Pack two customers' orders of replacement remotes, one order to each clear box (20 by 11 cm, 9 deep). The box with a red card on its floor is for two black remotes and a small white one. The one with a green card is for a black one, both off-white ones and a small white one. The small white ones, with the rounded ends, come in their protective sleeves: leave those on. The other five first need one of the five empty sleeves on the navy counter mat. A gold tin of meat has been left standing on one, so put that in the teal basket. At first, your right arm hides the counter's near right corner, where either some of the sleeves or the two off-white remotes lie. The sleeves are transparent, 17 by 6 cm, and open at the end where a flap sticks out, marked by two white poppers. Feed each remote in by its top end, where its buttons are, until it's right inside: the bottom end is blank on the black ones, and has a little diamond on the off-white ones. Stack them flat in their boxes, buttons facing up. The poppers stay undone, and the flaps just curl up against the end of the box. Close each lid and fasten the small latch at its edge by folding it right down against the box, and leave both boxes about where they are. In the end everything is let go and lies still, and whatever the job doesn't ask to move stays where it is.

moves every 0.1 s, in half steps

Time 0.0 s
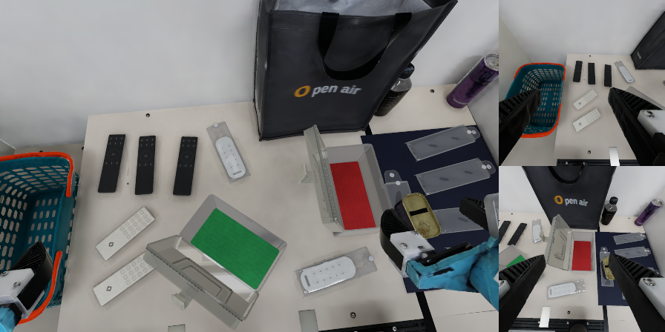C566 R559598279490566574599499514098 L417596264494561579599497510097

R505512511
R509524521499500496500
R516544534495498493490
R522554547495498493490
R526560552495500493494
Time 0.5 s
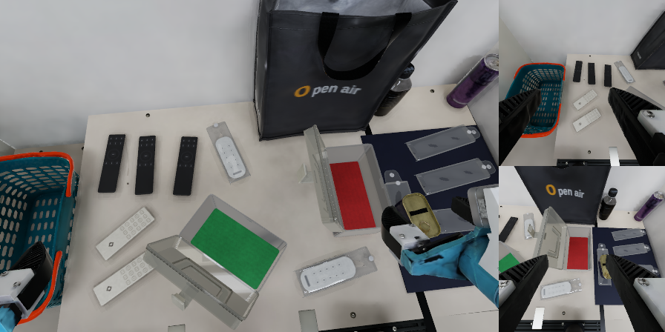C566 R562607283493570571599497513089 L417596264494561579599497510097

R533564544489498493492
R540566535485498494492
R545568530483496494500
R532548522488496497500
R534548516488496497492
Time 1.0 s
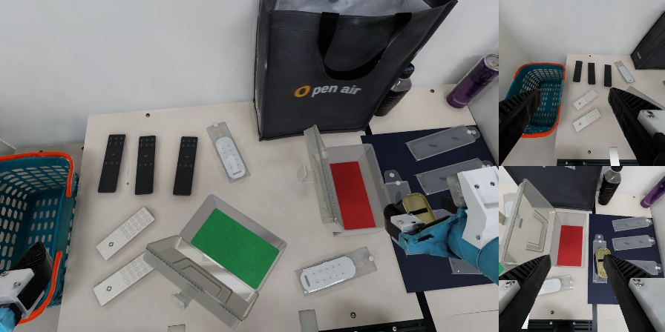C566 R569621287494579560599496515079 L417596264494561579599497510097

R541554513486498496492
R549564510484498496500
R537550511488498499500
R541550509488496499500
R547556508488496501500
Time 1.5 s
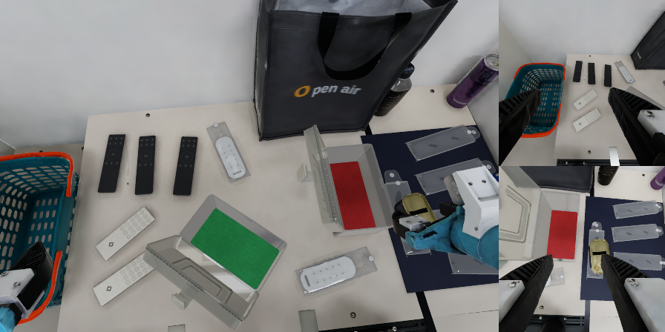C566 R577633287494586550598497517074 L417596264494561579599497510097

R556562507486496498500
R543548507490498499500
R541544507490498499500
R541542507492498499500
R542542505492496501500
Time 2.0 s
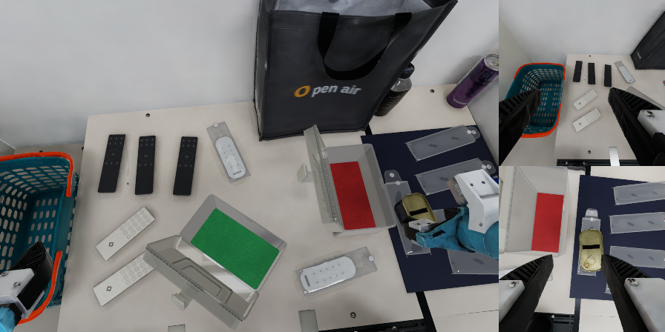C566 R586643287493591542598499519074 L417596264494561579599497510097

R536538504492498501500
R530530506494498499500
R524522505
R522518505498498498500
R520518502496498500500
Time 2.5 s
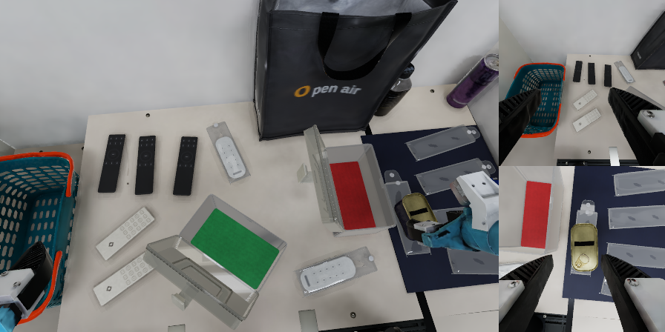C566 R590648287491592537598501521074 L417596264494561579599497510097

R518518504
R518518504
R518516504498500498500
R518514504
R512510503
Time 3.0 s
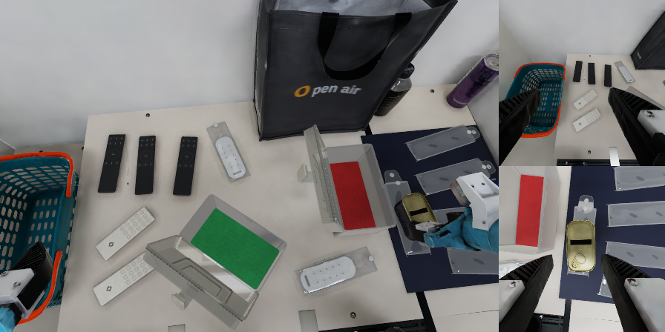C566 R592651287491593536598502521074 L417596264494561579599497510097

R510508501
R508506501
R508504501
R508504503
R508504503
R506502503
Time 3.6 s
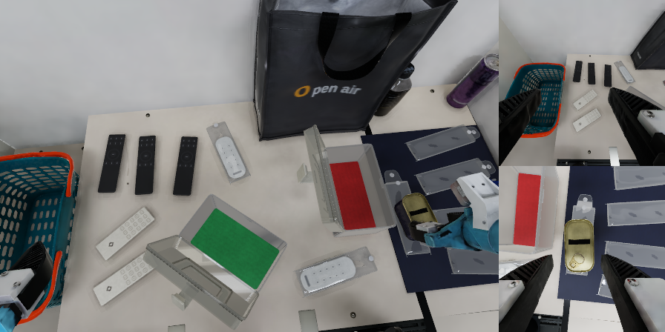C566 R593651287491593536598501521074 L417596264494561579599497510097

R504502500
hold
hold
hold
hold
R500514504
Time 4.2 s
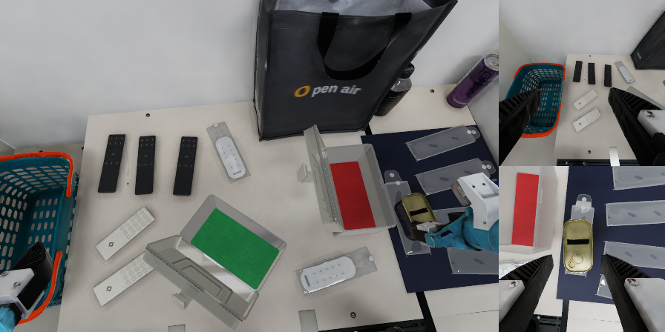C566 R593652287492593536598501521074 L417596264494561579599497510097

R499528508500498500500
R497544510
R495548511
R495542511
R495534511
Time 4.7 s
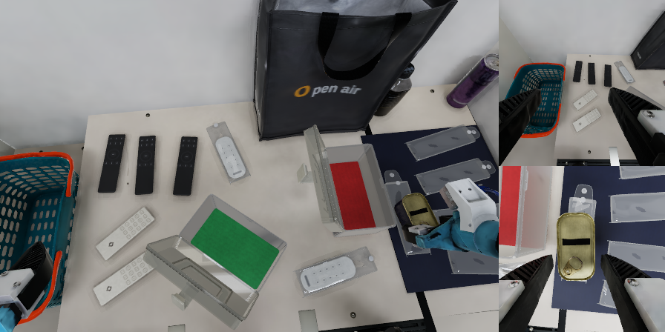C566 R594661288492593535598501521074 L417596264494561579599497510097

R495526511
R495522509
R495518507
R495518507
R495514507
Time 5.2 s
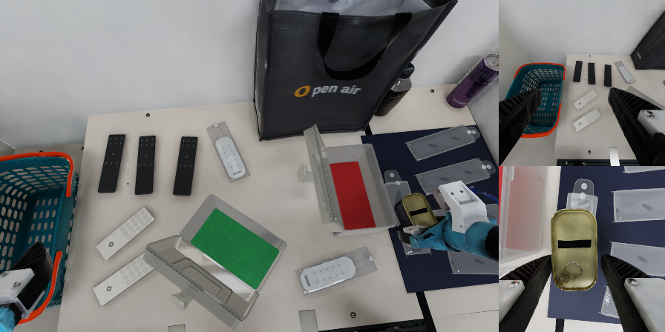C566 R594665289492593535598500521074 L417596264494561579599497510097

R493512505
R493510505
R493506505
R493502505
R494498503
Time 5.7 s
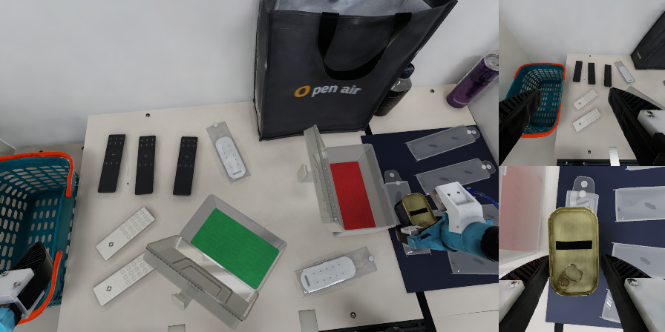C566 R593667289492593535598500521074 L417596264494561579599497510097

R494498503
R494496503500498500460
R494494503500498500460
R496494501500498500460
R498494502500500500460
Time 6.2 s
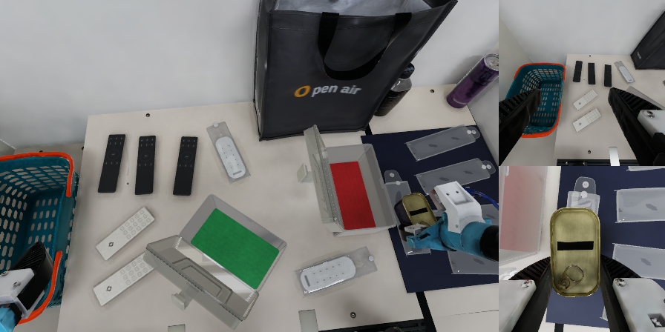C566 R593667289492593535598500522054 L417596264494561579599497510097

R498494502500500500460
R498494502500500500460
R498494502
R498494502
R498494502
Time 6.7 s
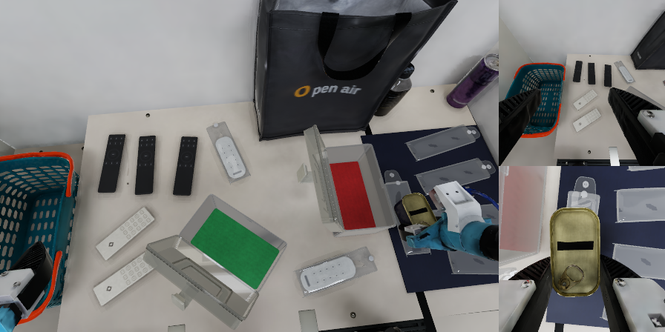C566 R593667289492593535598500522055 L417596264494561579599497510097

R498496502
R498496502
R500496502
R500496502
hold
hold
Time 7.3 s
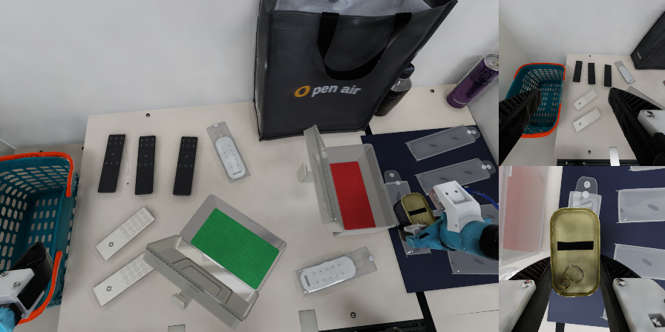C566 R592667289491593534597501523055 L417596264494561579599497510097

hold
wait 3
R502488502
R502476502
R493444505506504501490
R483416506508508499490
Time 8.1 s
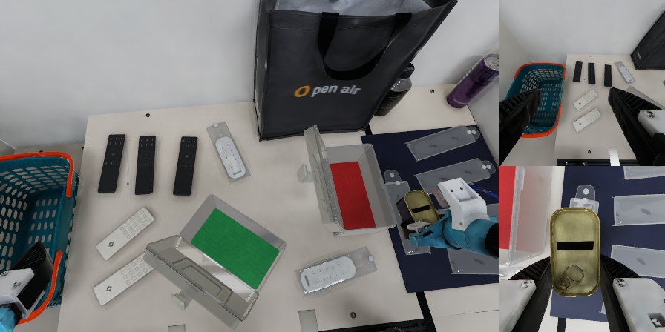C566 R592661290492593536598500522055 L417596264494561579599497510097

R465392508514512500490
R453382506518516500490
R437382500520516502490
R430386497520516504490
R418392492519512506490
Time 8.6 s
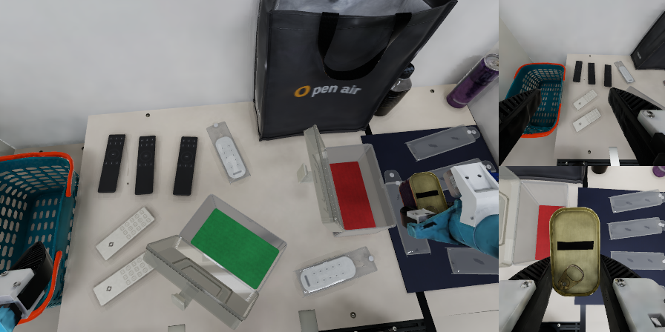C566 R580637290496587548599498513055 L417596264494561579599497510097

R413396489519510506490
R407402487519508508490
R403408486521506513490
R399414488520504519490
R395418489519502523490
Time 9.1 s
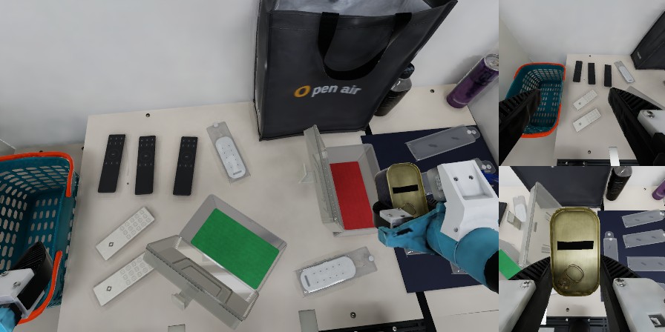C566 R558618287490580558599504512055 L417596264494561579599497510097

R404434494515502524490
R415446500511502522490
R423456505509502521490
R449468508508502513490
R444478511504502513490
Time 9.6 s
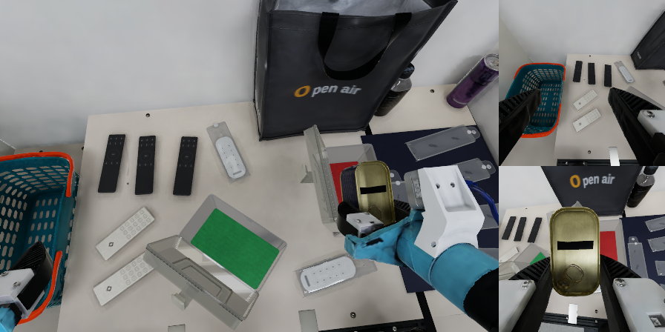C566 R541609284478575563598518513055 L417596264494561579599497510097

R432484514503500512490
R416484512502498514490
R436486514503500510490
R434490514501500508490
R426496515501502508490
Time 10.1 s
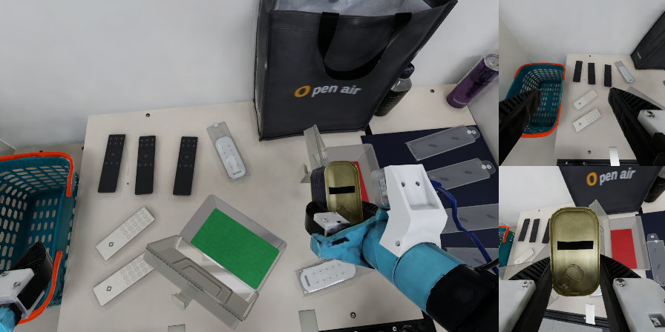C566 R528608283472574561596526513055 L417596264494561579599497510097

R412498513499502508490
R432500514501502506490
R432506516500504504490
R425512517498506504490
R413518519496506503490
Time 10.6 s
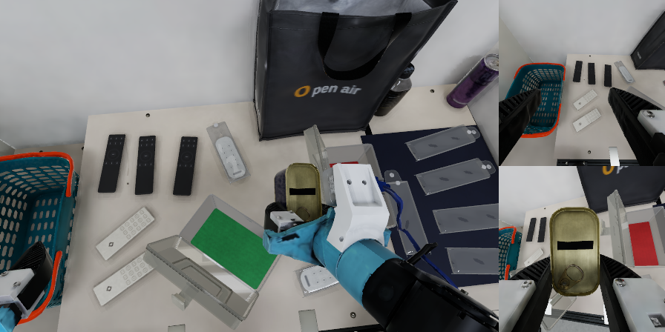C566 R513610283471577558595529508055 L417596264494561579599497510097

R434514516
R437522522498508502490
R436530532496512500490
R425540539492516499490
R444530531496510500490
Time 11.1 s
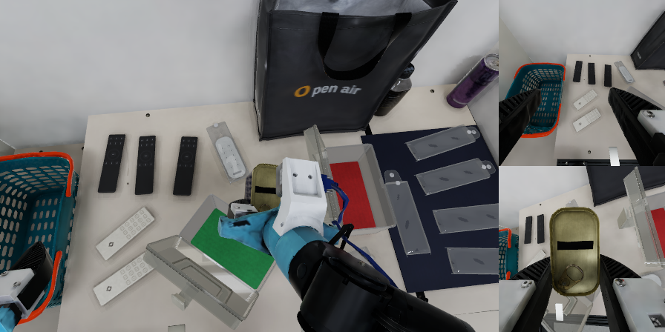C566 R501617286477581554596529497055 L417596264494561579599497510097

R455536537496510498490
R460546543495514495490
R457558551491518495490
R469546542494514497490
R481550542495514495490
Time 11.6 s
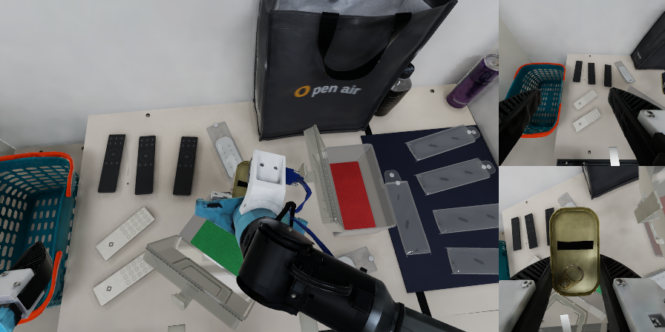C566 R495628292486586549596524486055 L417596264494561579599497510097

R488556547493514493490
R491568555491518491490
R492554545493512493490
R501558540493512493490
R507564541493512491490
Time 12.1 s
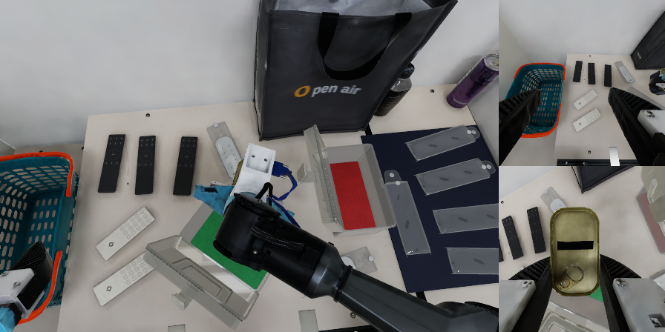C566 R495639298496590544595517474055 L417596264494561579599497510097

R510576546491516489490
R508558537493512491490
R514560532493510489490
R518564532493512489490
R526576535492514487490
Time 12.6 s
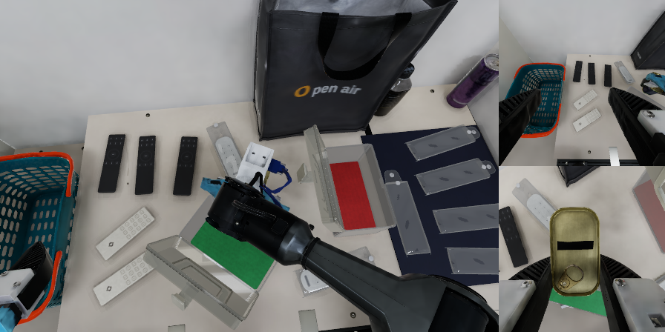C566 R498652303508593537593506465055 L417596264494561579599497510097

R519558528493510489490
R517556524495506491490
R512550520497504494490
R512552518499504494490
R512546514499504494490
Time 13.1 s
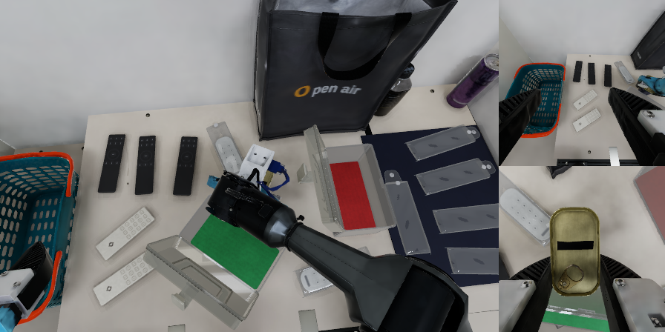C566 R500662306513594532592501460055 L417596264494561579599497510097

R513542510
R513536510
R511534511
R511532511
R511532511
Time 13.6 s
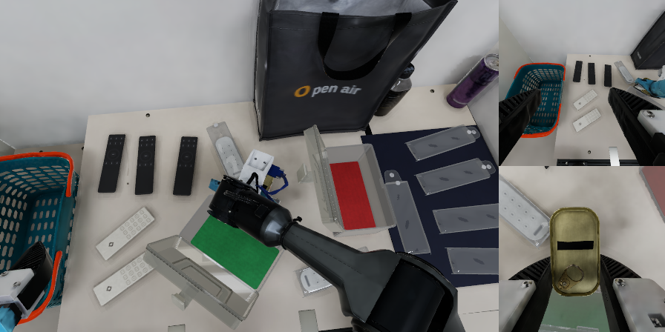C566 R501667306514594532591500459055 L417596264494561579599497510097

R511524509
R511524509
R511526509
R511524509
R511520509
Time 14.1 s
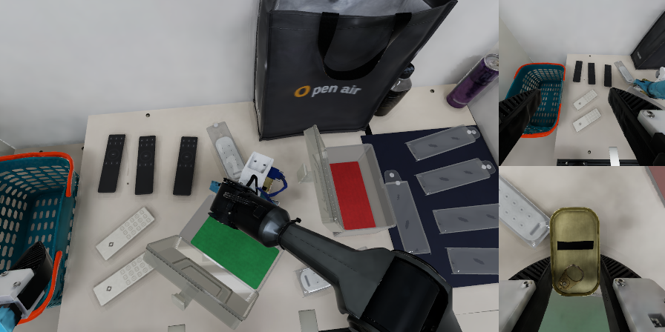C566 R501670306514594532591501459055 L417596264494561579599497510097

R513516510
R513512510
R513512508
R513512508
R509510507
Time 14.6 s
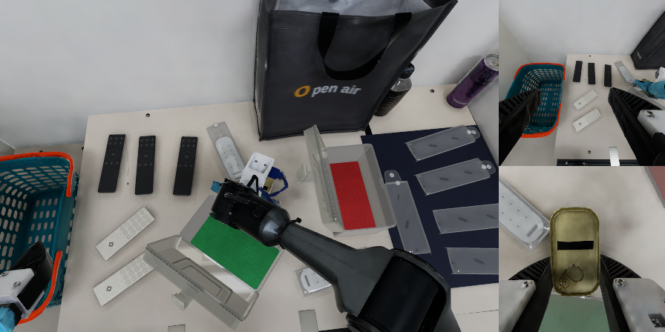C566 R502671307515593532591499459055 L417596264494561579599497510097

R505506505
hold
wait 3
R500502500
hold
R500504500500500500521
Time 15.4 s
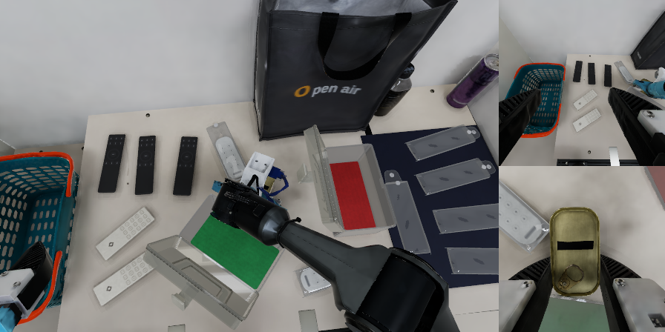C566 R502672307516593533591499459055 L417596264494561579599497510097

R500506500500500500521
R500500498500500500517
R500498496
R500474496498500502500
R500450496
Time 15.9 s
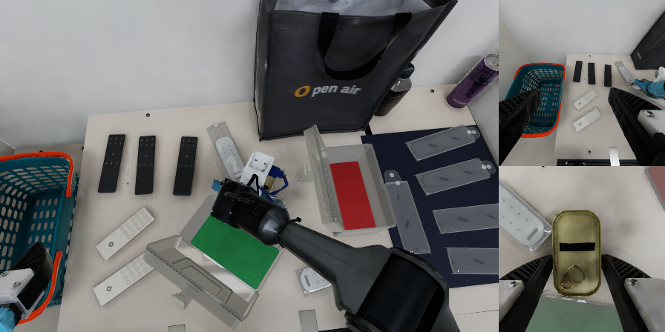C566 R502671308515593534591500460074 L417596264494561579599497510097

R492426499501496506500
R488414499501492506500
R467434506501480504500
R450458512500468502500
R437480518500458500500
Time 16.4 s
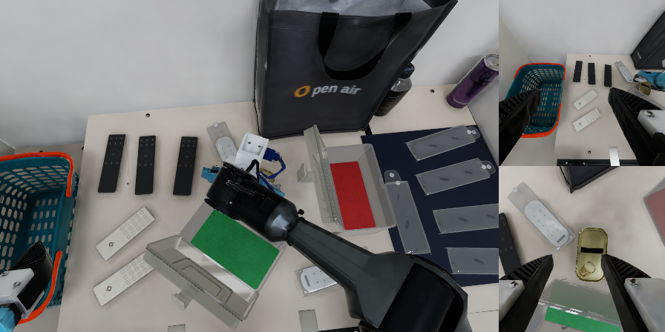C566 R496657312507592539595505470074 L417596264494561579599497510097

R435496524500454498500
R446506532499452496500
R451504538496450498500
R462500548496450498500
R473498555496450498500
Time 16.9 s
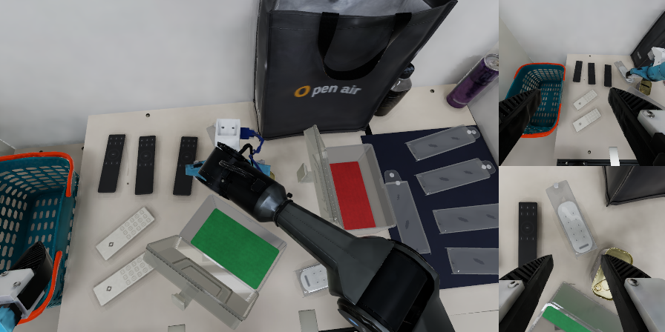C566 R487656320497592538600503502074 L417596264494561579599497510097

R483510552494450497500
R490518545493452495500
R491518527492466497500
R495524511492472497500
R498528500492476497500
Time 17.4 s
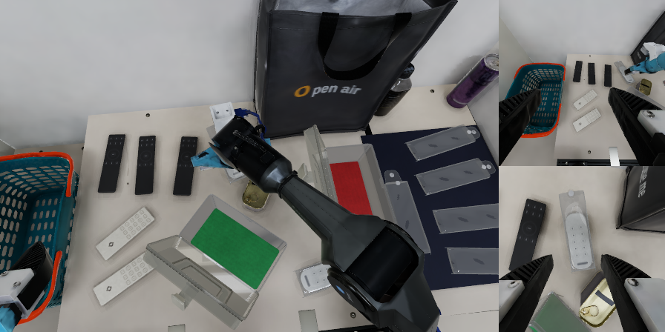C566 R487659328490594533596500527074 L417596264494561579599497510097

R500528496492478497500
R500528498494480497500
R498528498494484499500
R499526496496486500500
R499526494496488500500
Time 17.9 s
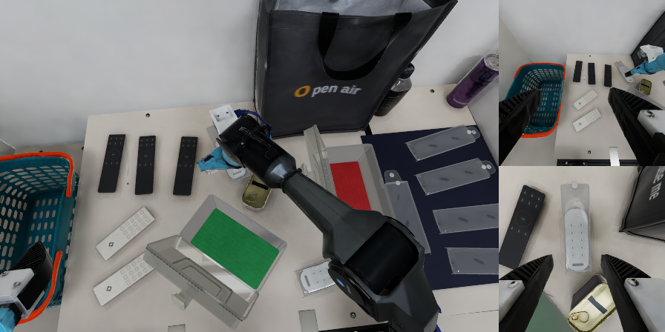C566 R488662329489595530593499538074 L417596264494561579599497510097

R499526492494488499500
R497520494496492501500
R495514493496494501500
R493510495
R493508495
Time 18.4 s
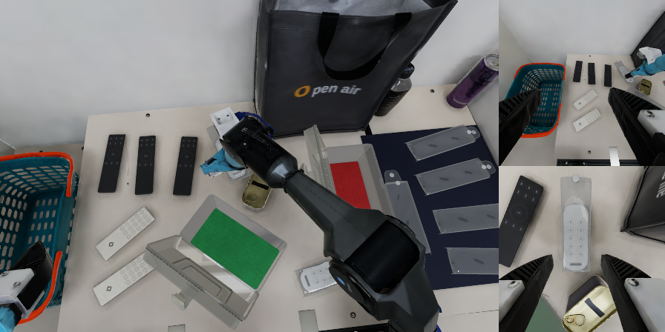C566 R489664329489595528591498541074 L417596264494561579599497510097

R493508495
R493508495
R493506495
R496504498
hold
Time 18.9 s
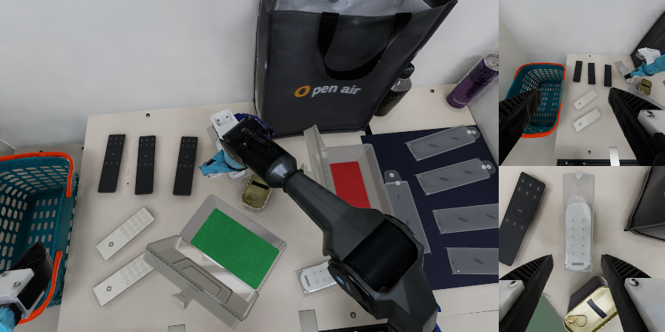C566 R488665328488596527591500542074 L417596264494561579599497510097

hold
hold
hold
R497510506504504502500
R495522511508506503500
R494530513508506503500
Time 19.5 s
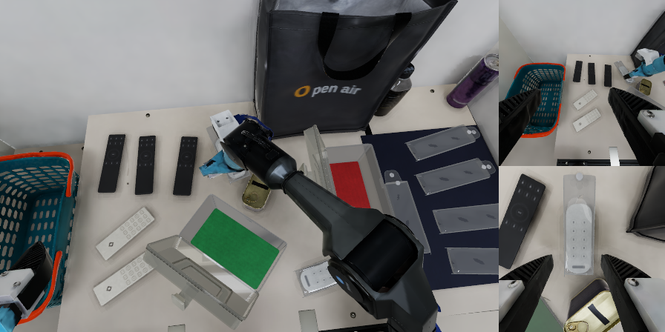C566 R488667329487595529591500541074 L417596264494561579599497510097

R497532512506506503500
R497530508
R497524506
R498518504504502500500
R498516504
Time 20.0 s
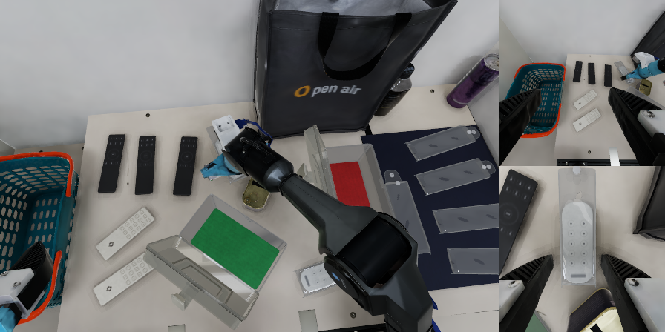C566 R487673330486594531592501540074 L417596264494561579599497510097

R500516504
R500516504
R500514502
R500510500
R500510498
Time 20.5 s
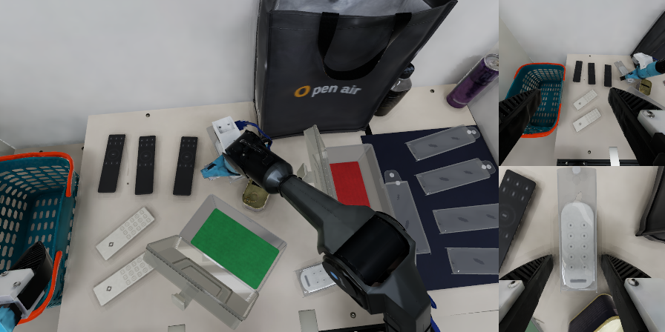C566 R487674331485593532592501539074 L417596264494561579599497510097

R502508498
R502508496
R502508496
R502508496
R504508499499500496460
R504508497499500496460
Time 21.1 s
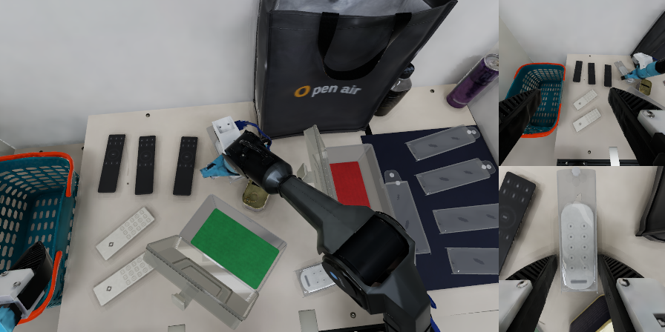C566 R487674331485593533592501539058 L417596264494561579599497510097

R504506497499500496460
R504506497498500498460
R504508497498500498460
R504508497498500498460
R504506497
R504506497
R504506497
R504506497
R504506497
R502506496
R502496496 L507508507498502498500
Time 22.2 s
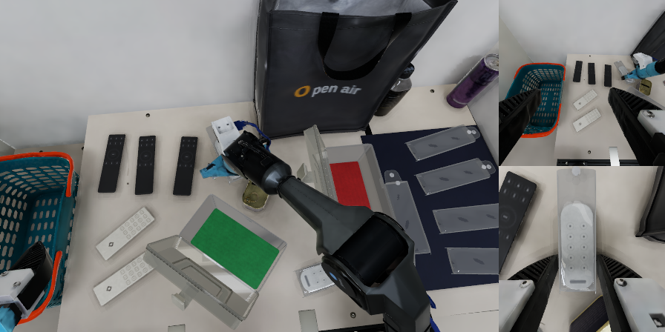C566 R487674331485593533592500539056 L418596264494561579599497510097

R502484496 L513516512498506498500
R503456492500502500490 L527530526497510496500
R501428488501504504490 L542540537495516493500
R499424490503506506490 L538532539497514494500
R493402489509508511490 L538530539497512496495
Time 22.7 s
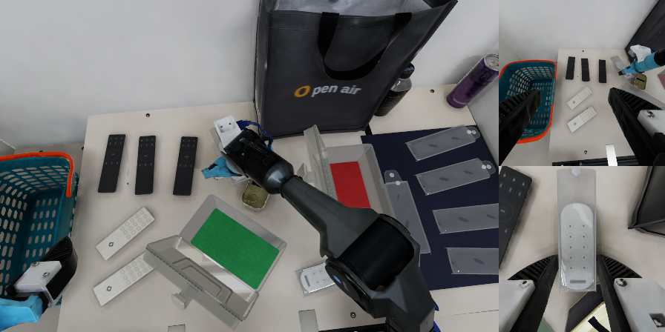C566 R489671329489594531593499537056 L423602268502565576600494503096

R485382490514508516490 L544530538497512496495
R484372486516508518490 L548532538495512495500
R487398492514506516490 L531522530496508498500
R494402487512506514490 L533522530496506498500
R502400482512508514490 L540524531494508499500
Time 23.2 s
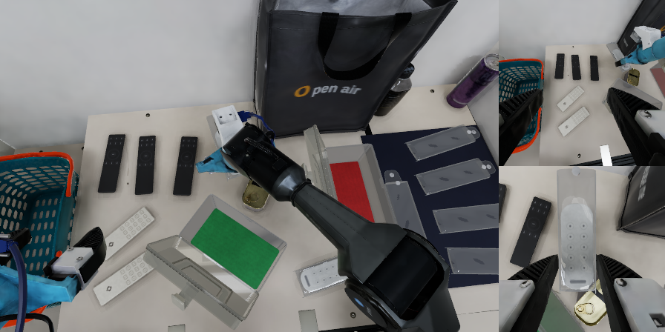C566 R488656326485592537595502532056 L431608274509568573600492496093

R505388474514508514490 L550532536492510499500
R502406482513506512490 L535522528496506500500
R506406481513504512490 L537522527496506500500
R515404476513506512490 L543524529494506501500
R520394470513506512490 L550530534492508503500
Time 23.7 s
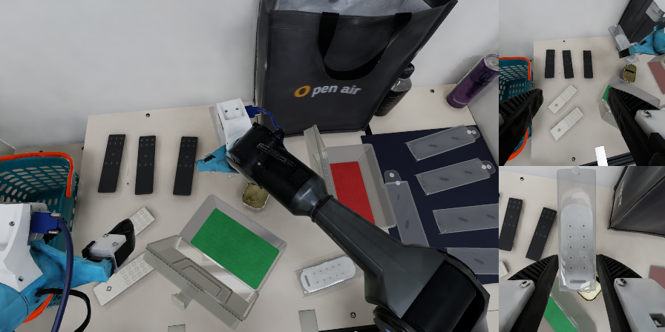C566 R491642322484589542596504528056 L439614278512573568599492492093

R513412477513504510490 L537522527494506501500
R519414474513504510490 L539518527496506501494
R526414469513504510490 L547518530494506501494
R535406462513506510490 L554520535494508501500
R524420473513504510490 L539512527498506502500
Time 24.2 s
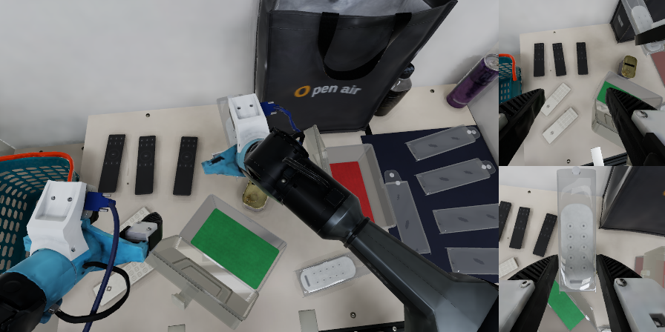C566 R496629316483586548597505525056 L447620283512579561599494488087

R530422471513504510490 L541514525498506502500
R538422466513504510490 L547516528496508501500
R547418459513504510490 L556522533494510501500
R557418459513506512490 L560526534494510501495
R565424462513506512490 L563526532494510501495
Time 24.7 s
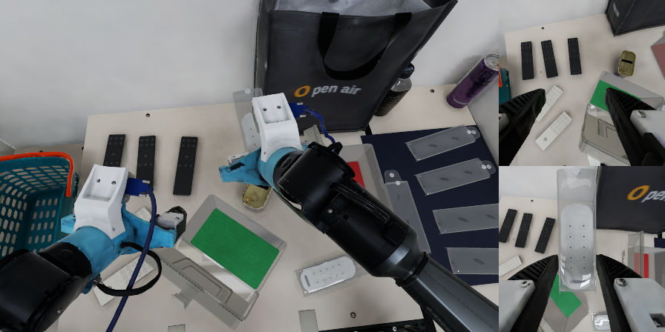C566 R504618310483583553597506523056 L455626288512583555599496483084

R569432462513506512490 L563526530494510501500
R579444467511508509490 L563526530496510501500
R586454474509508509490 L563526530494510499500
R590462477507508509490 L563526530494510499500
R587474479503506506490 L563526530494510499500
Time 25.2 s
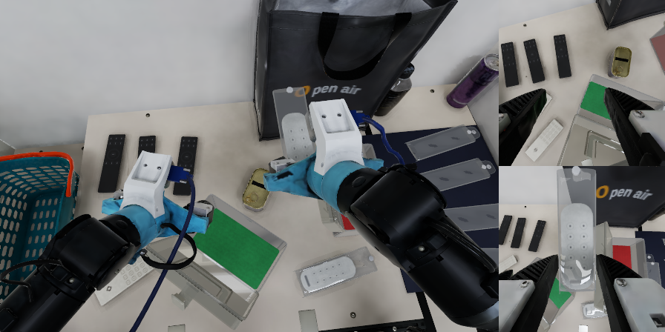C566 R521612304484581557598508516056 L465633294513586549598498478083

R585482478501506504490 L567526526494510501500
R583490480502504502490 L567526526494510501500
R556488485 L548516518498506500500
R554494487502502502490 L546518516496506500500
R560500489502502502490 L552522519496506500500
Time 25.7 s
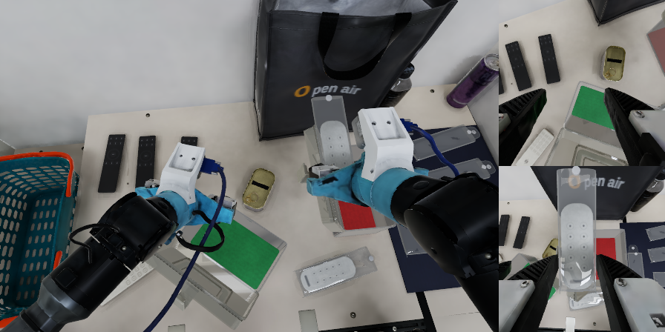C566 R537615302488583554599507511056 L475638298513589545596500473083

R572506489500502500490 L560526523494508501500
R550496490 L545520514496506500500
R543502493504500502490 L545520514496506500500
R549512494502500500490 L551522514496506501500
R559522495500500500490 L560528519494508501500
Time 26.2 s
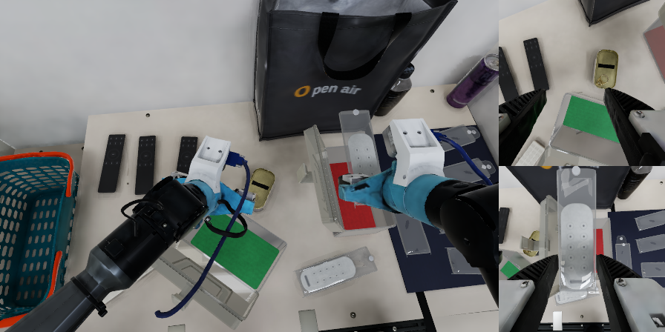C566 R551622299492587548600505507056 L484643303513590542595500470083

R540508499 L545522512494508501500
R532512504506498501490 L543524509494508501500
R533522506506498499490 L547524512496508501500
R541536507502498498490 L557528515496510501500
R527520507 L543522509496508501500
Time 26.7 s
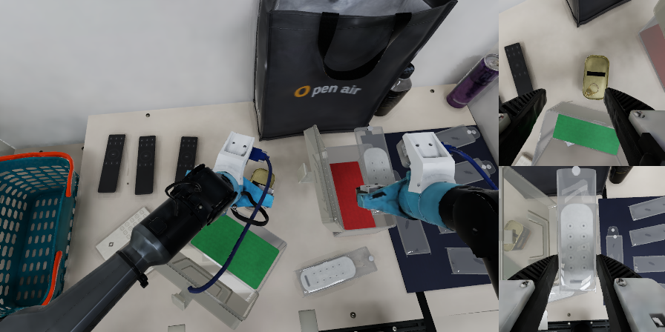C566 R561632298496590543600502507056 L492649307513591539594501467083

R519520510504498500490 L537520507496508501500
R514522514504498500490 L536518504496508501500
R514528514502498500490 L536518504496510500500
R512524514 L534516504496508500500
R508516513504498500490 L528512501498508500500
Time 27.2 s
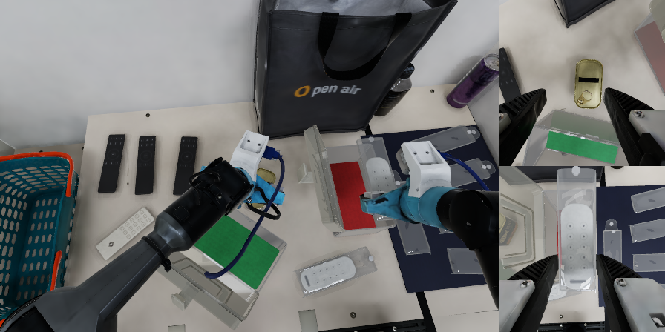C566 R565640297496592538600501508056 L498653309514592536593501463083

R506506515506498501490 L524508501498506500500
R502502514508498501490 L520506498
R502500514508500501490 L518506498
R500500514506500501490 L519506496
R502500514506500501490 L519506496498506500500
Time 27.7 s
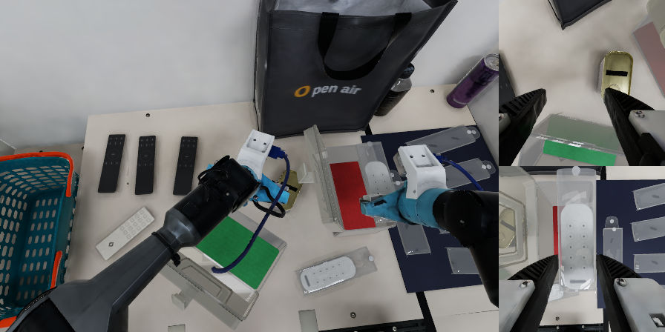C566 R566644297497593536600500508056 L500655311514592536592501462083

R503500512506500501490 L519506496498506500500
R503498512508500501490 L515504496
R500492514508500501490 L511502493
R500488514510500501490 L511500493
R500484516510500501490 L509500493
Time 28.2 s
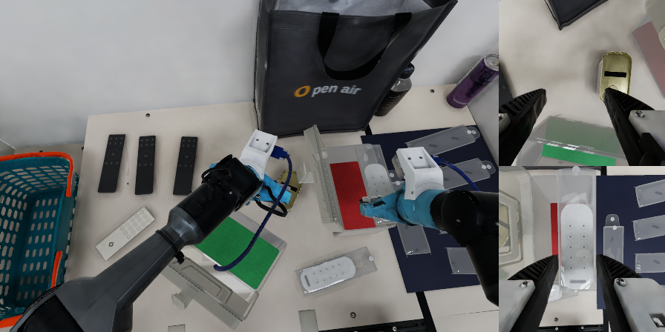C566 R567646297497594535600500508056 L501655311514592535592501461083

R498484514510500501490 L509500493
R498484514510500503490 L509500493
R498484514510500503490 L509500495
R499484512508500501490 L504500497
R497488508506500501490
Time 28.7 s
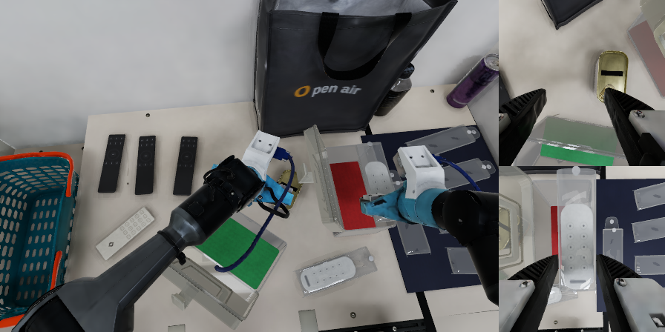C566 R567646298497593537600500508056 L502655310515593535591500459083

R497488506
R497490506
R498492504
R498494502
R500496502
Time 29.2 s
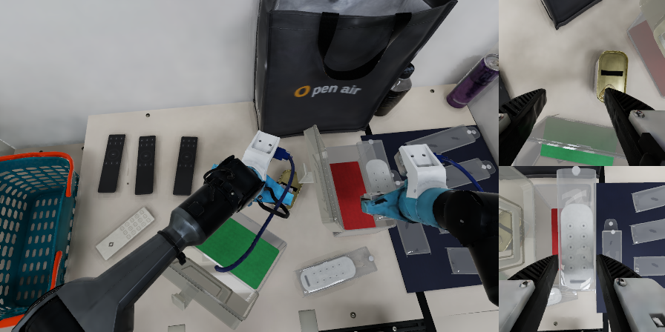C566 R567645298497592539600500508056 L502655310515593535591500459083

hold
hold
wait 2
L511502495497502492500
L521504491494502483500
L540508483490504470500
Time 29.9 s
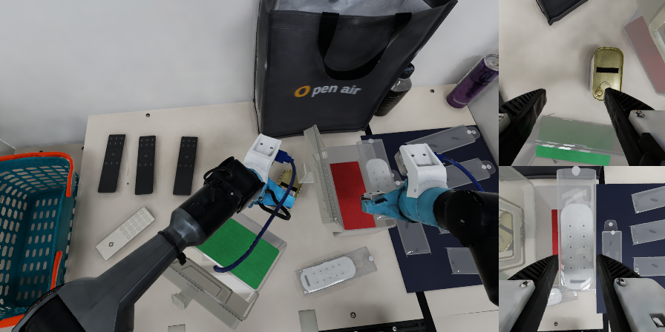C566 R567644299497592539600500508056 L504657308520593531591495458083

L553506480489504458500
L554500485491504457500
L550496488493504459500
L536498498497502473500
L523504507502500484500
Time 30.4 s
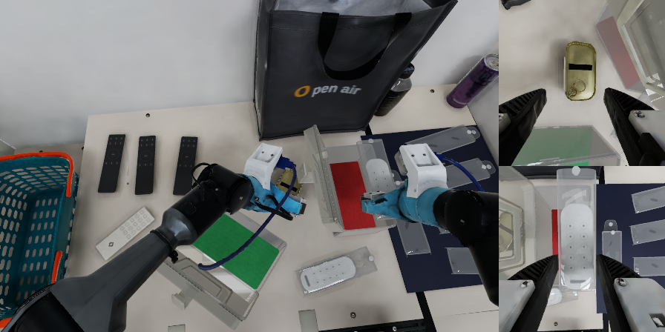C566 R567644299497592539600500508056 L514660303542588522585471457083

L520518517503498492500
R498500498 L520534521
R486502496 L521546523
R473506493498500500490 L525546523
R463518489488500499490 L524532521504498497500
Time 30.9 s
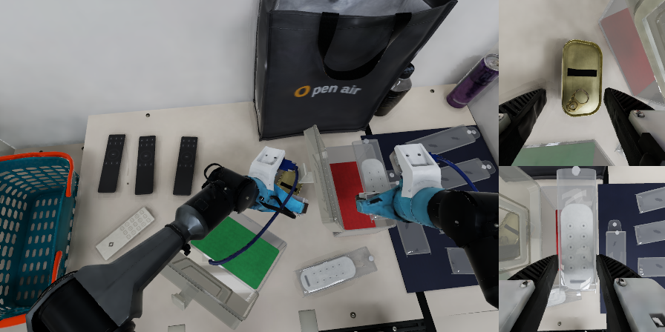C566 R563644298496592539600501509056 L517668305542588522586470458083

R463530489478500497490 L522522519504500497500
R475540491464500496490 L516506514505500495500
R487546492454500494490 L513498512505500495500
R499534492467500494490 L509494509504498497500
R503530494470500494490 L507496509
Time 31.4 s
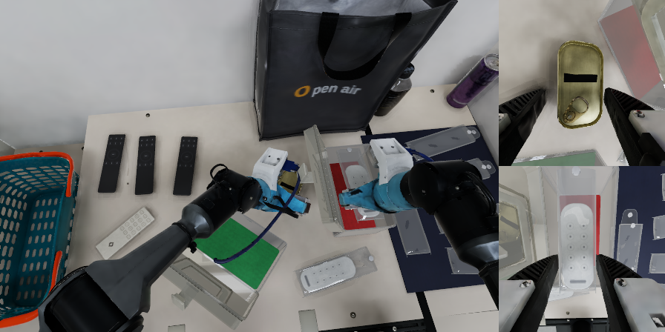C566 R558650299497598521600502508056 L518670306543588522585469457083

R504528497472500495490 L507498509
R504524499476500495490 L505498509
R504524497482500496490 L505498509504498499460
R504522497486498496490 L503498506502500498460
R504524499488498497490 L501500504502500500460
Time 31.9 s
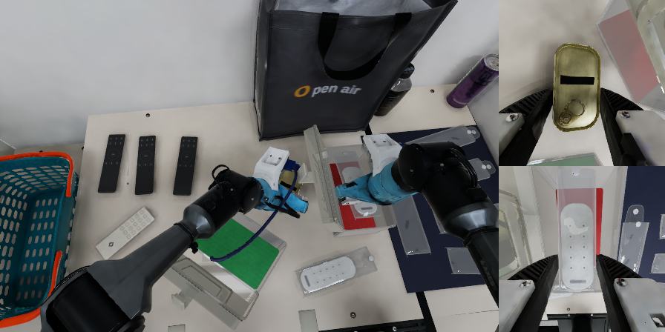C566 R558653300498599511600502508056 L519670307544587523585469457062

R504520497490498497490 L500502502500500500460
R505520495492500497490 L500502502500500500460
R505520495494500497490 L500502502500500500460
R505516495494500497490
R505516495
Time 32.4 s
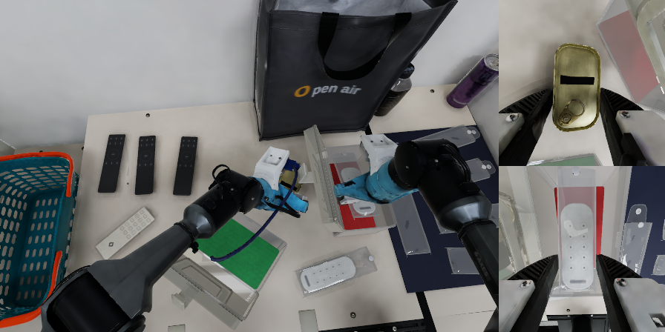C566 R558655301498600509600502508056 L519670307544587524585469457062

R505514493494498497490
R505512495
R505512495
R505512493
R505510495
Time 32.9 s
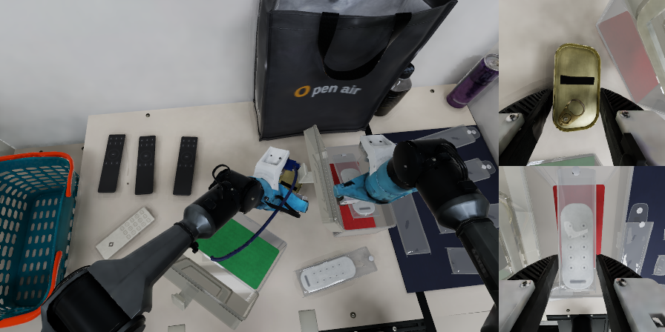C566 R558656301498600508600501508056 L520670307544587524585469457062

R503506494
R502504496
R500502496
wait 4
L496492498
L494484497
L483464494
L473444489
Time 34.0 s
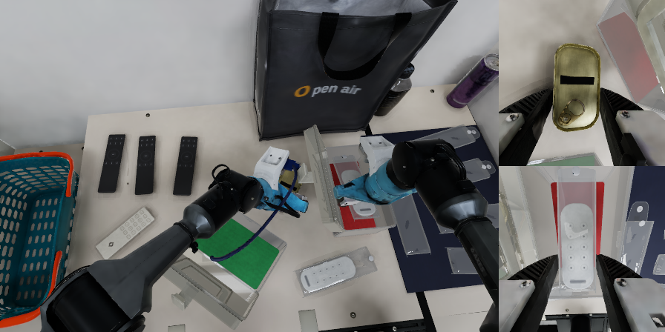C566 R559657300499600507600501508056 L519670307543587523585469457061

L455428492
L441414501502500500460
L451420508504498499460
L444426515506496497460
L435432518506496497490
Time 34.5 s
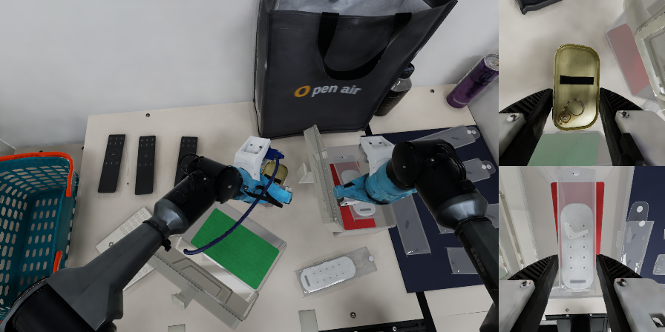C566 R559657300499600507600501508056 L508660308542588523587469461060

L427434519506496499490
L450444514504496497490
L448444512504494497490
L440444511504494497490
L428442509504492497490
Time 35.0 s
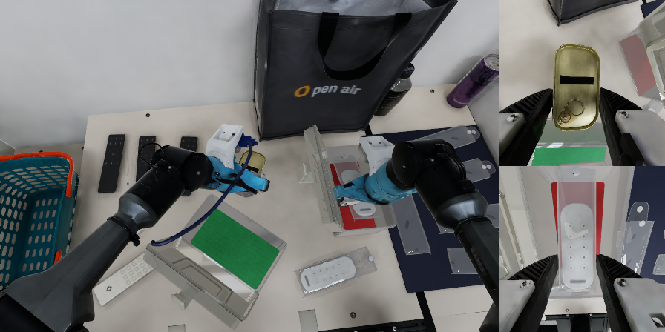C566 R559657300499600507600501508056 L495655312540588526589470466060

L443446507506494497490
L441448507506492497490
L435450504506492497490
L423450501504490497490
L439454501504494497490
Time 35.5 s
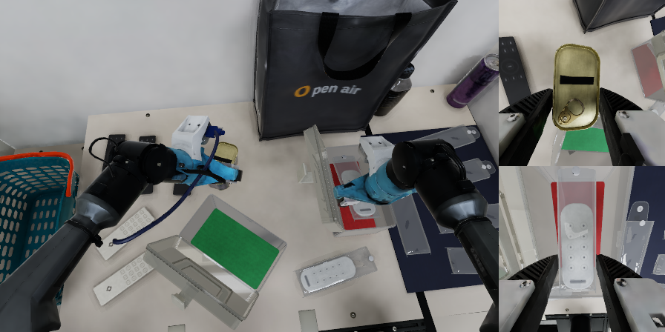C566 R559657300499600507600501508056 L481650315538588530591470473060

L438458498504492497490
L432458494506492499490
L423460490504490499490
L440462493504492499490
L438464492506492499490
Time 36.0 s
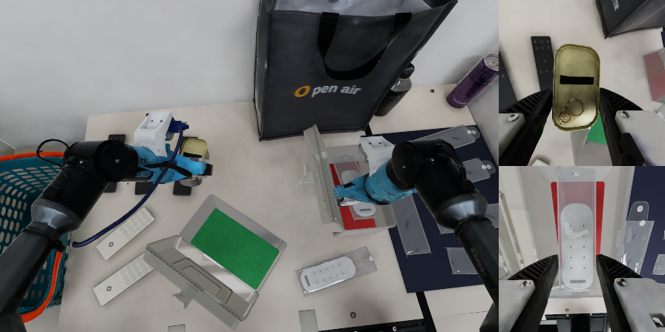C566 R559657300499600507600501508056 L466647316535588533594470481060

L433466488506490499490
L423466484506490499490
L441468489506492499490
L439470486506492499490
L433472484506492499490
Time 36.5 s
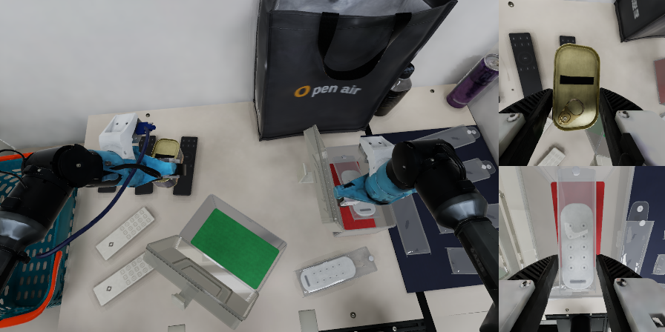C566 R559657300499600507600501508056 L452645314531588537595471489060

L424472481506490501490
L441472485506492501490
L442472483506494501490
L436472480506494501490
L424474477506492501490
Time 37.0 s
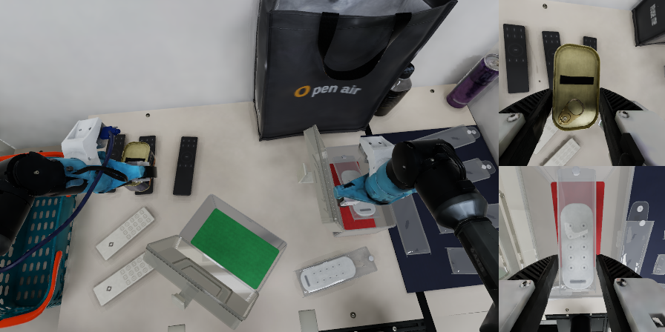C566 R559657300499600507600501508056 L436644312527588540596472496060

L442474483506494501490
L442474483506494501490
L438474480506494501490
L429476475506492501490
L444476479506494501490
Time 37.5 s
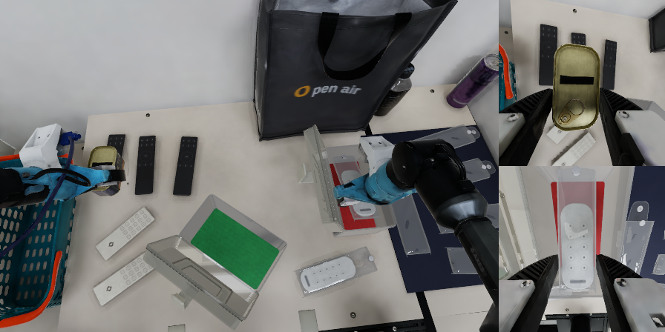C566 R559657300499600507600501508056 L421644309523587543596473504060

R500500500500500500514 L446476479508494503490
R500498500 L440476479508494503490
R500498500500500500496 L430478477508492503490
R500500500500500500491 L446478481506494501490
R500496500 L446480479506494501490
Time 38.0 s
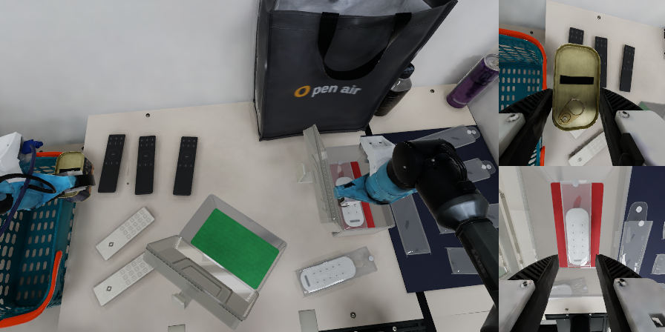C566 R559656300499600507600500508056 L406643306517587546596475511060

R500490500502500500506 L442482477508494501490
R500484502504500500506 L434484476508492501490
R500484504 L450484480508494501490
R501470504510500501500 L450488480506492501490
R501458504516500502500 L444496479506492501490
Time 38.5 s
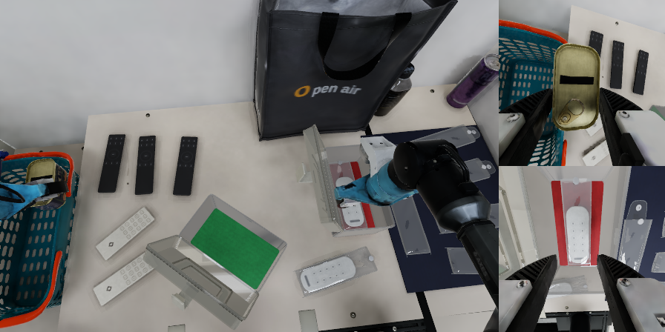C566 R559654299499600508600500509061 L392644302513586549595476517060

R504450502522500503500 L434502476506490501490
R504460502518500502500 L450500482506492501490
R511470493514498502500 L450508482506490501490
R518478486512498503500 L446516483506488501490
R525478479514496504500 L438522482508486501490
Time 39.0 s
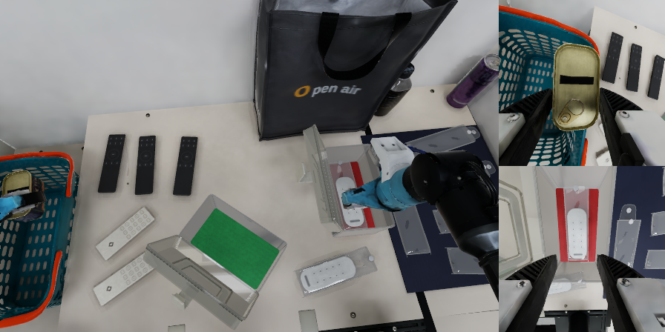C566 R560649297498599516600501510061 L380649297509586551593475526060

R520480486512498503500 L449514486506488501490
R522488485510496503506 L453522486506488501490
R527494477508496503506 L455532486506488501490
R532498470508494503500 L450542484506486501490
R525496479508496503500 L461530487506490501490
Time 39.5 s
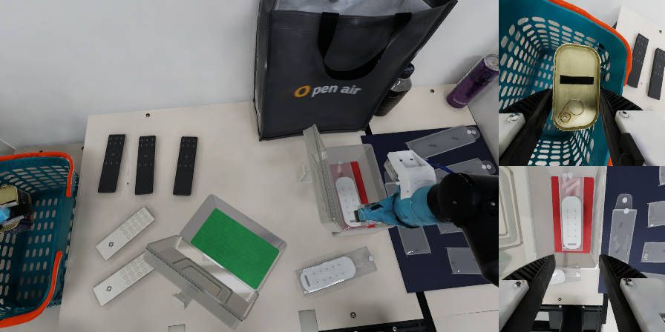C566 R565648290495598518599503512066 L369658292504585552590474535060

R525496479508496501500 L467534490504492500490
R529498475510496501500 L469544490504492502490
R534500470510496501500 L469558488502492502490
R527500479508496501500 L479542491502494502490
R527500481510496501505 L481544492502496502490
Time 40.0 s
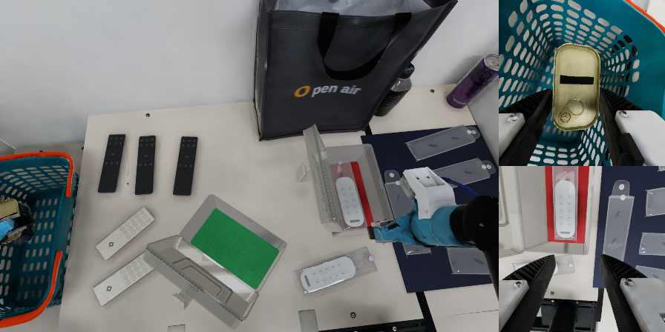C566 R571650283492598519599505515067 L363670289501586551588474541060

R531502480510498501505 L485550494500496504490
R535506474510498501500 L487564492
R528502483508498501500 L493548493500498504490
R532506486510498499500 L495548491498500504490
R536510484510500499500 L499554492495502505490
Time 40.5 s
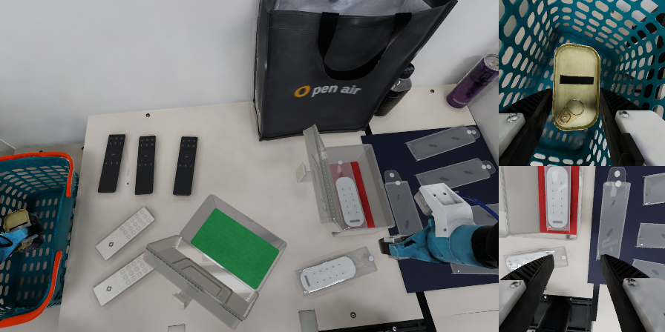C566 R576652277490597521599507515071 L360684287498587549587477544060

R541514479510500497500 L501566490493504505490
R531508490510500497500 L503546492496504503490
R540514499513502496500 L505546495496504503490
R548522504513504494500 L506544499
R548522506513506492500 L508542499498504502490
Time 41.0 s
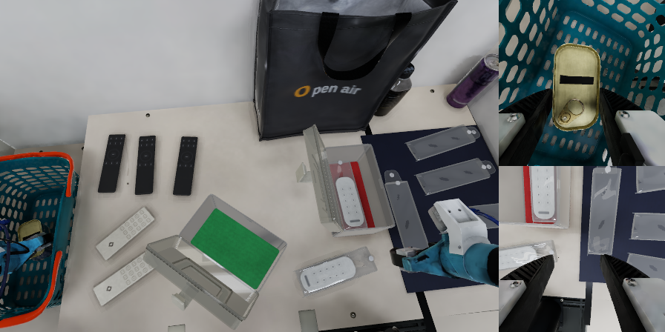C566 R583656273491596525599506514071 L360698283496590543588482545060

R543524513509506493500 L510534503
R538522519507506495500 L507522507
R536520523507506495500 L509514511504506500490
R532516520507506495500 L511508511504504500490
R528514518507506495500 L511504511504504500490
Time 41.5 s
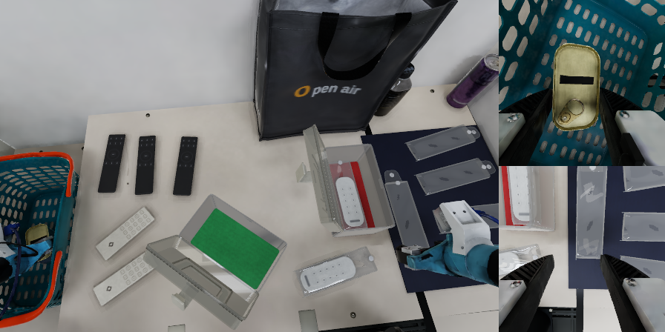C566 R588661275494596528599503512071 L359704282495591542588484545060

R522510515504504497500 L511500511
R520508515504504497500 L509500511504504499490
R520508515504504497500 L511500511504504499490
R522510515504506497500 L511504509504504499490
R520508515504506497500 L511504509504504499490
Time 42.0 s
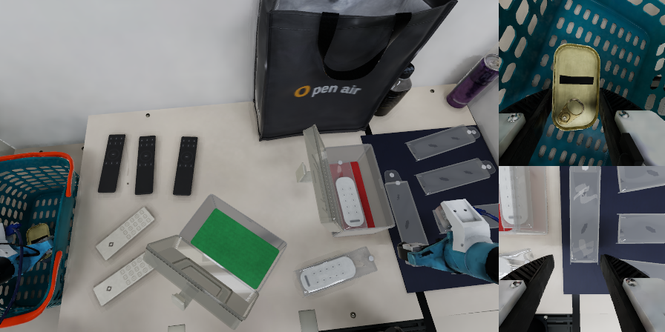C566 R591663277495595530599502510071 L359705283495590543588484545060

R515504510504504497500 L511504507
R513502508 L514504504
R509500507 L514504504
R509500507 L514504502
R509500505 L514504502500504496490
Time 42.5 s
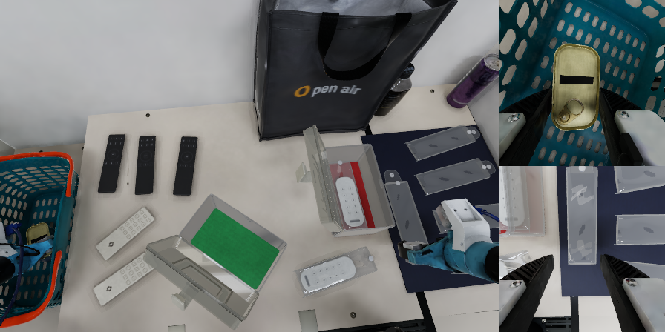C566 R592664278496595531600501509071 L359705284494590544588484545059

R507500505 L514504502
R506500503 L514504502
L514502502
L512502501
L512502501
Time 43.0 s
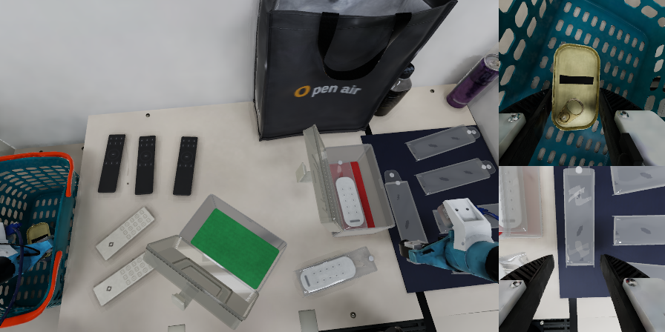C566 R592664278497595531600500509071 L359705284495590544588483544059

L510502501
L508502501
L506502499
L506502501
L504502500
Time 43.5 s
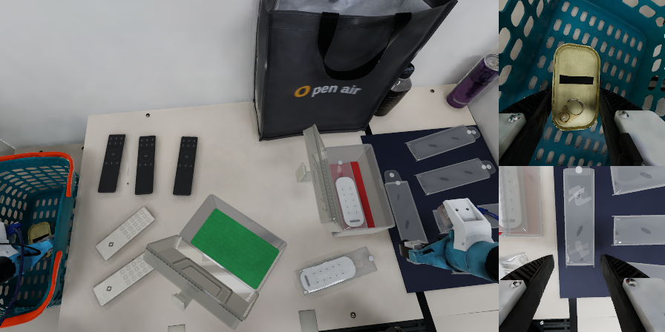C566 R592664278497595531600500509071 L360705284496590544588483544059

hold
hold
L502502498500502500517
L502502498498502500517
L502498498500500500514
L490484503
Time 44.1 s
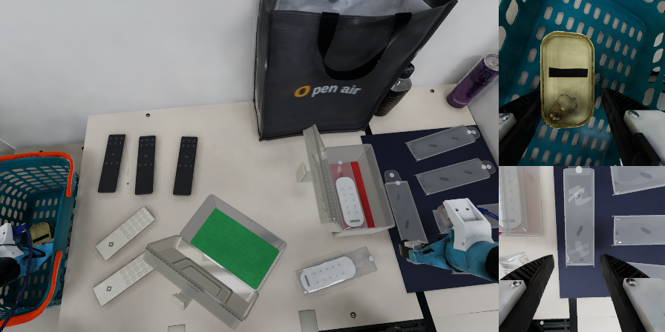C566 R592664278497595531600500509071 L363708283499591542589482542075

L481456504503496504500
L477430505503494504500
L474408511505494505500
L472396517509492505500
L471396521511490505500
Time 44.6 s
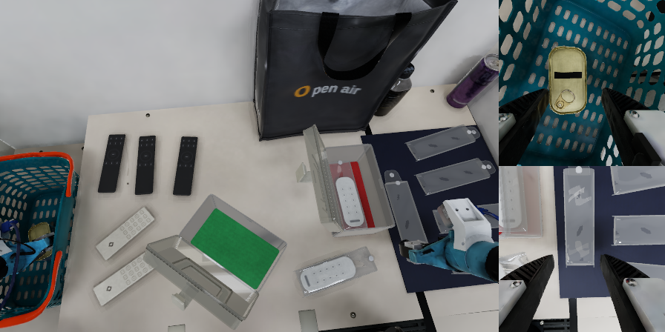C566 R592664278497595531600500509071 L363697284500590543588480542075

L473394527513486506500
L476394531513484506500
L477390536515484506500
L478414528513488506500
L482412528513490506500
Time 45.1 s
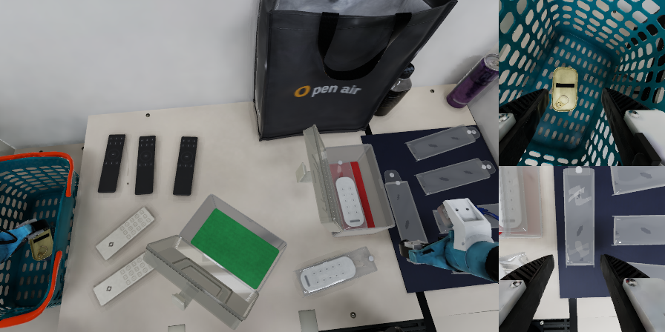C566 R592664278497595531600500509071 L362682288497588548585477547075

L488406531515490508500
L492392535517490508500
L488410531515492510500
L496412532515496510500
L506408535515498510500
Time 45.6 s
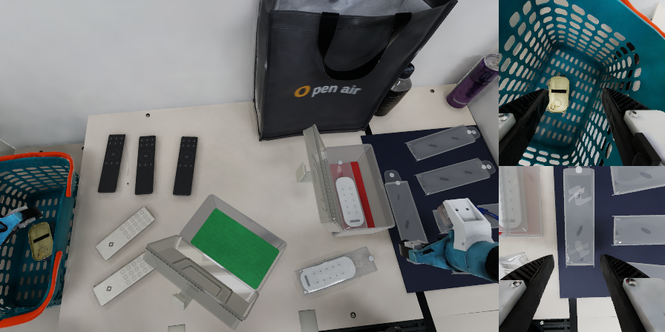C566 R592664278497595531600500509071 L364669293495585552585476548075

L513396540515500512500
L504414533513498510500
L514422534513502512496
L528426538513504512500
L541418543512508514500
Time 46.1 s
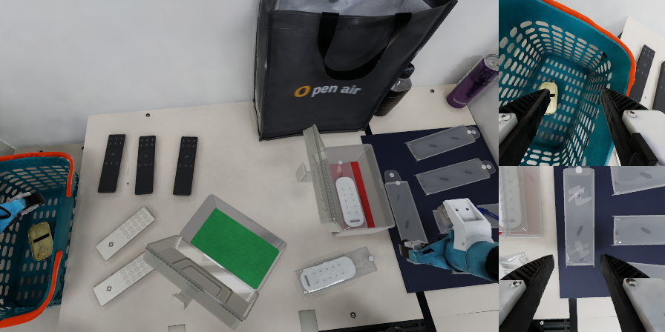C566 R592664278497595531600500509071 L372659298496584555588477542072

L524430535511504511500
R500502500 L530440534509504511500
R502504502 L542448535509506511500
R502506502 L557446541509508511500
R502504502 L538450535509504509500
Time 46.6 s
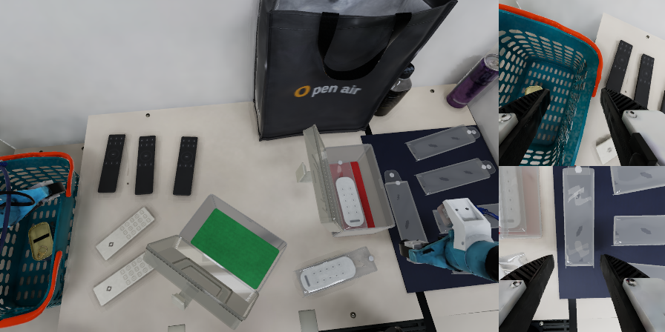C566 R593664279497595531600500509071 L385654304498584554592481534072

R501516504 L538456533509504509500
R501528506 L546460536509506511500
R501536508 L560462540509508511500
R499528506 L540462535511504509500
R498528504 L540464535511504509500
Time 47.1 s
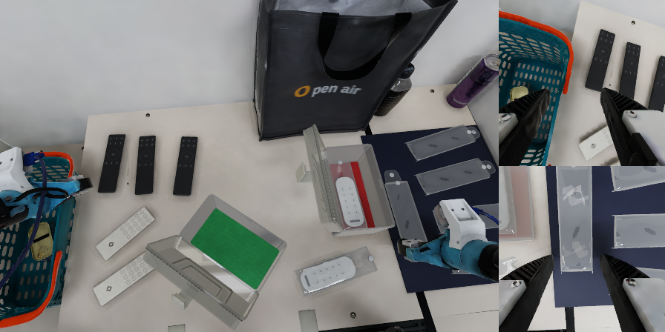C566 R594669280498595531600500508071 L398654307499587550595485527072

R496530503 L548466538511506509500
R494534501 L561470544511508509500
R494526501 L543468540513504508500
R494516501 L545474540511504505500
R496508501 L553480541511506505500
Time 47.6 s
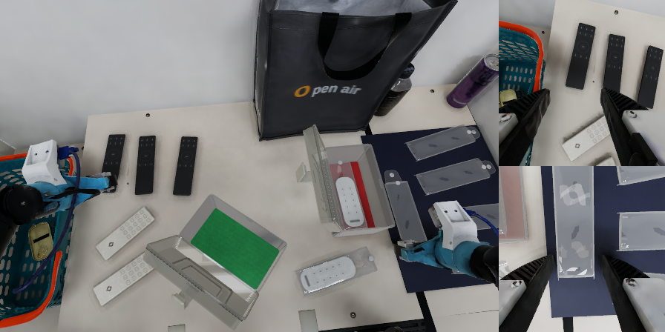C566 R594673280498595532600500508071 L411655310499588547597490520072

R494506499 L567484543509510505500
R494506499 L548480538512506503500
R494504497 L549482540512506501500
R494504497 L557484541512506501500
R494504497 L573488543512510503500
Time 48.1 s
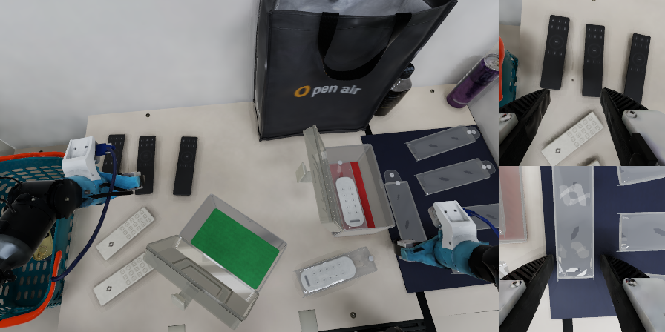C566 R594673280498595532600500508071 L424659313501590544599493512072

R494504497 L556482539512506501500
R494502497 L556482539512506501500
R496502498 L564484540512508501500
R496502498 L577490542510510501500
R496502498 L560486536510508499500
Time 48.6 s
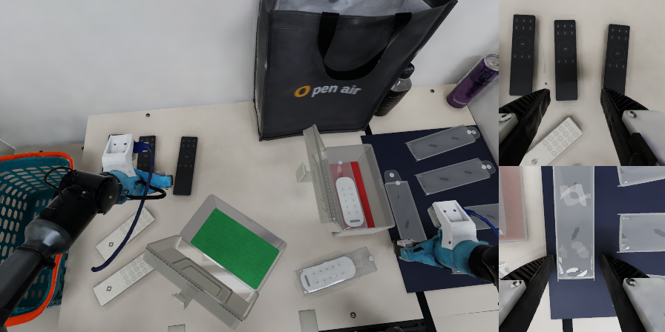C566 R594673281498595532600500508071 L438663316501590543600497504072

R496502498498500502460 L554484533510506499500
R496502498498500502460 L551484530510504499500
R502500496500502500460 L553484531510504499500
R504500497500502500460 L545484528510504499500
R502500496498500500460 L537482525508504497500
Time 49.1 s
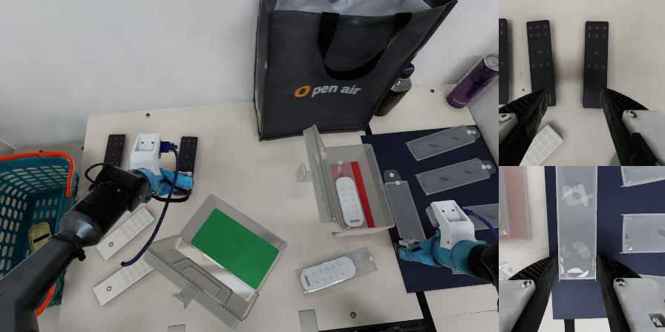C566 R593674281497595532600501509055 L448666317501591542600500498072

R502500498500500500460 L529480524508502497500
L525478523508500497500
L521478523510500497500
L519478523511500495500
L521476523511500495500
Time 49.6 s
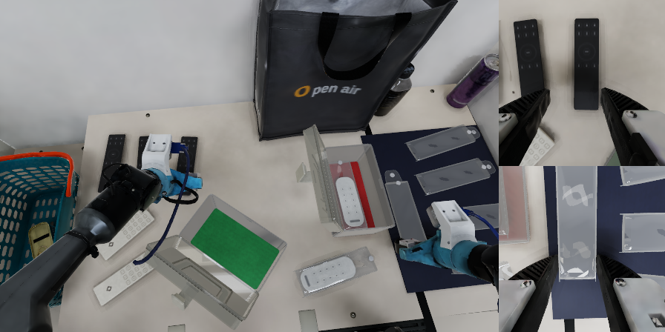C566 R593674281497595532600501508055 L452667318500591542600502496072

L523476525511500495500
L521474525511500495500
L513474524509500495500
L507472521509498495500
L505472521509498495500
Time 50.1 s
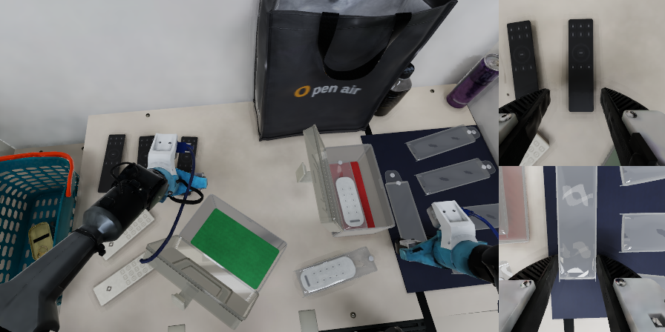C566 R593674280497595532600500509055 L454668318500591542600502495072

L506472519511498493500
L505472521511498493500
L506474519509498495500
L504476517509498495500
L503482510506498497500
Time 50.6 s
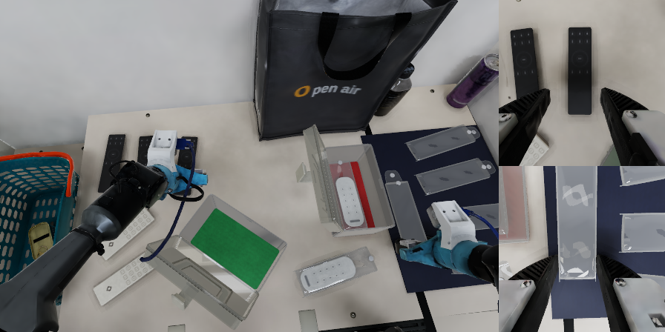C566 R593674280497595532600500509055 L455665320501590544600501495072

L501490506
L500496502
hold
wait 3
L500512504
L501524506
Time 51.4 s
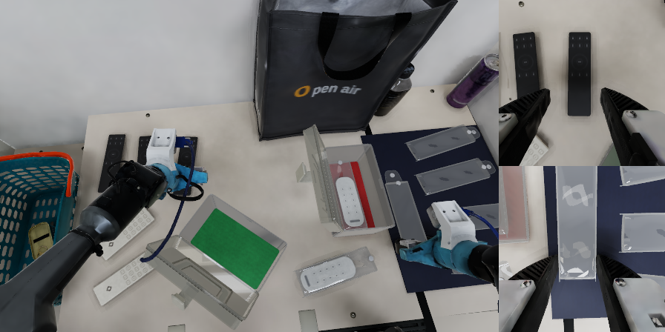C566 R593674280497595532600500509055 L455664321502589546600500496072

L503534506
L502544502
L500546498
L499544496
L499538496
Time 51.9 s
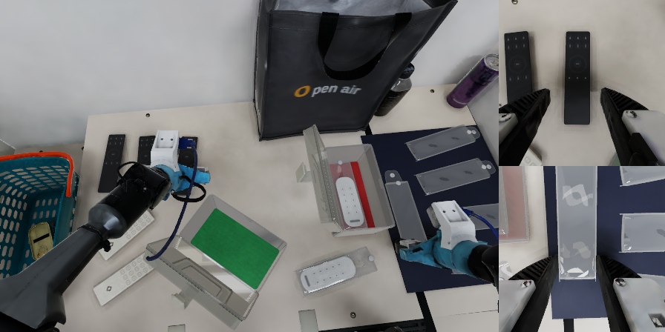C566 R593674280497595532600500509055 L456669323502588547600500496072

L499530496
L499530496
L499534496
L499536494
L497530492
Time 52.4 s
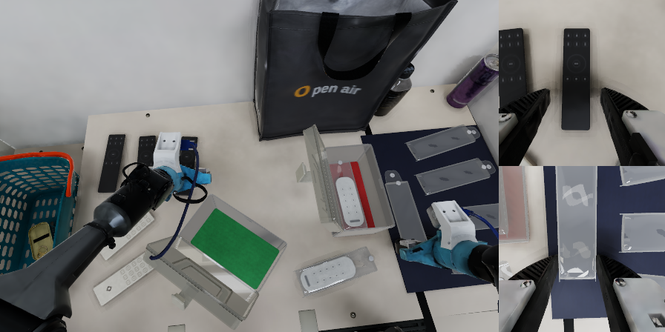C566 R593674280497595532600500509055 L456672324502588547600500496072

L497524492
L497520492
L497520492
L497520492
L497520492
L497516494496500500460
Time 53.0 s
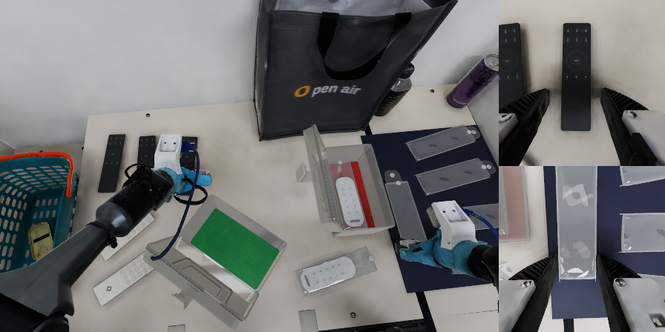C566 R593674280497595532600500509055 L456674323502589546600500496065

L499508496498500500460
L500502498500500500460
L500504496498500500460
L498502498498500500460
L498502498498500500460
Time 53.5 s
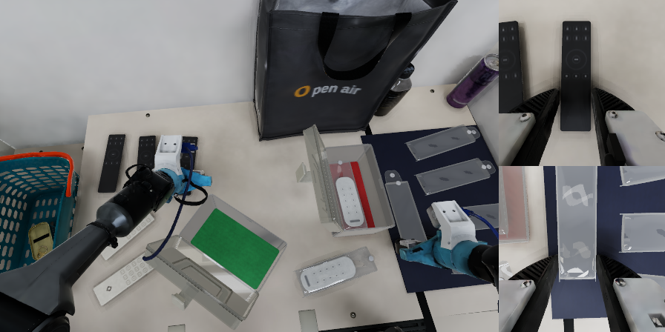C566 R593674280497595532600500509055 L456674323502589546600500496044

hold
hold
hold
hold
R500488500
R500476500
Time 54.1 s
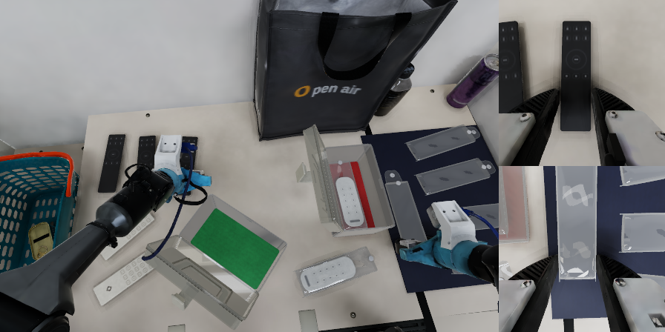C566 R593673280497595532600501509055 L456674323502589546600500496044

R498448504
R499420512504498499490
R502426516506498497490
R497424526511492495490
R492418533513488496490
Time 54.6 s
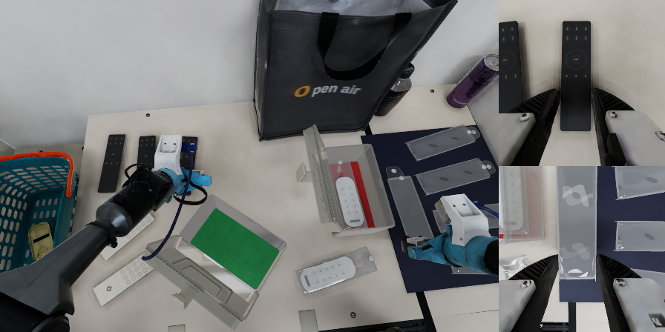C566 R592663281494595531599502513055 L456674323502589546600500496044

R485406538515484496490
R490428531513488496490
R482430532515486496490 L498500498
R474424535517482496490 L498496498
R465410542519478496490 L498494498
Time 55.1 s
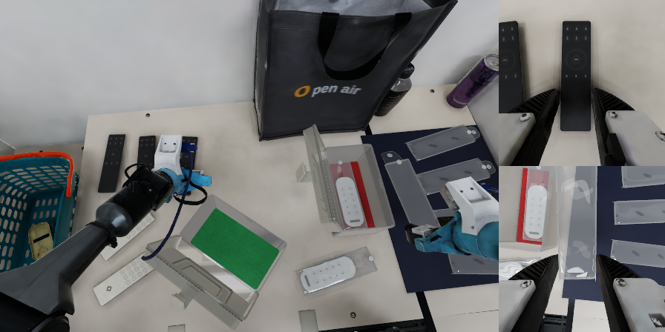C566 R588651286492593536597500524055 L456674323502589546600500496044

R472424535517482496490 L498494500
R465428536519482496490 L498484500
R457426539519478496490 L494476499502502500490
R448418546521476496490 L492468497502504500490
R457430537518482498490 L494466501
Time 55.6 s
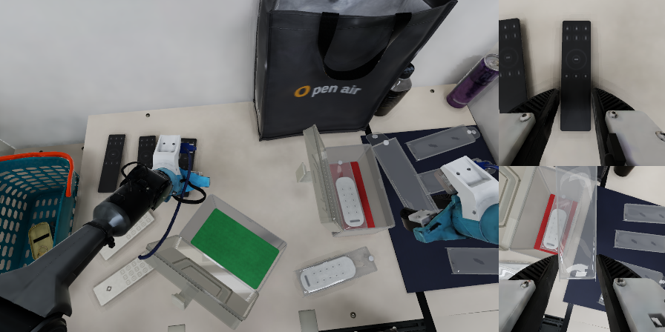C566 R581639293487590541592496538055 L455673321502590543600501495044

R453434537518482498490 L490464503506508501490
R445436540520480498490 L485460506508514501490
R436430546522478499490 L481458506510518501490
R447440538518484500490 L485460508510514499490
R445440540518484502490 L483462506510514499490
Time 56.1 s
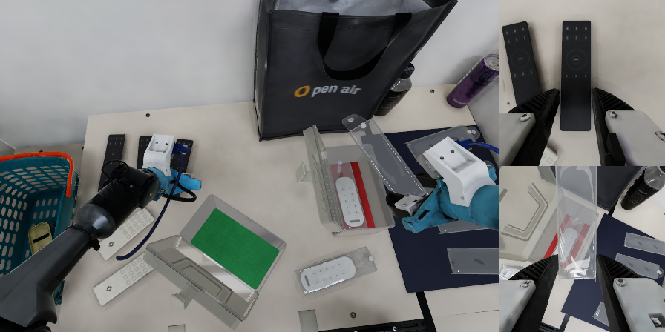C566 R571631299482587546585491551055 L451670320504591542599502487044

R439442541518482504490 L481462506512516501490
R428440546518480504490 L477460505512520501490
R443452537513484506490 L483462508512516499490
R441454537511484505490 L483460510514516500490
R435452540511482505490 L479460507514516502490
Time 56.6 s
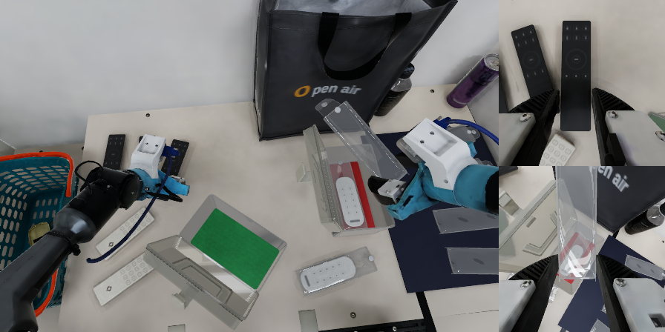C566 R559624306474583549577488562055 L446668318507591541597503476044

R422448543511480505490 L475458507514518502490
R440456533511486505490 L481460510514514502490
R438460533509484505490 L481460508514514502490
R429460536510482503490 L477458503512516501490
R418454540510478503490 L476458501512520503490
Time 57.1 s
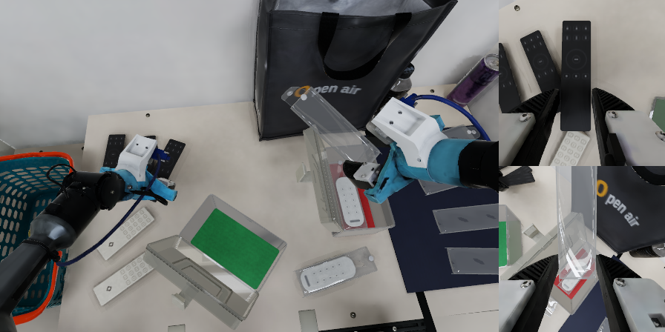C566 R546619312465581547567486573055 L441665316511590542594505465044

R436460530510484503490 L479462504512514503490
R438466531510484501490 L479462504512514503490
R430470532508482501490 L476462501512516503490
R419470538508478499490 L474460499514520504490
R438472531508484501490 L480464502512514501490
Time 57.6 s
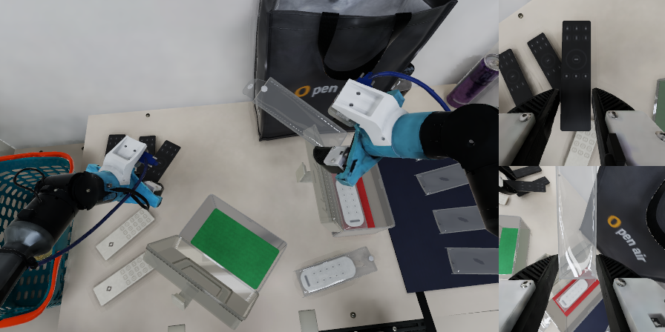C566 R531615318459580544555483582055 L437661314515590542589507454044

R438482529508484499490 L480464500512514503490
R430488532508482497490 L476464497512514503490
R419492538509478495490 L472462495512518503490
R436488530508484497490 L478466499512512503490
R440496531510484497490 L478466499512512503490
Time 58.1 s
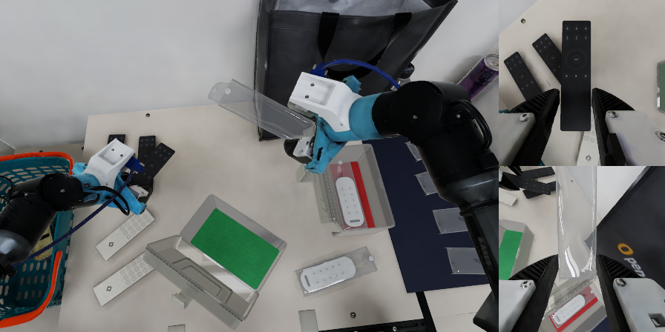C566 R518618323456582538542481589055 L432658312518589541584508446044

R436504532513482496490 L476466497512514503490
R425512537515478494490 L475466491511518505490
R440504531513484496490 L478470495512514503490
R442508529512484497490 L478470495512514503490
R440514529515482496490 L477470493512514503490
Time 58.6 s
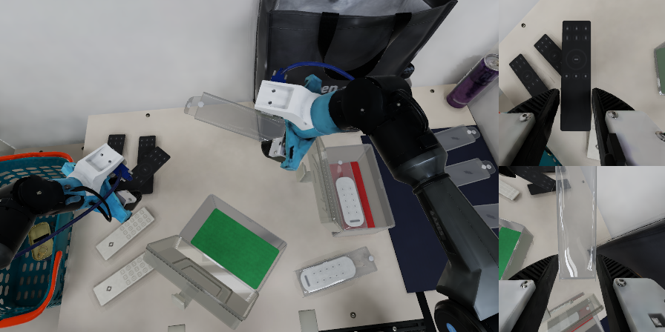C566 R507625327456583533528478593055 L428656309522589541577510437044

R432524532515480496490 L473468489511516505490
R444514525512484497490 L479470493511512505490
R447520522512482499490 L479470493511512505490
R447526520512480499490 L477470491512514503490
R441536519512476497490 L475470487512518503490
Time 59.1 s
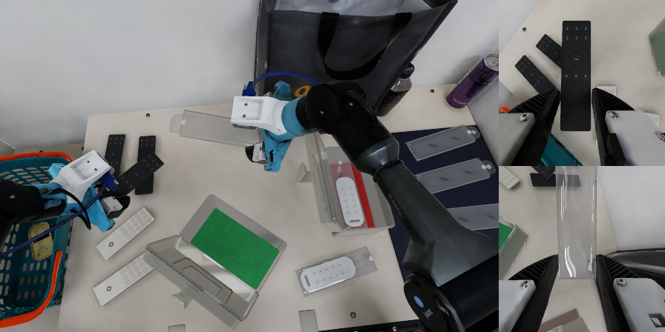C566 R498636330456585529513474596055 L423653306525588541569513429044

R450522514510482501490 L481474492512512503490
R451526508508478503490 L481474490511514505490
R451532504508474503490 L477472487511514505490
R449536504508472503490 L476470485511518505490
R450548494503464504490 L470468480511520505490
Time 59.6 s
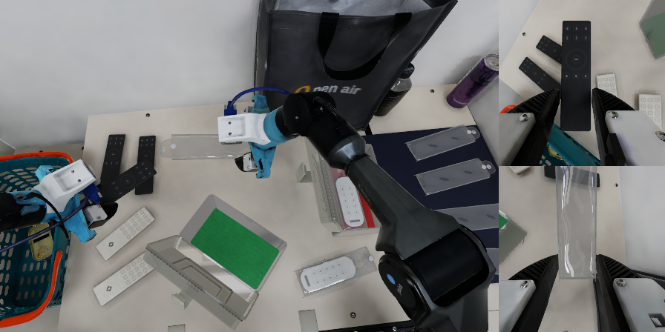C566 R491648329454586520494474596055 L419651302528587541560517422044

R453554486499460508490 L467468476513524506490
R460546483498456514490 L463466471515528508490
R466536478496456516490 L463464469515530508490
R478518483498466516490 L475468477515528506490
R483504490500476514490 L488472484514528504490
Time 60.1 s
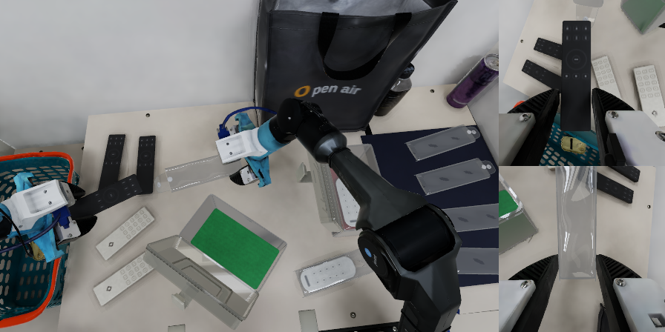C566 R485660325445584502467476592055 L412648295534585539544523413044

R486488498501488510490 L512478503512522499490
R488482503501496508490 L529484514508518497490
R489480505501500506490 L532490520507512495490
R491480507503502506490 L530496522504508497490
R491478507503502506490 L524498519
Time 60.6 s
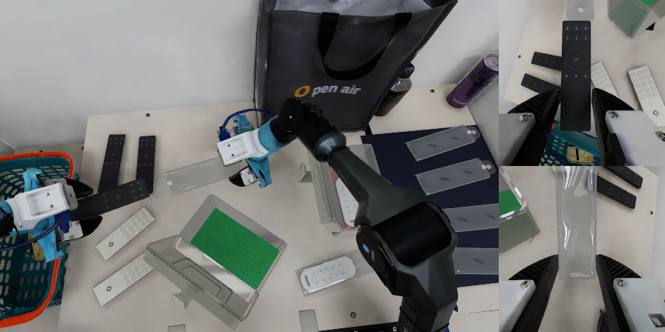C566 R484661324443582499465476590055 L417648296541583537534524409044

R491480507503502504490 L520496519
R493482507 L516496520
R495484505 L511498522
R496488503 L509500521504496500490
R498492502 L510502519504496500490
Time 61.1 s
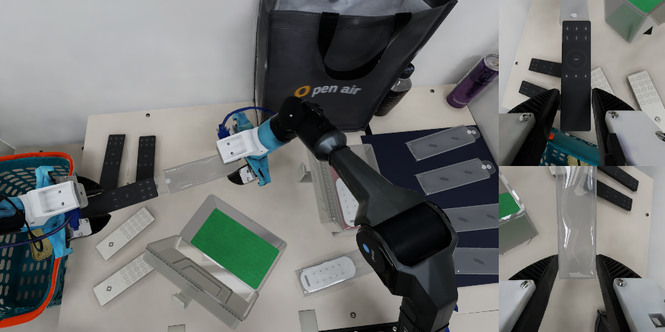C566 R484660325442582500465475590055 L421648297542583536532523408044

R498492502 L506500515504496500490
R498494500 L502498514504494500490
R498496500 L499496512504494500490
L499496512504494500490
L499496510504494500490
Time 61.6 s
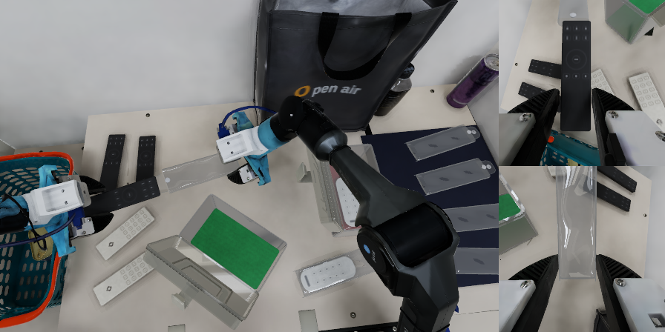C566 R483659325442582501465475590055 L421649298543583536532524408044

L499496510504494500490
L499496508
L499494506
L500496502
L500496500
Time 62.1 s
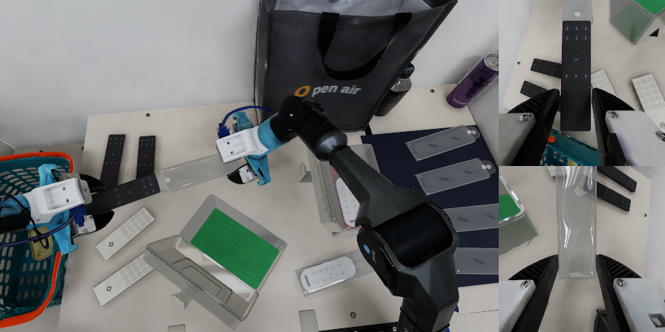C566 R483659325442582501466475590055 L421649299542583538534524409044

L500496500
L500496500
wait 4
L500504500
L500508500
L502512502
L505512505
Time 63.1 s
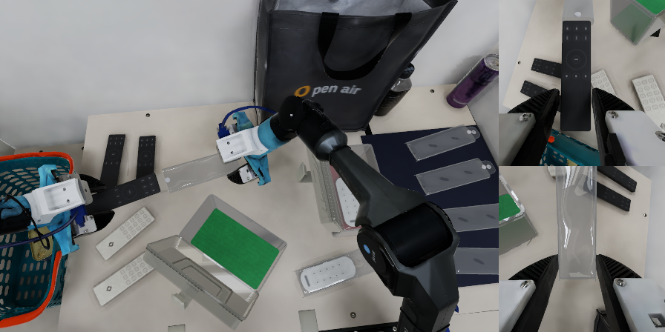C566 R483659325442582501466475590055 L421649299541582539535525410044

R502500500 L507512507
R502498500 L507514507
L507516505
L507518505
L507518505
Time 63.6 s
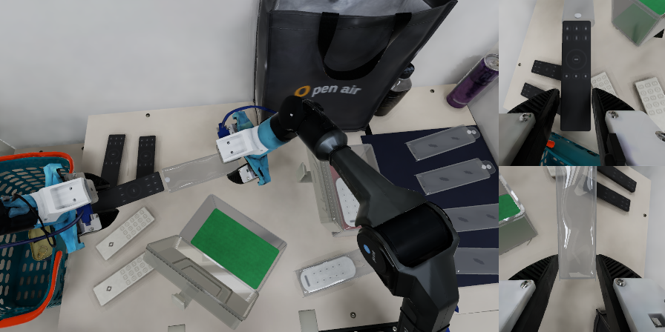C566 R483659325442582501466474590055 L423650300541582539534526410044

L505518505
L505518505
L505520505
R500496498500502496490 L507516505496502501490
R502494498 L507514505
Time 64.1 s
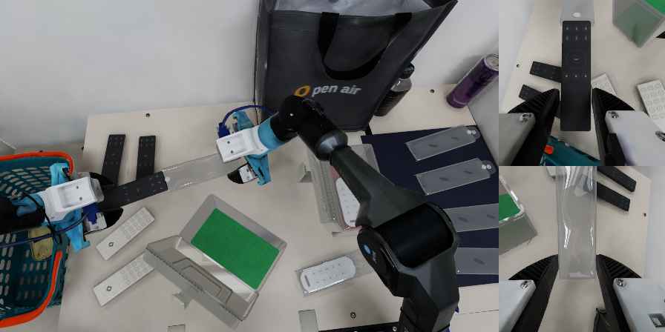C566 R484659325443582502466475591055 L425652301541582539534526410044

R504488499503502492490 L508508503496500503490
R502486496505502489490 L506504503497500508490
R501486494503502488490 L504502502497500508490
R499484492503502490490 L502498502497500508490
R499480490503502490490 L504492502497500510490
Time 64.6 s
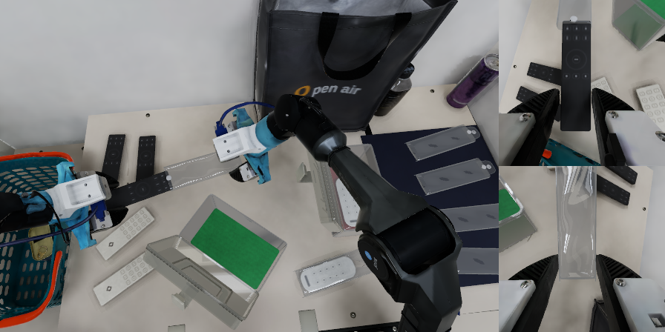C566 R485657326449586505467474591055 L427652301539584538535524409044

R499484492503502492490 L504494502497500508490
R497484492503502492490 L506492503499500508490
R497484490503500490490 L508492503499500508490
R497486490503500492490 L506492503499500508490
R497486492503500492490 L505490505499500508490
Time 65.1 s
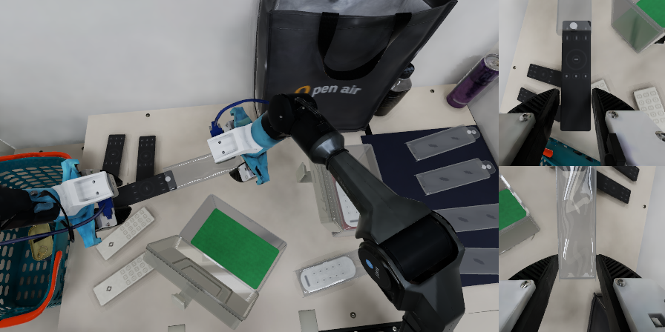C566 R486654324454588508466475591055 L429651302536586536534524409044

R499488494503500492490 L507490507499500506490
R499490494501502492490 L505492507499500506490
R495492491501502492490 L507494505
R493496491 L507496507
R493498493 L507496507
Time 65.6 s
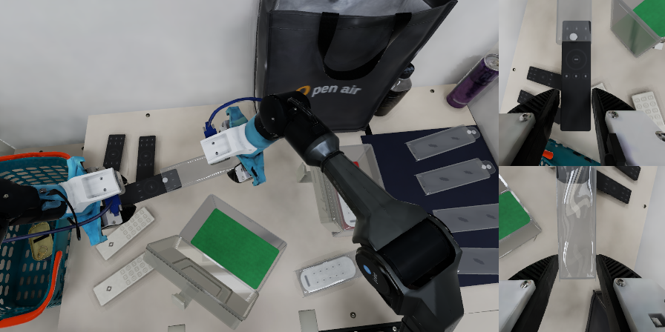C566 R484652323458590509466475591055 L432650302535587535534523409044

R491498495 L507496509
R489500495 L507496511
R489500495 L507498511
R487502494 L507500509
R485504494 L509502511
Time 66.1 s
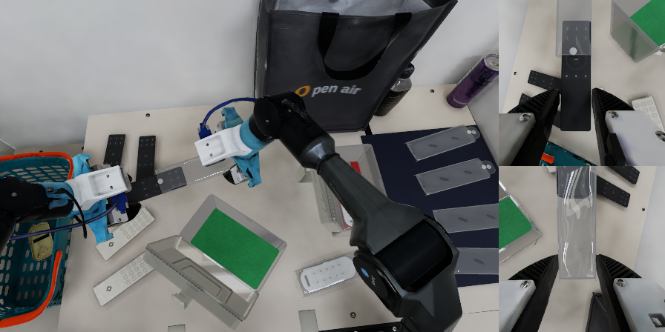C566 R482651322458590510466475591055 L435649303534587536534524409044

R485504494 L507502511
R483506494 L507502511
R483508494 L507504511
R485510494 L507506511
R483512494 L507508511
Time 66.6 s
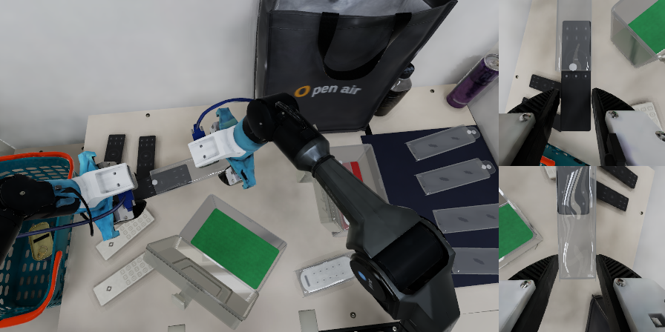C566 R480650321458590510466474591055 L438648304534587536534525409044

R481512494 L509510511
R485512494 L503508510
R490512497 L499508508
R494512499 L495508505
R496510500 L493508505
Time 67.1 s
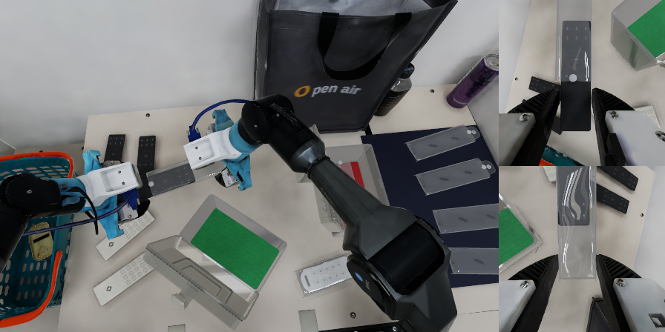C566 R478650320458590510466474591055 L439648305534587536534525409044

R496510500 L493508505
R496512500 L493508507
R498510500 L495506505
R498506500 L495504505
L498500504
L498500504
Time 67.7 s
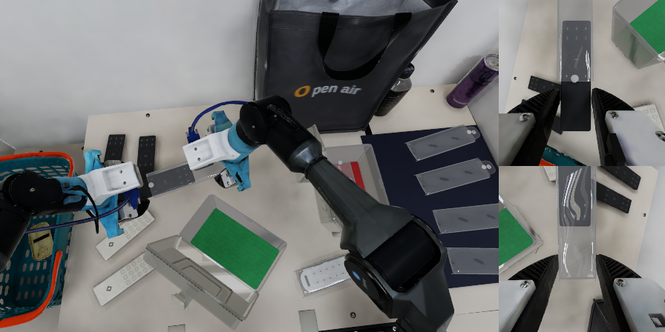C566 R478651320459591509466475591055 L439649305533587536533525409044

hold
hold
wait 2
L500500500500498500516
L500500500500498500516
L493496495500498502513
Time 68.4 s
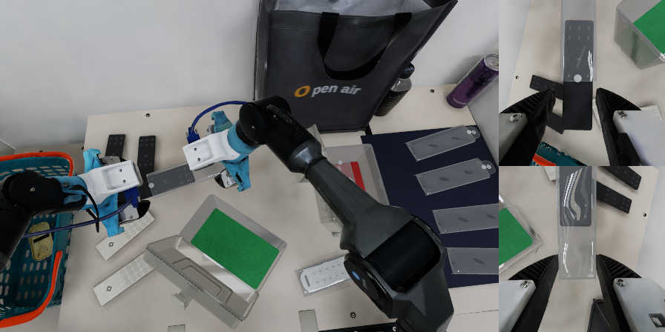C566 R478651320459591509466475591055 L438649306532587537534525410058

L489494489
L467482476
L446468463
L448468461
L455470460496502498500
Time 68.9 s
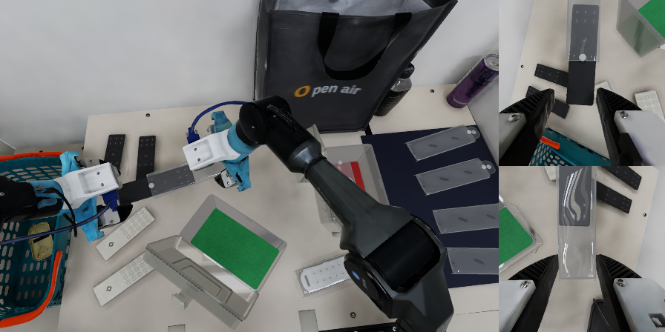C566 R478651320459591509466475591055 L429646303530588537536526410059

R502498502 L456470462496498498500
R515484508497506508490 L469476472494488497500
R529468514494512513490 L482482482495482495500
R546450518491520521490 L493492489493480495500
R560434523491524525490 L497498492493480495500
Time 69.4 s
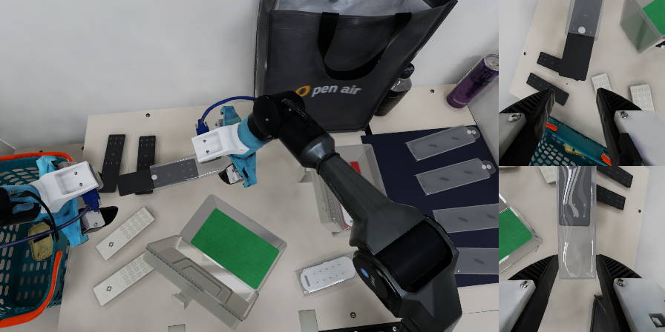C566 R482648323454588509473476593055 L423643300528588538546522414059

R556434519493524523490 L497498494494482497500
R555432513493524525490 L498498500496482498500
R556432507493524527490 L499500506498480498500
R548438504493520525490 L499500508498482498500
R552434506493522525490 L499504510498482498500
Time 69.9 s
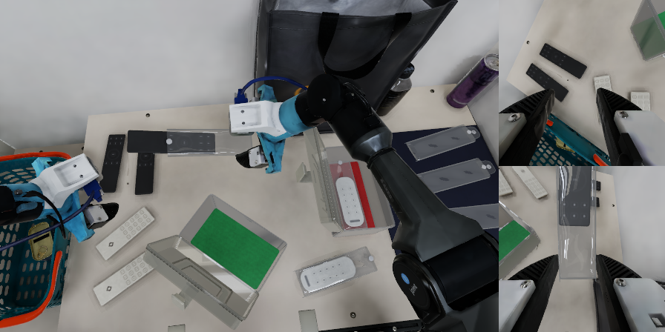C566 R493635327442580515494477597055 L423643301524589539558520421059

R556432505493524527490 L499508512498482498500
R551440498493522525490 L499508512498484498500
R553440492493522525490 L500512514497482496505
R558440489495524528490 L500516516497480496505
R552448490495522524490 L502514516497482496500
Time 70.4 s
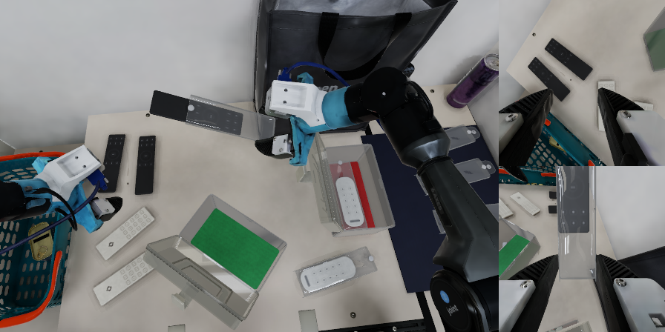C566 R504624328433570524515481597055 L422645305520589542569517430063

R558448487495524524490 L502514518497482496500
R563450482493526523490 L502514518497480496500
R557456481493524521490 L502512516499484496500
R561464475493528521490 L504512517498482498500
R567470466492530519490 L506514517496482498500
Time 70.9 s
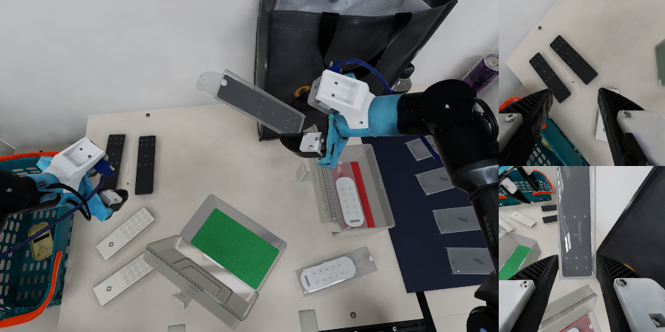C566 R517616325429562534534487593056 L422648309517589543578514439063

R562476467492528517490 L506512515496482498500
R563482465492532513490 L504512515497482496500
R566490458491534511490 L506512515499482496500
R561496459491532509490 L506512515499484496500
R564506457489534507490 L506512515498482498500
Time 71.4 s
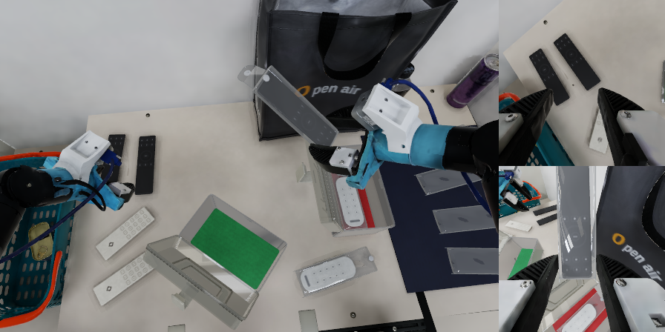C566 R531614317434560546554495584056 L424650312513589543586511450063

R566514456490538503490 L508514515498480498500
R557516461490534501490 L506512513498482498500
R559524461488534499490 L506512513499480496500
R564530457486538496490 L506512513499478496500
R553526464488532497490 L507510511500484496500
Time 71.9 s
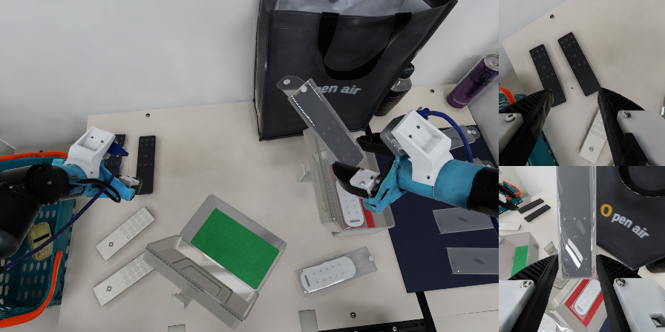C566 R542618309447565555572500570056 L425653315509590544592509463063

R555532464485534494490 L506512513500482496500
R559538463483538492490 L508516515500480496500
R546530471487530494490 L507514511498484498500
R548534472483534494490 L507516511498482498500
R552540470481536492490 L506518513500478496500
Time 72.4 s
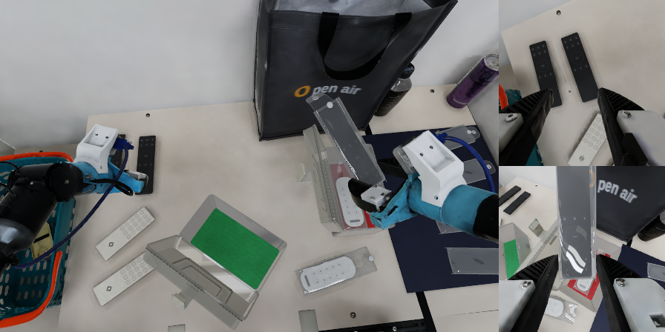C566 R552624302462573557585502553056 L426656318505590544597506476063

R558548469475542491490 L508520517501474494500
R556554469471544490490 L508522517501474494500
R550552474471540490490 L506524515501474494500
R543546479475536491490 L506520513500476496500
R534538484481528494490 L505514511500482496500
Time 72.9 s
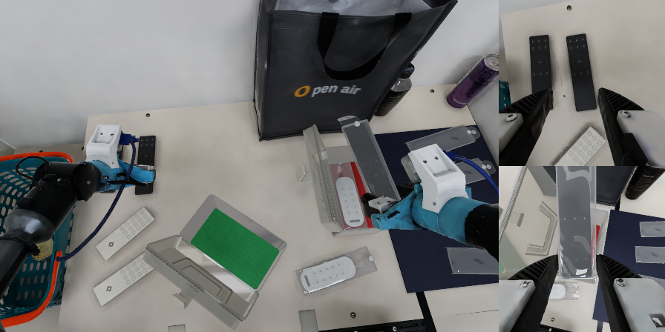C566 R561633296482585549596504529056 L428661321500589545600502495063

R528534489483524494490 L503510508500486498500
R523532493483520494490 L503508506502488498500
R521530495485518494490 L503508506502490498500
R519528494487516494490 L503506504500492498500
R517524494489514495490 L504508502500492500500
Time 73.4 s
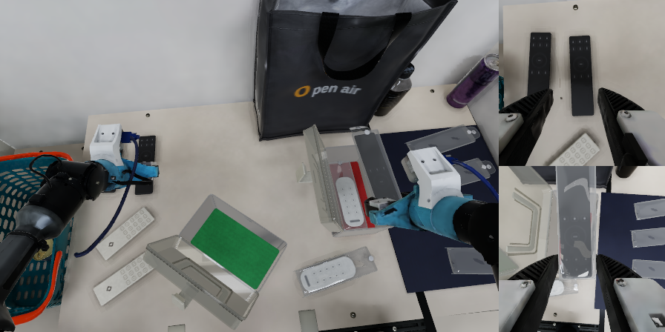C566 R565638295491590542599502517056 L428663322498589545600500504063

R513518496490510497490 L502506500
R513518496490510497490 L502504502500496500500
R513520494491510495490 L502504502500494500500
R511518493491510495490 L504506502
R509514495492506497490 L502502500
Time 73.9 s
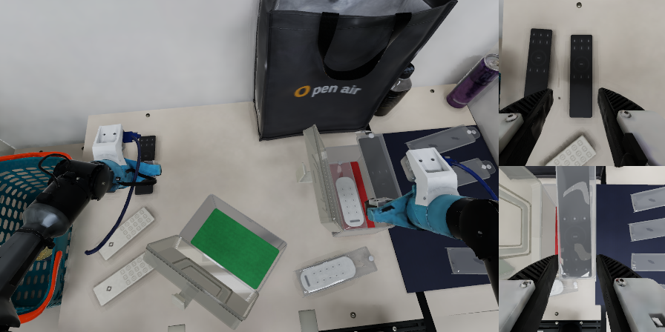C566 R567640294495592539599500511056 L429664323496589545600500509063

R507512495494504497490
R507508495
R504508497
R504508497
R504506497
R502506496
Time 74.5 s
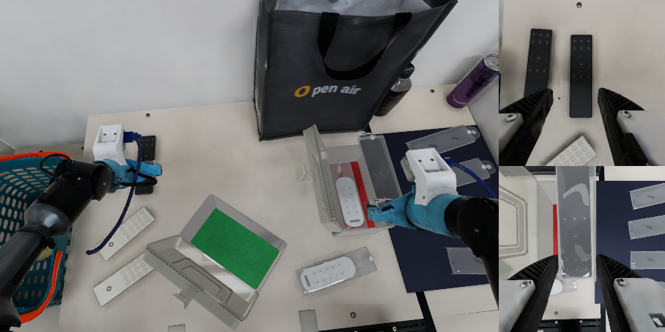C566 R567641294497593538600500510056 L429664323496589545600500508063

R500504498
hold
hold
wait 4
R490500499
R480502498 L500500500
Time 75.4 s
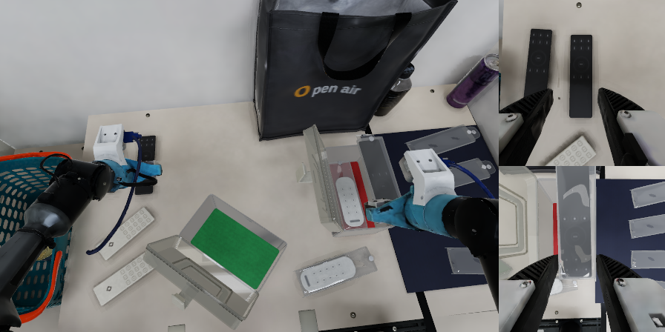C566 R566642294497593537600500510056 L429664323496589545600500508063

R466512496498502502490
R456518497496504501490
R464526496494504501490 L502504500
R476530499492504499490 L502508500
R490526497490502499490 L506530499
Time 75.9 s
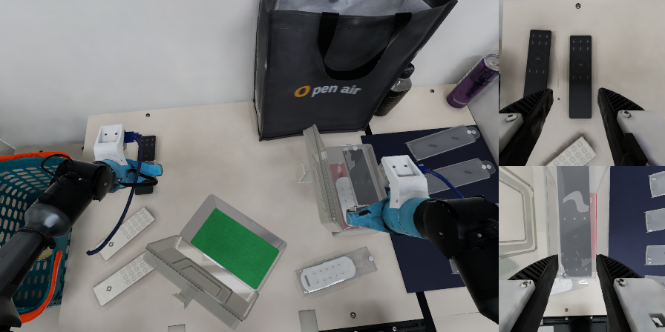C566 R559647291497595530600500508056 L429664323496589546600500508063

R499518494488502499490 L508550499
R501512494486500498490 L508562501
R501510494484500498490 L504564502
R500508500482500498490 L500546502
R499506506480500498490 L500528502
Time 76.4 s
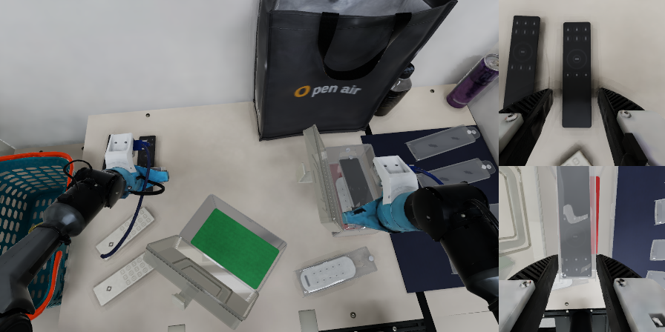C566 R559651290499598519600500508056 L430673323496589546600501507063

R499506512482500498490 L500514502
R500506516484500498490 L498510500
R500508520488500499490 L498510498
R500508520492500499490 L498510498
R500506516 L498508498
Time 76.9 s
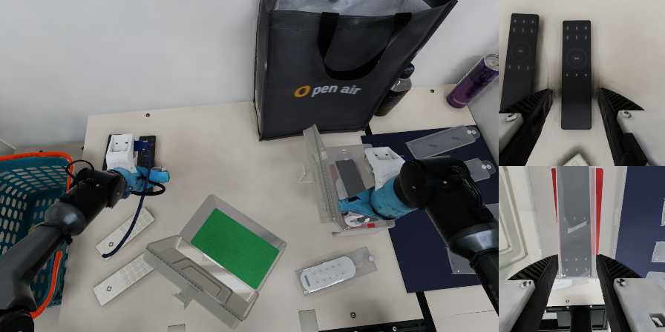C566 R559653293500600508600500508056 L430674323496589546600500508063

R501506512 L498506500498498498460
R501508510498500500490 L498502500498498498460
R501510512 L498502498498498500460
R501506512 L498502498498498500460
R500504514 L498502498498498500460
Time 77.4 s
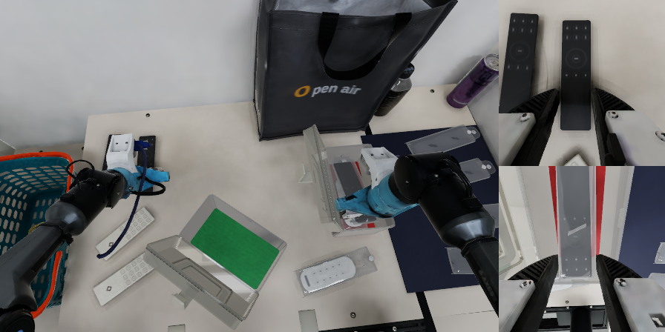C566 R559656294500600505600500508056 L430674324496589546600500508044

R501504512 L498502498498498500460
R501504510
R501502508
R501500506
R501498506
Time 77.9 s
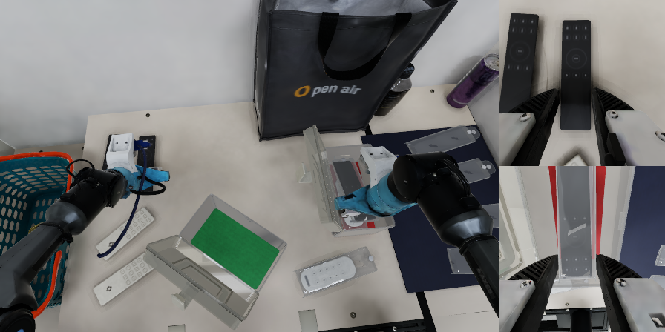C566 R559656294500600506600500508056 L430674324496589546600500508044

R501500506
R500500504
hold
hold
hold
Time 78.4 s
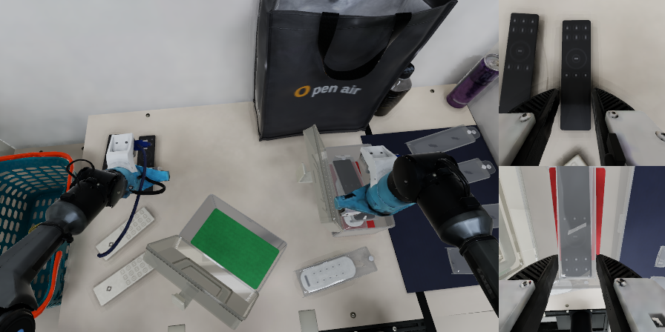C566 R559656295500600507600500508056 L430674324496589546600500508044

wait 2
R500498500
hold
R500492500498500500514
R500488500498500502505
R500470500506500501505
R500458498512500501500
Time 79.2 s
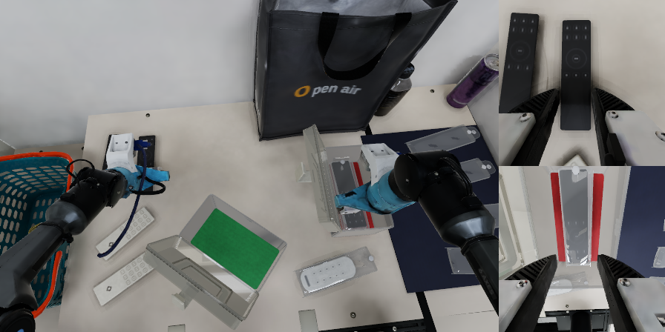C566 R559655296500600509600500508062 L430674324496589546600500509044

R509446507518508500500
R518438518522514501500
R536454537519528496500
R552468553515538494500
R541482541509530495500
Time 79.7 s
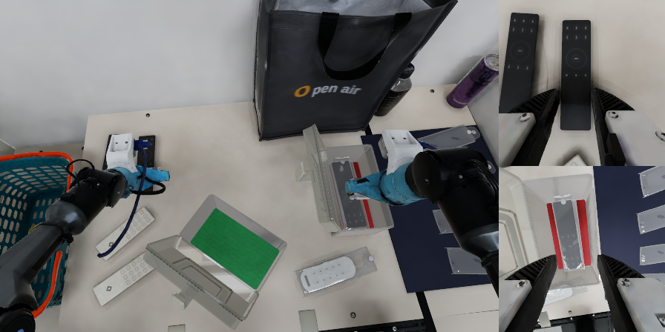C566 R564646302504598522600498494062 L430674324496589546600500509044

R547492546507532495500
R552498553505538495500
R543498544502532496500
R548498548504536497506
R554498553504538497506
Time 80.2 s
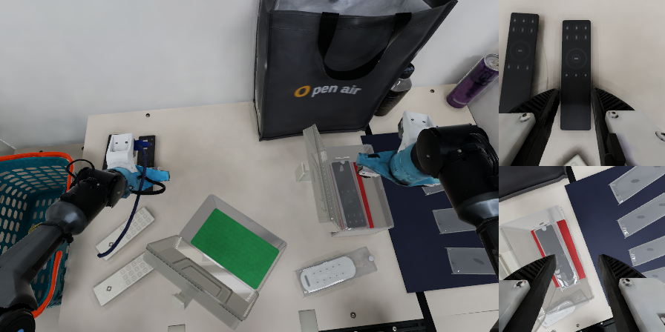C566 R572646312511597523596495472066 L430674324496589546600500509044

R543500540504530497500
R547504540504534497500
R555506545505538495500
R566512556507548495500
R571516559509550495500
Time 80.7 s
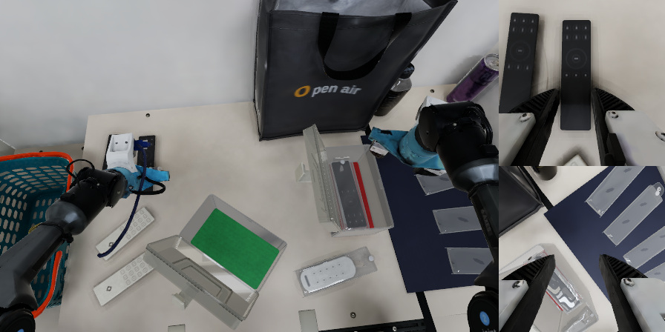C566 R582648322520595522585494448067 L430674324496589546600500509044

R574522557511550493506
R572526555511550493506
R550516536507534495500
R552520533507534495500
R558524537507538493500
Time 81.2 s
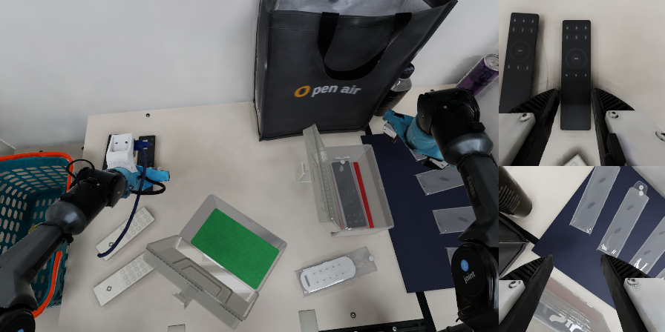C566 R593654331530593519567494426073 L430674324496589546600500509044

R547518528507530495500
R551520526507532495500
R551520526507532495500
R549518526509530495500
R546518518507528495500
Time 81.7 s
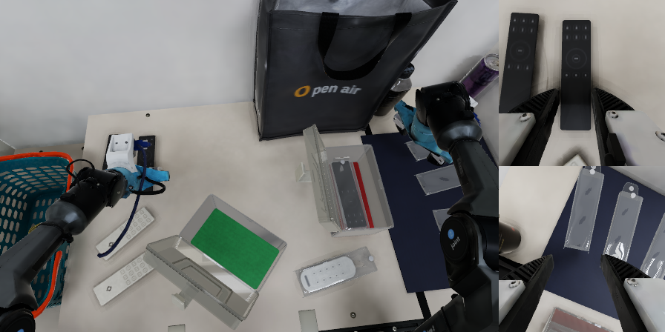C566 R602659337537591516549496413073 L430674324496589546600500509044

R540514515506524497500
R536510515506522497500
R533508512504518497500
R527506509504516497500
R523504507502512498500
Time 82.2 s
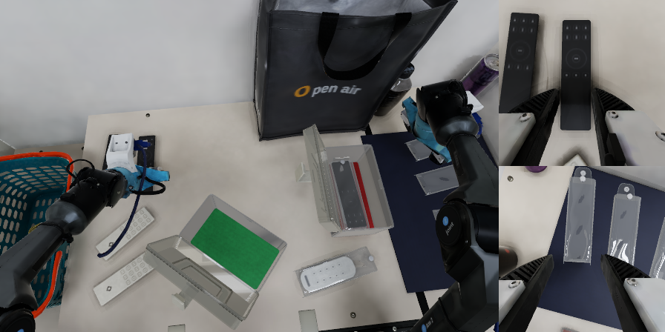C566 R608662340540590515538498408073 L430674324496589546600500509044

R522504505502512498500
R522504505502512498500
R522504503502512498500
R520504500500510496500
R516500498500508498500
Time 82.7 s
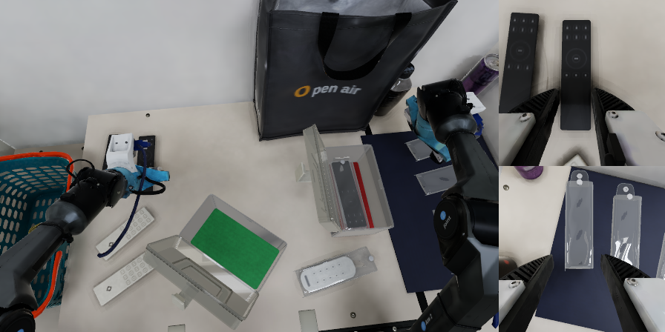C566 R610664341541590514533500405073 L430674324496589546600500509044

R512498497
R510496497
R509496495
R509498495
R507498495
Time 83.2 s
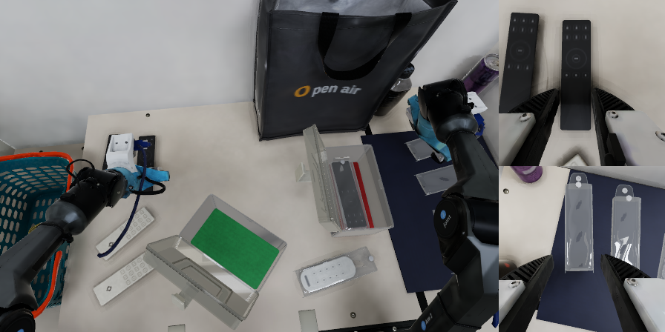C566 R611664341542590514531500405073 L430674324496589546600500509044

R505498495
R502500496
hold
hold
hold
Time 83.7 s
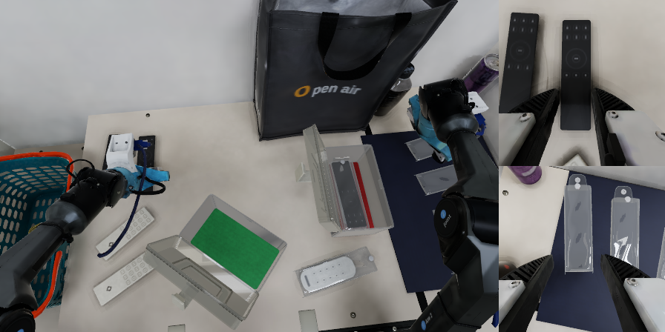C566 R611663341542590514531500405073 L430674324496589546600500509044

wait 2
R502512500498500504500
R502524500497500508500
R500534500497500512500
R496540500494498513500
R494536499496498514500
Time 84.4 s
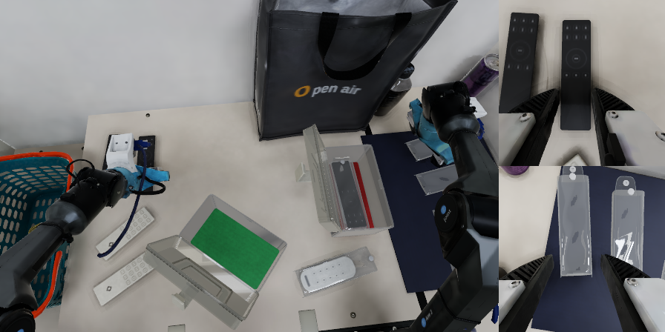C566 R613669340538592510529499404073 L430674324496589546600500509044

R494528501497498512500
R494520503499498510500
R493518505499496508500
R493518505499496508500
R493518505499496508500
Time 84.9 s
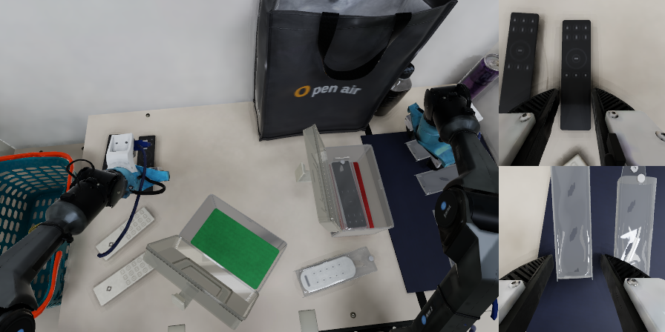C566 R612673340533594508529498404073 L430674324496589546600500509044

R493516505501498506500
R495510505
R495508505
R495508505
R495508505
R493508505
R496506503
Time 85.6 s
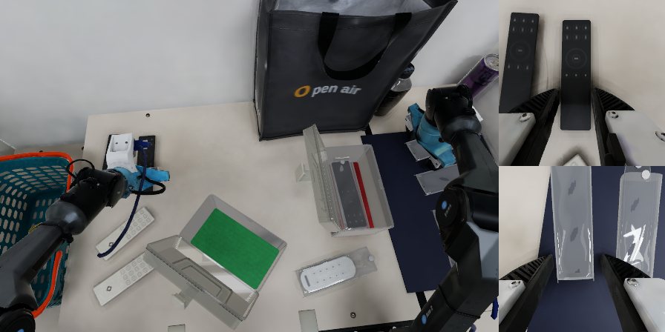C566 R612674340532594509529499404073 L430674324496589546600500509044

R496506501500498502460
R496504500498498502460
R497502496498498502460
R497502496496500501460
R499502496496500501460
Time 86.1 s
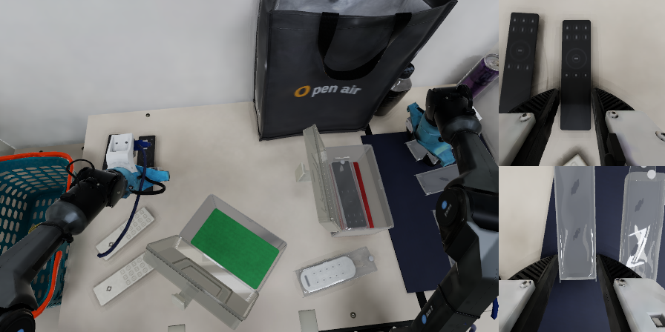C566 R612674341531594510530500405056 L430674324496589546600500509044

R499502496498500502460
R499502496
R499502496
R499502496
R499502496
R498502498
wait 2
R498490498500500498490
R498478498
R495456495502496496490
R491432493503492492490
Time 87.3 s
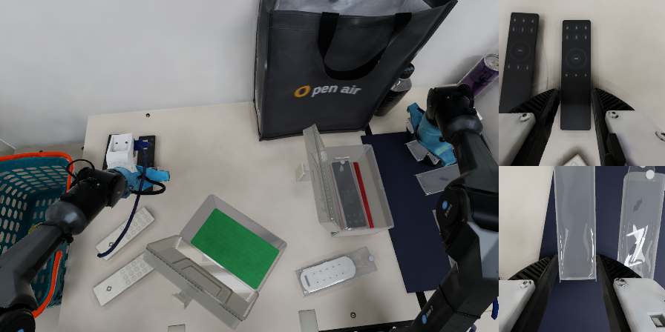C566 R612673340530595509531499405055 L430674324496589546600500509044

R476420483509482493490
R462416479515470494490
R451424472521460495490
R445432473525454495490
R459446487521466496490
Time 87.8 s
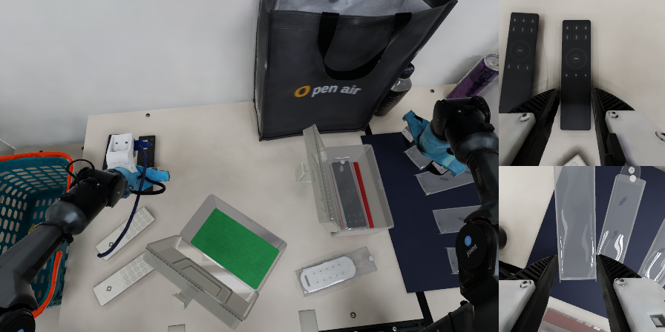C566 R603663331527594518550502414055 L430674324496589546600500509044

R459448487521466496490
R454446478523464495490
R458450481521468495490
R452446478521468495490
R449442476521466495490
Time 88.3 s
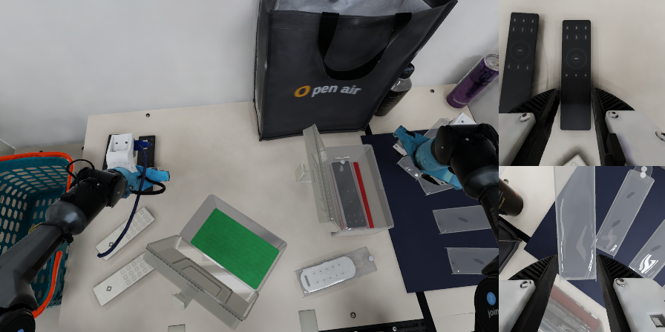C566 R594657322522593530568508427055 L430674324496589546600500509044

R454446478519468494490
R450444478519466494490
R447440475521462493490
R452444480519468494490
R448440481519466494490
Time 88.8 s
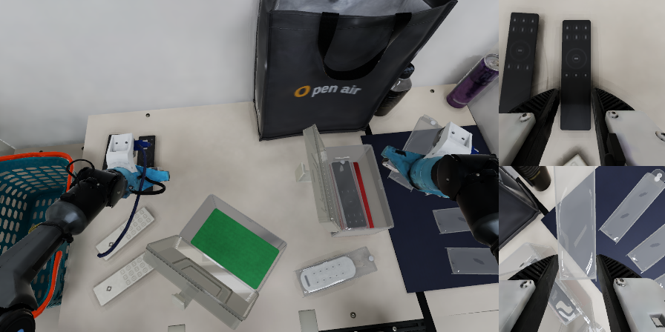C566 R584650314515591540583511446055 L430674324496589546600500509044

R442436481519462494490
R450442484515468494490
R448440483515466494490
R442438481513464494490
R452446484511468495490
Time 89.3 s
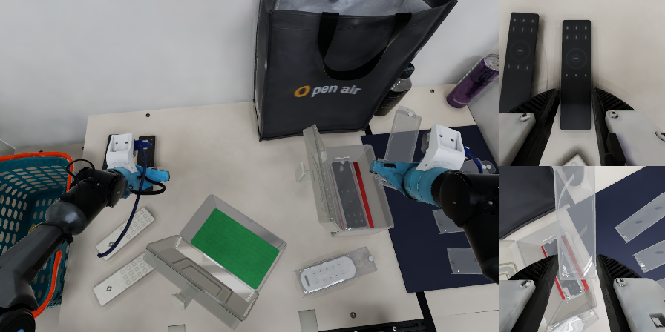C566 R572642309505588547594511469055 L430674324496589546600500509044

R447442485511466495490 L500498500
R441436487513464496490 L500494500
R449438492515470496490 L500494500
R444432495515466496490 L498478500502502500490
R440428497515464496490 L496464500502506500490
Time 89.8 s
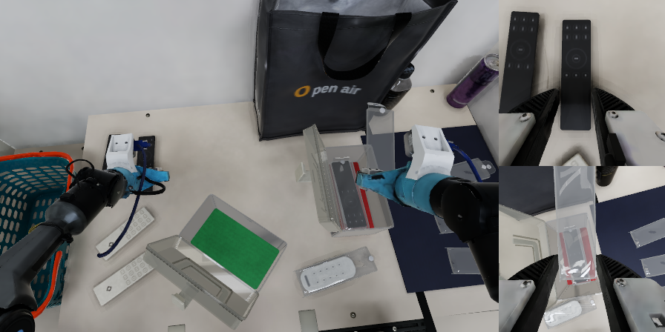C566 R562635306496587549599510492055 L430674323496590544600500508044

R450434498514470498490 L498464502502506500490
R446432497514468498490 L496458503506512501490
R440430499514464498490 L493454509510518503490
R450438500514470498490 L494454513512518501490
R443436501516466498490 L492454513514522502490
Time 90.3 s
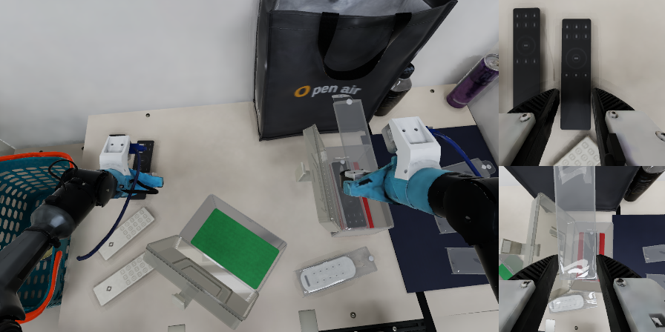C566 R550627305484586549598509516055 L428671319498591541600502500044

R437434502514464498490 L491454511514526502490
R449442504514470498490 L492456513514522502490
R442444509514468498490 L490454513516522504490
R434450512513464496490 L489452511516524504490
R448458512510472497490 L491456511516520504490
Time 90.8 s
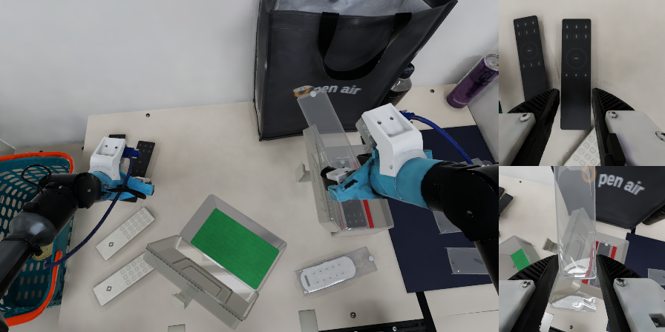C566 R538619305474583548591505541055 L426668316504591541599503484044

R441460517510468497490 L491454509516522504490
R433460520510464497490 L489452507516524504490
R445464519510472497490 L491454511514520504490
R439470523512470497490 L489454509514522504490
R430474528512466497490 L487452506514524504490
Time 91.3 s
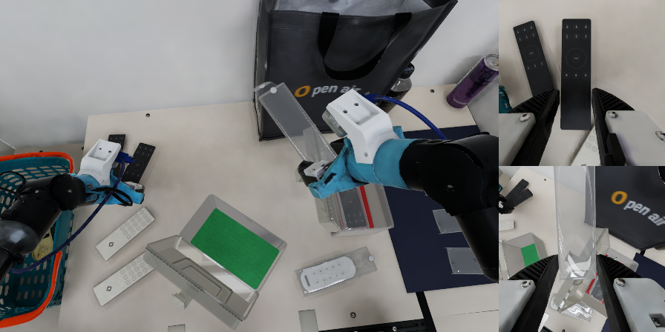C566 R527615308465583544580502560055 L424665314509591541595504470044

R442476525510470497490 L491454509516520504490
R438482529510468499490 L489452507516520504490
R432488532510464497490 L487452504516522504490
R440488527510470499490 L489456507516520504490
R438496531510468499490 L487456504516522504490
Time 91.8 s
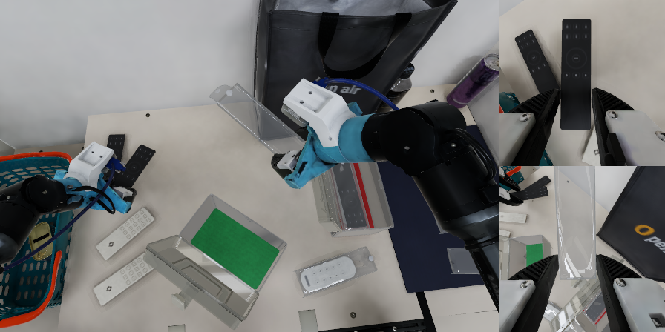C566 R514617313458583536563499578055 L422661311514590541590506456044

R435502534512466499490 L486454502516522504490
R446500530512472499490 L487458504516520504490
R444508531512468499490 L486456502515520506490
R439514537514464500490 L484456500515522506490
R450506532514472500490 L486460502515518506490
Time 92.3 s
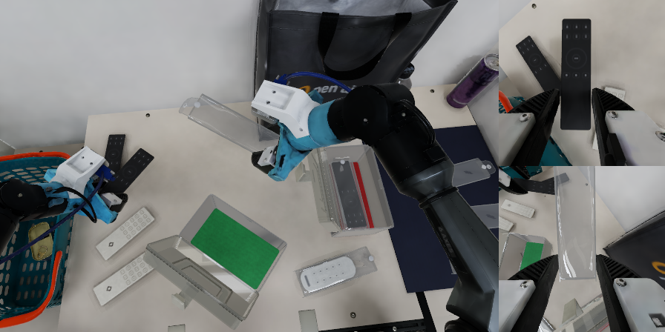C566 R503623319452583526542496591055 L419658307519589541582508443044

R450516530512468499490 L486458500516520504490
R447522534514464502490 L484456498515524506490
R458512527514472502490 L488460501516520504490
R459524523514470502490 L486458498515520506490
R456532527516464502490 L484456498517522506490
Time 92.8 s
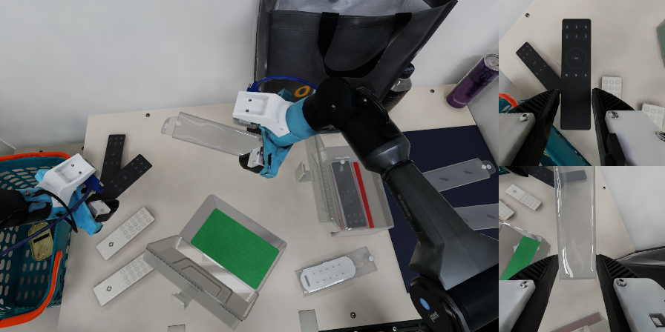C566 R496632322448583517520493598055 L417655303525588540572510432044

R463518524516472502490 L486462500515518506490
R465528522516470502490 L486460498515520506490
R463536522518466502490 L483460494517522506490
R467522520518474504490 L488462501515518506490
R470526516518474502490 L486462498515518506490
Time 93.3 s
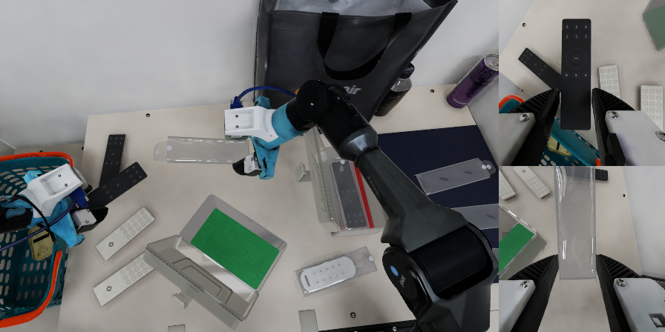C566 R490644324445583508496488599055 L414652300529587539562514423044

R472526515516476502490 L486464498513516506490
R472528513516474502490 L486462498515518506490
R478518511514482504490 L489464507516512504490
R480510512514486504490 L489466509516510504490
R483504510514488504490 L489466511515508506490
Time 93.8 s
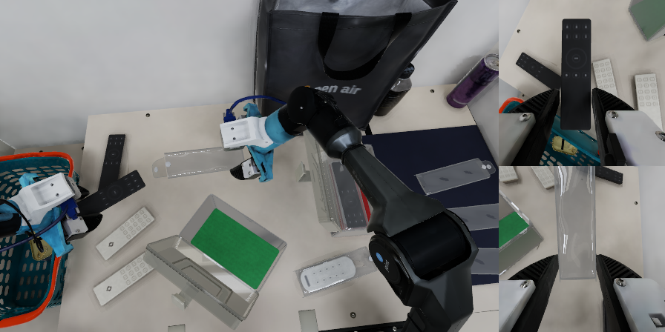C566 R487651325443582503480483596055 L413651296532587538554516417044

R483506508512490503490 L489466509515508506490
R485508506510490501490 L489466511513508506490
R485506506508492501490 L491468511514508504490
R487504506508494501490 L491470511514506504490
R487502506508494503490 L491470511513506506490
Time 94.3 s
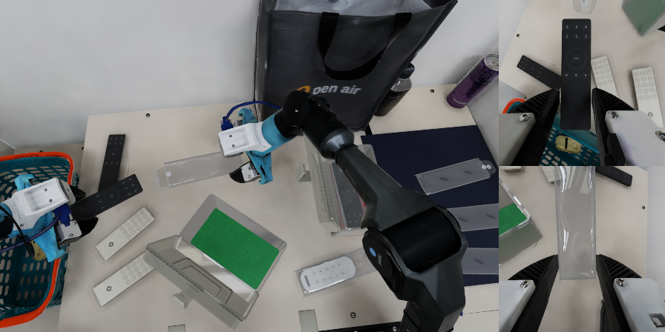C566 R486656324443582500472480594055 L412650295534586537549518414044

R487500506508494503490 L490470513513504506490
R489498507508496503490 L492472513512504503490
R491494507506500501490 L492474515512502503490
R491490509506502501490 L494474517512500503490
R491488509506502503490 L494474519512498503490
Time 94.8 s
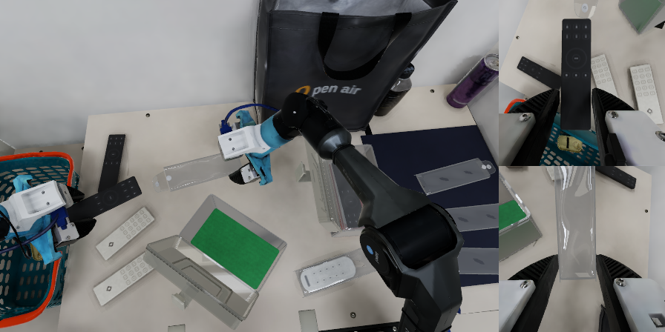C566 R485657324443582499469479593055 L412649294534586537547519413044

R493486509506502503490 L494474519512498503490
R493486509506504503490 L494478515510498503490
R495488507 L495486511508498503490
R495488505 L495494507
R498490502 L498498504
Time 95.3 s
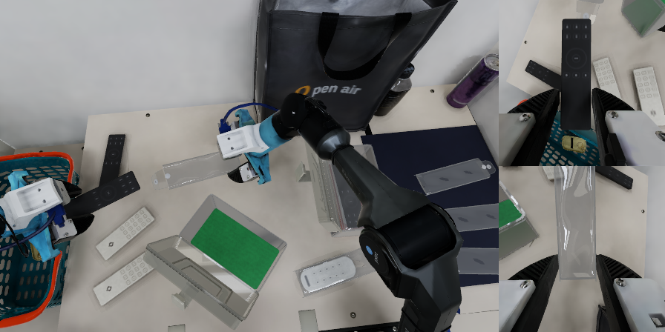C566 R484657325442582501470477593055 L412646296534585541546522414044

R498490500 L498498504
R500490500 L498500502
R500492500
hold
hold
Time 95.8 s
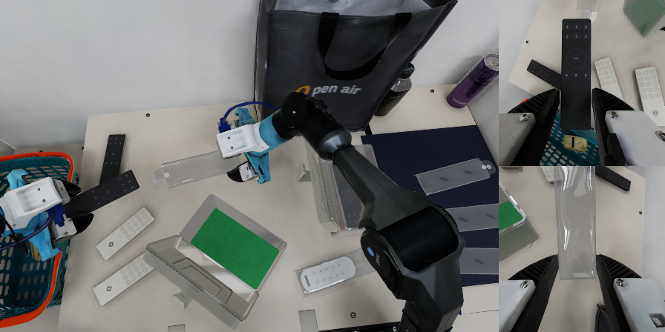C566 R484656325442581502470477593055 L411646296533585541547523415044

hold
hold
R498512498500494498490 L501498492502510500490
R494524497502488498490 L504496486504520500490
R494522497504488499490 L521498495504524499490
R496520498502490498490 L538502501502522496490
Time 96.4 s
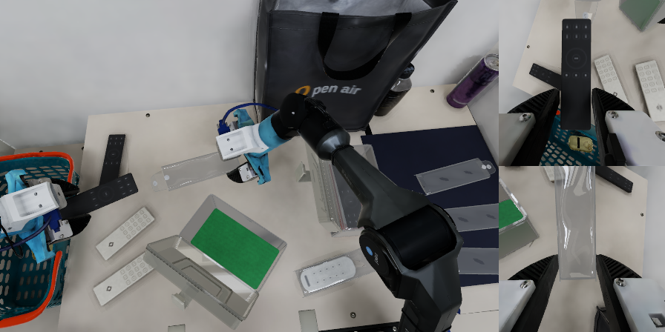C566 R484657325442581501467475591055 L411645296535584542540527412044

R498516500 L542504505499516494490
R498514500 L539510507497512494490
R500514500 L533514506497508494490
R500512500 L529516508497506494490
R500510500 L525516507497504496490
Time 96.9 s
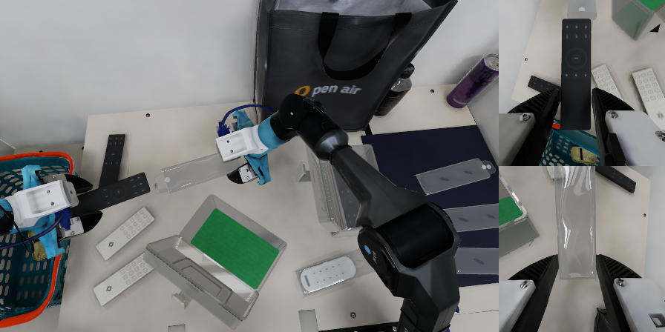C566 R484658325442582500466476591055 L417645298540582540535527410044

R498506500 L524518505497504496490
L518518502
L516518502
L518520502
L516518502
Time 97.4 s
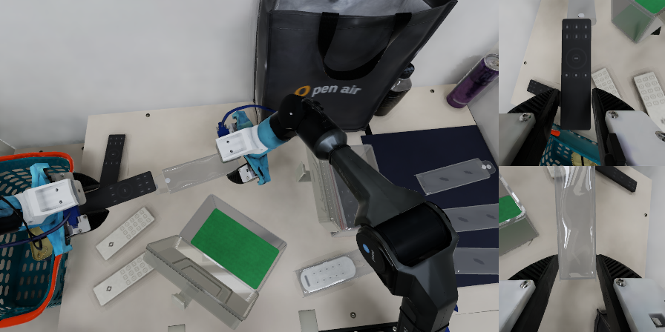C566 R483659325442582500466476591055 L420646299540582540534528410044

L512516499494500497490
L508514497494500497490
L506514497494500497490
L506514497494500497490
L506514497494500497490
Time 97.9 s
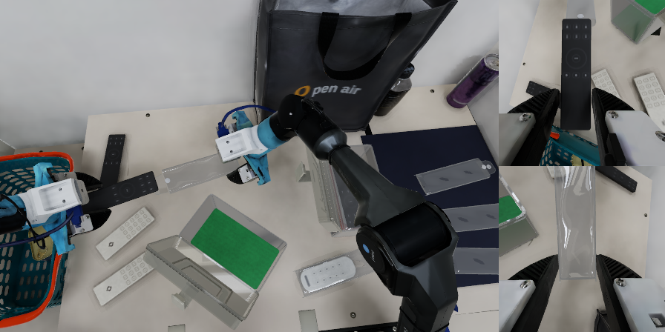C566 R483659325442582500466476591055 L421647299541582540533527410044

L504512497
L502508498
L502504498
hold
hold
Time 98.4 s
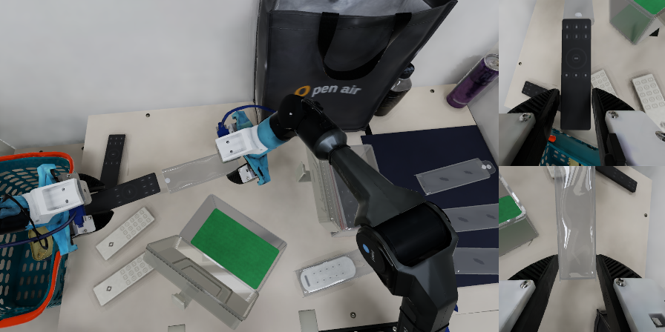C566 R483659325442582500466476591055 L421648299541583538534525409044

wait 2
L498504500
R502500500 L496510498
L500512500
L503512504
L505510507
R502498500 L507508509
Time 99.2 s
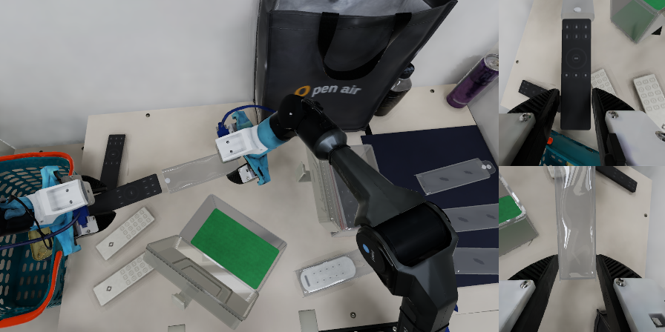C566 R483659325442582500466476591055 L421651299541583538535525409044

L509508507
L509508507
L509508507
L507508507
L507508507
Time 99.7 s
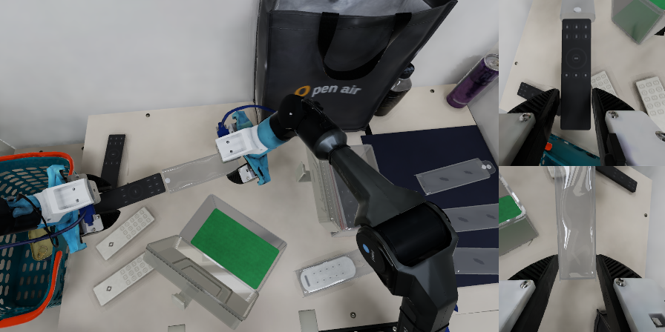C566 R483659325442582500466476591055 L423652300541583538534525409044

R500498500500502498490 L507510507
R500496500 L509510505500500502490
R498492498502502496490 L509508505
R499486496503502492490 L510502503498500504490
R500480496505504491490 L508498501497498506490
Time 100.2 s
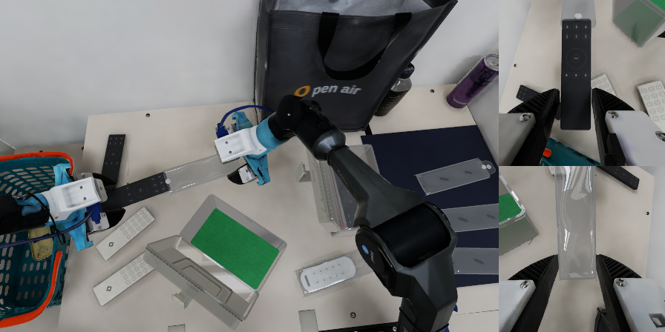C566 R484659325445583501465476591055 L425653301540583538534525409044

R504478499505504491490 L506496501497498506490
R504476499505504491490 L506490503499500508490
R502470498507504491490 L508484503501500508490
R500472496505504493490 L506484503501500508490
R500472496505504493490 L508482503501500508490
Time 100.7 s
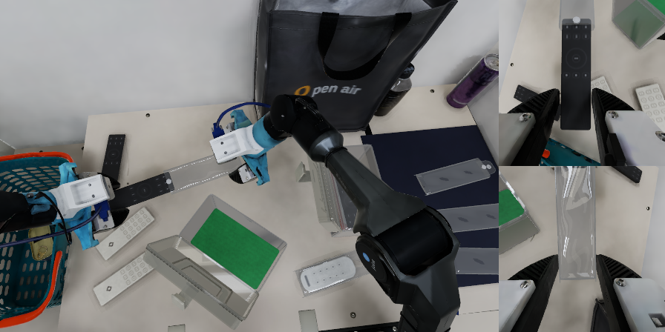C566 R485657324451587504465476591055 L427653301537585536535523409044

R499472494505504491490 L510482503501500508490
R500476496505504491490 L507482505501500506490
R500476496505504493490 L507480507503500506490
R502478496505504493490 L507480507503500506490
R504480497503504492490 L507480507503500506490
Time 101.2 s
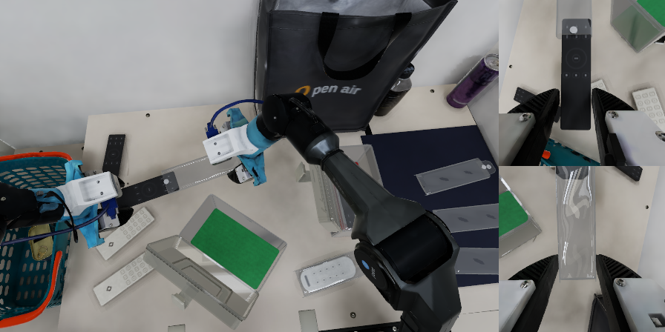C566 R484654323456590507466476591055 L430652301535587535535523409044

R500484496503502494490 L507482509503500506490
R499486496503502494490 L509482509503500504490
R496488498 L507484509505500505490
R492488497 L507486511505500505490
R490490497 L508486513505500505490
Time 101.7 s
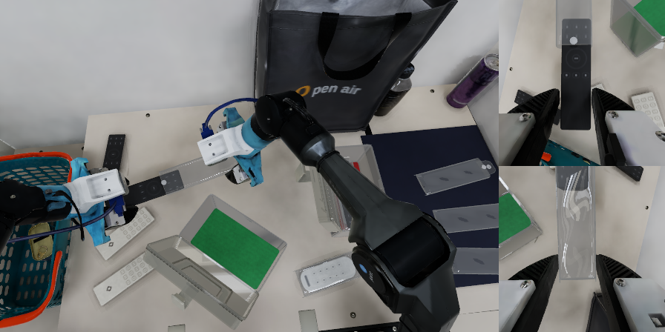C566 R483652323459591508465476591055 L433651302533588535535523409044

R488492497 L509486511
R487494494 L509488511
R485496494 L509490511
R485498494 L507492511
R483498494 L509492511
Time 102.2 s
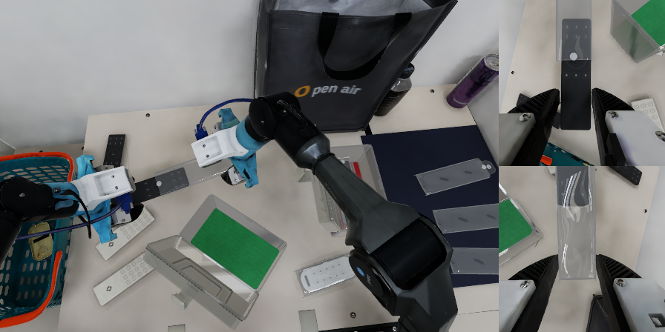C566 R481651322459591508465476591055 L436650303533588535535524409044

R483498494 L508494513
R484498496 L506494513
R484500496 L508496513
R484502496 L508498513
R488502497 L505498511
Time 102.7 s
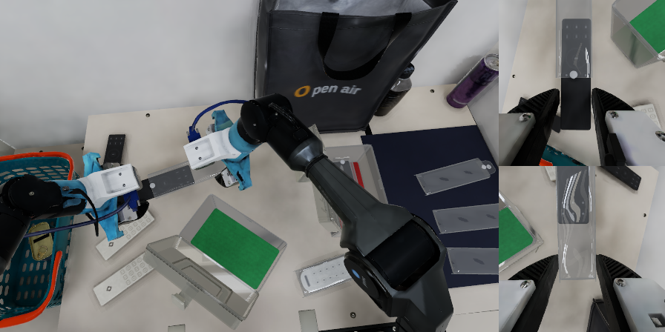C566 R478651320459591508465476591055 L438650304533587536535524409044

R494502499 L501498510
L497496508
L495496507
L495496507
L495496507
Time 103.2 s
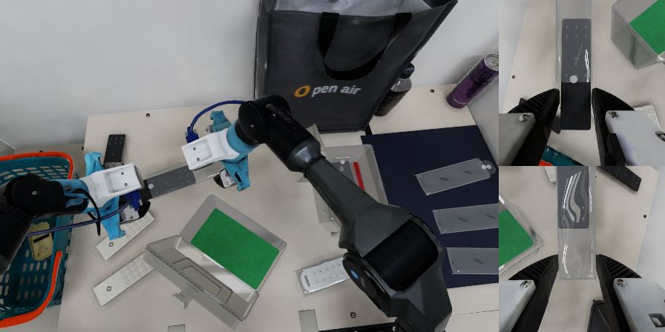C566 R477651320459591509465476591055 L439650304532588536534524409044

L495496507
L495498505
L498498504
hold
hold
hold
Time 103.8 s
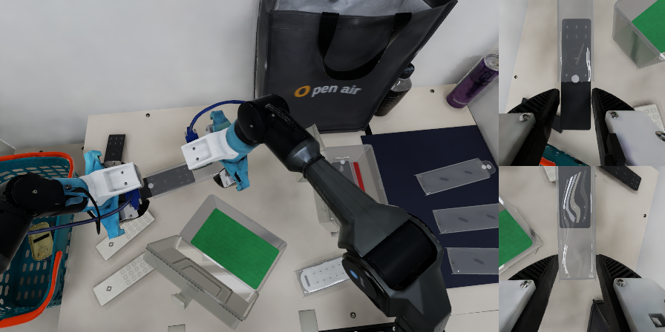C566 R477651320459591509466476591055 L438650305532588536534525409044

L500500500500500498516
L500500500500500498516
L492496497500500498514
L487494492
L466482478
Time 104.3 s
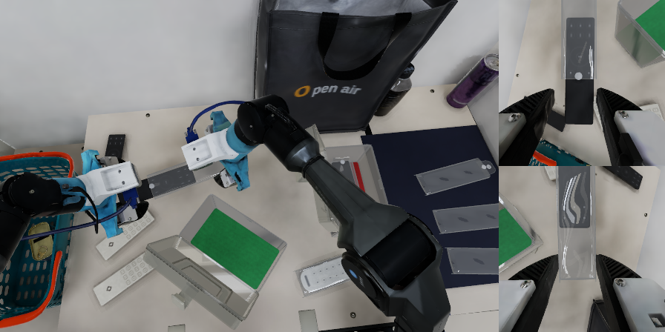C566 R477651320459591509465476591055 L436649306531587537535526410059

R498496500 L448470463
L454470462
R500496500 L456472466498500498500
R500496500 L455474470496496498500
R514482504497508508490 L465482486497488496500
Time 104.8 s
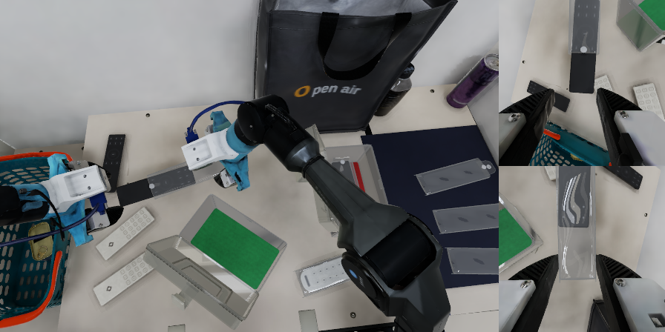C566 R477651320459591509466476591055 L425644301530587538538526411059

R525466507494514513490 L476492501495482495500
R543448511491522521490 L487502510495478493500
R556432519491528527490 L490506515495478495500
R548438518493526523490 L491510511495482495500
R548436516493526525490 L490512513494482497500
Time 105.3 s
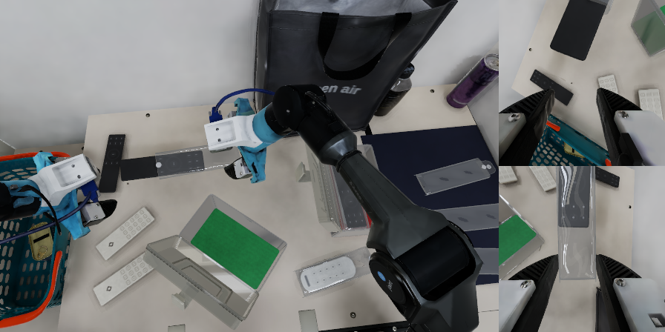C566 R486642323449586510482478596055 L421644304527587541551523417059

R551436512493526527490 L492512515496482498500
R543444507493522525490 L492512513496484498500
R551440510495524526490 L492512513497484496500
R555436509497526526490 L492512515497482496500
R550442506497522524490 L494510513496484498500
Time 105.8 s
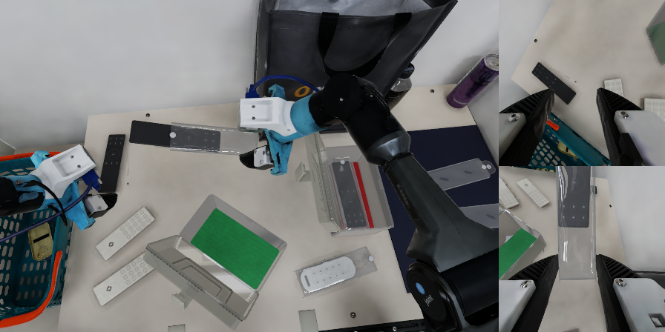C566 R496631325438577515502482598055 L419646308523587543562520424059

R554440507497524524490 L492512513496482498500
R558438503499526526490 L492512513495482495500
R554444501497524524490 L493512511495484495500
R559444497499526524490 L492512513497482496500
R563446494499530524490 L492514513496482498500
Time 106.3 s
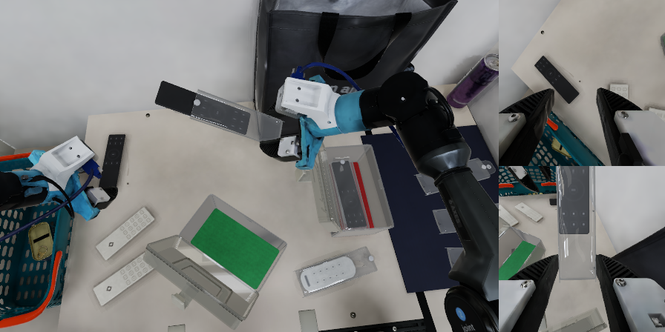C566 R507620325431568525522487597055 L417647311520588544572517433059

R558452491500528520490 L495512511496484498500
R562456487500532518490 L493514511496482498500
R568460484498536518490 L492514513497482496500
R562468484498532516490 L493512511497484496500
R565476478497534512490 L493514511497484496500
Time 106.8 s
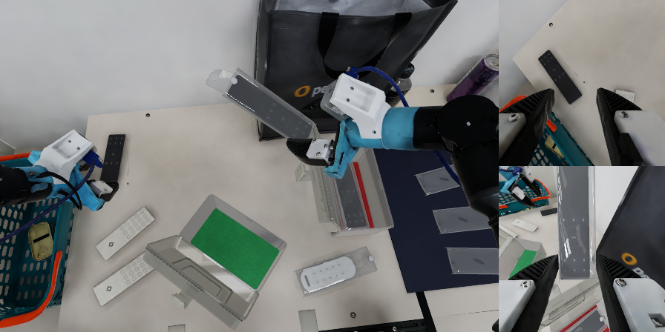C566 R520613321431561538543492590055 L415650314516588545580514442059

R570482470497538510490 L492514513497482496500
R560488473497534508490 L493514511496484498500
R562498469496534503490 L493514511496482498500
R567508464492538501490 L493516511497480496500
R560512467492534499490 L495514509497484496500
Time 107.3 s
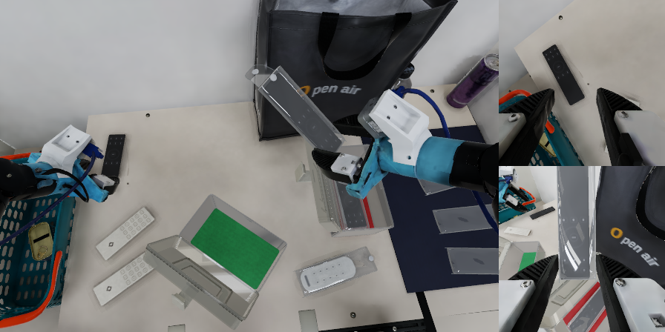C566 R532612313439561551563498578055 L414652316513588545588511453059

R563520465488536497490 L493516511497484496500
R567526464487538494490 L493516511496482498500
R558524471489532495490 L493514509496484498500
R560530471487534492490 L493514509496482498500
R564538470483536490490 L491516511497480496500
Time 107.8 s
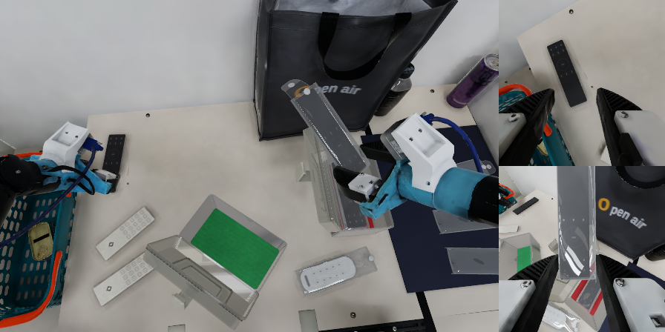C566 R542616305453568556578502563055 L412655319509589544593508465059

R551530478487530492490 L495514509498484498500
R555536479485532492490 L493516509498482498500
R561542475481536492490 L493518511497480496500
R568552474477540489490 L490522513497476496500
R570558474473544489490 L488522513497476494500
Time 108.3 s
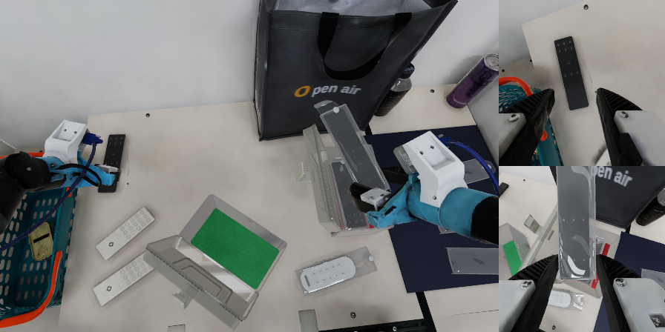C566 R553625299470579553590506542055 L410659321505590544598505479059

R565560478473542489490 L488520513497476496500
R557554483475536489490 L491518511497478496500
R542542489483528490490 L493514509498482498500
R533540494485522490490 L495512507498486498500
R527540495485518492490 L497510506498488498500
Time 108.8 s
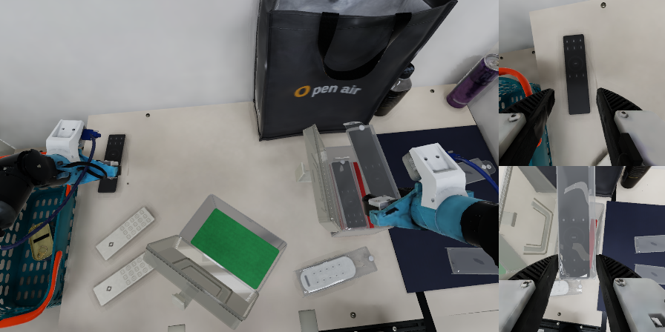C566 R562634295486588545598505521055 L408662324501590543600501494059

R526536499487516492490 L498508504498490498500
R522532501491514493490 L498508504500492498500
R520528500493512493490 L498508504500494500500
R516522502495508495490 L498506502
R516520504495508495490 L498506500498496500500
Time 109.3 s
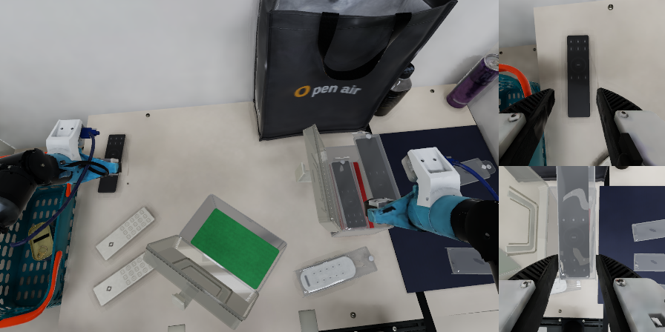C566 R565638294492592539599503512055 L407663324500590543600500500059

R516520504495508493490 L500506500498496500500
R518522502495508493490 L500506502498494500500
R516520502495506493490 L500506500
R512514503497504496490
R509510505
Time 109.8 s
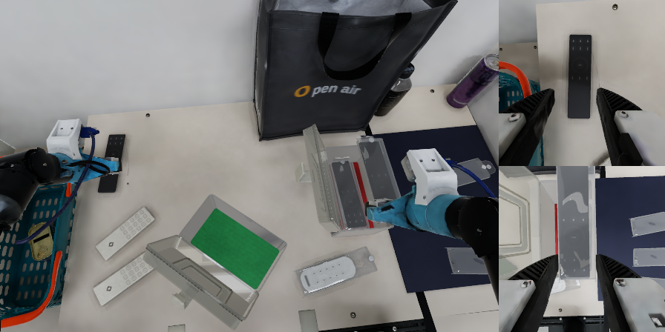C566 R566640293495593536600502507055 L407664325499591542600499503059

R507508505
R507508505
R507508505
R505506505
R503504504
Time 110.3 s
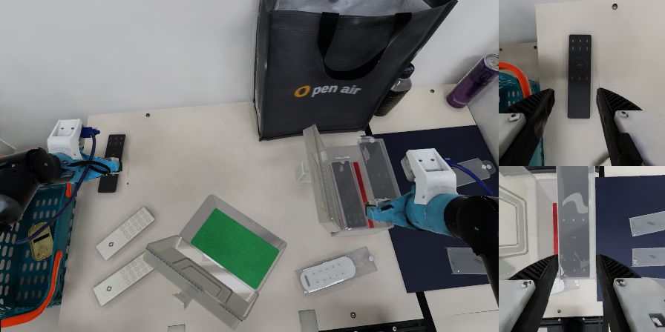C566 R567641294496593536600501507055 L407664325499591542600500503059

hold
hold
hold
hold
R490500499
R480502498
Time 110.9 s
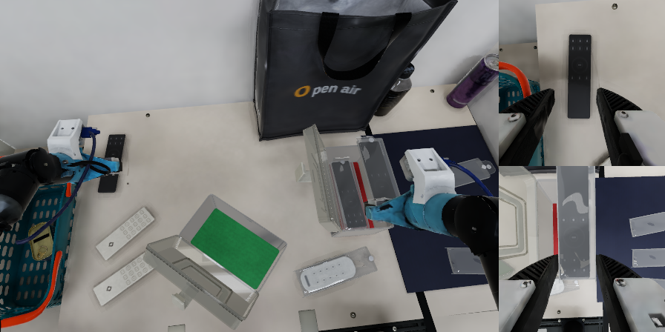C566 R566641294497593536600501508055 L407664325499591542600500503059

R466512498
R458518497496502500490
R466526496492502499490 L500506498500500500496
R477532493490502499490 L500514496
R489528489488502499490 L503534494500500500494
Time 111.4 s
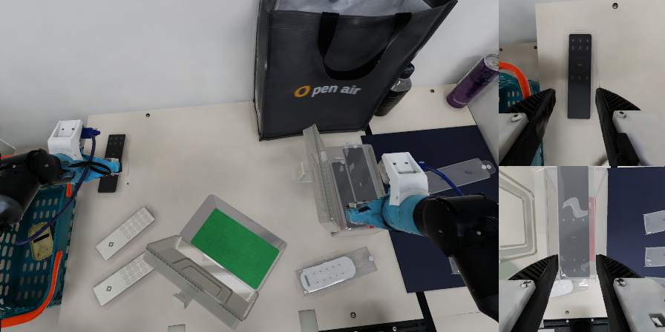C566 R559646293497595532600501507055 L407665325499591542600500503055

R498522486486502498490 L503554492500502500495
R500516486484502498490 L502558496
R502514484480500498490 L500556500
R501510490478500499490 L498538500
R500508496478500499490 L498518500
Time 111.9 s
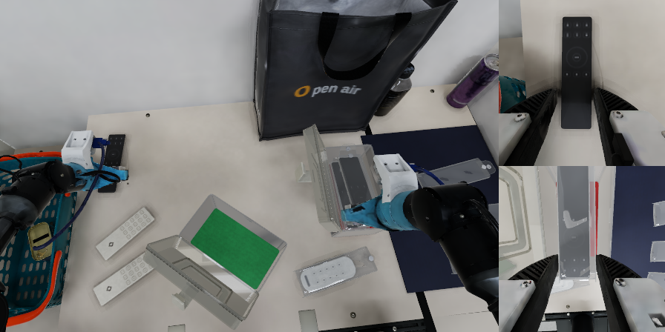C566 R559650291499598521600500507055 L408674325499590543600500502051

R500508504482500500490 L498506500
R499508508484500500490 L499506496
R501510510488500501490 L499506496
R501510512492500501490 L499506496
R501508508494498501490 L499506496
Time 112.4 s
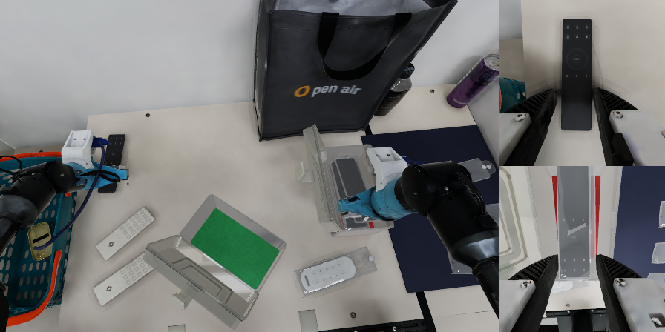C566 R559653294500599513600500506055 L408674325499590543600500502051

R499508506 L499504496498500500460
R499508506 L499504496498500500460
R499510508 L499502496498500500460
R499508508 L500502496498500500460
R499508506 L500502496498500500460
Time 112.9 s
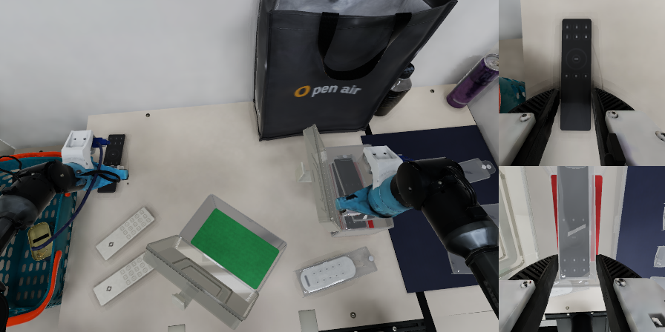C566 R559655295500599512600500507055 L408674325499590543600500502044

R500510502 L500502496
R500508498 L500502496
R500504496 L500502496
R500504496 L500502496
R501502494 L500502496
R501502494
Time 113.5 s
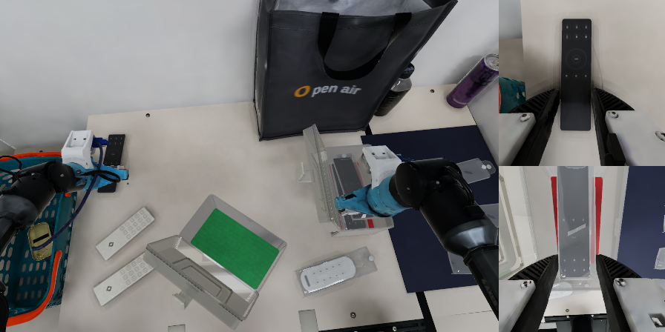C566 R559656296499599513600500507055 L408674325499590543600500502044

R501502494 L500502496
R501502494
R501502494 L500502496
R500502496
R500502496
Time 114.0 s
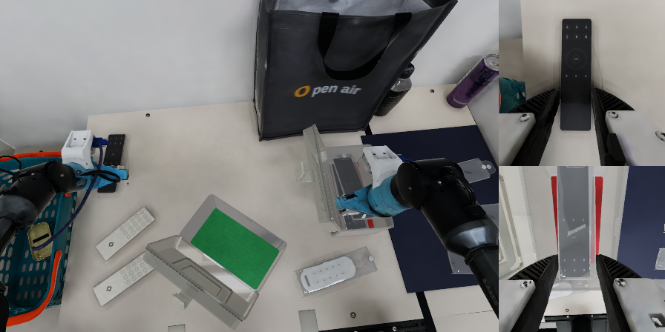C566 R559656296499599513600500507055 L408674325499590543600500502044

R499502496
R499502496
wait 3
R500500498
hold
R500494498498502500514
R500488498498502500506
R500468498506500499505
R500446504514500500500
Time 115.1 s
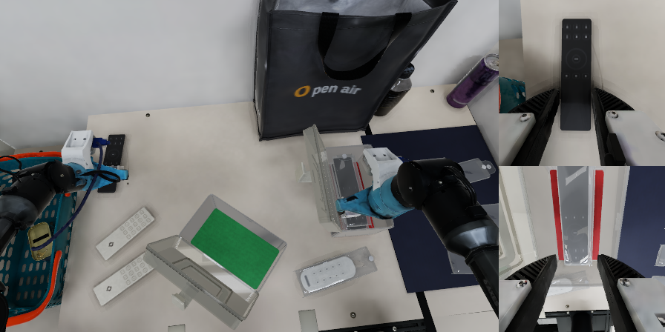C566 R559655294499599511600500507062 L408674325499590543600500502044

R493410509530500502494
R484384512542500503494
R473366507550500506485
R468360502553500509488
R460356497553498511483
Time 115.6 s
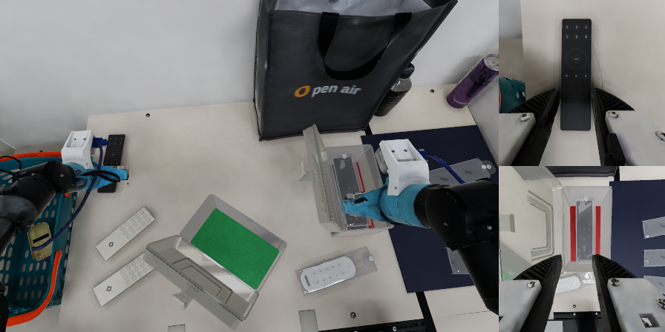C566 R553634294494593536600503508043 L408674325499590543600500502044

R455354492553498513488
R443358489550494516483
R435360486548494520489
R417376484542490521483
R404390480536488523488
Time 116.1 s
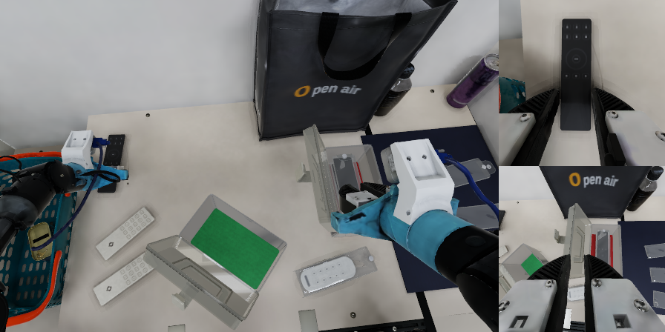C566 R538610291481577561598510517016 L408674325499590543600500502044

R406426480526490519487
R416452482518492516493
R421468484512494514500
R446476493509496509500
R451502504502500502496
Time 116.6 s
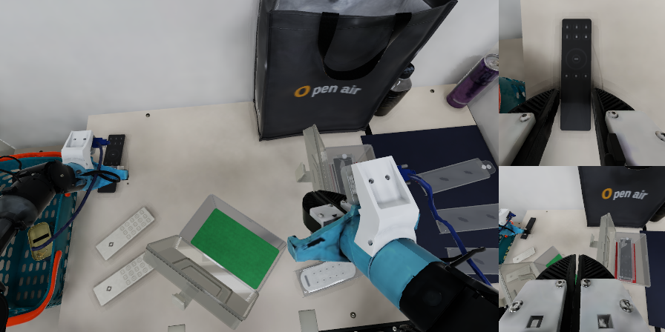C566 R521604286471571564595517525002 L408674325499590543600500502044

R448522510496504498500
R444532511495504495500
R459546519493508491500
R478554530491512489500
R487562539492514487500
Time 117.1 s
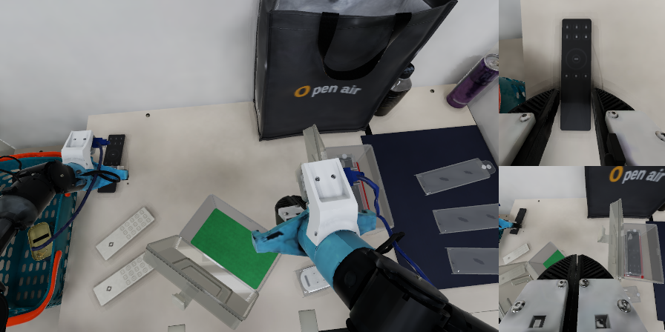C566 R514616288480578559598511519000 L408674325499590543600500502044

R492544531495510489500
R502544532495510491500
R511550538495512489500
R517556540493514489500
R528548536495510491500
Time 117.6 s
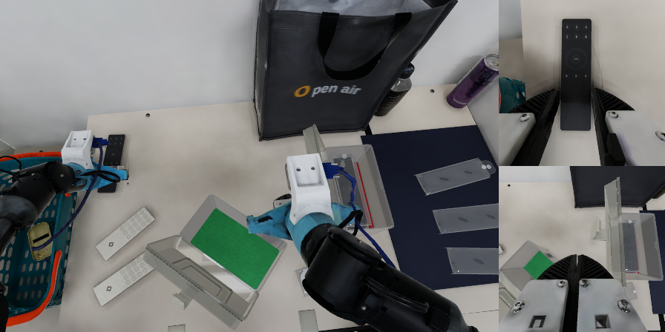C566 R517629293494584554600501510000 L408674325499590543600500502044

R537534531497508494500
R545514524
R548500518
R553492513
R559490511
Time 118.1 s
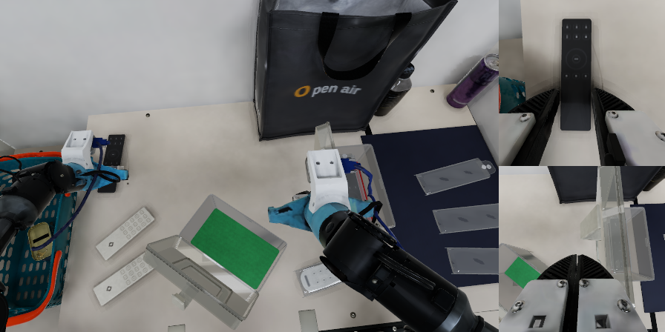C566 R527634296498586551600499506000 L408674325499590543600500502044

R557488511506498501500
R555486513508496503500
R553484513508496503500
R553482513508496503500
R551484512508496503500
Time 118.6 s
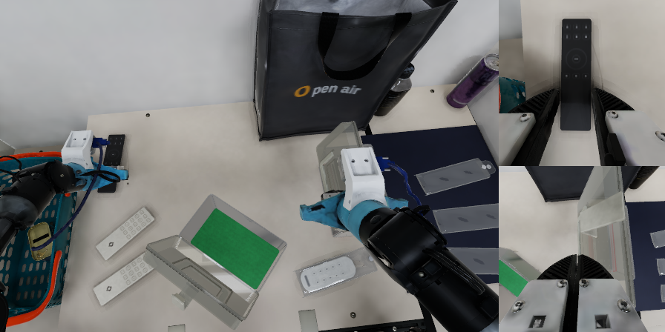C566 R540634296498586550600499505000 L408674325499590543600500502044

R551486514508496503500
R553488515508496501500
R553490515508496501500
R551492514510496501500
R545492514510496501500
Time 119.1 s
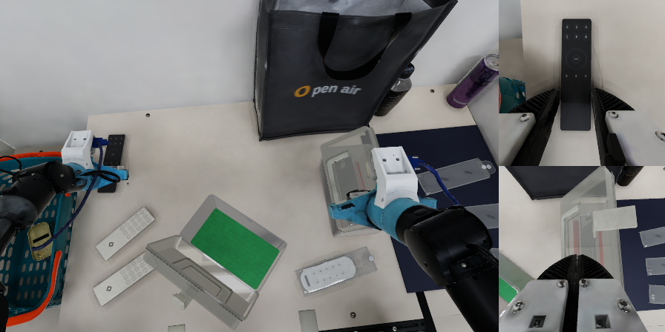C566 R551636297498587549600499505000 L408674325499590543600500502044

R533490514510496501500
R526488515510496501500
R522488515510498501500
R520488515512498501500
R518488514512498501500
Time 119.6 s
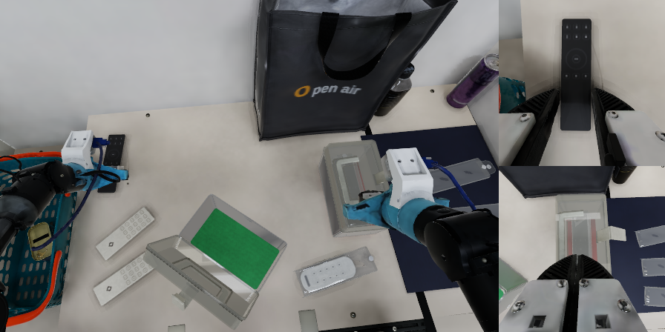C566 R557638297497587549600500506000 L408674325499590543600500502044

R516486514510498499500
R516486514510498499500
R516486514510498499500
R514486514510498499500
R508484513510498499500
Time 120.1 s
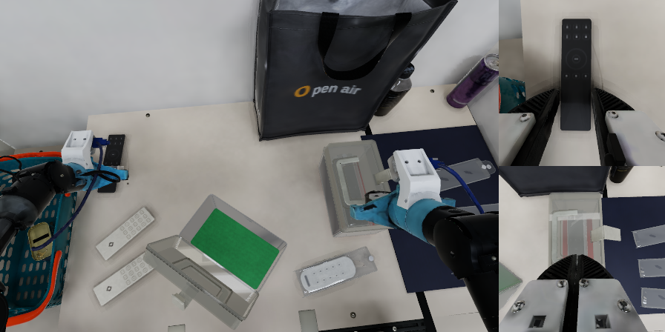C566 R560639297497587549600500507000 L408674325499590543600500502044

R504482513510498499500
R503482512510500499500
R503482512510500499500
R503484510508500501500
R501488506
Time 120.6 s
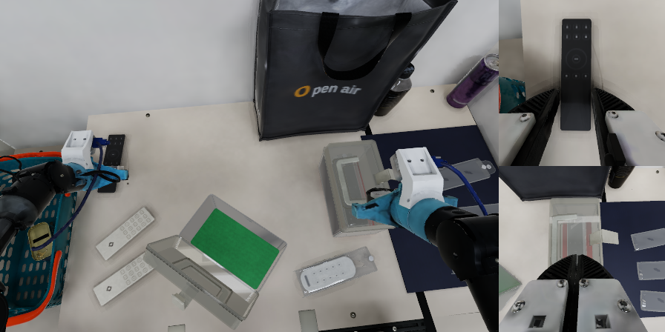C566 R560638298496585552600500507000 L408674325499590543600500502044

R501492504
R500494504
R500496502
R500496502
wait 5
R510496513
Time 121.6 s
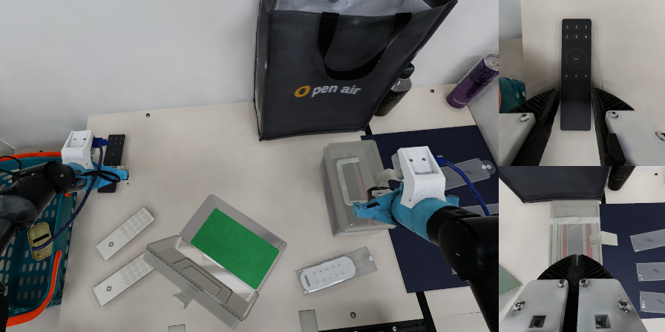C566 R561637299496585553600500507000 L408674325499590543600500502044

R523494527500498498500
R535492543
R540498551498496500500
R534506555
R528512552
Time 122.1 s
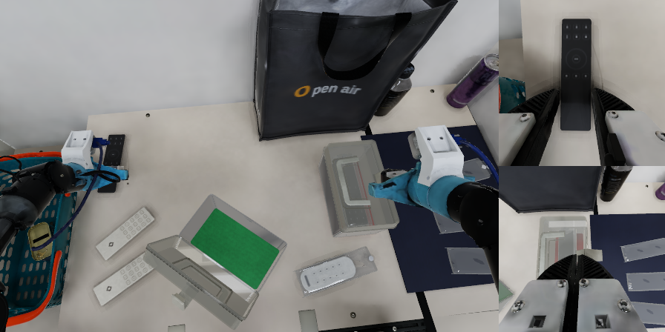C566 R568634308496584554600500508000 L408674325499590543600500502044

R518522536
R511530524
R509536511
R507540505
R508542499
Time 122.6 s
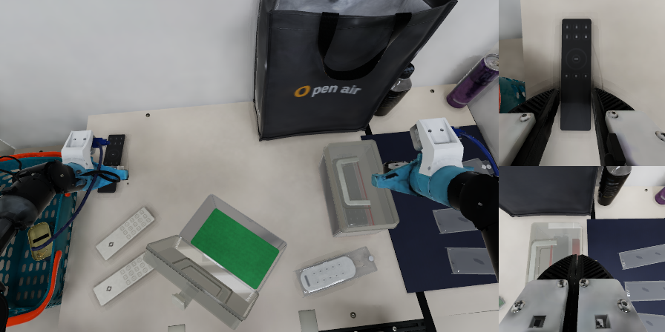C566 R570637312495583555600500509000 L408674325499590543600500502044

R510542497494498499500
R508540497
R506538499
R502534496494500501500
R499536496494500503500
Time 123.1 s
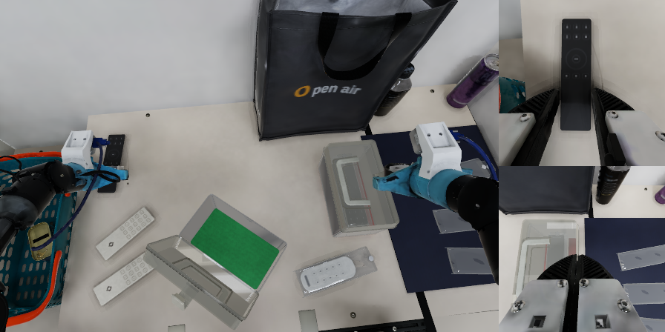C566 R573640313496583556600498509000 L408674325499590543600500502044

R495538493492500503500
R493536493492500503500
R491538491492500503500
R491538491492500503500
R491532493494500503500
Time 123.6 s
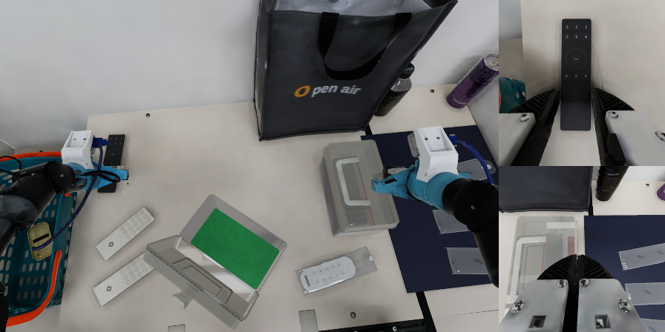C566 R573643313496583556600499509000 L408674325499590543600500502044

R493526495494500503500
R493522495494498501500
R493520495494498501500
R493520495494498501500
R493520495494498501500
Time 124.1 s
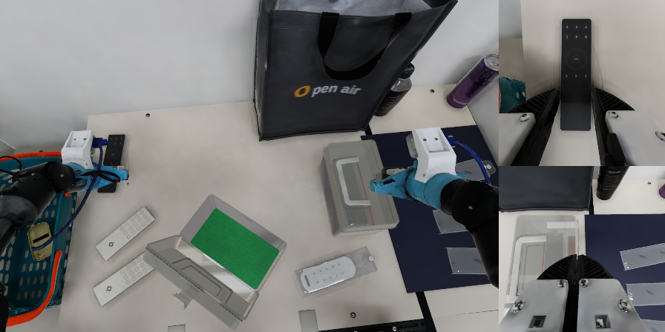C566 R572644313496583555600499509000 L408674325499590543600500502044

R495518495494500501500
R497514496
R497512496
R499510494
R499510494
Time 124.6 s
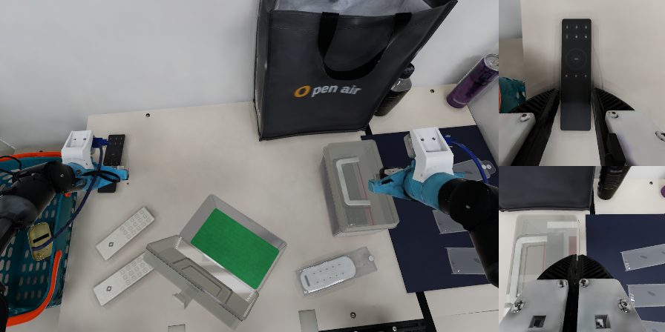C566 R572644313496583555600499509000 L408674325499590543600500502044

R499510494
R499510494
R499496494
R501482494
R510468497494508501514
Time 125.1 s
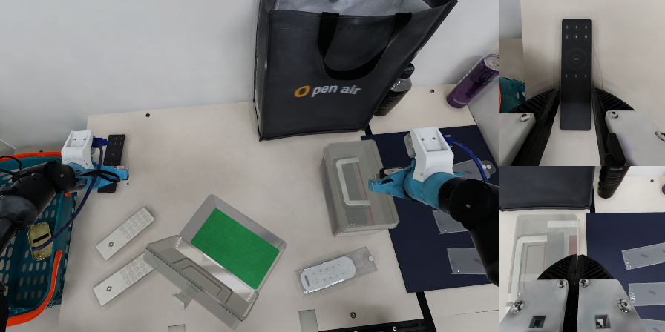C566 R572644312495585553600500508002 L408674325499590543600500502044

R520454502496514503508
R542458515498530504513
R558466523500540504508
R567480526499548506517
R573486525499552506512
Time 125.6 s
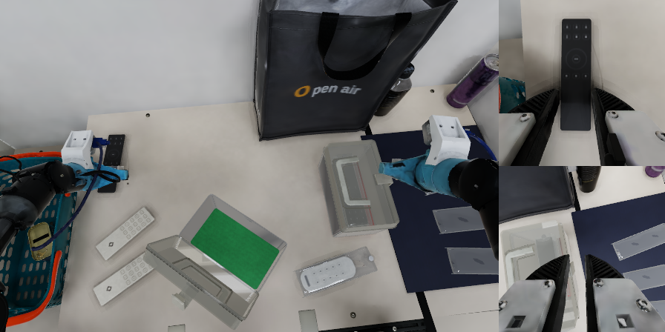C566 R579642315503588547599504486025 L408674325499590543600500502044

R571490525500552504517
R572494523500552504512
R568498522500552504518
R568502520500552504512
R564506518500552502518
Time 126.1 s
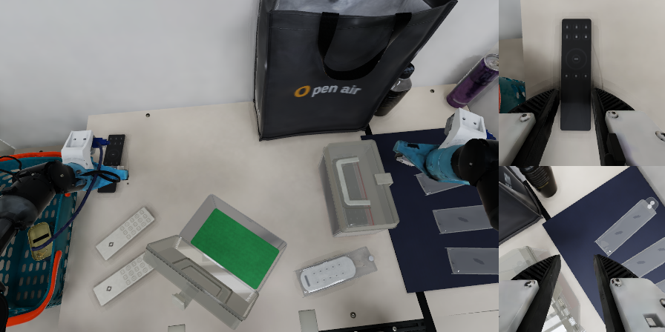C566 R591647318516591539588505452052 L408674325499590543600500502044

R563508516502552502512
R561512512500552502518
R559512509500554502512
R558514505500554502507
R556516503498552502500
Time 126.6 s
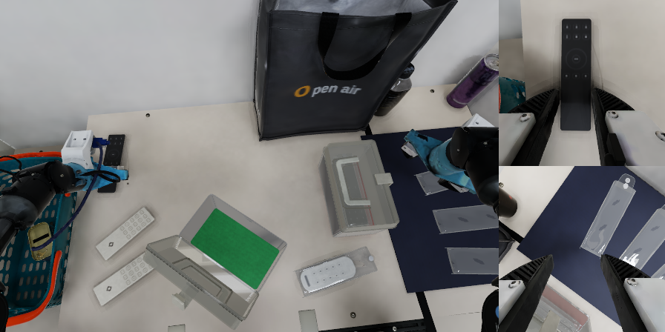C566 R601655319526593526565503424073 L408674325499590543600500502044

R555516499498550504500
R549514496498546502500
R539504497500536500500
R532500498500530500500
R530496500502526500500
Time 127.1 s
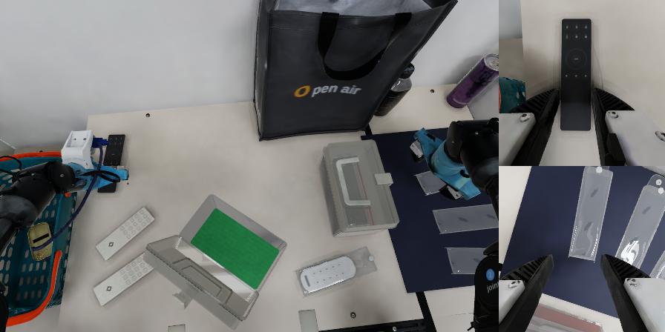C566 R607662318529595514543500410073 L408674325499590543600500502044

R528494499502524500500
R529494497502522498500
R526492499502520498500
R522486501502512496500
R522486501502512498500
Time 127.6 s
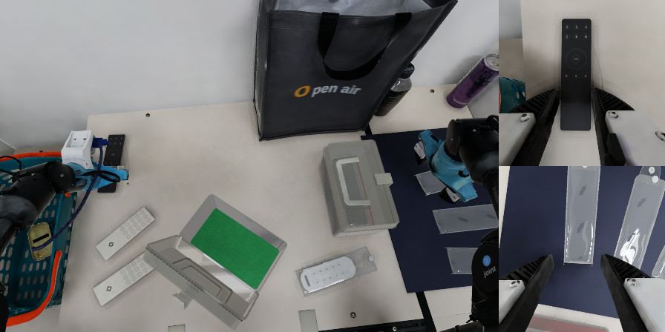C566 R609665317529595509533498406073 L408674325499590543600500502044

R522488501502514498500
R522488501502514498500
R518484500504510497500
R516480502504506497500
R516478504504504497500
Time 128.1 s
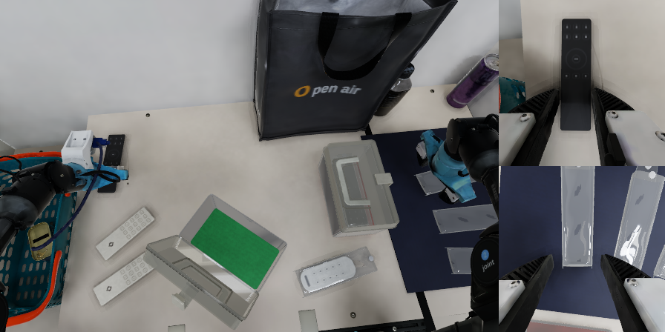C566 R610666317530595507528498404073 L408674325499590543600500502044

R514478502504504497500
R514478504504504497500
R512482503
R508484503
R506488503
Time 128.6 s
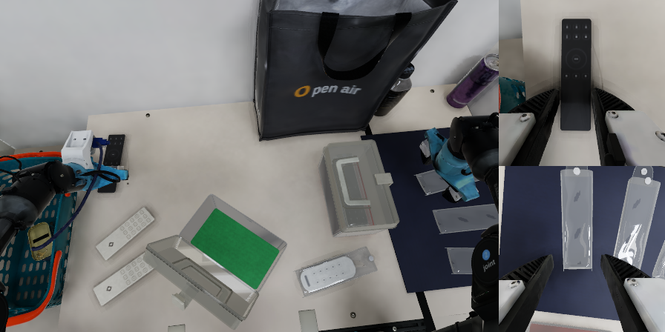C566 R612665317531595507526499404073 L408674325499590543600500502044

R502490500
R500494500
hold
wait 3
R498512500
R498526500
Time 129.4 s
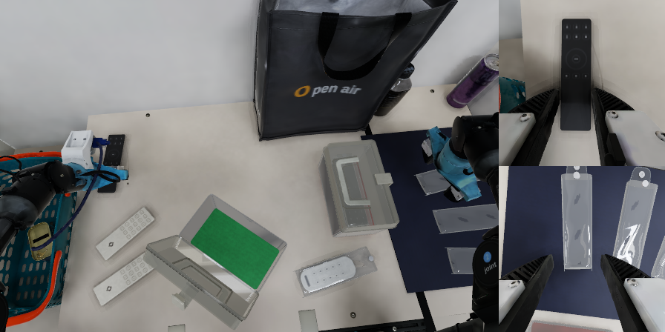C566 R612664317531595508526499403073 L408674325499590543600500502044

R498536498
R498542502
R500544504
R500542504
R500536504
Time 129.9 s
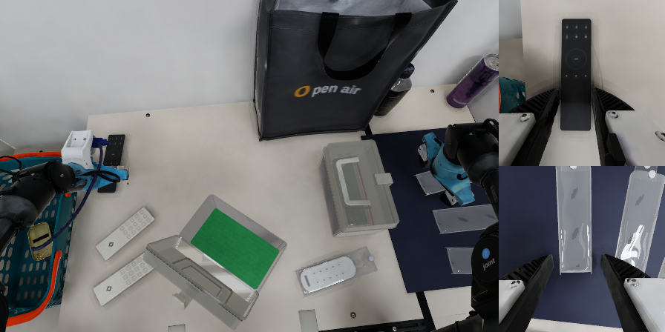C566 R612669316532595508525499403073 L408674325499590543600500502044

R500532504
R500532504
R500534502
R500532502
R500526502
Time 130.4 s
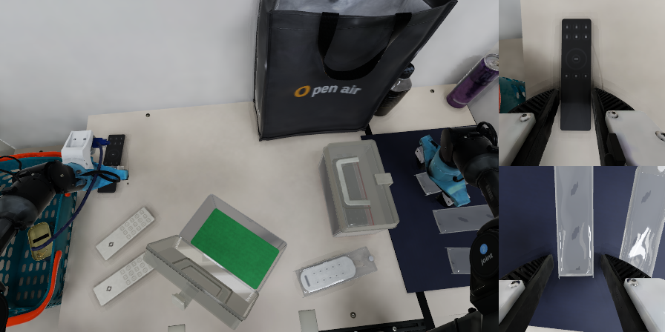C566 R612672316532595508525499403073 L408674325499590543600500502044

R500520502
R500518502
R500518500
R500514500
R500508500
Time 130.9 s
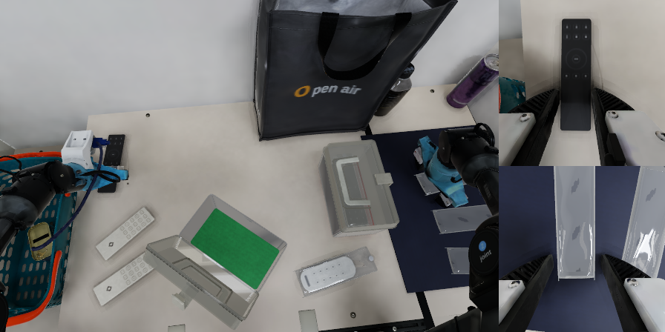C566 R612673317531595508526499403073 L408674325499590543600500502044

R500504500500502502460
R498504498500502502460
R499502496498500502460
R499502496498500502460
R499502496498502502460
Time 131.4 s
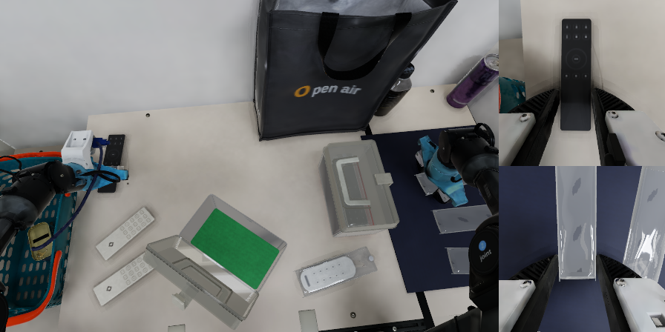C566 R613674317531595508526500403055 L408674325499590543600500502044

R499502496498502500460
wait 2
R498490500
R500478500
R500456502500496500490
R501432506500492500490
R506424519502478500490
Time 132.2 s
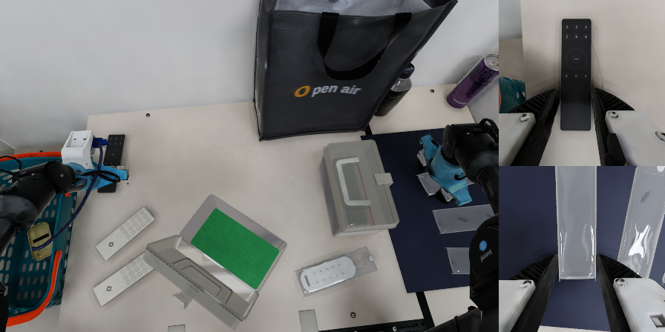C566 R612670316530595505527497404055 L408674325499590543600500502044

R511420528502466500490
R514428532502454500490
R514434534502448500490
R512436530502446500490
R513438528504446499490
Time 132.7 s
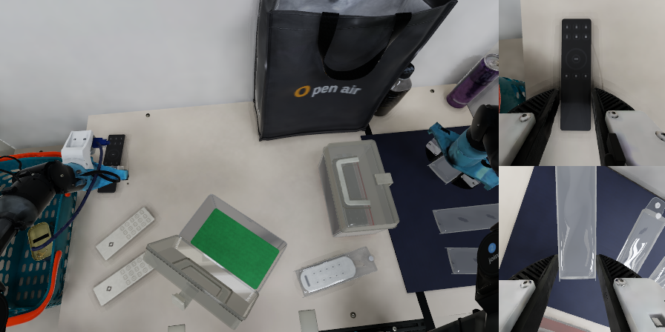C566 R615661321524596511554497416055 L408674325499590543600500502044

R512442520504446499490
R512442516504446499490
R509440509506446499490 L500492500
R507436505506446497490 L500486500
R504438499508446497490 L502470500502504500490
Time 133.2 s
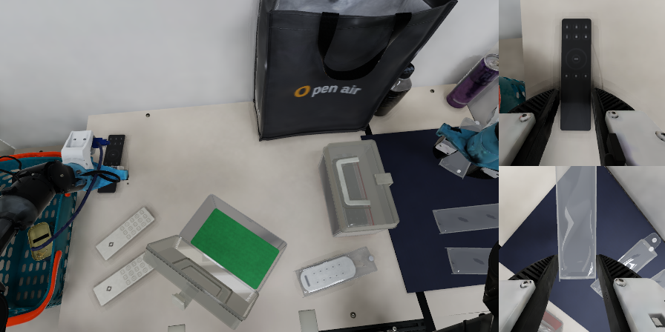C566 R618655322515597518580499440055 L408674324499590543600500502044

R501438494510446497490 L506456501502510500490
R494440487512446497490 L509452505504518502490
R488442482513446496490 L512450516510524503490
R476446479513446496490 L513448524514528502490
R467452474513446496490 L515446528518530502490
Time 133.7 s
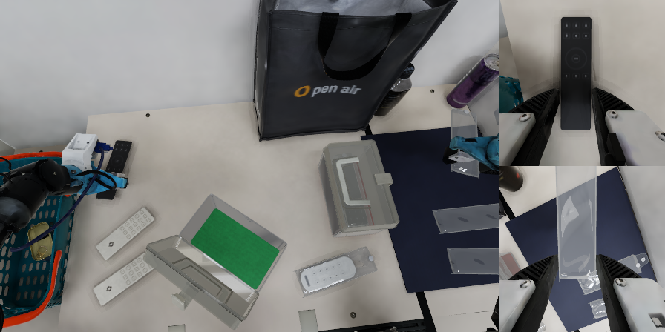C566 R616648318506596526596502472055 L410673320506593536599499487044

R455458472513446496490 L514442530520530502490
R447460471513448494490 L512440534522530503490
R439462474513448494490 L512440534522530503490
R432466478515448494490 L512440534524530505490
R424468481515446492490 L512438532524528505490
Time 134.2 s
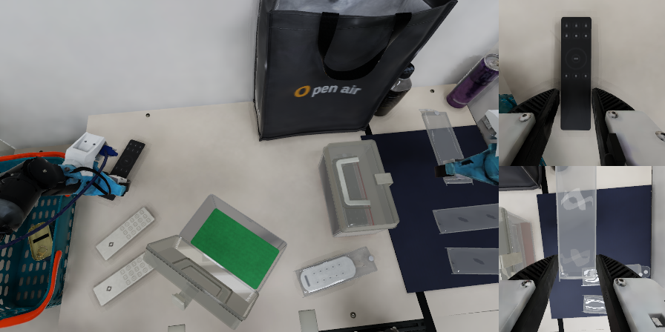C566 R606644312495595532600503507055 L414670319515592537593499464044

R417470484515446492490 L510438531524528503490
R410472491515448492490 L511440528522528503490
R403472498515448492490 L511442528522528503490
R429476501513464494490 L505444529520518502490
R431476506513464494490 L505444529520518502490
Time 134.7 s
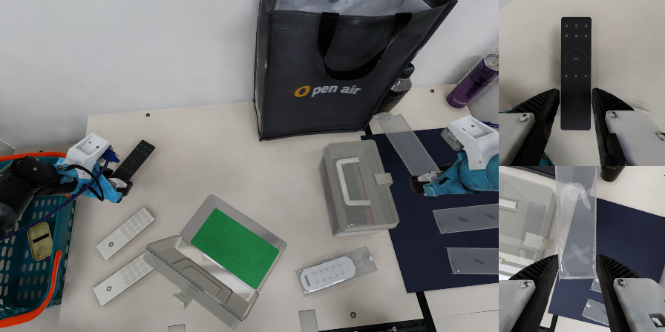C566 R590642309487593534593500538055 L418667318522591536585500447044

R424474509513462494490 L507444527520520502490
R435476508513468494490 L505446529520516502490
R426474513513466496490 L507446527522516503490
R419472516513464496490 L507446525522518503490
R428472515513466496490 L505448525520516502490
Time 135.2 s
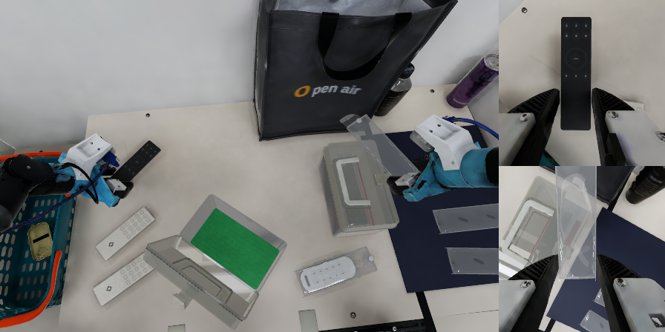C566 R576641310480592533582497558055 L420665318528589536576502435044

R421470520514464498490 L505450523518518502490
R416466524514464498490 L507450523520518502490
R418466526514466498490 L507448523520518502490
R414470528512466499490 L507450521520516502490
R414476530512464499490 L507450521518516502490
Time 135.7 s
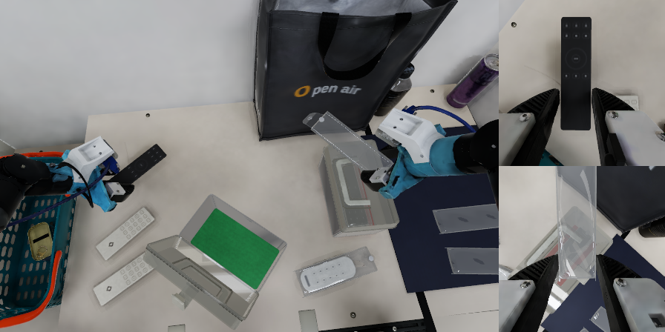C566 R561638315474591532567493574055 L422663316532588534566504425044

R412480529510464499490 L507450521520518502490
R408482529510464501490 L507450521520518502490
R408486531510464501490 L508450519520518502490
R406488529510464501490 L508450519520518500490
R406494527512464503490 L510450519520518500490
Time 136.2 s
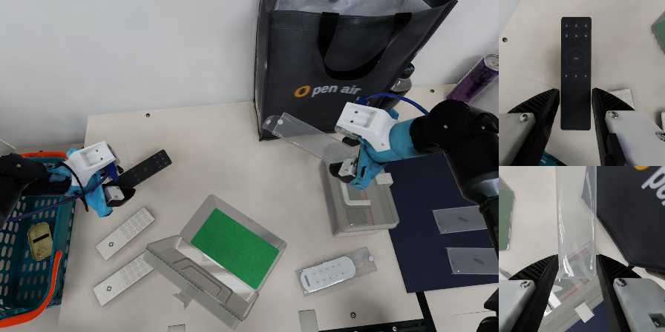C566 R543639320466590527547492588055 L424662314537588531554506416044

R406498525512464503490 L510450519520518500490
R412500525512466503490 L510450519518518500490
R414506528514464504490 L510452519520518502490
R414514526516464504490 L510452517520520502490
R423514523516466504490 L508454517518516500490
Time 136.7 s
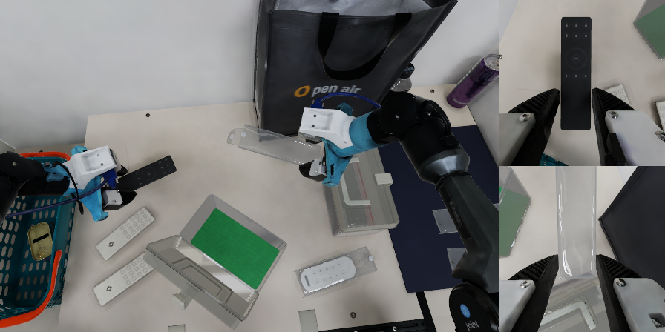C566 R527644323458589519524491597055 L427660312542587527541509409044

R429524519516466504490 L510454515518518500490
R436528516515466506490 L510454515518518500490
R442528515515468506490 L510454517520516500490
R458516511512478503490 L505456521518510500490
R467514506512482503490 L503458523518508500490
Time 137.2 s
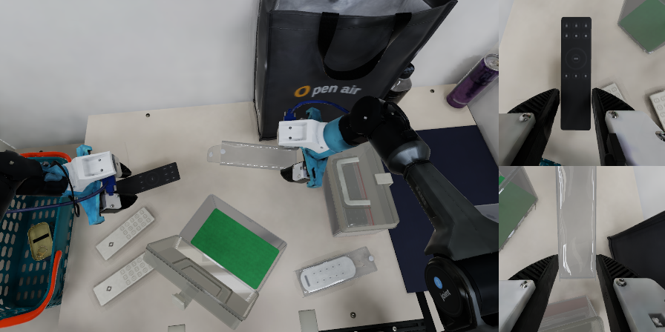C566 R517653324453587513505487599055 L429659310545586524530511405044

R473514505510484503490 L503458523516506500490
R473514505512484503490 L503458523516506500490
R475514503510486503490 L503460523516506500490
R477510503510488503490 L503460523516504500490
R481506504508490503490 L501462522516504500490
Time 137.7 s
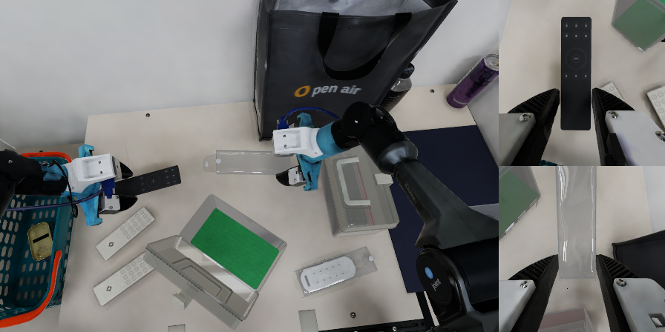C566 R515658324451586511496485599055 L430658309547585522524512404044

R481504504508490503490 L501462522516502500490
R482502502508490503490 L501460524516502500490
R482504502508490501490 L503462525516502500490
R484498502508494501490 L501462524514502500490
R485494504508496501490 L501462524514500500490
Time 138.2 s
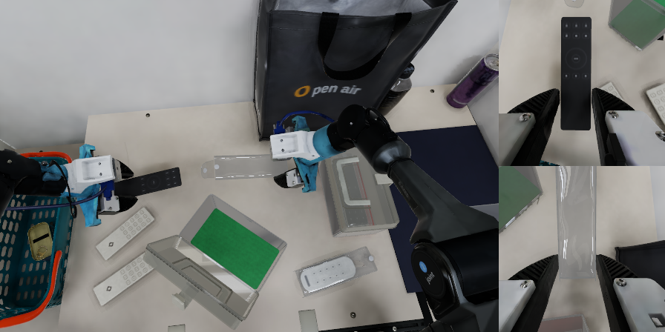C566 R513661324450586510491484598055 L430657309548585522521513403044

R487490504506498503490 L501464524514498500490
R489488505506498503490 L499466526514498500490
R490488503506498503490 L499470522512498501490
R489486505506498503490 L498480516510498501490
R491488505 L499490510
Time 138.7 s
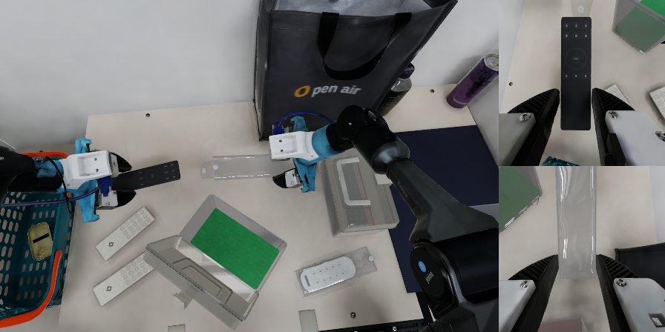C566 R512661324450586510491483598055 L430653311548584526521518404044

R494490503 L497498508
R498490502 L498502504
R498492502
R500492502
R500494500
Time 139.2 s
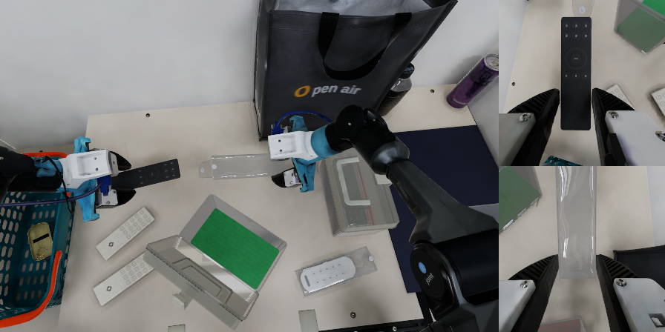C566 R512660324449585511491482598055 L430653312547584527522519404044

R500496500
hold
hold
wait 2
R496514500502496500490 L511500495500508500490
R490526497504490500490 L523498493502514498490
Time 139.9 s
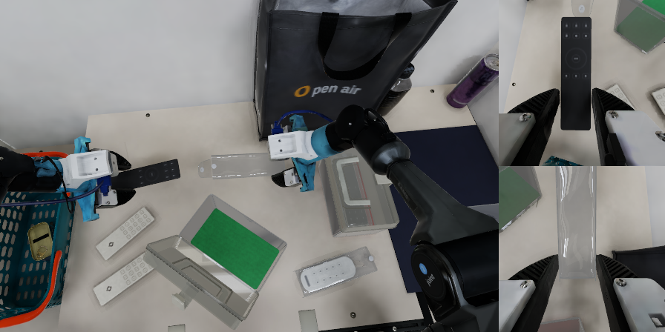C566 R512660324449585512490480598055 L430653312548584527520520404044

R492526497502490500490 L537500496502514498490
R495522495498494500490 L548504500500512496490
R499520496 L550506500500508496490
R500518496 L542510503
R500516496 L534514504
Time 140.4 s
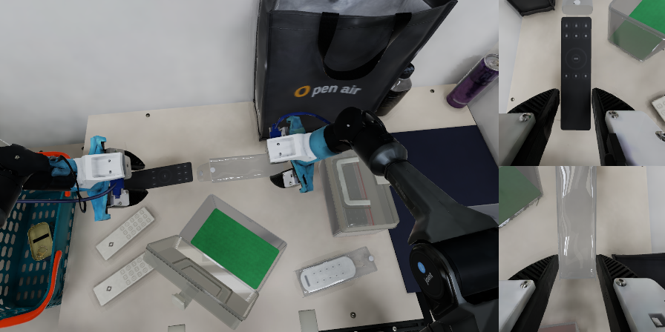C566 R511661324448585511486478597055 L438653312551582526514522403044

R500516496 L526514505
R500514496 L524514503
R500508496 L522514503497498496490
R500504498 L518514500495498495490
L516514500
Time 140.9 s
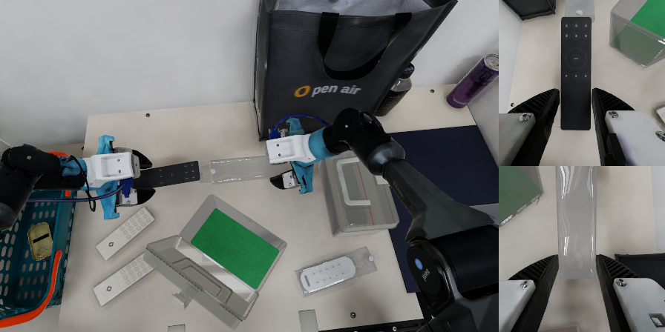C566 R511662324448585510486480597055 L441654313551582526514522404044

L518516500
L516514500
L512512499
L508510499
L506508499
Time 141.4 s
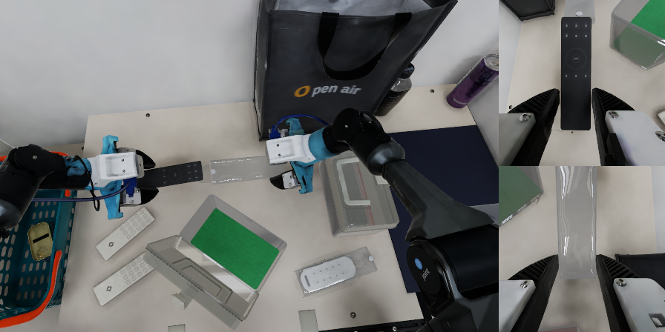C566 R511662324448585510486480597055 L443655313551582526514522403044

L506508499
L504506499
L504504499
hold
hold
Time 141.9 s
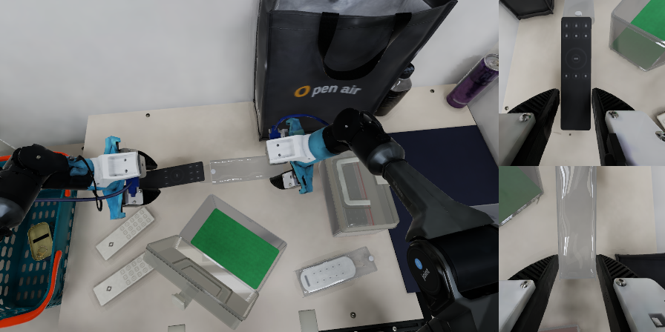C566 R511663324448585510486480597055 L444656313552582525515520403044

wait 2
L498506500
L496510500
L500512500
L504512502
L506510503
L508508503
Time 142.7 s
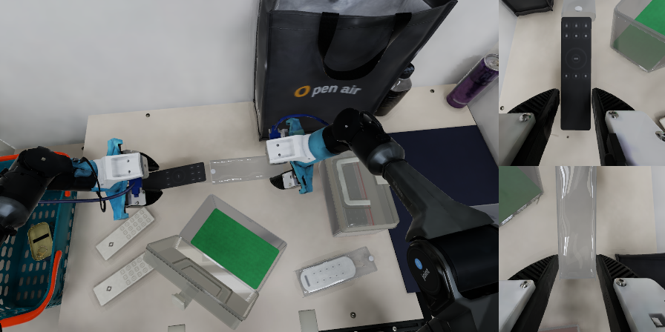C566 R511663324448585510486480597055 L444658314552582525516519403044

L508508503
R500500498500500498490 L508508503
L510508503
R500498500 L510508503502504502490
L508508503
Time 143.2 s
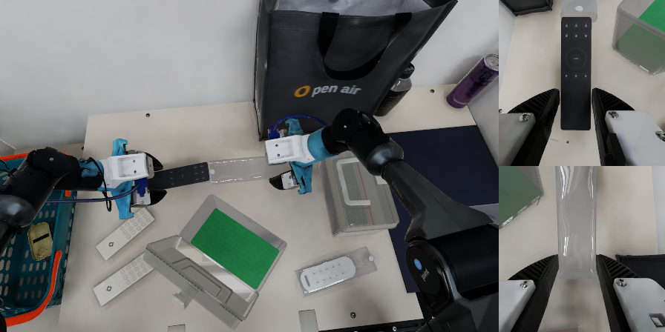C566 R510663324448585510486481597055 L446660314551582525516520403044

R504498500 L508508503
R502496500502500496490 L508508503
R502494500 L510506503501502504490
R500488500503502494490 L510500501501502506490
R500480500503502490490 L508496501501500508490
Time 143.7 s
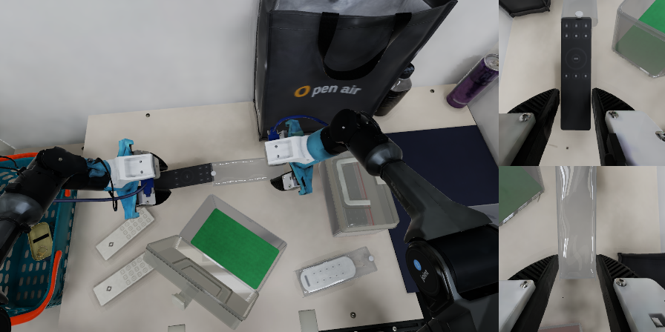C566 R511663323451587509486482597056 L448661315551583525515520403044

R500478500503502490490 L504494500501500508490
R500474500505502491490 L506486501501500508490
R500470500505504491490 L506480501503500510490
R498472500505502493490 L506478503503500508490
R496472500505502495490 L508478503503502508490
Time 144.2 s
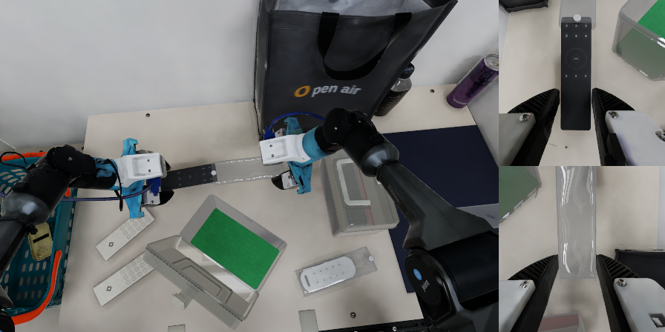C566 R512661324459590512487481597056 L450660315546585524516519403044

R496472498503502492490 L510476503503502508490
R497474496503500494490 L510476501503502508490
R497474496503500494490 L510476499503502506490
R499476496503500494490 L510476499503502506490
R499478496503500494490 L508478501503502506490
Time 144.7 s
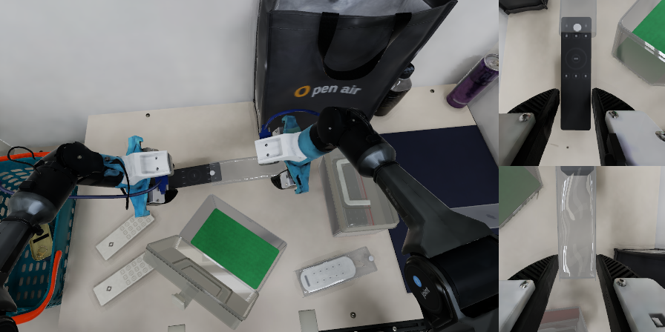C566 R511659323463592513486481597056 L453659315543587524516519403044

R496480498503500494490 L510480501503502506490
R494480497 L510480501503502504490
R494482497 L508480503
R490484497 L509482505
R486486496 L509484505
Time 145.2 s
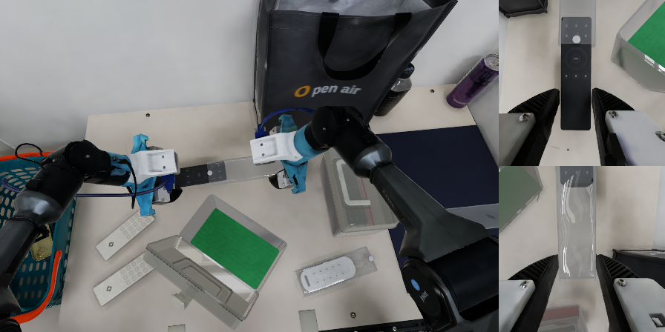C566 R510657322465593513486481597056 L455658315542587524515519403044

R486488496 L510486503
R486490496 L512486503
R484490498 L512488503
R484490498 L511488505
R482492498 L513488506
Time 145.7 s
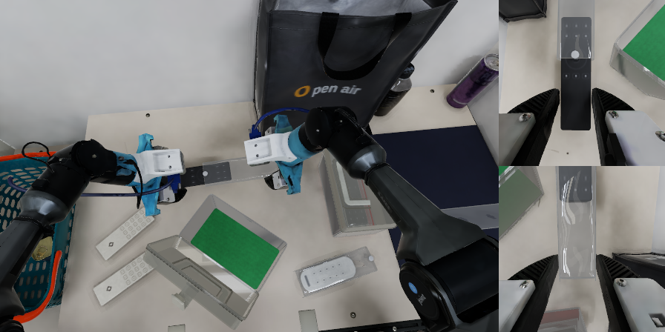C566 R507657322465593514486481597056 L458657315542588524515519403044

R480494498 L515490506
R482494498 L513492506
R482496500 L513492508
R480496500 L515494510
R482496500 L511494509
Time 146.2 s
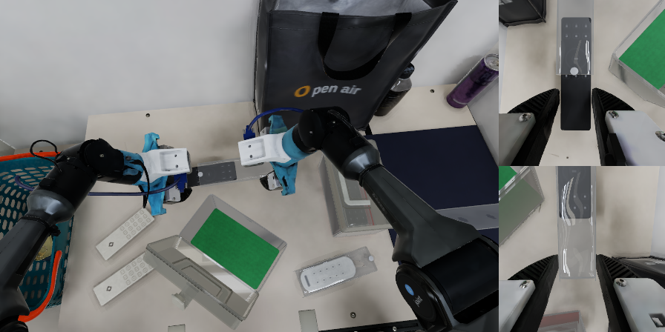C566 R505656321466593514486481597056 L461657315542588523515519403044

R488496501 L505494509
R492496501 L501494508
R494496501 L499494508
R494496501 L497494506
R496496501 L497496506
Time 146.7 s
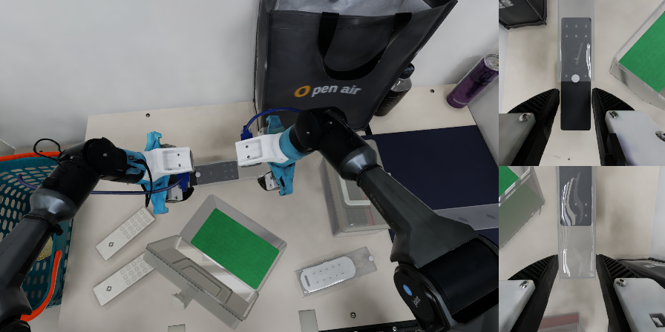C566 R504656321465593514486480597056 L462656315542588524514520403044

L498498504
hold
hold
hold
L498500500500498502516
L498500500500498502516
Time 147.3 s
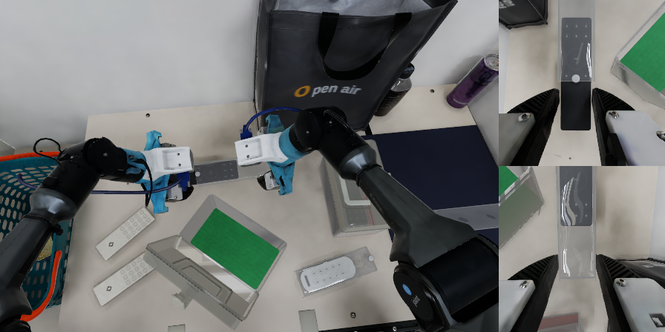C566 R503656321465593514486480597056 L462656316541588525514520403051

L494496499500500500514
L488494497
L463484489
L440472481
L446474479
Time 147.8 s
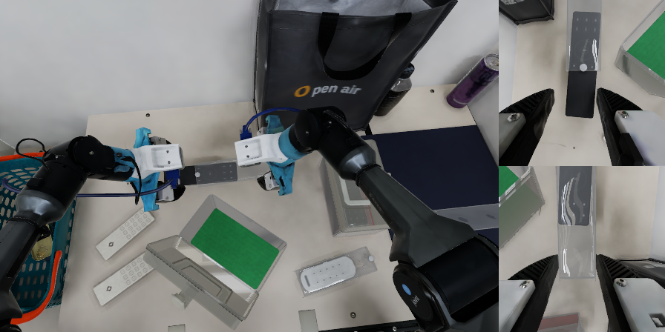C566 R503656321465593514486480597056 L456653317540587527516523404060

L444482467494498499500
L439490456490494499500
L443492455490494497500
R496494498500502504490 L440504446486486496500
R493488495501504508490 L441516438484480496500
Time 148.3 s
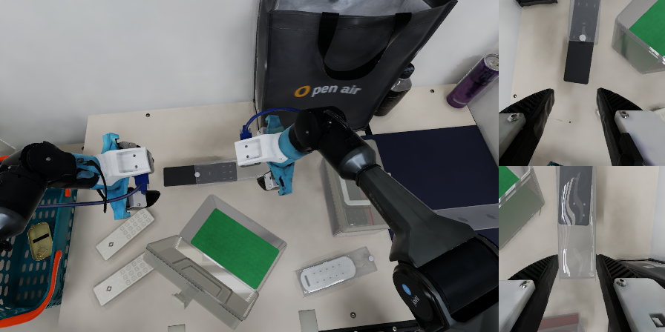C566 R503656321465593513486481597056 L443650311538588528523520405060

R493486495501504510490 L453520442484480496500
R489476491500508516490 L453524440482474496505
R483464490501510524490 L449528437482470496505
R485460492503510525490 L453528440484472496500
R485458492503510527490 L449530439486472496500
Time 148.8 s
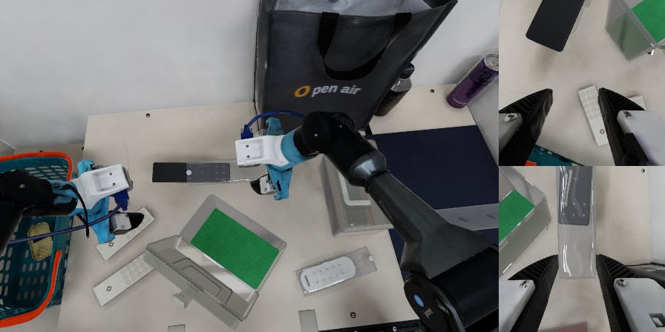C566 R499652317455588513493482598056 L433655299535590525540510409064

R483456488503512529490 L445530439486468498500
R485460488501512526490 L450526446488470499500
R484458486501512528490 L451528442488470499500
R484456484500512530490 L449532437488468501500
R486460484501510528490 L455530442488472501500
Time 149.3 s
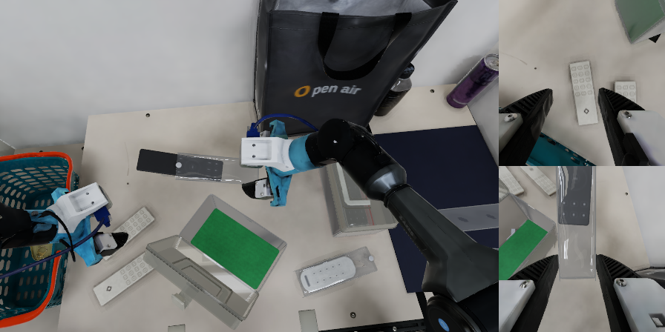C566 R495645313440579514503484599056 L423660288530592526559503419064

R484456482500512530490 L458528445488472501500
R483450478500516534490 L460526445490474501500
R485446472500522536490 L471520458492480499500
R486442468500526536490 L483514472494488499500
R493448461497530526490 L494508483496496500500
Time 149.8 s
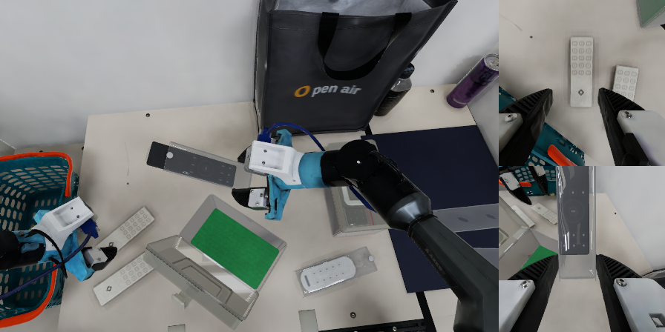C566 R492636307426564522519488598056 L416663281526593526570500428064

R498454453492534517490 L499506488
R507470444485534504490 L499506488
R516482439481532494490 L501506488
R527504443478528481490 L501506488
R535518448479524473490 L501504492
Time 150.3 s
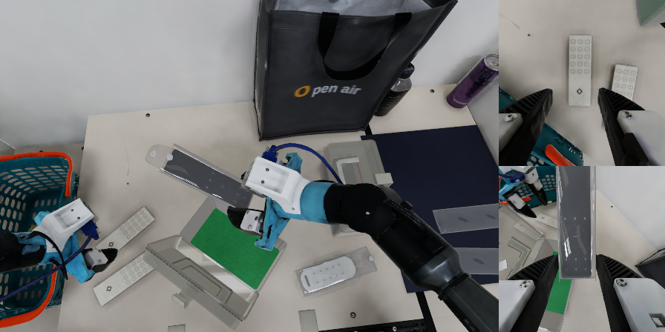C566 R493631295432568529538498593056 L417664281526593525570500429064

R540528453480522469490 L500502496
R542530453480520467490
R542528453482520468490
R538524456486518470490
R530516469491514479490
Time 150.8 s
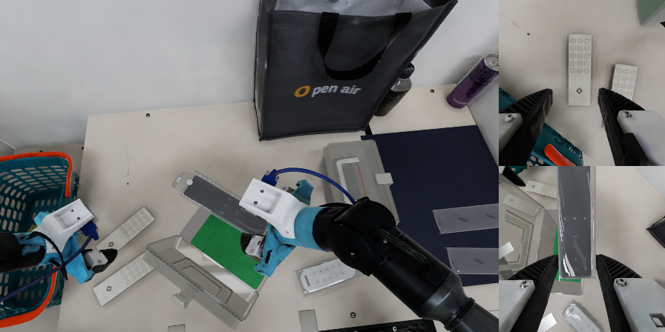C566 R500638283454586523549503587056 L416664280526593525570500429064

R525510477494510483490
R519506480497508488490
R516504482497508488490
R514502486499506490490
R513500490499506492490
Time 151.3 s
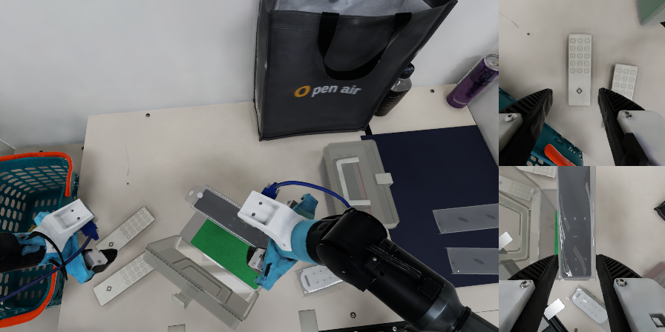C566 R504641278464591520554502584056 L416664280526593525570500429064

R511498495501504494490
R508496497503504494490
R509498495503504494490
R509498493503504494490
R508496497503502494490
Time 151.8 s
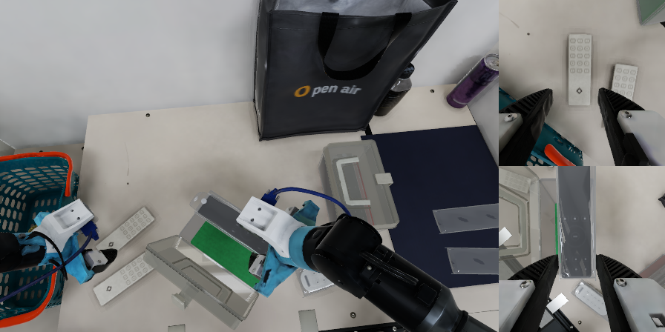C566 R505642275469593519556502583056 L416664280526593525570500429064

R506496503
R505494507
R503492508
R501492508
R501492508
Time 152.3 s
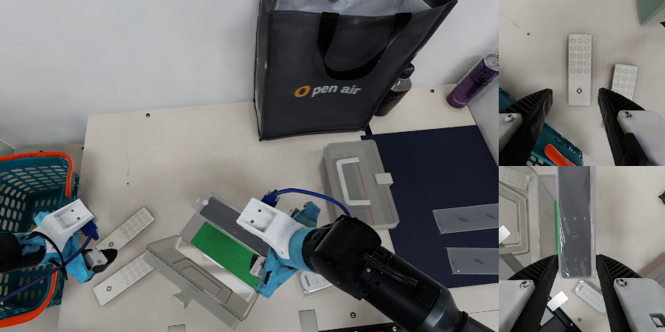C566 R505642275470594519556501583056 L416664280526593525570500429064

R501494506
R501496504
R500496502
hold
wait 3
R493502493
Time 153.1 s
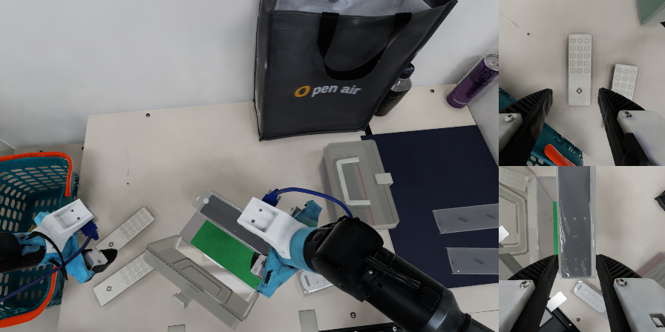C566 R506642275470593520556500583056 L416664280526593525570500429064

R488504484
R481514473498502500490
R478526467496504498490
R485536472493504493490 L500506500
R495542479491502489490 L500510500
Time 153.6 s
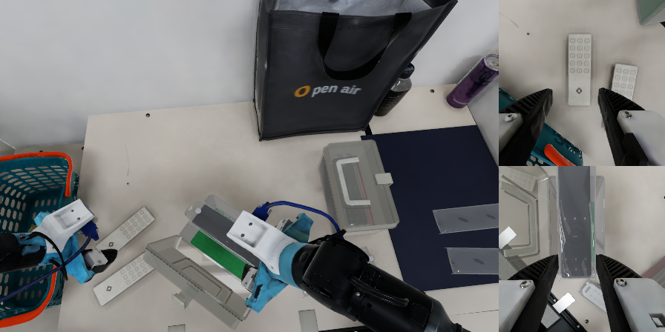C566 R502643270470594520557501582056 L416664280526593525570500429064

R506542487490500485490 L502534500
R512538487490500483490 L504554502
R516532488488500480490 L505562507
R515528490487500478490 L505558509
R509526495485500476490 L505536511
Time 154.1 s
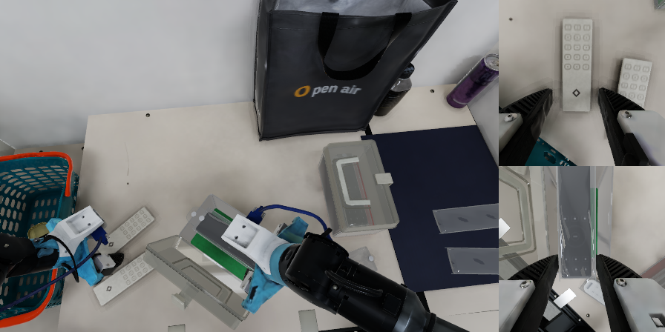C566 R503648269479597514557500582056 L417674280526594524570499429064

R504524499485500476490 L505520509
R500526500485500478490 L505508507
R500526502486500480490 L503506504
R496528503490500485490 L503506504
R493526505491500489490 L504506502
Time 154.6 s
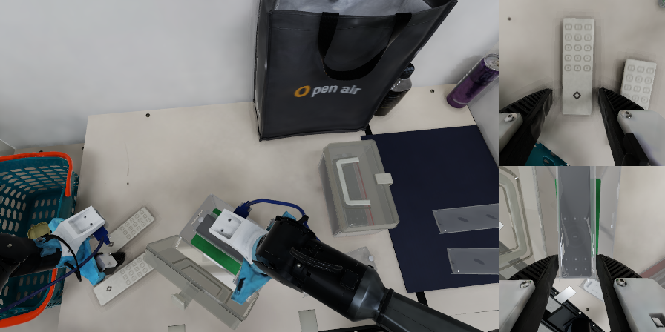C566 R500651270488599508557500582056 L417674280526593525570500429064

R496522503493500491490 L504506502
R500522502495500491490 L504506502500500500460
R502524500495500493490 L502504502500500500460
R504526500495500493490 L498504502500500500460
R504524500495500493490 L496504501500500502460
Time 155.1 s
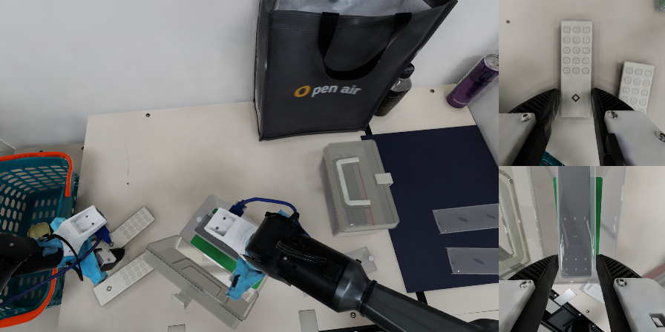C566 R499653271491599507557500582056 L418674280527593525570499429043

R502524498495500493490 L496504500500500502460
R502524498495500495490 L496504501500500502460
R502520498 L496504501
R502516498 L496504500
R504516499 L496504501
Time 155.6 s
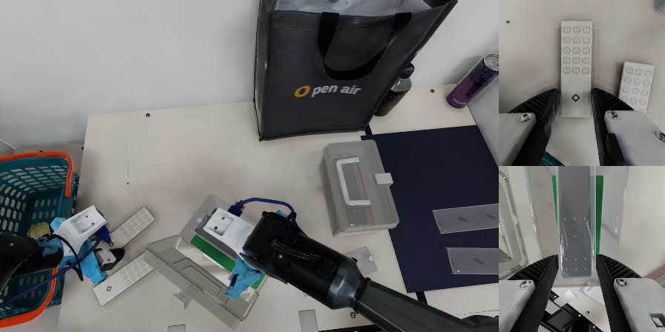C566 R499654271491599506557500582056 L418674280527593525570499429043

R504516499 L496504501
R504516499 L496504500
R504516499 L496504500
R504512499 L496504501
R504508497 L496504501
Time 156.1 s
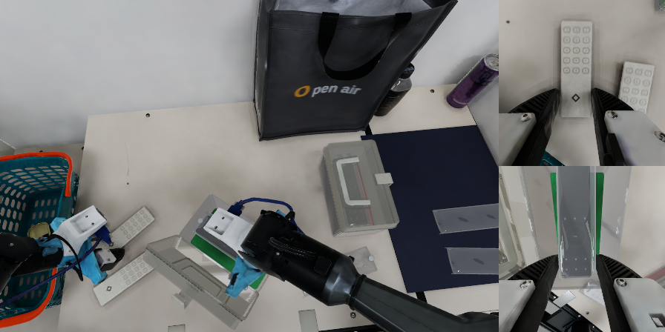C566 R499656271493600505557500582056 L418674280527593525570499429043

R502504496 L496504501
R502502498 L496504500
L496504501
L496504501
L496504500
L496504500
L496504501
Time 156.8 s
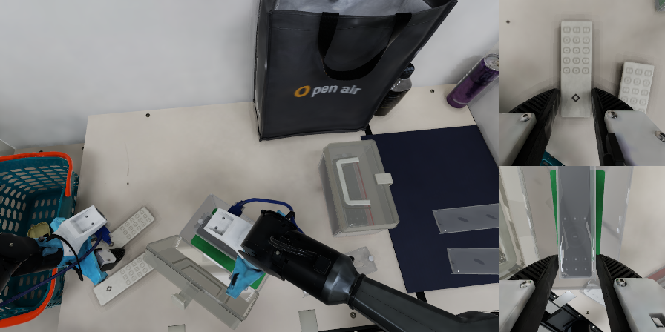C566 R499656271493600505556500583056 L418674280527593525570499429043

R502494498500500498514 L496504501
R502490498500500498505 L496504501
R500474500503500504500 L496504500
R500458498507502511500 L496504500
R509442509512508516500 L496504501
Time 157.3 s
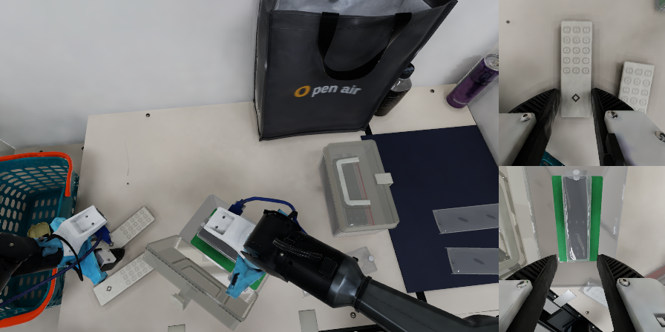C566 R499653271490599507557500582061 L418674280527593525570499429043

R518432518518514518500 L496504501
R538446539517526512500 L496504500
R552464555513536506500 L496504500
R542480548510530501500 L496504501
R549486546508532499500 L496504501
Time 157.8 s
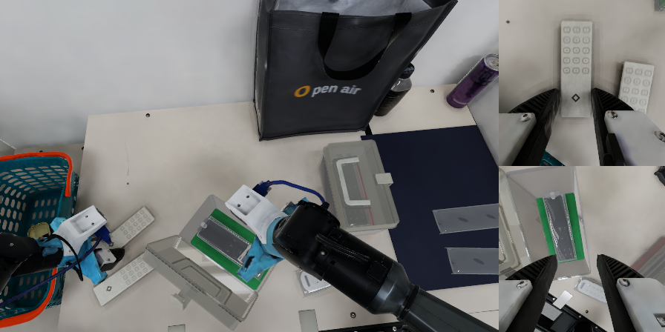C566 R505645279486597517570498572061 L418674280527593525570499429043

R556486551508536499500 L496504501
R547488542506530499500 L496504501
R555486545508534499505 L496504500
R563486546508538499505 L496504500
R552486537508532499500 L496504501
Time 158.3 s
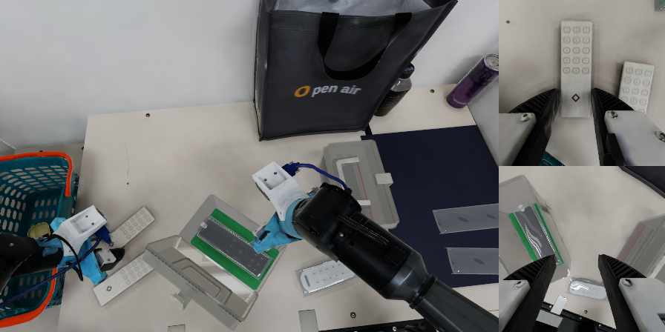C566 R515644288491597524584495554065 L418674280527593525570499429043

R558486539508534499500 L496504501
R565488542508538499500 L496504501
R554488533506530499500 L496504501
R560488534506534499500 L494504501
R568486537508538499500 L496504501
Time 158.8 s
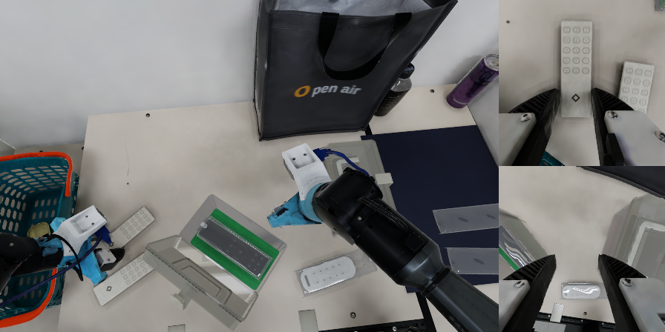C566 R526643296497596528594493534065 L418674280527593525570499429043

R557488529506532499500 L496504500
R563486530508534499500 L496504501
R571484533508536499500 L496504501
R557486525508532499500 L496504501
R565484526508534499500 L496504500
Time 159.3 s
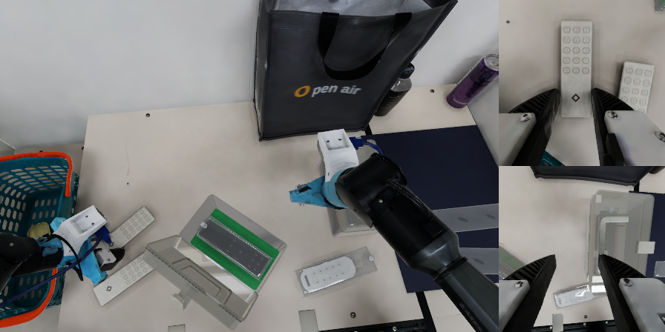C566 R538642302505595531599491511065 L418674280527593525570499429043

R573482527510538499500 L496504500
R560482521508530501500 L496504501
R566480520510534501505 L496504501
R572480521510536501505 L496504500
R560480518510532501500 L496504501
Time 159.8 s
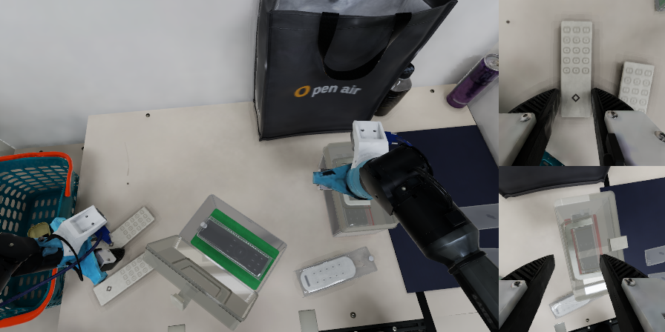C566 R551641306512594532599492487069 L418674280527593525570499429043

R568480517510534499500 L496504501
R575480515512536499500 L496504500
R563480514510530499500 L496504500
R567482510510534501500 L496504501
R576484507510538501500 L496504501
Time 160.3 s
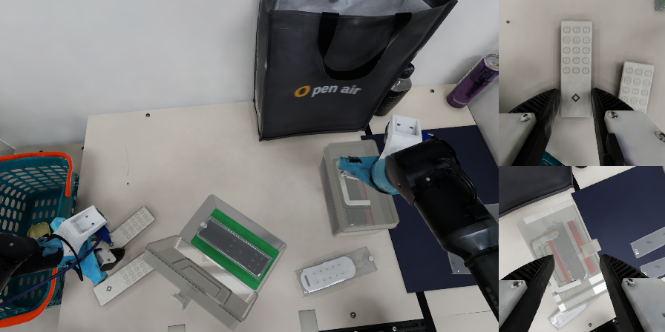C566 R564640308519593531593493465069 L418674280527593525570499429043

R562484506510530501500 L496504500
R566488504510532499500 L496504500
R574492501510536499500 L496504501
R561492499508530499500 L496504501
R567500492506534499500 L496504501
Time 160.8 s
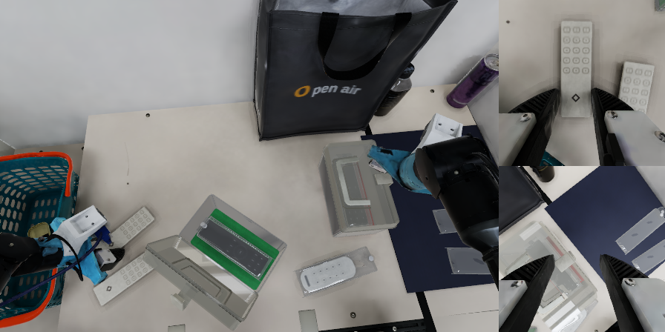C566 R577639308525592530583495445069 L418674280527593525570499429043

R574506487506538501500 L496504500
R558506489506532501500 L496504500
R562512486504534500500 L496504501
R568518484504538500500 L496504501
R554516488502530500500 L496504500
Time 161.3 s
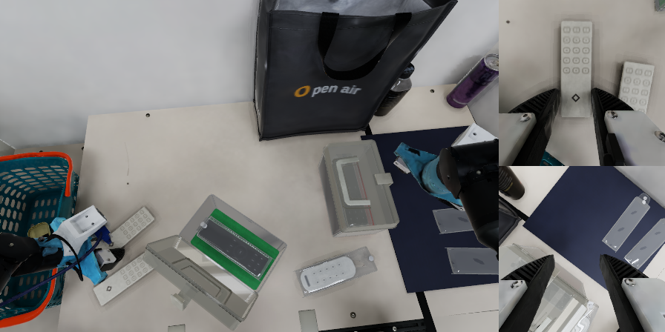C566 R590642305530592526567498426069 L418674280527593525570499429043

R559526483500532500500 L496504500
R563534480500536502500 L496504501
R550528484500530502500 L496504501
R551534480500534502500 L496504501
R555542477498536504500 L496504501
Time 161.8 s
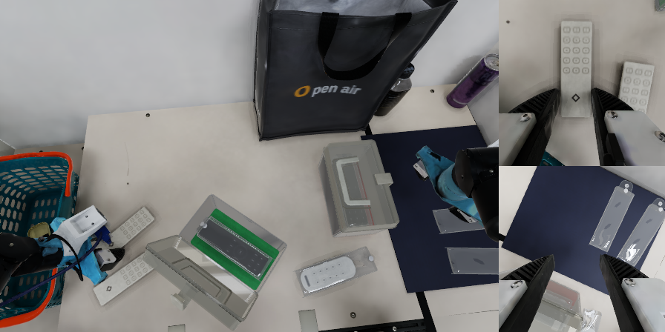C566 R600648301533593518549500413069 L418674280527593525570499429043

R547534482498530502500 L496504500
R547540478498532502500 L496504501
R545540475500532504500 L494504501
R541538477500530504500 L496504500
R535536476498526502500 L496504501
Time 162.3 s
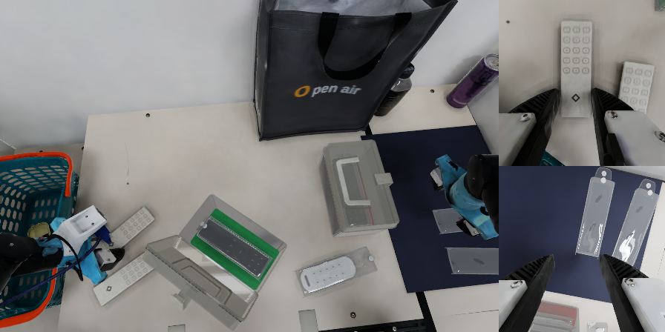C566 R609656297533594510529500404069 L418674280527593525570499429043

R527532481498522502500 L496504500
R524528483498520502500 L496504500
R522524485498518502500 L496504501
R520520486498514502500 L496504500
R515516490500512500500 L496504500
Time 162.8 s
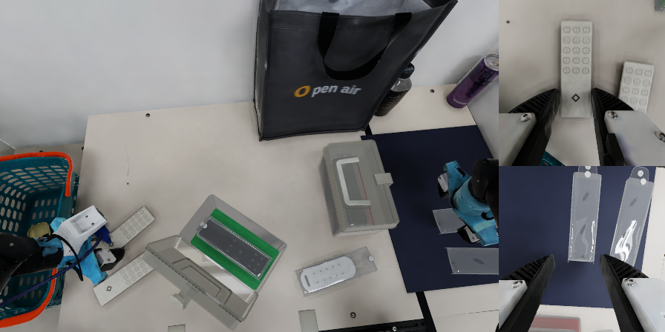C566 R613661294532595505517500402069 L418674280527593525570499429043

R513514490500510500500 L496504501
R511514489498510500500 L496504500
R512516487498510500500 L496504501
R511514489498510500500 L496504501
R509510491498506500500 L496504501
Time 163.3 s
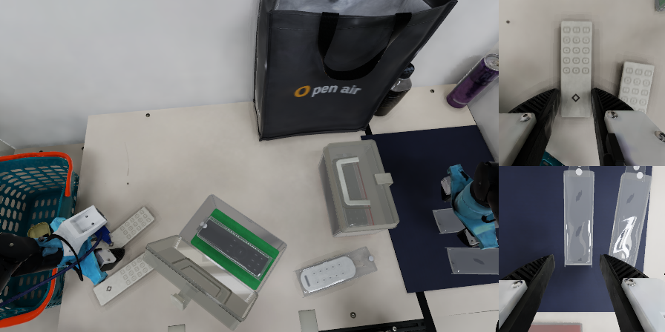C566 R614663292531595504511500401069 L418674280527593525570499429043

R507506493 L496504500
R505504495 L496504500
R502504496 L496504501
R502502496 L496504501
R502502496 L496504501
R502502496 L496504500
R502502496 L496504501
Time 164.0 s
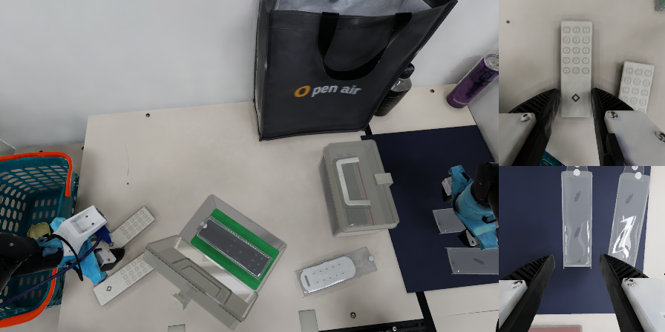C566 R615663292532595503511500401069 L418674280527593525570499429043

L496504501
L496504501
L496504501
L496504501
R500512502 L496504500
R501524504500502500500 L496504501
R503534504 L496504501
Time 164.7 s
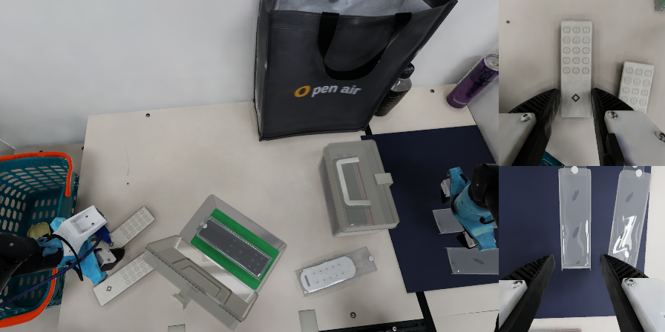C566 R615666292532595502510499400069 L418674280527593525570499429043

R503534506 L496504500
R503530506 L496504500
R503524506 L496504501
R503518504 L496504500
R503516504 L496504501
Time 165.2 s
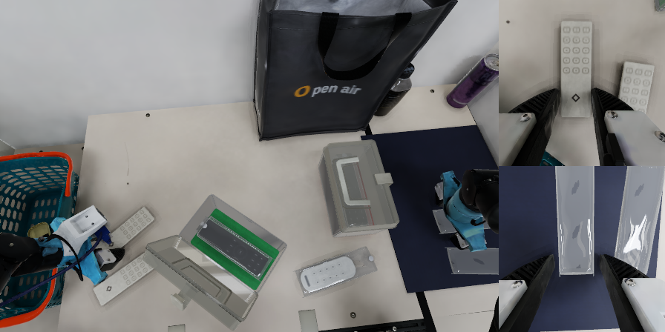C566 R615672292532595502510499400069 L418674280527593525570499429043

R504516502 L496504501
R504516502 L496504500
R504514502 L496504500
R502508502 L496504501
R500506502 L496504501
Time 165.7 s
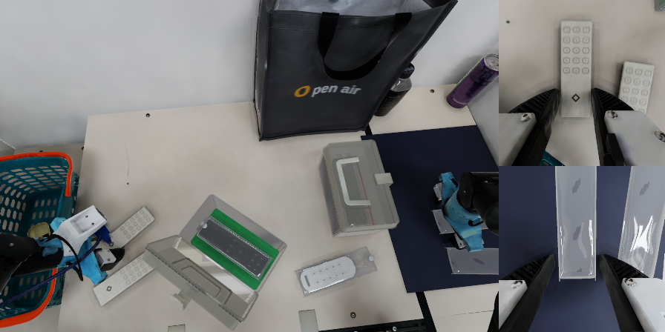C566 R616673293532595503510500400069 L418674280527593525570499429043

R500506500 L496504501
R498506500 L496504500
R498506500 L494504501
R498504500 L496504501
R498504498500500502460 L496504501
R498504498500500502460 L496504501
R499502496498502502460 L496504500
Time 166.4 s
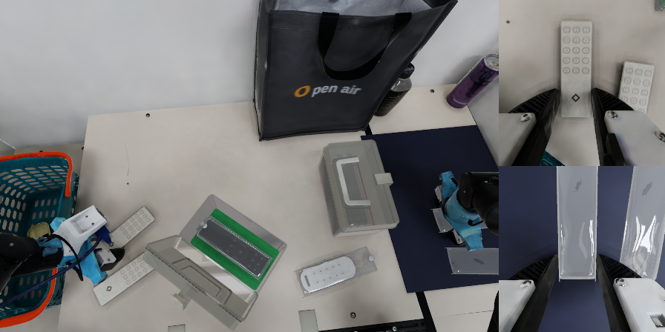C566 R616674293533594504510501400055 L418674280527593525570499429043

R499502494498502502460 L496504500
R499502494498502502460 L496504500
R499502496 L496504501
L496504501
L496504500
L496504500
L496504500
L496504501
L496504500
R500490498 L496504500
R500478498 L496504501
R498454502498496500490 L496504501
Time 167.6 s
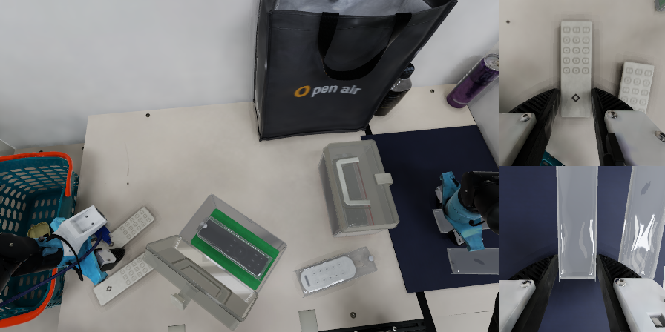C566 R616673292531595502509499400055 L418674280527593525570499429043

R497432510500492500490 L496504500
R495420526502478498490 L496504500
R494412546504466497490 L496504501
R489416557506454497490 L496504501
R484420561506448497490 L496504500
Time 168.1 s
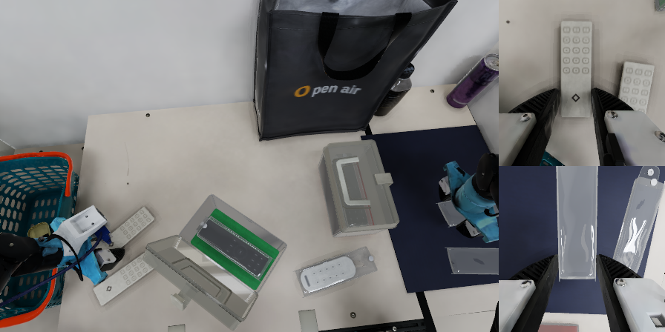C566 R615663296527596503524496403055 L418674280527593525570499429043

R477424558506446497490 L496504500
R475424555506446497490 L496504501
R472426551506444497490 L496504501
R468428548506444497490 L496504500
R463430542508444497490 L496504501
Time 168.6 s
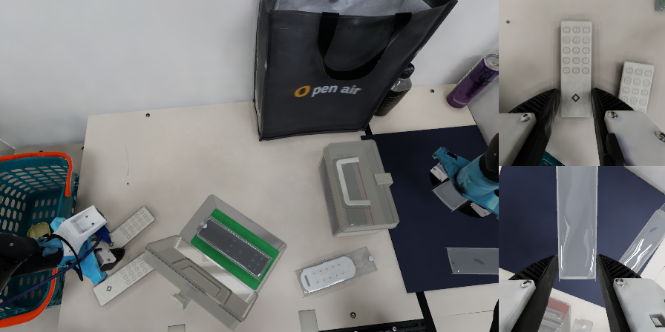C566 R609655304521597510556496417055 L418674280527593525570499429043

R459432537508446497490 L496504501
R454434531510446497490 L496504501
R450436526510444497490 L496504500
R445440521512444499490 L496504500
R441442519514446500490 L496504501
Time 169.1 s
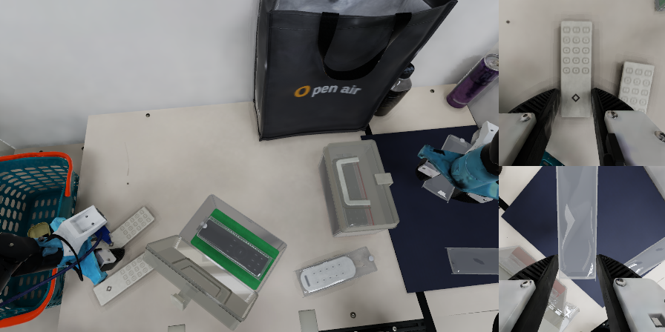C566 R599649307512598516581500442055 L418674280527593525570499429043

R436444514516446500490 L496504501
R432448510516446500490 L496504500
R427452505518446502490 L496504500
R423458501518446502490 L496504501
R419460500518446502490 L496504500
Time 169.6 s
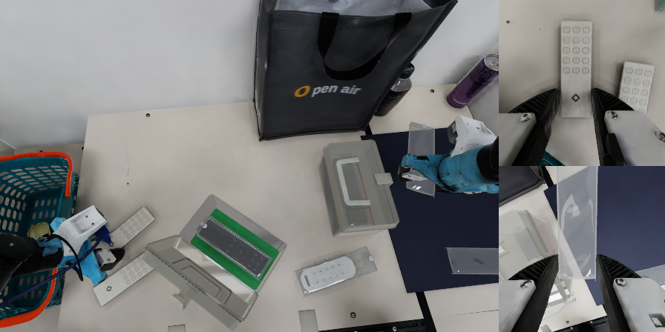C566 R586644307499597524596507473055 L418674280527593525570499429043

R419460500520448502490 L496504500
R417458500520448502490 L496504501
R417458500522448503490 L496504501
R417458502522448501490 L496504501
R417460502524448501490 L496504501
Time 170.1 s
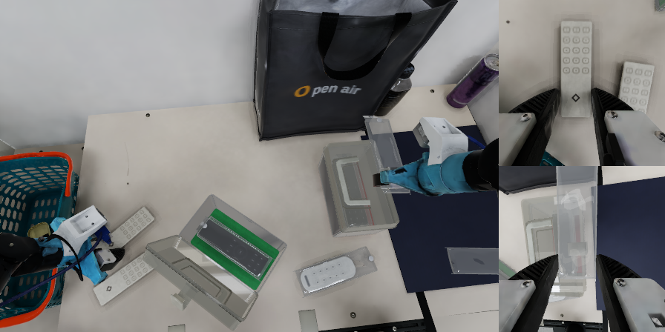C566 R570640306485594529599514508055 L418674280527593525570499429043

R419462504522448501490 L496504501
R419462506522448501490 L496502501
R420464510522448499490 L496490501
R420464510522448499490 L496476503
R422468515523448497490 L500462516502508500490
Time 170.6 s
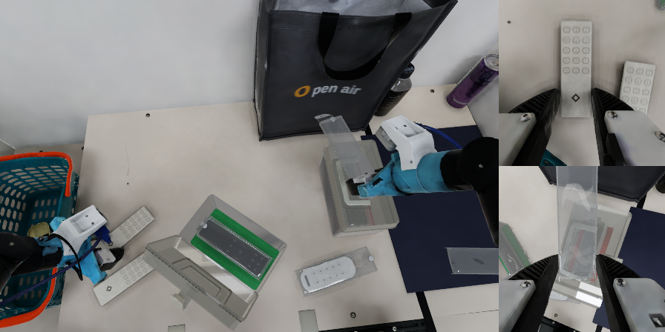C566 R554638306472591529590514542055 L417674281526593525570500428043

R421470518523448497490 L503450527504514500490
R422478525521448496490 L513448538506522499490
R424484529521448496490 L519456543506528499490
R425492533521448495490 L523464545506532499490
R427496535523450495490 L523466545508532499490
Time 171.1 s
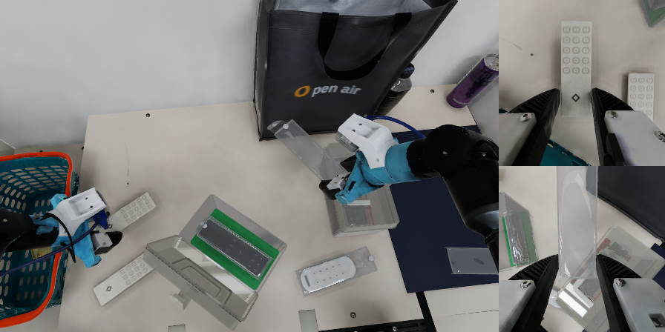C566 R539640308463590522569511572055 L419667290529592526558504419043

R429502540523450495490 L525466545508532499490
R428506542525450497490 L527466546508532497490
R430514542527450497490 L531464546508532497490
R430518542526450499490 L531464544508530497490
R433524540528450499490 L533464542508530497490
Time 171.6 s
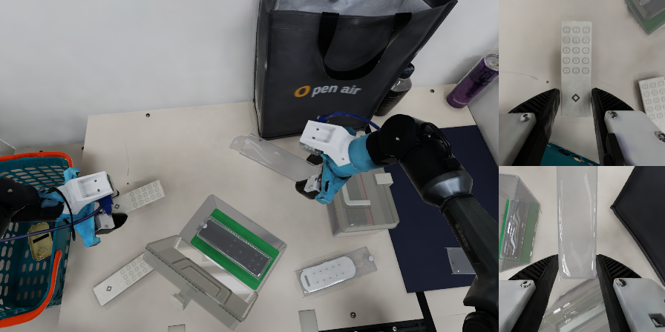C566 R526648313457589515540504591055 L423663301534591525539510409043

R433528540530452500490 L533464540509530495490
R441530537530456500490 L532466536509530495490
R449526534528462501490 L529468530508526497490
R458520529526468501490 L525472523506522497490
R469508522520478500490 L521476513504514497490
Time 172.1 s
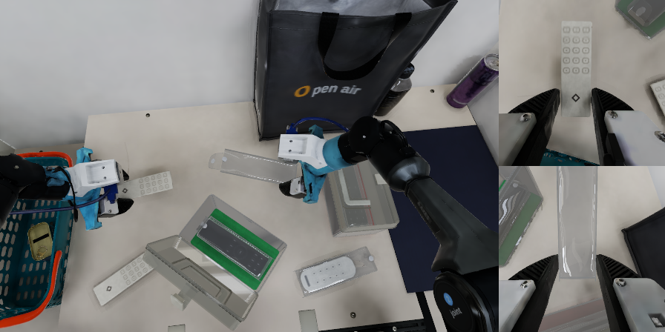C566 R517658317453587512514494599055 L427660309538589524523515404043

R473504519518482500490 L519478510502512496490
R478502517516484500490 L517478508502512496490
R478502517518486500490 L517478508502512496490
R480500516516488502490 L515478506502510496490
R480498514516488502490 L515478506502508496490
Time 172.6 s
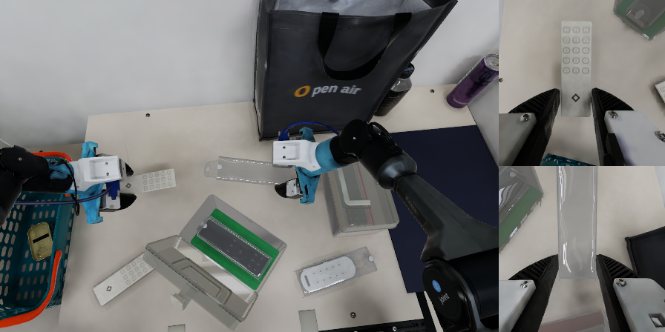C566 R515662318451587511505490599055 L429659311540589523517517403043

R482496514514488502490 L514478504502508496490
R482496514514490500490 L514478504502508498490
R482496514514490500490 L514478504502508498490
R484490514514494500490 L512480501500506498490
R489486511512496501490 L508482499
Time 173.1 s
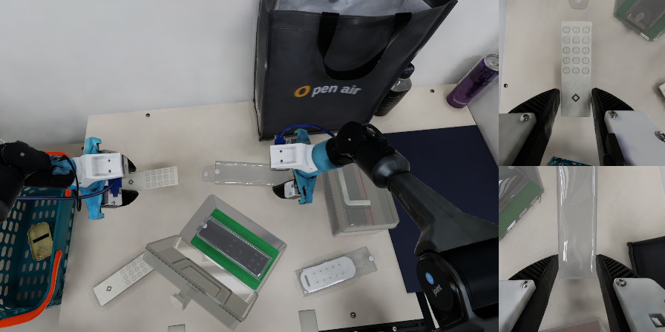C566 R513665319450586511500487599055 L430658313541588523514518403043

R491484511510498501490 L506484497
R491482511510498501490 L505484495
R491482511510498499490 L505484495
R491482511510498499490 L505484495
R493482509508498501490 L504486497
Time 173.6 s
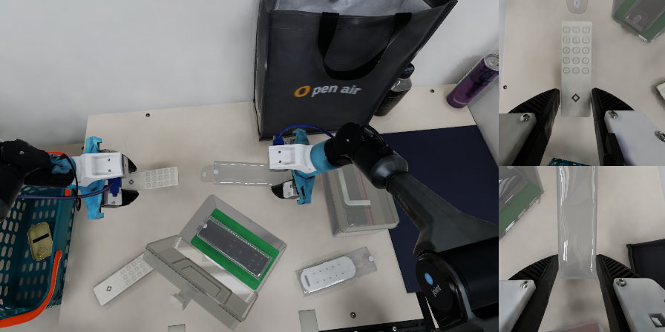C566 R512665319450586512499486599055 L431657312542588522513518402043

R495484507506498501490 L502488498
R497484508 L502490498
R497486506 L500494500
R500490502 L500494500
hold
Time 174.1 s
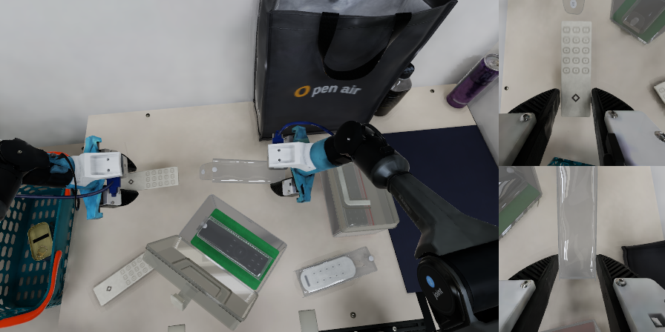C566 R512663320450585514499483599055 L431656312542588521513518402043

hold
hold
hold
R496510501502496498490 L515498510504506499490
R494520503504492499490 L530494520506514497490
R494518503504492499490 L546498522506514497490
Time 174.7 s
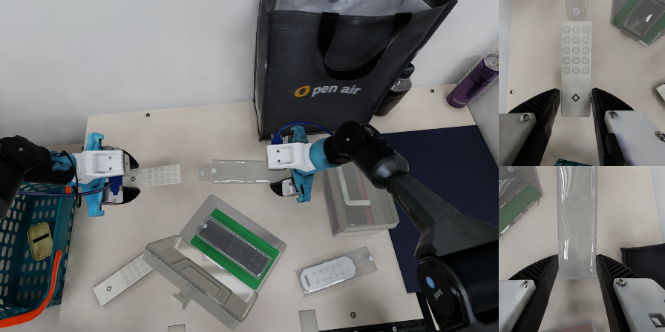C566 R512663321450585514496481598055 L434654314543587523509521403043

R496518501 L550506516503510494490
R498516500 L547514510499506494490
R498514498 L527514509
R498516498 L519514510
R498516498 L517516510
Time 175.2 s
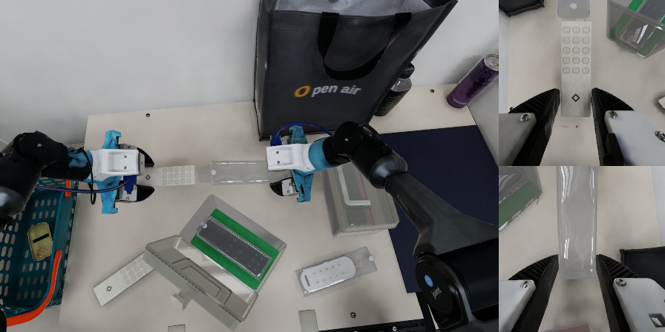C566 R511664321450585515494480598055 L441655314546586520504520402043

R498512498 L519516510
R499510496 L519518510
R499506496 L517520508
R500504498 L509520507
L509520507
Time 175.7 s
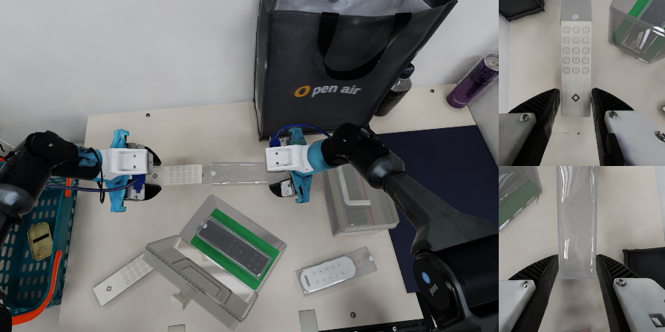C566 R511665321450585514494481598055 L445655315546586520503521402043

L511522505
L509520505
L505518505
L501516504
L500516504
L500514504
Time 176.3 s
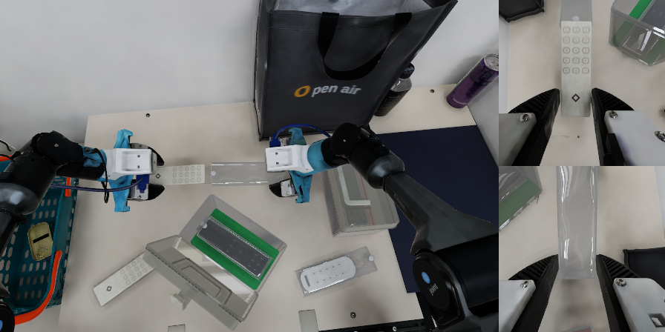C566 R511665321450585514494481598055 L446656316546586520504521402043

L500514504
L500512502
L500508500
hold
hold
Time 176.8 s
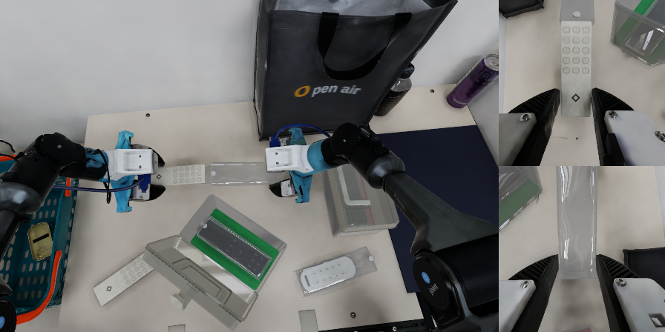C566 R511665321450585514494481598055 L446658316546586520506520402043

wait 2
R500498500 L500506502
R498498500 L500512504
R498498500 L501512504
R500498500 L506512503
L508510503
L510508503
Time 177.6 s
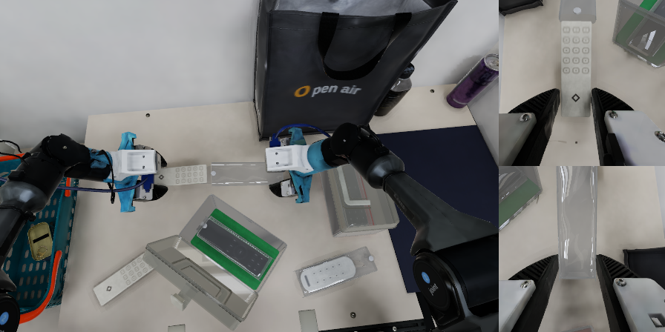C566 R511665321450585514494481598055 L447660317546586520506520402043

L510508503
L510508503
L508508503
L508508503
L510510503
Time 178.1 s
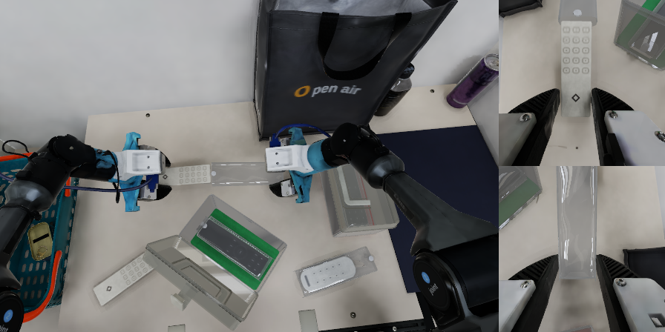C566 R511666321450586514494481598055 L449661317547586521506520402043

R500496500 L510512501
R500494500500500498490 L510510501
R500492500500502496490 L510510501500500504490
R500486498501504492490 L510504499499500506490
R499480496501504490490 L508498497499498508490
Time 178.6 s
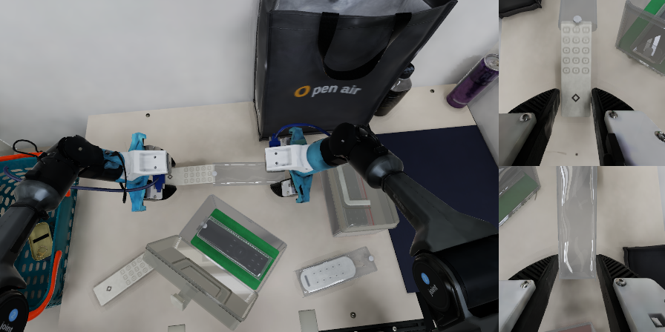C566 R512666321453587514495481598055 L451663318546587521506520402043

R499478496501502490490 L504496499501500508490
R497474496501502490490 L504490499501500510490
R497472496503502490490 L506484499503500510490
R497474496503502492490 L504482500503500508490
R496474498503502492490 L506480503503500508490
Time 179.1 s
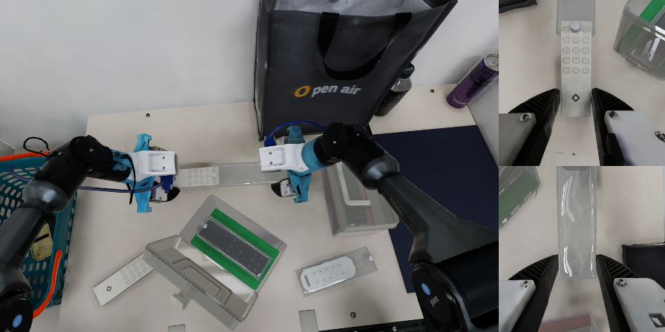C566 R512663320460590515495481598055 L453663317541589520507518402043

R497474496501502492490 L508478503505500509490
R497476496501502492490 L506478503505500509490
R499478494501502492490 L506478503505502509490
R500478496503502492490 L505478505505500509490
R500480496503502494490 L505478505503500506490
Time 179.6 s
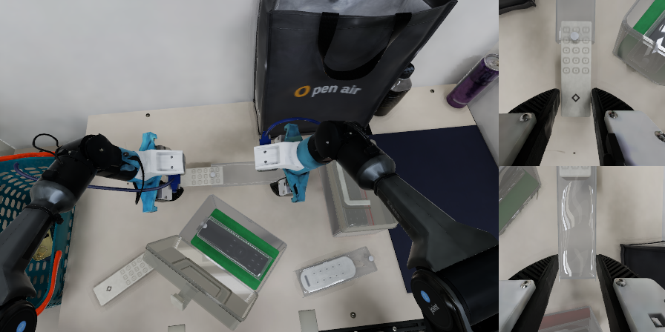C566 R512661320465592516495481598055 L456661316538591520507519402043

R496484498 L507480505503500504490
R490486497 L510482503
R490488497500500498490 L508486503
R488490497 L510486503
R484490498 L510486503
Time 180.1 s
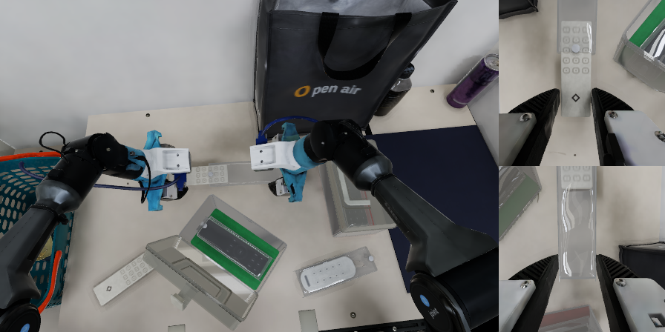C566 R510659319467593516495481598055 L459660317537591520507519402043

R482492498 L510488503
R482496498 L510490503
R480496498 L510492503
R482498500 L510494503
R482498500 L509494505
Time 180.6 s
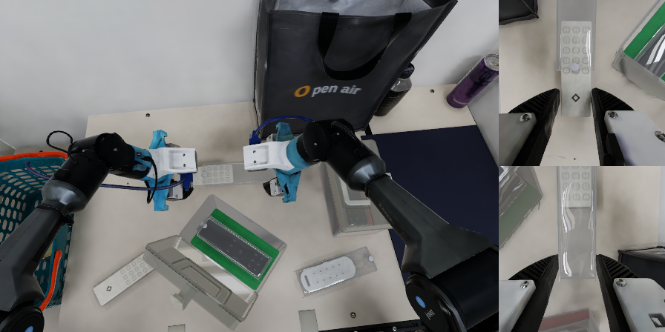C566 R507659319467593516495481598055 L462659317537591520507519402043

R480498500 L511494507
R486500500 L507494507
R492500499 L501496506
L495498507
L493498507
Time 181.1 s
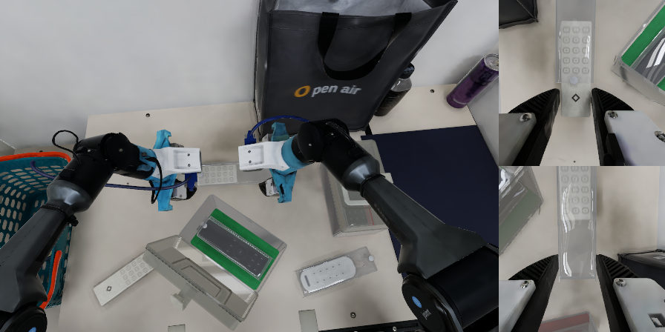C566 R505658319466593516495481598055 L464659316537591520507519402043

L495496507
L495498507
L495498505
L498500504
hold
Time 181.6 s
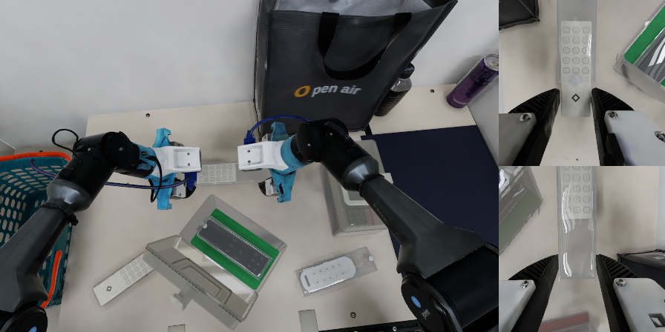C566 R505658319467593517495481598055 L463659317536591521506520402043

hold
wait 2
L498500500500500500518
L500500500500500500518
L488496499500500500514
L478492495
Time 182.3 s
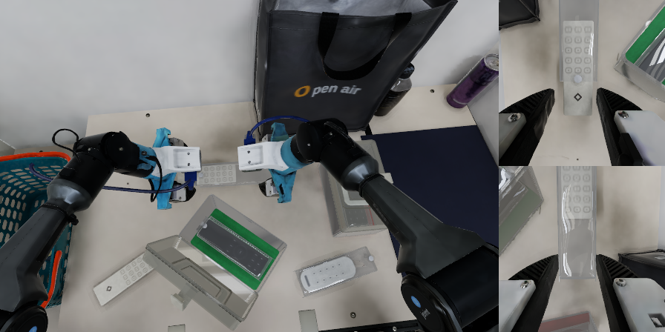C566 R505659319467593516495481598055 L463659318536591522506521402059

L455482488
L434470482
L429466473
L433476451492498497500
R498496502 L442488434489492495500
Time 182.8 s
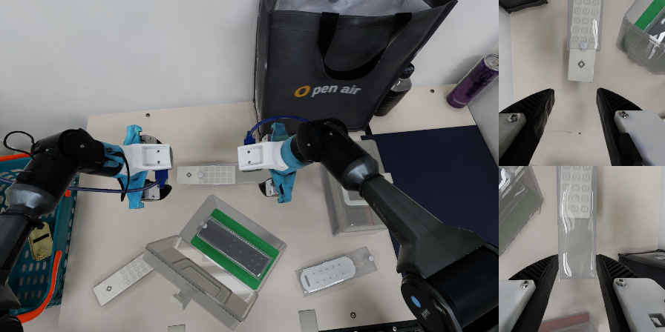C566 R505659319467593516495481598055 L448654316534591524510522403059

R498494502502502502490 L447494425487490494500
R494486499501504508490 L456502418487486492500
R490478497500506514490 L462506413487484490500
R489470495500508520490 L467510409487482490500
R490470497502506516490 L478508431491486493500
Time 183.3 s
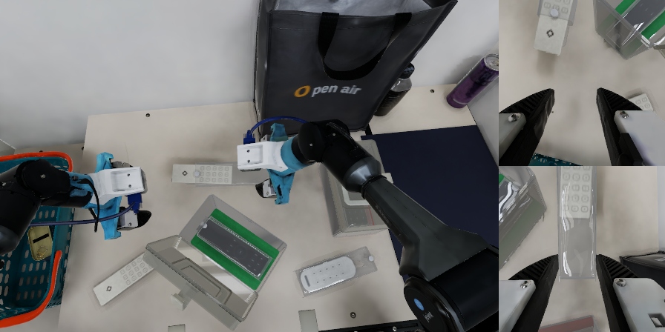C566 R503657317462591515498483599055 L439655300535592520522513403059

R492462497502506520490 L478508433491486493506
R490456497503508523490 L475510428491482493506
R489452495501510526490 L470512420491480493500
R490458497501508522490 L478508437493484493500
R491458495501508522490 L477510439495484493500
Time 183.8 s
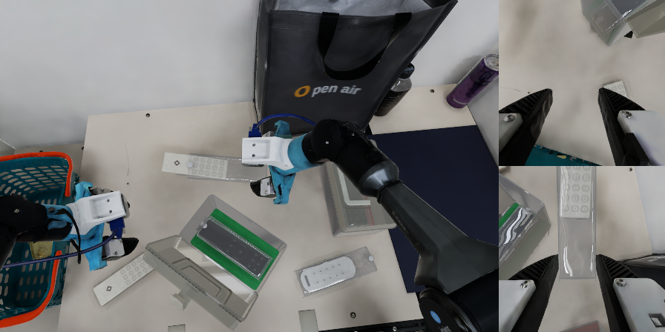C566 R500650316451586516505485599055 L432658287534592519534507406064

R491458491501508524490 L476512433495482495500
R489454489501510526490 L474514420493480495500
R491460493503508523490 L482510437495484495500
R491460495503508523490 L480512435495484495500
R489456493501508524490 L479516427494482497500
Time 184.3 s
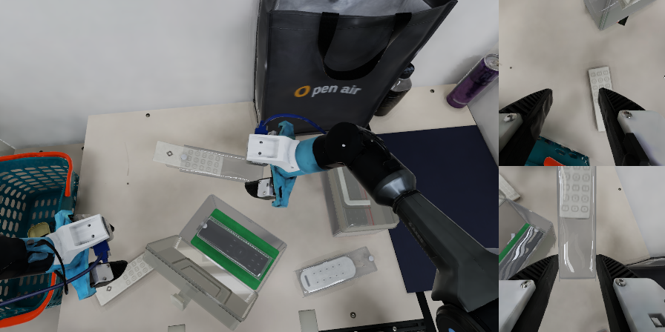C566 R498644313440578517512487598055 L426660275533592521547504412064

R487452488501510526490 L476520416494480497500
R491460491502508520490 L484514434494486497500
R490454487501512524490 L482516431494486499500
R488446482501516528490 L481518423492484499500
R490448483501516526490 L489518426492488499500
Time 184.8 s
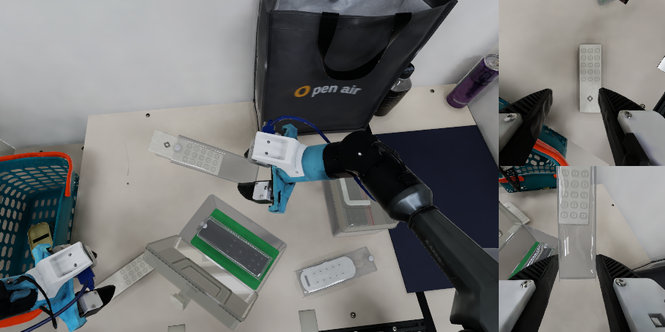C566 R495636310429568521521492597055 L419663262528593524561503421064

R490444470499522524490 L499514445492494499500
R491442457497530522490 L505508462
R498456435491534509490 L509504475
R504472420484534496490 L512504481497502496500
R517498424480528481490 L514504484497502496500
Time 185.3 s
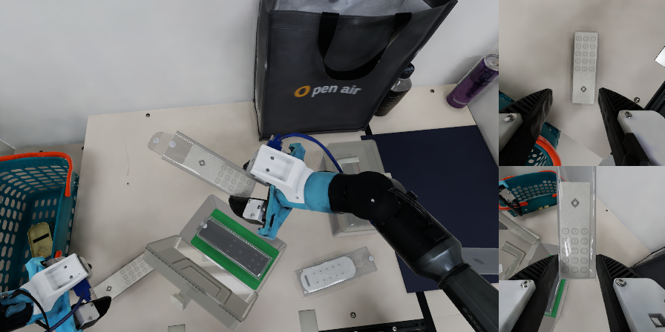C566 R493628298431565531539498592055 L418664258526594524563502422064

R531520431477524471490 L514504486497504496500
R540538438476522467490 L512502485497504496500
R544544441476520465490 L512502485497502496500
R544542439478516465490 L512502487
R542540437480516465490 L509502493
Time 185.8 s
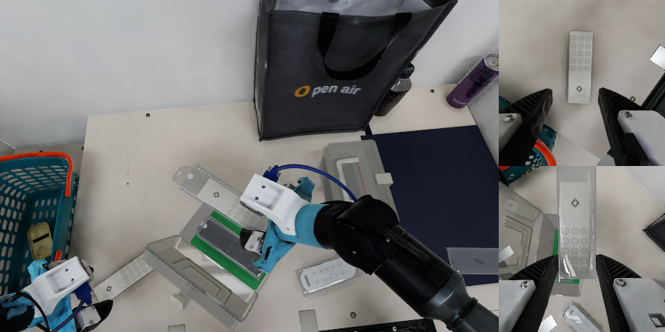C566 R500637284454585525551502586055 L419664256528593522562500422064

R531522458489510476490 L504500499
R520520452490510481490
R513522443490508481490
R501530440490508483490
R494538447492506485490
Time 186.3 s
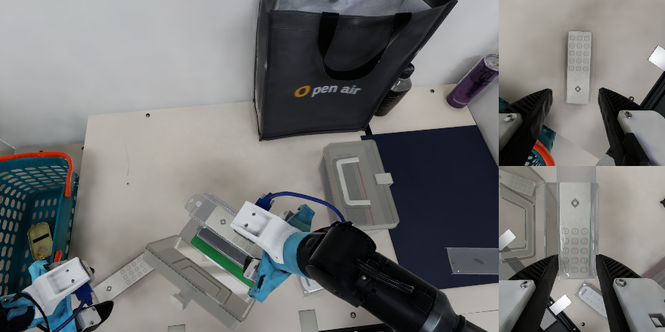C566 R502642272468593519556502583055 L419664256528593522562500422064

R498538466494504487490
R505540478492502485490
R512534487492500483490
R517528490490500483490
R515522494488500480490
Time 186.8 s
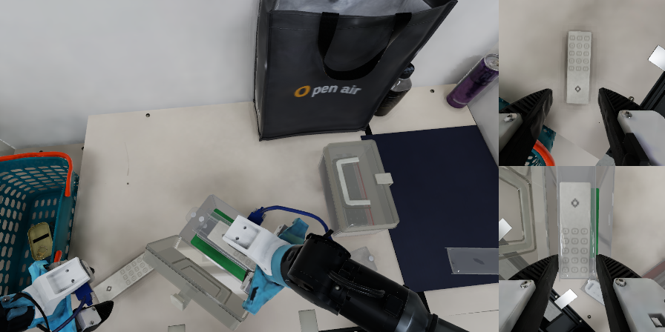C566 R503648268478597514557501582055 L419664256528593522562500422064

R508518499488500480490
R502516502488500480490
R497516506488500480490
R491516511492500485490
R488516513493500489490
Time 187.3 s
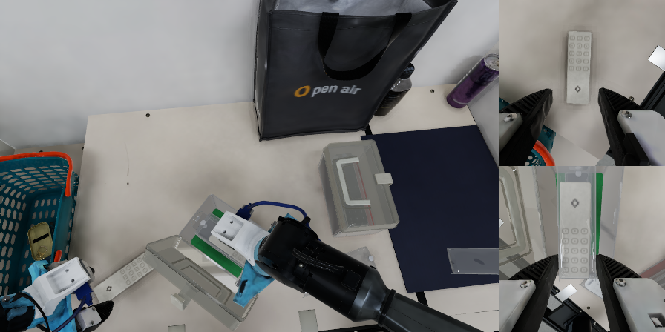C566 R501651269489599506557501582055 L419664256528593522562500422064

R491514511497500494490
R495514507
R497514506
R497516508498500498490
R495516507
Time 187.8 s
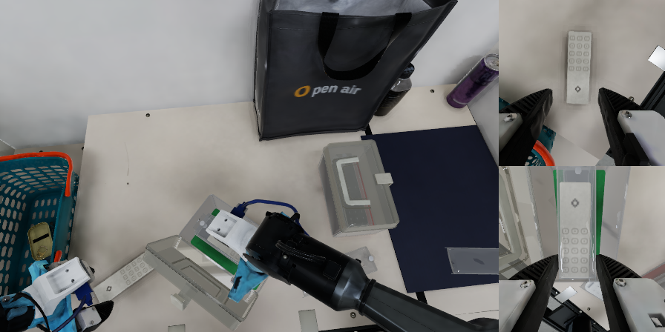C566 R500654269492600504557501582055 L420664256528593522562500422064

R495516507
R495514507500500500490
R495512507
R497508506
R500506504
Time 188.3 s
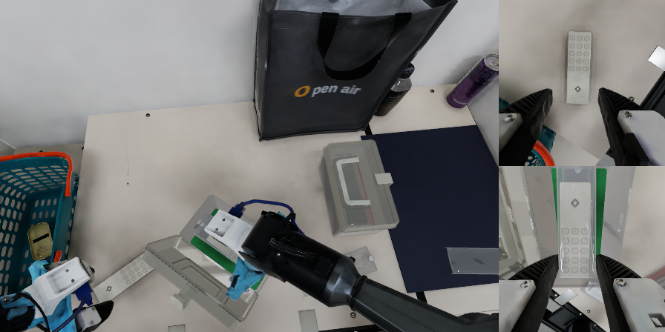C566 R500656270493600504557501582055 L420664256528593522562500422064

R500504504
R500504504
R500504504
R500504504
R501502504
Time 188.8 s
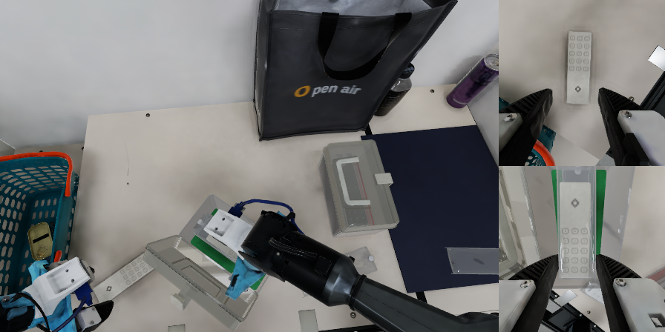C566 R499656270492600504557501582055 L419664256528593522562500422064

hold
hold
hold
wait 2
R500500498
R500494498500500500514
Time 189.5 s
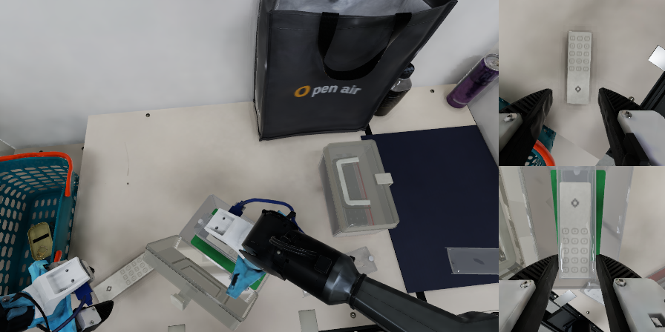C566 R500656270492600504557501582055 L419664256528593522562500422064

R500490498500500500506
R500470500505502507505
R500452500509502511500
R513436510514510518500
R526430521516516520500
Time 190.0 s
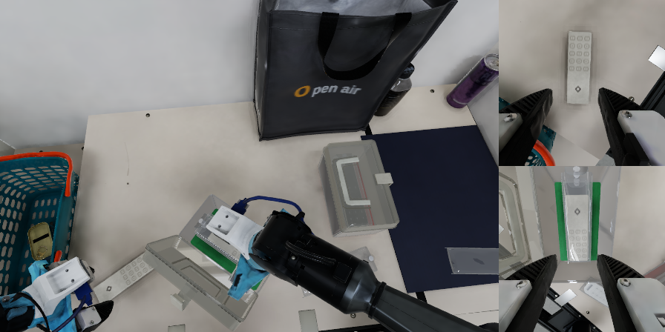C566 R500650271486599509558501582061 L419664256528593522562500422064

R548446536514530514500
R562464550511538507500
R553480543508534501500
R557484541508534501500
R565484542508538501500
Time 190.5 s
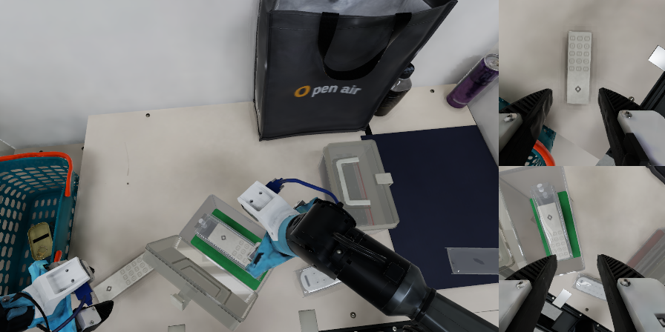C566 R510644280485597518574499567061 L419664256528593522562500422064

R556486533506532501500
R562484536506536501500
R568484537506540501500
R557486527506534501500
R563488526506536501505
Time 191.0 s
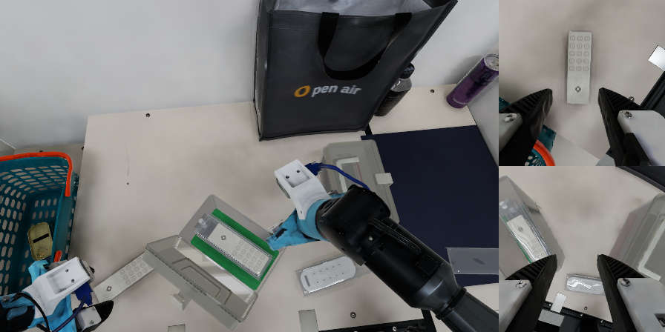C566 R522642287490596525588497547062 L419664256528593522562500422064

R571488527506540501505
R558488521504532500500
R564486524506534501500
R571486525506540501500
R558488517504532499500
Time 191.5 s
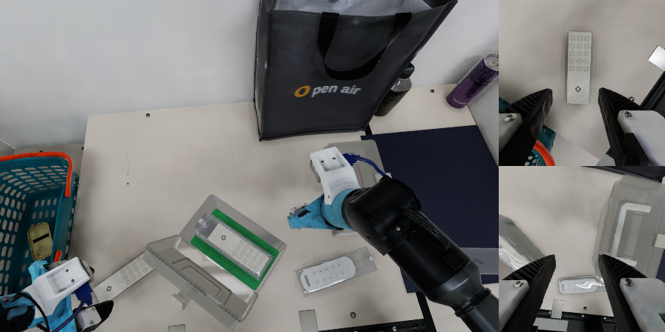C566 R534641293496596529597497524066 L419664256528593522562500422064

R565488516504536499500
R574488517506538501500
R563488512504532500500
R569488511504536500500
R575488511506540501500
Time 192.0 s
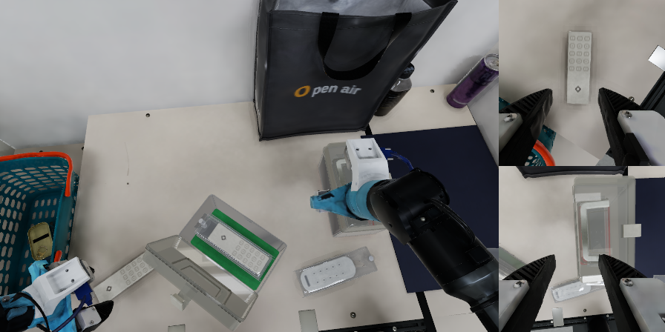C566 R546640297502595532600497501066 L419664256528593522562500422064

R564488506504532500500
R570488505506534499500
R576488505506538499500
R564490504506532501500
R570492501506536501505
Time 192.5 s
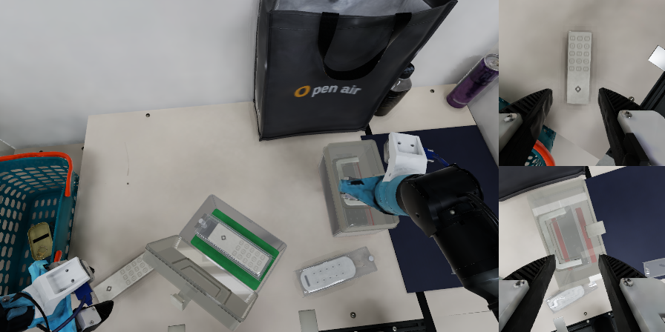C566 R560639299510594533597498477067 L419664256528593522562500422064

R579492500506538501505
R564492500506532499500
R569492496508534499500
R577496495508538499500
R565496494508532499500
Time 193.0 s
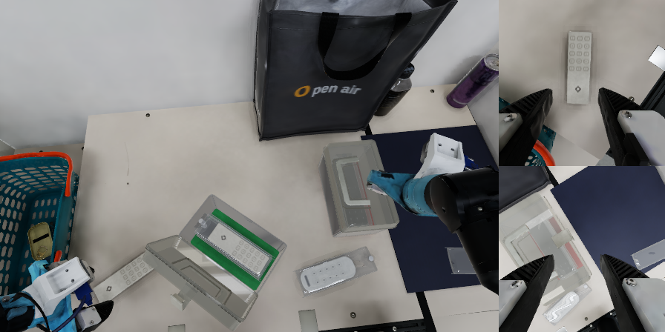C566 R574640298518593532589499454070 L419664256528593522562500422064

R568500490506534499500
R574504485506538499500
R562502487506532501500
R565508482506536499500
R569514478506538499500
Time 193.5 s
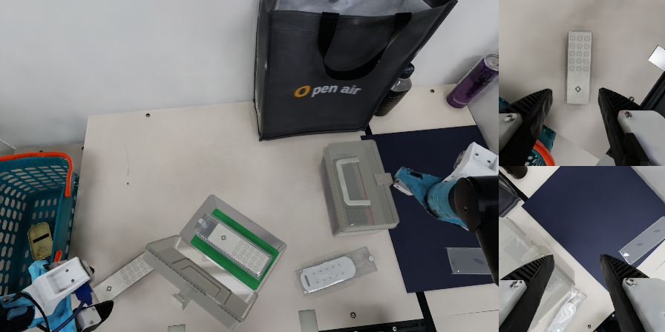C566 R587642295524593528576500435070 L419664256528593522562500422064

R555510481506532499500
R558516475504536500500
R562522471504538500500
R549518476504532500500
R550526470502534500500
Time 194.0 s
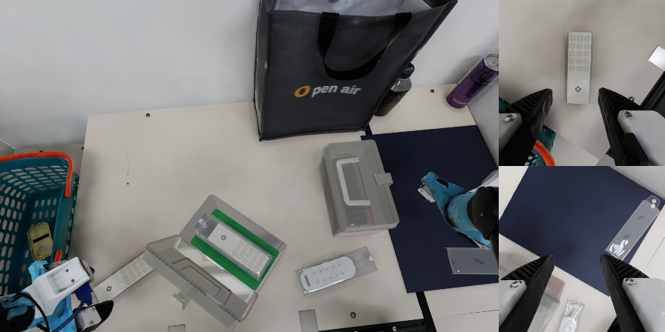C566 R598646290530592524558502419070 L419664256528593522562500422064

R553534464500538500500
R544528471500532500500
R543534465498536502500
R546538457498540504500
R536530466498532502500
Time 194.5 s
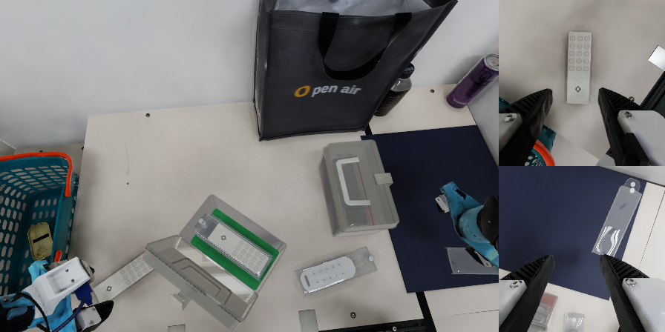C566 R607653283533593515536502407070 L419664256528593522562500422064

R535532460498532504500
R533532460498532504500
R531530461498530502500
R525528465496530501500
R520522468496526501500
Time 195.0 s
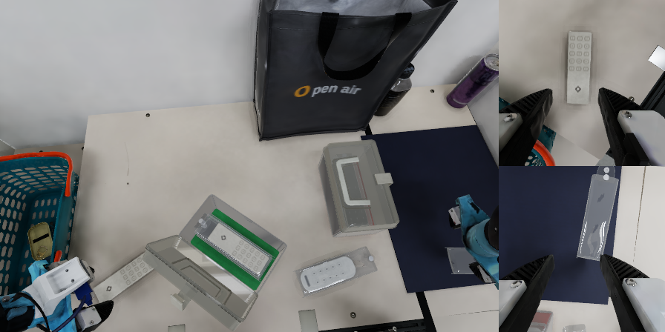C566 R613659275533594507516502401070 L419664256528593522562500422064

R518518472498522502500
R515516474498518502500
R513514479498514502500
R510512483498512502500
R510512485498512502500
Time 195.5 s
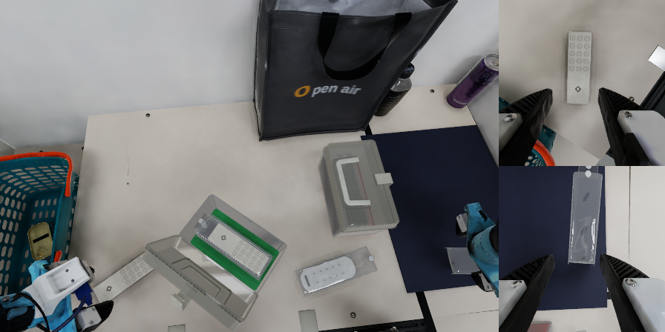C566 R615662271532595503506501400070 L419664256528593522562500422064

R508512483498512502500
R508512483496512501500
R506510485496510500500
R503506488498508500500
R503504490
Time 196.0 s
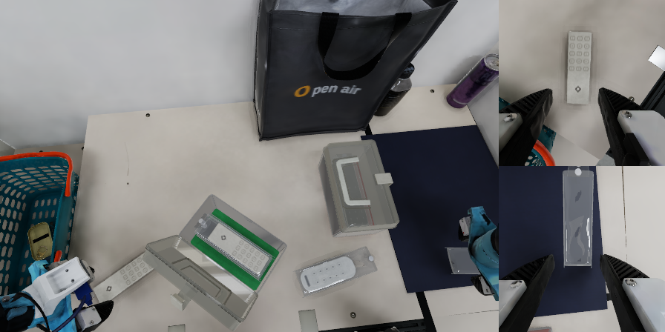C566 R616663269532595500500500400070 L419664256528593522562500422064

R503502494
R502502496
R500502496
R500502496
R500502496
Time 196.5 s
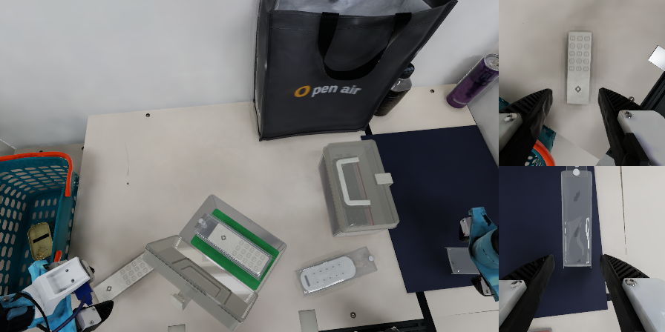C566 R616663269532595500499500400070 L419664256528593522562500422064

hold
hold
hold
hold
R502512502 L502512502500502500500
R503524504 L503524504
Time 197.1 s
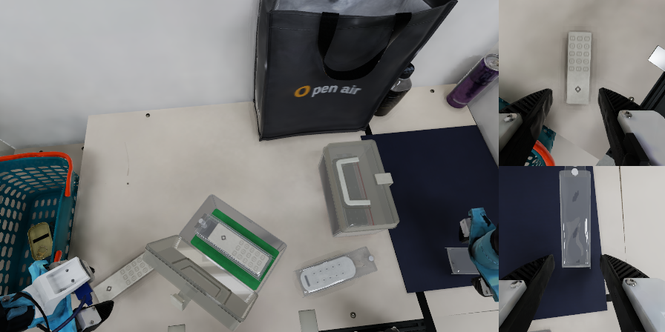C566 R616664269532595499498499400070 L420665256529593522562499422064

R503534506 L503536506500504500500
R505534507 L505540505
R505530507500502500500 L503536504
R505524507 L504530502
R503516506 L504524502
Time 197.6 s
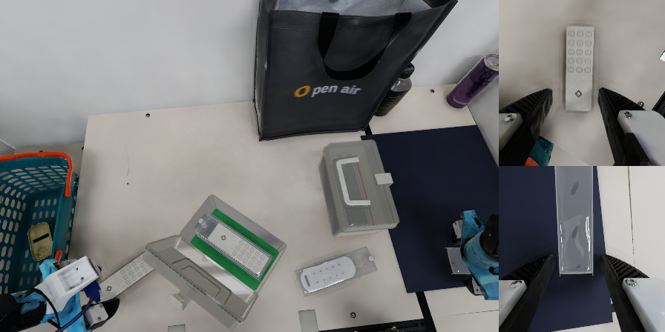C566 R617671269531595497497498400070 L420671257529593522561499421064

R503514504 L504522500
R501514504 L504522500
R502516502 L504524499
R502514502 L504522499
R502508502 L502516498
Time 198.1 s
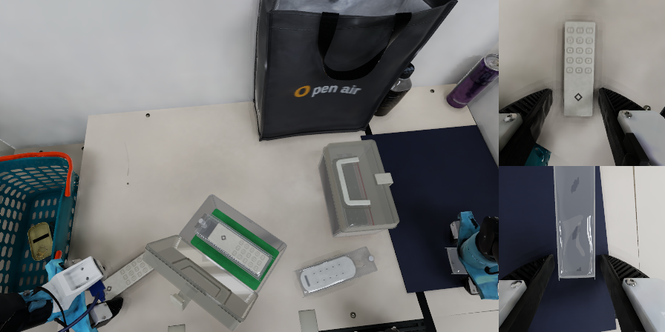C566 R618673269532595498497499400070 L420674257529593522561500421064

R500506502 L502510498
R500506500 L502506498
R498506500 L502506496
R498506500 L502506496
R498504500 L502504496
R498504500500500500460 L502502496500502500460
R498502500500500500460 L502502496500502500460
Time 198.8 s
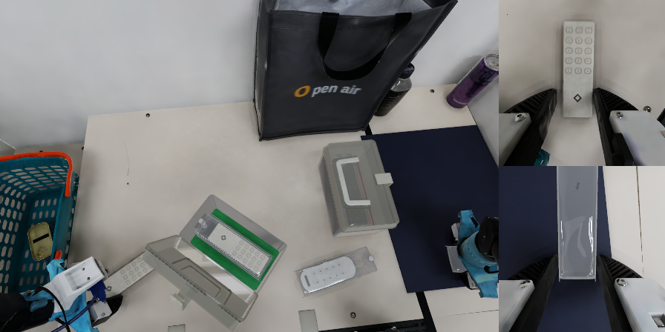C566 R618674270532595499497500400056 L421674257529593522561499421047

R497502496498500502460 L500502498500502502460
R497502494498500502460 L500502498500502502460
R497502494498500502460 L500502498500502500460
R497502494498500502460 L500502498500500500460
R497502494
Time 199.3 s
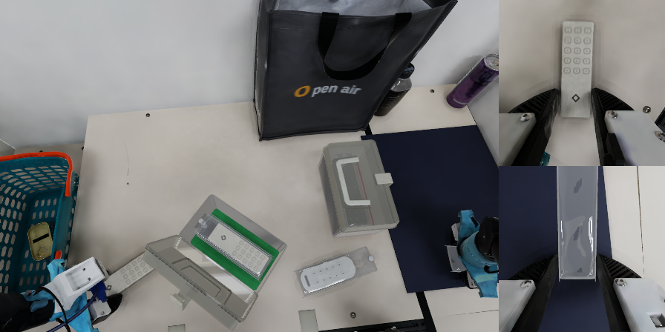C566 R618674271533595500497501400055 L421674257529593522560499420044

R497502494
R497502496
R499502496
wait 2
R498490498
R498478498
R498456502500496500490
R499436508500494500490
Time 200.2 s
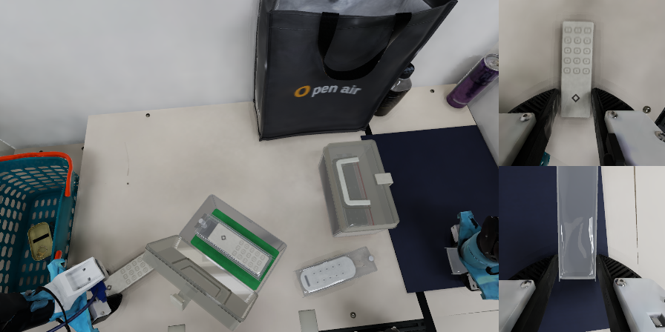C566 R617672269530595497499497400055 L421674257529593522560499420044

R501434528504482499490
R506438549508468497490
R505450561511458495490
R506456569511452495490
R507456573511450493490
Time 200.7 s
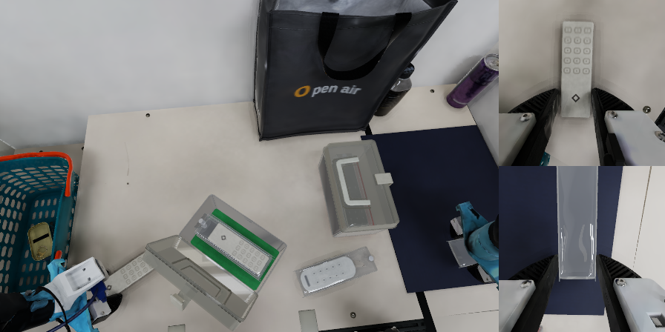C566 R616666275527596503522497402055 L421674257529593522560499420044

R509452578511448493490
R512452580511448491490
R512452580511448491490
R513450578509448491490
R513448578507446491490
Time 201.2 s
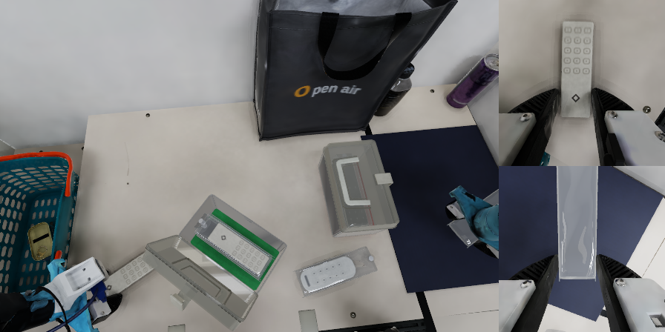C566 R617660286525596514554498416055 L421674257529593522560499420044

R513446574507446491490
R510446568505448493490
R504446563503448492490
R501444559501450492490
R495444554501450492490
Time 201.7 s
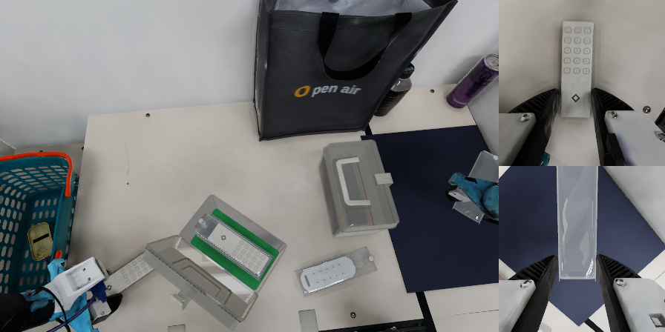C566 R618654297520596522581496441055 L421674257529593522560499420044

R492444551501450494490
R482446548503448494490
R474448547503448494490
R463450542505448495490
R455450539505448495490
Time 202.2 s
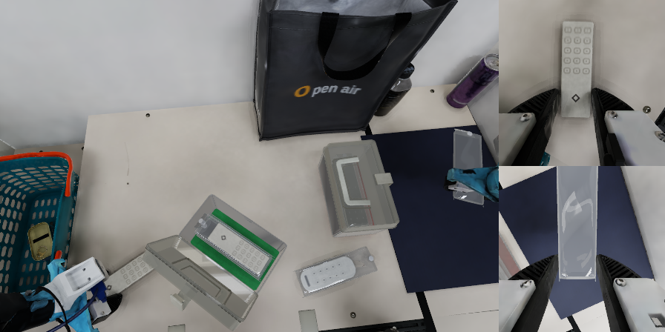C566 R613648304512596525596495474055 L421674257530593522560499420044

R445452534505448495490
R438452531505450495490
R428452527507450493490
R420450526509450493490
R414450524513450494490
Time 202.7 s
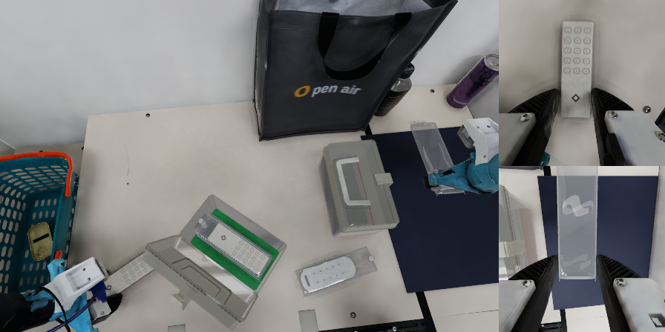C566 R599645307503597525599494509055 L421674257530593522560499420044

R409454519513452496490
R432460514513466496490
R430464512511468495490
R422466511510466497490
R430466510510468497490
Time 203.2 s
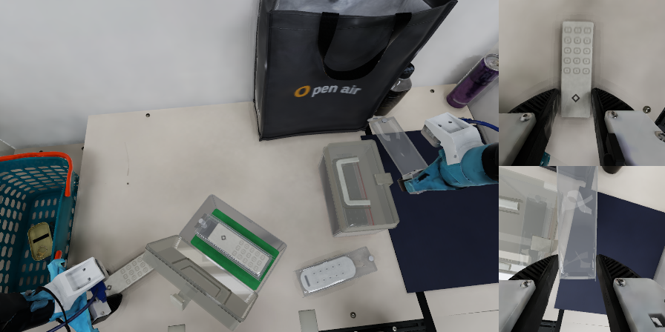C566 R584642309497596528593493535055 L421674257530593522560499420044

R424466511512466497490
R418466512512466497490
R424468513512468499490
R419466516514468500490 L500492500
R415466518514466500490 L500482500
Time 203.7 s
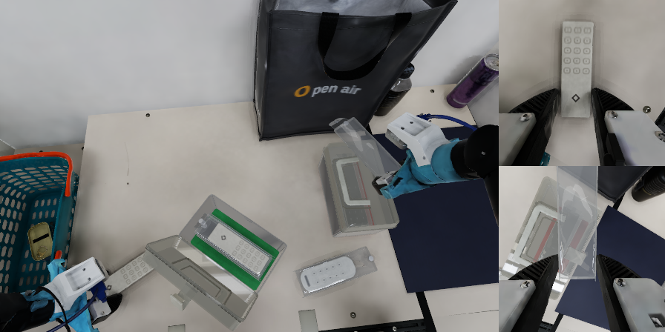C566 R569641310490596528582492556055 L421674257529593522560500420044

R421466517514468500490 L500476502
R419466522514466502490 L500464518502506500490
R414464528516466504490 L502454532502510496490
R422464529514468504490 L504454537504508497490
R417470532513468506490 L509462545503510494490
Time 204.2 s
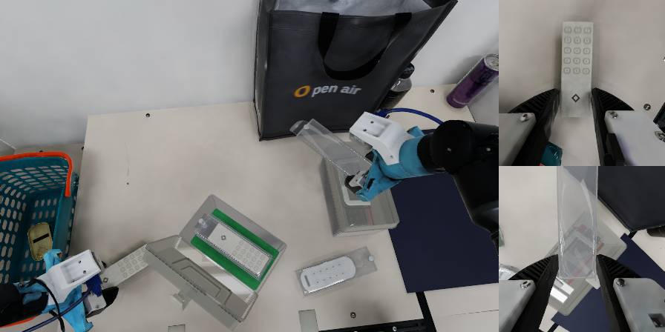C566 R553639312482595527567491574055 L421669261530593522556502417044

R415476534511466505490 L511466556503514494490
R422478531511468505490 L512470554503514494490
R419482532511466505490 L513470560505514493490
R415484534511464505490 L516468566505516493490
R425484533511468505490 L517472559505514493490
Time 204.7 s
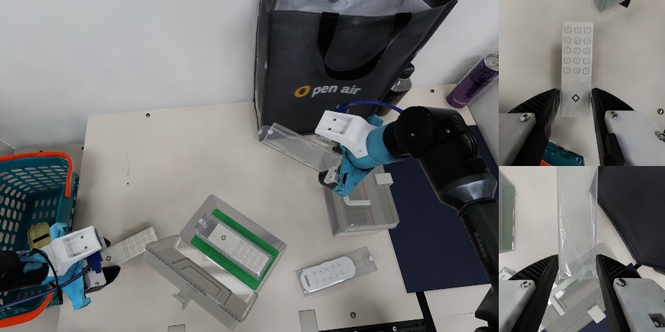C566 R538641316474594523547492588055 L422665273534592520547502412044

R423492533511466507490 L518470563507516493490
R421498533511464509490 L518470567507518493490
R432496530511470509490 L517472557507516495490
R432502530513468510490 L517470559507516495490
R436504532513470510490 L519472557507516495490
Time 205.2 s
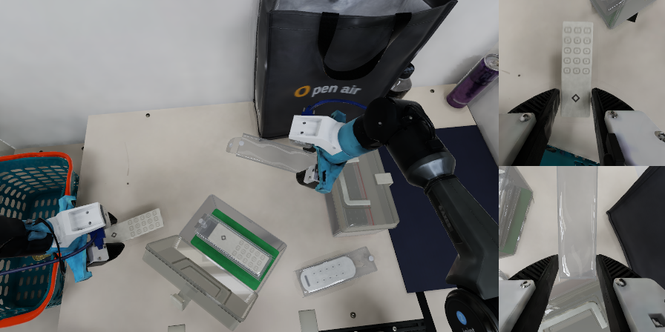C566 R526647319465593515526494596055 L424662285538590520537505407044

R438506533515470510490 L519472557507514495490
R446506528513474510490 L516474548506512497490
R457502525513480510490 L515476538504510497490
R463496524513484510490 L514478532504508497490
R469492522513488508490 L513480526504508497490
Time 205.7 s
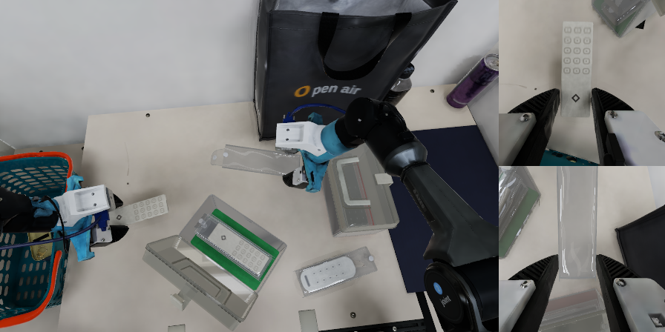C566 R519653321459591510510494599055 L426660293540589520530508405044

R471488521513490508490 L511482522502506496490
R473488519511492505490 L510482519502506496490
R474488517511492505490 L510482519502506496490
R476490517509492505490 L510482519502506496490
R476488517511492507490 L510480519502504496490
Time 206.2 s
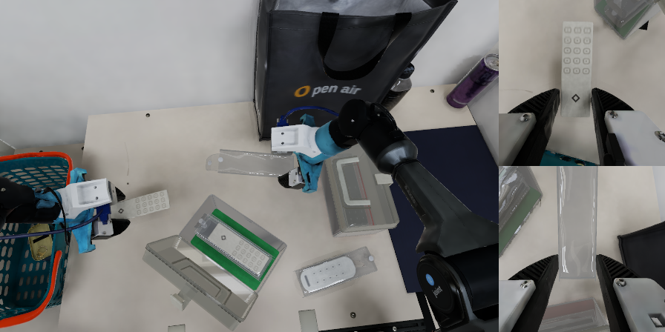C566 R516656321457590508503493600055 L427660297541589520527509404043

R480484518509496505490 L510482513
R484478518509498505490 L509482507
R486476516510500503490 L507484505
R486474516510502503490 L507484505
R486474516509502505490 L505484505
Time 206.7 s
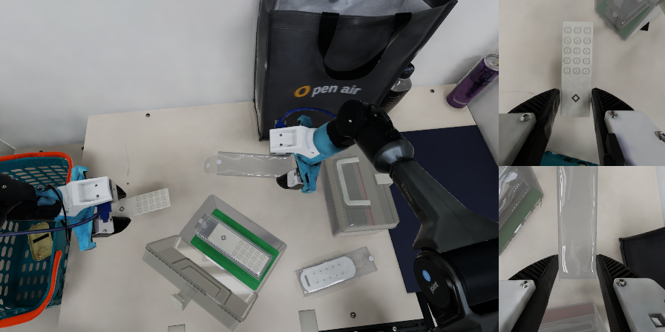C566 R515657321456590507502493600055 L427659297541589520526509404043

R488474517509502505490 L505484505
R490476515510502503490 L506488503
R493480509506500503490 L504492502
R495486505 L502496500
R500490502
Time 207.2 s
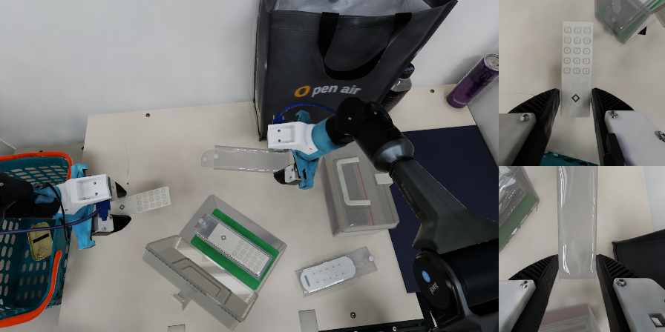C566 R514655324455589511502489599055 L428658298543588520526509404043

R500494498
R502498496
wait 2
R500502496
hold
R486528498502488502490 L505494525504506500490
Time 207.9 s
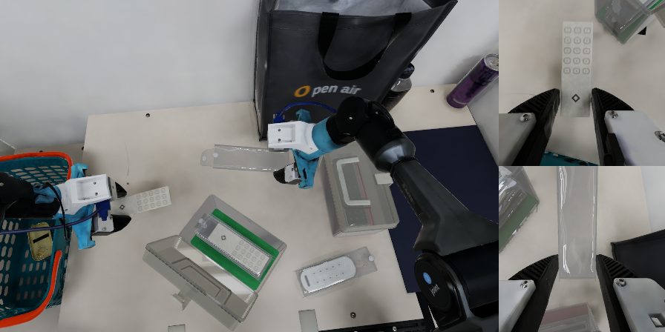C566 R513654324454588511502488599055 L428658298543588520525509404043

R472554499503476506490 L510488548508512499490
R470564498503474506490 L512488552508514499490
R476568501501478504490 L519492555508514499490
R480560500502482502490 L527494556508516501490
R488542501502488502490 L521498539506512501490
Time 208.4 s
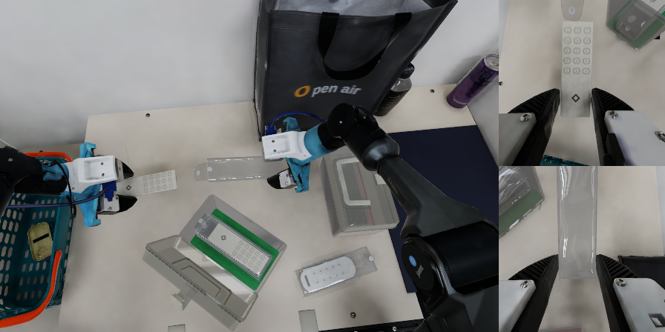C566 R509662323449586506487486598055 L432655309544587522518515403043

R494528501 L531504526504508500490
R496520500 L536508517
R500516500 L538510517
R500518500 L522508517
R500518500 L516508518
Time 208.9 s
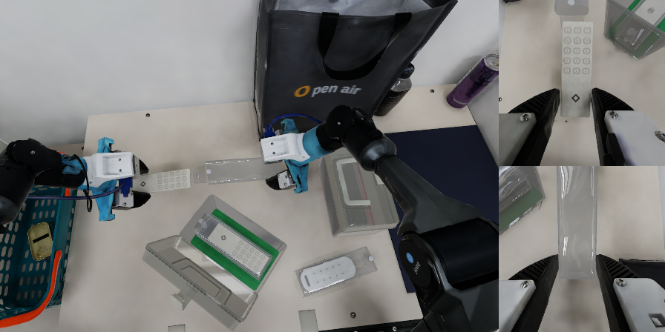C566 R508664323448585505486485598055 L439656311546587519513514402043

R500516500 L512510518
R500510500 L514512516
R500504500 L514512514
L512512514
L507510511
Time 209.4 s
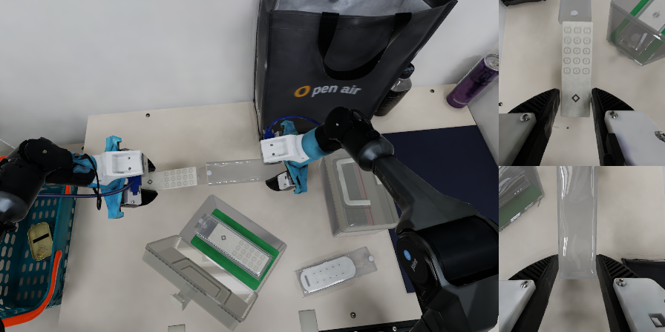C566 R508665323449586505486486598055 L442656312546587520513515402043

L507512509
L509514509
L507512509
L503512508
L499512506
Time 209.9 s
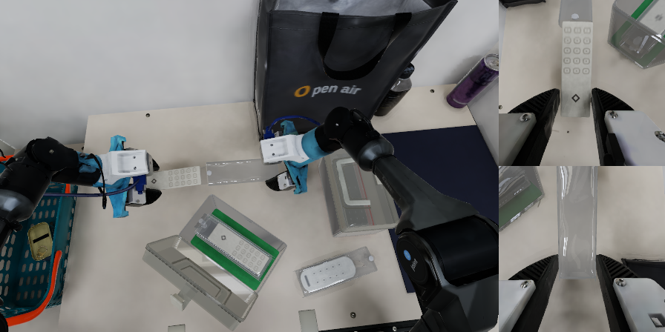C566 R508665323449586505486486598055 L444657313546587520513516402043

L497510506
L497510506
L497510506
L498508504
L498506502
hold
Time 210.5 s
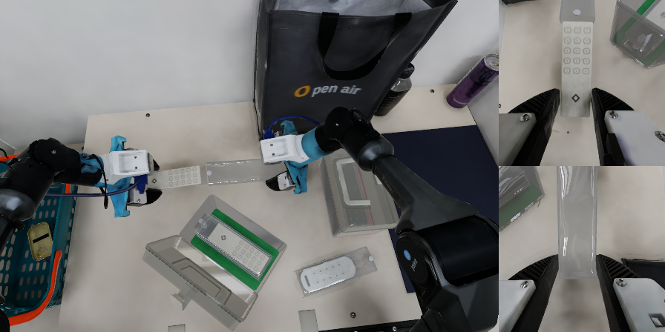C566 R508665323449586505486486598055 L444658314545587521514516402043

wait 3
L500502502
L501506504
L505508507
L507508507
L509506505
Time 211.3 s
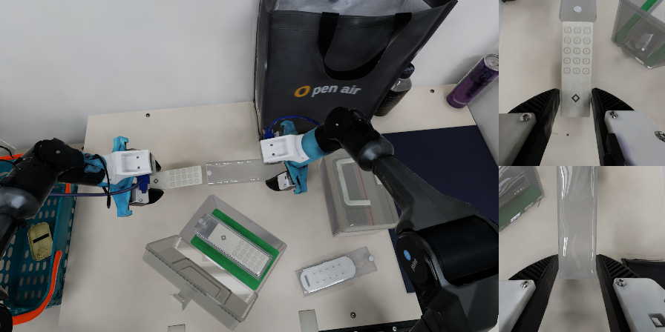C566 R508665323449586505486486598055 L444660314545587520515515402043

R500498500502502498490 L511506505
L510506503
L510506503
R502498496 L510508503
R502498496 L510508503
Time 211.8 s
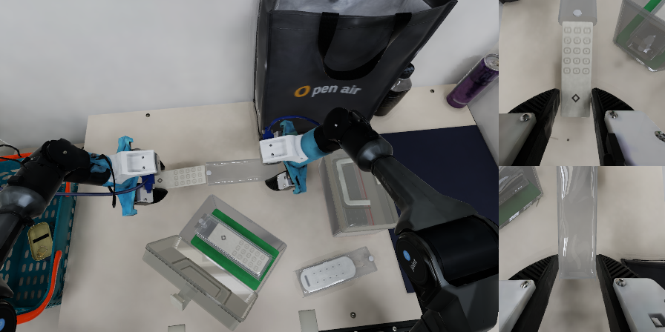C566 R508666323449586505486485598055 L446661315545587521514516402043

R502498496 L510508503
R500494498 L510508503
R500490498500500498490 L510506501500500502490
R500488500501502494490 L510504501
R498482500501502492490 L510500499499500506490
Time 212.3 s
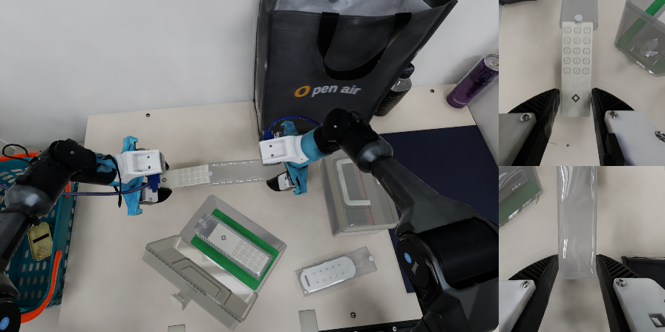C566 R509666323452587506486485598055 L448662315545587521515516402043

R498478500501502490490 L508496499499500510490
R498480500501500490490 L506494499499500510490
R498478498501502492490 L506488503501500510490
R498476498501502492490 L506484503501500510490
R496478498501500494490 L504482502503502508490
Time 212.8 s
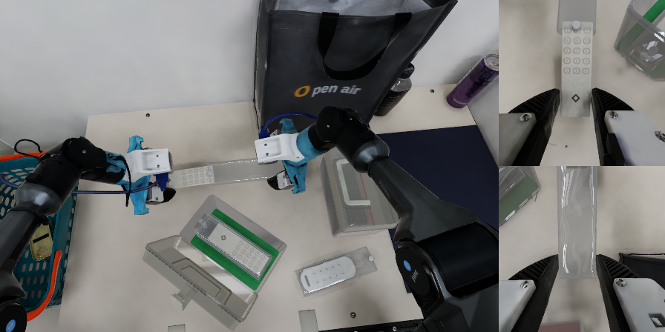C566 R509663323459591508487485598055 L451662315540589520516515402043

R497478496501500492490 L506482501503502508490
R497478496501500492490 L506480501503502508490
R497480496501500494490 L506480501501500508490
R496482498501500494490 L508480501501500508490
R496482498501500494490 L508480501501500508490
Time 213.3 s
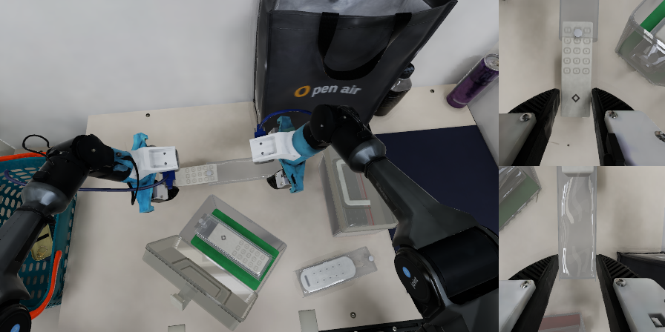C566 R509661323464593509487485598055 L453660316537591520516515402043

R498484498501500494490 L508480499501502506490
R494486497 L510482499
R488490497 L510486499
R488492497 L510486501
R486494498 L510488501
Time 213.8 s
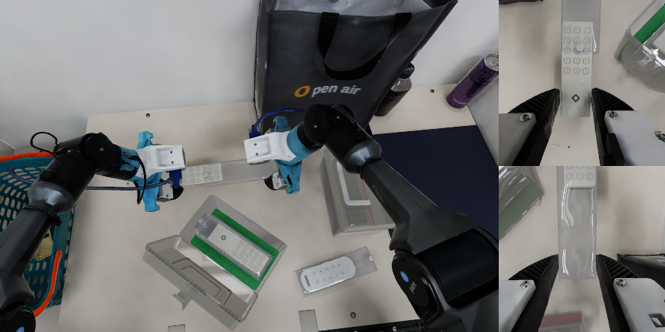C566 R507659322465593509486486598055 L455659316535591520516516402043

R486494500 L512488501
R488496501 L512490501
R486498500 L512492501
R484500500 L512494501
R486502500 L510496501
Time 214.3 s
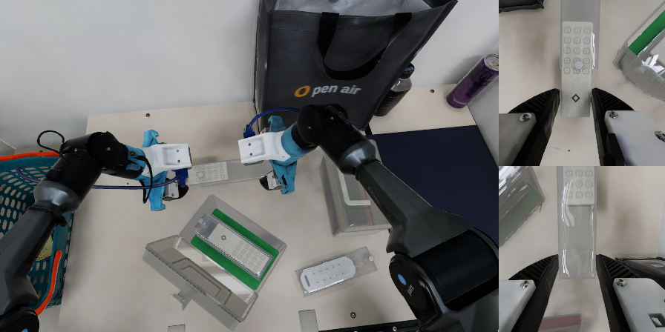C566 R504658321465593510486485598055 L459658316536591521516516403043

R484502500 L512498501
R482504500 L512498501
R486504500 L506500501
R492504501
R496506501
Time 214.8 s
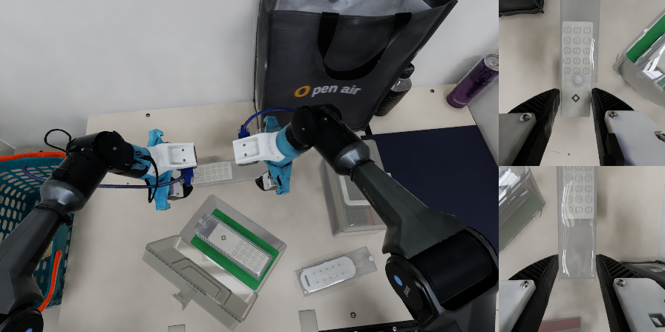C566 R502658321466593510486485598055 L461658317536591520516516402043

R498506502
R498506502
R500504502
hold
hold
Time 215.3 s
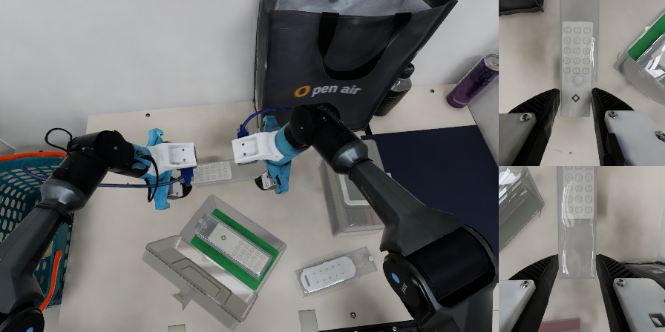C566 R502658321466593509486485598055 L460658317535592521515516402043

hold
hold
hold
hold
hold
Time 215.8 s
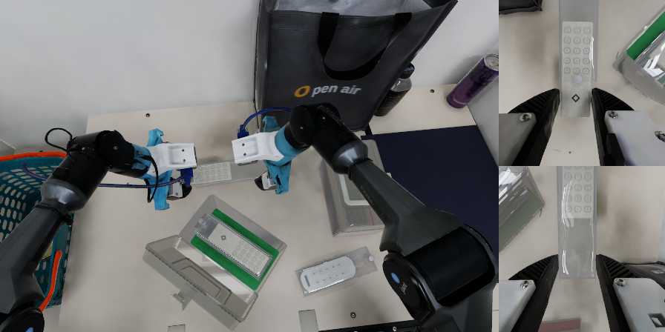C566 R502658321466594509486485598055 L460658316534592520514516402043

L502498500500500500517
L502498500500500500517
L494496499500500500514
L484494496
L459482491
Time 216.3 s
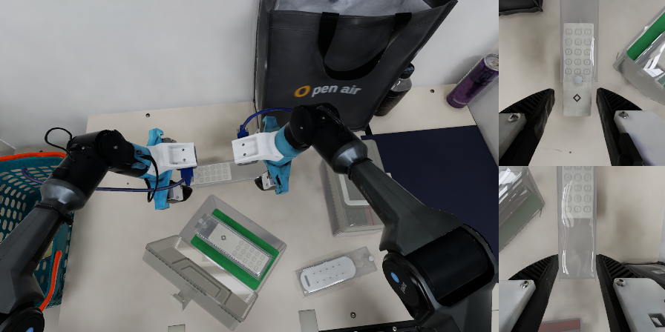C566 R502659321466594509486486598055 L460658317534592520514516402059

L435472486
L435468486
L434464480500492498505
R498498500 L433462474500484496505
L453470476500488496500
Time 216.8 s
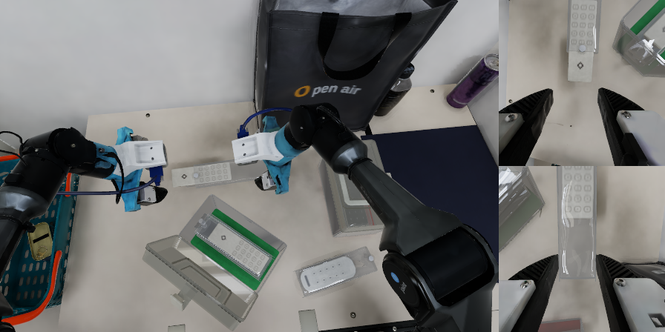C566 R502659321466594509486486598055 L446651314533592522519516403063

R496490498499504508490 L463472477499478492508
R493480495498506516490 L467472474497466488508
R487466488495510528490 L467470470498456486512
R485450488495514538490 L465466470498450484509
R483442488497516542490 L463468471500448484512
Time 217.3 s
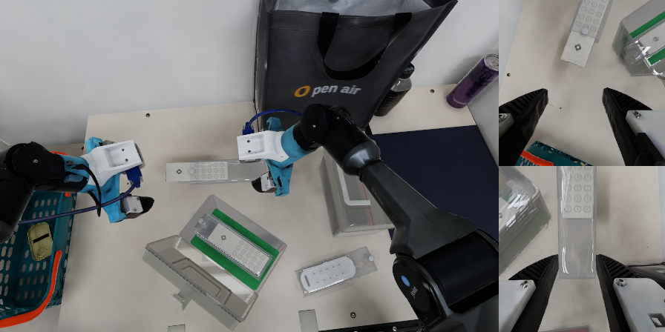C566 R500655319454588506494490599055 L439646307533590527543512410080

R482440486499518544490 L461468475502448484508
R482442482497518544490 L459470475504448484512
R483444478497518544490 L457472475504448486508
R483444474497518544490 L457474473504446486508
R483444472499520542490 L457476473504446486500
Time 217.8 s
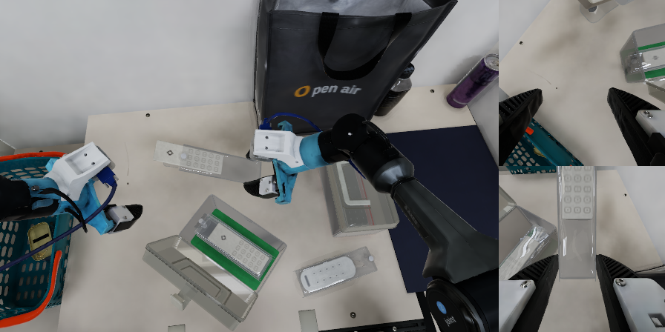C566 R496645313431572509509496599055 L432640301529588538572506431095

R486442466499526538490 L453480470506448487500
R491442461498530532490 L452482468506448487500
R498452447494534517490 L451484470505450489500
R506462436492536503490 L453486470505452489500
R511476427485532488490 L464490479507464493500
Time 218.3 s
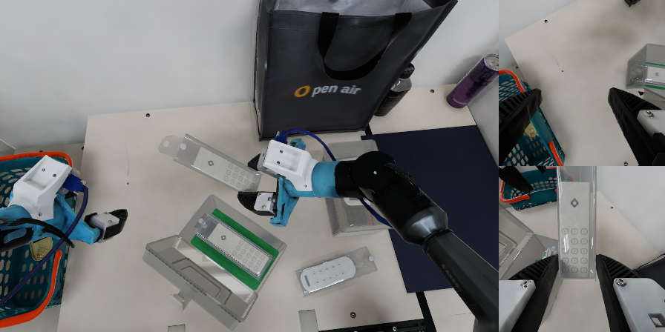C566 R496635303426563523531501595055 L424637293522585548591500458096

R517490428483528478490 L473494487504474497500
R526506435482526470490 L482496496504486499500
R531514441482526466490 L488496501504492500500
R533520442484524464490 L492498503504496502500
R532518439484522464490 L492498503504496500500
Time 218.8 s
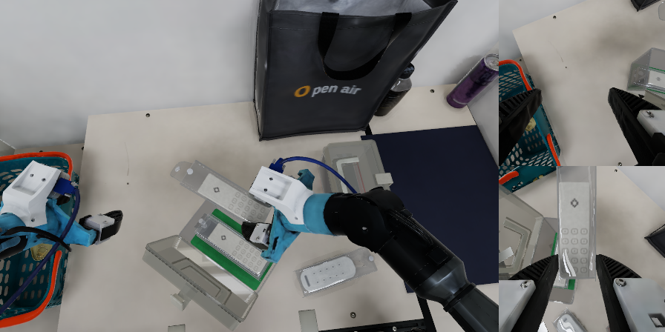C566 R500638288446581523546506589055 L422637292520585549594498465096

R530518433486522464490 L492498503504496502500
R531520431486520464490 L492498503506496503500
R518520434492518471490 L494496503
R506518434495514477490 L496498501
R492522449496510485490
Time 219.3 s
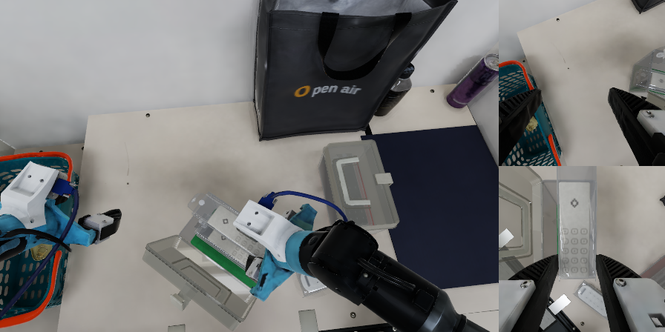C566 R503643273469593519557502582055 L421636292518584552594500466096

R489530462497506490490
R497532477495502489490
R506536487494500485490
R509530491494498485490
R513524492492498483490
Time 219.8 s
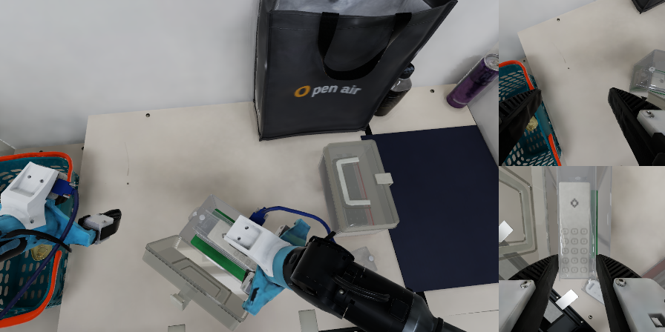C566 R503648268476596515558502581055 L421636292518584552594500467096

R508518497490500483490
R504516500490500483490
R495514505492500483490
R491516509492498485490
R486516512493498489490
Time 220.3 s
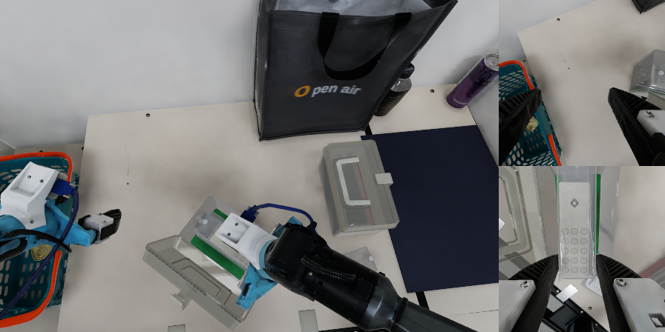C566 R502651268487599508558501581055 L421636292518584552594500467096

R486518514497498492490
R489514511
R491514507
R493516507
R493516509
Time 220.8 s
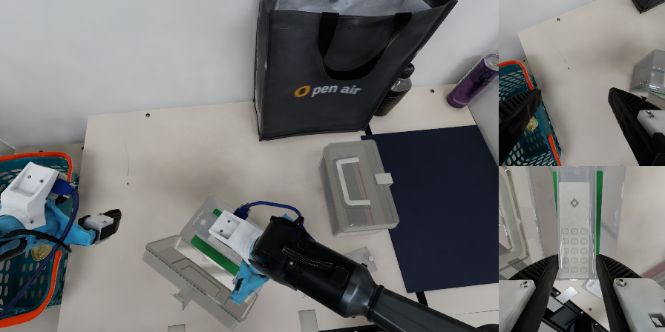C566 R501653269490599506558501581055 L421636292518584552594500467096

R491516509
R493516509
R493518507
R495516505
R497512506
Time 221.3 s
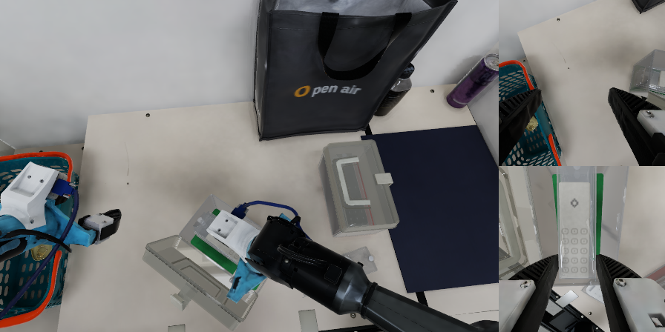C566 R500655270490599507558501581055 L421636292518584552594500467096

R500512504
R501510504
R502510502
R502510502
R502510502
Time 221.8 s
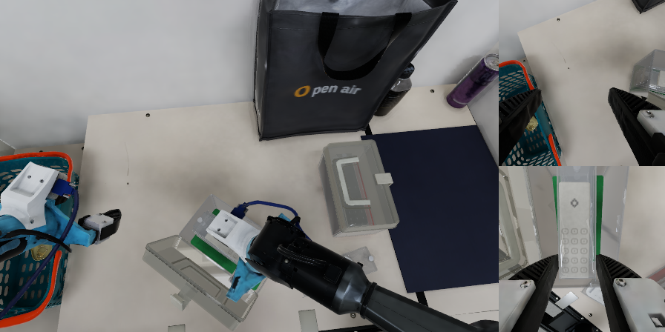C566 R499655270489599507558501581055 L421636292518584552594500467096

R504508500
R504506500
R504504499
R504504499
R504504499
R504502499
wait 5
R502496498498500500514
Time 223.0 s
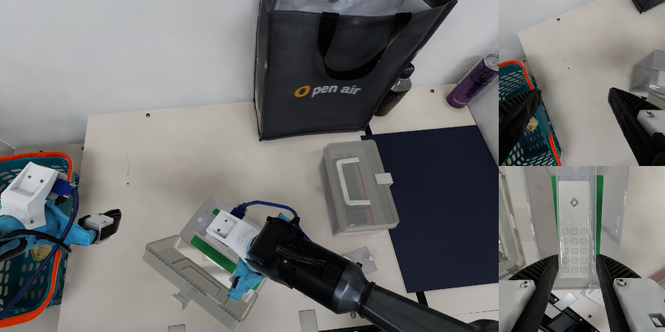C566 R499656270489599507558500582056 L421636292518584552594500467096

R502490498498500500506
R500472498500500502505
R498454498503500506500
R501442506508492513500
R507432511513486522500
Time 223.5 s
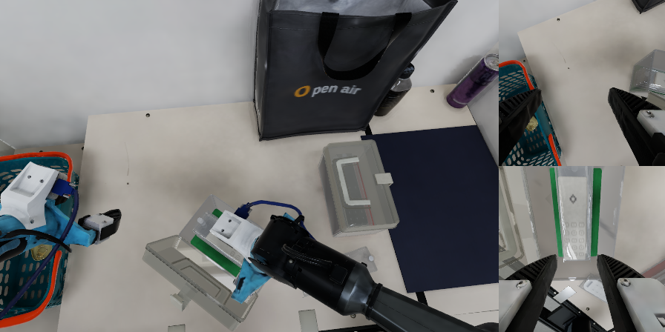C566 R502653270491599507556499583061 L421636292518584552594500467096

R527446511516472520500
R545468510512464518500
R552486504509456511507
R550490500507452509507
R547500498505452507506
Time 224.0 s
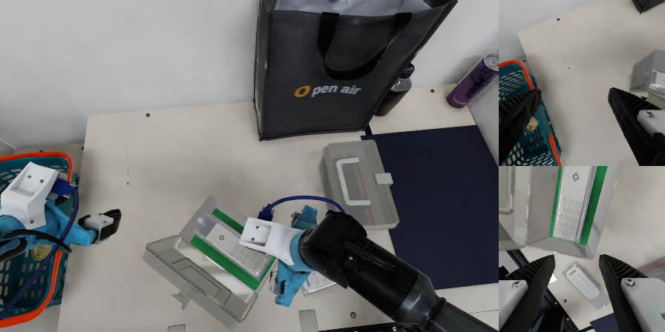C566 R515651270485599506532499595068 L421636292518584552594500467096

R547508496505452507500
R546522488505452507505
R542528483505452509500
R521514493507466511500
R509510491506468513500
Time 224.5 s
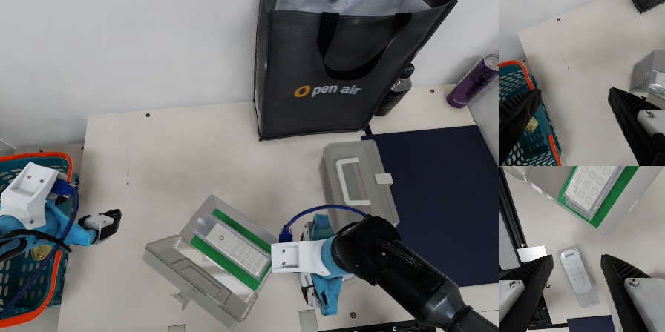C566 R526658265485599497501503600073 L421636292518584552594500467096

R503508490506470515500
R503508490506472515500
R499506490506476513500
R495504493506480513500
R493502495506482513500
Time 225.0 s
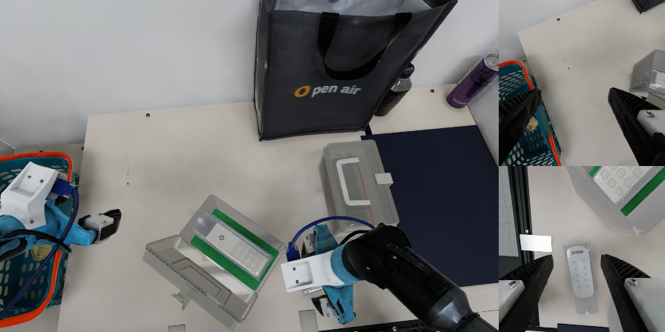C566 R529663260482598492482505598073 L421636292518584552594500467096

R490500499506486513500
R490498501507488511500
R487494506509494511500
R487494506509494511500
R487494504509492511500
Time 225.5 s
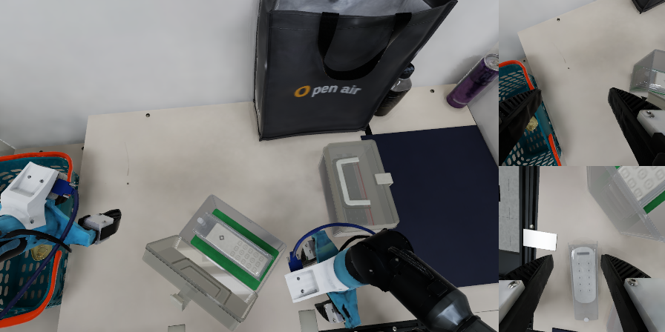C566 R530665257481598489473505596073 L421636292518584552594500467096

R489496505507492511500
R489494509507496509500
R486490512507500509500
R484488514507502509500
R486488514507502509500
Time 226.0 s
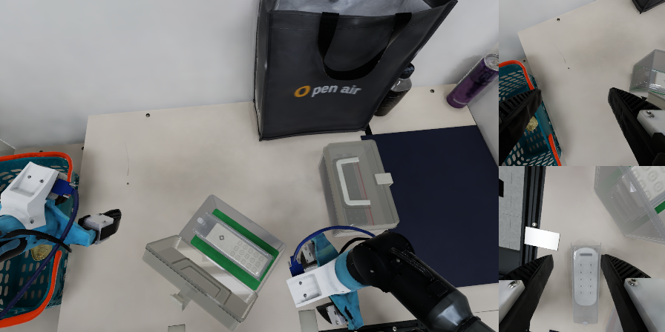C566 R530666256480597488469505595073 L421636292518584552594500467096

R486488514507502507500
R486488514507502507500
R488488513507502507500
R491490509505502505500
R493492507
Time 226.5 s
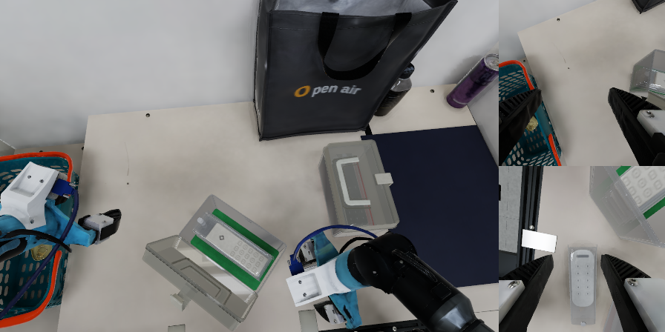C566 R529665257477597490470502595073 L421636292518584552594500467096

R497496506
R498496504
hold
hold
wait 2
R502514502
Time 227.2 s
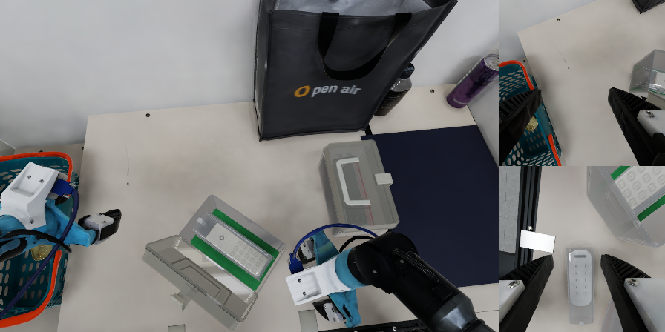C566 R529664258477597492470501595073 L421636292518584552594500467096

R501526504
R502536502
R502544496
R505544495
R503538494
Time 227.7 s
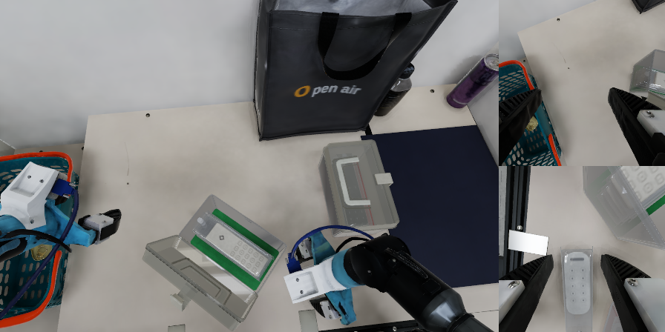C566 R528669259476597493471499596073 L421636292518584552594500467096

R503530494
R503528494
R503528492
R505530491
R505526491
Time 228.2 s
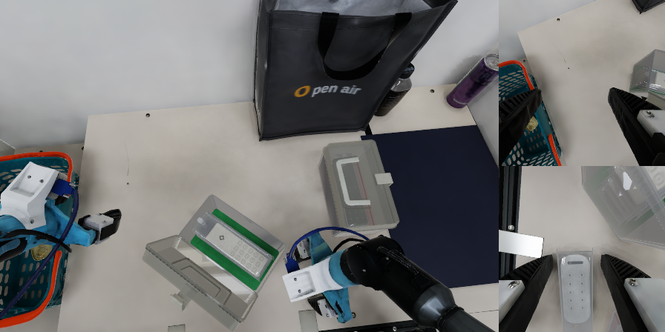C566 R528673260476597494471499596073 L421636292518584552594500467096

R505520491
R505516491
R505514491
R505512489
R505508491
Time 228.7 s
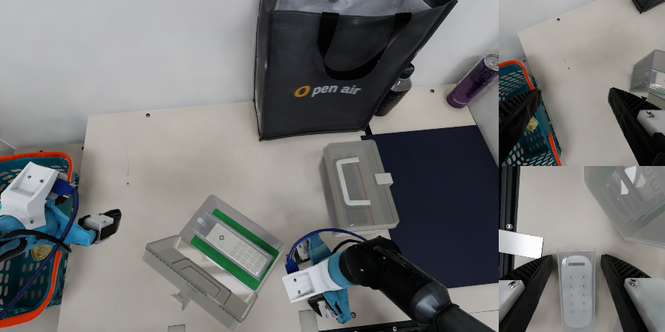C566 R528674259476597493471500596073 L421636292518584552594500467096

R503504494
R503504494498500500460
R502502496498500500460
R502502498500500500460
R502502500500500500460
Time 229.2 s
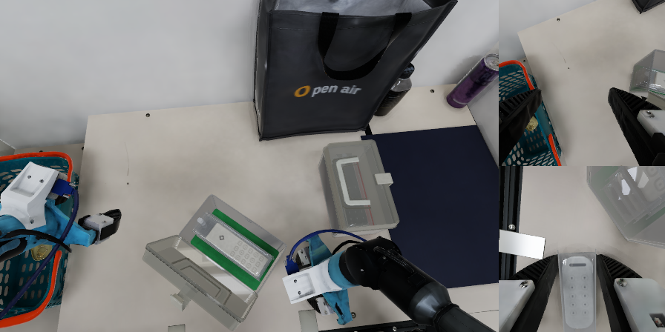C566 R528675259476597492470501596056 L421636292518584552594500467096

R502502500500500500460
R502502500500500500460
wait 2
R502490500
R502480502
R499448506502508502490
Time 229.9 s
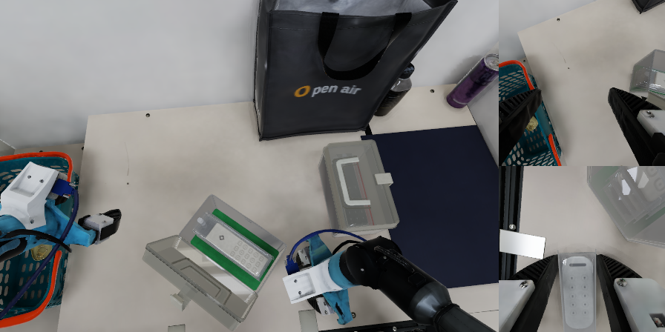C566 R528674259476597491471501596056 L421636292518584552594500467096

R498416514503516506490
R493388521505528511490
R489376525506538513490
R472378531506544513490
R459386537505546511490
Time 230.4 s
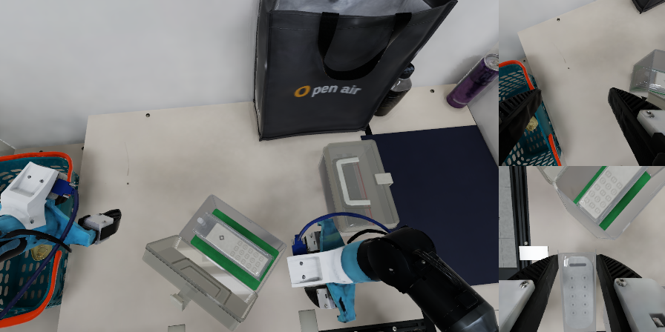C566 R525654264468595500492497600056 L421636292518584552594500467096

R447410540501542508490
R439430541499538506490
R439448539496534501490
R437462541494530499490
R432470544494530499490
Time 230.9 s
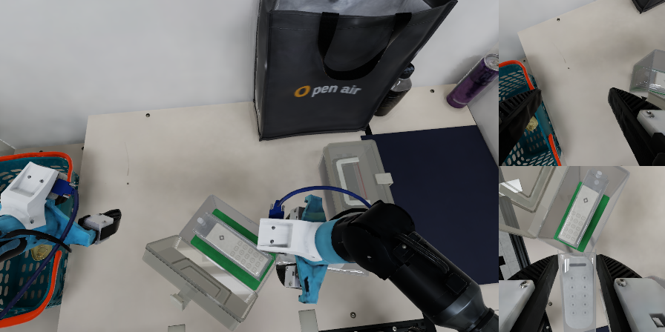C566 R512643273467594506516499599056 L421636292518584552594500467096

R430474546494528499490
R428480548496528500490
R427482549498528502490
R427484549498528502490
R449486536500520502490
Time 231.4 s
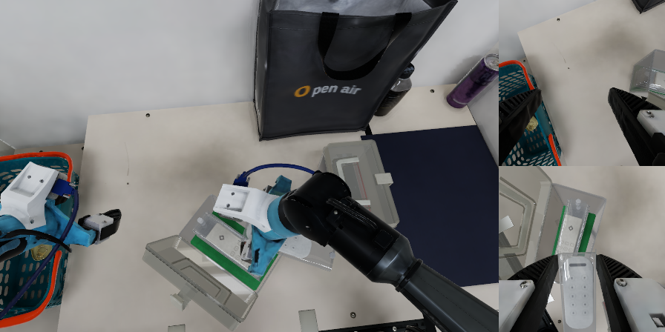C566 R497642282470595508534503594056 L421636292518584552594500467096

R447486538502520502490
R440488543503520504490
R427488549505524505490
R449486536505520505490
R443486533507520505490
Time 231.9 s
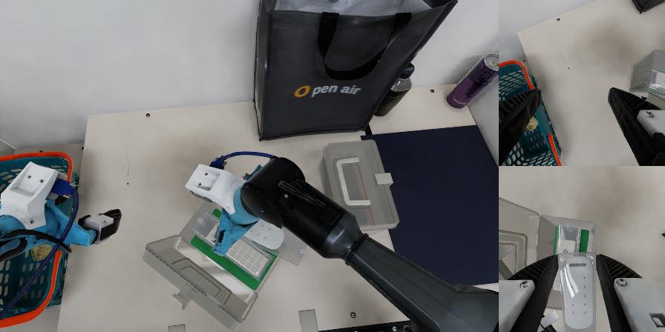C566 R486643289471595511546504589056 L421636292518584552594500467096

R433488534509522507490
R431488534509522507490
R438494516507520507490
R442500499507516507490
R455512486509510509490
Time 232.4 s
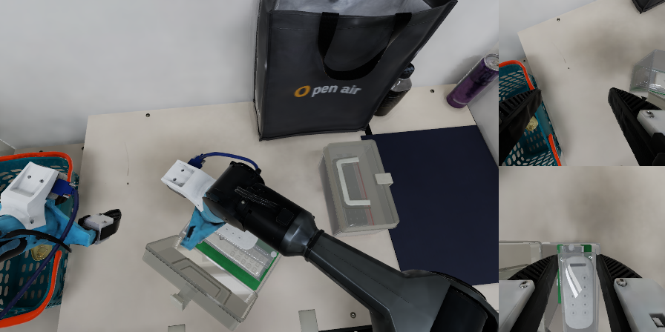C566 R475647291472595516556502583056 L421636292518584552594500467096

R469518486511504511490
R483510494509502511490
R496504498511502511490
R500492500511502511490
R498486500511502511490
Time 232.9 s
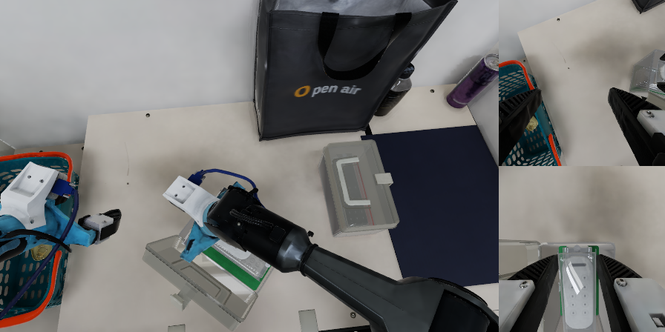C566 R474655288470594519557502582056 L421636292518584552594500467096

R496486501509502509490
R496486503507500507490
R496486503505500505490
R496488503
R496492503502500502490
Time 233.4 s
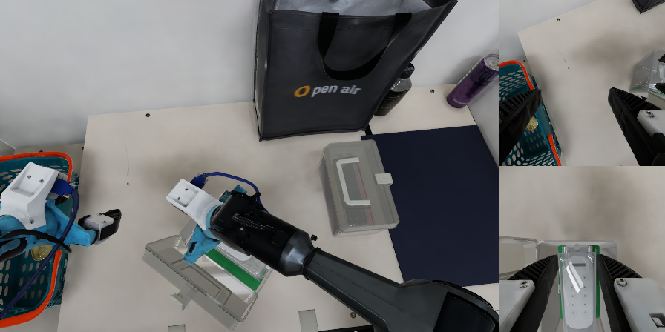C566 R474656288469593520557501582056 L421636292518584552594500467096

R496496503500500500490
R496496503
R494494503
R494494501
R494494501
R496494503
R496494503
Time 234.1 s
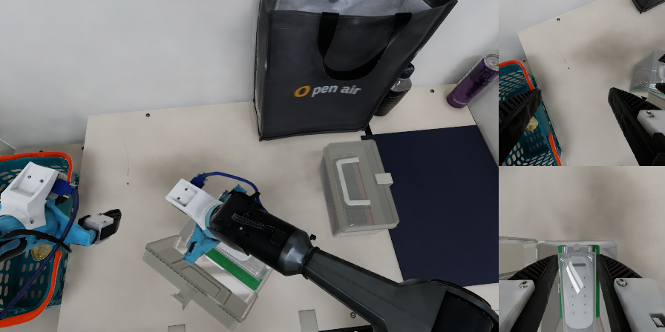C566 R474656288470593520557501582056 L421636292518584552594500467096

R496494503
R496496501
R498496502
R498496502
R498496502
R498496502
R498496500
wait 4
R498496502
R500492500502500500514
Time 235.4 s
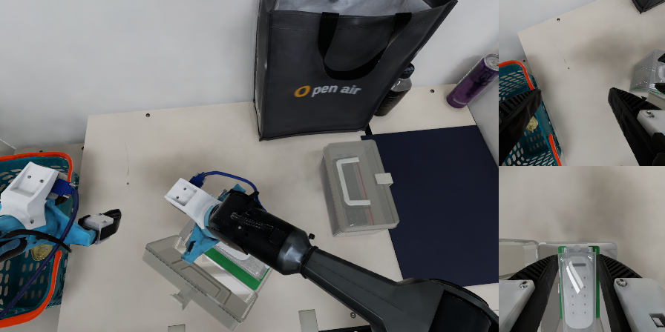C566 R474656288470593520557501582057 L421636292518584552594500467096

R500488500502500500505
R502470500
R504458497
R514430482500500500495
R522408468502498502500
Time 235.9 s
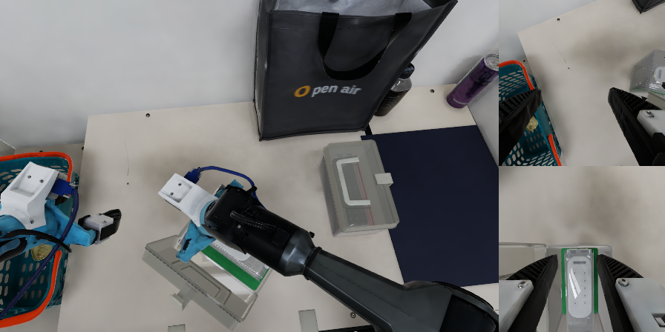C566 R473648288468593521557501582058 L421636292518584552594500467096

R533394446505494507486
R541390430507492511488
R548394417506490513484
R553404410504490515489
R554414404502490514483
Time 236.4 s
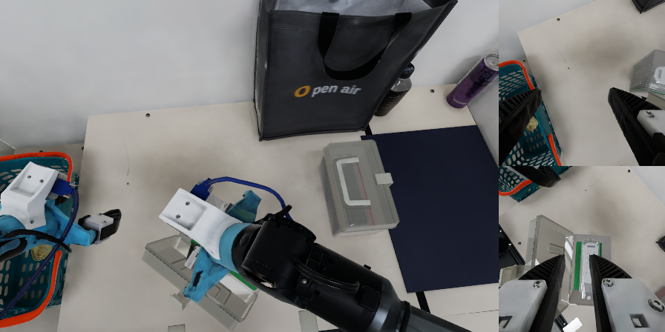C566 R479624274456587524551502586033 L421636292518584552594500467096

R552418402502490514487
R544436407501490512482
R537452414501490512488
R532464421501492510494
R525482447500496504500
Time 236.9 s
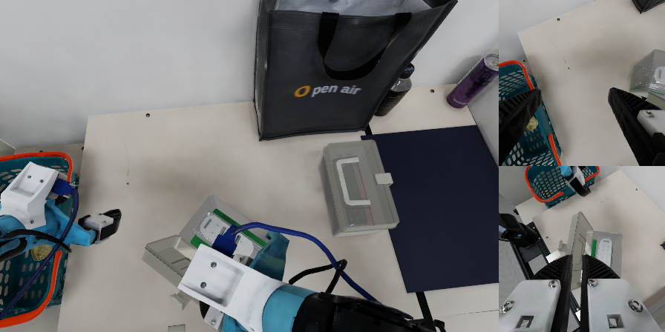C566 R484610255444580521543506590013 L421636292518584552594500467096

R521490444500494502493
R518494434498492502493
R518494420498488504500
R503514424496490498496
R490536432495490491500
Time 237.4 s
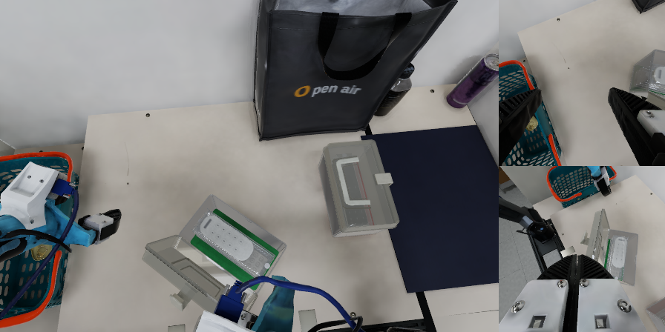C566 R484608240439578516535508593000 L421636292518584552594500467096

R486544450496492487500
R475562473498496484500
R465576490500500480500
R456586499503502478500
R469564502502502484500
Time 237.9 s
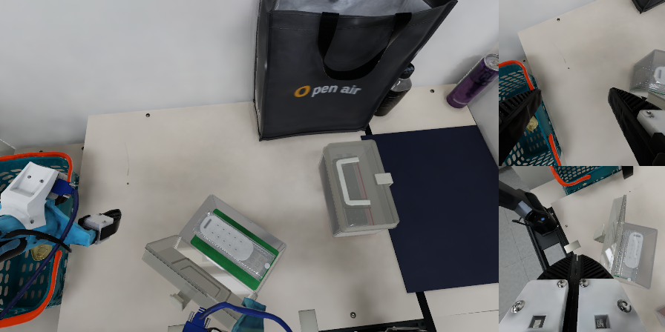C566 R478619235448584513533506594000 L421636292518584552594500467096

R474564511504500484500
R475568519504502484500
R477566519504502484500
R494554532504502486500
R511540542503502490500
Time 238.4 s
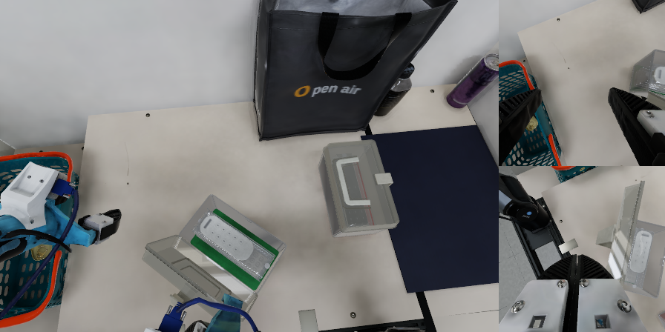C566 R474630238455588515534501594000 L421636292518584552594500467096

R524524551503500494500
R532518550
R538508549
R546510554
R551518559503502492500
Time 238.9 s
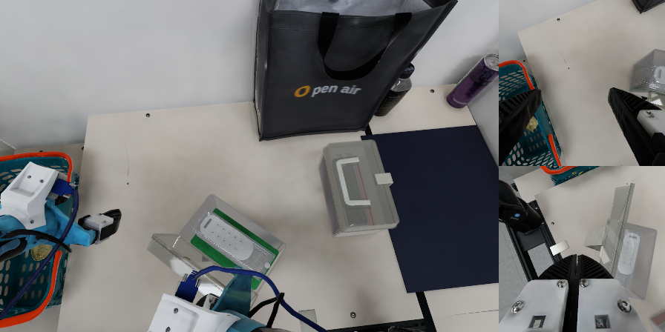C566 R477628247452586515533502594000 L421636292518584552594500467096

R555526559503502488500
R558532555502502486500
R554524549499500490500
R549512544499500494500
R545508542
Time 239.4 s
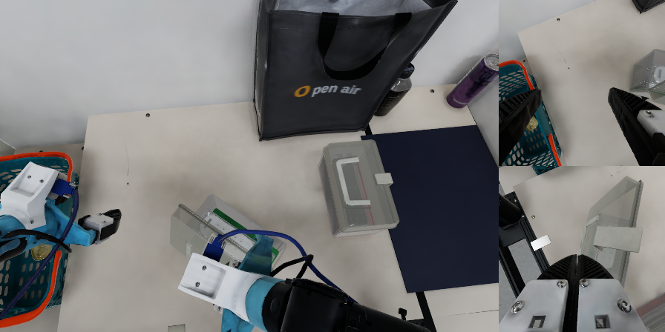C566 R485632259456588517535499594000 L421636292518584552594500467096

R545512540
R545516540
R542518537
R538518533
R530514522
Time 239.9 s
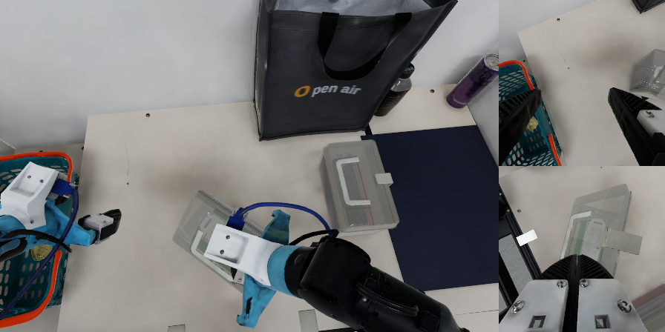C566 R493634267458589517535499594000 L421636292518584552594500467096

R524512517
R518510514
R516508514
R515508512
R515508512
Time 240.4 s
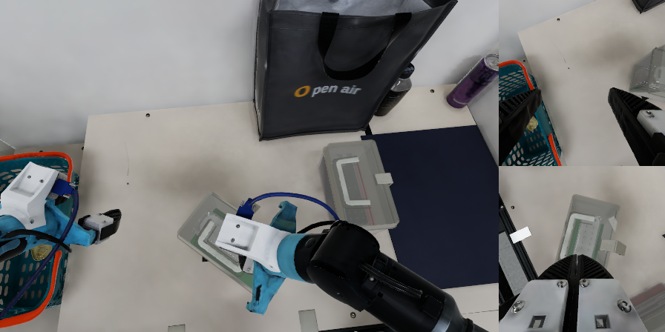C566 R496636271457589516535499594000 L421636292518584552594500467096

R515508510
R515510510
R511508507
R508506503
R506506499
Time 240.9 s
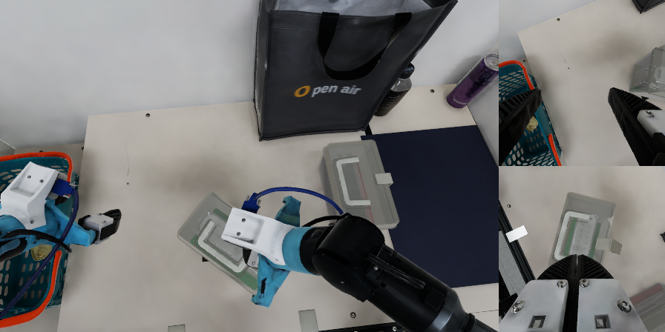C566 R497636273457589516534499594000 L421636292518584552594500467096

R504506497
R504506497
R504504497
R504502499
hold
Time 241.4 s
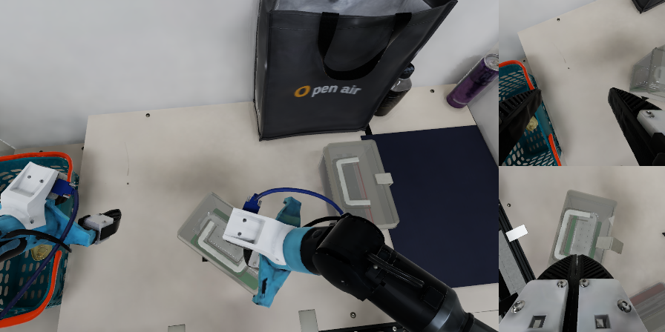C566 R497637273457589515534500594000 L421636292518584552594500467096

hold
hold
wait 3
R496498518
R494494535
R487490557
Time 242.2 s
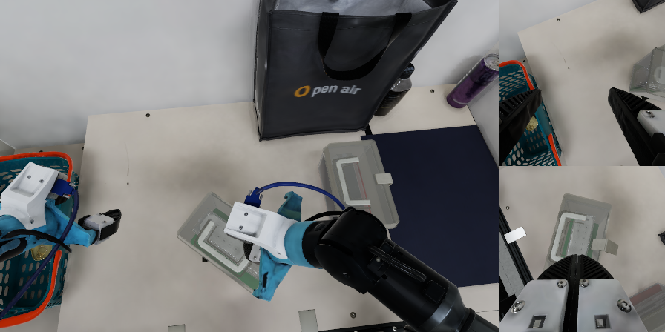C566 R497636276456588517535500594000 L421636292518584552594500467096

R482492566500498498500
R480500562
R479508554
R485518536496496498500
R491528521496498498500
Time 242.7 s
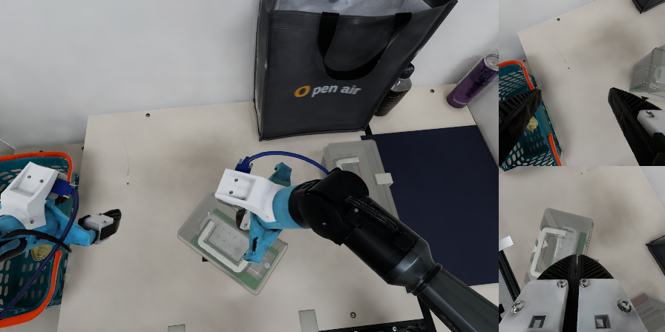C566 R494636288456588517534499594000 L421636292518584552594500467096

R497532512
R499532510
R503534510
R504532513
R503530510
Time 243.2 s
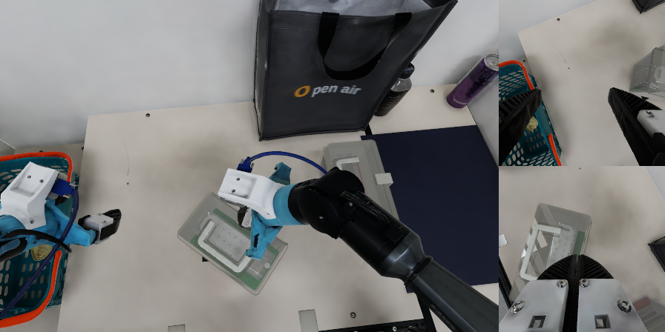C566 R494640290456588517534499594000 L421636292518584552594500467096

R501530508
R500526504
R498526502
R498526500
R498524500
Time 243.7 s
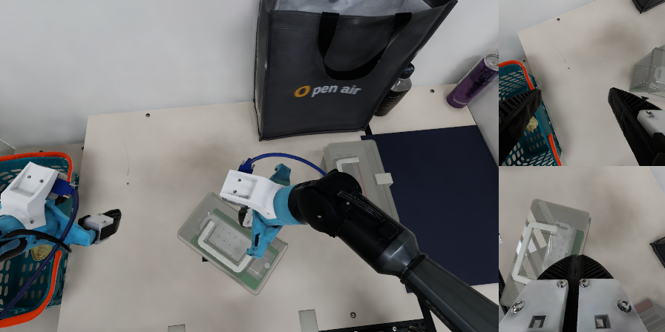C566 R495643290456588517534499594000 L421636292518584552594500467096

R498524500
R496524498
R496520498
R496518498
R498514498
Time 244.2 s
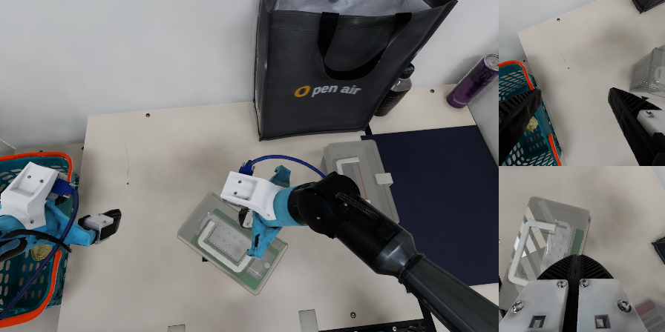C566 R495644290456588517534499594000 L421636292518584552594500467096

R498514498
R496514498
R496514498
R498512498
R500512500
R500512500
R500500498
R500490498
R508470499496500498515
R518450500498502498515
R534438502500504502540
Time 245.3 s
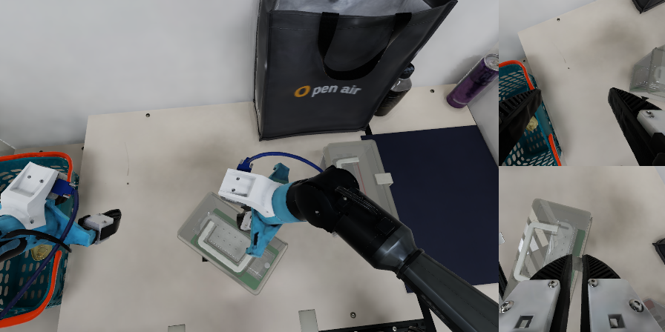C566 R495642290457589515534501594021 L421636292518584552594500467096

R549434508501508504540
R561432510503508506540
R562432508505508509540
R560436503507506509539
R556440501507506507523
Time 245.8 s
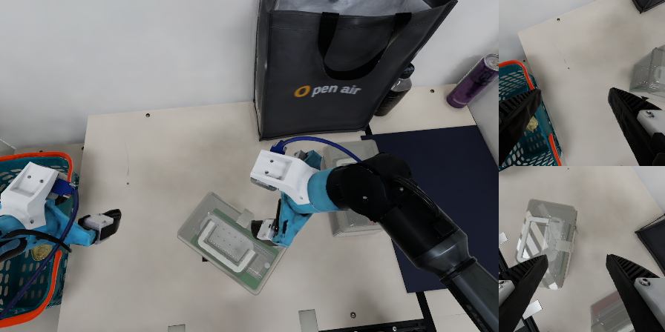C566 R507633293455587518540502591094 L421636292518584552594500467096

R545450497507504505508
R533460496505502505500
R517468494505500505500
R509474495
R503476494
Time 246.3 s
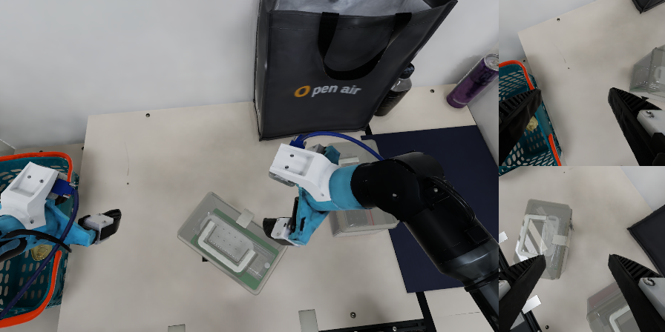C566 R511629294454586520542501591097 L421636292518584552594500467096

R503480494
R503480492
R503480492
R503482494
R502488498
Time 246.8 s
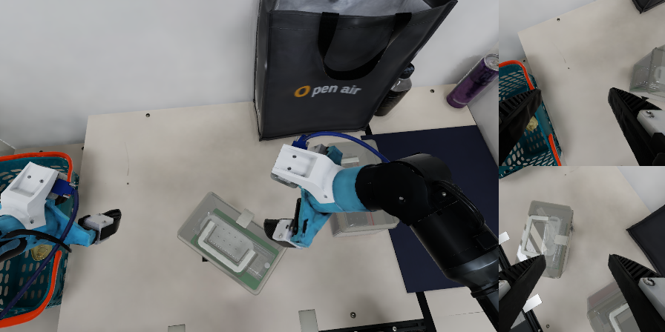C566 R512627293453586521542501591097 L421636292518584552594500467096

R500494500
hold
hold
hold
hold
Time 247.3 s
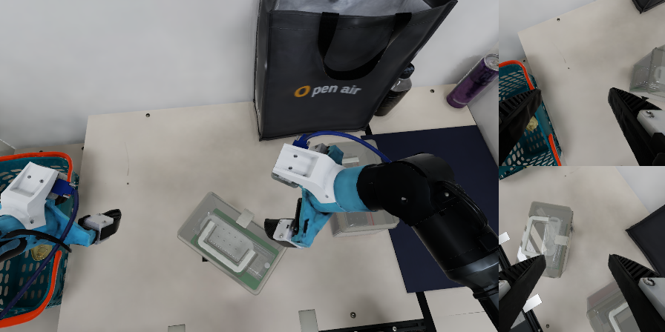C566 R512627293453585521542500591097 L421636292518584552594500467096

hold
hold
hold
hold
hold
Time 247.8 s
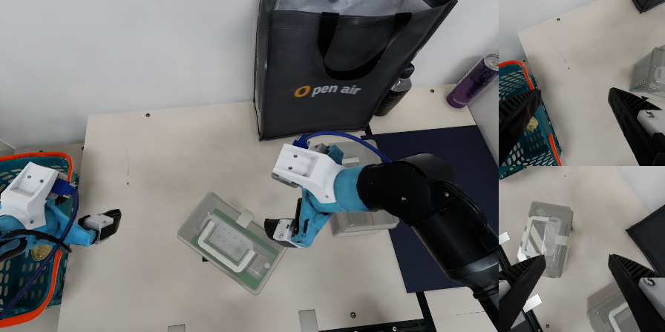C566 R512627293453585521542500591097 L421636292518584552594500467096

hold
hold
hold
hold
hold
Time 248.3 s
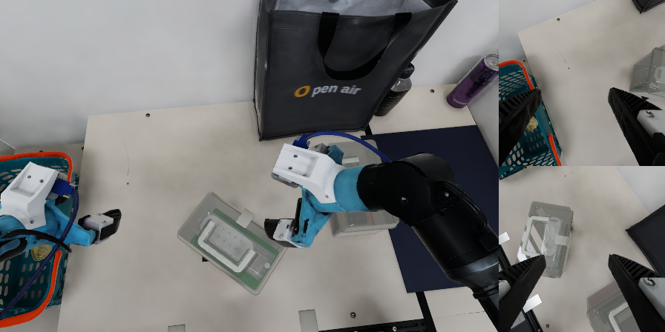C566 R512627293453585521542500591097 L421636292518584552594500467096

done
